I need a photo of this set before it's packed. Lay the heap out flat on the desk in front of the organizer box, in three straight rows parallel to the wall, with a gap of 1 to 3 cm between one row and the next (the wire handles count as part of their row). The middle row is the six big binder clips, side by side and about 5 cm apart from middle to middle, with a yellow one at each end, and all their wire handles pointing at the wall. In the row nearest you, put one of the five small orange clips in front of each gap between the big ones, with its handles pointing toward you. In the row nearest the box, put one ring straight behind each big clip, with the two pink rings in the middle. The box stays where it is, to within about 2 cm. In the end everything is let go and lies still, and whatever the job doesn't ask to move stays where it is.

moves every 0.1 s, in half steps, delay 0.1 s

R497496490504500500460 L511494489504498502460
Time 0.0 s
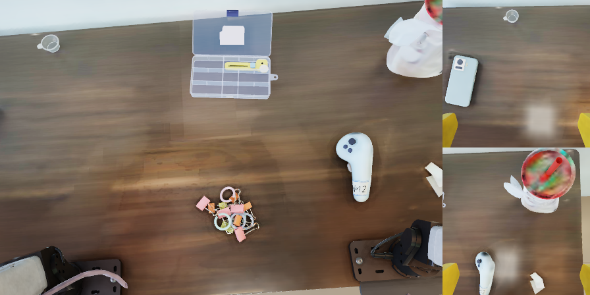C572 R583603325496589546600501507094 L406601310495587549600500509094

R495494477510500499460 L524488481508496505460
R485520468510502499467 L550504469510494503468
R478544463510504501485 L566518465512492501485
R463582456499502512493 L585542459510488497493
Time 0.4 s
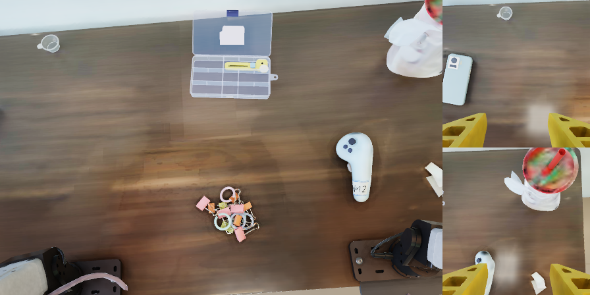C572 R581607320496587549600501507041 L414604307496586550600501506041

R453604452490500521500 L595556458507484495500
R456624447461496542500 L599564457507480495500
R458632443437492559500 L597562461507474493500
R457620453432488571500 L599570465501470494500
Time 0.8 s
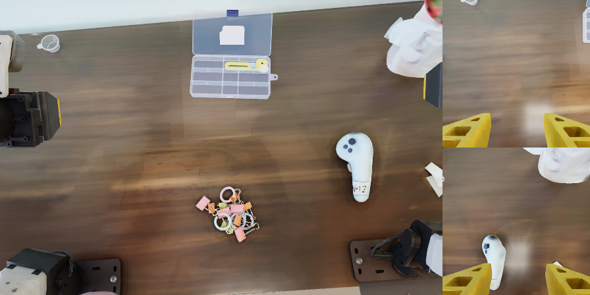C572 R577628310483594530598517503040 L435617299500587549600500500040

R449602466439484578500 L602578473494468495500
R457568489469484561500 L608580470483468492500
R467542506493488542500 L615580463475470487500
R479514512507492525500 L625562462472472479500
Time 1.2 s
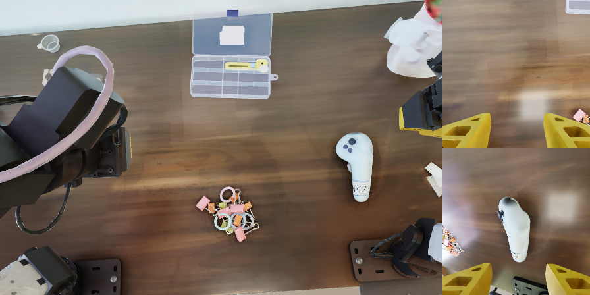C572 R572645305454589499588546496040 L455631292498592538600501505040

R487502513508494515500 L637548463471476473500
R489500507503494506500 L642550458465478474500
R492502503500496500500 L648548454461482473500
R494502503 L644554452459484475500
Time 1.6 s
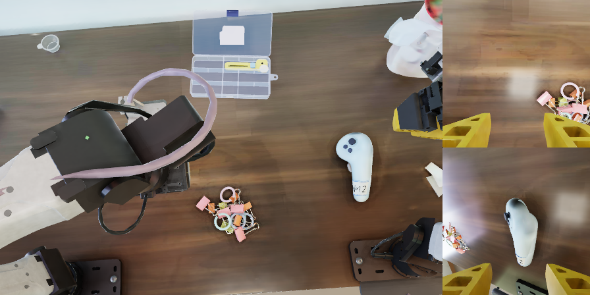C572 R571646306450587499587550497040 L476644285501598520599496512040

R494502503 L643558448459486475500
R496502504 L622552453462488478500
R496500504 L603544459468490482500
R496500504 L560536469477492489500
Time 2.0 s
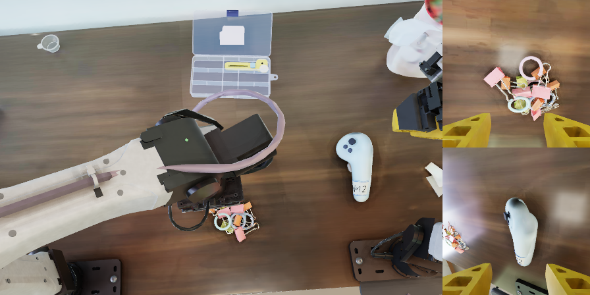C572 R571646306451587498587549498040 L492655279507600502598493517040

R496500504 L529534473482494496500
R496500504 L514518483490496497500
R496500504 L506512487494496499500
R496500504 L502506500
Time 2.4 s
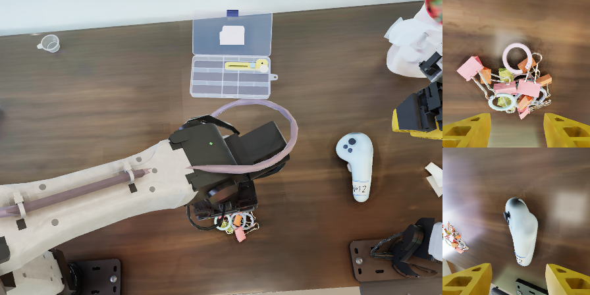C572 R571646306451587498587549498040 L497660276508600495598493520040

R496500504 L499504510
L499504510
L501504508
L502504504
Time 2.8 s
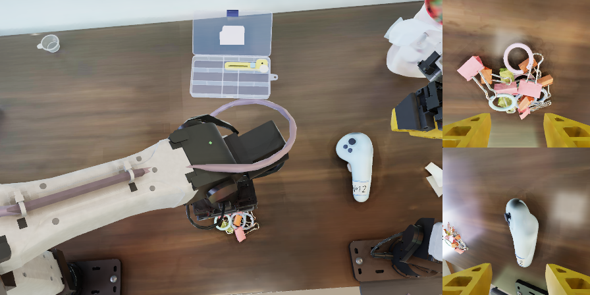C572 R571646306451587498587549498040 L497660276509599495598493521040

L502504502
L502504502
L502504502
L502504502
L502504502
L502502502
hold
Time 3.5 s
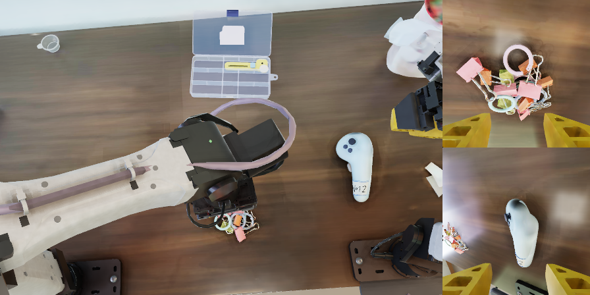C572 R571646306451587498587549498040 L497660276509599494598493521040

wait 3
L502486504503510494492
L502474504505518489492
L495474506506548483500
L489476505508574479500
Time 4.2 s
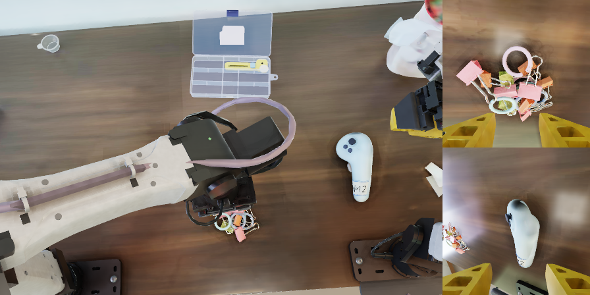C572 R571646306451587498587549498040 L497660277510599493599491513033

L481476506511608473500
L477478503516634470500
L477480503520650464500
L480480502523658460500
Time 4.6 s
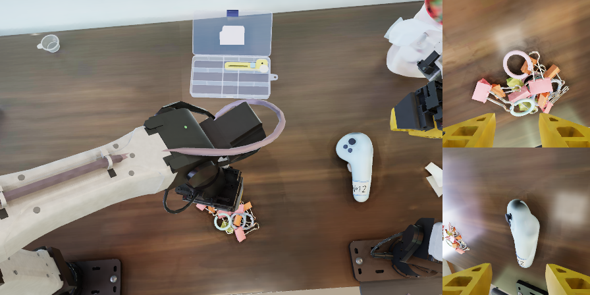C572 R571646306451587498587549498040 L492660279517598488589480460033

L480478500527660457500
L480478500530662451500
L476478495530662447500
L475480491530662445500
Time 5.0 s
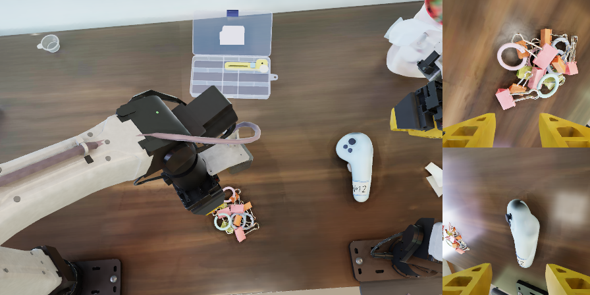C572 R571646306451587498587549498040 L487660281524595481533473409033

L477480489532654445500
L481480490535648442500
L492498495530620447500
L502516498523596456500
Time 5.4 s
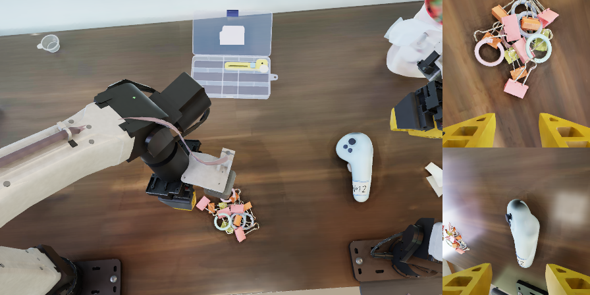C572 R571646306451587498587549498040 L482661281530591473461486409033

L507522495516562470500
L507528493506538481500
L503520490501520488500
L505514492499510492500
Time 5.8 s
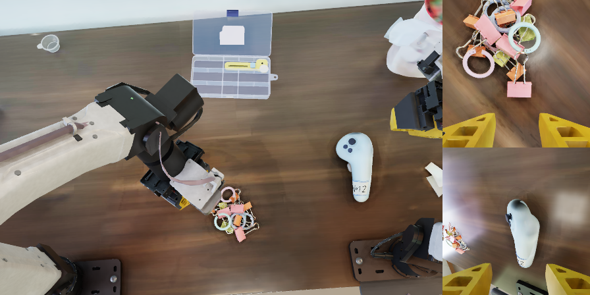C572 R571646306451587498587549498040 L482666281533590471439497421033

L505504492497506494500
L505500492496502496500
L505496492
L505496492
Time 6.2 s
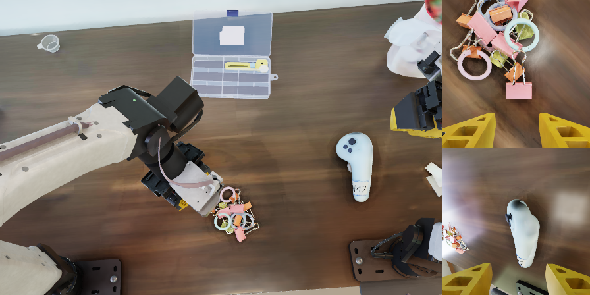C572 R571646306451587498587549498040 L482667281533590471437498422033

L505496492
L505496492
L505496492
L505496492
L505496494
L504496496
L502496498
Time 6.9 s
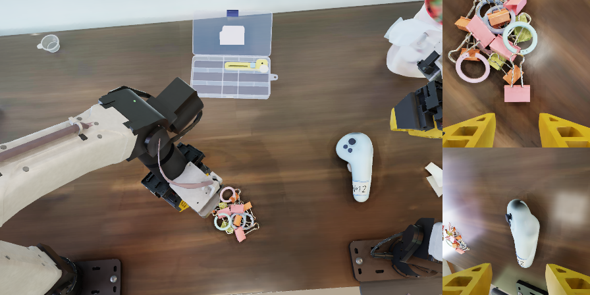C572 R571646306451587498587549498040 L483667281534589469437498422033

L502496498
hold
hold
L507500491
L512502483498500502500
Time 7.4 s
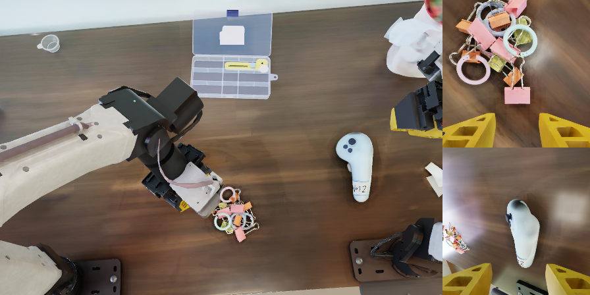C572 R571646306451587498587549498040 L483667280535588469437498422033

L514508481
L516514482
L514524483
L512534481
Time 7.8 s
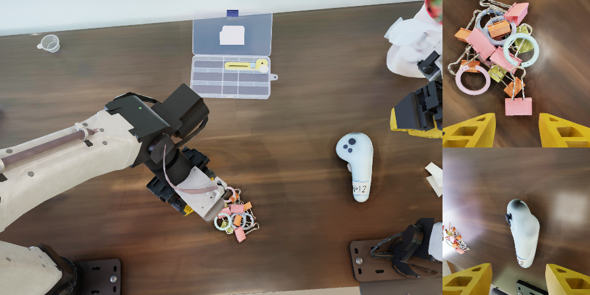C572 R571646306451587498587549498040 L485668279536588470437499423033

L510534483495498506500
L508530483495498506500
L505520489498498504500
L503514490
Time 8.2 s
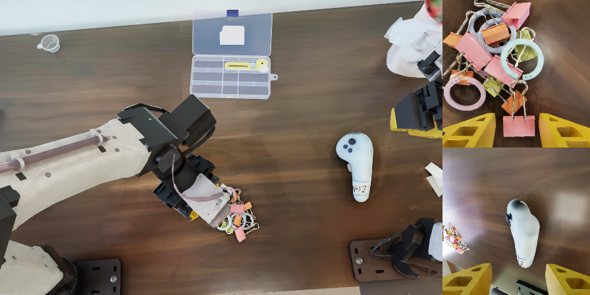C572 R571646306451587498587549498040 L487672277536588470437499423033

L501510492498498504500
L501508494
L496506502
L491506509500498502500
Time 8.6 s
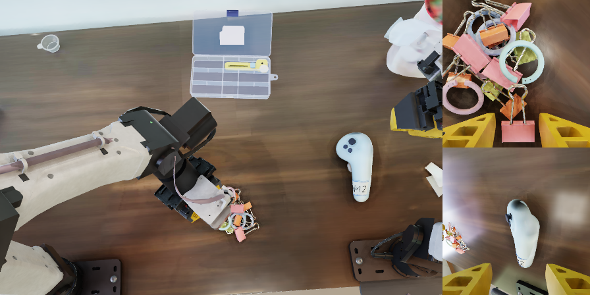C572 R571646306451587498587549498040 L487673277536588470437499422033

L493506507
L495504506
L496506504
L496506504
L496504504
L496504502
L496506502
L496506502
L496506502
L496504504
L496504504
L498504502
L498504502
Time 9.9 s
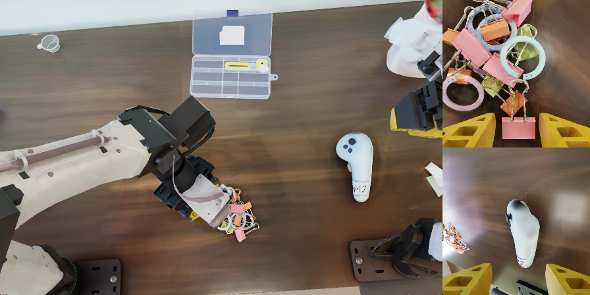C572 R571646306451587498587549498040 L487673277536588470437499422033

L498504502
L498504502
L498504502
L498504502
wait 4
L500500502500500500486
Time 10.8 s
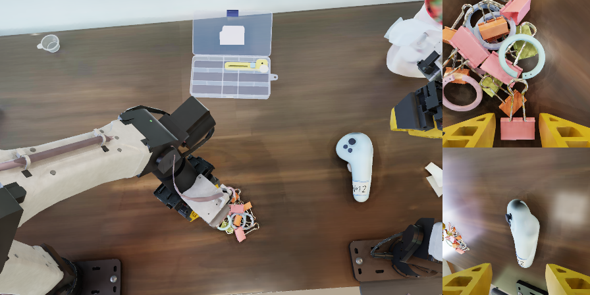C572 R571646306451587498587549498040 L487674277535588469437498422033

L500500502500500500486
L500500502500500500494
L500500502500500500495
L500500500500500500495
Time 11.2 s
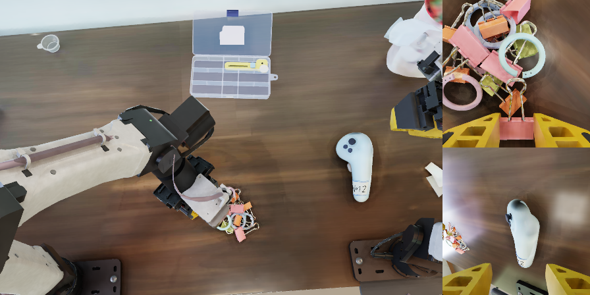C572 R571646306451587498587549498040 L487674277536588469437498422024

L500500500500500500495
L509472509504500496506
L518444518511500493500
L520420520511500491500
L520404520513500487500
L516410518513500487500
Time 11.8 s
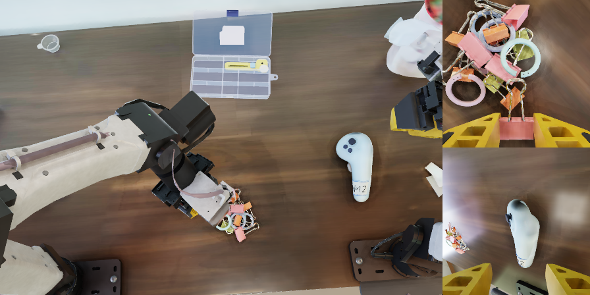C572 R571646306451587498587549498040 L487667278535588469437497422024

L515422514513500489500
L513444513511500491500
L513458513511500491500
L511468511509500493500
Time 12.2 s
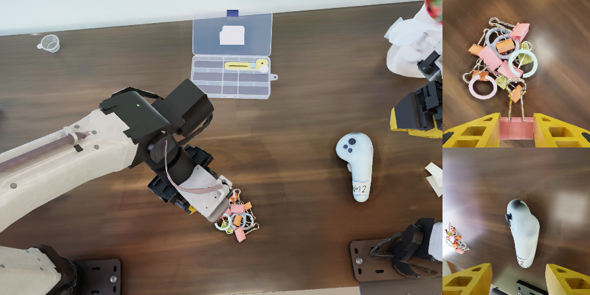C572 R571646306451587498587549498040 L487661278536588470437499422024

L511470511509500493500
L506492505504500496500
L500514500500500502500
L496512498
L496512496
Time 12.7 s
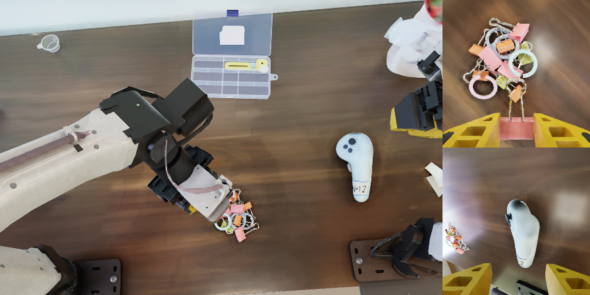C572 R571646306451587498587549498040 L487662278536588469437498422024

L496506496
L498504498
hold
hold
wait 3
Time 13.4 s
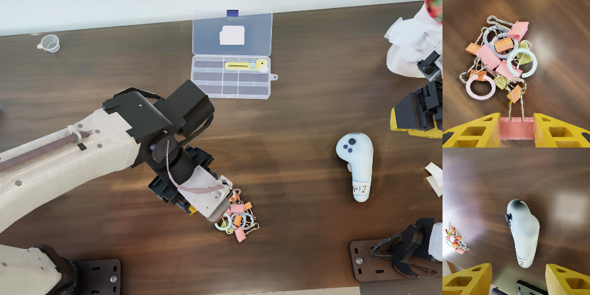C572 R571646306451587498587549498040 L487662278535588469437498422024

hold
hold
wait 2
L501492512501490506500
L501484524503478512500
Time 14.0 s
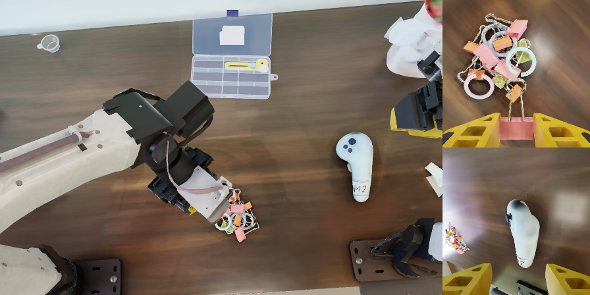C572 R571646306451587498587549498040 L486663278535589470438498422024

L502484536495450524500
L505482549490426531500
L503486559485396541500
L499488566482374548500
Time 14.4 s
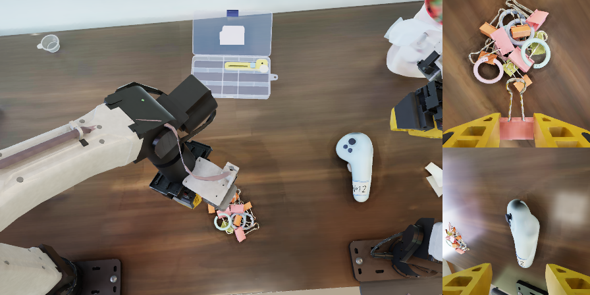C572 R571646306451587498587549498040 L486662282530592474458489410024

L498488572486356551500
L495488576488346549500
L493488578493340547500
L493488580497336544500
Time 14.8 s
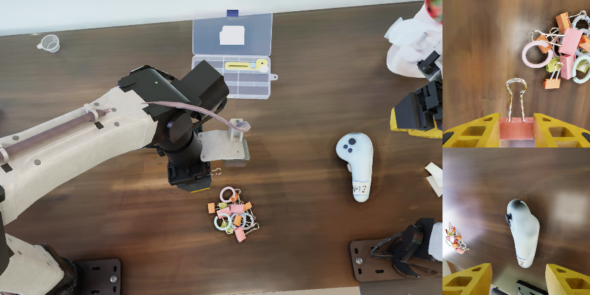C572 R571646306451587498587549498040 L485662291517597483535478409024

L493492580504334539500
L491494579510334537500
L493502580515344528500
L499510582520356520500
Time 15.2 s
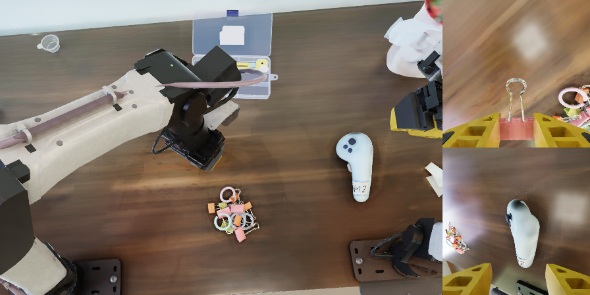C572 R571646306451587498587549498040 L485663300506600493591492460024

L488530555516390518500
L480546534510418517500
L478546518507450513500
L477546507503470510500
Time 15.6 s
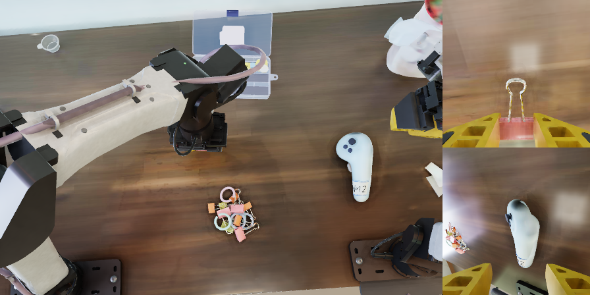C572 R571646306451587498587549498040 L484670306500600499600500503024

L485534504499482506500
L494524501498488502500
L496514502498492502500
L496510502498494502500
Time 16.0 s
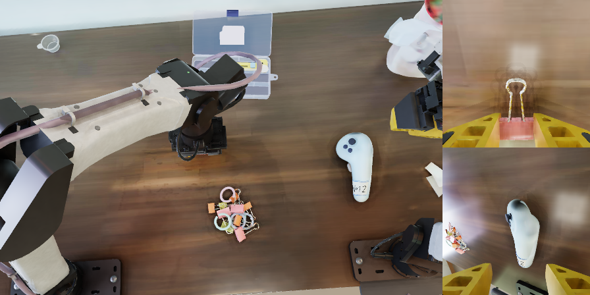C572 R571646306451587498587549498040 L483674305499600499600501509024

L496506502498498502500
L496506502498502502500
L496504504
L496504504
L496504504
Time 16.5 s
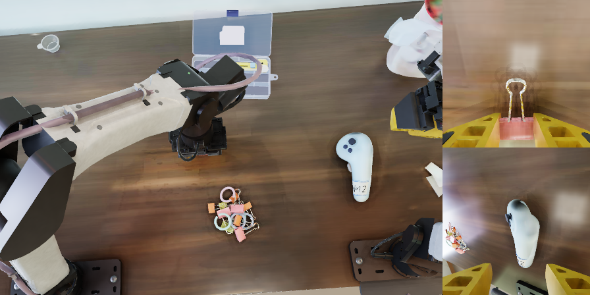C572 R571646306451587498587549498040 L483674305499600499600501509024

L496504504
L496504504
L496502504
hold
hold
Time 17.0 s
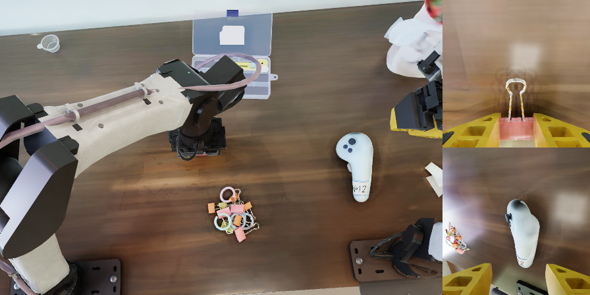C572 R571646306451587499587549498040 L483675306499600498600502508024

hold
L500498502500500500514
L500498500500500500508
L502498502
hold
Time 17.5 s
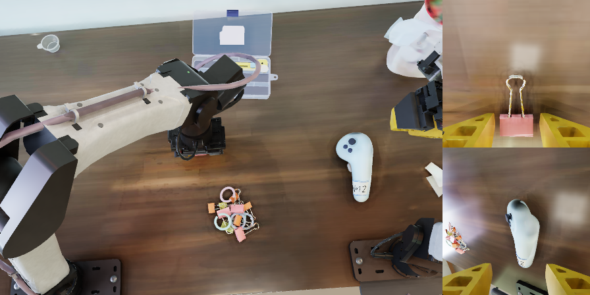C572 R571646306451587499587549498040 L483675306499600498600501508032

hold
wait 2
L513464508508502497500
L523428511517506496500
L530406499521516494500
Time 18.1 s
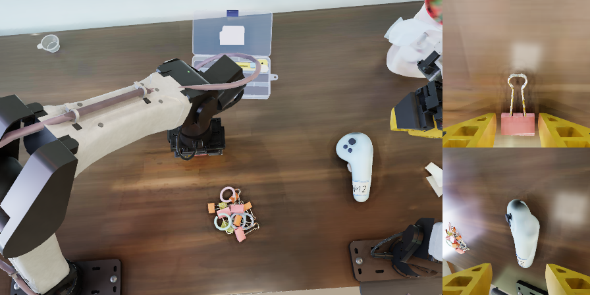C572 R571646306451587499587549498040 L482673305497600497600503508032

L533390490525524495500
L540414450530548501500
L547446423535570508500
L543472384536592524500
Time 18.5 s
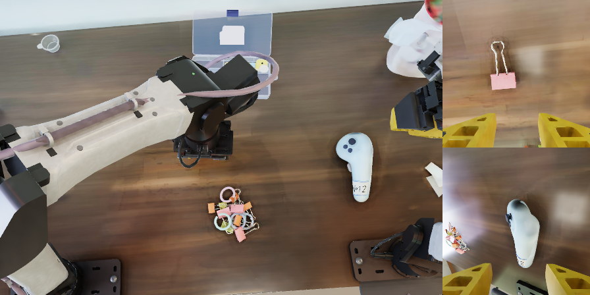C572 R571646306451587499587549498040 L489662297498600507599503487032

L537486367536604538500
L551486373539608545500
L566486383541608545500
L567490405537596542500
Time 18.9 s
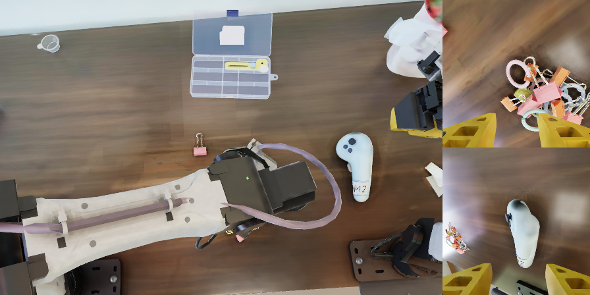C572 R571646306451587499587549498040 L498662272486596525571528435032

L563492421534584538500
L544490453527558525500
L535490478521538512500
L515498496515520506500
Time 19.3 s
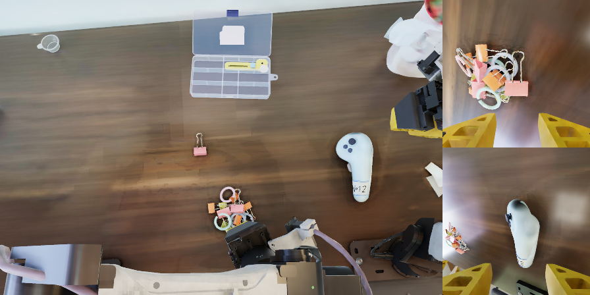C572 R571646306451587499587549498040 L506663259481589541536545418032

L501508506512512503500
L497508512506502501500
L490510513502498502500
L491508509
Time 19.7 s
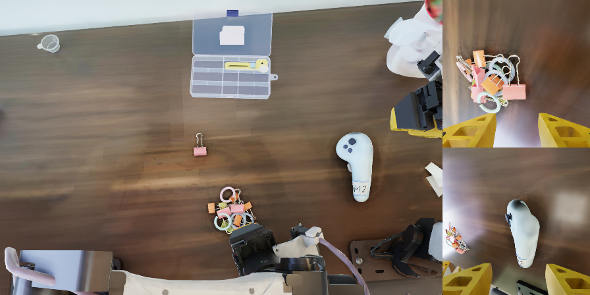C572 R571646306451587499587549498040 L506664260481589543533546418032

L491508507
L494506503
L494506501
L494506501
L494506501
L494506501
L494506501
L496506502
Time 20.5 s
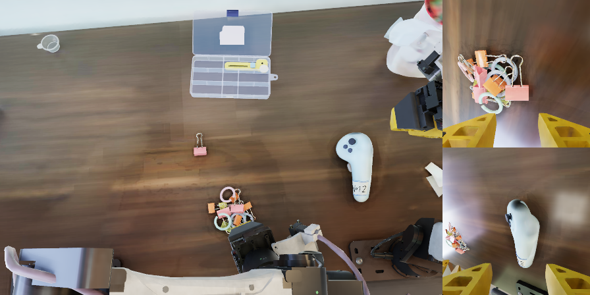C572 R571646306451587499587549498040 L505664260480588542533547418032

L498504502
hold
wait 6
L499498508506500501500
L500498514508502499500
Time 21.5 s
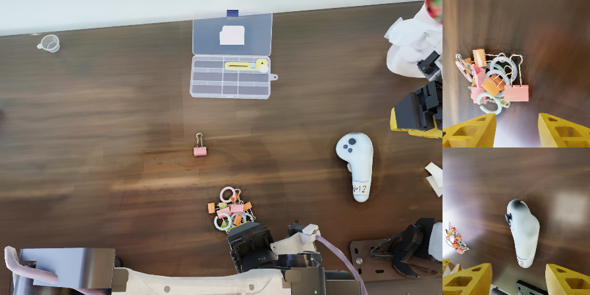C572 R571646306451587499587549498040 L505665261480588543533547418032

L498508518508502499500
L496516518
L492522519
L492526521
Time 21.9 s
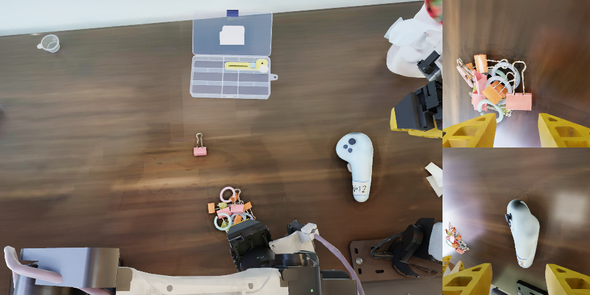C572 R571646306451587499587549498040 L505668263482587546533549420032

L492524521
L492522517
L494512513
L495506509
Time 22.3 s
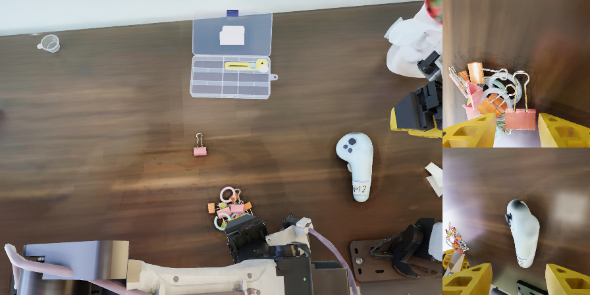C572 R571646306451587499587549498040 L504672265481587546533550420032

L497502506
L500500504
L498500500496500502500
L499504494492500501500
L499504494492500501500
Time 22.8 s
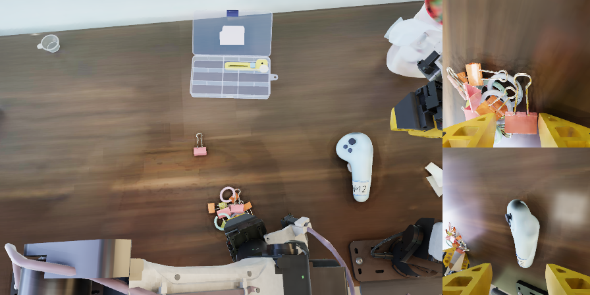C572 R571646306451587499587549498040 L503672265481587546533550420032

L499502494494498501500
L498502496494498501500
L500502496
L502500496
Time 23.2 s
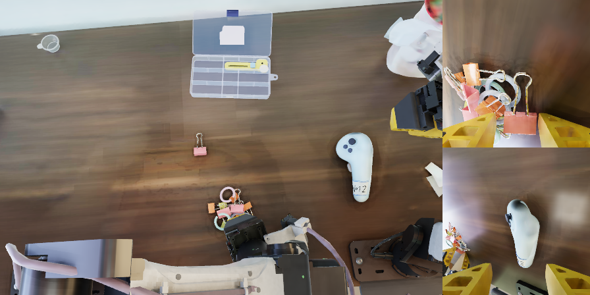C572 R571646306451587499587549498040 L503673265481587545532549419032

L502500496
L502500496
L502500496
L502500496
L502500496
L502500496
L502500496
L504500496
L504500496
L504500496
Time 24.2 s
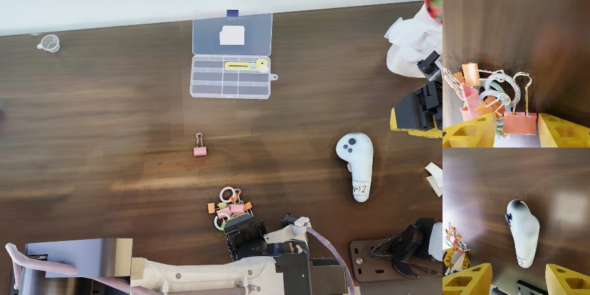C572 R571646306451587499587549498040 L503673265480587545533549419032

L504500496496500498487
L504500496496500498487
L502498498498500498494
L502498498500500500495
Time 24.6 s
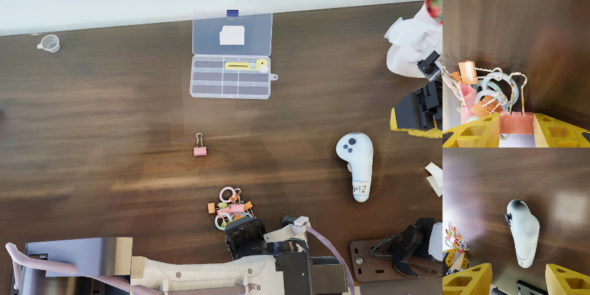C572 R571646306451587499587549498040 L503673265480588543533548419024

L500498498500500500495
L502498498500502498495
L514468500499502492505
L522438498500502486500
L524416499500500486500
L524400501502502482500
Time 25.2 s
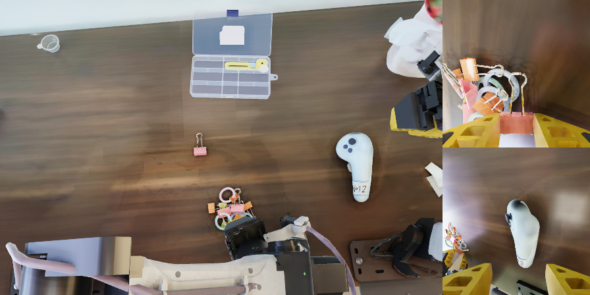C572 R571646306451587499587549498040 L503670264479588542533547418024

L520402502502502482500
L516412502504502482500
L516436502504502486500
L514452502504500486500
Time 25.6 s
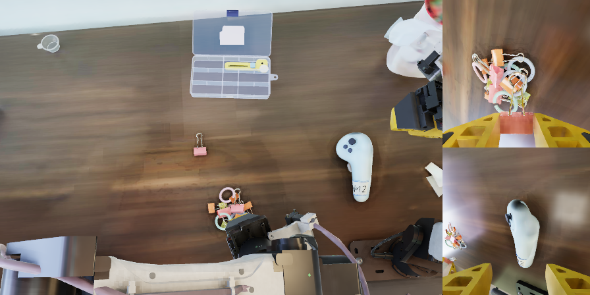C572 R571646306451587499587549498040 L504661264481589542534546418024

L514462502503500488500
L512464503503502488500
L506488503503502494500
L496512502502502500500
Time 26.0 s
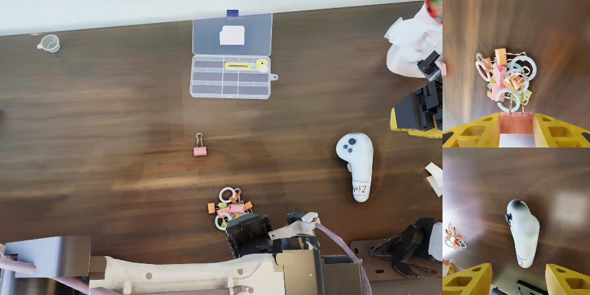C572 R571646306451587499587549498040 L504660264481589542534546418024

L494510501
L492508501
L494502501
L494502501
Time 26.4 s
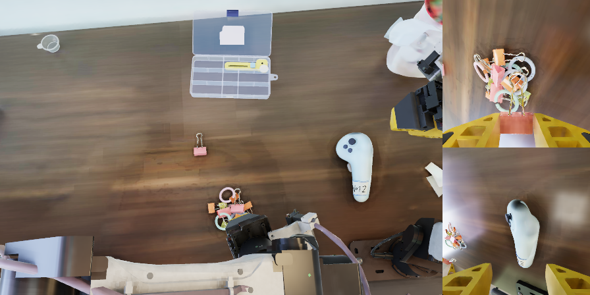C572 R571646306451587499587549498040 L504661264481589542534546418024

L494502503
L494502503
L496502502
L496502502
L496502502
L496502502
L496502502
L496502502
L496502502
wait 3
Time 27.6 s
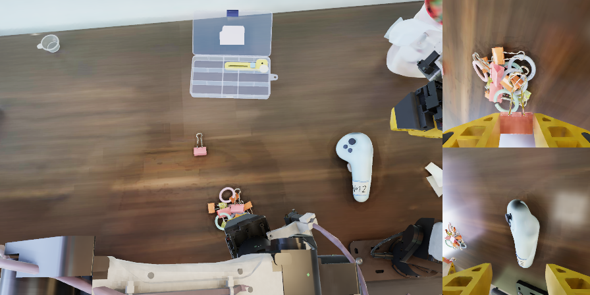C572 R571646306451587499587549498040 L503662264480589542533546418024

hold
L500496502
L500496502
L500496502
L500496502
L502496502
L502496502
L502494502
L502494502
L503482512501490488500
L502470520500480478500
L494470556496452463500
L489468583489430451500
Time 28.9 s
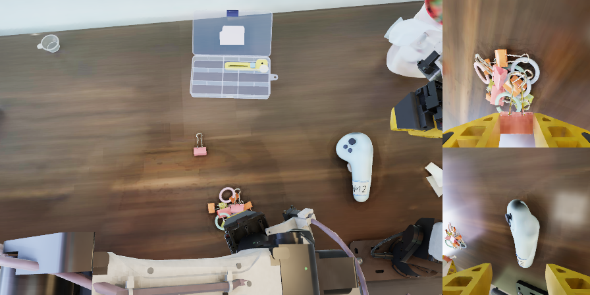C572 R571646306451587499587549498040 L503662268482590540542544421024

L491460620479402439500
L494456638471386432500
L489484634464376444500
L490504624459374453500
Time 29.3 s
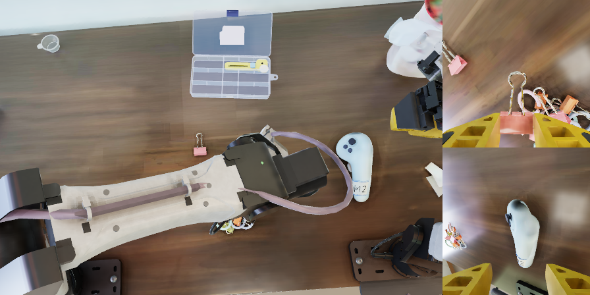C572 R571646306451587499587549498040 L497660293489597523588520457024

L499526595462394465500
L502542569463412474500
L509546527474444481500
L516544504484466484500
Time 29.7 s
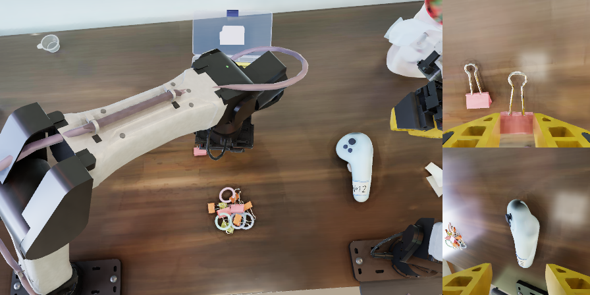C572 R571646306451587499587549498040 L493668308494600502600506503024

L517536494491482489500
L506536487491488495500
L501526490492492499500
L503516492494494499500
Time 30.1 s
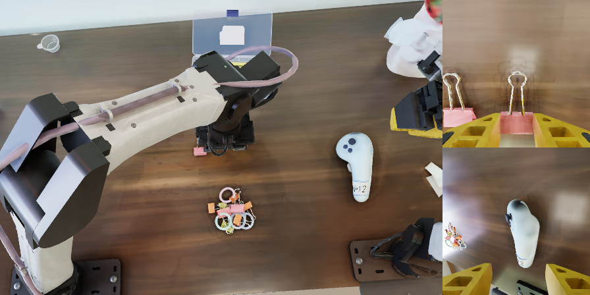C572 R571646306451587499587549498040 L495673307498600500600502509024

L503508494494498497500
L505506494496502498500
L503506494
L502504496
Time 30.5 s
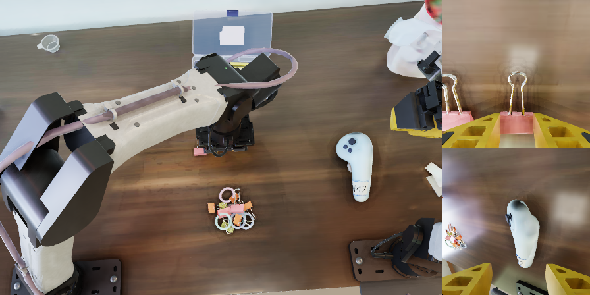C572 R571646306451587499587549498040 L495673307498600500600502509024

L503504494
L503504494
L502504496
L502504496
L502502496
L503502494
L502502496
L502502496
L504502496
L504502496
L502502496
L504502496
L504502496
L502502496
L502502496
L504502496
L504502496
L504502496
L504502496
L504502496
L504502496
hold
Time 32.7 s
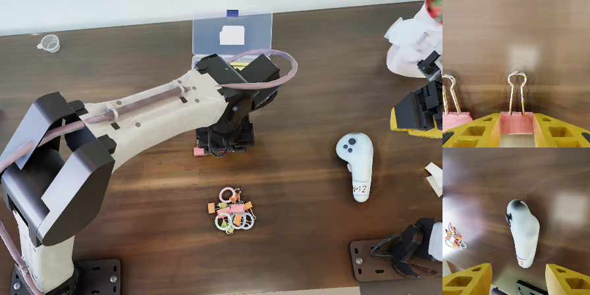C572 R571646306451587499587549498040 L495674307498600499600502508024

hold
hold
L502498500498500498514
L502498500498500498509
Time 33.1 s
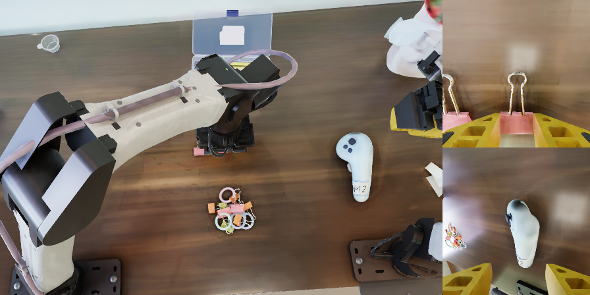C572 R571646306451587499587549498040 L495674307498600499600502508029

hold
hold
L498498504
L498498504
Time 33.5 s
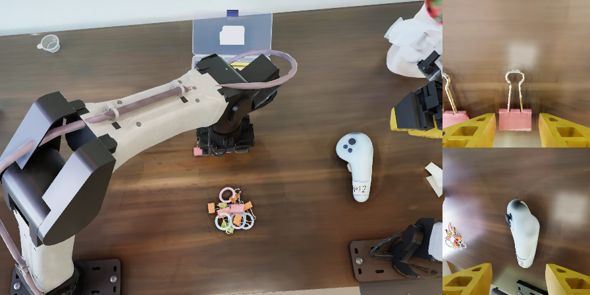C572 R571646306451587499587549498040 L495674307499600498600501508033

hold
L507462507506500497500
L515426514511500491500
L522400504515508492500
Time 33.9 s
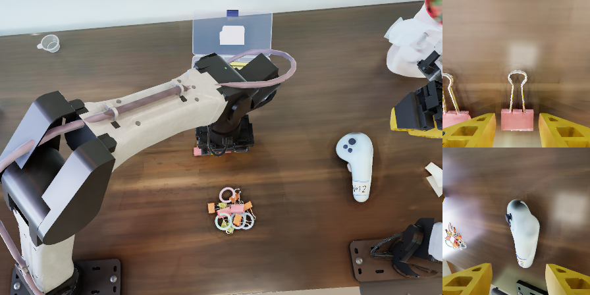C572 R571646306451587499587549498040 L495673306498600497600503508033

L525380491519516494500
L511398453520538500500
L503426420519558506500
L501454385521582512505
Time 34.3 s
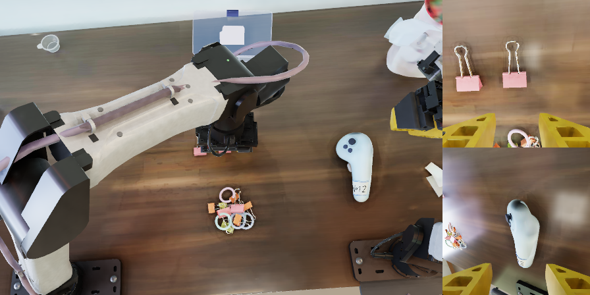C572 R571646306451587499587549498040 L497660300498600502600502494033

L501476367522598519505
L495484367520602522500
L484482373517600526500
L484482412516578520500
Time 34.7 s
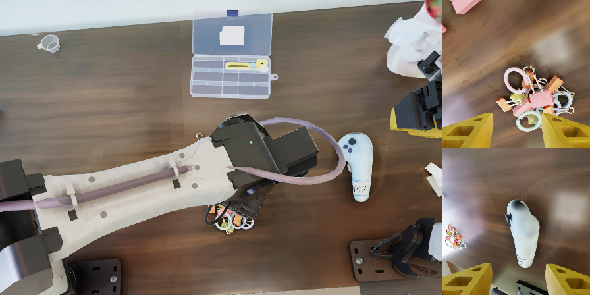C572 R571646306451587499587549498040 L498660275488599509582515445037

L486486442515558514500
L494500479511534507500
L498514498509518505500
L497510506510508503500
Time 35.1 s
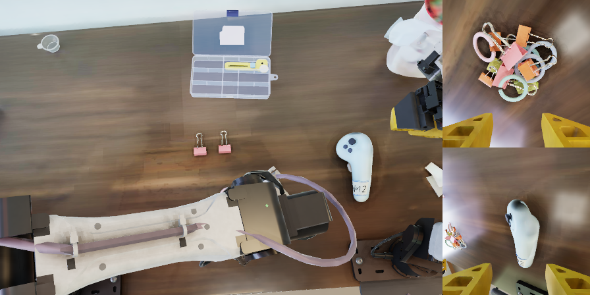C572 R571646306451587499587549498040 L497661268485598514566521428037

L498508504508506503500
L492506503504502502500
L491506507500498502500
L491506505
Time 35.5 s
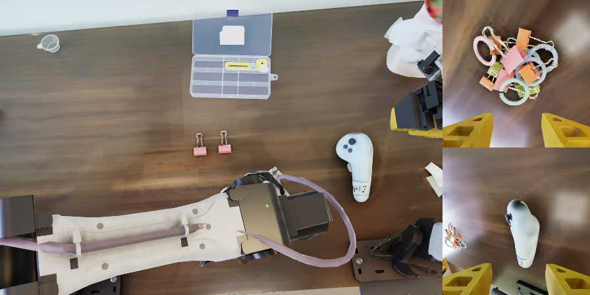C572 R571646306451587499587549498040 L497661268485598515565521427037

L492506503
L494506499
L494506499
L494506499
L494506499
L494504499
L494504499
L494504499
L494504499
L494504499
L496504500
L496502500
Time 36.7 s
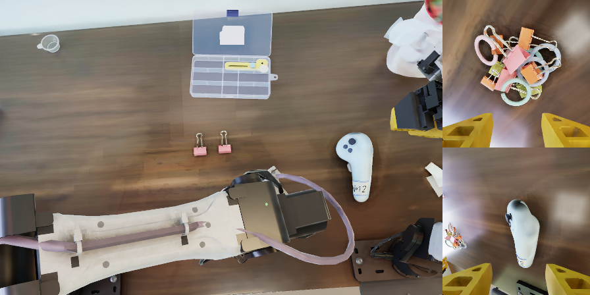C572 R571646306451587499587549498040 L497662268484598515565521427037

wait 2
L498504502
L498506502
L496514504
L495522506
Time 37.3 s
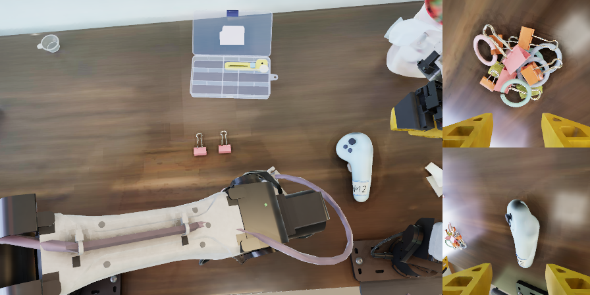C572 R571646306451587499587549498040 L497663268485598515565521427037

L493532507
L491538507
L489534507
L489528505
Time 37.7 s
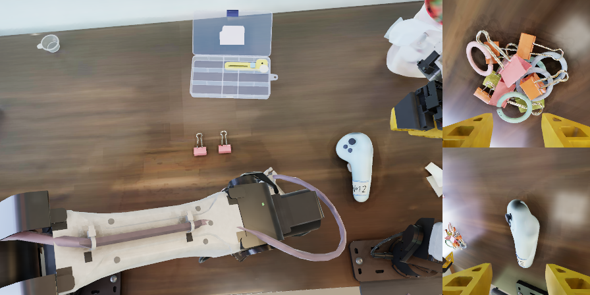C572 R571646306451587499587549498040 L496669269485598515566521428037

L493518505
L496510504
L496506504
L498504502
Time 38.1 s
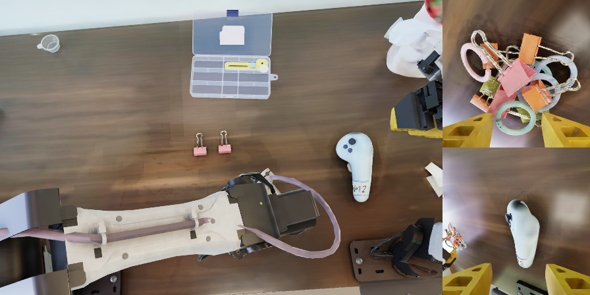C572 R571646306451587499587549498040 L496670270485598515566521428037

L496502502
L498502502
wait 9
L498500502500500500489
L498500502500500500489
L500500502500500500495
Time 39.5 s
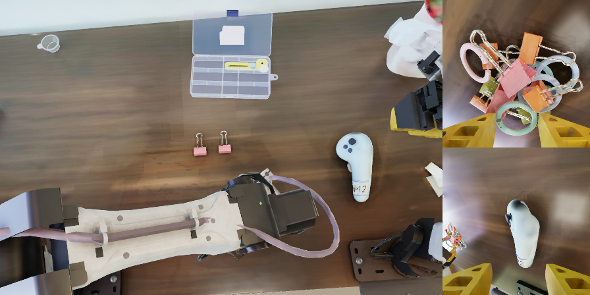C572 R571646306451587499587549498040 L495671270484598514565521427028

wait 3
L510470503503498494500
L520440504504498486500
L521418506504500486500
L525398507504500482500
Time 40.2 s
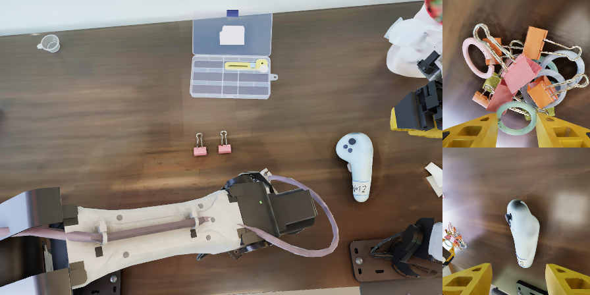C572 R571646306451587499587549498040 L494670270482597514565522427028

L525400507506500481500
L524412505506500483500
L520436504504500484500
L518452504504500486500
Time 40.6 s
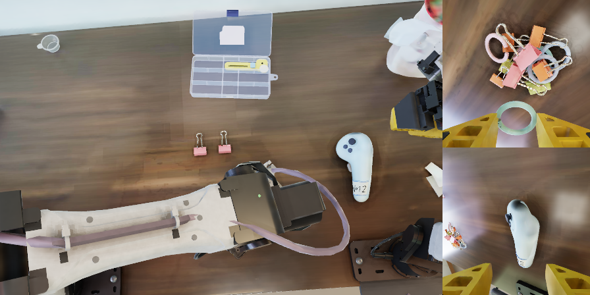C572 R571646306451587499587549498040 L495659270485598514566521428028

L516460504504500486500
L516460504504500486500
L510484501503500492500
L502506500500500498500
L500504500
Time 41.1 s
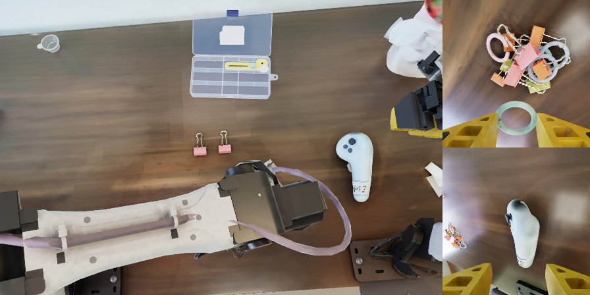C572 R571646306451587499587549498040 L496659270485598515566521428028

hold
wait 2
L499488508503492494500
L498474518503484488500
L499464558504468478500
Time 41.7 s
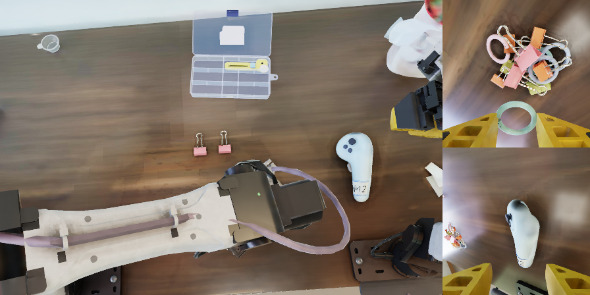C572 R571646306451587499587549498040 L495660271484598514567521429028

L504454593505454470500
L492468626501440472500
L484484639497432473500
L483492647495426473500
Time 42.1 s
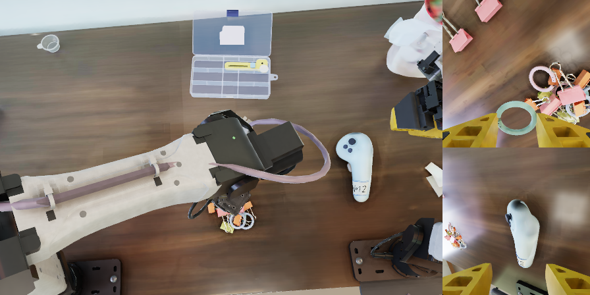C572 R571646306451587499587549498040 L490658291490599512587515453028

L481504647491426477500
L484512639491428477500
L489514636493430475500
L496522606494442479500
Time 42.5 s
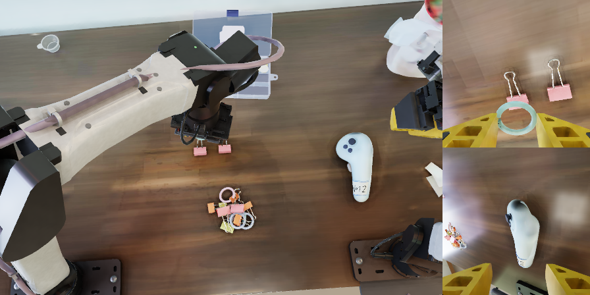C572 R571646306451587499587549498040 L483663316494600504599506491028

L505526583496454481500
L508538535493472489500
L506548505491484493500
L509538493492490495500
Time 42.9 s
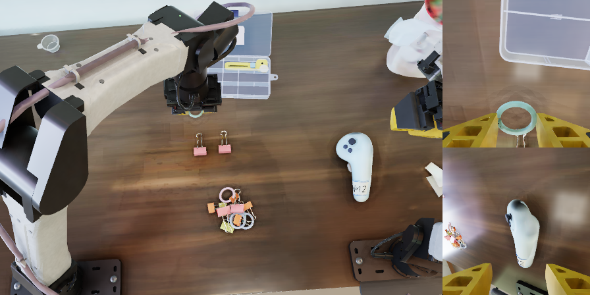C572 R571646306451587499587549498040 L481670326497600501600503509028

L505534489494494497500
L505522491496494498500
L505512492496494498500
L507504493496498496500
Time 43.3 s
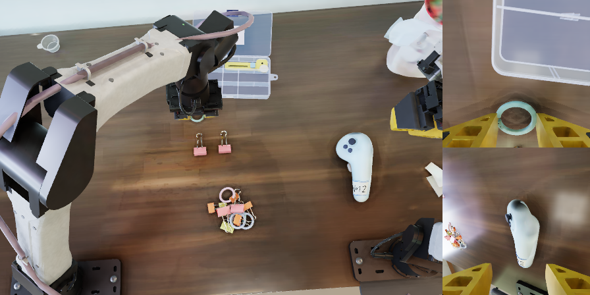C572 R571646306451587499587549498040 L481674325497600499599503510028

L507502495496502496500
L507502495
L505502494
L505502494
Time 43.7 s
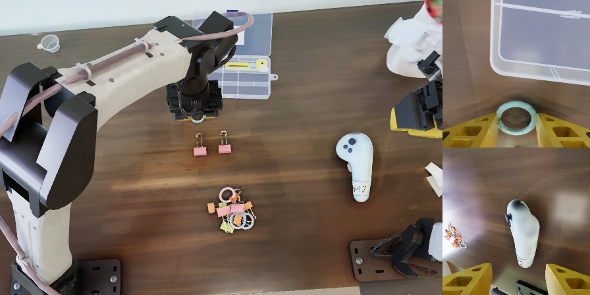C572 R571646306451587499587549498040 L481675325498600499600502510028

L504502496
L504502496
L504502496
L506502497
L506500497
L506502497
L506502497
L506500497
L506500497
L506502497
L506500497
L506500497
L506502497
L506502497
L506502497
L506500497
L506502497
L504500496
L504500496
L504500496
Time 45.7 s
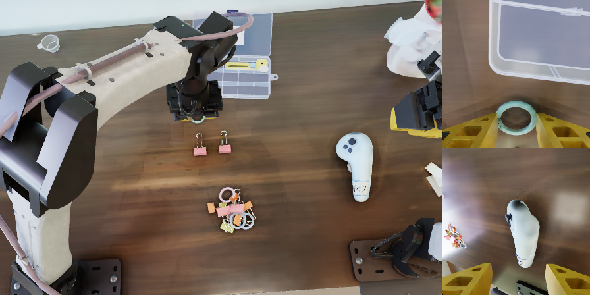C572 R571646306451587499587549498040 L481675324498600498600502510028

L504500496
L504500498
L504500498500502498511
L502500498500502500511
L502500498500500500506
hold
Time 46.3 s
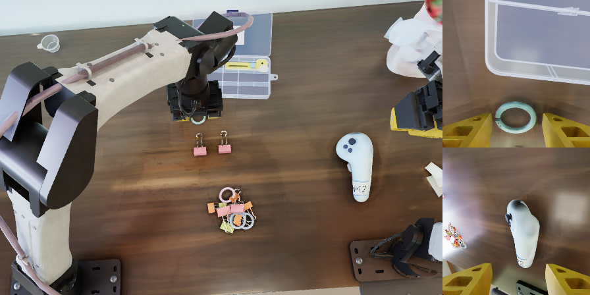C572 R571646306451587499587549498040 L481675324499600498600501509038

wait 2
L508464505504500496500
L513430513511500493500
L512402515511500491500
L516378520515500490500
R496494498506498499477 L503354512518502484500
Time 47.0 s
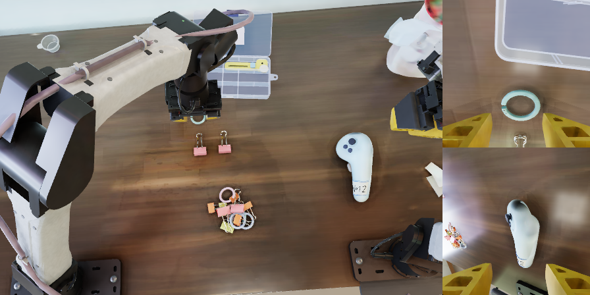C572 R571646306451587499587549498040 L481669323497600496600504509039

R493486493513496495477 L485340504518502480500
R466486478521484490489 L445358486515504472500
R442494463526472485500 L415384472514506463500
R412502438527458477500 L383422447508508461500
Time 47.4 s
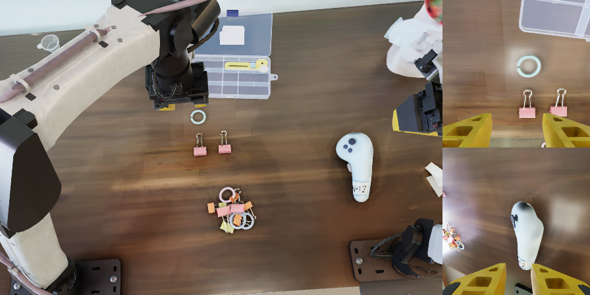C572 R565644304454589504588545512018 L472651320507600500599493510039

R396508426528450469500 L376450436507514457500
R382496424532448467500 L378470426505518456500
R381484432534452466500 L380476420505520454500
R385502433527456459500 L393478428509524453500
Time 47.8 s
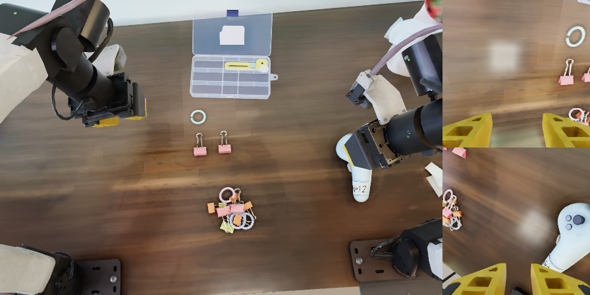C572 R542642291463593506578527556018 L446647309526596499596474513039

R386516439524460450500 L402478437513526453500
R389512445526458449500 L432488456513526459500
R393508448530454449500 L457496473512524465500
R400506455529452457500 L485496486511522477500
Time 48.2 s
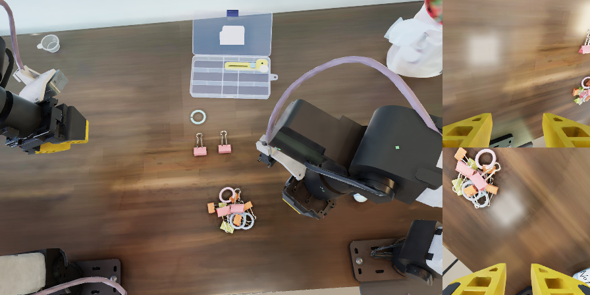C572 R521645275489599503556504583018 L430647300545589497589456511039

R400510463528448465500 L500496496510516485500
R416528480523460478500 L508492499509512491500
R433542490517470490500 L508492497505506492500
R475560503513482491500 L504494502507502495500
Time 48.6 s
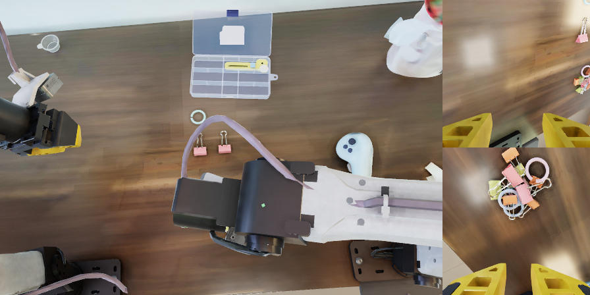C572 R506651267503599510535489593018 L429647299548588496588452503039

R501572506509488489500 L503496508509500495500
R521568508508492487500 L503494508506500497500
R523562507506494487500 L503494506506500497500
R513538508505494492500 L504492504504500496500
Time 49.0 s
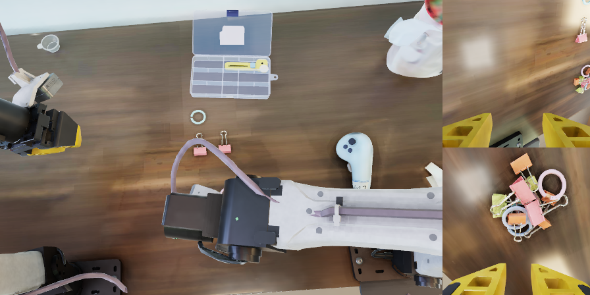C572 R505660267505599512532487594018 L429648300548587497587452503039

R511524507507494495500 L504492504504500496500
R511516507507498495500 L504492502504500496500
R511512507507502495500 L504492502504500496500
R509512507507502495500 L504492502504500496500
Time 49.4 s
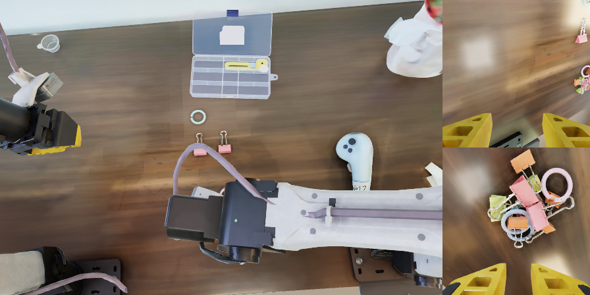C572 R505662267504599512532487594018 L429648300548587497587452503039

R509512505505500494500 L504492502504500496500
R509512505505500494500 L504492502504500496500
R509512505505500494500 L504492502
R511512505505500494500 L504494502
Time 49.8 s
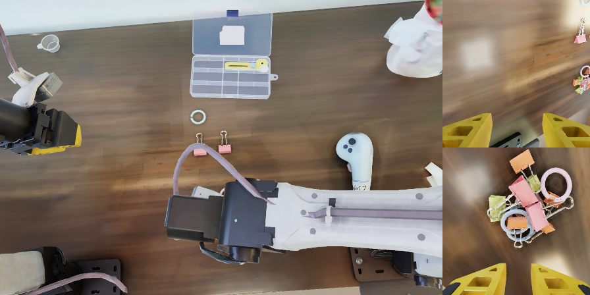C572 R505662267505599512532487594018 L429648300549587497587451503039

R509512505505500494500 L502494502
R511512505505500494500 L502496502
R509510505505500494500 L500496502
R509512505505500494500 L500496502
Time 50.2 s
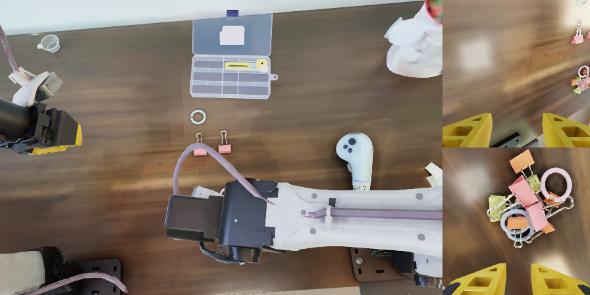C572 R505662267505599512532487594018 L430647300550587498587450502039

R509512505505500494500
R509512505505500494500
R509512505505500494500
R509512505505500494500
R509510505505500494500
R506506505
R504502502
hold
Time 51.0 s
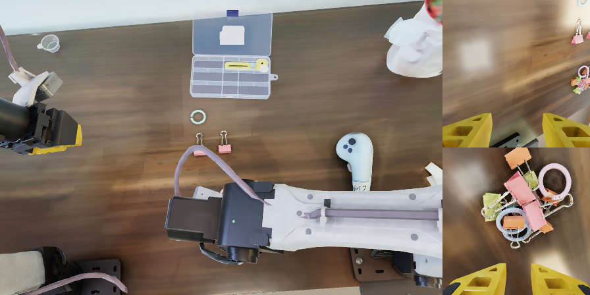C572 R506663268507599514532485593018 L430647300550587498587450502039

hold
hold
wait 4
R497502494496496502500
R493504487492492501500
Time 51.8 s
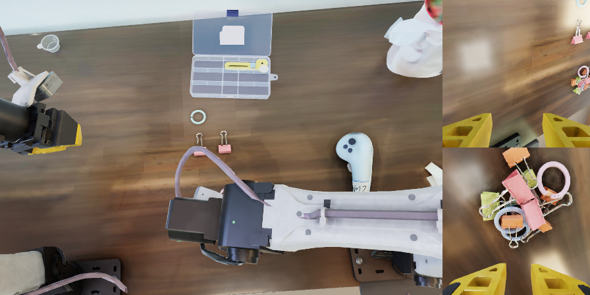C572 R507663268507599514532484593018 L430647300550587498587450502039

R491514495490496503500
R490522503490498503500
R495534506492500499500
R501540506492498497500
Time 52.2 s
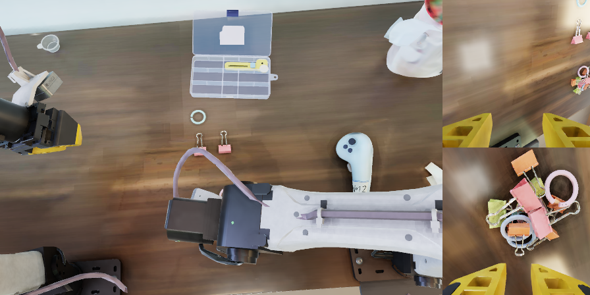C572 R505666268505599512532487594018 L430647300550587498587450502039

R503538506494498497500
R505532507494498499500
R505520511498498498500
R504512515502498498500
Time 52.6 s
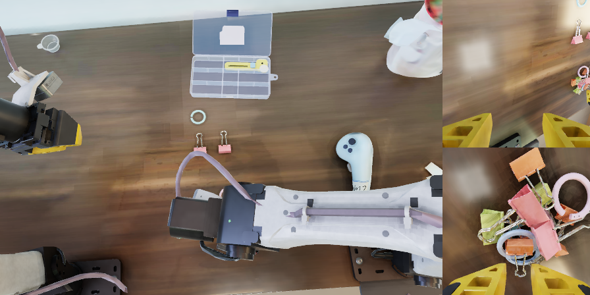C572 R505671268506599512532487594018 L430647300550587498587450502039

R500506514
R500504514
R500502504
R499502494
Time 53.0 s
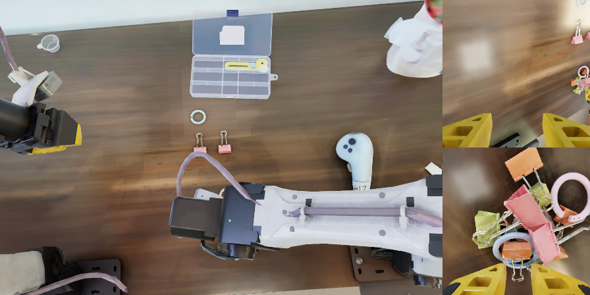C572 R505672269506599513532486594018 L430647300550587498587450502039

R499502494
R498502498
hold
hold
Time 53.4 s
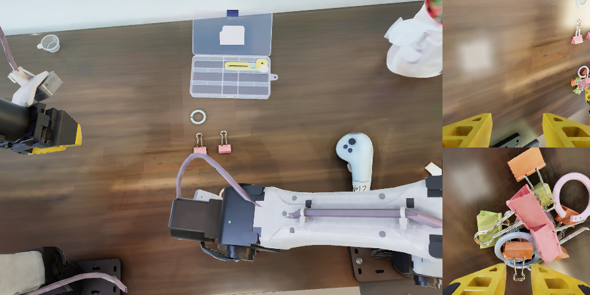C572 R505672269506599513531486594018 L430647300550587498587450502039

hold
R498502500500500500488
R498502500500500500488
hold
hold
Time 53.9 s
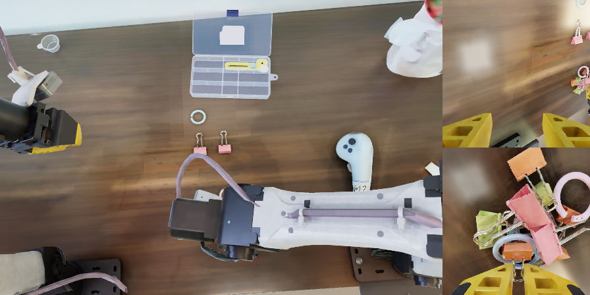C572 R505672268506599513531486594006 L430647300550587498587450502039

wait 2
R488470501499500506500
R477442503500500514500
R475420503500500514500
R475402503502500516500
R478406502502500516500
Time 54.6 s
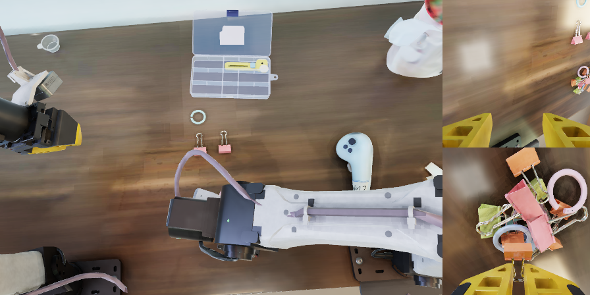C572 R505666269507599513531486594006 L430647300550587498587450502039

R480420502500500516500
R484442502501500512500
R486458502501500512500
R488466501501500510500
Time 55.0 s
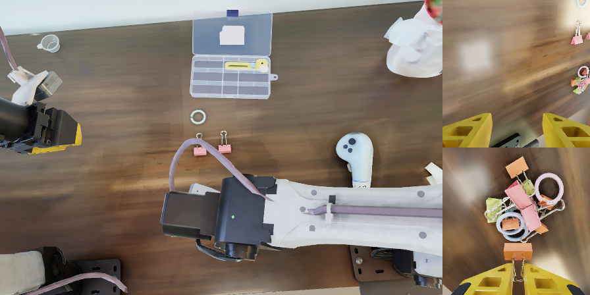C572 R504659269505599513531486594006 L430647300550587498587450502039

R488468501501500510500
R496490502500500504500
R502512500498500498500
R504512500
R504510498
R504504498
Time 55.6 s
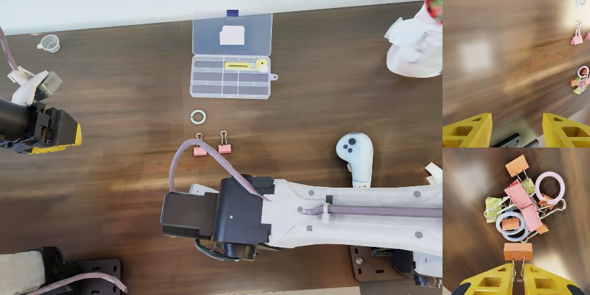C572 R505661269506599513531486594006 L430647300550587498587450502039

hold
hold
R503490508495512508500
R504480519492524513500
R512478540490554519500
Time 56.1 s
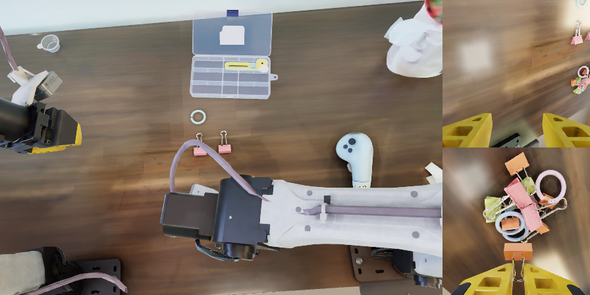C572 R505661269506599512534486593006 L430647300550587498587450502039

R518476558489580523500
R527484578487610523500
R532492588483628522500
R535518584482632514505
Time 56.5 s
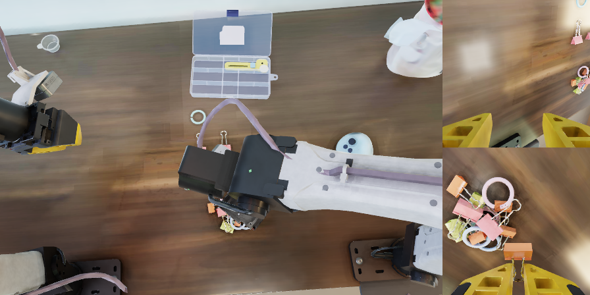C572 R509660282502600506575494565006 L430647300550587498587450502039

R534538576481628508500
R525546549483598504500
R519552530484572502500
R509544511490542503500
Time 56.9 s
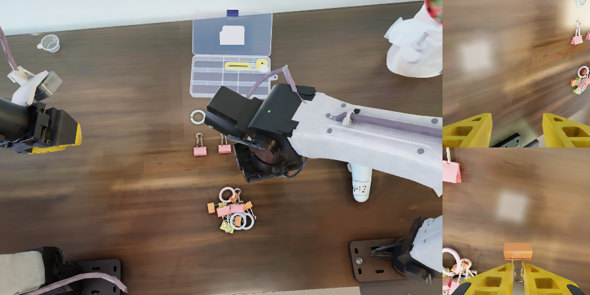C572 R514667294501600500599499516006 L430647300550587498587450502039

R504540504492524503500
R508532503496514500500
R513524508500508496500
R506512503502502498500
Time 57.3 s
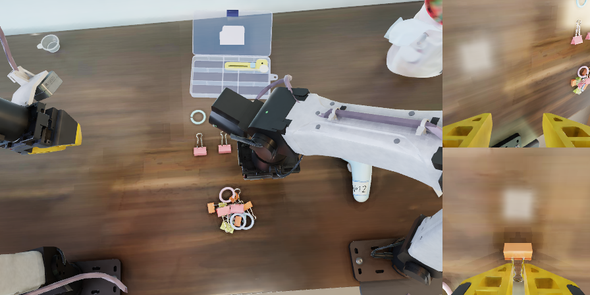C572 R514673294500600498600500507006 L430647300550587498587450502039

R498506496502498498500
R498504496
hold
hold
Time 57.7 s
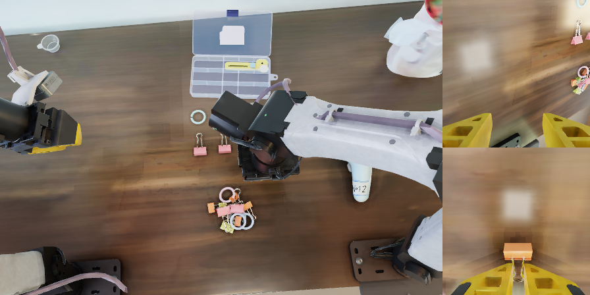C572 R514674294501600499600499508006 L430647300550587498587450502039

hold
hold
R502502500500500500514
R502500500500500500509
hold
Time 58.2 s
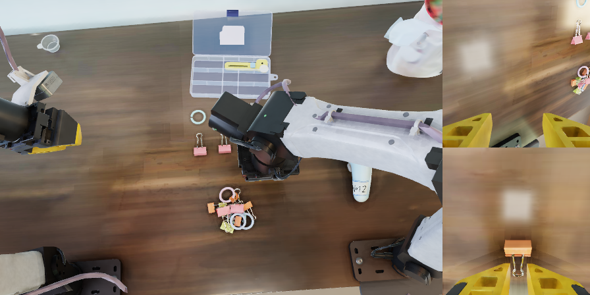C572 R514674294501600499600499507017 L430647300550587498587450502039

hold
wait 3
R491468505504496504500
R483436512507492511500
R471412507509478509500
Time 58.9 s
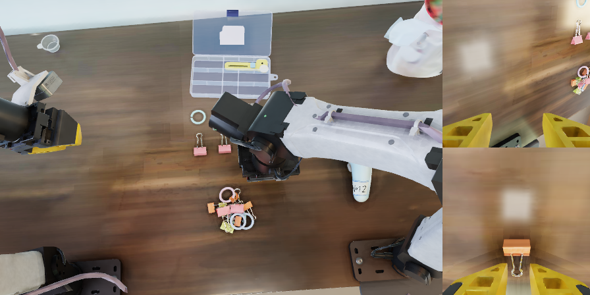C572 R515673293503600498600497508016 L430647300550587498587450502039

R455394505511464511500
R437426487506430503500
R431464472501402490500
R420488461496374483511
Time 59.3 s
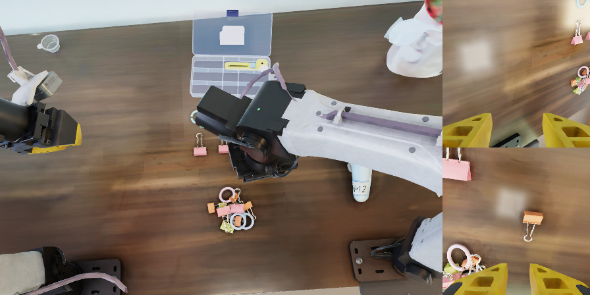C572 R508662290504600500594496534016 L430647300550587498587450502039

R416500456494358479511
R410492458490350485505
R408486457485346486500
R416488462481356486500
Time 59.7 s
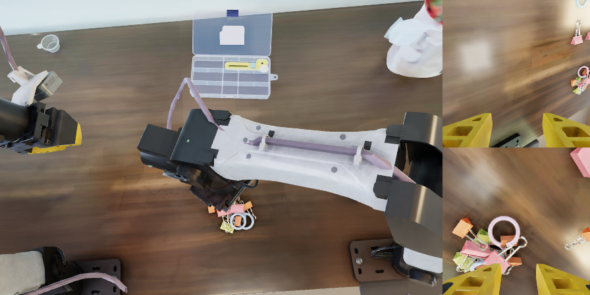C572 R495663281518598501547490588026 L430647300550587498587450502039

R423492465479366486500
R442498475481398492500
R457500485484424496500
R481508494490454497500
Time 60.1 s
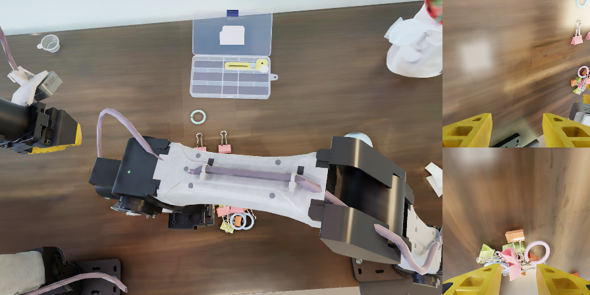C572 R487664276524597504497497600026 L430647300550587498587450502039

R492516497494474497500
R496512498496484500500
R498508498496490500500
R500506496498496498500
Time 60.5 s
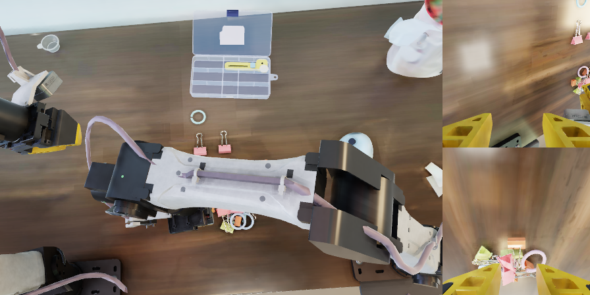C572 R486665276525597505484500599026 L430647300550587498587450502039

R498506496498500498500
R498506496
R496506496
R496504496
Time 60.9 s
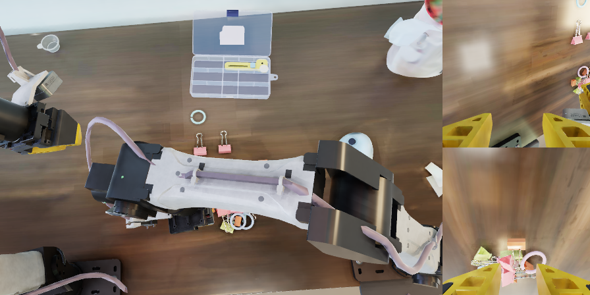C572 R486666276526597505483500599026 L430647300550587498587450502039

R496502498
R496502496
R496502496
R496502496
R496502498
R496502498
R496502498
R496502498
R496502498
R496502498
R494498497
R494498497
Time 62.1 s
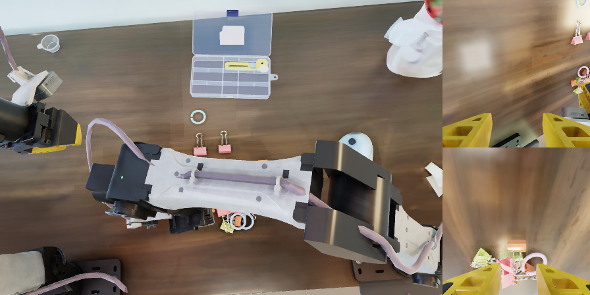C572 R486666275526596504483500599026 L430647300550587498587450502039

R494498497
R494496497
R494496497
R494496497
R494496497
R494496497
R494496497
R496496500
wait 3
R498484500501500506500
R496472500501502510500
R500482498501502510500
R504492496501500510500
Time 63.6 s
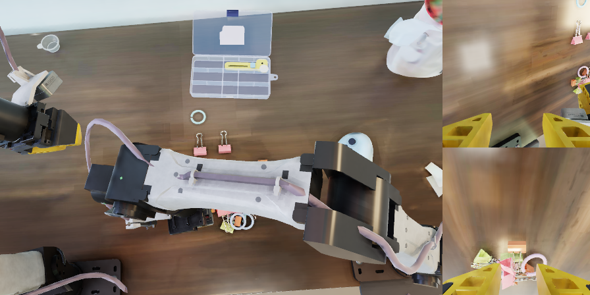C572 R485666276525597505483499599026 L430647300550587498587450502039

R515504508501504508500
R524512519500508504500
R522510519500508502500
R519506514500506502500
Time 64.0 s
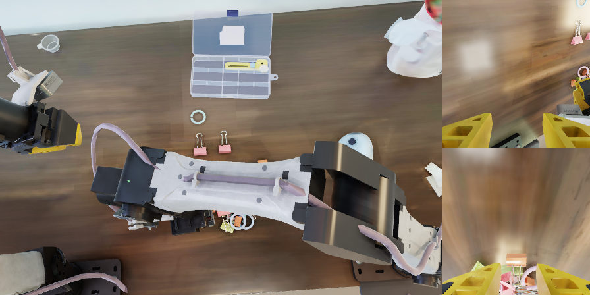C572 R486671276523597505484499599026 L430647300550587498587450502039

R519514510500504498500
R523524507499504494500
R521518506499504494500
R519514506499504494500
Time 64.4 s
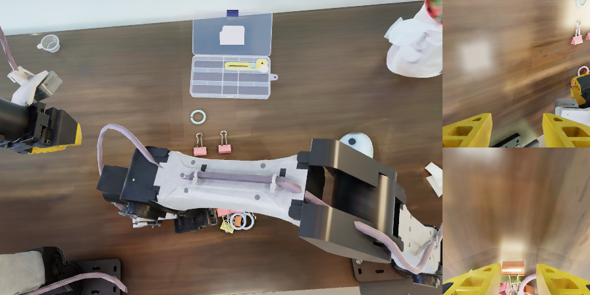C572 R487673276523597505484499599026 L430647300550587498587450502039

R514512498499500494500
R512512487499496494500
R511512489
R511510491
R511510495
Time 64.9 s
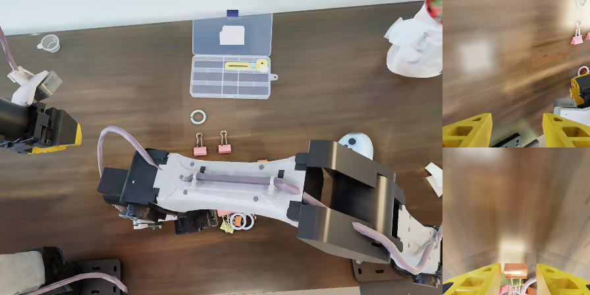C572 R487673276524597505484499599026 L430647300550587498587450502039

R512510497
R512510497
R512510497
R512510497
R512508497
R512510497
R512510499
R512510497
R512508497
R512508497
R512510497
R512510499
R512510499
R512508497
R512508497
R512510499
R512510499
R512510497
R512510497
R512508497
R512508497
R512510499
R516512498
R519514496499500494500
R521512496499500494500
R518510498499500494500
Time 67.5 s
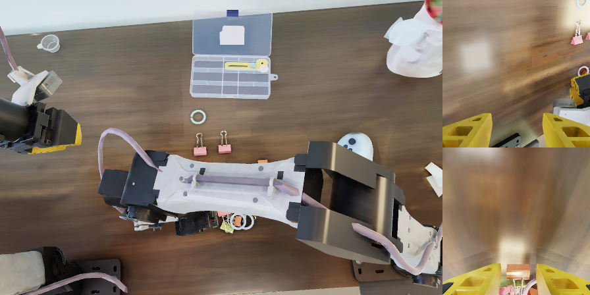C572 R487674275524597505484499599026 L430647300550587498587450502039

R514508498
R508506499500500498500
R506506499
R508506499
R510506499
R510506499
R510506499
R510504497
R510504497
R510506499
R510506499
R510506499
R510506497
R510504497
R510504499
R510504499
R510504499
R510504497
R510504497
R508502499
R506502499
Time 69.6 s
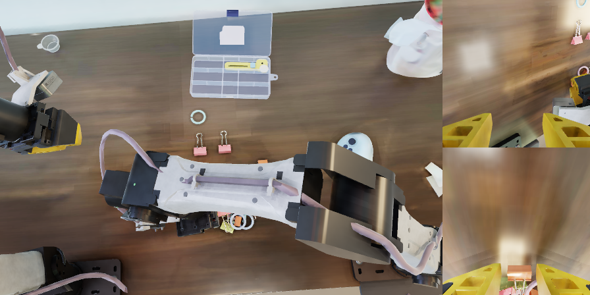C572 R488674275525597505484500599026 L430647300550587498587450502039

R506502499
R506502499
R506502499
R506502499
R504498498
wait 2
R502498500500500500486
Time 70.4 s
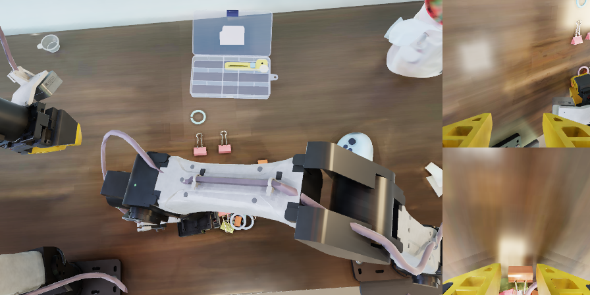C572 R488675275526597504484500599026 L430647300550587498587450502039

R502498500500500500486
R502498500500500500493
hold
hold
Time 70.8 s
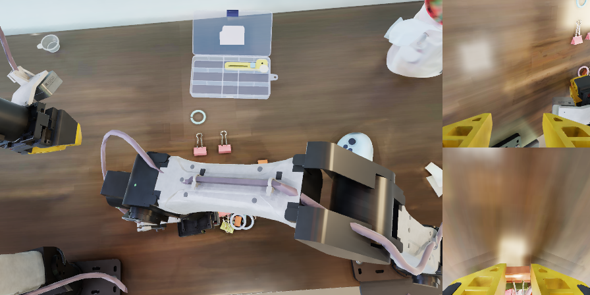C572 R488675275526597504484500599017 L430647300550587498587450502039

hold
R492488495496502502506
R485478490493502505500
R473472491493502505500
R465468492495502508500
R462460494497500506500
R471454493
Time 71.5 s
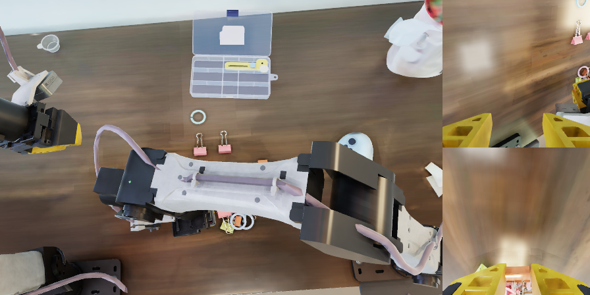C572 R486669274524597502484502599017 L430647300550587498587450502039

R474436495499502506500
R476422497500502514500
R482440498501502512500
R484452498501502512500
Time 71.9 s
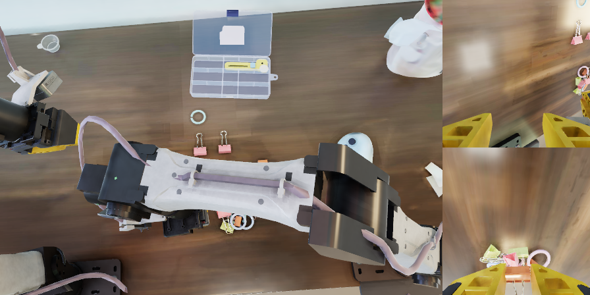C572 R484662274524597502484502599017 L430647300550587498587450502039

R485460504505500511500
R487464511509500511500
R493490509506500505500
R499516506504500496500
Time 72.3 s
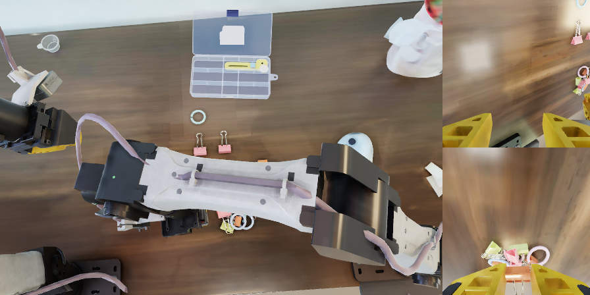C572 R484661274524597502484502599017 L430647300550587498587450502039

R502516504
R502514504
R502512504
R500512504
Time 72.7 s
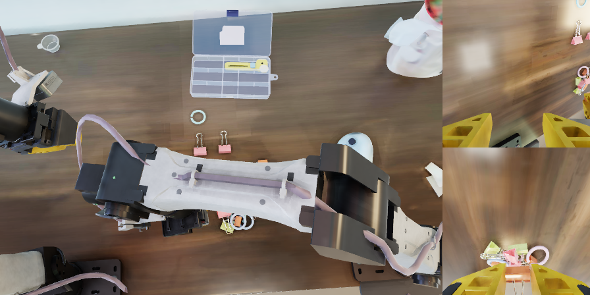C572 R484662274525597503484501599017 L430647300550587498587450502039

R500512504
R500512504
R500512504
R500512504
R500508502
R500504502
hold
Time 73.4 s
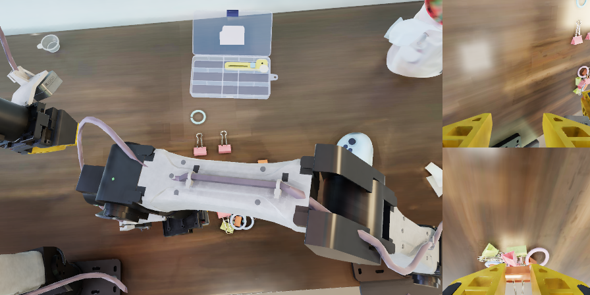C572 R484663274526596504484501599017 L430647300550587498587450502039

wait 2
R505484511497512508500
R512468521494526515500
R542468535492554517500
R567458548494582521500
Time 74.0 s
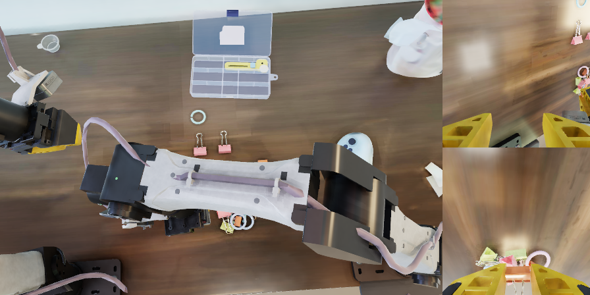C572 R487665276525597501493501600017 L430647300550587498587450502039

R594458561492612519500
R608466562490632517500
R618474564485646508500
R618478564482650502500
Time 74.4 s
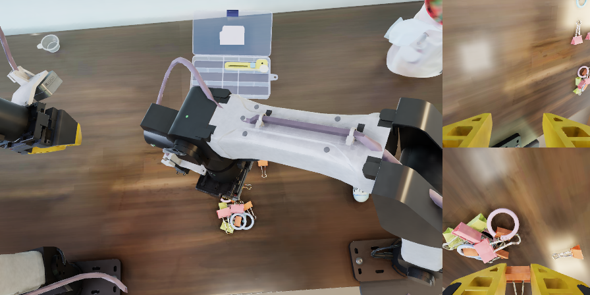C572 R506663288515598486553504585017 L430647300550587498587450502039

R604488558480642498500
R593496553478632496500
R567518534479602494500
R546536519481574492500
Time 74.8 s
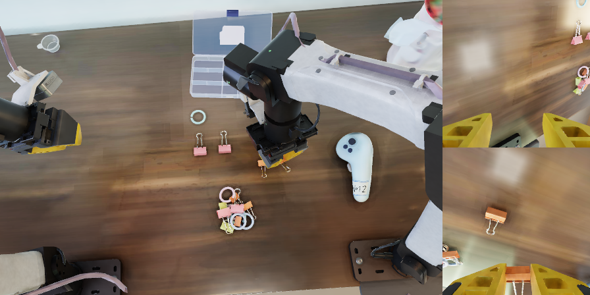C572 R524665299505595469596504529017 L430647300550587498587450502039

R519538506486542496500
R506540497490524499500
R506530499496512500500
R510520503500506496500
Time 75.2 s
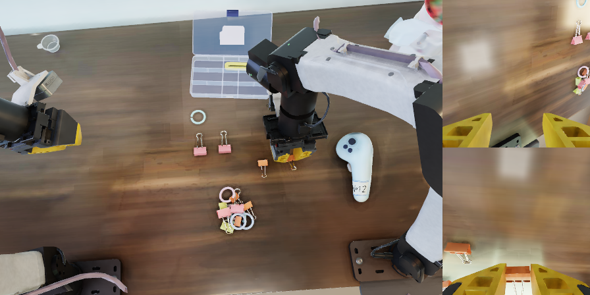C572 R526671300503594466599502514017 L430647300550587498587450502039

R504510498500502498500
R499506492498498498500
R499502492
R498502496
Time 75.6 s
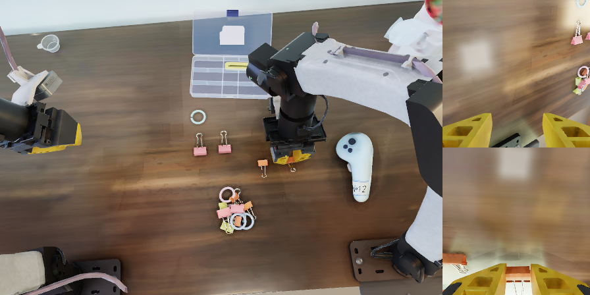C572 R526673300503594465599502513017 L430647300550587498587450502039

R500500498
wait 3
R500498500502490504500
R500498500501480508500
R500498500499476510500
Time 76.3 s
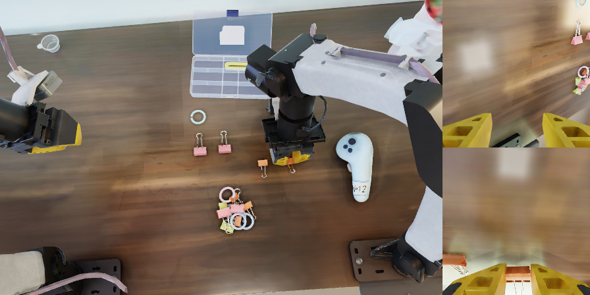C572 R526674299504594465599502515017 L430647300550587498587450502039

R500496498499472510500
R500496500499480508500
R498498502501486506500
R498498502502494504514
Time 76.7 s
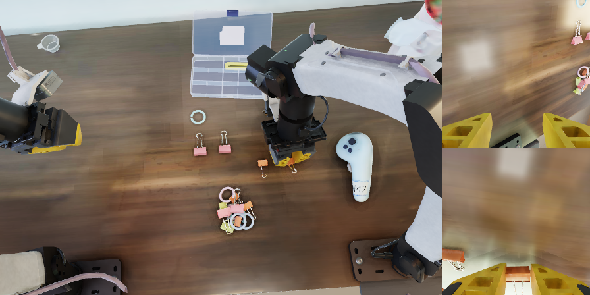C572 R527674299504594465597505524017 L430647300550587498587450502039

R498498500500498502509
R493466507505496507500
R484436516511492511500
R471414511512478515500
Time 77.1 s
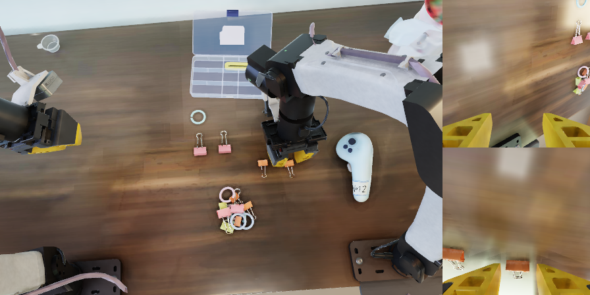C572 R527673298505593463597504524026 L430647300550587498587450502039

R453398507516464520500
R427428484512432521500
R409464468508406519500
R391486453504380519511
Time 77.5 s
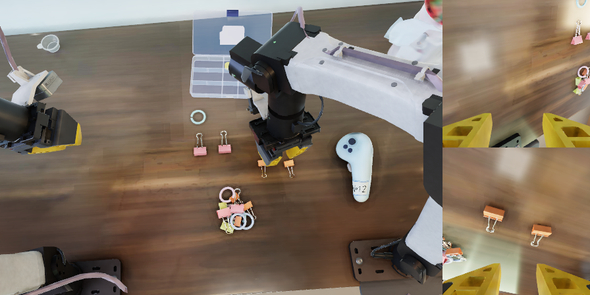C572 R517662295507595470586509550026 L430647300550587498587450502039

R383496449502366516511
R392496456498370514506
R402492463496378514500
R430496482497408512500
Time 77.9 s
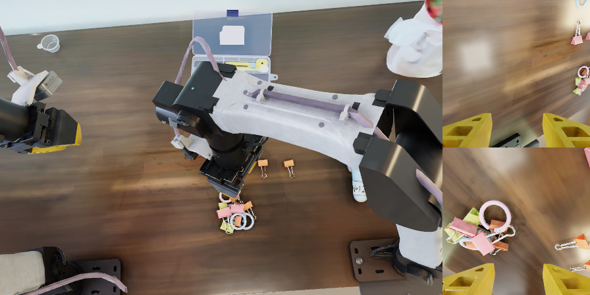C572 R500663286519595476543513589036 L430647300550587498587450502039

R453500493497434510500
R482506500497460506500
R496514502498478502500
R500510502500490502500
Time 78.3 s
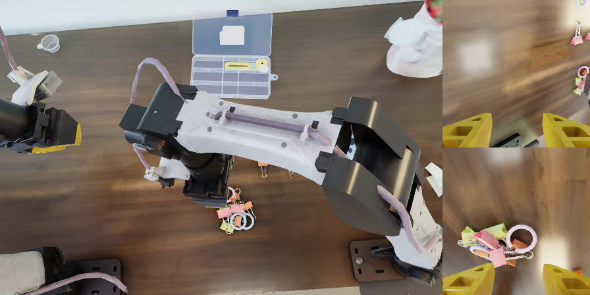C572 R494664283523596482512516598036 L430647300550587498587450502039

R502508500500498498500
R504504498
hold
hold
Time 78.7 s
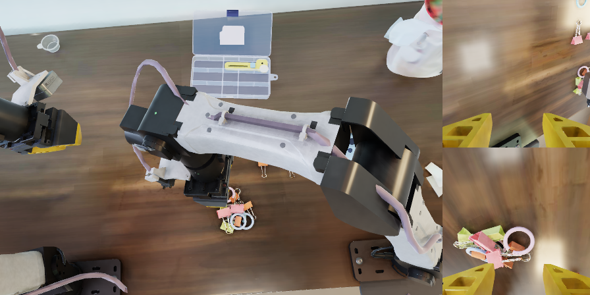C572 R494665284524596482512515598036 L430647300550587498587450502039

hold
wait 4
R500484504496500514500
R499470510495502526500
R505472509498502540500
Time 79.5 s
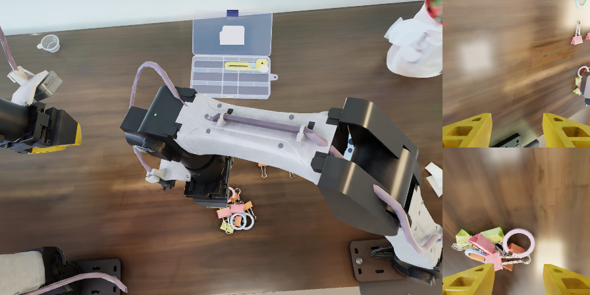C572 R494667283523596482511516598036 L430647300550587498587450502039

R507468507500504552500
R510476501499502546500
R511492493496500532500
R506522479492498513500
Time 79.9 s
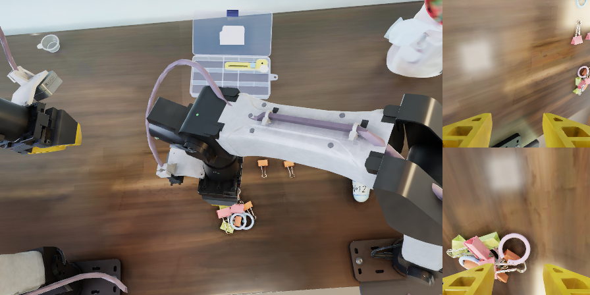C572 R495667284500599484509516598036 L430647300550587498587450502039

R504542468490500501500
R499532476492500501500
R498524480492502499500
R505512492498502498500
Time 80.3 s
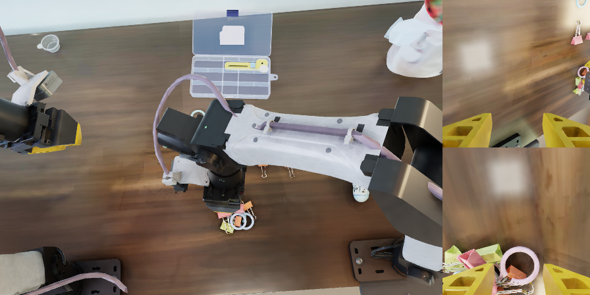C572 R496673282500598482508518598036 L430647300550587498587450502039

R504506502502502498500
R504504504
R504502502
hold
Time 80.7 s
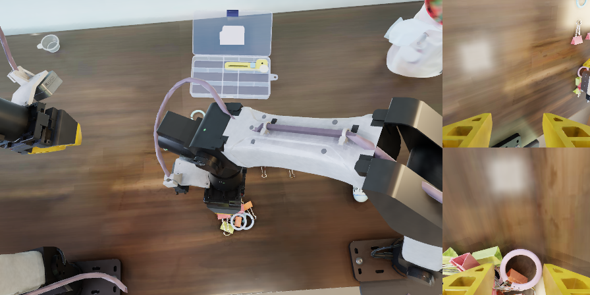C572 R496673282501598482508518598036 L430647300550587498587450502039

hold
hold
R502502500500502500489
R500500500500502500489
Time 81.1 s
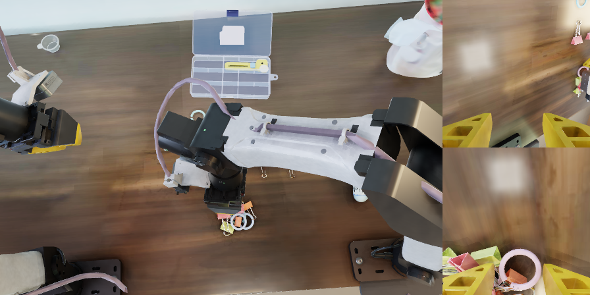C572 R496674282501598482508517598031 L430647300550587498587450502039

R500500500500502502495
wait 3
R491468505503502506500
R481436510507502513500
R483414510507502513500
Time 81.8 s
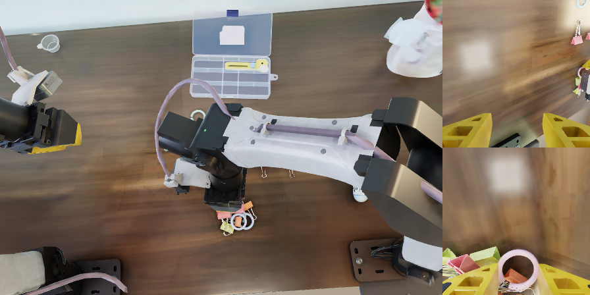C572 R496673282501598482509518598027 L430647300550587498587450502039

R479394510506500515500
R477398511506500517500
R479412510506500517500
R485436506505500513500
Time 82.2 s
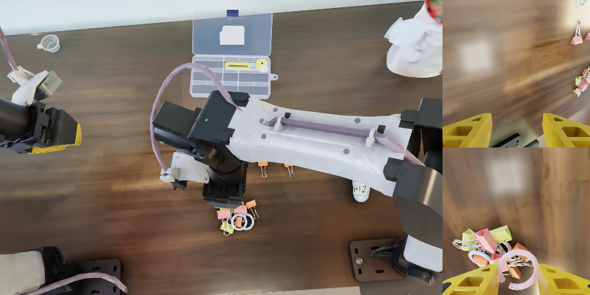C572 R496663282500599483509517598027 L430647300550587498587450502039

R485450506505500511500
R485458506505500511500
R485460506505500511500
R494486503502500504500
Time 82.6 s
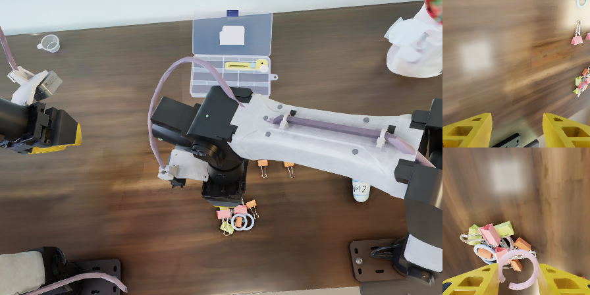C572 R496661282499599483509517598027 L430647300550587498587450502039

R500510500500500500500
R500508500
R504506498
hold
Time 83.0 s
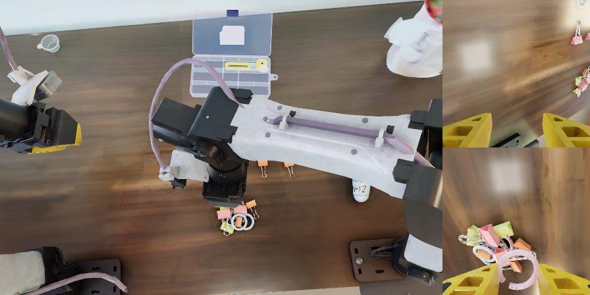C572 R496662282500599483509517598027 L430647300550587498587450502039

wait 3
R493476525505512507500
R486452551511524513500
R493452582519554510500
R502454609527580507500
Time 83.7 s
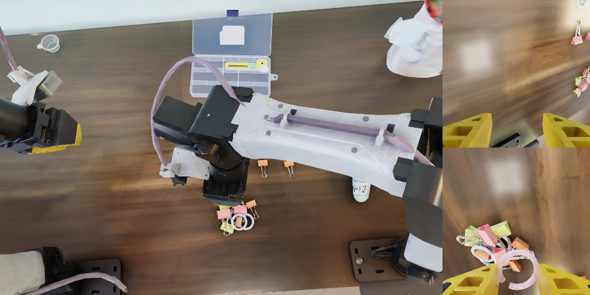C572 R496662285498599485518515597027 L430647300550587498587450502039

R515458637534614506500
R523456656539636508500
R541488658538648504500
R556518649536652500500
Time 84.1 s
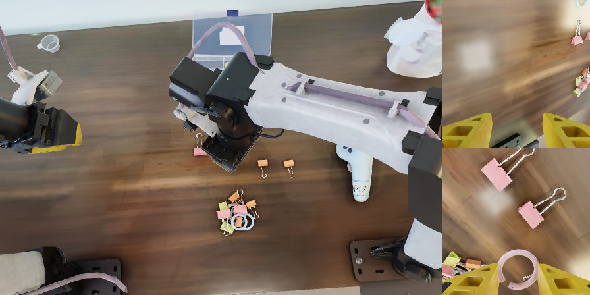C572 R500662306495600503570501571027 L430647300550587498587450502039

R552532627530634505500
R551544604523616507500
R539546569516582504500
R527542543510554501500
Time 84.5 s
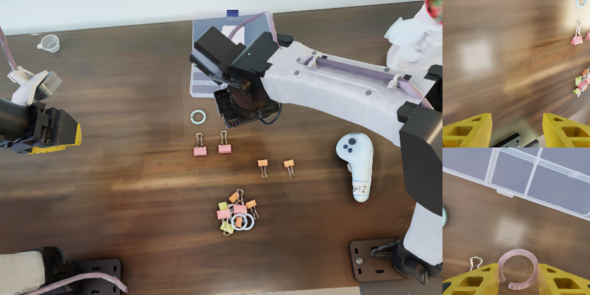C572 R505668324497598520598499519027 L430647300550587498587450502039

R520536522506530499500
R517534514504518498500
R515522512502512498500
R515514512502508496500
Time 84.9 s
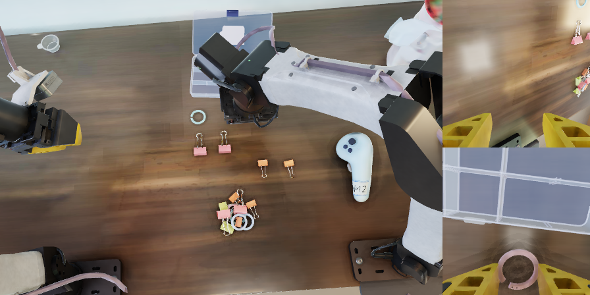C572 R506674325499598521600500508027 L430647300550587498587450502039

R504506504502502498500
R496502498504498498500
R496502498
hold
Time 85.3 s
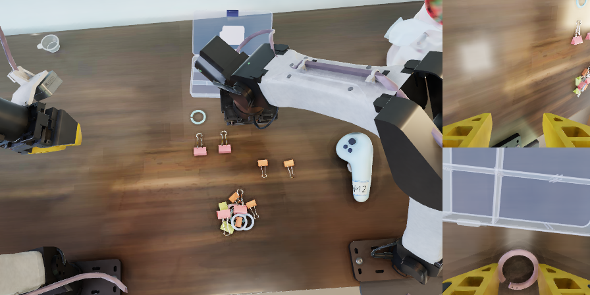C572 R506675325499598522600500508027 L430647300550587498587450502039

hold
R504498504
R504498504
R502498504
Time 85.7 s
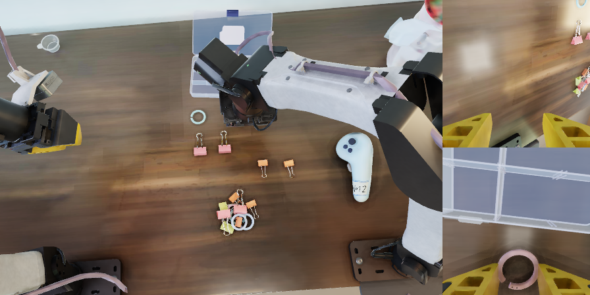C572 R506675325499598522600499508027 L430647300550587498587450502039

R502498504
R502498504
R502498504
R502498504
R502498504
R502498504
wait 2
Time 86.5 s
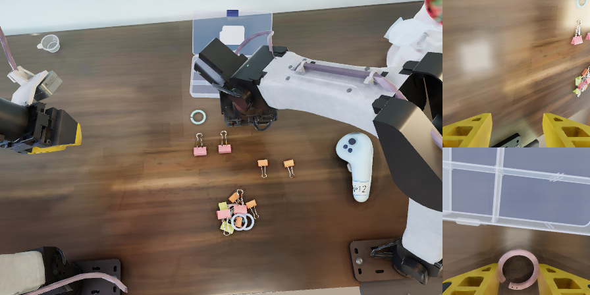C572 R506675325500597523600499508027 L430647300550587498587450502039

hold
R498498500500500500512
R498498500500500500512
R498498500500500500506
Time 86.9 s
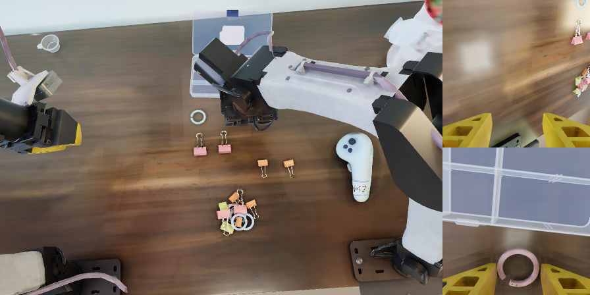C572 R506675325500597523600498508038 L430647300550587498587450502039

hold
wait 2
R491460507504500504500
R482424514509500511500
R475398503504500517500
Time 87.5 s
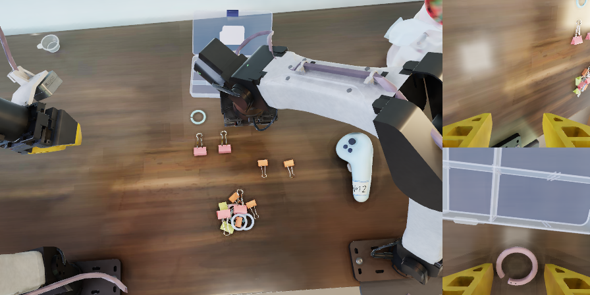C572 R507674325501598522600497508038 L430647300550587498587450502039

R473378489500500520500
R482400444486502521500
R491436404473502521500
R491464364461504522494
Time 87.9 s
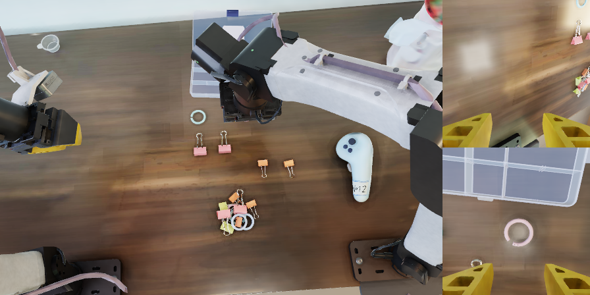C572 R506661319497599517600502508038 L430647300550587498587450502039

R492482340451506523494
R483484333449508526500
R476482334448510530500
R480482353453512527500
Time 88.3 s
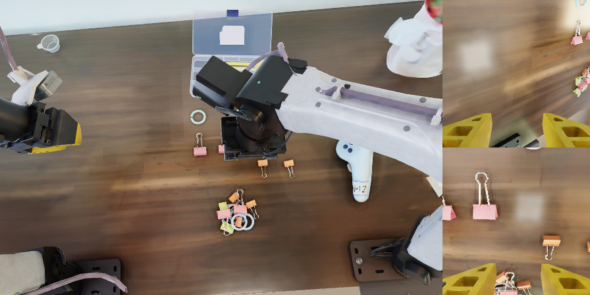C572 R505661294490599494599511505033 L430647300550587498587450502039

R484482371455510523500
R488486412466510518500
R490490443476508513500
R491488469485504510500
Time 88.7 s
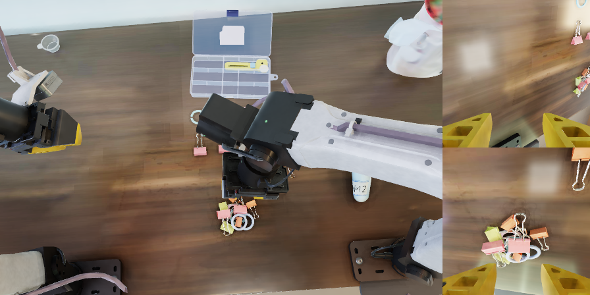C572 R503662279483596478599517498033 L430647300550587498587450502039

R494488479491502509500
R501500490496502504500
R506516497496500496500
R506512497
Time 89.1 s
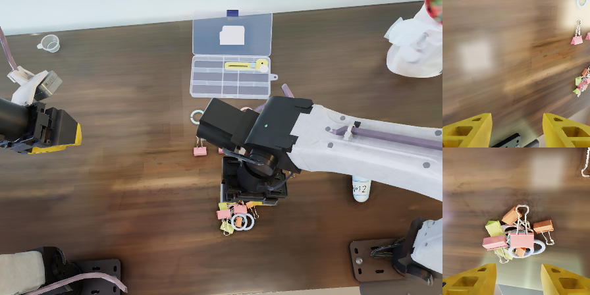C572 R503662278482596477598517497033 L430647300550587498587450502039

R504510496
R502504496
R502500496
R502500496
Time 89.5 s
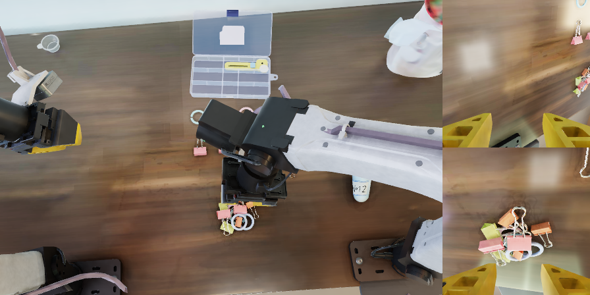C572 R504663278484596476599516497033 L430647300550587498587450502039

R502500496
R502500496
R502500496
R502500496
R502500496
R502502496
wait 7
R498500500
R498504500
R494512497500502502500
R492522495
R493532491
R493538487
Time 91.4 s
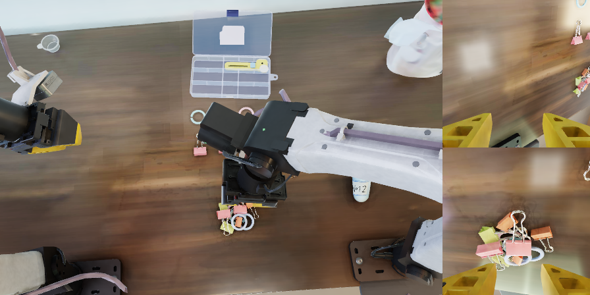C572 R503666277482596476598518497033 L430647300550587498587450502039

R493536487
R493532489
R495520491
R497514494
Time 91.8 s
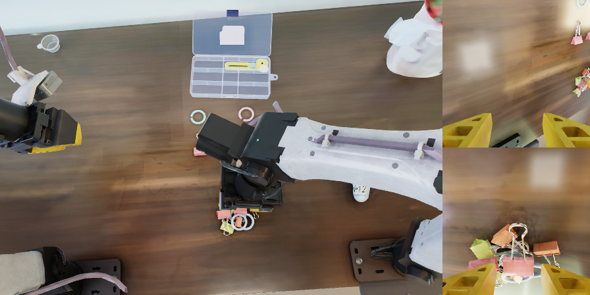C572 R502671276483596476599517497033 L430647300550587498587450502039

R496508496
R496506498
R496504496
R496504498
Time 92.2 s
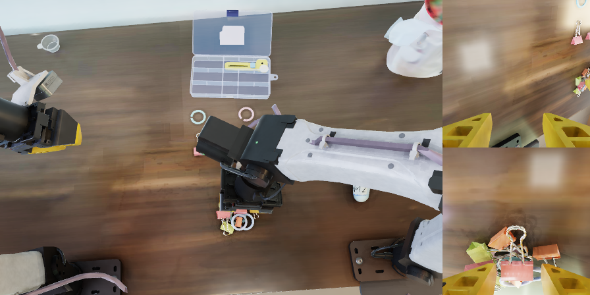C572 R502672276483596476599517497033 L430647300550587498587450502039

R496504498
R496504498
R496504498
R496504498
R496502498
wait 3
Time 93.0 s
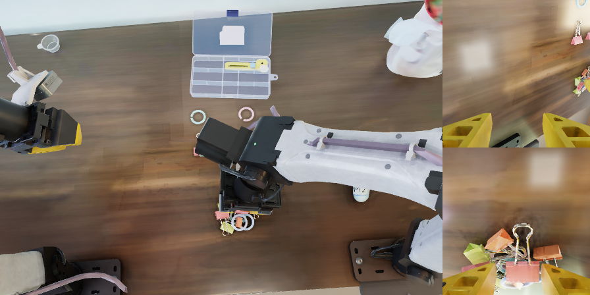C572 R502672275483596476599516496033 L430647300550587498587450502039

hold
R498500500502500500485
R498500500502500500485
R500500502500500500493
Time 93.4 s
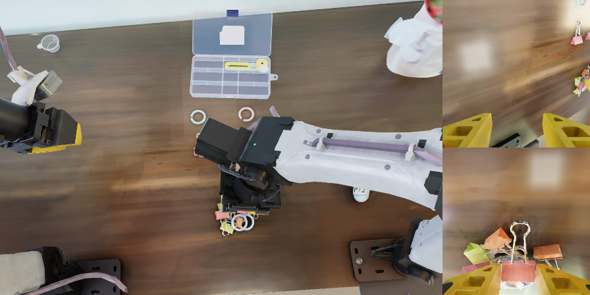C572 R502672275483596476599516496023 L430647300550587498587450502039

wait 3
R491470507503500506506
R481440512507500511500
R481416512507500513500
R478398514508500515500
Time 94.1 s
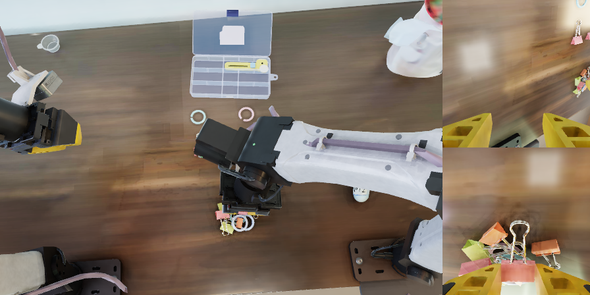C572 R502669275485596475599515496023 L430647300550587498587450502039

R481404512508500515500
R483418510507500513500
R487442509507500511500
R487458509505500511500
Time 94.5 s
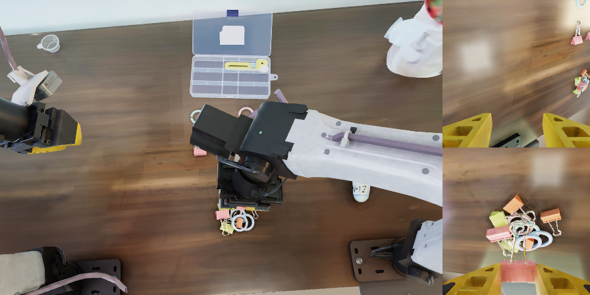C572 R501660275482595476598517496023 L430647300550587498587450502039

R489466507505500509500
R489466507505500509500
R498490504504500504500
R504514500500500498500
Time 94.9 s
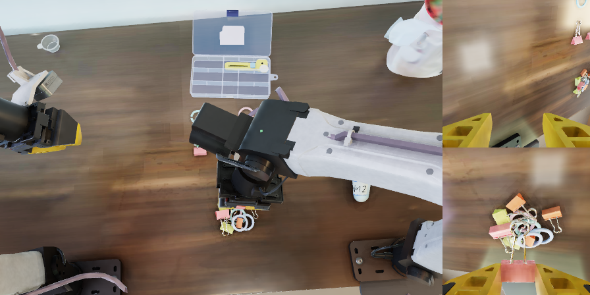C572 R501659275482595476598518496023 L430647300550587498587450502039

R506514499
R506512499
R504506500
hold
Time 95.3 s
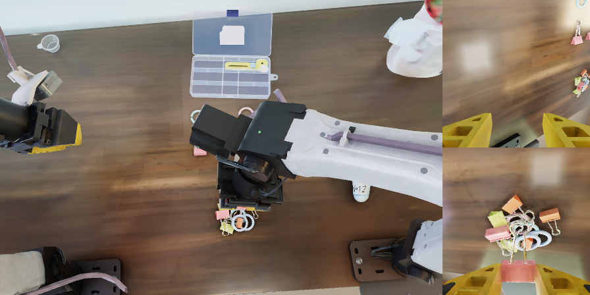C572 R501661275483596476599516496023 L430647300550587498587450502039

R504502500
R504502500
hold
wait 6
R499488524504500500500
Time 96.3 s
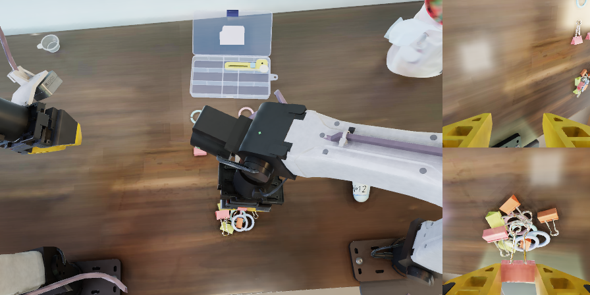C572 R502661275484596475599516496023 L430647300550587498587450502039

R497478544508498503500
R501478579516494498500
R504484609523488493500
R513502636532484485500
R519512651536478480500
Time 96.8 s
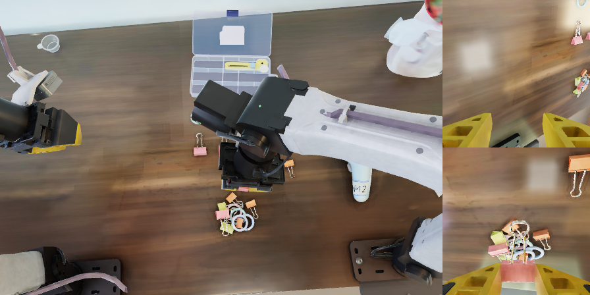C572 R503660289487598482599513498023 L430647300550587498587450502039

R516522641536478482500
R508528628534480486500
R516544576522482486500
R522554541512486487500
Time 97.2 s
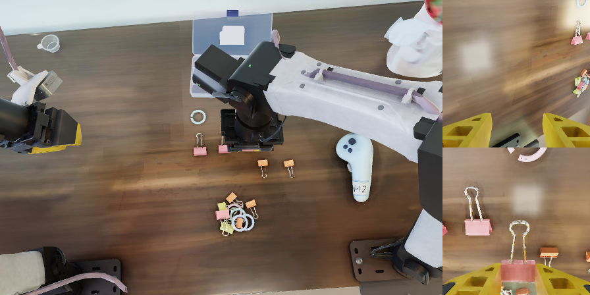C572 R505666307496600496600504506023 L430647300550587498587450502039

R520548516505490491500
R519544506501494490500
R513530506501496492500
R511518507501498494500
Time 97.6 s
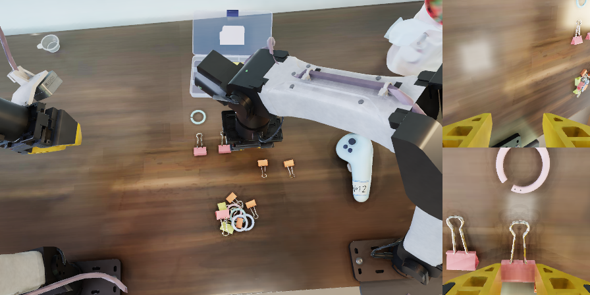C572 R507672308499600498600501509023 L430647300550587498587450502039

R502512498
R495510491
R497510492
R499510494
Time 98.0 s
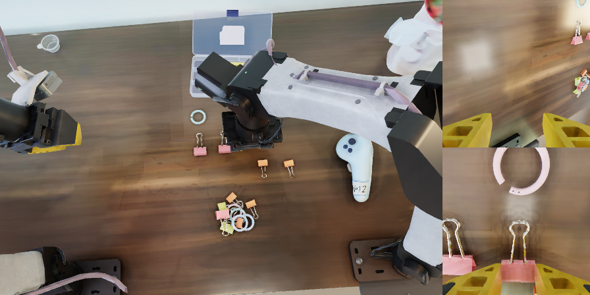C572 R507673307499600498600501509023 L430647300550587498587450502039

R500510496
R502510498
R502508498
R502508498
R502508498
R502508498
R502508498
R502508498
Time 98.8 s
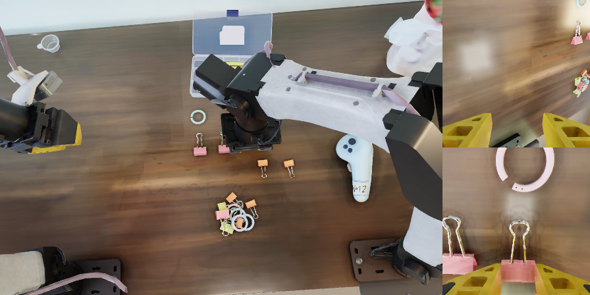C572 R507673307500600498600500509023 L430647300550587498587450502039

R502504500
hold
hold
hold
R500502500500500500514
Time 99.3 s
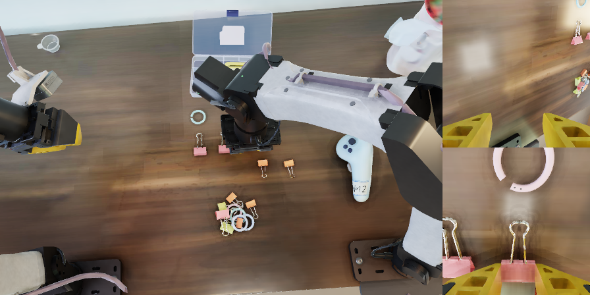C572 R507674307501600498600499509023 L430647300550587498587450502039

R500500500500500500509
hold
hold
hold
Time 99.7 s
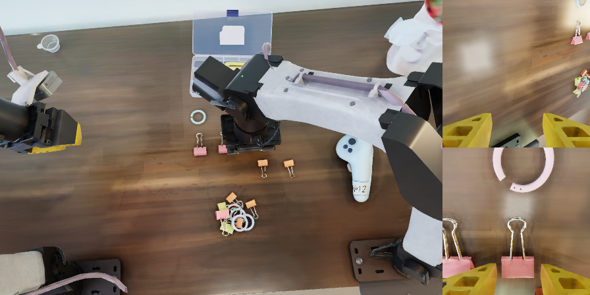C572 R507674307501600498600499509033 L430647300550587498587450502039

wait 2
R491466507504500504500
R483432512507500511500
R477404505506488515500
R468384500506476521500
R465392486505444523500
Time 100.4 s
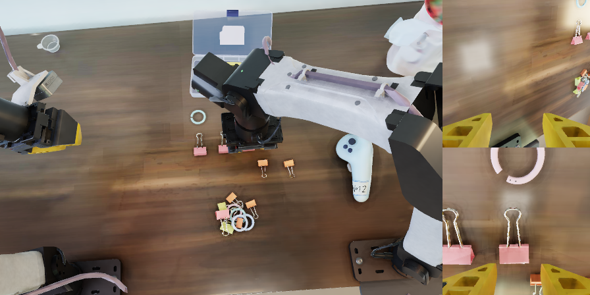C572 R507667306502600497599498512033 L430647300550587498587450502039

R464412476507418523500
R470450458506384519500
R476476447506362515500
R481484439507348513500
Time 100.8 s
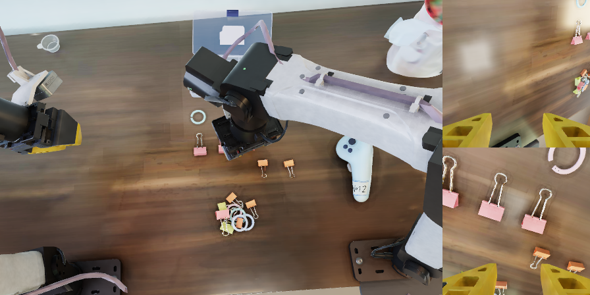C572 R504660301498600499583503555033 L430647300550587498587450502039

R481484439508342515500
R478476445510338517500
R476472445512336519500
R474474443512336517500
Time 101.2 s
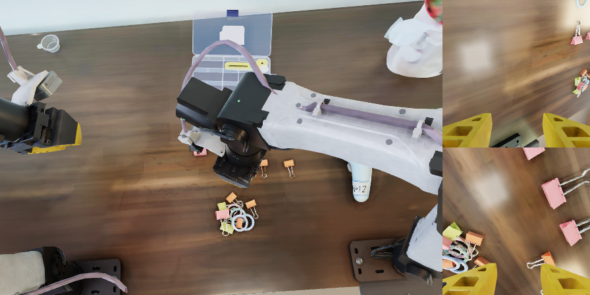C572 R501661291496600499521502598033 L430647300550587498587450502039

R476476441512336517500
R476478441514336518500
R478476441514336518500
R476474441516336518500
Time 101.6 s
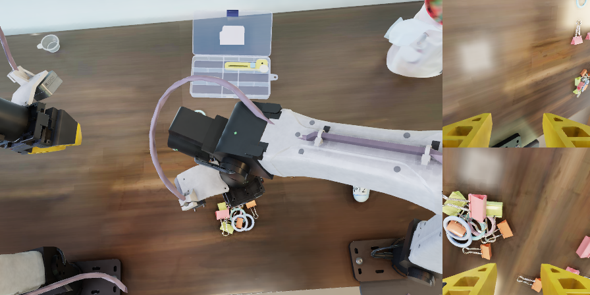C572 R499661282493600500444496583033 L430647300550587498587450502039

R476476441516336518500
R481478452519350514500
R486480462521364510500
R489484475517400510500
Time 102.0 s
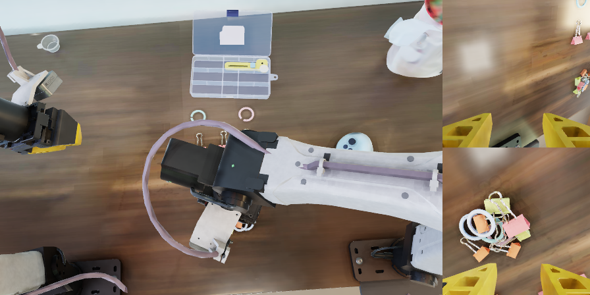C572 R496661275489599500403490523033 L430647300550587498587450502039

R492486485513428510500
R499500492506456503500
R503512494500474498500
R500508496498488498500
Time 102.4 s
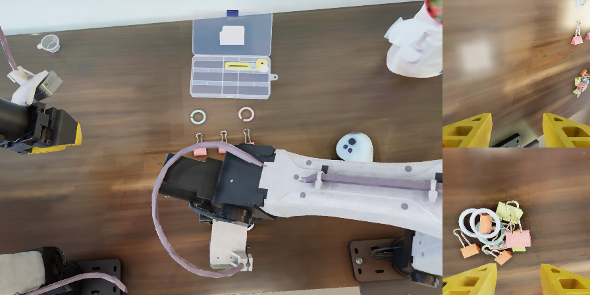C572 R495662273489599502401489495033 L430647300550587498587450502039

R500508496496496500500
R500502496
R498500496
R498498496
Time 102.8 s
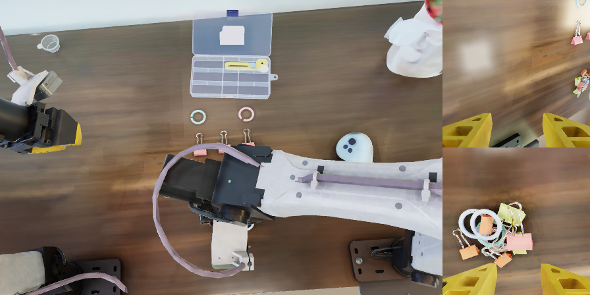C572 R496663273490599501401490495033 L430647300550587498587450502039

R498498496
R498498496
R498498496
R498498496
R498498496
R498498496
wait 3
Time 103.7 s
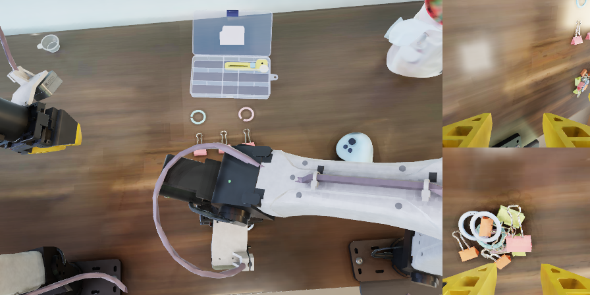C572 R495663273489599500401489494033 L430647300550587498587450502039

hold
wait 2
R500502500
R500504500
R500514500
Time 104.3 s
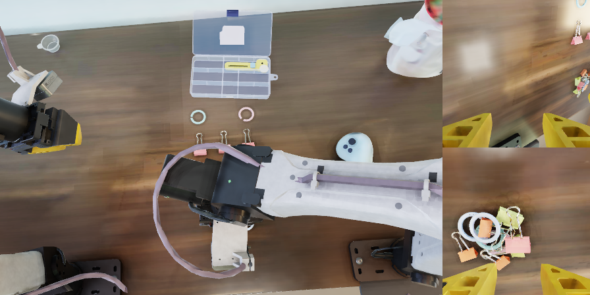C572 R495663272489599500401489493033 L430647300550587498587450502039

R500524500
R500534498
R502544498
R504542498
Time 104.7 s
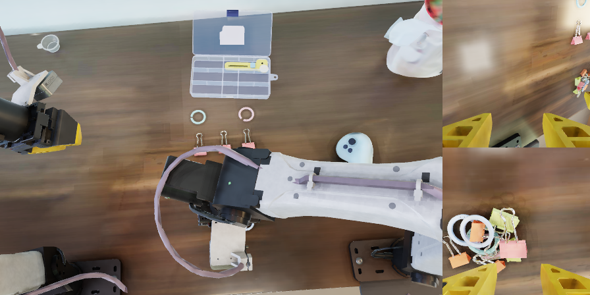C572 R494667273487599500401487493032 L430647300550587498587450502039

R504536498
R504524498
R504516498
R504512498
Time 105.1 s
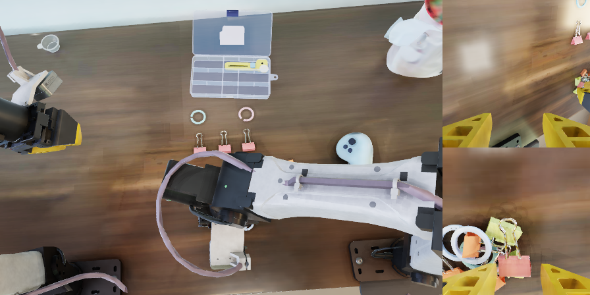C572 R494671273488599500401488493032 L430647300550587498587450502039

R504510498
R504510498
R504508498
R504508498
R504508498
R504508498
R504508498
R504508498
R504508498
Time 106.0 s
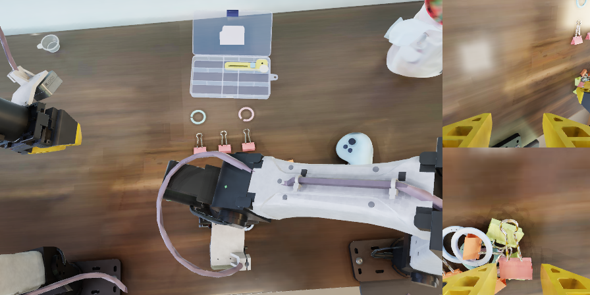C572 R494671273488599500401488493032 L430647300550587498587450502039

R502506498
hold
hold
hold
R500500500502502500486
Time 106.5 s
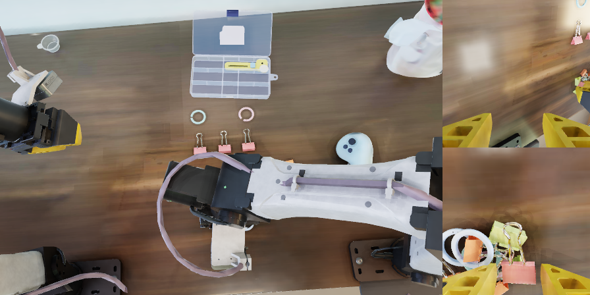C572 R495672273489599500401489493032 L430647300550587498587450502039

R500500500502502500486
R500500500502502498493
R500500500502502498494
R500500500502502500494
R500500500502502500494
R490468503504502504504
R479436504505502511500
R477414505505502513500
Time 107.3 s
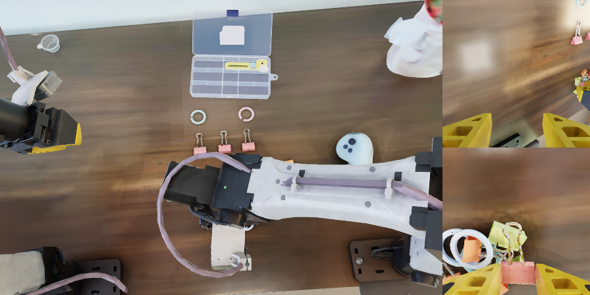C572 R495672272489599499401489493024 L430647300550587498587450502039

R473394507506502517500
R477398505506502517500
R479410506504502515500
R483434504505502513500
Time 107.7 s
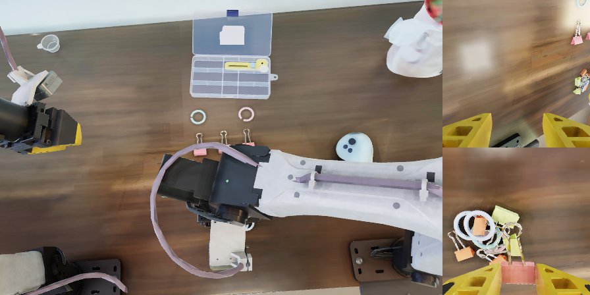C572 R494661273488599500401488493024 L430647300550587498587450502039

R483450504505502513500
R485458504505502511500
R485460504505502511500
R492484501504502504500
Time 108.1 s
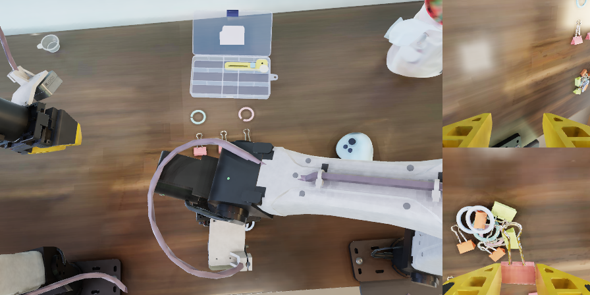C572 R494660273488599500401488493024 L430647300550587498587450502039

R500510500500502498500
R502510500
R502508500
hold
hold
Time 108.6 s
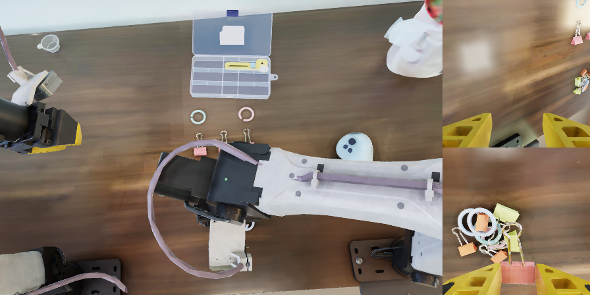C572 R494661272489599499401489493024 L430647300550587498587450502039

hold
R507484507498514504500
R515472514493524505500
R524472523490554503500
R526472533488580503500
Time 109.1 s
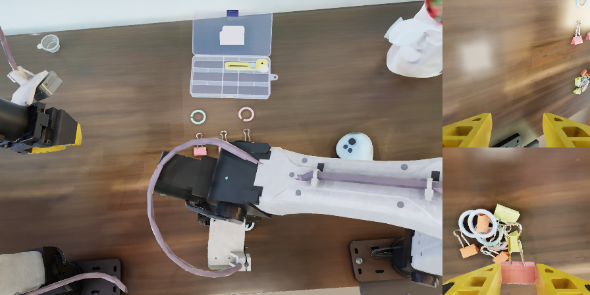C572 R495661274489599498401489503024 L430647300550587498587450502039

R534476542486610500500
R539480547484632498500
R541482551482648498500
R540480553484656498500
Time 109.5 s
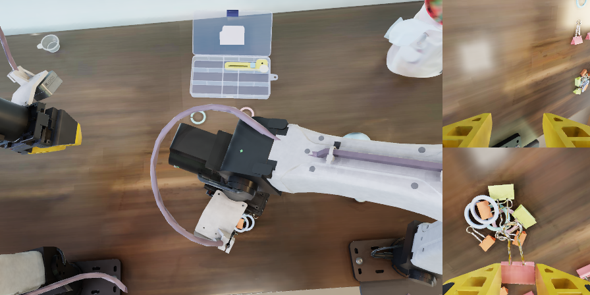C572 R500660280491600498414493550024 L430647300550587498587450502039

R541480551484658498500
R541480551484660496500
R535482562488660497500
R528486574494662495500
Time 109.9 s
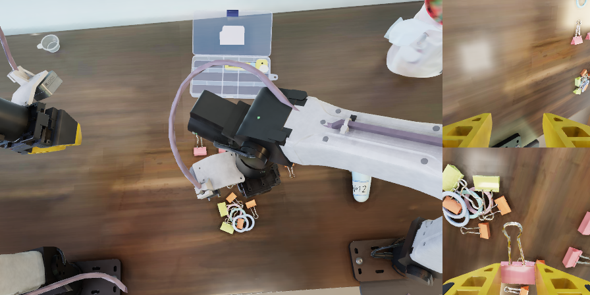C572 R507660290494600497484502599024 L430647300550587498587450502039

R528484574496662496500
R528484572496662496500
R532488570496662496500
R532492570498662498500
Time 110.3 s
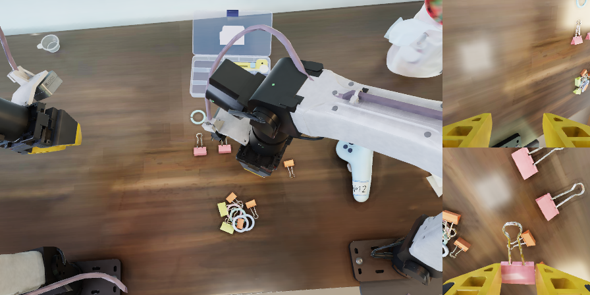C572 R513660299496600497560505580024 L430647300550587498587450502039

R535512562498652496500
R538532555499642494500
R532542542499612494500
R531548526499586492500
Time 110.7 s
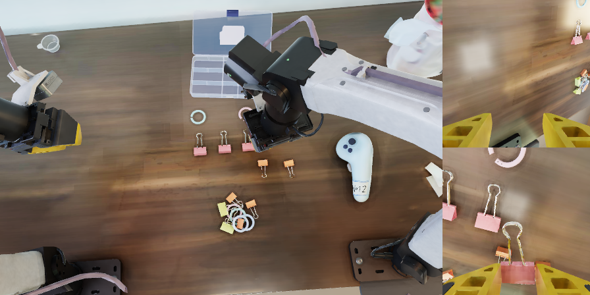C572 R518665308496600497598505522024 L430647300550587498587450502039

R520544516501552494500
R515540512503530494500
R513530510502516496500
R513524510502510496500
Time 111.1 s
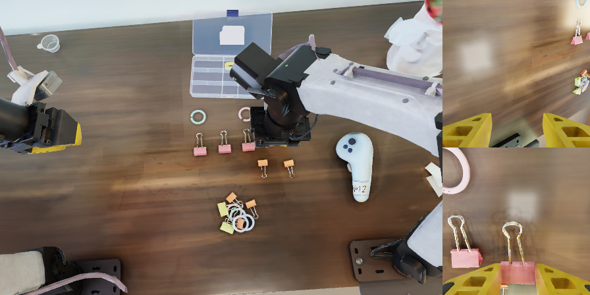C572 R519671308497600497600503503024 L430647300550587498587450502039

R506512505502504496500
R498506498502500496500
hold
hold
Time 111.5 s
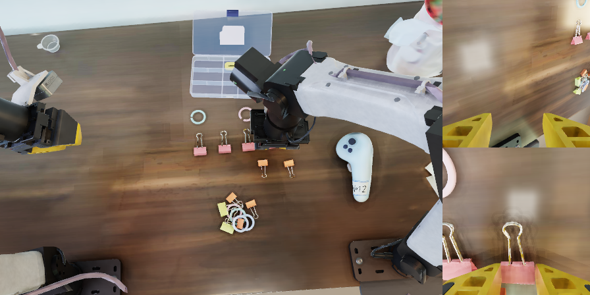C572 R519674308497600496600503501024 L430647300550587498587450502039

hold
R504500504
R504500504
hold
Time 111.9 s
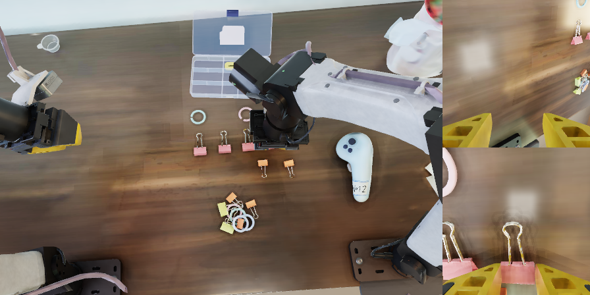C572 R519674308498600497600502501024 L430647300550587498587450502039

hold
hold
hold
hold
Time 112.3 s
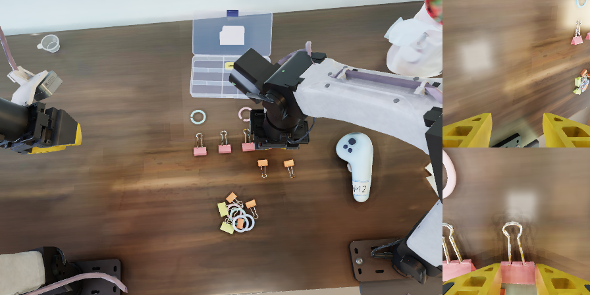C572 R519674308498600498600502501024 L430647300550587498587450502039

hold
hold
R500500500502500500514
R500500498500500500508
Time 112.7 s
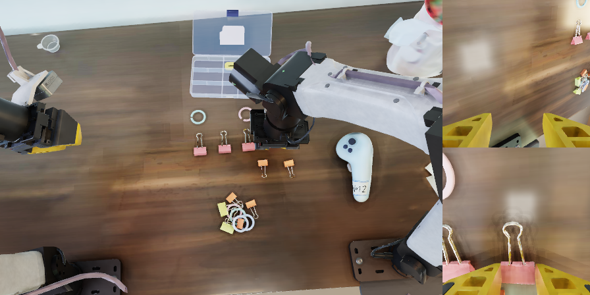C572 R519674309498600498600502501029 L430647300550587498587450502039

hold
hold
hold
hold
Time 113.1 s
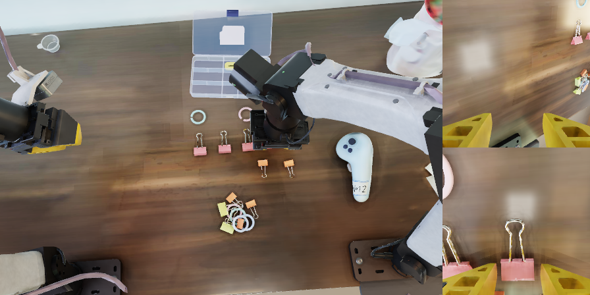C572 R519674308499600498600501501032 L430647300550587498587450502039

hold
R491464507506496505500
R482430514509492509500
R469408505511482509500
R454390497513472513500
R431424456501448508500
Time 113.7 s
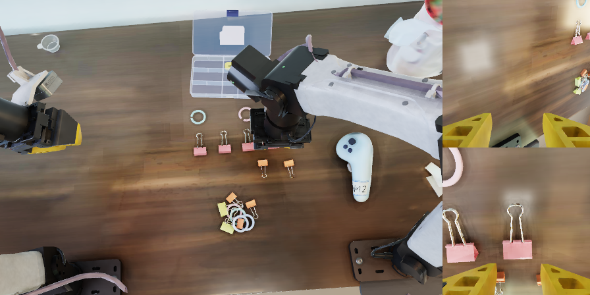C572 R518666306500600498600500506032 L430647300550587498587450502039

R416464422490428501500
R403486398486410498491
R399498392482402498491
R414498410484414502495
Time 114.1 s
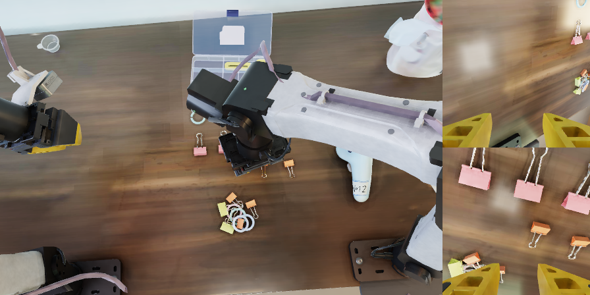C572 R506662293505600494591498541026 L430647300550587498587450502039

R425496431487428507500
R446496464493454509500
R455498485497472512500
R481506494495484506500
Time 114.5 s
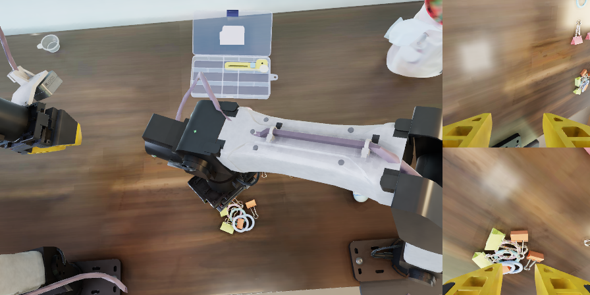C572 R497664281509599490572500570023 L430647300550587498587450502039

R499514494494490499500
R502512500498496498500
R503508506502500498500
R502508504
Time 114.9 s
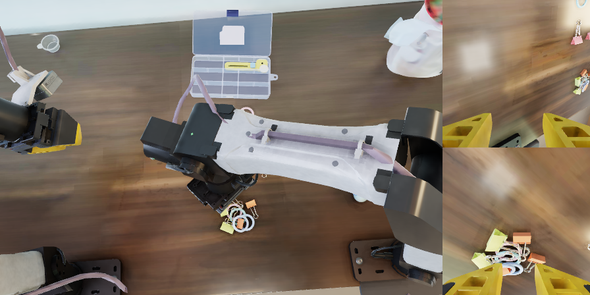C572 R497664281510599490571500571023 L430647300550587498587450502039

R502506504
R500506504
R500504502
R500504502
R500504502
R500504502
R500504502
R500504502
R500504502
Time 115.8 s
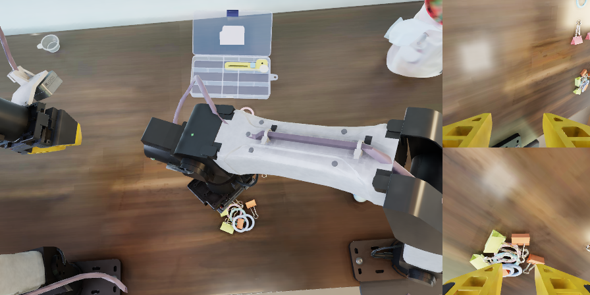C572 R497665281510599491570500571023 L430647300550587498587450502039

R502504502
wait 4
R489494511498504504500
R478488520495508509500
R488506513493506505500
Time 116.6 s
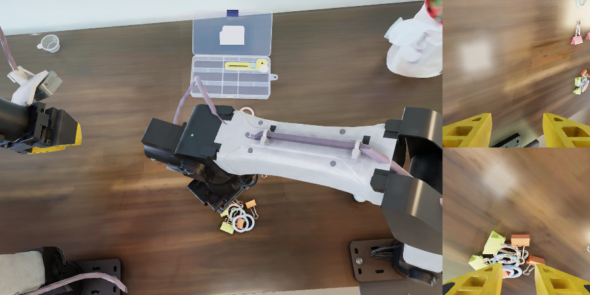C572 R497666281511599490571499571023 L430647300550587498587450502039

R499520506492506501500
R502532496492504499500
R507540491492502497500
R504534482494498499500
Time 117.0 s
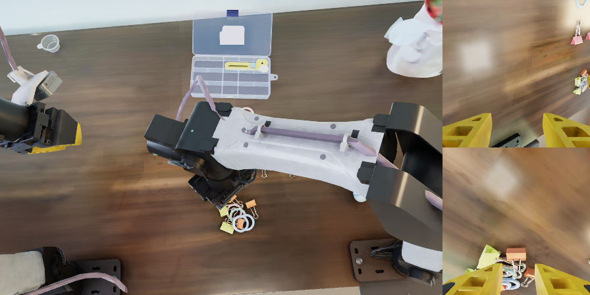C572 R497671283510599489572500569023 L430647300550587498587450502039

R499526474496494500500
R498514484498496500500
R499510492502496498500
R503508494
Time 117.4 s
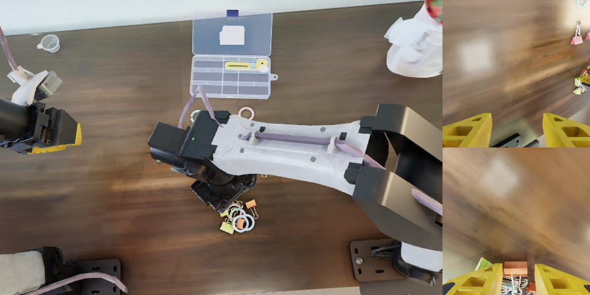C572 R498674281511599489572500570023 L430647300550587498587450502039

R500502496
hold
R498500496
R498500496
R498500496
R498500496
R498500496
R498500496
hold
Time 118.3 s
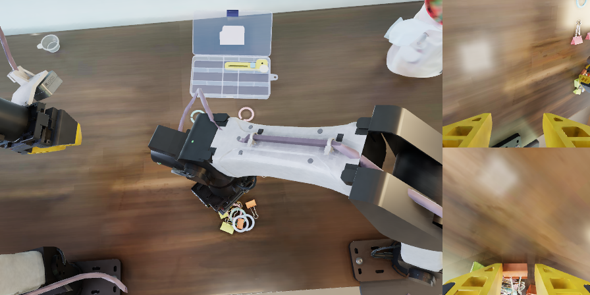C572 R498674281511599489571499570023 L430647300550587498587450502039

hold
hold
hold
R500500500500500500489
R500500500500500500489
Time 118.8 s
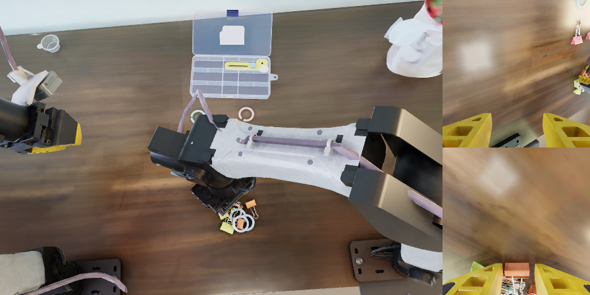C572 R498675281512599489571499570018 L430647300550587498587450502039

R500500500500500500494
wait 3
R489468505503500506506
R479438508505500513500
R479416508504500515500
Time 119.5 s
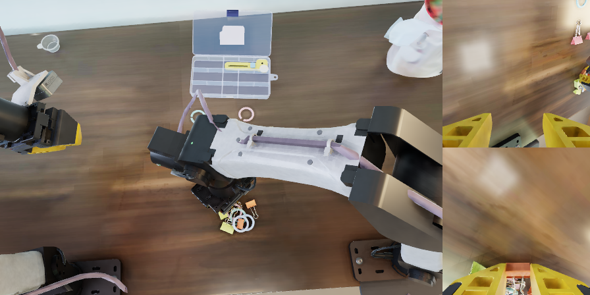C572 R498674281512599489571499570016 L430647300550587498587450502039

R477396509506500515500
R477398509506500517500
R477410507506500517500
R483434506504500515500
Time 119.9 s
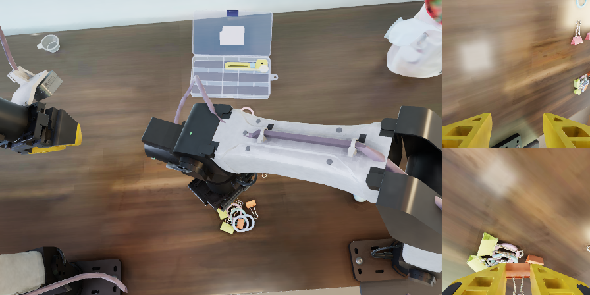C572 R497664281511599490571499571016 L430647300550587498587450502039

R485450506505500513500
R485458504505500511500
R485460504505500511500
R492484503501500506500
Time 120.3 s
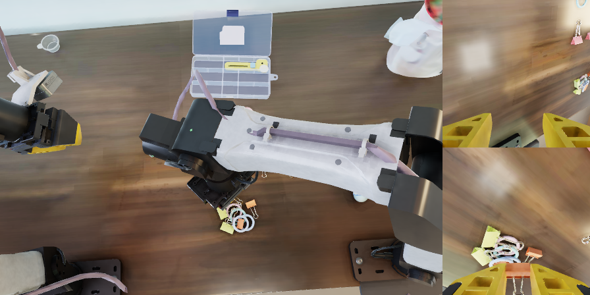C572 R497662281511599490571499571016 L430647300550587498587450502039

R500510502498500500500
R500508500
R502506500
hold
hold
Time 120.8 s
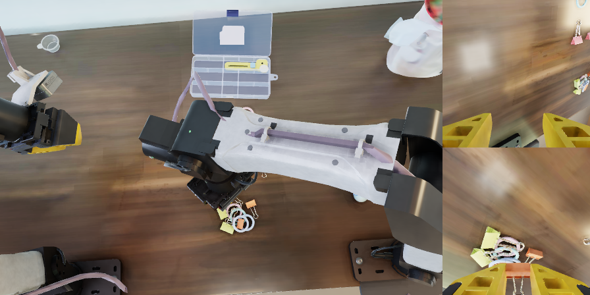C572 R497663281511599490571499571016 L430647300550587498587450502039

hold
R504486519504512504500
R506472537507524511500
R511476560513554512500
R517476580519582514500
R520484589521598514500
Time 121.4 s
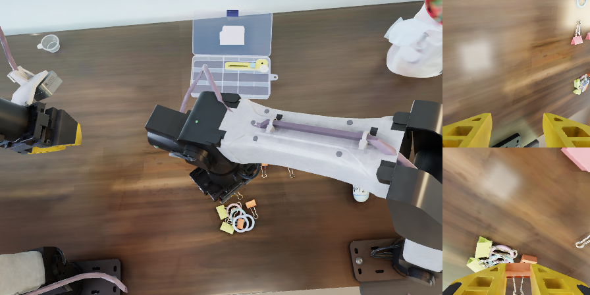C572 R498664288506599492583499556016 L430647300550587498587450502039

R522494589521606514500
R523520567513586506500
R523542545506566499500
R516540522504540496500
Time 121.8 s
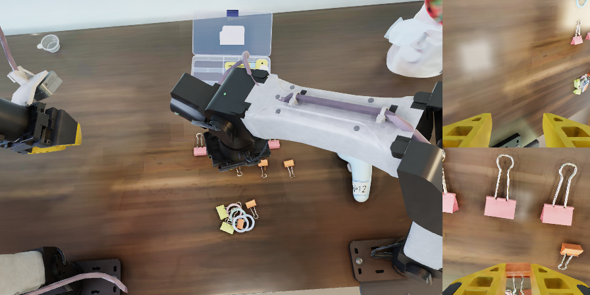C572 R501668299499600498599501516016 L430647300550587498587450502039

R513542512500524496500
R511530507500514496500
R507518509502508498500
R500508502502504498500
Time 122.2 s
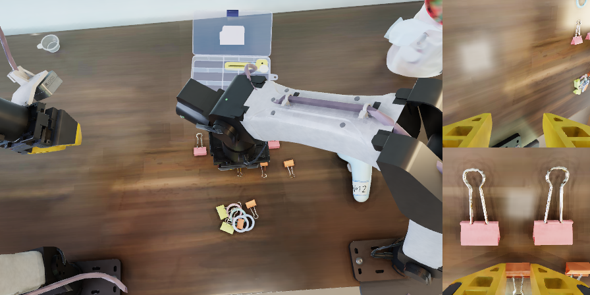C572 R502674299501600498600499508016 L430647300550587498587450502039

R495504493502500498500
R496502496
hold
hold
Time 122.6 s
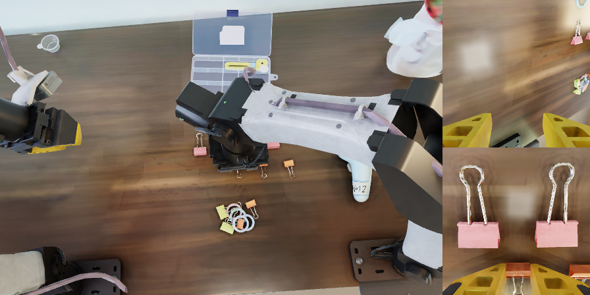C572 R501674298501600498600499508016 L430647300550587498587450502039

hold
hold
R500498502502500500514
R500498502502500500509
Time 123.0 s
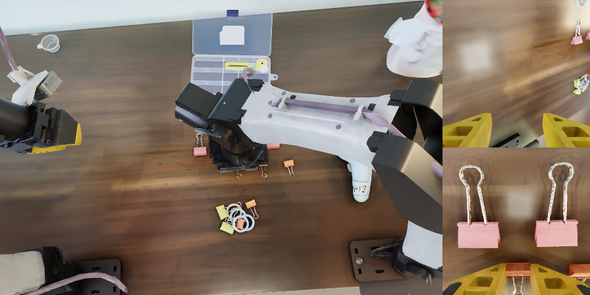C572 R501674299502600499600499508021 L430647300550587498587450502039

hold
hold
hold
hold
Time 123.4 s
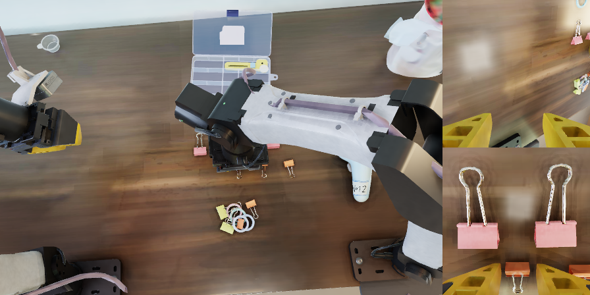C572 R501674299502600499600498508026 L430647300550587498587450502039

hold
R488464499499496508500
R476428499500492516500
R491416477496486516500
R503408458496480518500
R510424431497466524500
R516450407497454528500
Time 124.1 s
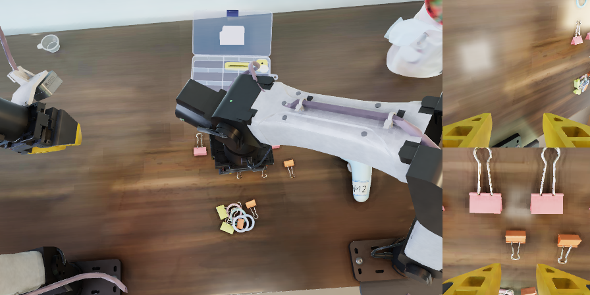C572 R503664293497600498599503514026 L430647300550587498587450502039

R521476402495452526500
R518488409493456523500
R513492441494468515500
R506494464495478511500
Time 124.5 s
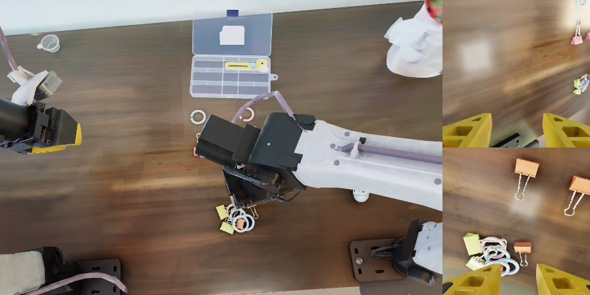C572 R507664279489599495593512535026 L430647300550587498587450502039

R498492486497488510500
R497490490497492508500
R500498496500496502500
R504510500500500496500
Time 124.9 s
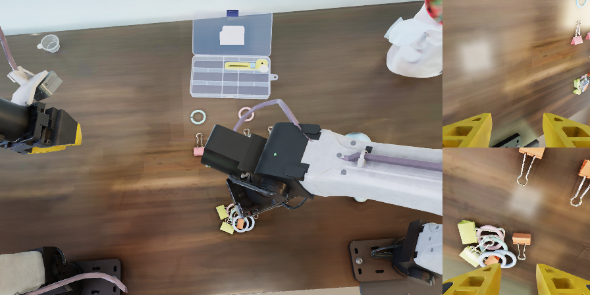C572 R508665278489599495592513537026 L430647300550587498587450502039

R504510500
R504508500
R502504500
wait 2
R494494501502500496500
R485486504503502494500
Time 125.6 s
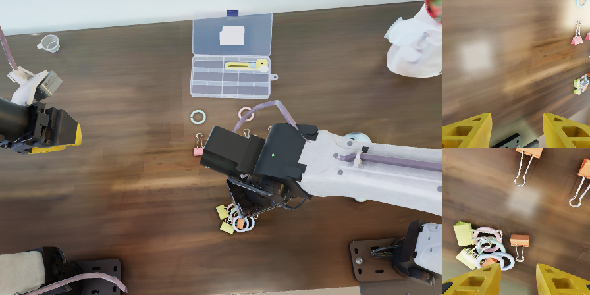C572 R508666278490599495592511537026 L430647300550587498587450502039

R479494506507504489500
R473500509510506485500
R487524507508504487500
R500542504505504491500
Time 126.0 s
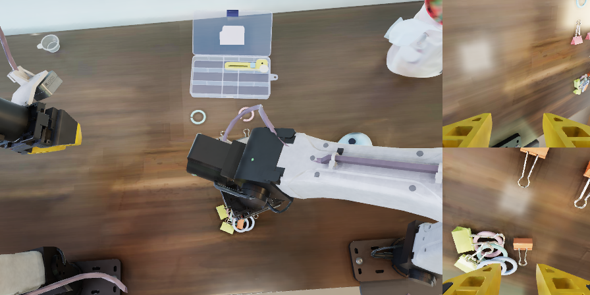C572 R507669278500600497593501537026 L430647300550587498587450502039

R504536504504504496500
R508534499
R506522501
R504512500
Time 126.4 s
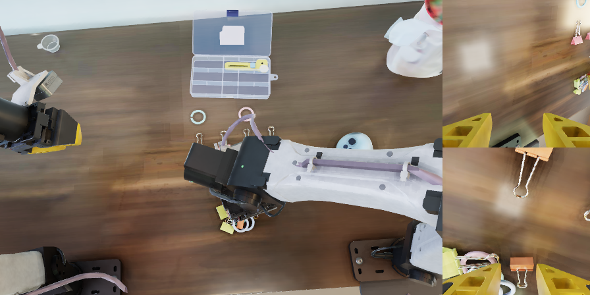C572 R506674278501600499594500535026 L430647300550587498587450502039

R504506500
R504506498
R504504498
R504504498
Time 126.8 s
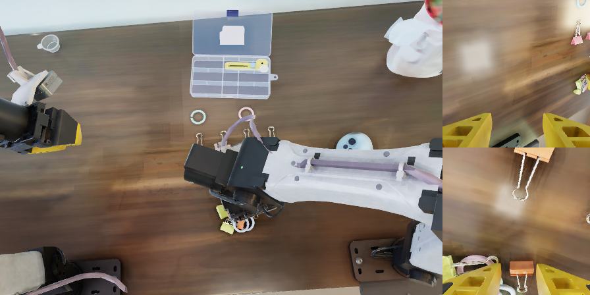C572 R506674278501600499594499535026 L430647300550587498587450502039

R504504498
R504504498
R504504498
R502504498
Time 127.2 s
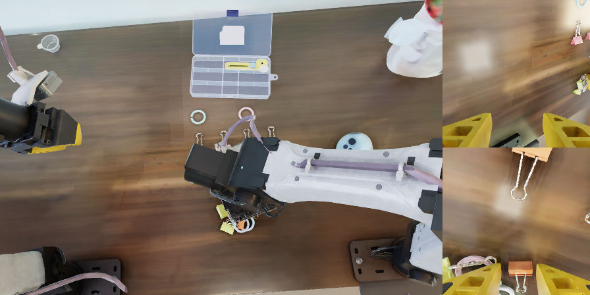C572 R507674278501600499594499535026 L430647300550587498587450502039

hold
hold
hold
R500500500500500500486
R500500500500500500486
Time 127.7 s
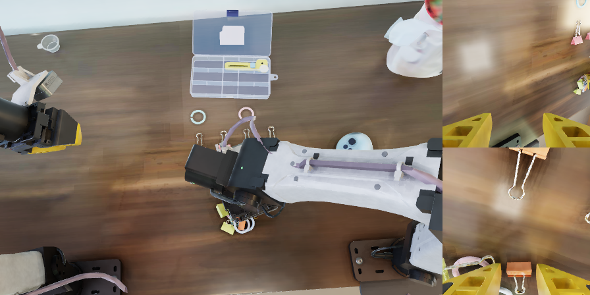C572 R507675278502600499594499535018 L430647300550587498587450502039

R500500500500500500494
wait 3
R489470505501500506506
R477442507505500513500
R477418507504500515500
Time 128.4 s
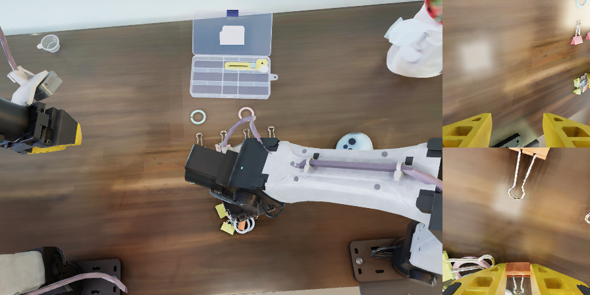C572 R508674278503600499594498535016 L430647300550587498587450502039

R473398509504500517500
R475402509506500517500
R477418507504500515500
R483440506503500512500
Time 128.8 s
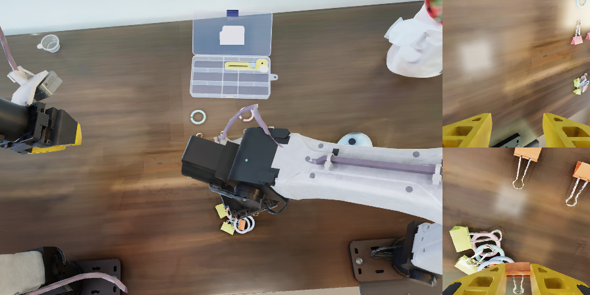C572 R507664278501600500594499535016 L430647300550587498587450502039

R483454506503500512500
R483462506503500512500
R483464504503500510500
R492486503502500504500
R500510500498500500500
R500508500
R502508498
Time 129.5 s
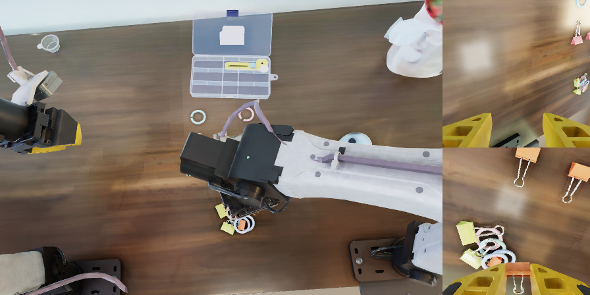C572 R507663278501600500594499535016 L430647300550587498587450502039

hold
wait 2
R490488517500506502500
R482478536500512504500
R455478561502522504500
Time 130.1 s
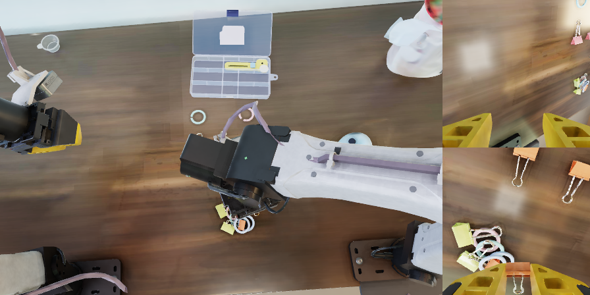C572 R506664279502600499594498534016 L430647300550587498587450502039

R430480583501530506500
R417494593502534504500
R417504597502538504500
R426514582503532506500
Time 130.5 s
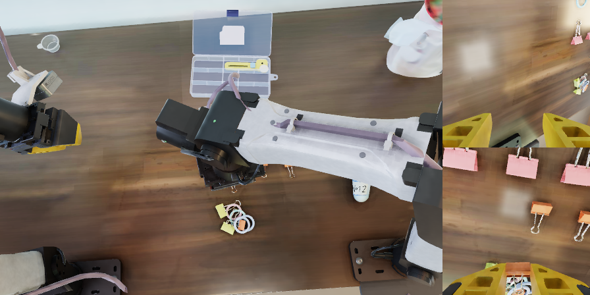C572 R494664293501600499598499519016 L430647300550587498587450502039

R438520567503526508500
R474532535502518504500
R500542516500512500500
R511532507498508498500
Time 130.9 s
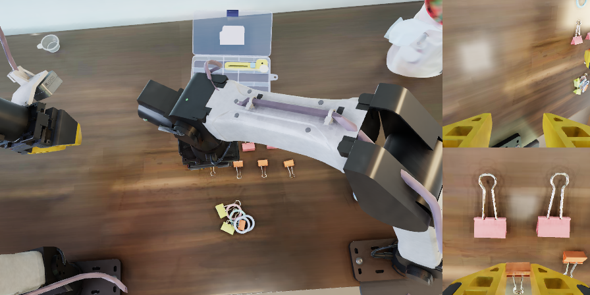C572 R488671299499600500600501510016 L430647300550587498587450502039

R516528504496506496500
R502516498498500498500
R495508487498496498500
R495504489
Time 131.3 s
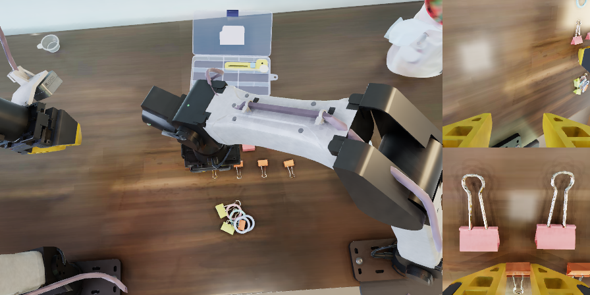C572 R489674298501600499600499509016 L430647300550587498587450502039

R497502494
R498502498
R498500500
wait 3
R498498500500500500514
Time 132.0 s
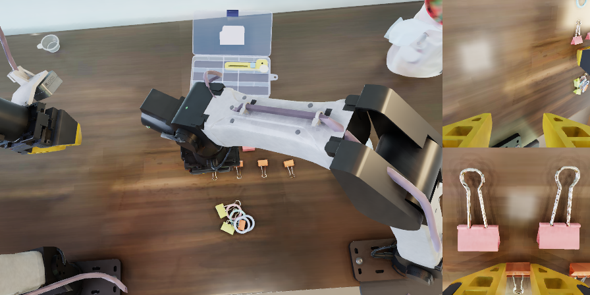C572 R489675298502600499600498510016 L430647300550587498587450502039

R496498500500500502509
R496498500
hold
hold
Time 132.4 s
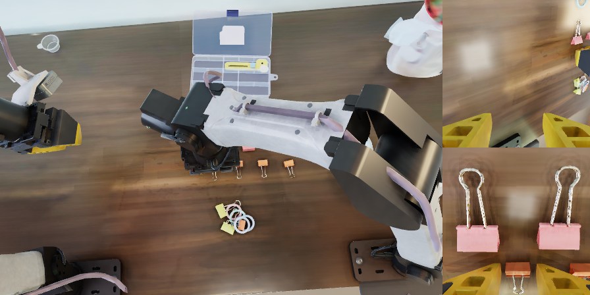C572 R489675298502600499600498510026 L430647300550587498587450502039

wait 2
R490462503503500506500
R481424508507500513500
R480398498502488518500
R481376490499478524500
R499396472501448530500
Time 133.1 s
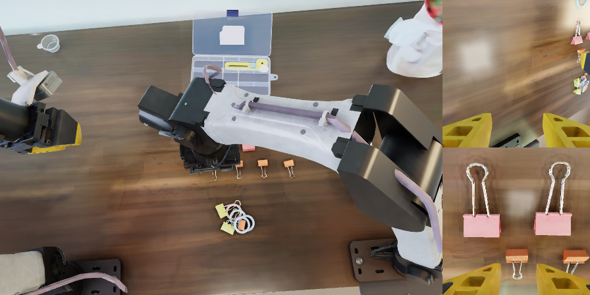C572 R489667296501600497599500512026 L430647300550587499587450502039

R517430458502422534500
R546462435508388537514
R557480422514364540514
R560482414523350543507
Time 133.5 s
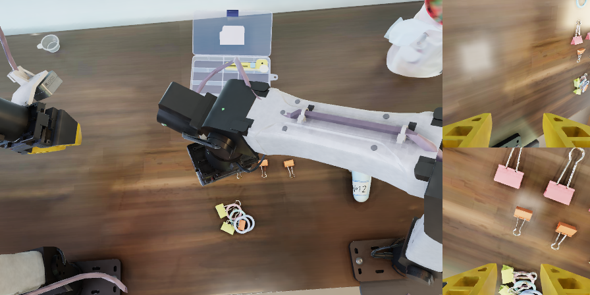C572 R495661289483599497583516553039 L430647300550587499587450502039

R558480414531344548500
R556482416539346549500
R554484417545350549500
R542488430541374543500
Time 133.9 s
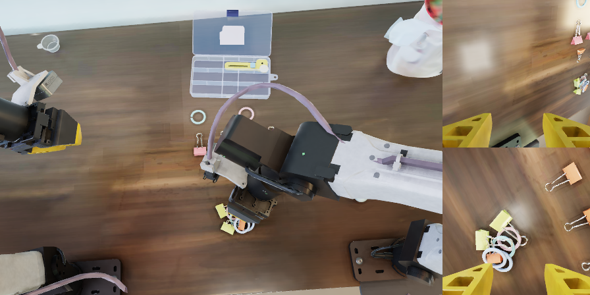C572 R505660276463593493521515597039 L430647300550587499587450502039

R533492443538398537500
R516496464525432525500
R509500475514456516500
R502498486507474511500
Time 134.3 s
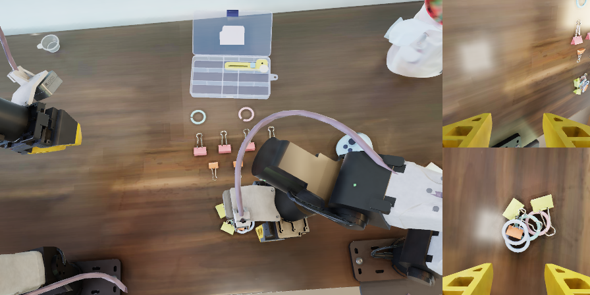C572 R509661270454588490480501598039 L430647300550587499587450502039

R501494490503484508500
R502504496502494500500
R506514503501502494500
R506514503
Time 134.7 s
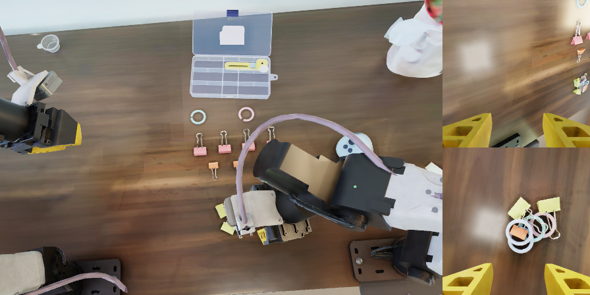C572 R510662269455588489476500597039 L430647300550587499587450502039

R506510503
R502502502
hold
hold
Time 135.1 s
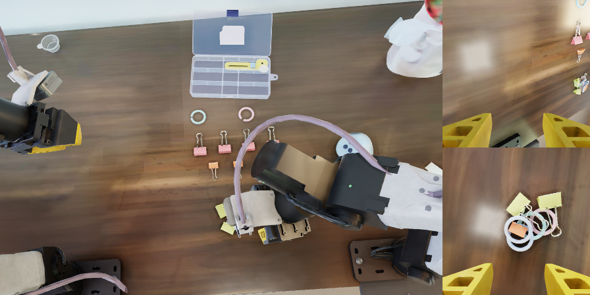C572 R510663269456589489477500597039 L430647300550587499587450502039

R494474503503500506500
R487444507505500513500
R489424509502502514500
R485404512500504518500
R500398520494514515500
R519396524489524511500
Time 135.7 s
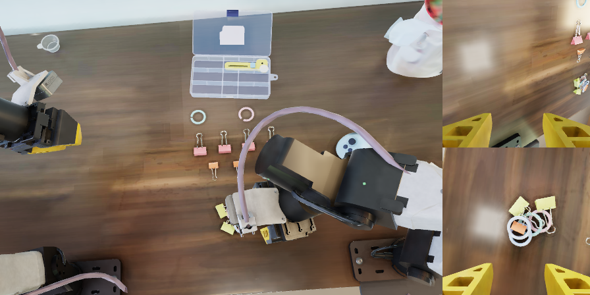C572 R511654270455589489478501598039 L430647300550587499587450502039

R550408542479550510500 L502494496502502504491
R572420556471570509500 L505488494505502509491
R601458564459590503500 L517488490509508513495
R616484563451598503500 L530490483513514513500
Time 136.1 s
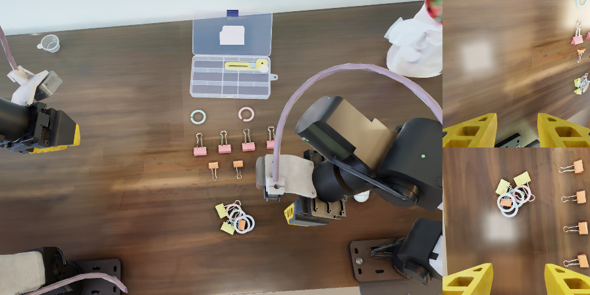C572 R526645278455589493515515598039 L431646300548588499588452499030

R616488574447602504500 L564498469516528520500
R611486583447602508500 L588504456519538524500
R609482587452600511500 L613504444523550529500
R612474593458600513500 L619504441524552533500
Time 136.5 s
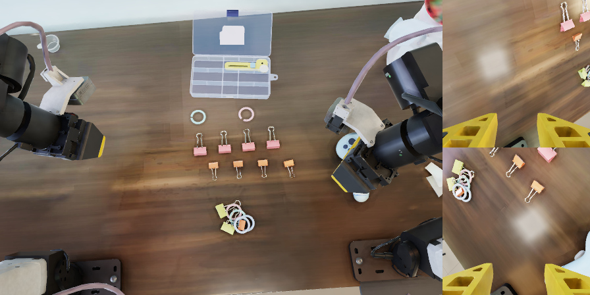C572 R548646292454589494569539561039 L447644294539592501588463469030

R615476583465594508500 L629504448522552537500
R614484577466588502500 L631504460520550540500
R586484558474566501500 L625504462517550544500
R564486543482550502500 L623502464519552544500
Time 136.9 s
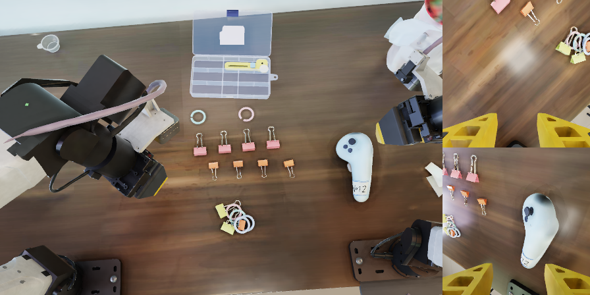C572 R567646305451587499587549511039 L472645283522597497572482433030

R536484524492528501500 L613510462520554540500
R519484514498516500500 L610518470520556534500
R509484509500508500500 L590534490520542522500
R507486507502506500500 L572548502517532512500
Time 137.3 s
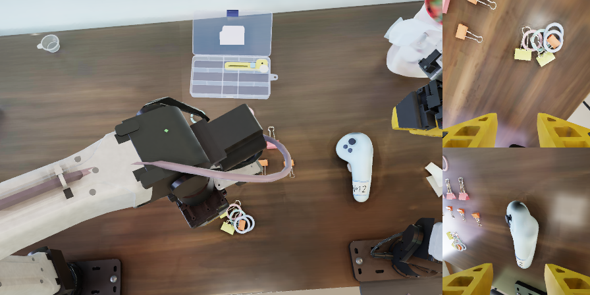C572 R571646307451587499587549499039 L492649274503600498548497412030

R500496504502502500500 L529566507511518509500
R492506497500498500500 L499580506507510513500
R492506495 L485576494501506512500
R494504495 L483568486495504511500
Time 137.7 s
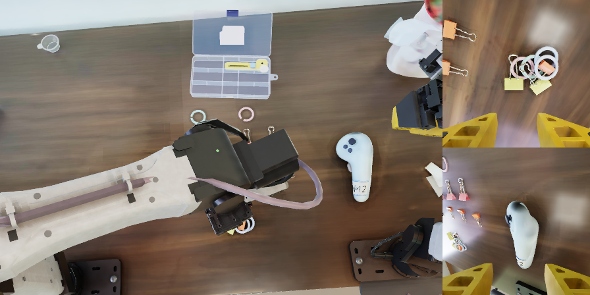C572 R571646307451587499587549499039 L496659275501600500542500409030

R496500498 L489544489497504508500
L493528493499504506500
L490522503499500506500
L487518511499496506500
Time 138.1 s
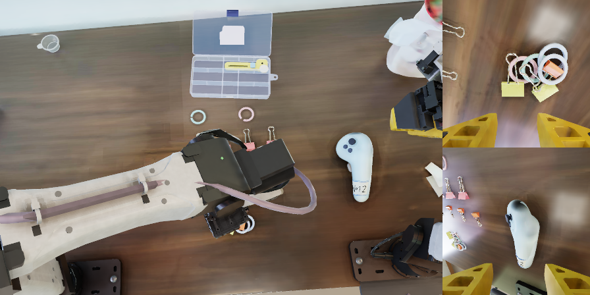C572 R570646306451587499587549499039 L495663274501600500542500409030

L485518508499496506500
L487518507499498506500
L487518505499498506500
L489516505
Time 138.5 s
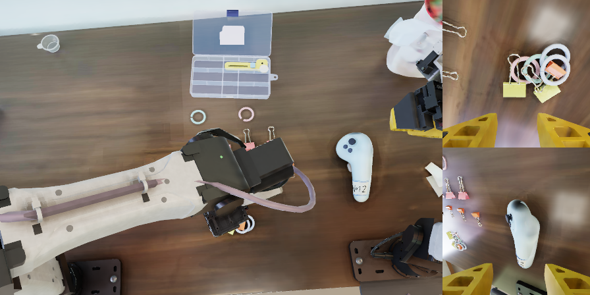C572 R570646306451587498587549499039 L495663275500600500543500410030

L490516503
L490516503
L490516503
L490516503
L490516503
L492514503
L494508503
L498504504
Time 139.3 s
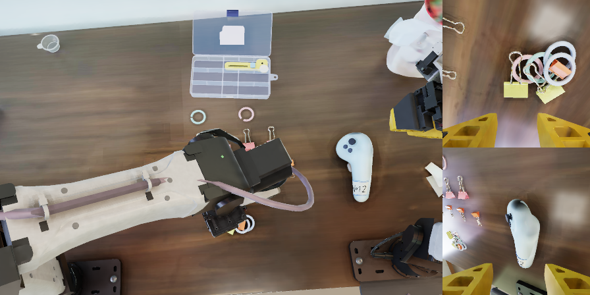C572 R570646306451587498587549499039 L494665275498600499543500410030

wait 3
L500504502
L500506502
L500516502
L500524502500502502500
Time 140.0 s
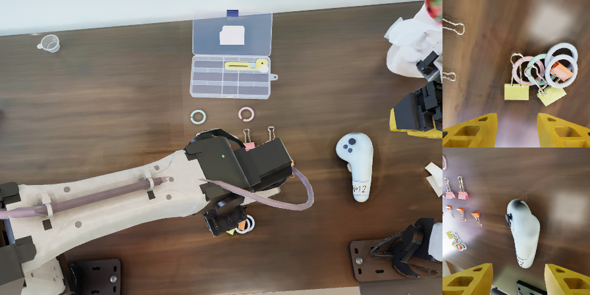C572 R570646306451587499587549499039 L494666275499600499543500410030

L498534502
L496538500
L494534499
L494528499
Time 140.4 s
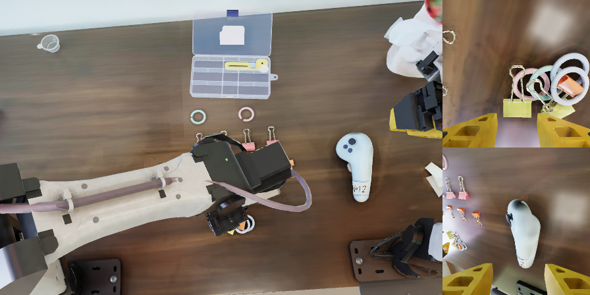C572 R570646306451587499587549499039 L494672275498600499543500410030

L496518500
L498510500
L498504500
hold
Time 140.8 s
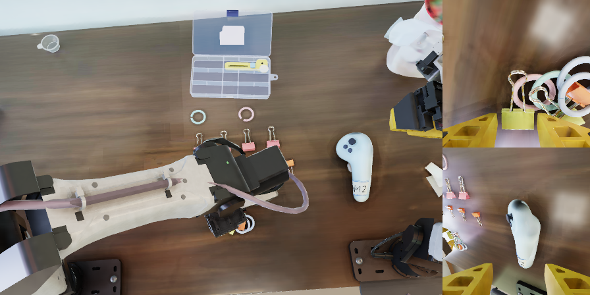C572 R570646306451587499587549499039 L494674275498600499543500410030

hold
hold
L498502500500502500489
L500502500500502500489
L500500500500502500495
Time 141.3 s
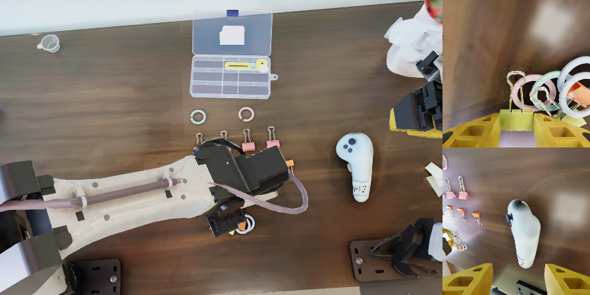C572 R570646306451587499587549499039 L494674275498600499543500410024

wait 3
L509470505503500494506
L519440510505500489500
L519418510506500487500
L525398513508500483500
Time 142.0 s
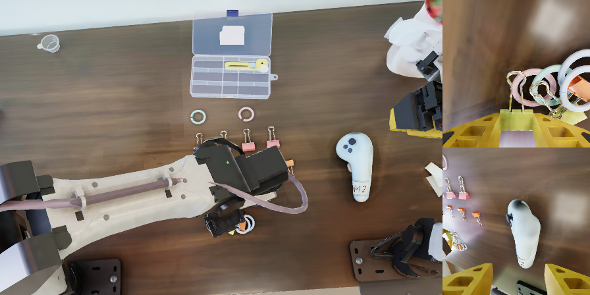C572 R570646306451587499587549499039 L493672275496600498542500409023

L529400513508500483500
L525412511508500485500
L521436508508500487500
L517450508506500487500
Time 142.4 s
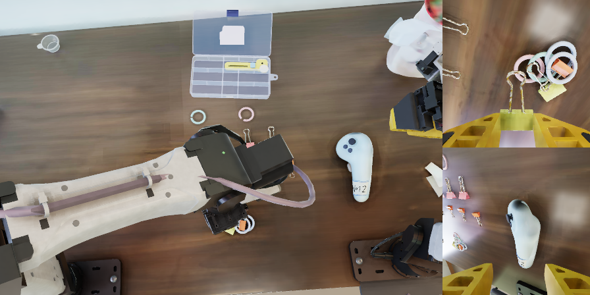C572 R570646306451587499587549499039 L494663275498600499542500409023

L517458508506500487500
L517460508505500489500
L510482503503500494500
L504506500500500500500
L502504500
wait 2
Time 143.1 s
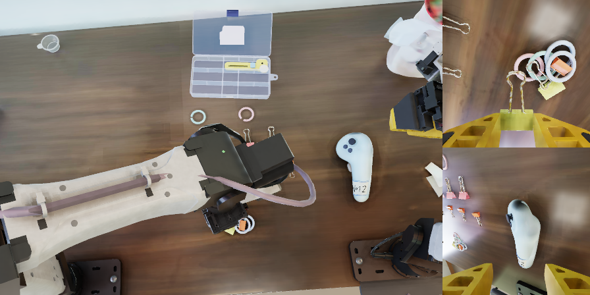C572 R570646306451587499587549499039 L494663275498600499542500409023

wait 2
L497486508503488494500
L494474515505476491500
L473474539505446491500
L457474562505420491500
L436476585503388490500
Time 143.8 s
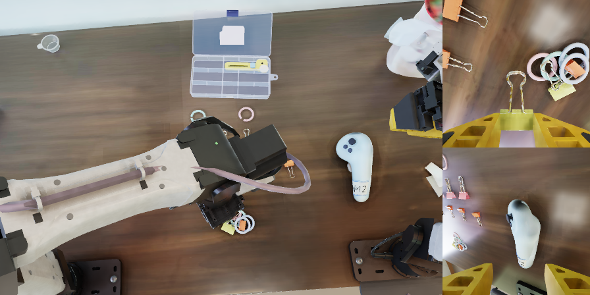C572 R570646306451587499587549499039 L490662281499600499560500420023

L425482598503368492500
L430492607503362492500
L441500610503364494500
L449522575498390498500
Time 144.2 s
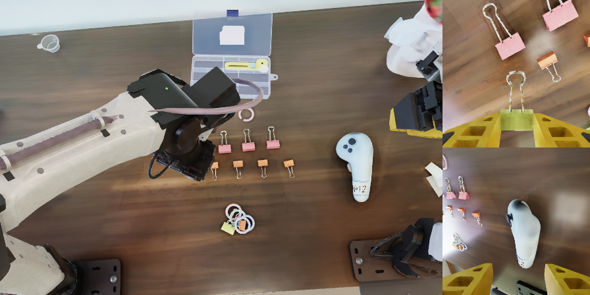C572 R570646306451587499587549499039 L476663298500600500597500476023

L457542543494412503500
L478542518496446502500
L488544501496468502500
L496534496498484500500
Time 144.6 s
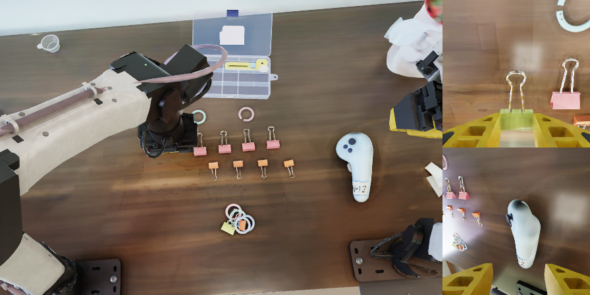C572 R570646306451587499587549499039 L471670305499600498600501510023

L496526496498490500500
L498516496498492500500
L498510496498494500500
L498506496498498500500
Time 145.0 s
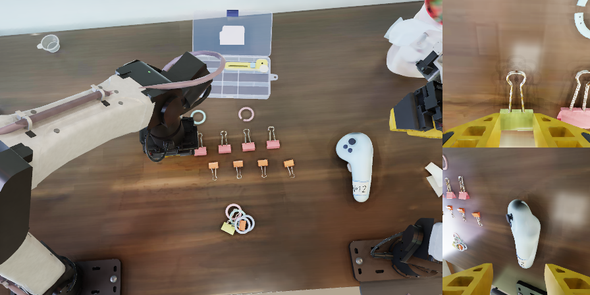C572 R570646306451587499587549499039 L471673304499600498599501512023

L500502498498502500500
L500502498
hold
hold
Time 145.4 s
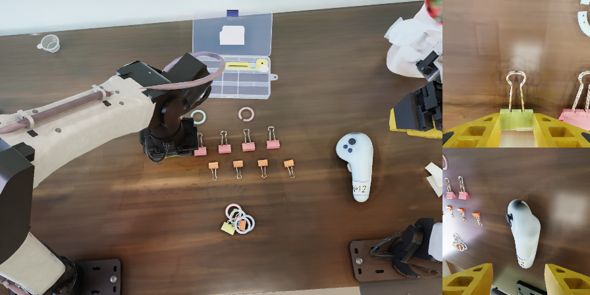C572 R570646306451587499587549499039 L471673304499600498599501511023

hold
L500500498498500500514
L500500498500500500509
hold
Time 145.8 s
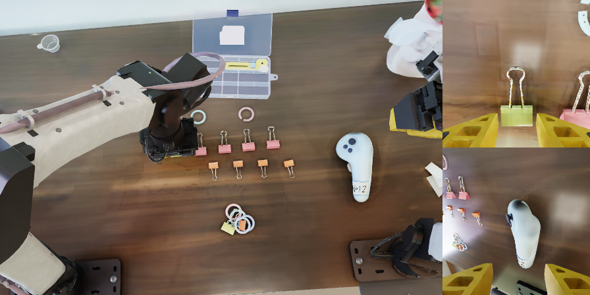C572 R570646306451587499587549499039 L471673304499600498599501511034

hold
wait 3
L510466503506502499500
L519434510514506498500
L532410500517516496500
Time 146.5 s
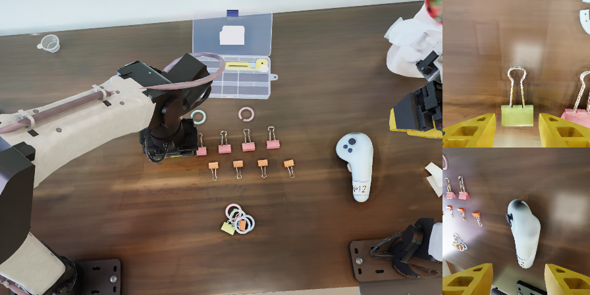C572 R570646306451587499587549499039 L470673303497600495599503511033

L547392497523526495500
L561418461522552498500
L567454427517572506500
L591476408517592512507
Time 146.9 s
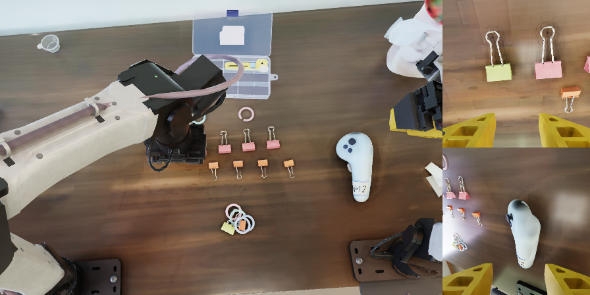C572 R570646306451587499587549499039 L479663295497600502599503488033

L605486405518600516507
L609486406518604518500
L611486410518604518500
L593488426516590516500
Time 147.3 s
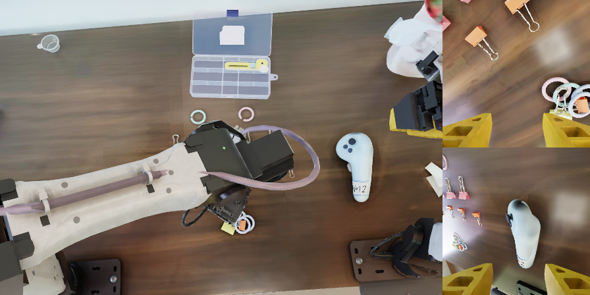C572 R570646306451587499587549499039 L496663275491599509576513437039

L579488439517576514500
L560490469515552506500
L551492492512532497500
L522500502510518499500
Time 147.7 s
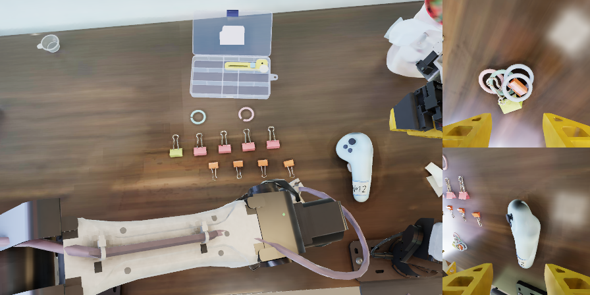C572 R570646306451587499587549499039 L505664266489598516551519416039

L501508506508510503500
L495508509504502504500
L490508513498496504500
L495504509
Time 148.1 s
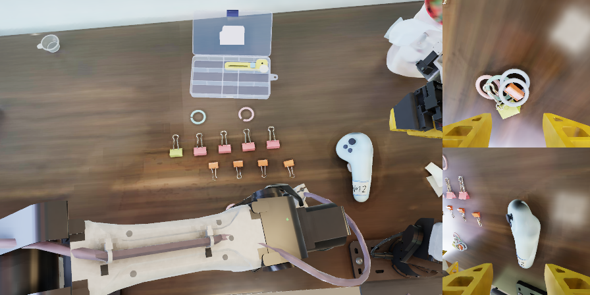C572 R570646306451587499587549499039 L505665266489598517549520415039

L495504508
L498504502
hold
hold
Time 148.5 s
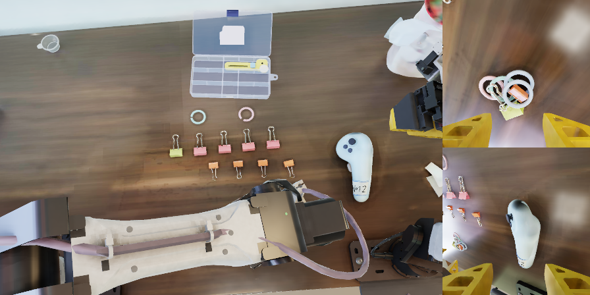C572 R570646306451587499587549499039 L505665267489598516550519415039

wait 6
L500502502
L500504502
L498514502
L498522502
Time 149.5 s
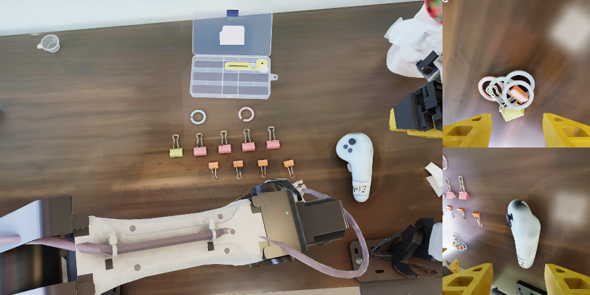C572 R570646306451587499587549499039 L505666267489598516550519415039

L496534504
L495538506
L493536505
L493530505
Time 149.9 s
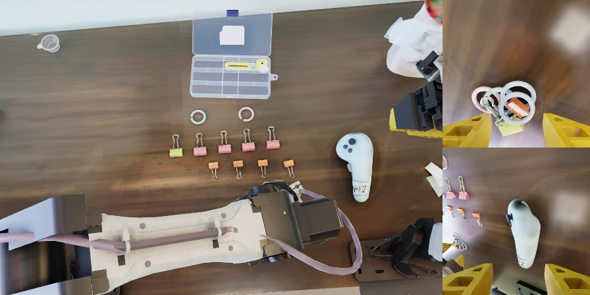C572 R570646306451587499587549499039 L504672268489598516550519415039

L496518504
L498510502
L500506500
L500504500
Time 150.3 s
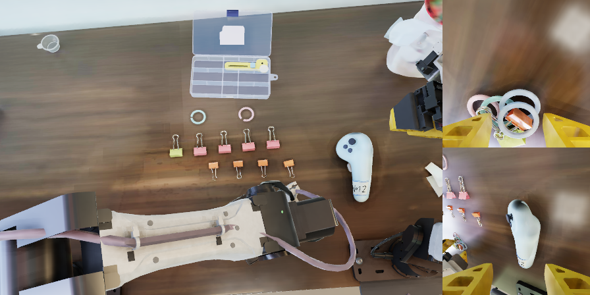C572 R570646306451587499587549499039 L504674268488598516550519415039

hold
hold
hold
hold
hold
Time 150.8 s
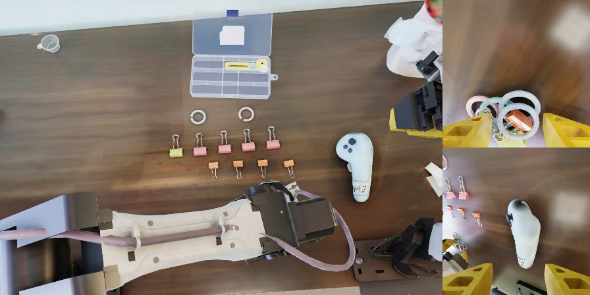C572 R570646306451587499587549499039 L504674268488598516550519415039

L500500500500500500486
L500500500500500500486
L502500500500500500494
hold
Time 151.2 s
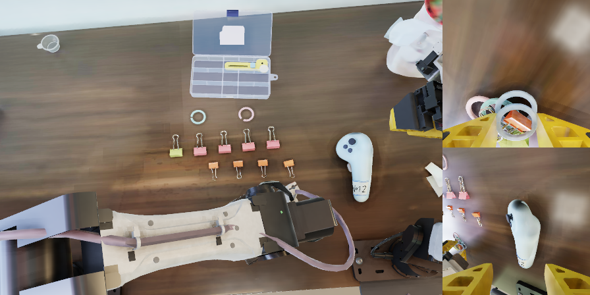C572 R570646306451587499587549499039 L504674268488598516550519415028

hold
hold
L512468501503500494500
L522438504504500486500
L524416505504500484500
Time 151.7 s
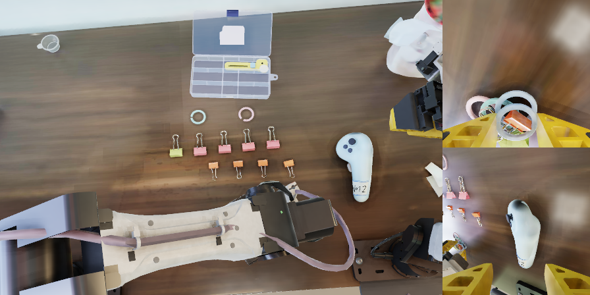C572 R570646306451587499587549499039 L503674268487598515549520415028

L528398505504500482500
L526396505504500482500
L526406505504500482500
L522430504504500484500
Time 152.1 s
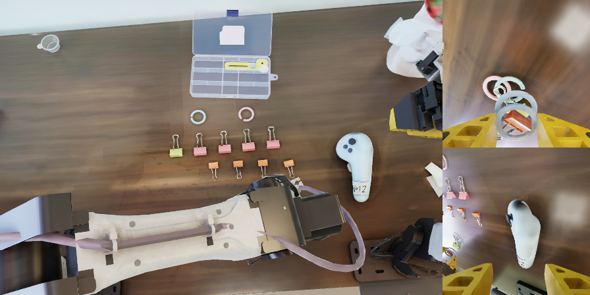C572 R570646306451587499587549499039 L504664268488598515549520415028

L520446504504500484500
L518456504504500484500
L516456504504500486500
L508480501503500492500
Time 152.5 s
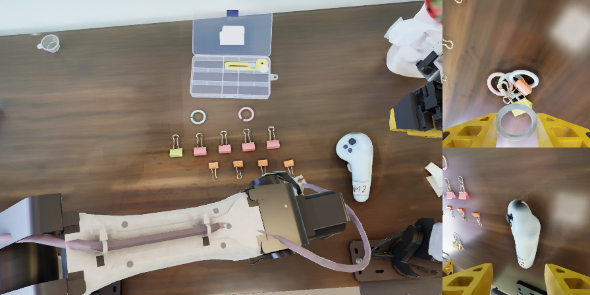C572 R570646306451587499587549499039 L504662269488598515550519415028

L502504500500500498500
hold
hold
hold
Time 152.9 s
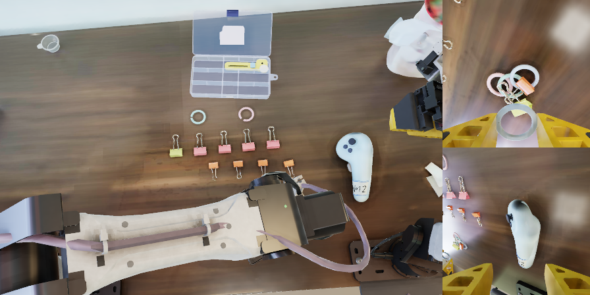C572 R570646306451587499587549499039 L504663269488598515550519415028

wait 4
L497484510503492492500
L494470517504484486500
L475468547506468483500
L459466574506452479500
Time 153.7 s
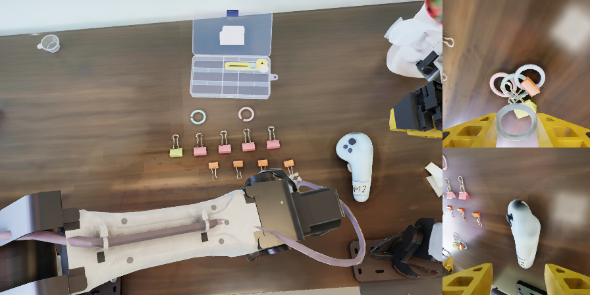C572 R570646306451587499587549499039 L502663271489598515554519418028

L440472604509436477500
L426478618509426477500
L420480624507420477500
L419480626507418477500
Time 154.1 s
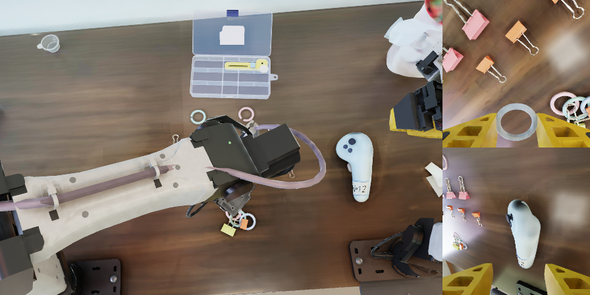C572 R570646306451587499587549499039 L490662291493599516583514445028

L429486633505418476500
L436492640505420476500
L445504629504426478500
L454514620504432478500
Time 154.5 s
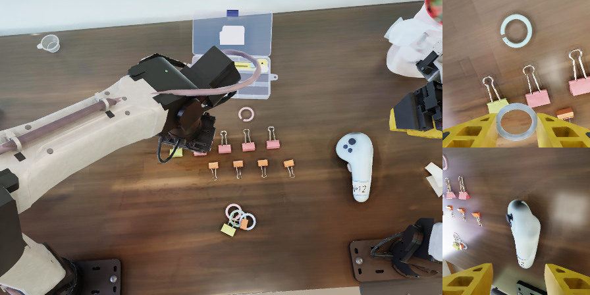C572 R570646306451587499587549499039 L476663314496599516599506487028

L462534570498450486500
L470548535495464491500
L491546511494480495500
L496548496494490499500
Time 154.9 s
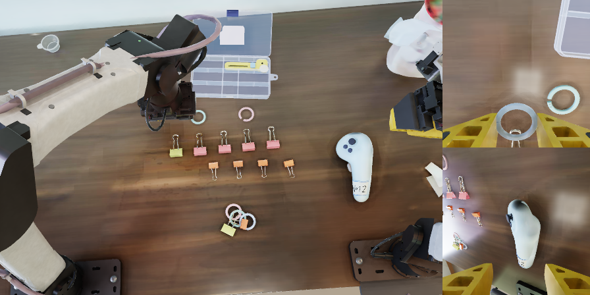C572 R570646306451587499587549499039 L469669324498599515600500509028

L501538494496494500500
L498526496496494500500
L500516498
L500510498
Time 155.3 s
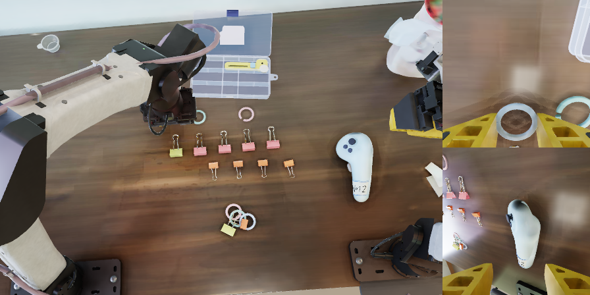C572 R570646306451587499587549499039 L469674323498599513600500510028

L500508500498500502500
L498506500500502502500
L500506500
L498504500
hold
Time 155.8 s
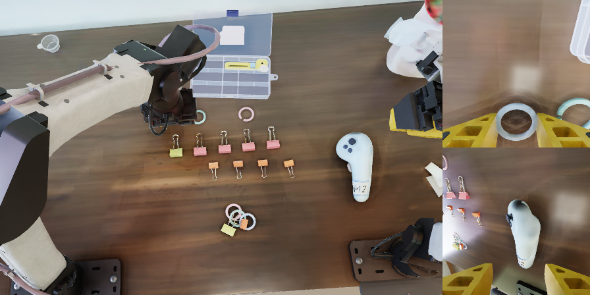C572 R570646306451587499587549499039 L469674323499599513600500510028

L498504500
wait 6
L500502500500500502511
L500502500500500502511
L500500500500500500506
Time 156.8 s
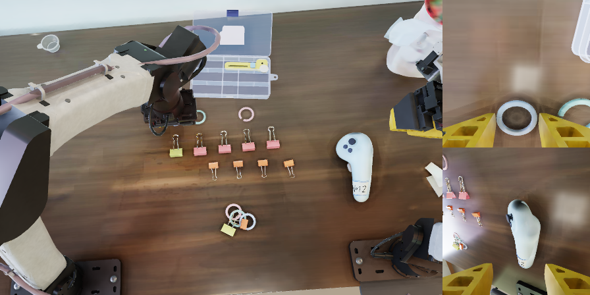C572 R570646306451587499587549499039 L469675323498599513600501509038

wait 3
L505462509506500497500
L512428517511500493500
L524400505514514498500
L538376500518526500500
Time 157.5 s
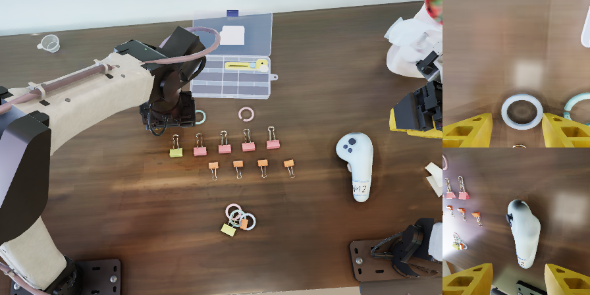C572 R570646306451587499587549499039 L468673321496599509600503509038

L550396463513556508500
L558432428506580515500
L572460397498608518488
L577472384496626522488
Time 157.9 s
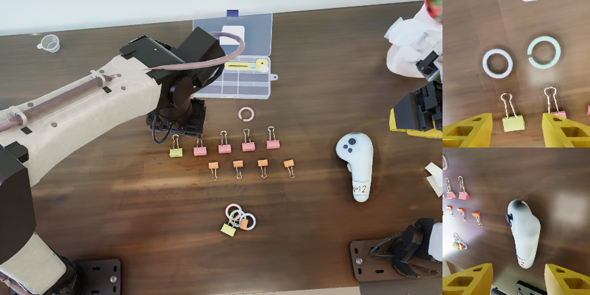C572 R570646306451587499587549499039 L477663310493599510596509473032

L594478378490638517494
L606482377487642513500
L606482379483644510500
L608484377481644510500
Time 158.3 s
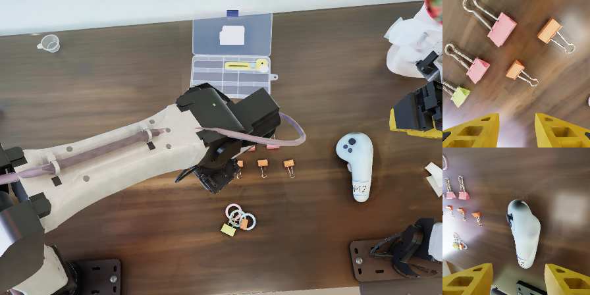C572 R570646306451587499587549499039 L492663289489599508551512415027

L596488384481632508500
L587488391481622506500
L565490423484590502500
L550492447488564499500
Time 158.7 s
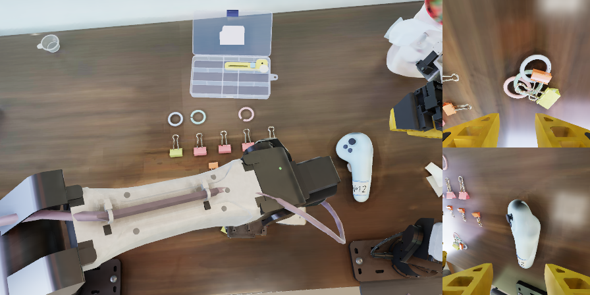C572 R570646306451587499587549499039 L505663270486599506488504401027

L528502469490536497500
L512512483494520497500
L506508487494510499500
L502506486494506499500
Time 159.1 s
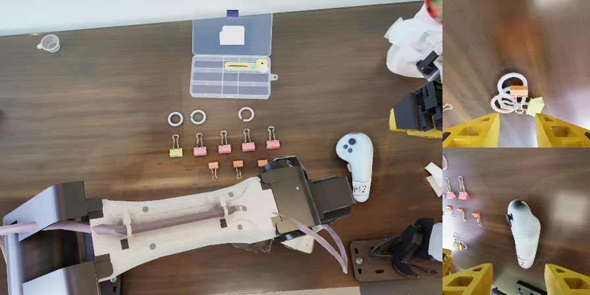C572 R570646306451587499587549499039 L507665268486599505474502403027

L498502496496500500500
L495502506496496500500
hold
hold
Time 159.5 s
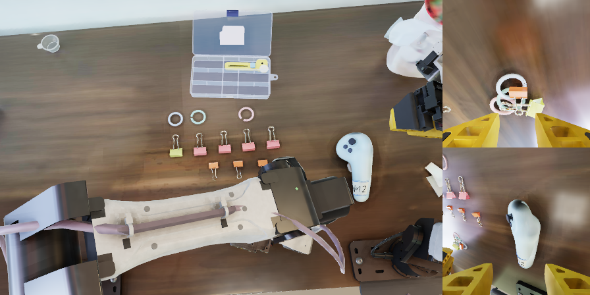C572 R570646306451587499587549499039 L506665269486599505474501403027

hold
L503498494
L502498496
hold
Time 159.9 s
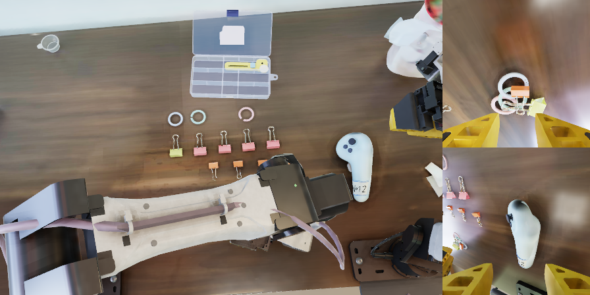C572 R570646306451587499587549499039 L506665269486599504475501403027

hold
hold
L504486498499500494500
L506476499501500488500
L506486499501500488500
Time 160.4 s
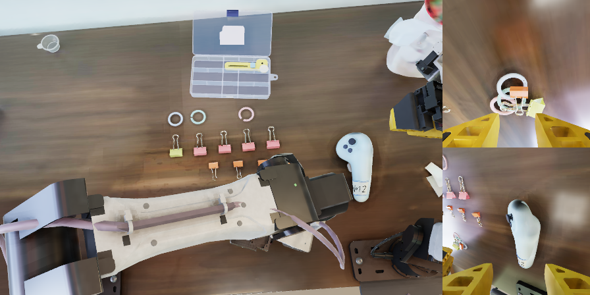C572 R570646306451587499587549499039 L506666269487599503475500403027

L502494498501500488500
L496518498498500496500
L492536497498500502500
L494534499
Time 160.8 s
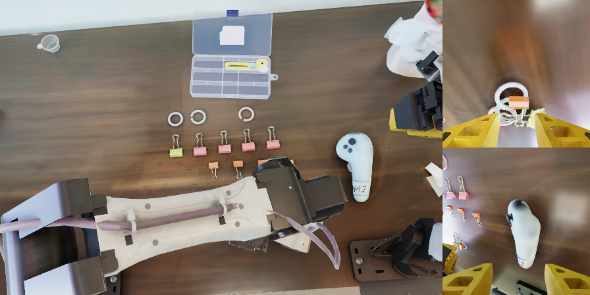C572 R570646306451587499587549499039 L506669269489599503475500403027

L492532499
L492522499
L496512500
L498506500
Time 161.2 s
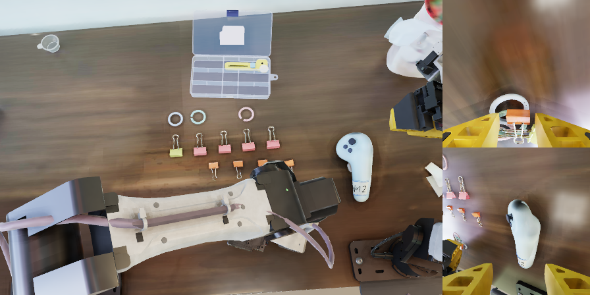C572 R570646306451587499587549499039 L505673269488599503475500403027

L498506498
L498506498
L498504498
L498504498
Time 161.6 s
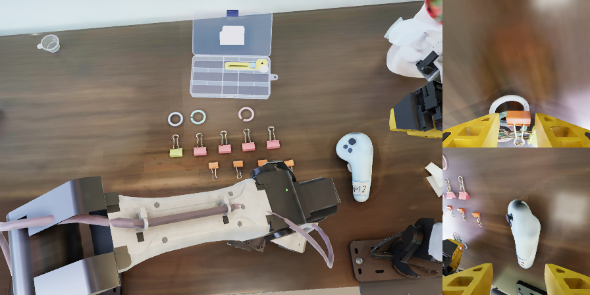C572 R570646306451587499587549499039 L505673269488599503475500403027

L498504498
L498504498
hold
L498504498
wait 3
L500502500500500500486
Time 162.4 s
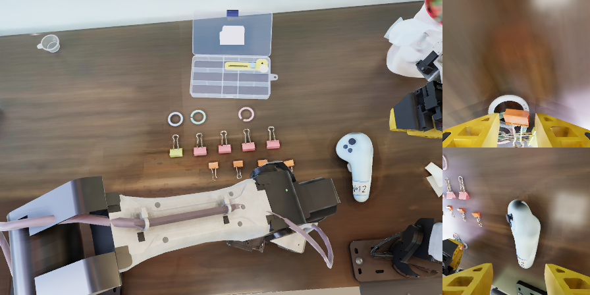C572 R570646306451587499587549499039 L505674269488599503475500403027

L500502500500500500486
L500500500500500500493
L500500500500500500495
L500500500500500500495
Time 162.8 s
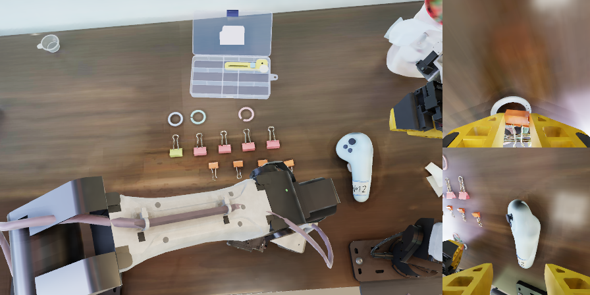C572 R570646306451587499587549499039 L505674269488599503475500403018

L500500500500500500495
L510470503501500494505
L520438504503500488500
L519416506504500486500
L525396507504500484500
L527396507506500483500
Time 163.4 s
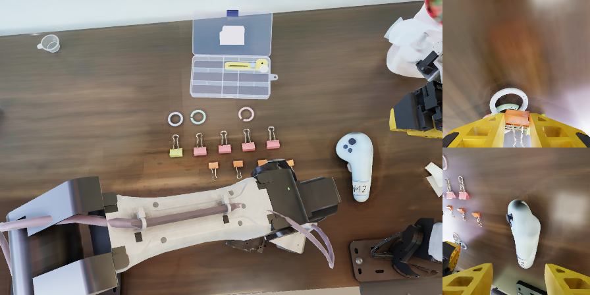C572 R570646306451587499587549499039 L504669268485599502475498403018

L527404507506500481500
L521428506506500483500
L519442506506500485500
L517452506504500484500
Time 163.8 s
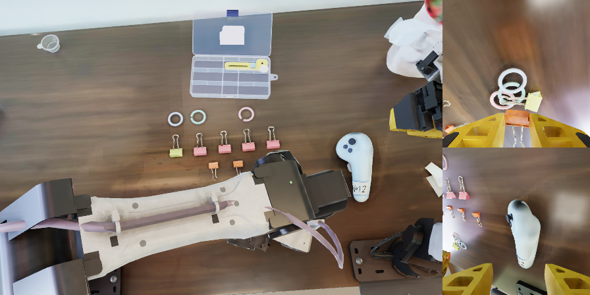C572 R570646306451587499587549499039 L505663268487599502475499403018

L517454506504500484500
L512478503503500492500
L504502502502500498500
hold
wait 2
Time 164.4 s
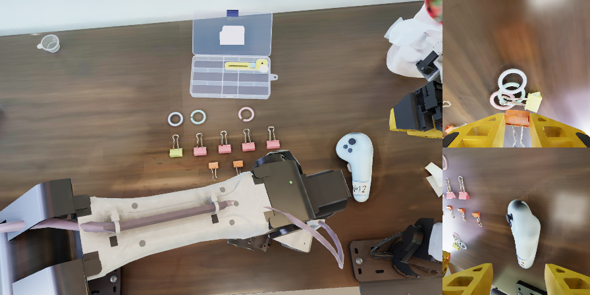C572 R570646306451587499587549499039 L505663268488599502475499403018

hold
L497484512509488495500
L491468523515476492500
L475468539519446492500
L464466552523420489500
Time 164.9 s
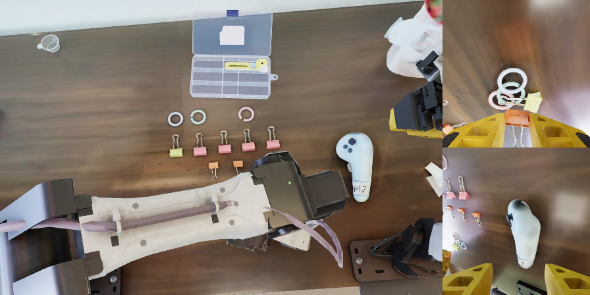C572 R570646306451587499587549499039 L504663269487599503483501401018

L448468569530388487500
L437470573534366486500
L433472579538352484500
L431472581540346482500
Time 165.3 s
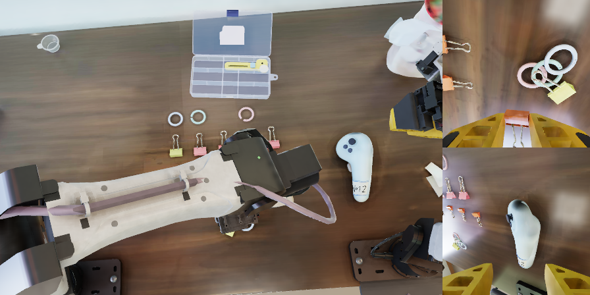C572 R570646306451587499587549499039 L495663278486599507533511406018

L431476581542346481500
L429480580545344479500
L435490573543360479500
L442498566541374478500
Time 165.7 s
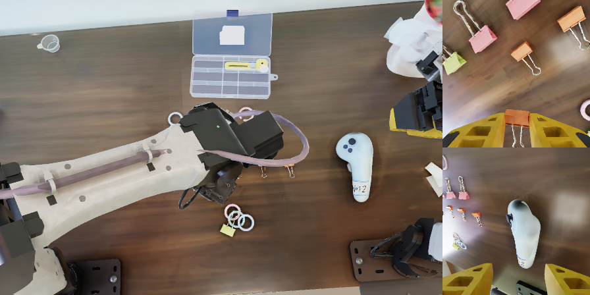C572 R570646306451587499587549499039 L483664291484598514592520467018

L457520545529408489500
L467538528520436498500
L480538518514462502500
L483538510508478505500
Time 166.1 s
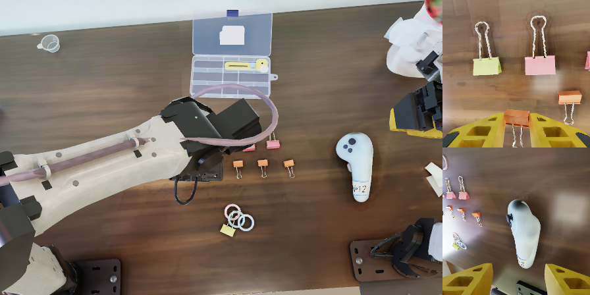C572 R570646306451587499587549499039 L478670296482597517598517505018

L489524505504486502500
L496514502500492498500
L498506502500494498500
L496504502
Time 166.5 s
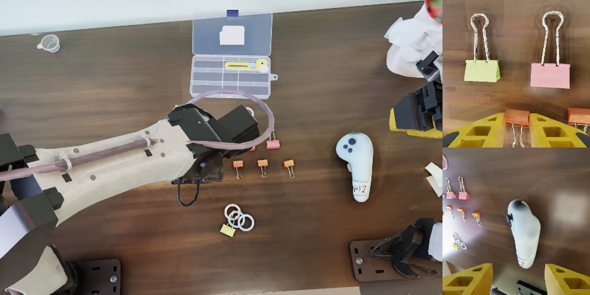C572 R570646306451587499587549499039 L478674296482597516598517509018

L498502502500498502500
L496500502500502502500
L496500504
L498498504
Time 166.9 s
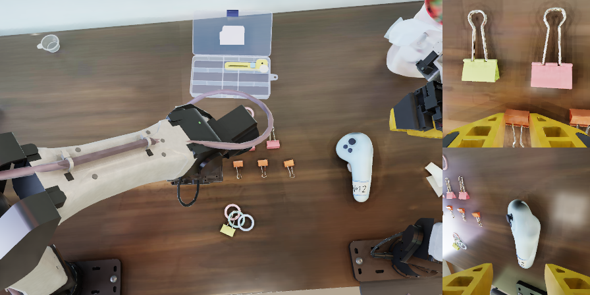C572 R570646306451587499587549499039 L478674296482597516598517508018

L498498504
L498498504
L498498504
L498498504
L498498504
L498498504
L498498504
L498498502
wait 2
L500498502502500500514
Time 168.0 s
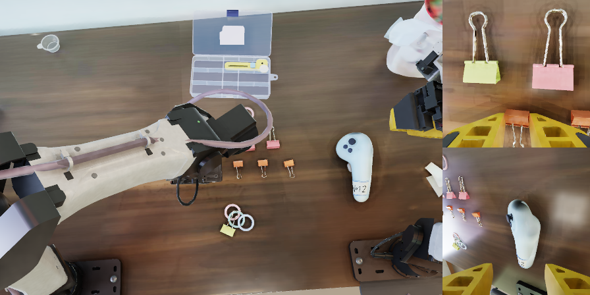C572 R570646306451587499587549499039 L477674296482597516598517508018

L500498502502500500508
hold
hold
hold
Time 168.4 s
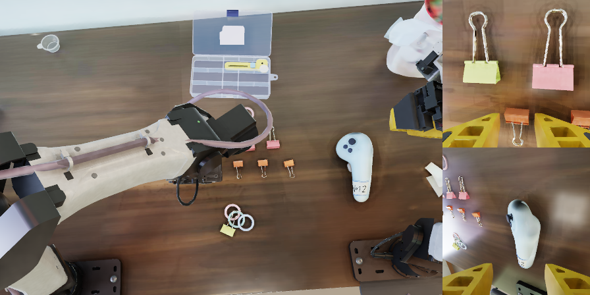C572 R570646306451587499587549499039 L477674296482597516598517508026

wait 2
L514466500506504497500
L530434499509508491500
L540410486506514487500
L555394478504518482500
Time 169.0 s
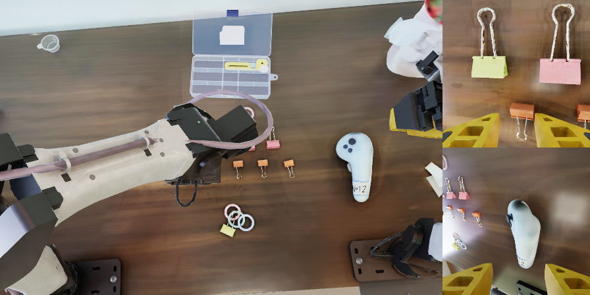C572 R570646306451587499587549499039 L477670294481597516598519506026

L571416444494532479500
L587444411482544478500
L600478382472556477507
L611496372468560476507
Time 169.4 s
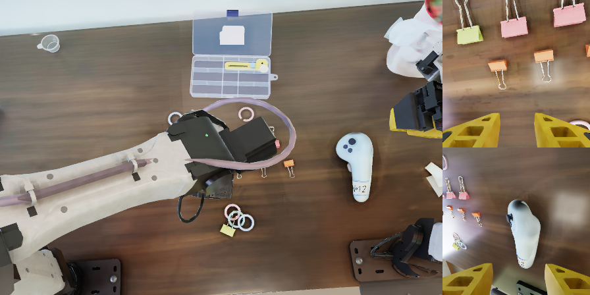C572 R570646306451587499587549499039 L487662283488598514598514485029

L596498384472552479500
L584498401474544479500
L542510432479528490500
L516520451482516498500
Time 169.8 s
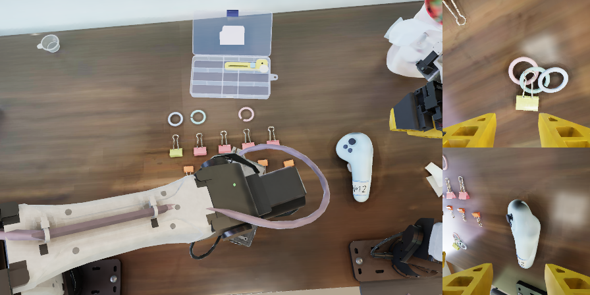C572 R570646306451587499587549499039 L498664268499600504592503461032

L503518470488508503500
L499516476490506503500
L499510488492502501500
L498506498492498499500
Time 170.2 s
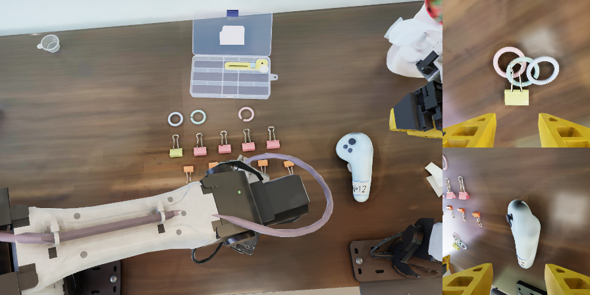C572 R570646306451587499587549499039 L498665267498600502591503459032

L500504498492498499500
L501504494494498499500
L501504492494500499500
L501504490494500499500
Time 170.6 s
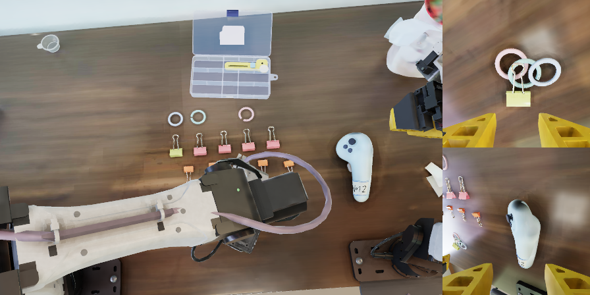C572 R570646306451587499587549499039 L497666267498600502591503459032

L501504490494500499500
L501504490494500499500
L503502490494500499500
L503502490494500499500
L503502492
L503502492
L503502492
L503502492
L503502492
L503502494
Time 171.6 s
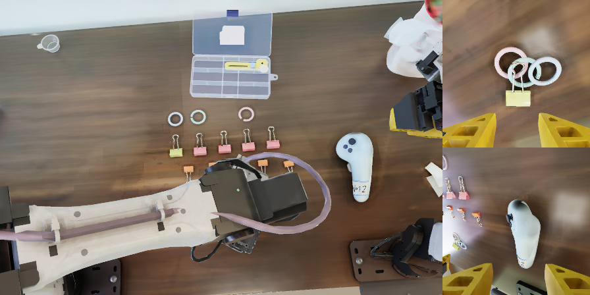C572 R570646306451587499587549499039 L497666267498600501591502459032

L500502496
hold
hold
hold
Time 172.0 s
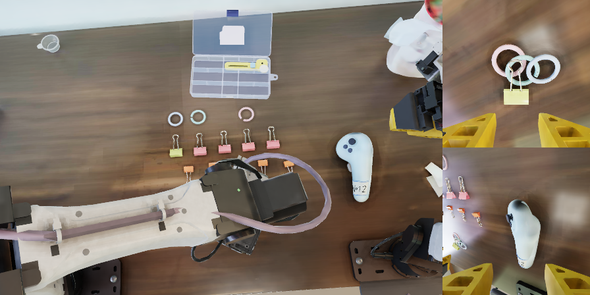C572 R570646306451587499587549499039 L498666266498600500591501459032

hold
L500502500
L500506500
L498516500
L496524500
L492534497
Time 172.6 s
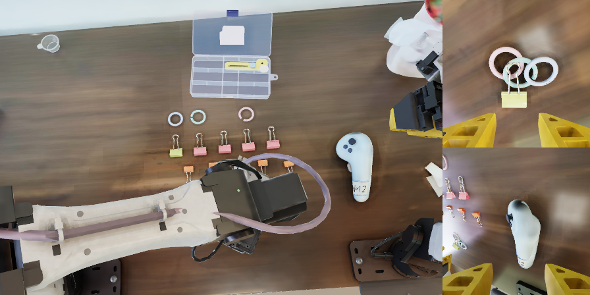C572 R570646306451587499587549499039 L498668266499600500591501459032

L494538497
L494536497
L494530497
L496518500
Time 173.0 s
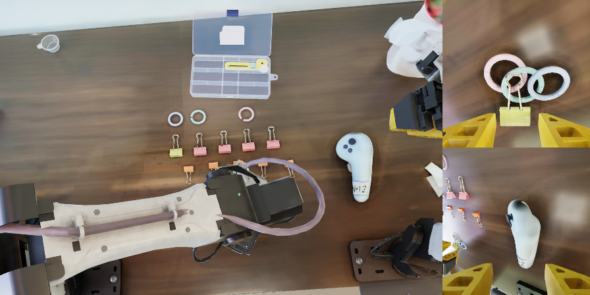C572 R570646306451587499587549499039 L497673266499600500591501459032

L496510500
L498504500
L498504500
hold
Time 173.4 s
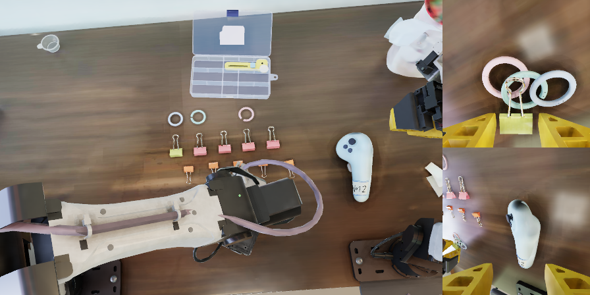C572 R570646306451587499587549499039 L497675266498600500591501459032

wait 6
L500500500500500500486
L500500500500500500486
L500500500500500500494
L500500500500500500495
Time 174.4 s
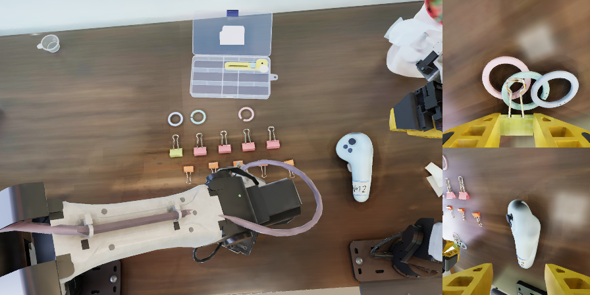C572 R570646306451587499587549499039 L497675266498600500591501459024

L500500500500500500495
hold
L510470503501500494506
L521440506503500488500
L521418506504500486500
L529398509506500483500
L529400509506500481500
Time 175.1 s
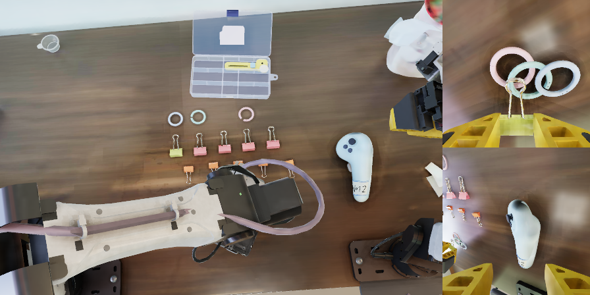C572 R570646306451587499587549499039 L496669266496600499591503459024

L525412509506500483500
L519434506504500486500
L519450506504500486500
L519458506504500486500
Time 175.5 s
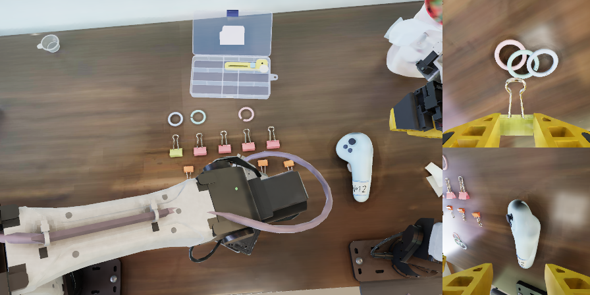C572 R570646306451587499587549499039 L497663266498600499591501459024

L517460506506500487500
L509482505503500494500
L502506502500500500500
L502504500
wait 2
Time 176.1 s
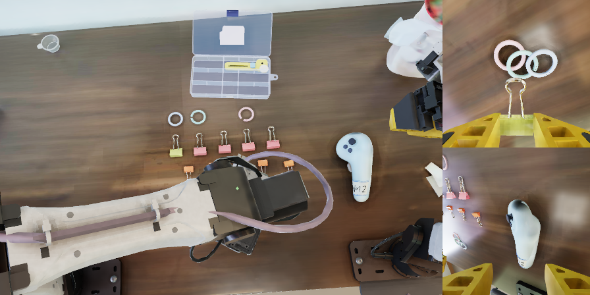C572 R570646306451587499587549499039 L497663266498600499591502459024

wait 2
L511490511500494498500
L524480521500488496500
L547478550501480494500
L570476574501472490500
L587482600501464490500
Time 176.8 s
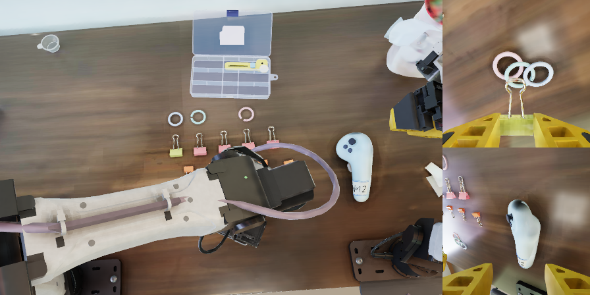C572 R570646306451587499587549499039 L503663272499600498594500466024

L598486614499460492500
L603486620499456492500
L605486623499454490500
L601492618499456488500
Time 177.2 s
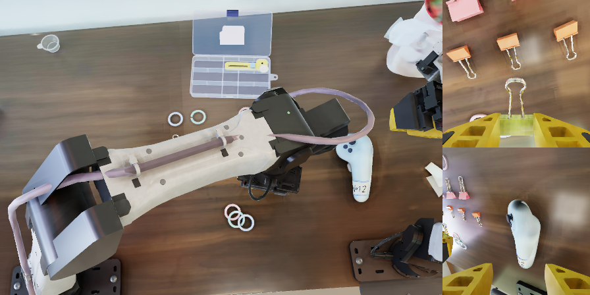C572 R570646306451587499587549499039 L518663292500600497599500487024

L596498613499456488500
L576512589499464488500
L563522567502470486500
L536524536501480492500
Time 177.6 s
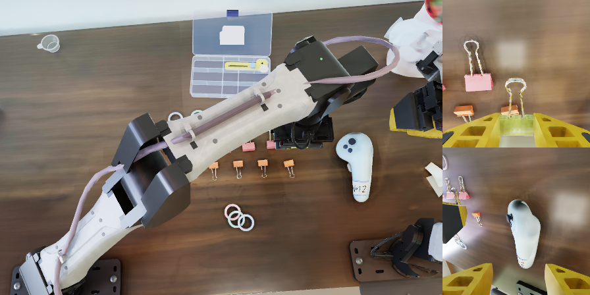C572 R570646306451587499587549499039 L531667308505600497600495506024

L522524517498488496500
L511506507500492496500
L511492507503494492500
L507486507503494492500
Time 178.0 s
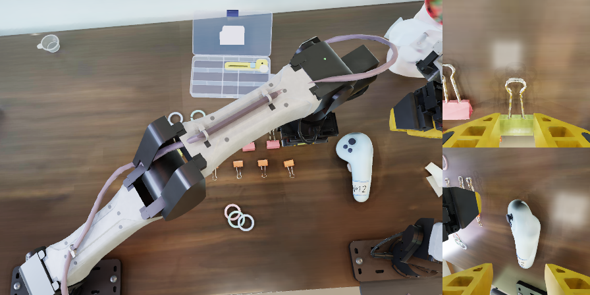C572 R570646306451587499587549499039 L533672310506600497599494509024

L502482502502496496500
L504468504503500494500
L505464507505502492500
L502486504502502496500
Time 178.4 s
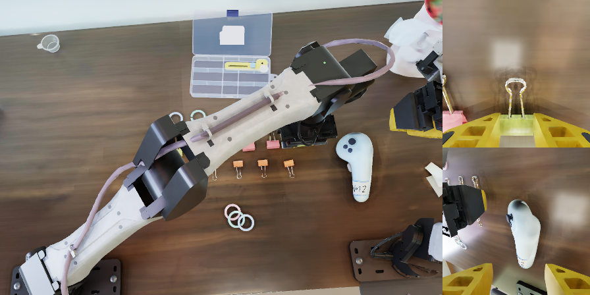C572 R570646306451587499587549499039 L533674310505600496599496509024

L498508502500502502500
L498504502
hold
hold
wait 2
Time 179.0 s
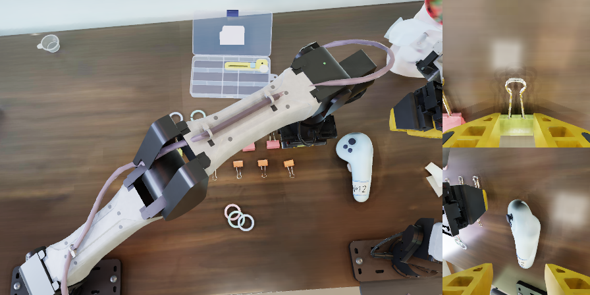C572 R570646306451587499587549499039 L533675310505600496600496509024

hold
hold
hold
hold
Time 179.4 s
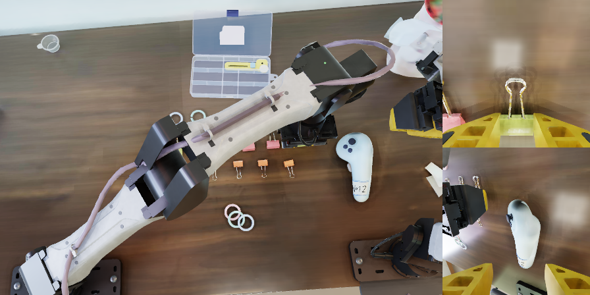C572 R570646306451587499587549499039 L533675310505600496600496508024

L498502500500500500514
L498500500500500500509
hold
hold
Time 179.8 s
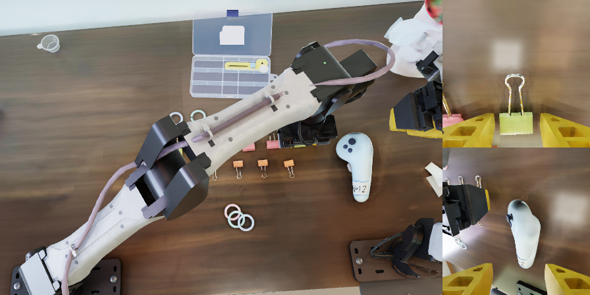C572 R570646306451587499587549499039 L533675310505600496600496508033

hold
hold
hold
L500480500
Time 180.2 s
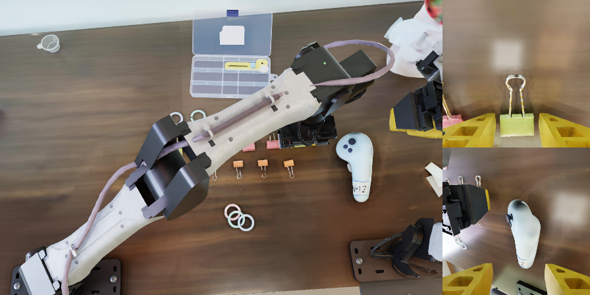C572 R570646306451587499587549499039 L533675310504600496600496508033

L502462500500500496500
L508424505508500485500
L509394507515500477500
R496494498504500498500 L488346503515500477500
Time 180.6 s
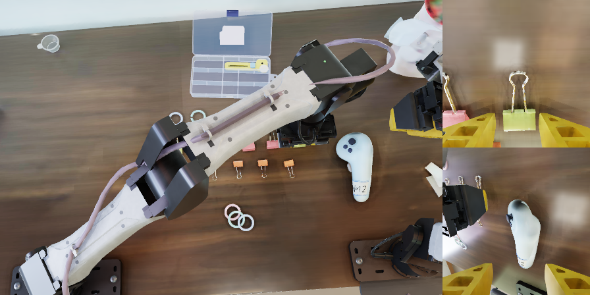C572 R570646306451587499587549499039 L532673310504600496600496508033

R493486493508500497500 L474302499513500475500
R466488478509504491500 L434324497508502481500
R442494463506506487500 L404370495502502484500
R410502440498512482500 L371416487502504484500
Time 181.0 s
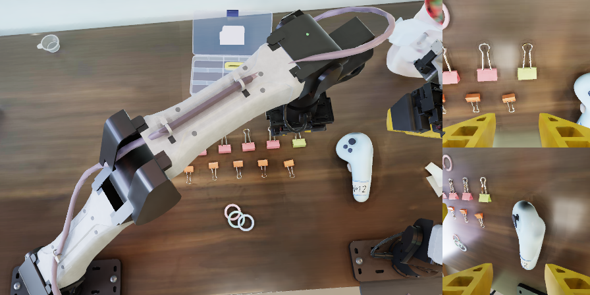C572 R565644304454589504589546504039 L523651309511599498599489509033

R395506430493520477500 L355444484502506480500
R383496428493530477500 L348458477504508478500
R380486436495542475500 L350462475507510475500
R382502436489550469500 L352468473507512475500
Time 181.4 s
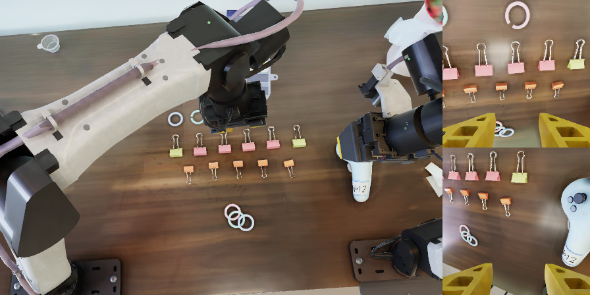C572 R541642291462592504592538511039 L496648308520598499598480510033

R384516441488554460500 L354474473507514475500
R387514447497556457500 L355478469505514474500
R389512447505554456500 L357480464505516474500
R395512454512550465500 L363480466507518475500
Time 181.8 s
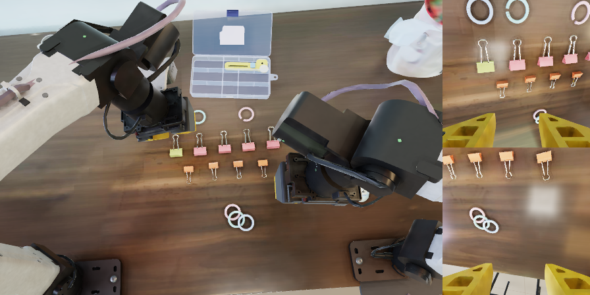C572 R520645275484599499599516498039 L468647304530596499595471512033

R396522462517544470500 L367482469509520473500
R414540478516536482500 L372492475507520473500
R428552492515528492500 L376502478505522470500
R471568505513520493500 L396488492513524473500
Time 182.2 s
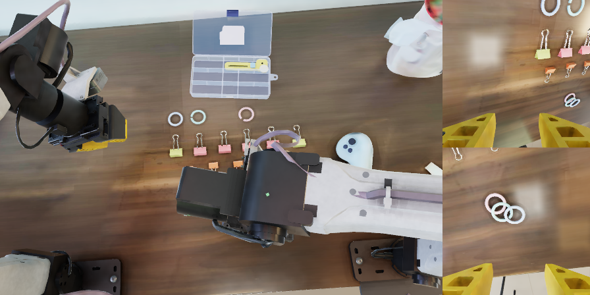C572 R505652267499600503599502484039 L442647301540592497591461515033

R501580508511514491500 L413476508523526478500
R519576508509508489500 L450474513524524485500
R523570509508504487500 L474474519523520489500
R513544510507502491500 L494476515517516492500
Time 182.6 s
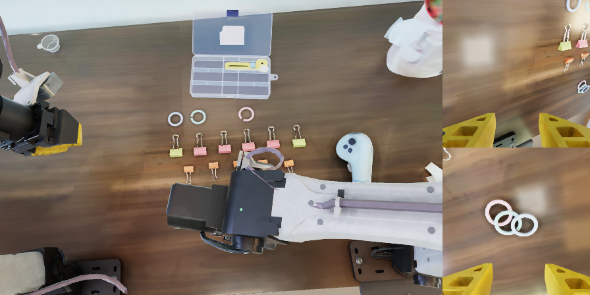C572 R503662267499600505598502479039 L429647300547588497588453507033

R513528510507500491500 L500480514513510493500
R511520509507500493500 L505490509511506495500
R511518509507500493500 L508500503506502497500
R511516509507500493500 L508500501504500496500
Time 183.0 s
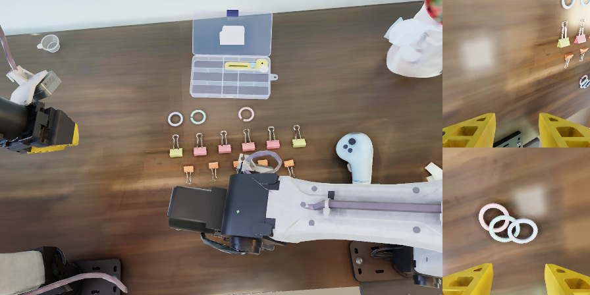C572 R503664267500600504598501479039 L429647300548587497588452502033

R511516509507500493500 L508498499
R511516509507500493500 L508494499
R511516509507500493500 L508494501
R511516509507500493500 L508494501
R511516509507500493500 L508494501
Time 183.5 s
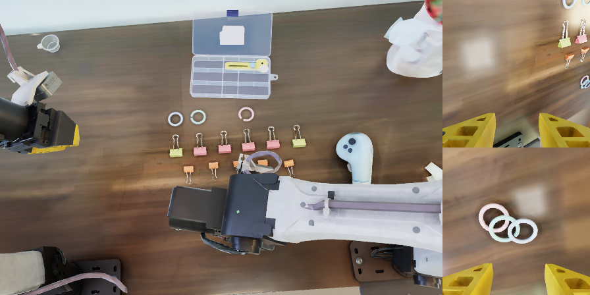C572 R504664267501600505598501479039 L429647300548587497587452502033

R509512509507500495500 L508494501
R503506506 L508494501
R502502504 L506494501
L506494499
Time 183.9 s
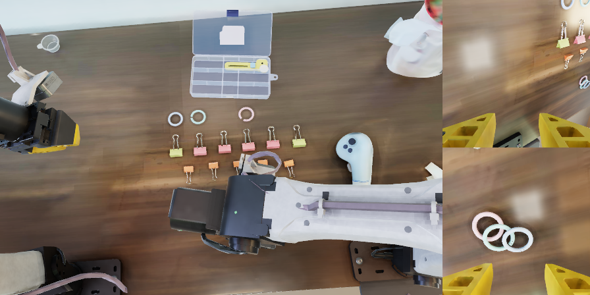C572 R505666268503600507598499479039 L429647300549587497587451502033

L504496498
L502496498
L502496500
L502494500
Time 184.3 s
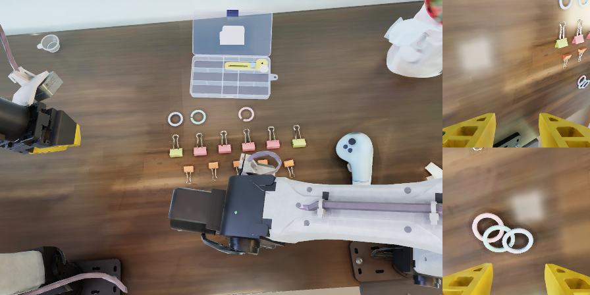C572 R505666268503600508598499479039 L430647300550587498587450502033

L502494500
L502494500
L502494500
L502494500
L502496500
L502496500
L502496500
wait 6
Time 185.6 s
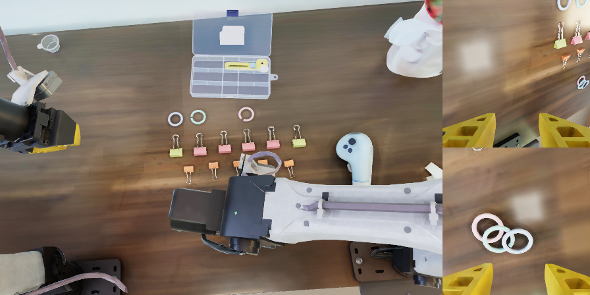C572 R505666268503600508598499479039 L430647300550587498587450502033

R500504504494500501500
R501506508486500502500
R501514510479500504500
R501522510477498503500
R502532502481496504500
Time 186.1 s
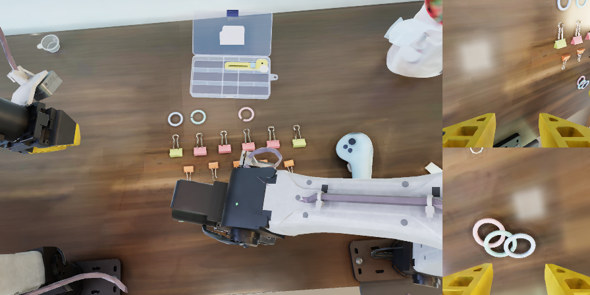C572 R504668270501600502597500477039 L430647300550587498587450502033

R502536496486494502500
R502532496490496501500
R502528498492496499500
R503518506498498500500
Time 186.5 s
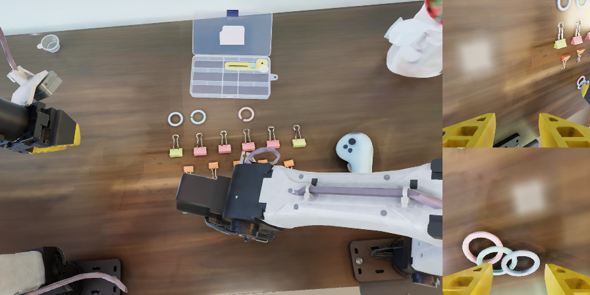C572 R504674270500600499598499478039 L430647300550587498587450502033

R505510513502498498500
R504506504
R502506496
R502506496
R502506498
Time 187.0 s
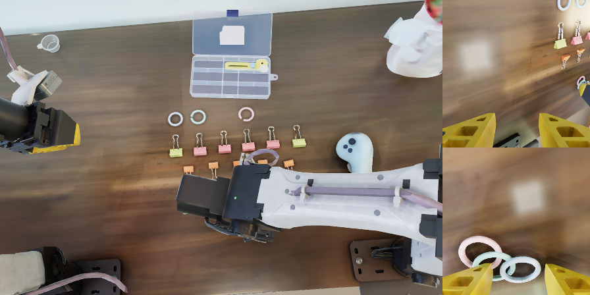C572 R504674270501600499598499479039 L430647300550587498587450502033

R502506498
R502506498
R502506498
R502506498
R502506498
R502504498
R504506498498500500486
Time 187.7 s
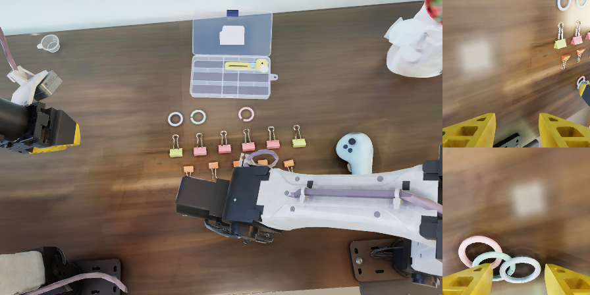C572 R504674270501600500598499479039 L430647300550587498587450502033

R504506498498500500486
R508504499498500496493
R512504497497500494500
R510504497
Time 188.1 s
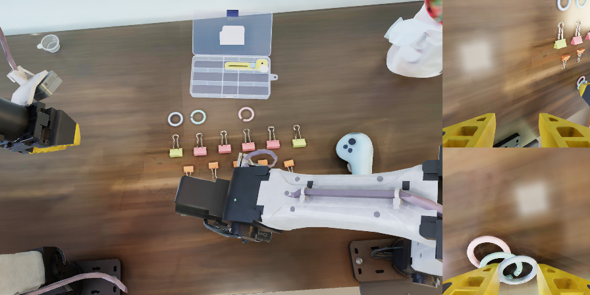C572 R503675270498600501598502479027 L430647300550587498587450502033

R510504497
R500476500500500502500
R488446503501500508500
R490424503501500508500
R479404504501500512500
R473402505502500518500
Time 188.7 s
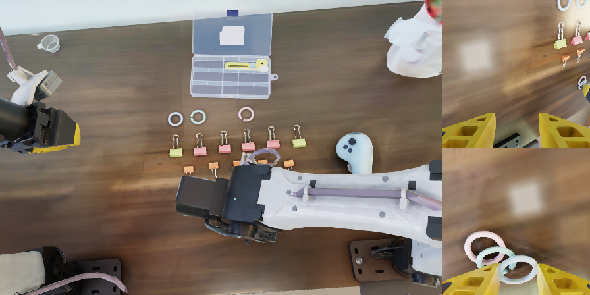C572 R506670269503600500598497479027 L430647300550587498587450502033

R473410505502500518500
R479434504502500514500
R479450504500500514500
R481460504501500512500
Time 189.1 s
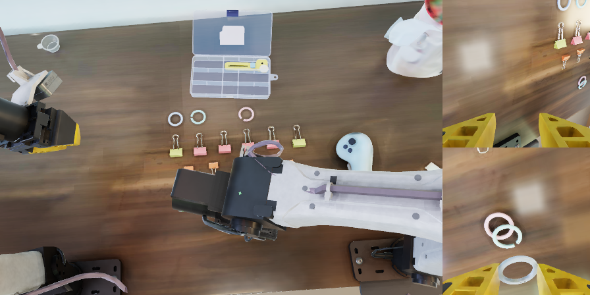C572 R504663270500600500598500479027 L430647300550587498587450502033

R484460502501500512500
R492482501499500506500
R500506500498500500500
R500504500
R502504498
hold
R498494500
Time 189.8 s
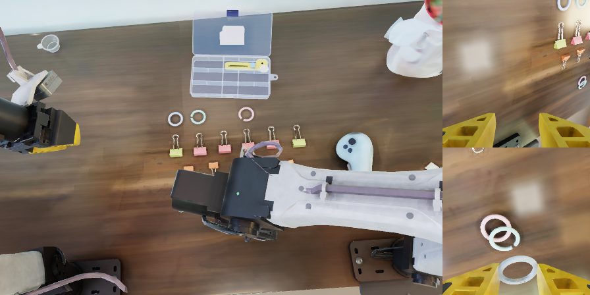C572 R505665270502600500598498479027 L430647300550587498587450502033

R498494500
R498494500
R498494500
R498494500
R498494500
R498494500
R498494500
R498494500
R498494502
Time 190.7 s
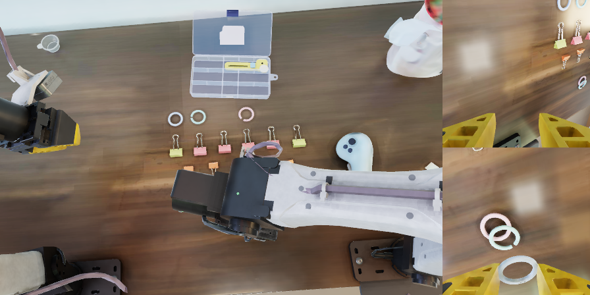C572 R505665269502600499598498479027 L430647300550587498587450502033

R498494502
R496494502
R496494502
R496494502
R496494502
R496494502
R496494502
R496494502
R496496502
R496496502
R498496500
R498496500
R508484517
R518472534502498504500
R531474564502492502500
R539484585502486498500
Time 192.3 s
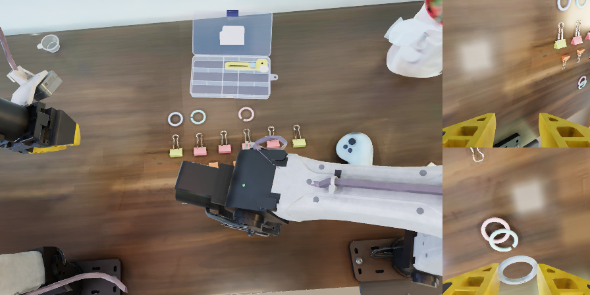C572 R507661274499600499597501478027 L430647300550587498587450502033

R543500616501478494500
R543506638501470492500
R550506649501464490500
R562512646500460486500
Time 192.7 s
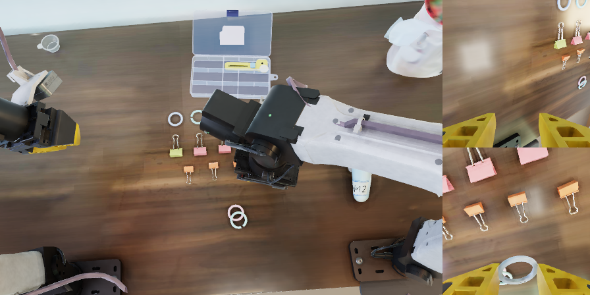C572 R514660296500600500598500482027 L430647300550587498587450502033

R570514643500460484500
R570516645500458486500
R559524635501460488500
R550534626503464488500
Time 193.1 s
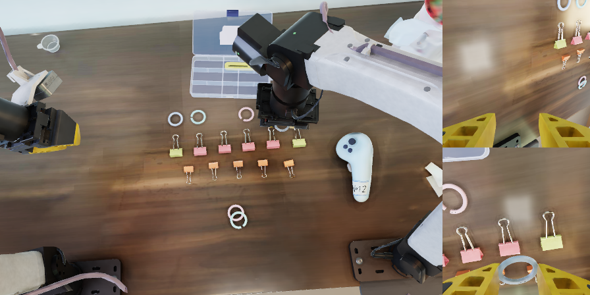C572 R525661320504600500600496494027 L430647300550587498587450502033

R544554577497470488500
R540570535491476487500
R527568507491482489500
R521564496491488489500
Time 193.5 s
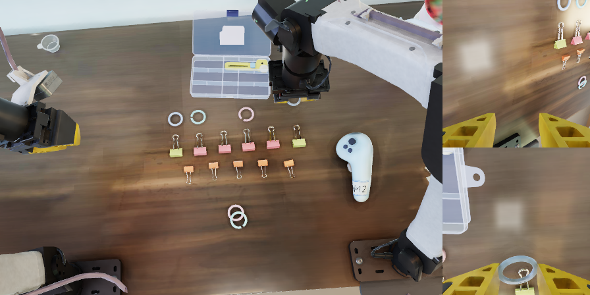C572 R529667330507600501600493505027 L430647300550587498587450502033

R519556490491494489500
R517550490493496491500
R510540485493494491500
R500534478493492491500
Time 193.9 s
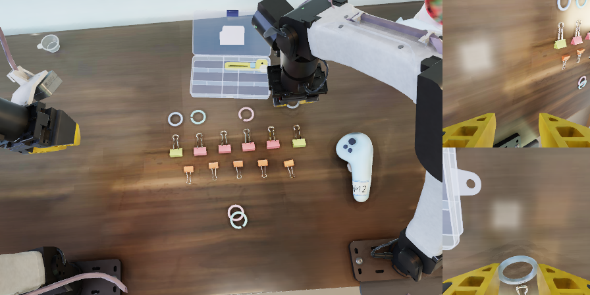C572 R529670330507600501599493507027 L430647300550587498587450502033

R502532480493496491500
R504532482493500491500
R508532483493502491500
R508532485493502491500
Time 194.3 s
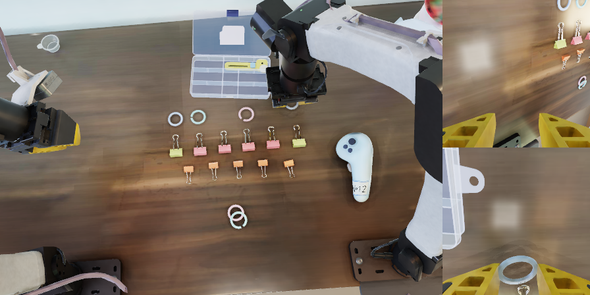C572 R529671330507600501599493508027 L430647300550587498587450502033

R508530485493502491500
R508530485493500491500
R508530485495500491500
R508530485495500491500
R508530485493500491500
R508528485493500491500
R508528487495500491500
R508528487495500491500
R508528487495500491500
R508528485493500491500
R508528485493500491500
R508526487495502493500
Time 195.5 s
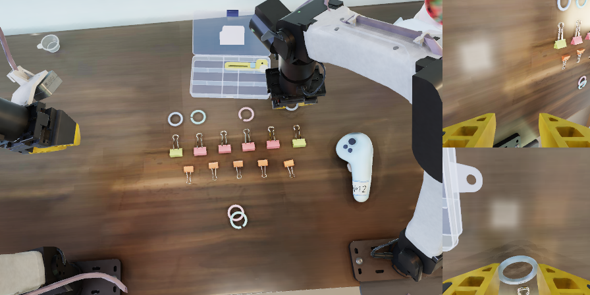C572 R529672330509600500599492508027 L430647300550587498587450502033

R507520489497502494500
R507520489497502494500
R505518491496500496500
R505518491496500496500
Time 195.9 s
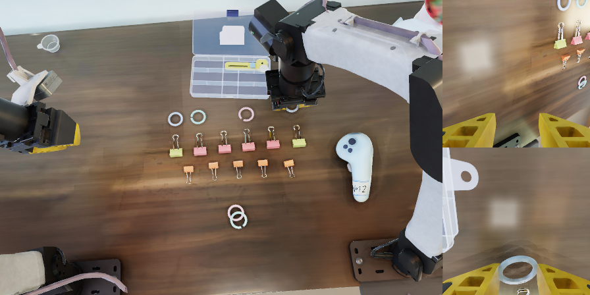C572 R529672329509600500599491508027 L430647300550587498587450502033

R505518491496500496500
R505516491496500496500
R505516491496500496500
R505516491496500496500
R505516491496500496500
R505518491496500496500
R505516492
R503512494
R502508496
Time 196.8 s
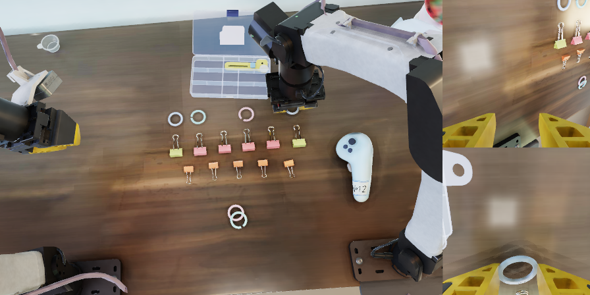C572 R530673328510599499599490508027 L430647300550587498587450502033

R502508498
R502506498
R502506498498500498512
R502508498498502498512
R502506498498502498506
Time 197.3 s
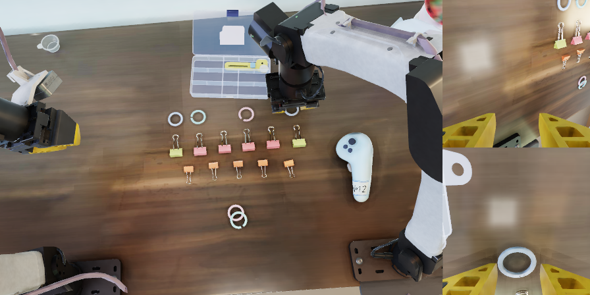C572 R530674328510599499599490508037 L430647300550587498587450502033

R502506498
R502506498
R502506498
R492472503502500504500
R481438508505500511500
R486424484503498510500
R488416462503496512500
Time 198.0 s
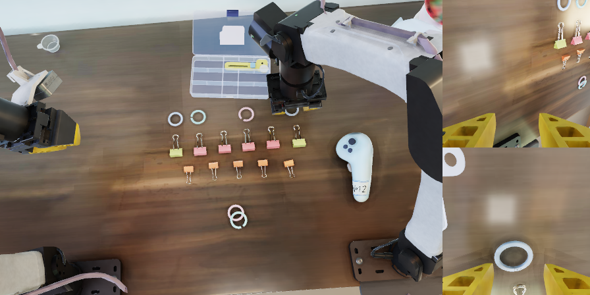C572 R530672327511599497599489508038 L430647300550587498587450502033

R480428429504492519500
R475452403505488523500
R475476378502486520488
R476486371500486520488
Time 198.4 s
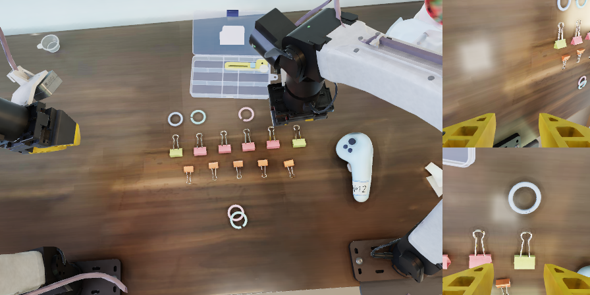C572 R528663312504600500599496516032 L430647300550587498587450502033

R481492397498492518494
R486496424496496516500
R490498461497502512500
R494500479497502508500
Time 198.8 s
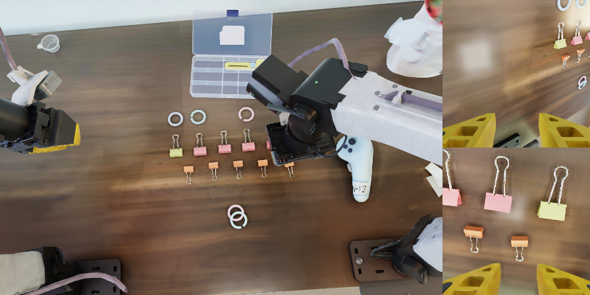C572 R526664298499600499598502522026 L430647300550587498587450502033

R495506489498502504500
R499514490494502499500
R502512496496502496500
R506510501501502494500
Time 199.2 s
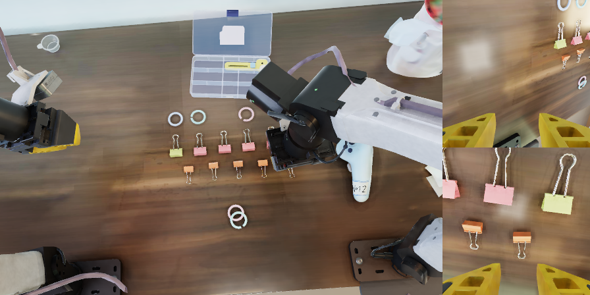C572 R526665298499600498598501521026 L430647300550587498587450502033

R506504503
R504502502
hold
hold
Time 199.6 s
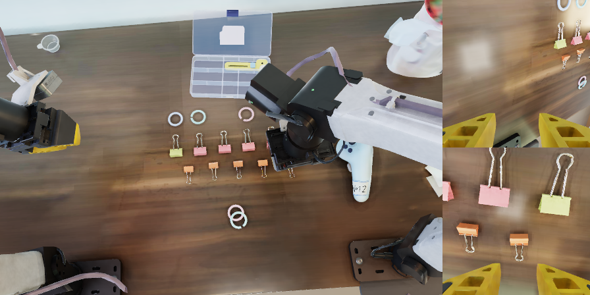C572 R527665298500600499598500521026 L430647300550587498587450502033

hold
R505504507500504498500
R511508513500506500500
R509518513
R507526511
R507534507
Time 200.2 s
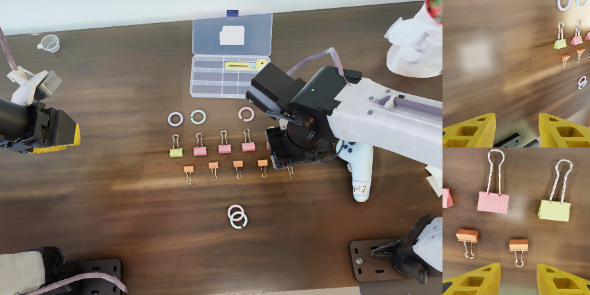C572 R526667299500600500598500519026 L430647300550587498587450502033

R509540505
R510538503
R510532501
R508522503
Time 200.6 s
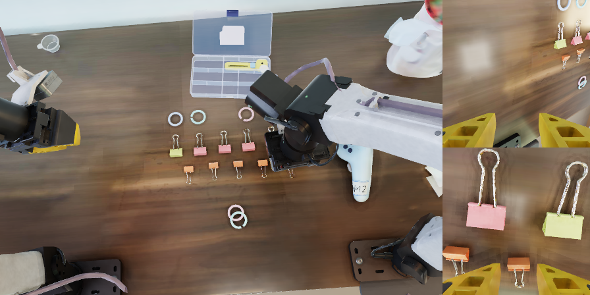C572 R526673299500600500598500519026 L430647300550587498587450502033

R508514503
R502508498498498498500
R497504492498494498500
R497502494
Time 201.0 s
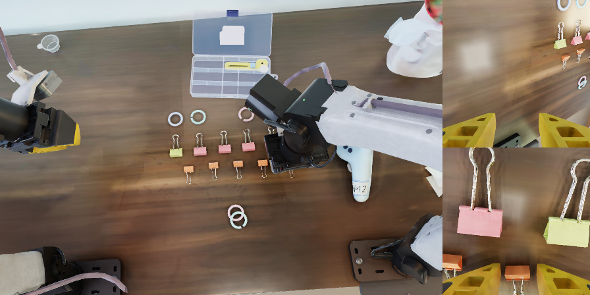C572 R527675299501600499598500519026 L430647300550587498587450502033

R498502496
hold
hold
hold
R500500498500498500486
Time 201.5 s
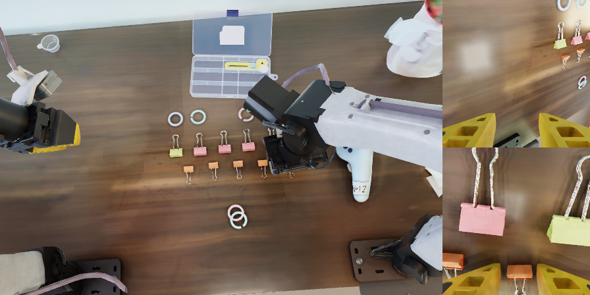C572 R526675299501600499598499520026 L430647300550587498587450502033

R500500500500498500486
R502500500500498500493
hold
hold
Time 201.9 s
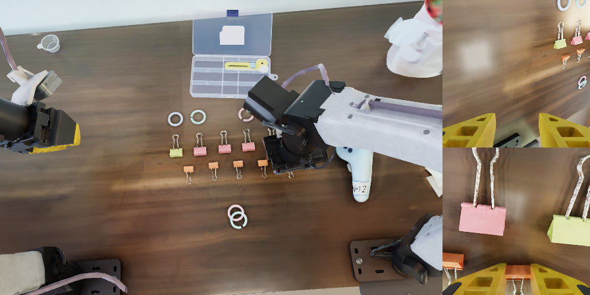C572 R526675299501600499598499520016 L430647300550587498587450502033

hold
R491474507504498504506
R482446514507498509500
R482434516509498511500
R475426521511498513500
R480442518511498511500
R482460516507500509500
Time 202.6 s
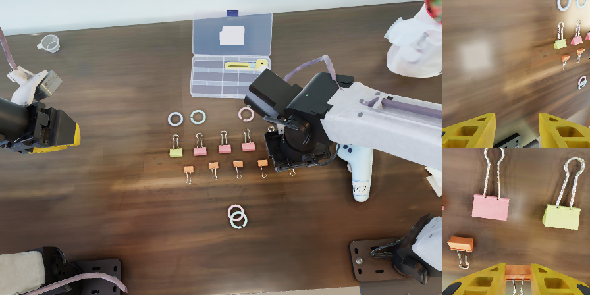C572 R526669299500600500598500521016 L430647300550587498587450502033

R487470513507500507500
R485472512507500509500
R493494505502500502500
R502514498498500498500
R504514496
R504512496
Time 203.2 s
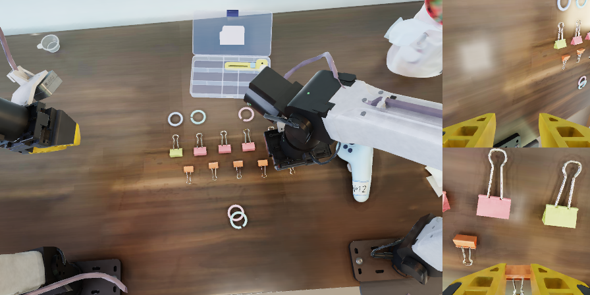C572 R526670299501600499598499521016 L430647300550587498587450502033

R502506498
R498502500
hold
R496474514504504504500
R495448530509510511500
R492456531505516507500
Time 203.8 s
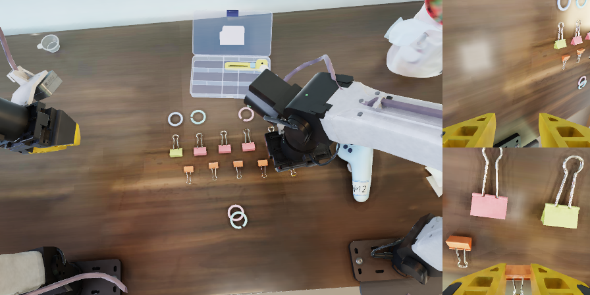C572 R527670298502600498598498520016 L430647300550587498587450502033

R488470533504520504500
R493498523502522502500
R505524513500522500500
R505532509500518500500
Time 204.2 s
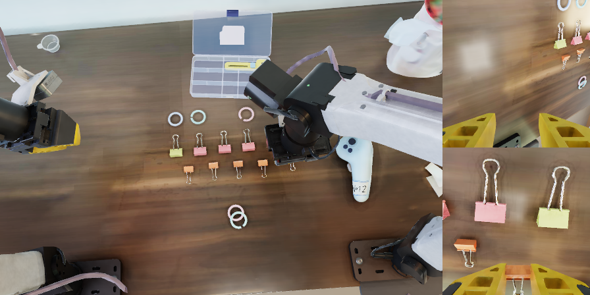C572 R526668301500600500599500514016 L430647300550587498587450502033

R509534505498514500500
R510530503498512498500
R508524505498510500500
R506516505498508500500
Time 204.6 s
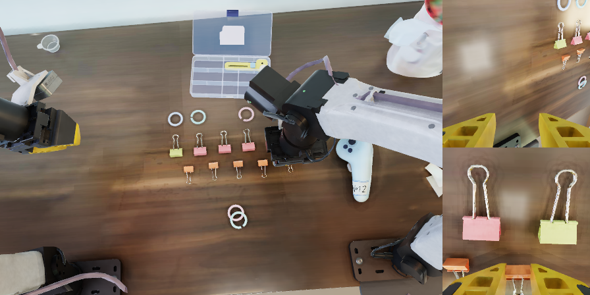C572 R526674301501600499599499511016 L430647300550587498587450502033

R506510505498508500500
R498506498500504500500
R493504493500500500500
R495502493
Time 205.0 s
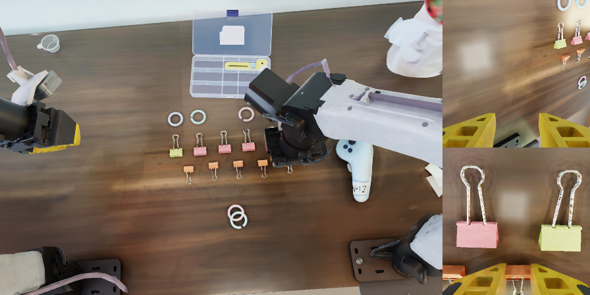C572 R526675301501600499599499511016 L430647300550587498587450502033

R496502496
hold
hold
hold
R500502498500504500514
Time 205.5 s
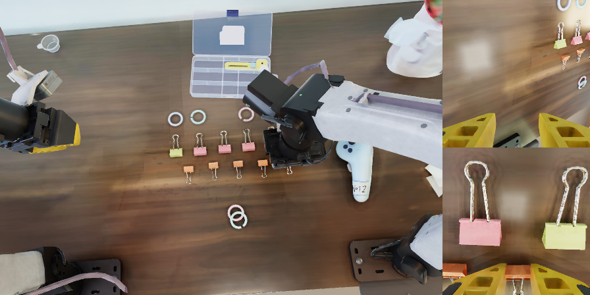C572 R526675301501600499599499512016 L430647300550587498587450502033

R500502500500504500509
hold
hold
hold
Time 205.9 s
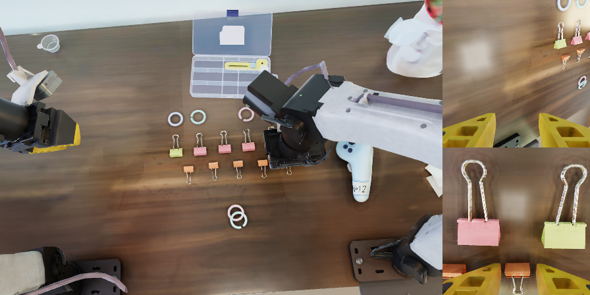C572 R526675300501600499599499511026 L430647300550587498587450502033

hold
hold
R491468507504500504500
R482436514509500511500
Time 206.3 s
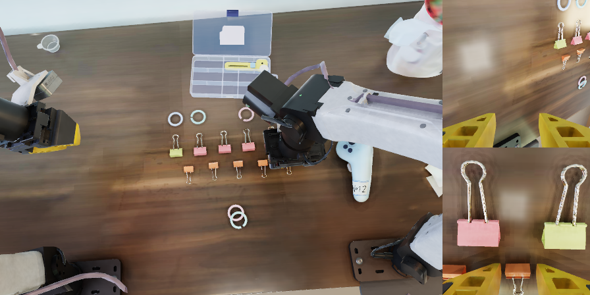C572 R526675300501600499599499510026 L430647300550587498587450502033

R470412503509500511500
R456394495510498515500
R434424460507494511500
R421462431502494504500
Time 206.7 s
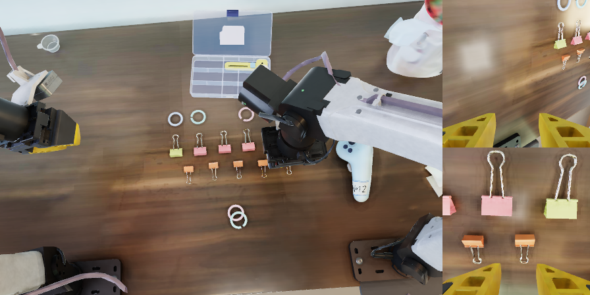C572 R522665297500600500599500513026 L430647300550587498587450502033

R408482403500494502514
R401486392500498502514
R409486401500500504508
R417486414500504504500
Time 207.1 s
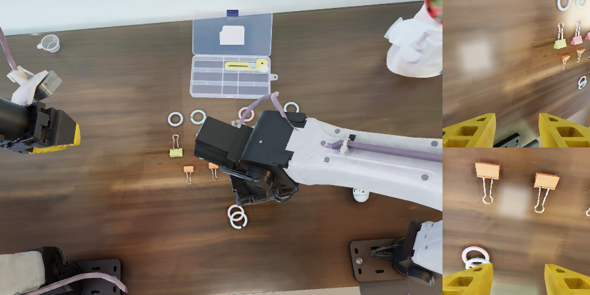C572 R507664278501600500597499523039 L430647300550587498587450502033

R435490448501506506500
R447494472501508510500
R479502490500508504500
R501510494498504498500
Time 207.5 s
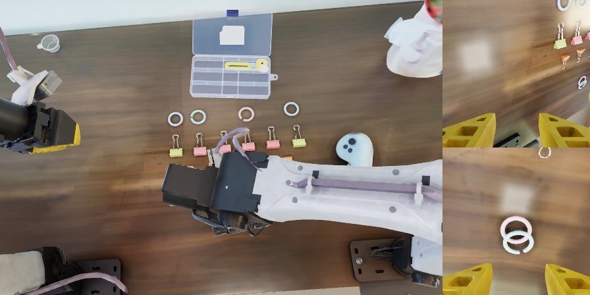C572 R501665271500600500598500521040 L430647300550587498587450502033

R504506496
R502504496
R502502496
R502500496
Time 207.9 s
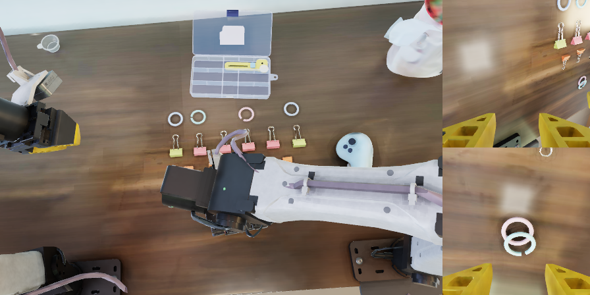C572 R501666271502600499598499521040 L430647300550587498587450502033

R502500496
R502500496
R502500496
R502500496
R502500496
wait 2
R502504498
R502506498
R502514498
R498522500
R496532500
R498538500
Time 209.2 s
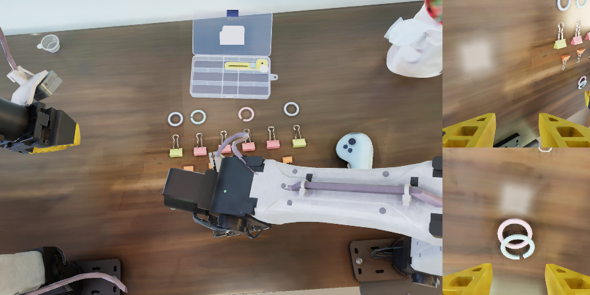C572 R501669270502600499598499521040 L430647300550587498587450502033

R500536498
R500530500
R498520500
R498512500
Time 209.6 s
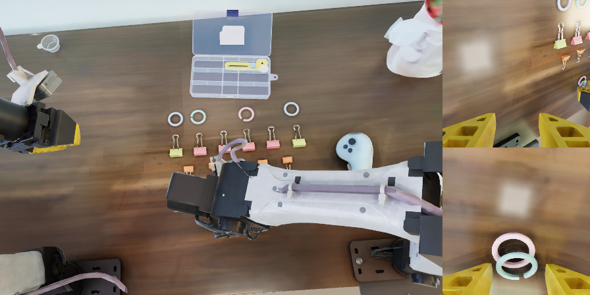C572 R502675270502600499598498520040 L430647300550587498587450502033

R498504500
R496504500
R496504500
R496504500
R496504500
R498504500
R496504500
R496504500
R498504500500500502486
R498504500500500502486
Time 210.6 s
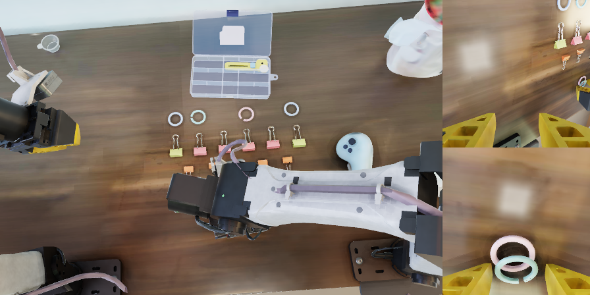C572 R502675270502600499598498521036 L430647300550587498587450502033

R500504500500500500493
R504504500
R502504500
R504504500
R492474503501502506500
R481444506503500512500
R479422506503500512500
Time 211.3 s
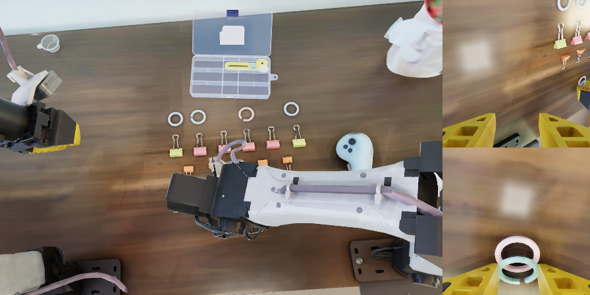C572 R502675270503600499598498520028 L430647300550587498587450502033

R473400507504500517500
R467404508504500519500
R473416507504500519500
R477440505504500515500
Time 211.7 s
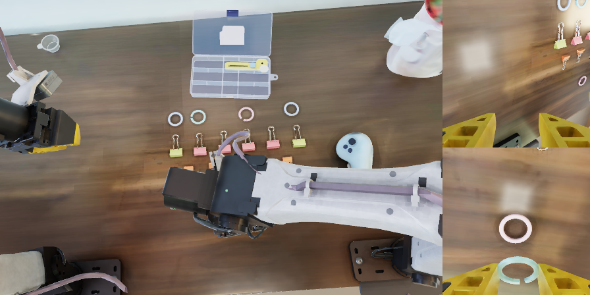C572 R501664270501600499598499520028 L430647300550587498587450502033

R479456506503500512500
R479464506503500512500
R479466506503500512500
R487490505501500506500
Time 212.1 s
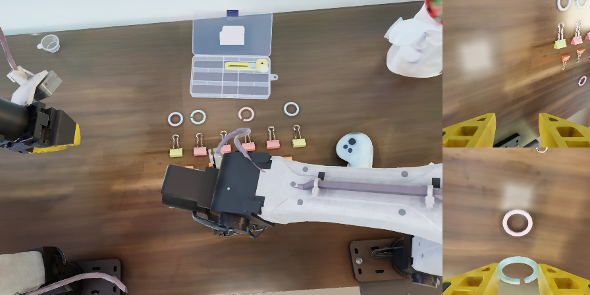C572 R501663270501600499598500521028 L430647300550587498587450502033

R496512502500500500500
R498512502
R500510502
R498504502
R496500502
R496500504
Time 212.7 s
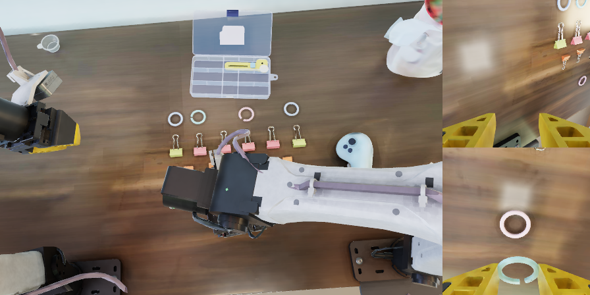C572 R502664270502600499598499521028 L430647300550587498587450502033

R496500502
R496500504
R496500504
R496500504
R496500502
R496500502
R496500502
R498500502
R498500502
R498500502
hold
R496500502
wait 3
R509500513496502498500
R519500524490502497500
R515490560492504501500
R510480594495502508500
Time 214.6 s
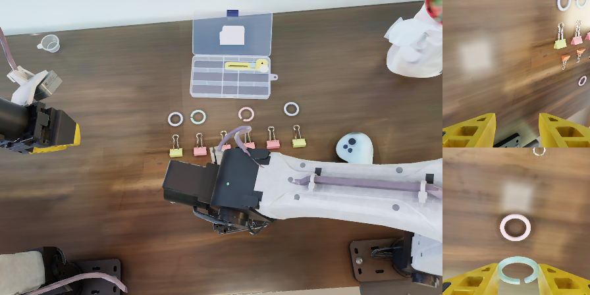C572 R502664274501600497598500517028 L430647300550587498587450502033

R518480625497502508500
R524480644497500508500
R533484653497498506500
R535488653498496504500
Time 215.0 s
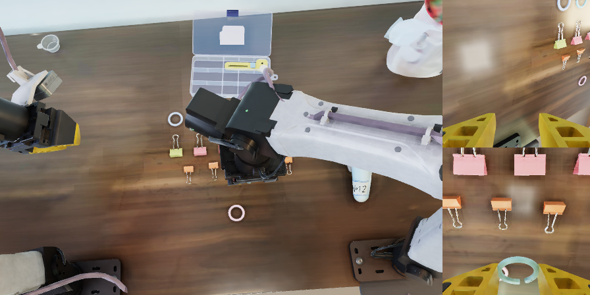C572 R508663296499600494600501508028 L430647300550587498587450502033

R535492651500494504500
R536496649499494506500
R525506632501494506500
R515516614505492509500
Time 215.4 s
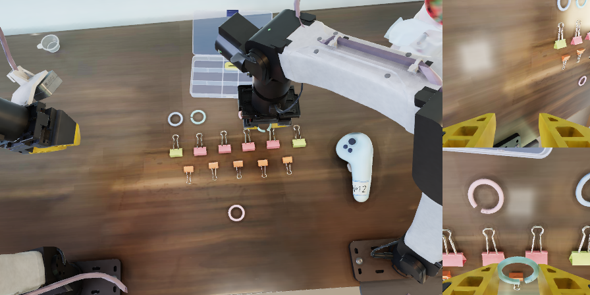C572 R515665321499600493600501504028 L430647300550587498587450502033

R513534562500492504500
R514546522496492502500
R513538510498492498500
R519534506501494494500
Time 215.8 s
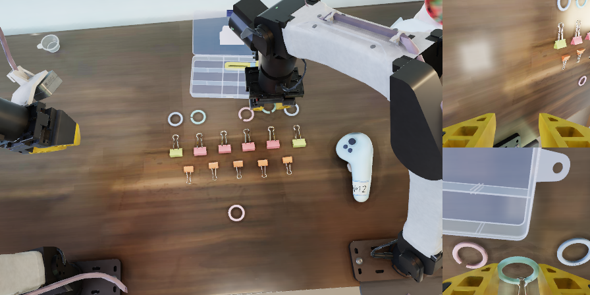C572 R517672327499600493600502506028 L430647300550587498587450502033

R517524508501496494500
R515516508
R504508500
R495506493
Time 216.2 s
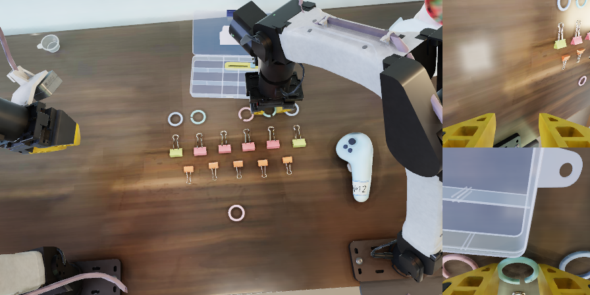C572 R518674327500600492600500507028 L430647300550587498587450502033

R497506494
R498504496
R502504498
R502504500
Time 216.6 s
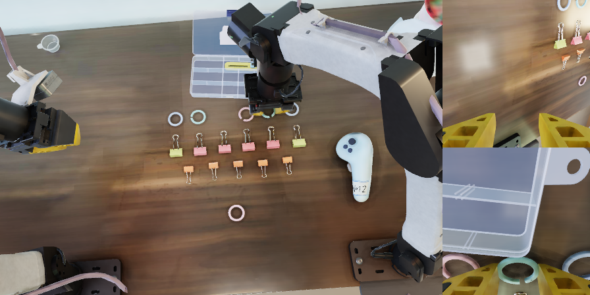C572 R517675327500600492600500508028 L430647300550587498587450502033

R502504500
R502504500
R502504500
R502504500
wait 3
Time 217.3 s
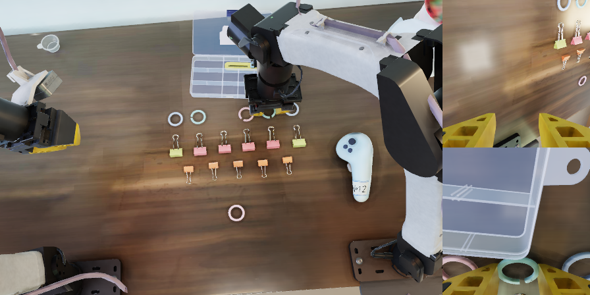C572 R517675327501600493600500508028 L430647300550587498587450502033

hold
R502500500500500500512
R502500500500500500512
R500500500500500500506
hold
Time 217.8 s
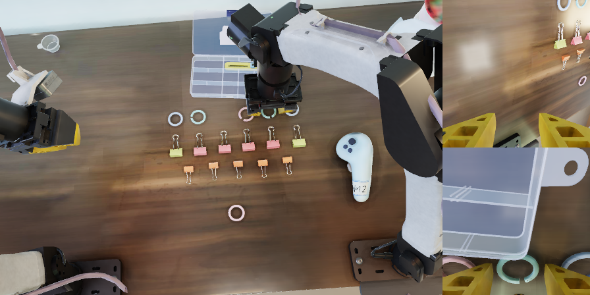C572 R518675327501600493600499508039 L430647300550587498587450502033

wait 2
R493464507506500505500
R486428515511500509500
R482406500511502509500
R475384489515502512500
R463406450515504512500
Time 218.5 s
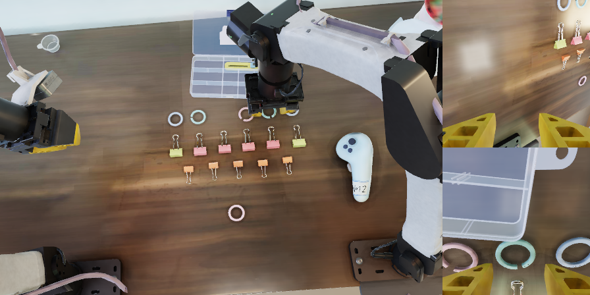C572 R518669324503600492600498508039 L430647300550587498587450502033

R459438415513506512500
R458468376507508507500
R457482360506512505500
R454480358505516507500
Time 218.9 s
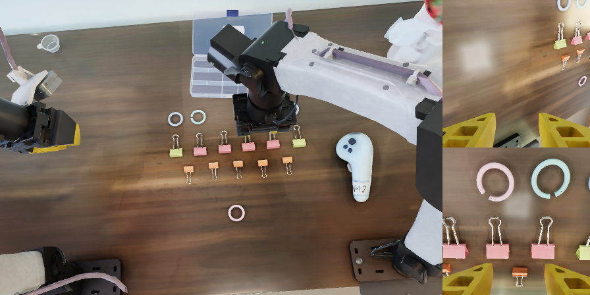C572 R510665305501600496600499510039 L430647300550587498587450502033

R453474360507520509500
R456474372507522509500
R459478383507522509500
R473496416504520502500
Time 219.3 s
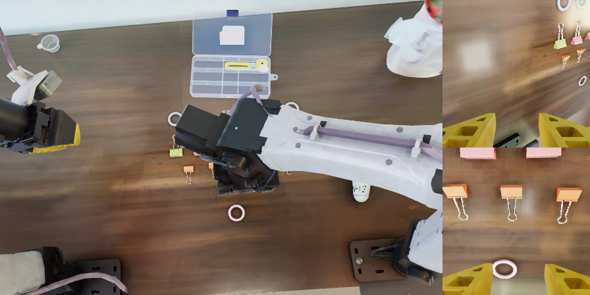C572 R502664281500600498600500508039 L430647300550587498587450502033

R486512444502518496500
R497510477502516498500
R501512494502512498500
R502504502502508498500
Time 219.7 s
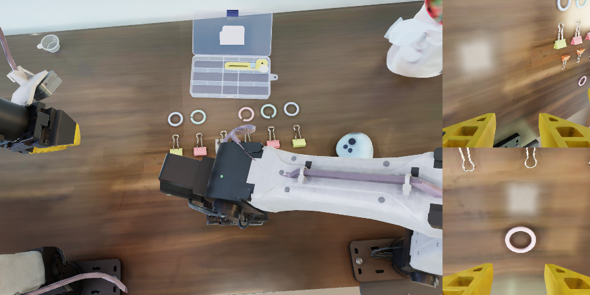C572 R500666273501600498600499501039 L430647300550587498587450502033

hold
hold
hold
R500496502
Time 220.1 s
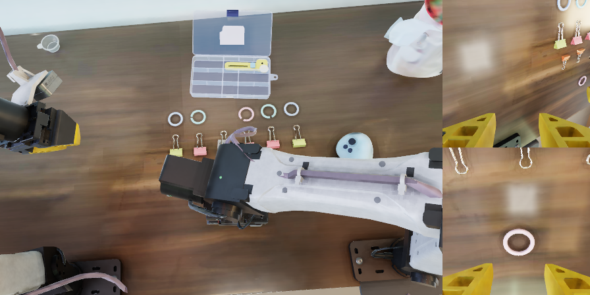C572 R500667274502600499600498499039 L430647300550587498587450502033

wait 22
R498500500
R500504500
R500514500
R502522500
R506536499
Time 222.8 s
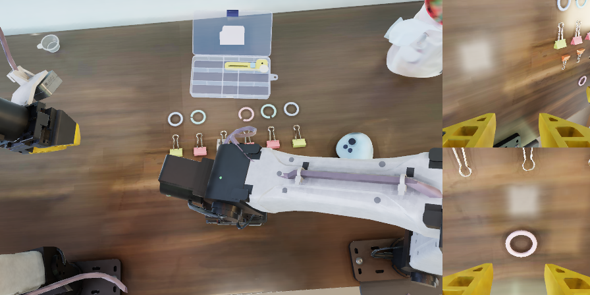C572 R499667274499600500600501499039 L430647300550587499587450502033

R515550496
R519554494497500492500
R521556494497500490500
R523550495497500490500
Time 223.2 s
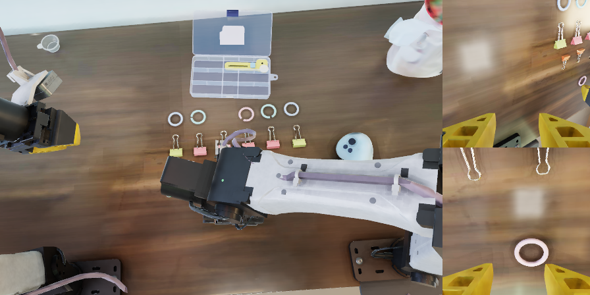C572 R497670275496600501600504499039 L430647300550587499587450502033

R523542495497500490500
R523534495497500490500
R521530496497500490500
R521530494497500490500
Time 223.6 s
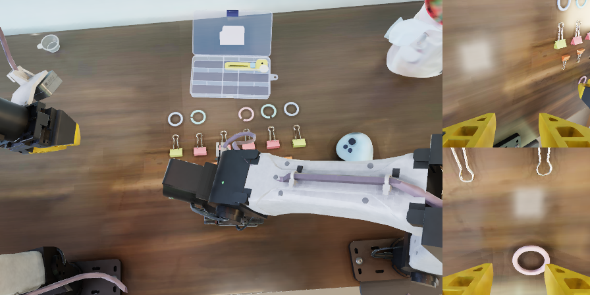C572 R498672274497600501600503499039 L430647300550587499587450502033

R521530494497500490500
R521530494497500490500
R521530494497500490500
R521530494497500490500
R517524496497500492500
R508512499
R502504500
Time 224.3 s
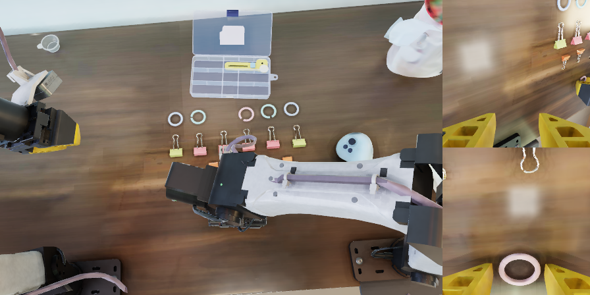C572 R500675274501600499600499499039 L430647300550587499587450502033

R502504500
R502504500500500498487
R502504500500500498487
R504504500498500498494
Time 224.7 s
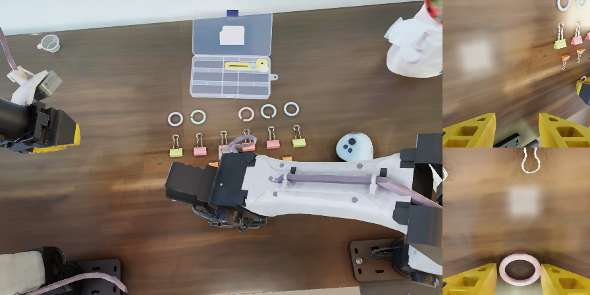C572 R500675274500600500600500499028 L430647300550587499587450502033

R504504500
R504504500
R504504500
R492474503502500504500
R481444506503500510500
R479420506503500512500
R473400507504500517500
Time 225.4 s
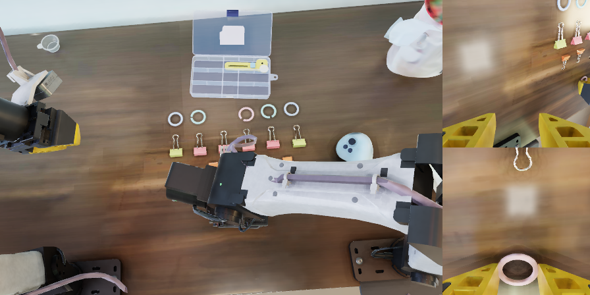C572 R501673274503600499600497499028 L430647300550587499587450502033

R475402507504500517500
R477416505504500517500
R481440506503500512500
R483456504503500512500
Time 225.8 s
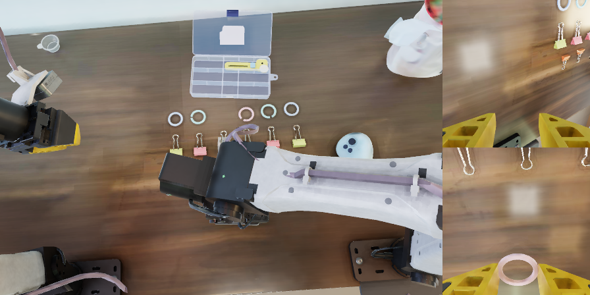C572 R500663274500600500600500499028 L430647300550587499587450502033

R483464504503500512500
R485466504503500510500
R494490501502500504500
R502512500498500498500
R502512500
R504510498
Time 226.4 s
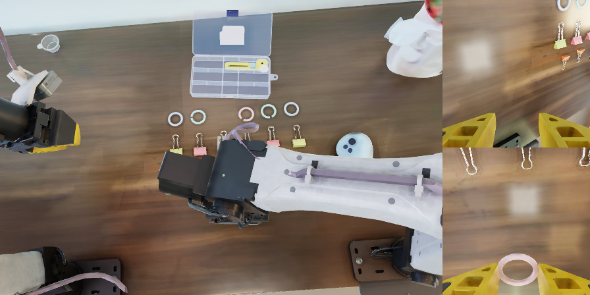C572 R500664274501600499600499499028 L430647300550587499587450502033

R502506500
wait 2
R496492520500500502500
R491480541502500504500
R486480575502496504500
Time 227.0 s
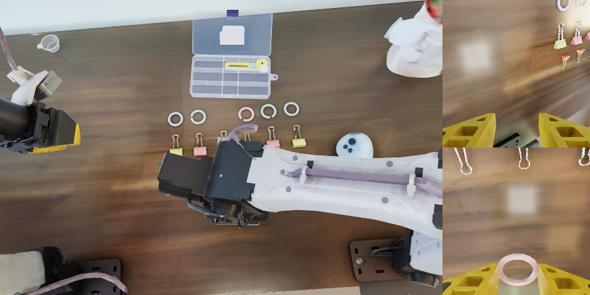C572 R500664274502600499600498499028 L430647300550587499587450502033

R478480604501494506500
R477484632502490504500
R477488648502486504500
R476488658502482504500
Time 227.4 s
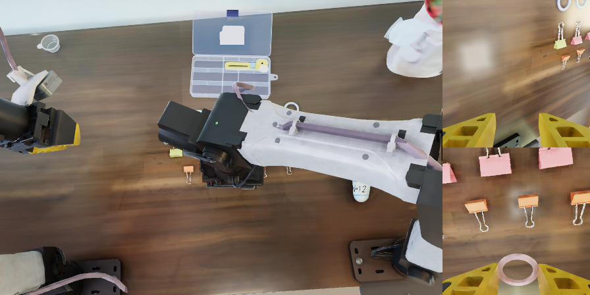C572 R498664295501600499600499497028 L430647300550587499587450502033

R478490661502480504500
R477498648504480504500
R479506636504480504500
R480516602505484507500
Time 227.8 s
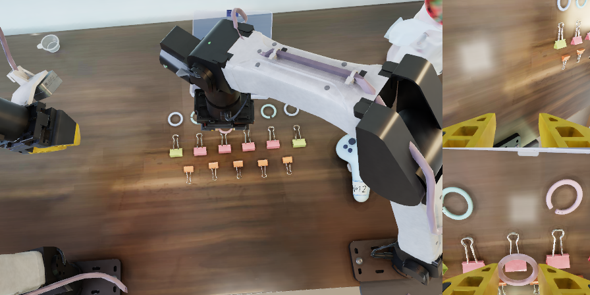C572 R495665317501600499600499501028 L430647300550587499587450502033

R479522578507486509500
R494532538502490502500
R504542515498492500500
R507534507
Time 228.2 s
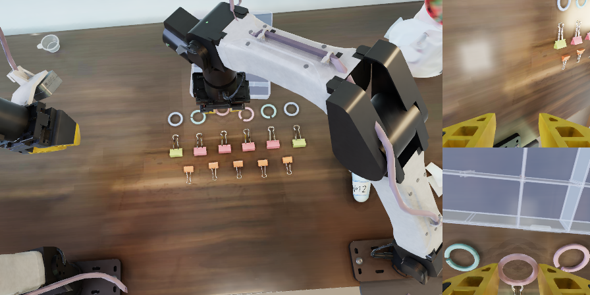C572 R493672327500600500600500507028 L430647300550587499587450502033

R510528503
R501516494498496498500
R492510485498494500500
R493506489498498500500
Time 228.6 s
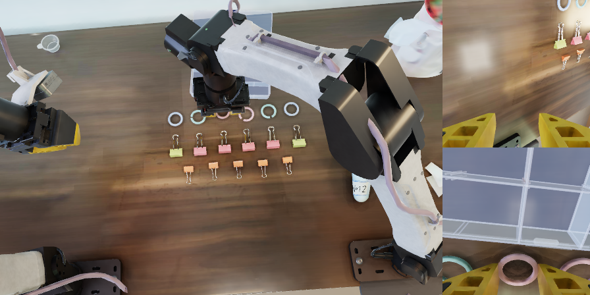C572 R494675326501600499600499508028 L430647300550587499587450502033

R495504491498502500500
R495504493
R496504496
R496504496
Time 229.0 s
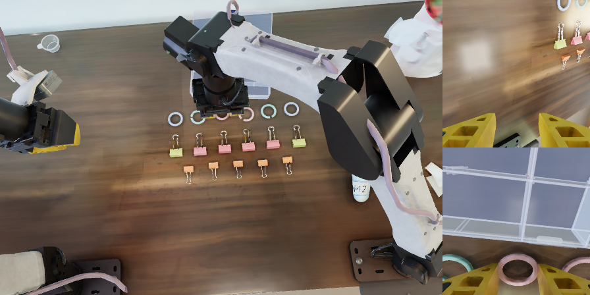C572 R493675326501600499600499508028 L430647300550587499587450502033

R496504496
R496504496
R496502496
hold
hold
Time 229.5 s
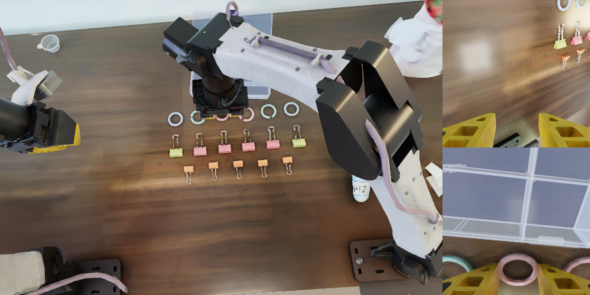C572 R493675326501600499600499508028 L430647300550587499587450502033

R498500498500500500511
R498500498500500500511
R496500498500500500506
hold
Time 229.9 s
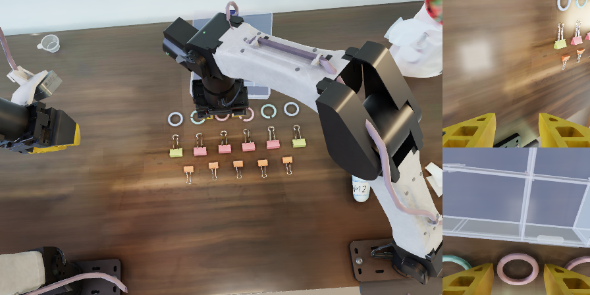C572 R493675325502600499600499507038 L430647300550587499587450502033

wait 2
R491464505503498506500
R485428510509498511500
R488400517506502515500
R493378523504506519500
R519366512502502518500
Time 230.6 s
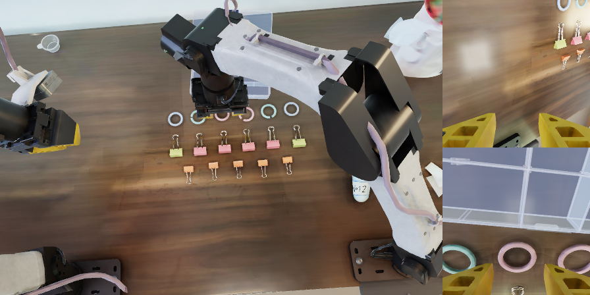C572 R493670325503600497600498507038 L430647300550587499587450502033

R540360499502498518500
R571358496507500527500
R593366492512500536500
R625398480510500537500
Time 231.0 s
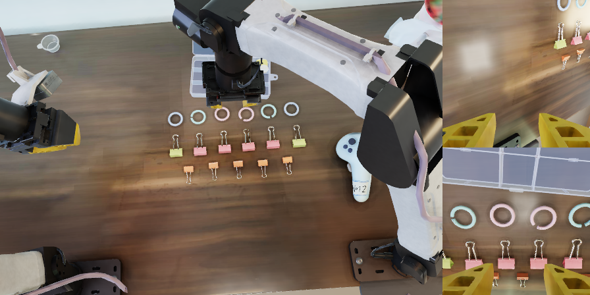C572 R503652322494600497600506505038 L430647300550587499587450502033

R640428472508498539500
R647460462506496537500
R643476460506494537500
R640480451504492537500
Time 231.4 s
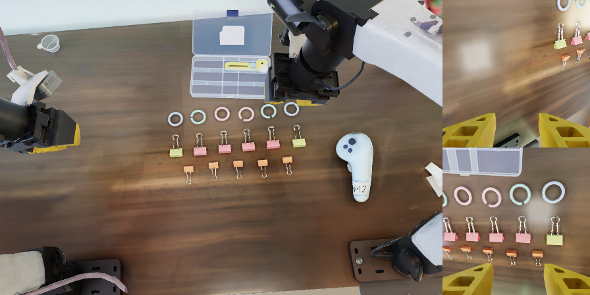C572 R529646318478598500598522499038 L430647300550587499587450502033

R639482445502490536500
R635482449506490539500
R628482452510488539500
R609490464510486539500
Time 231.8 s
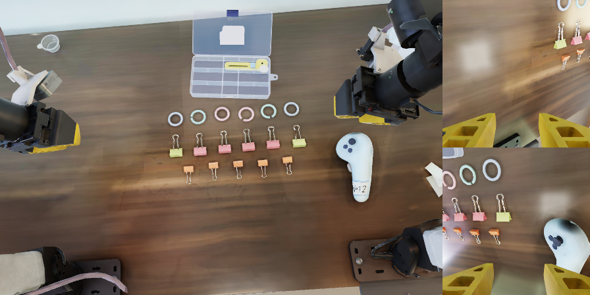C572 R556646310463593499593536490038 L430647300550587499587450502033

R592496472510482537500
R561488493517480528500
R539478510524480519500
R515474514525484513500
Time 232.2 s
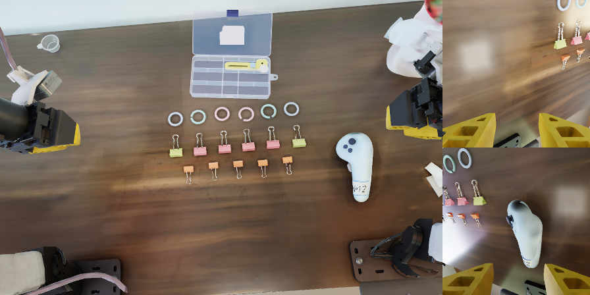C572 R570647306452587497587548492038 L430647300550587499587450502033

R506472515521488508500
R497488506512492503500
R496504500506494501500
R496504500
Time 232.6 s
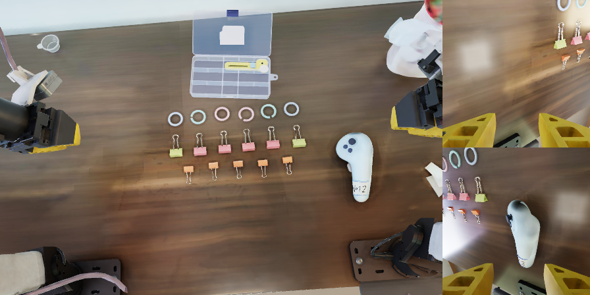C572 R571646307450587498587550497038 L430647300550587499587450502033

R496502496
R496500498
R498498498
hold
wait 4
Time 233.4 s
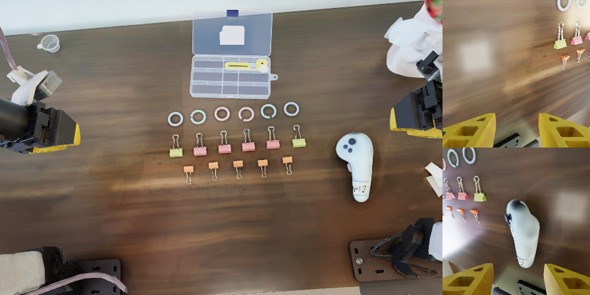C572 R570647306450587497587549497038 L430647300550587499587450502033

hold
R500496502
R500496502
R498496500
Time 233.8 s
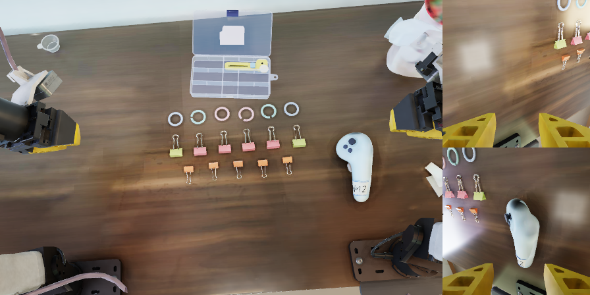C572 R570647306451587497587549499038 L430647300550587499587450502033

R498496500
R500496502
R500494502
R500496502
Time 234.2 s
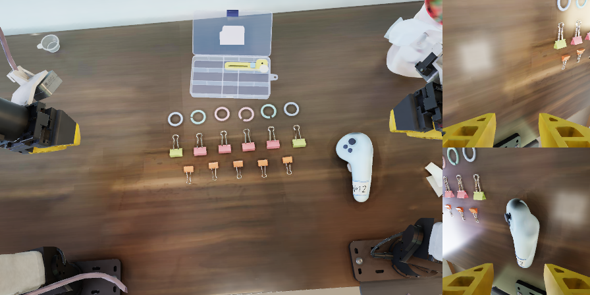C572 R570647306451587498587549499038 L430647300550587499587450502033

R500496502
R498496502
R498496502
R500496502
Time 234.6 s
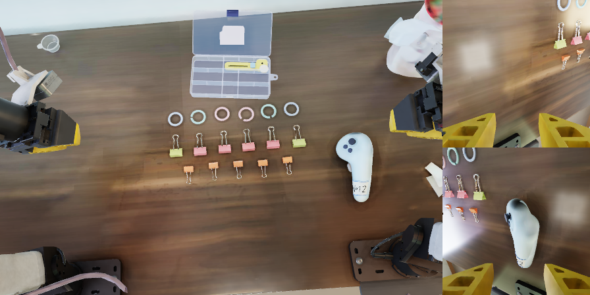C572 R570647306451587498587549499038 L430647300550587499587450502033

R500494502
R500496502
R500496502
R498496502
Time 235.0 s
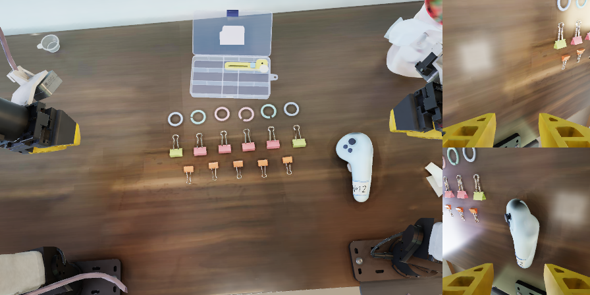C572 R570647306451587498587549499038 L430647300550587499587450502033

R498494502
R500496502
R500496502
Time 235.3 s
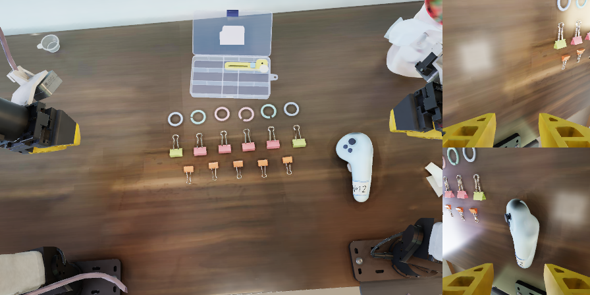C572 R570647306451587498587549499038 L430647300550587499587450502033

R500494502
R500494502
R498494502
R498496502
R500494502
R500494502
R500494502
done
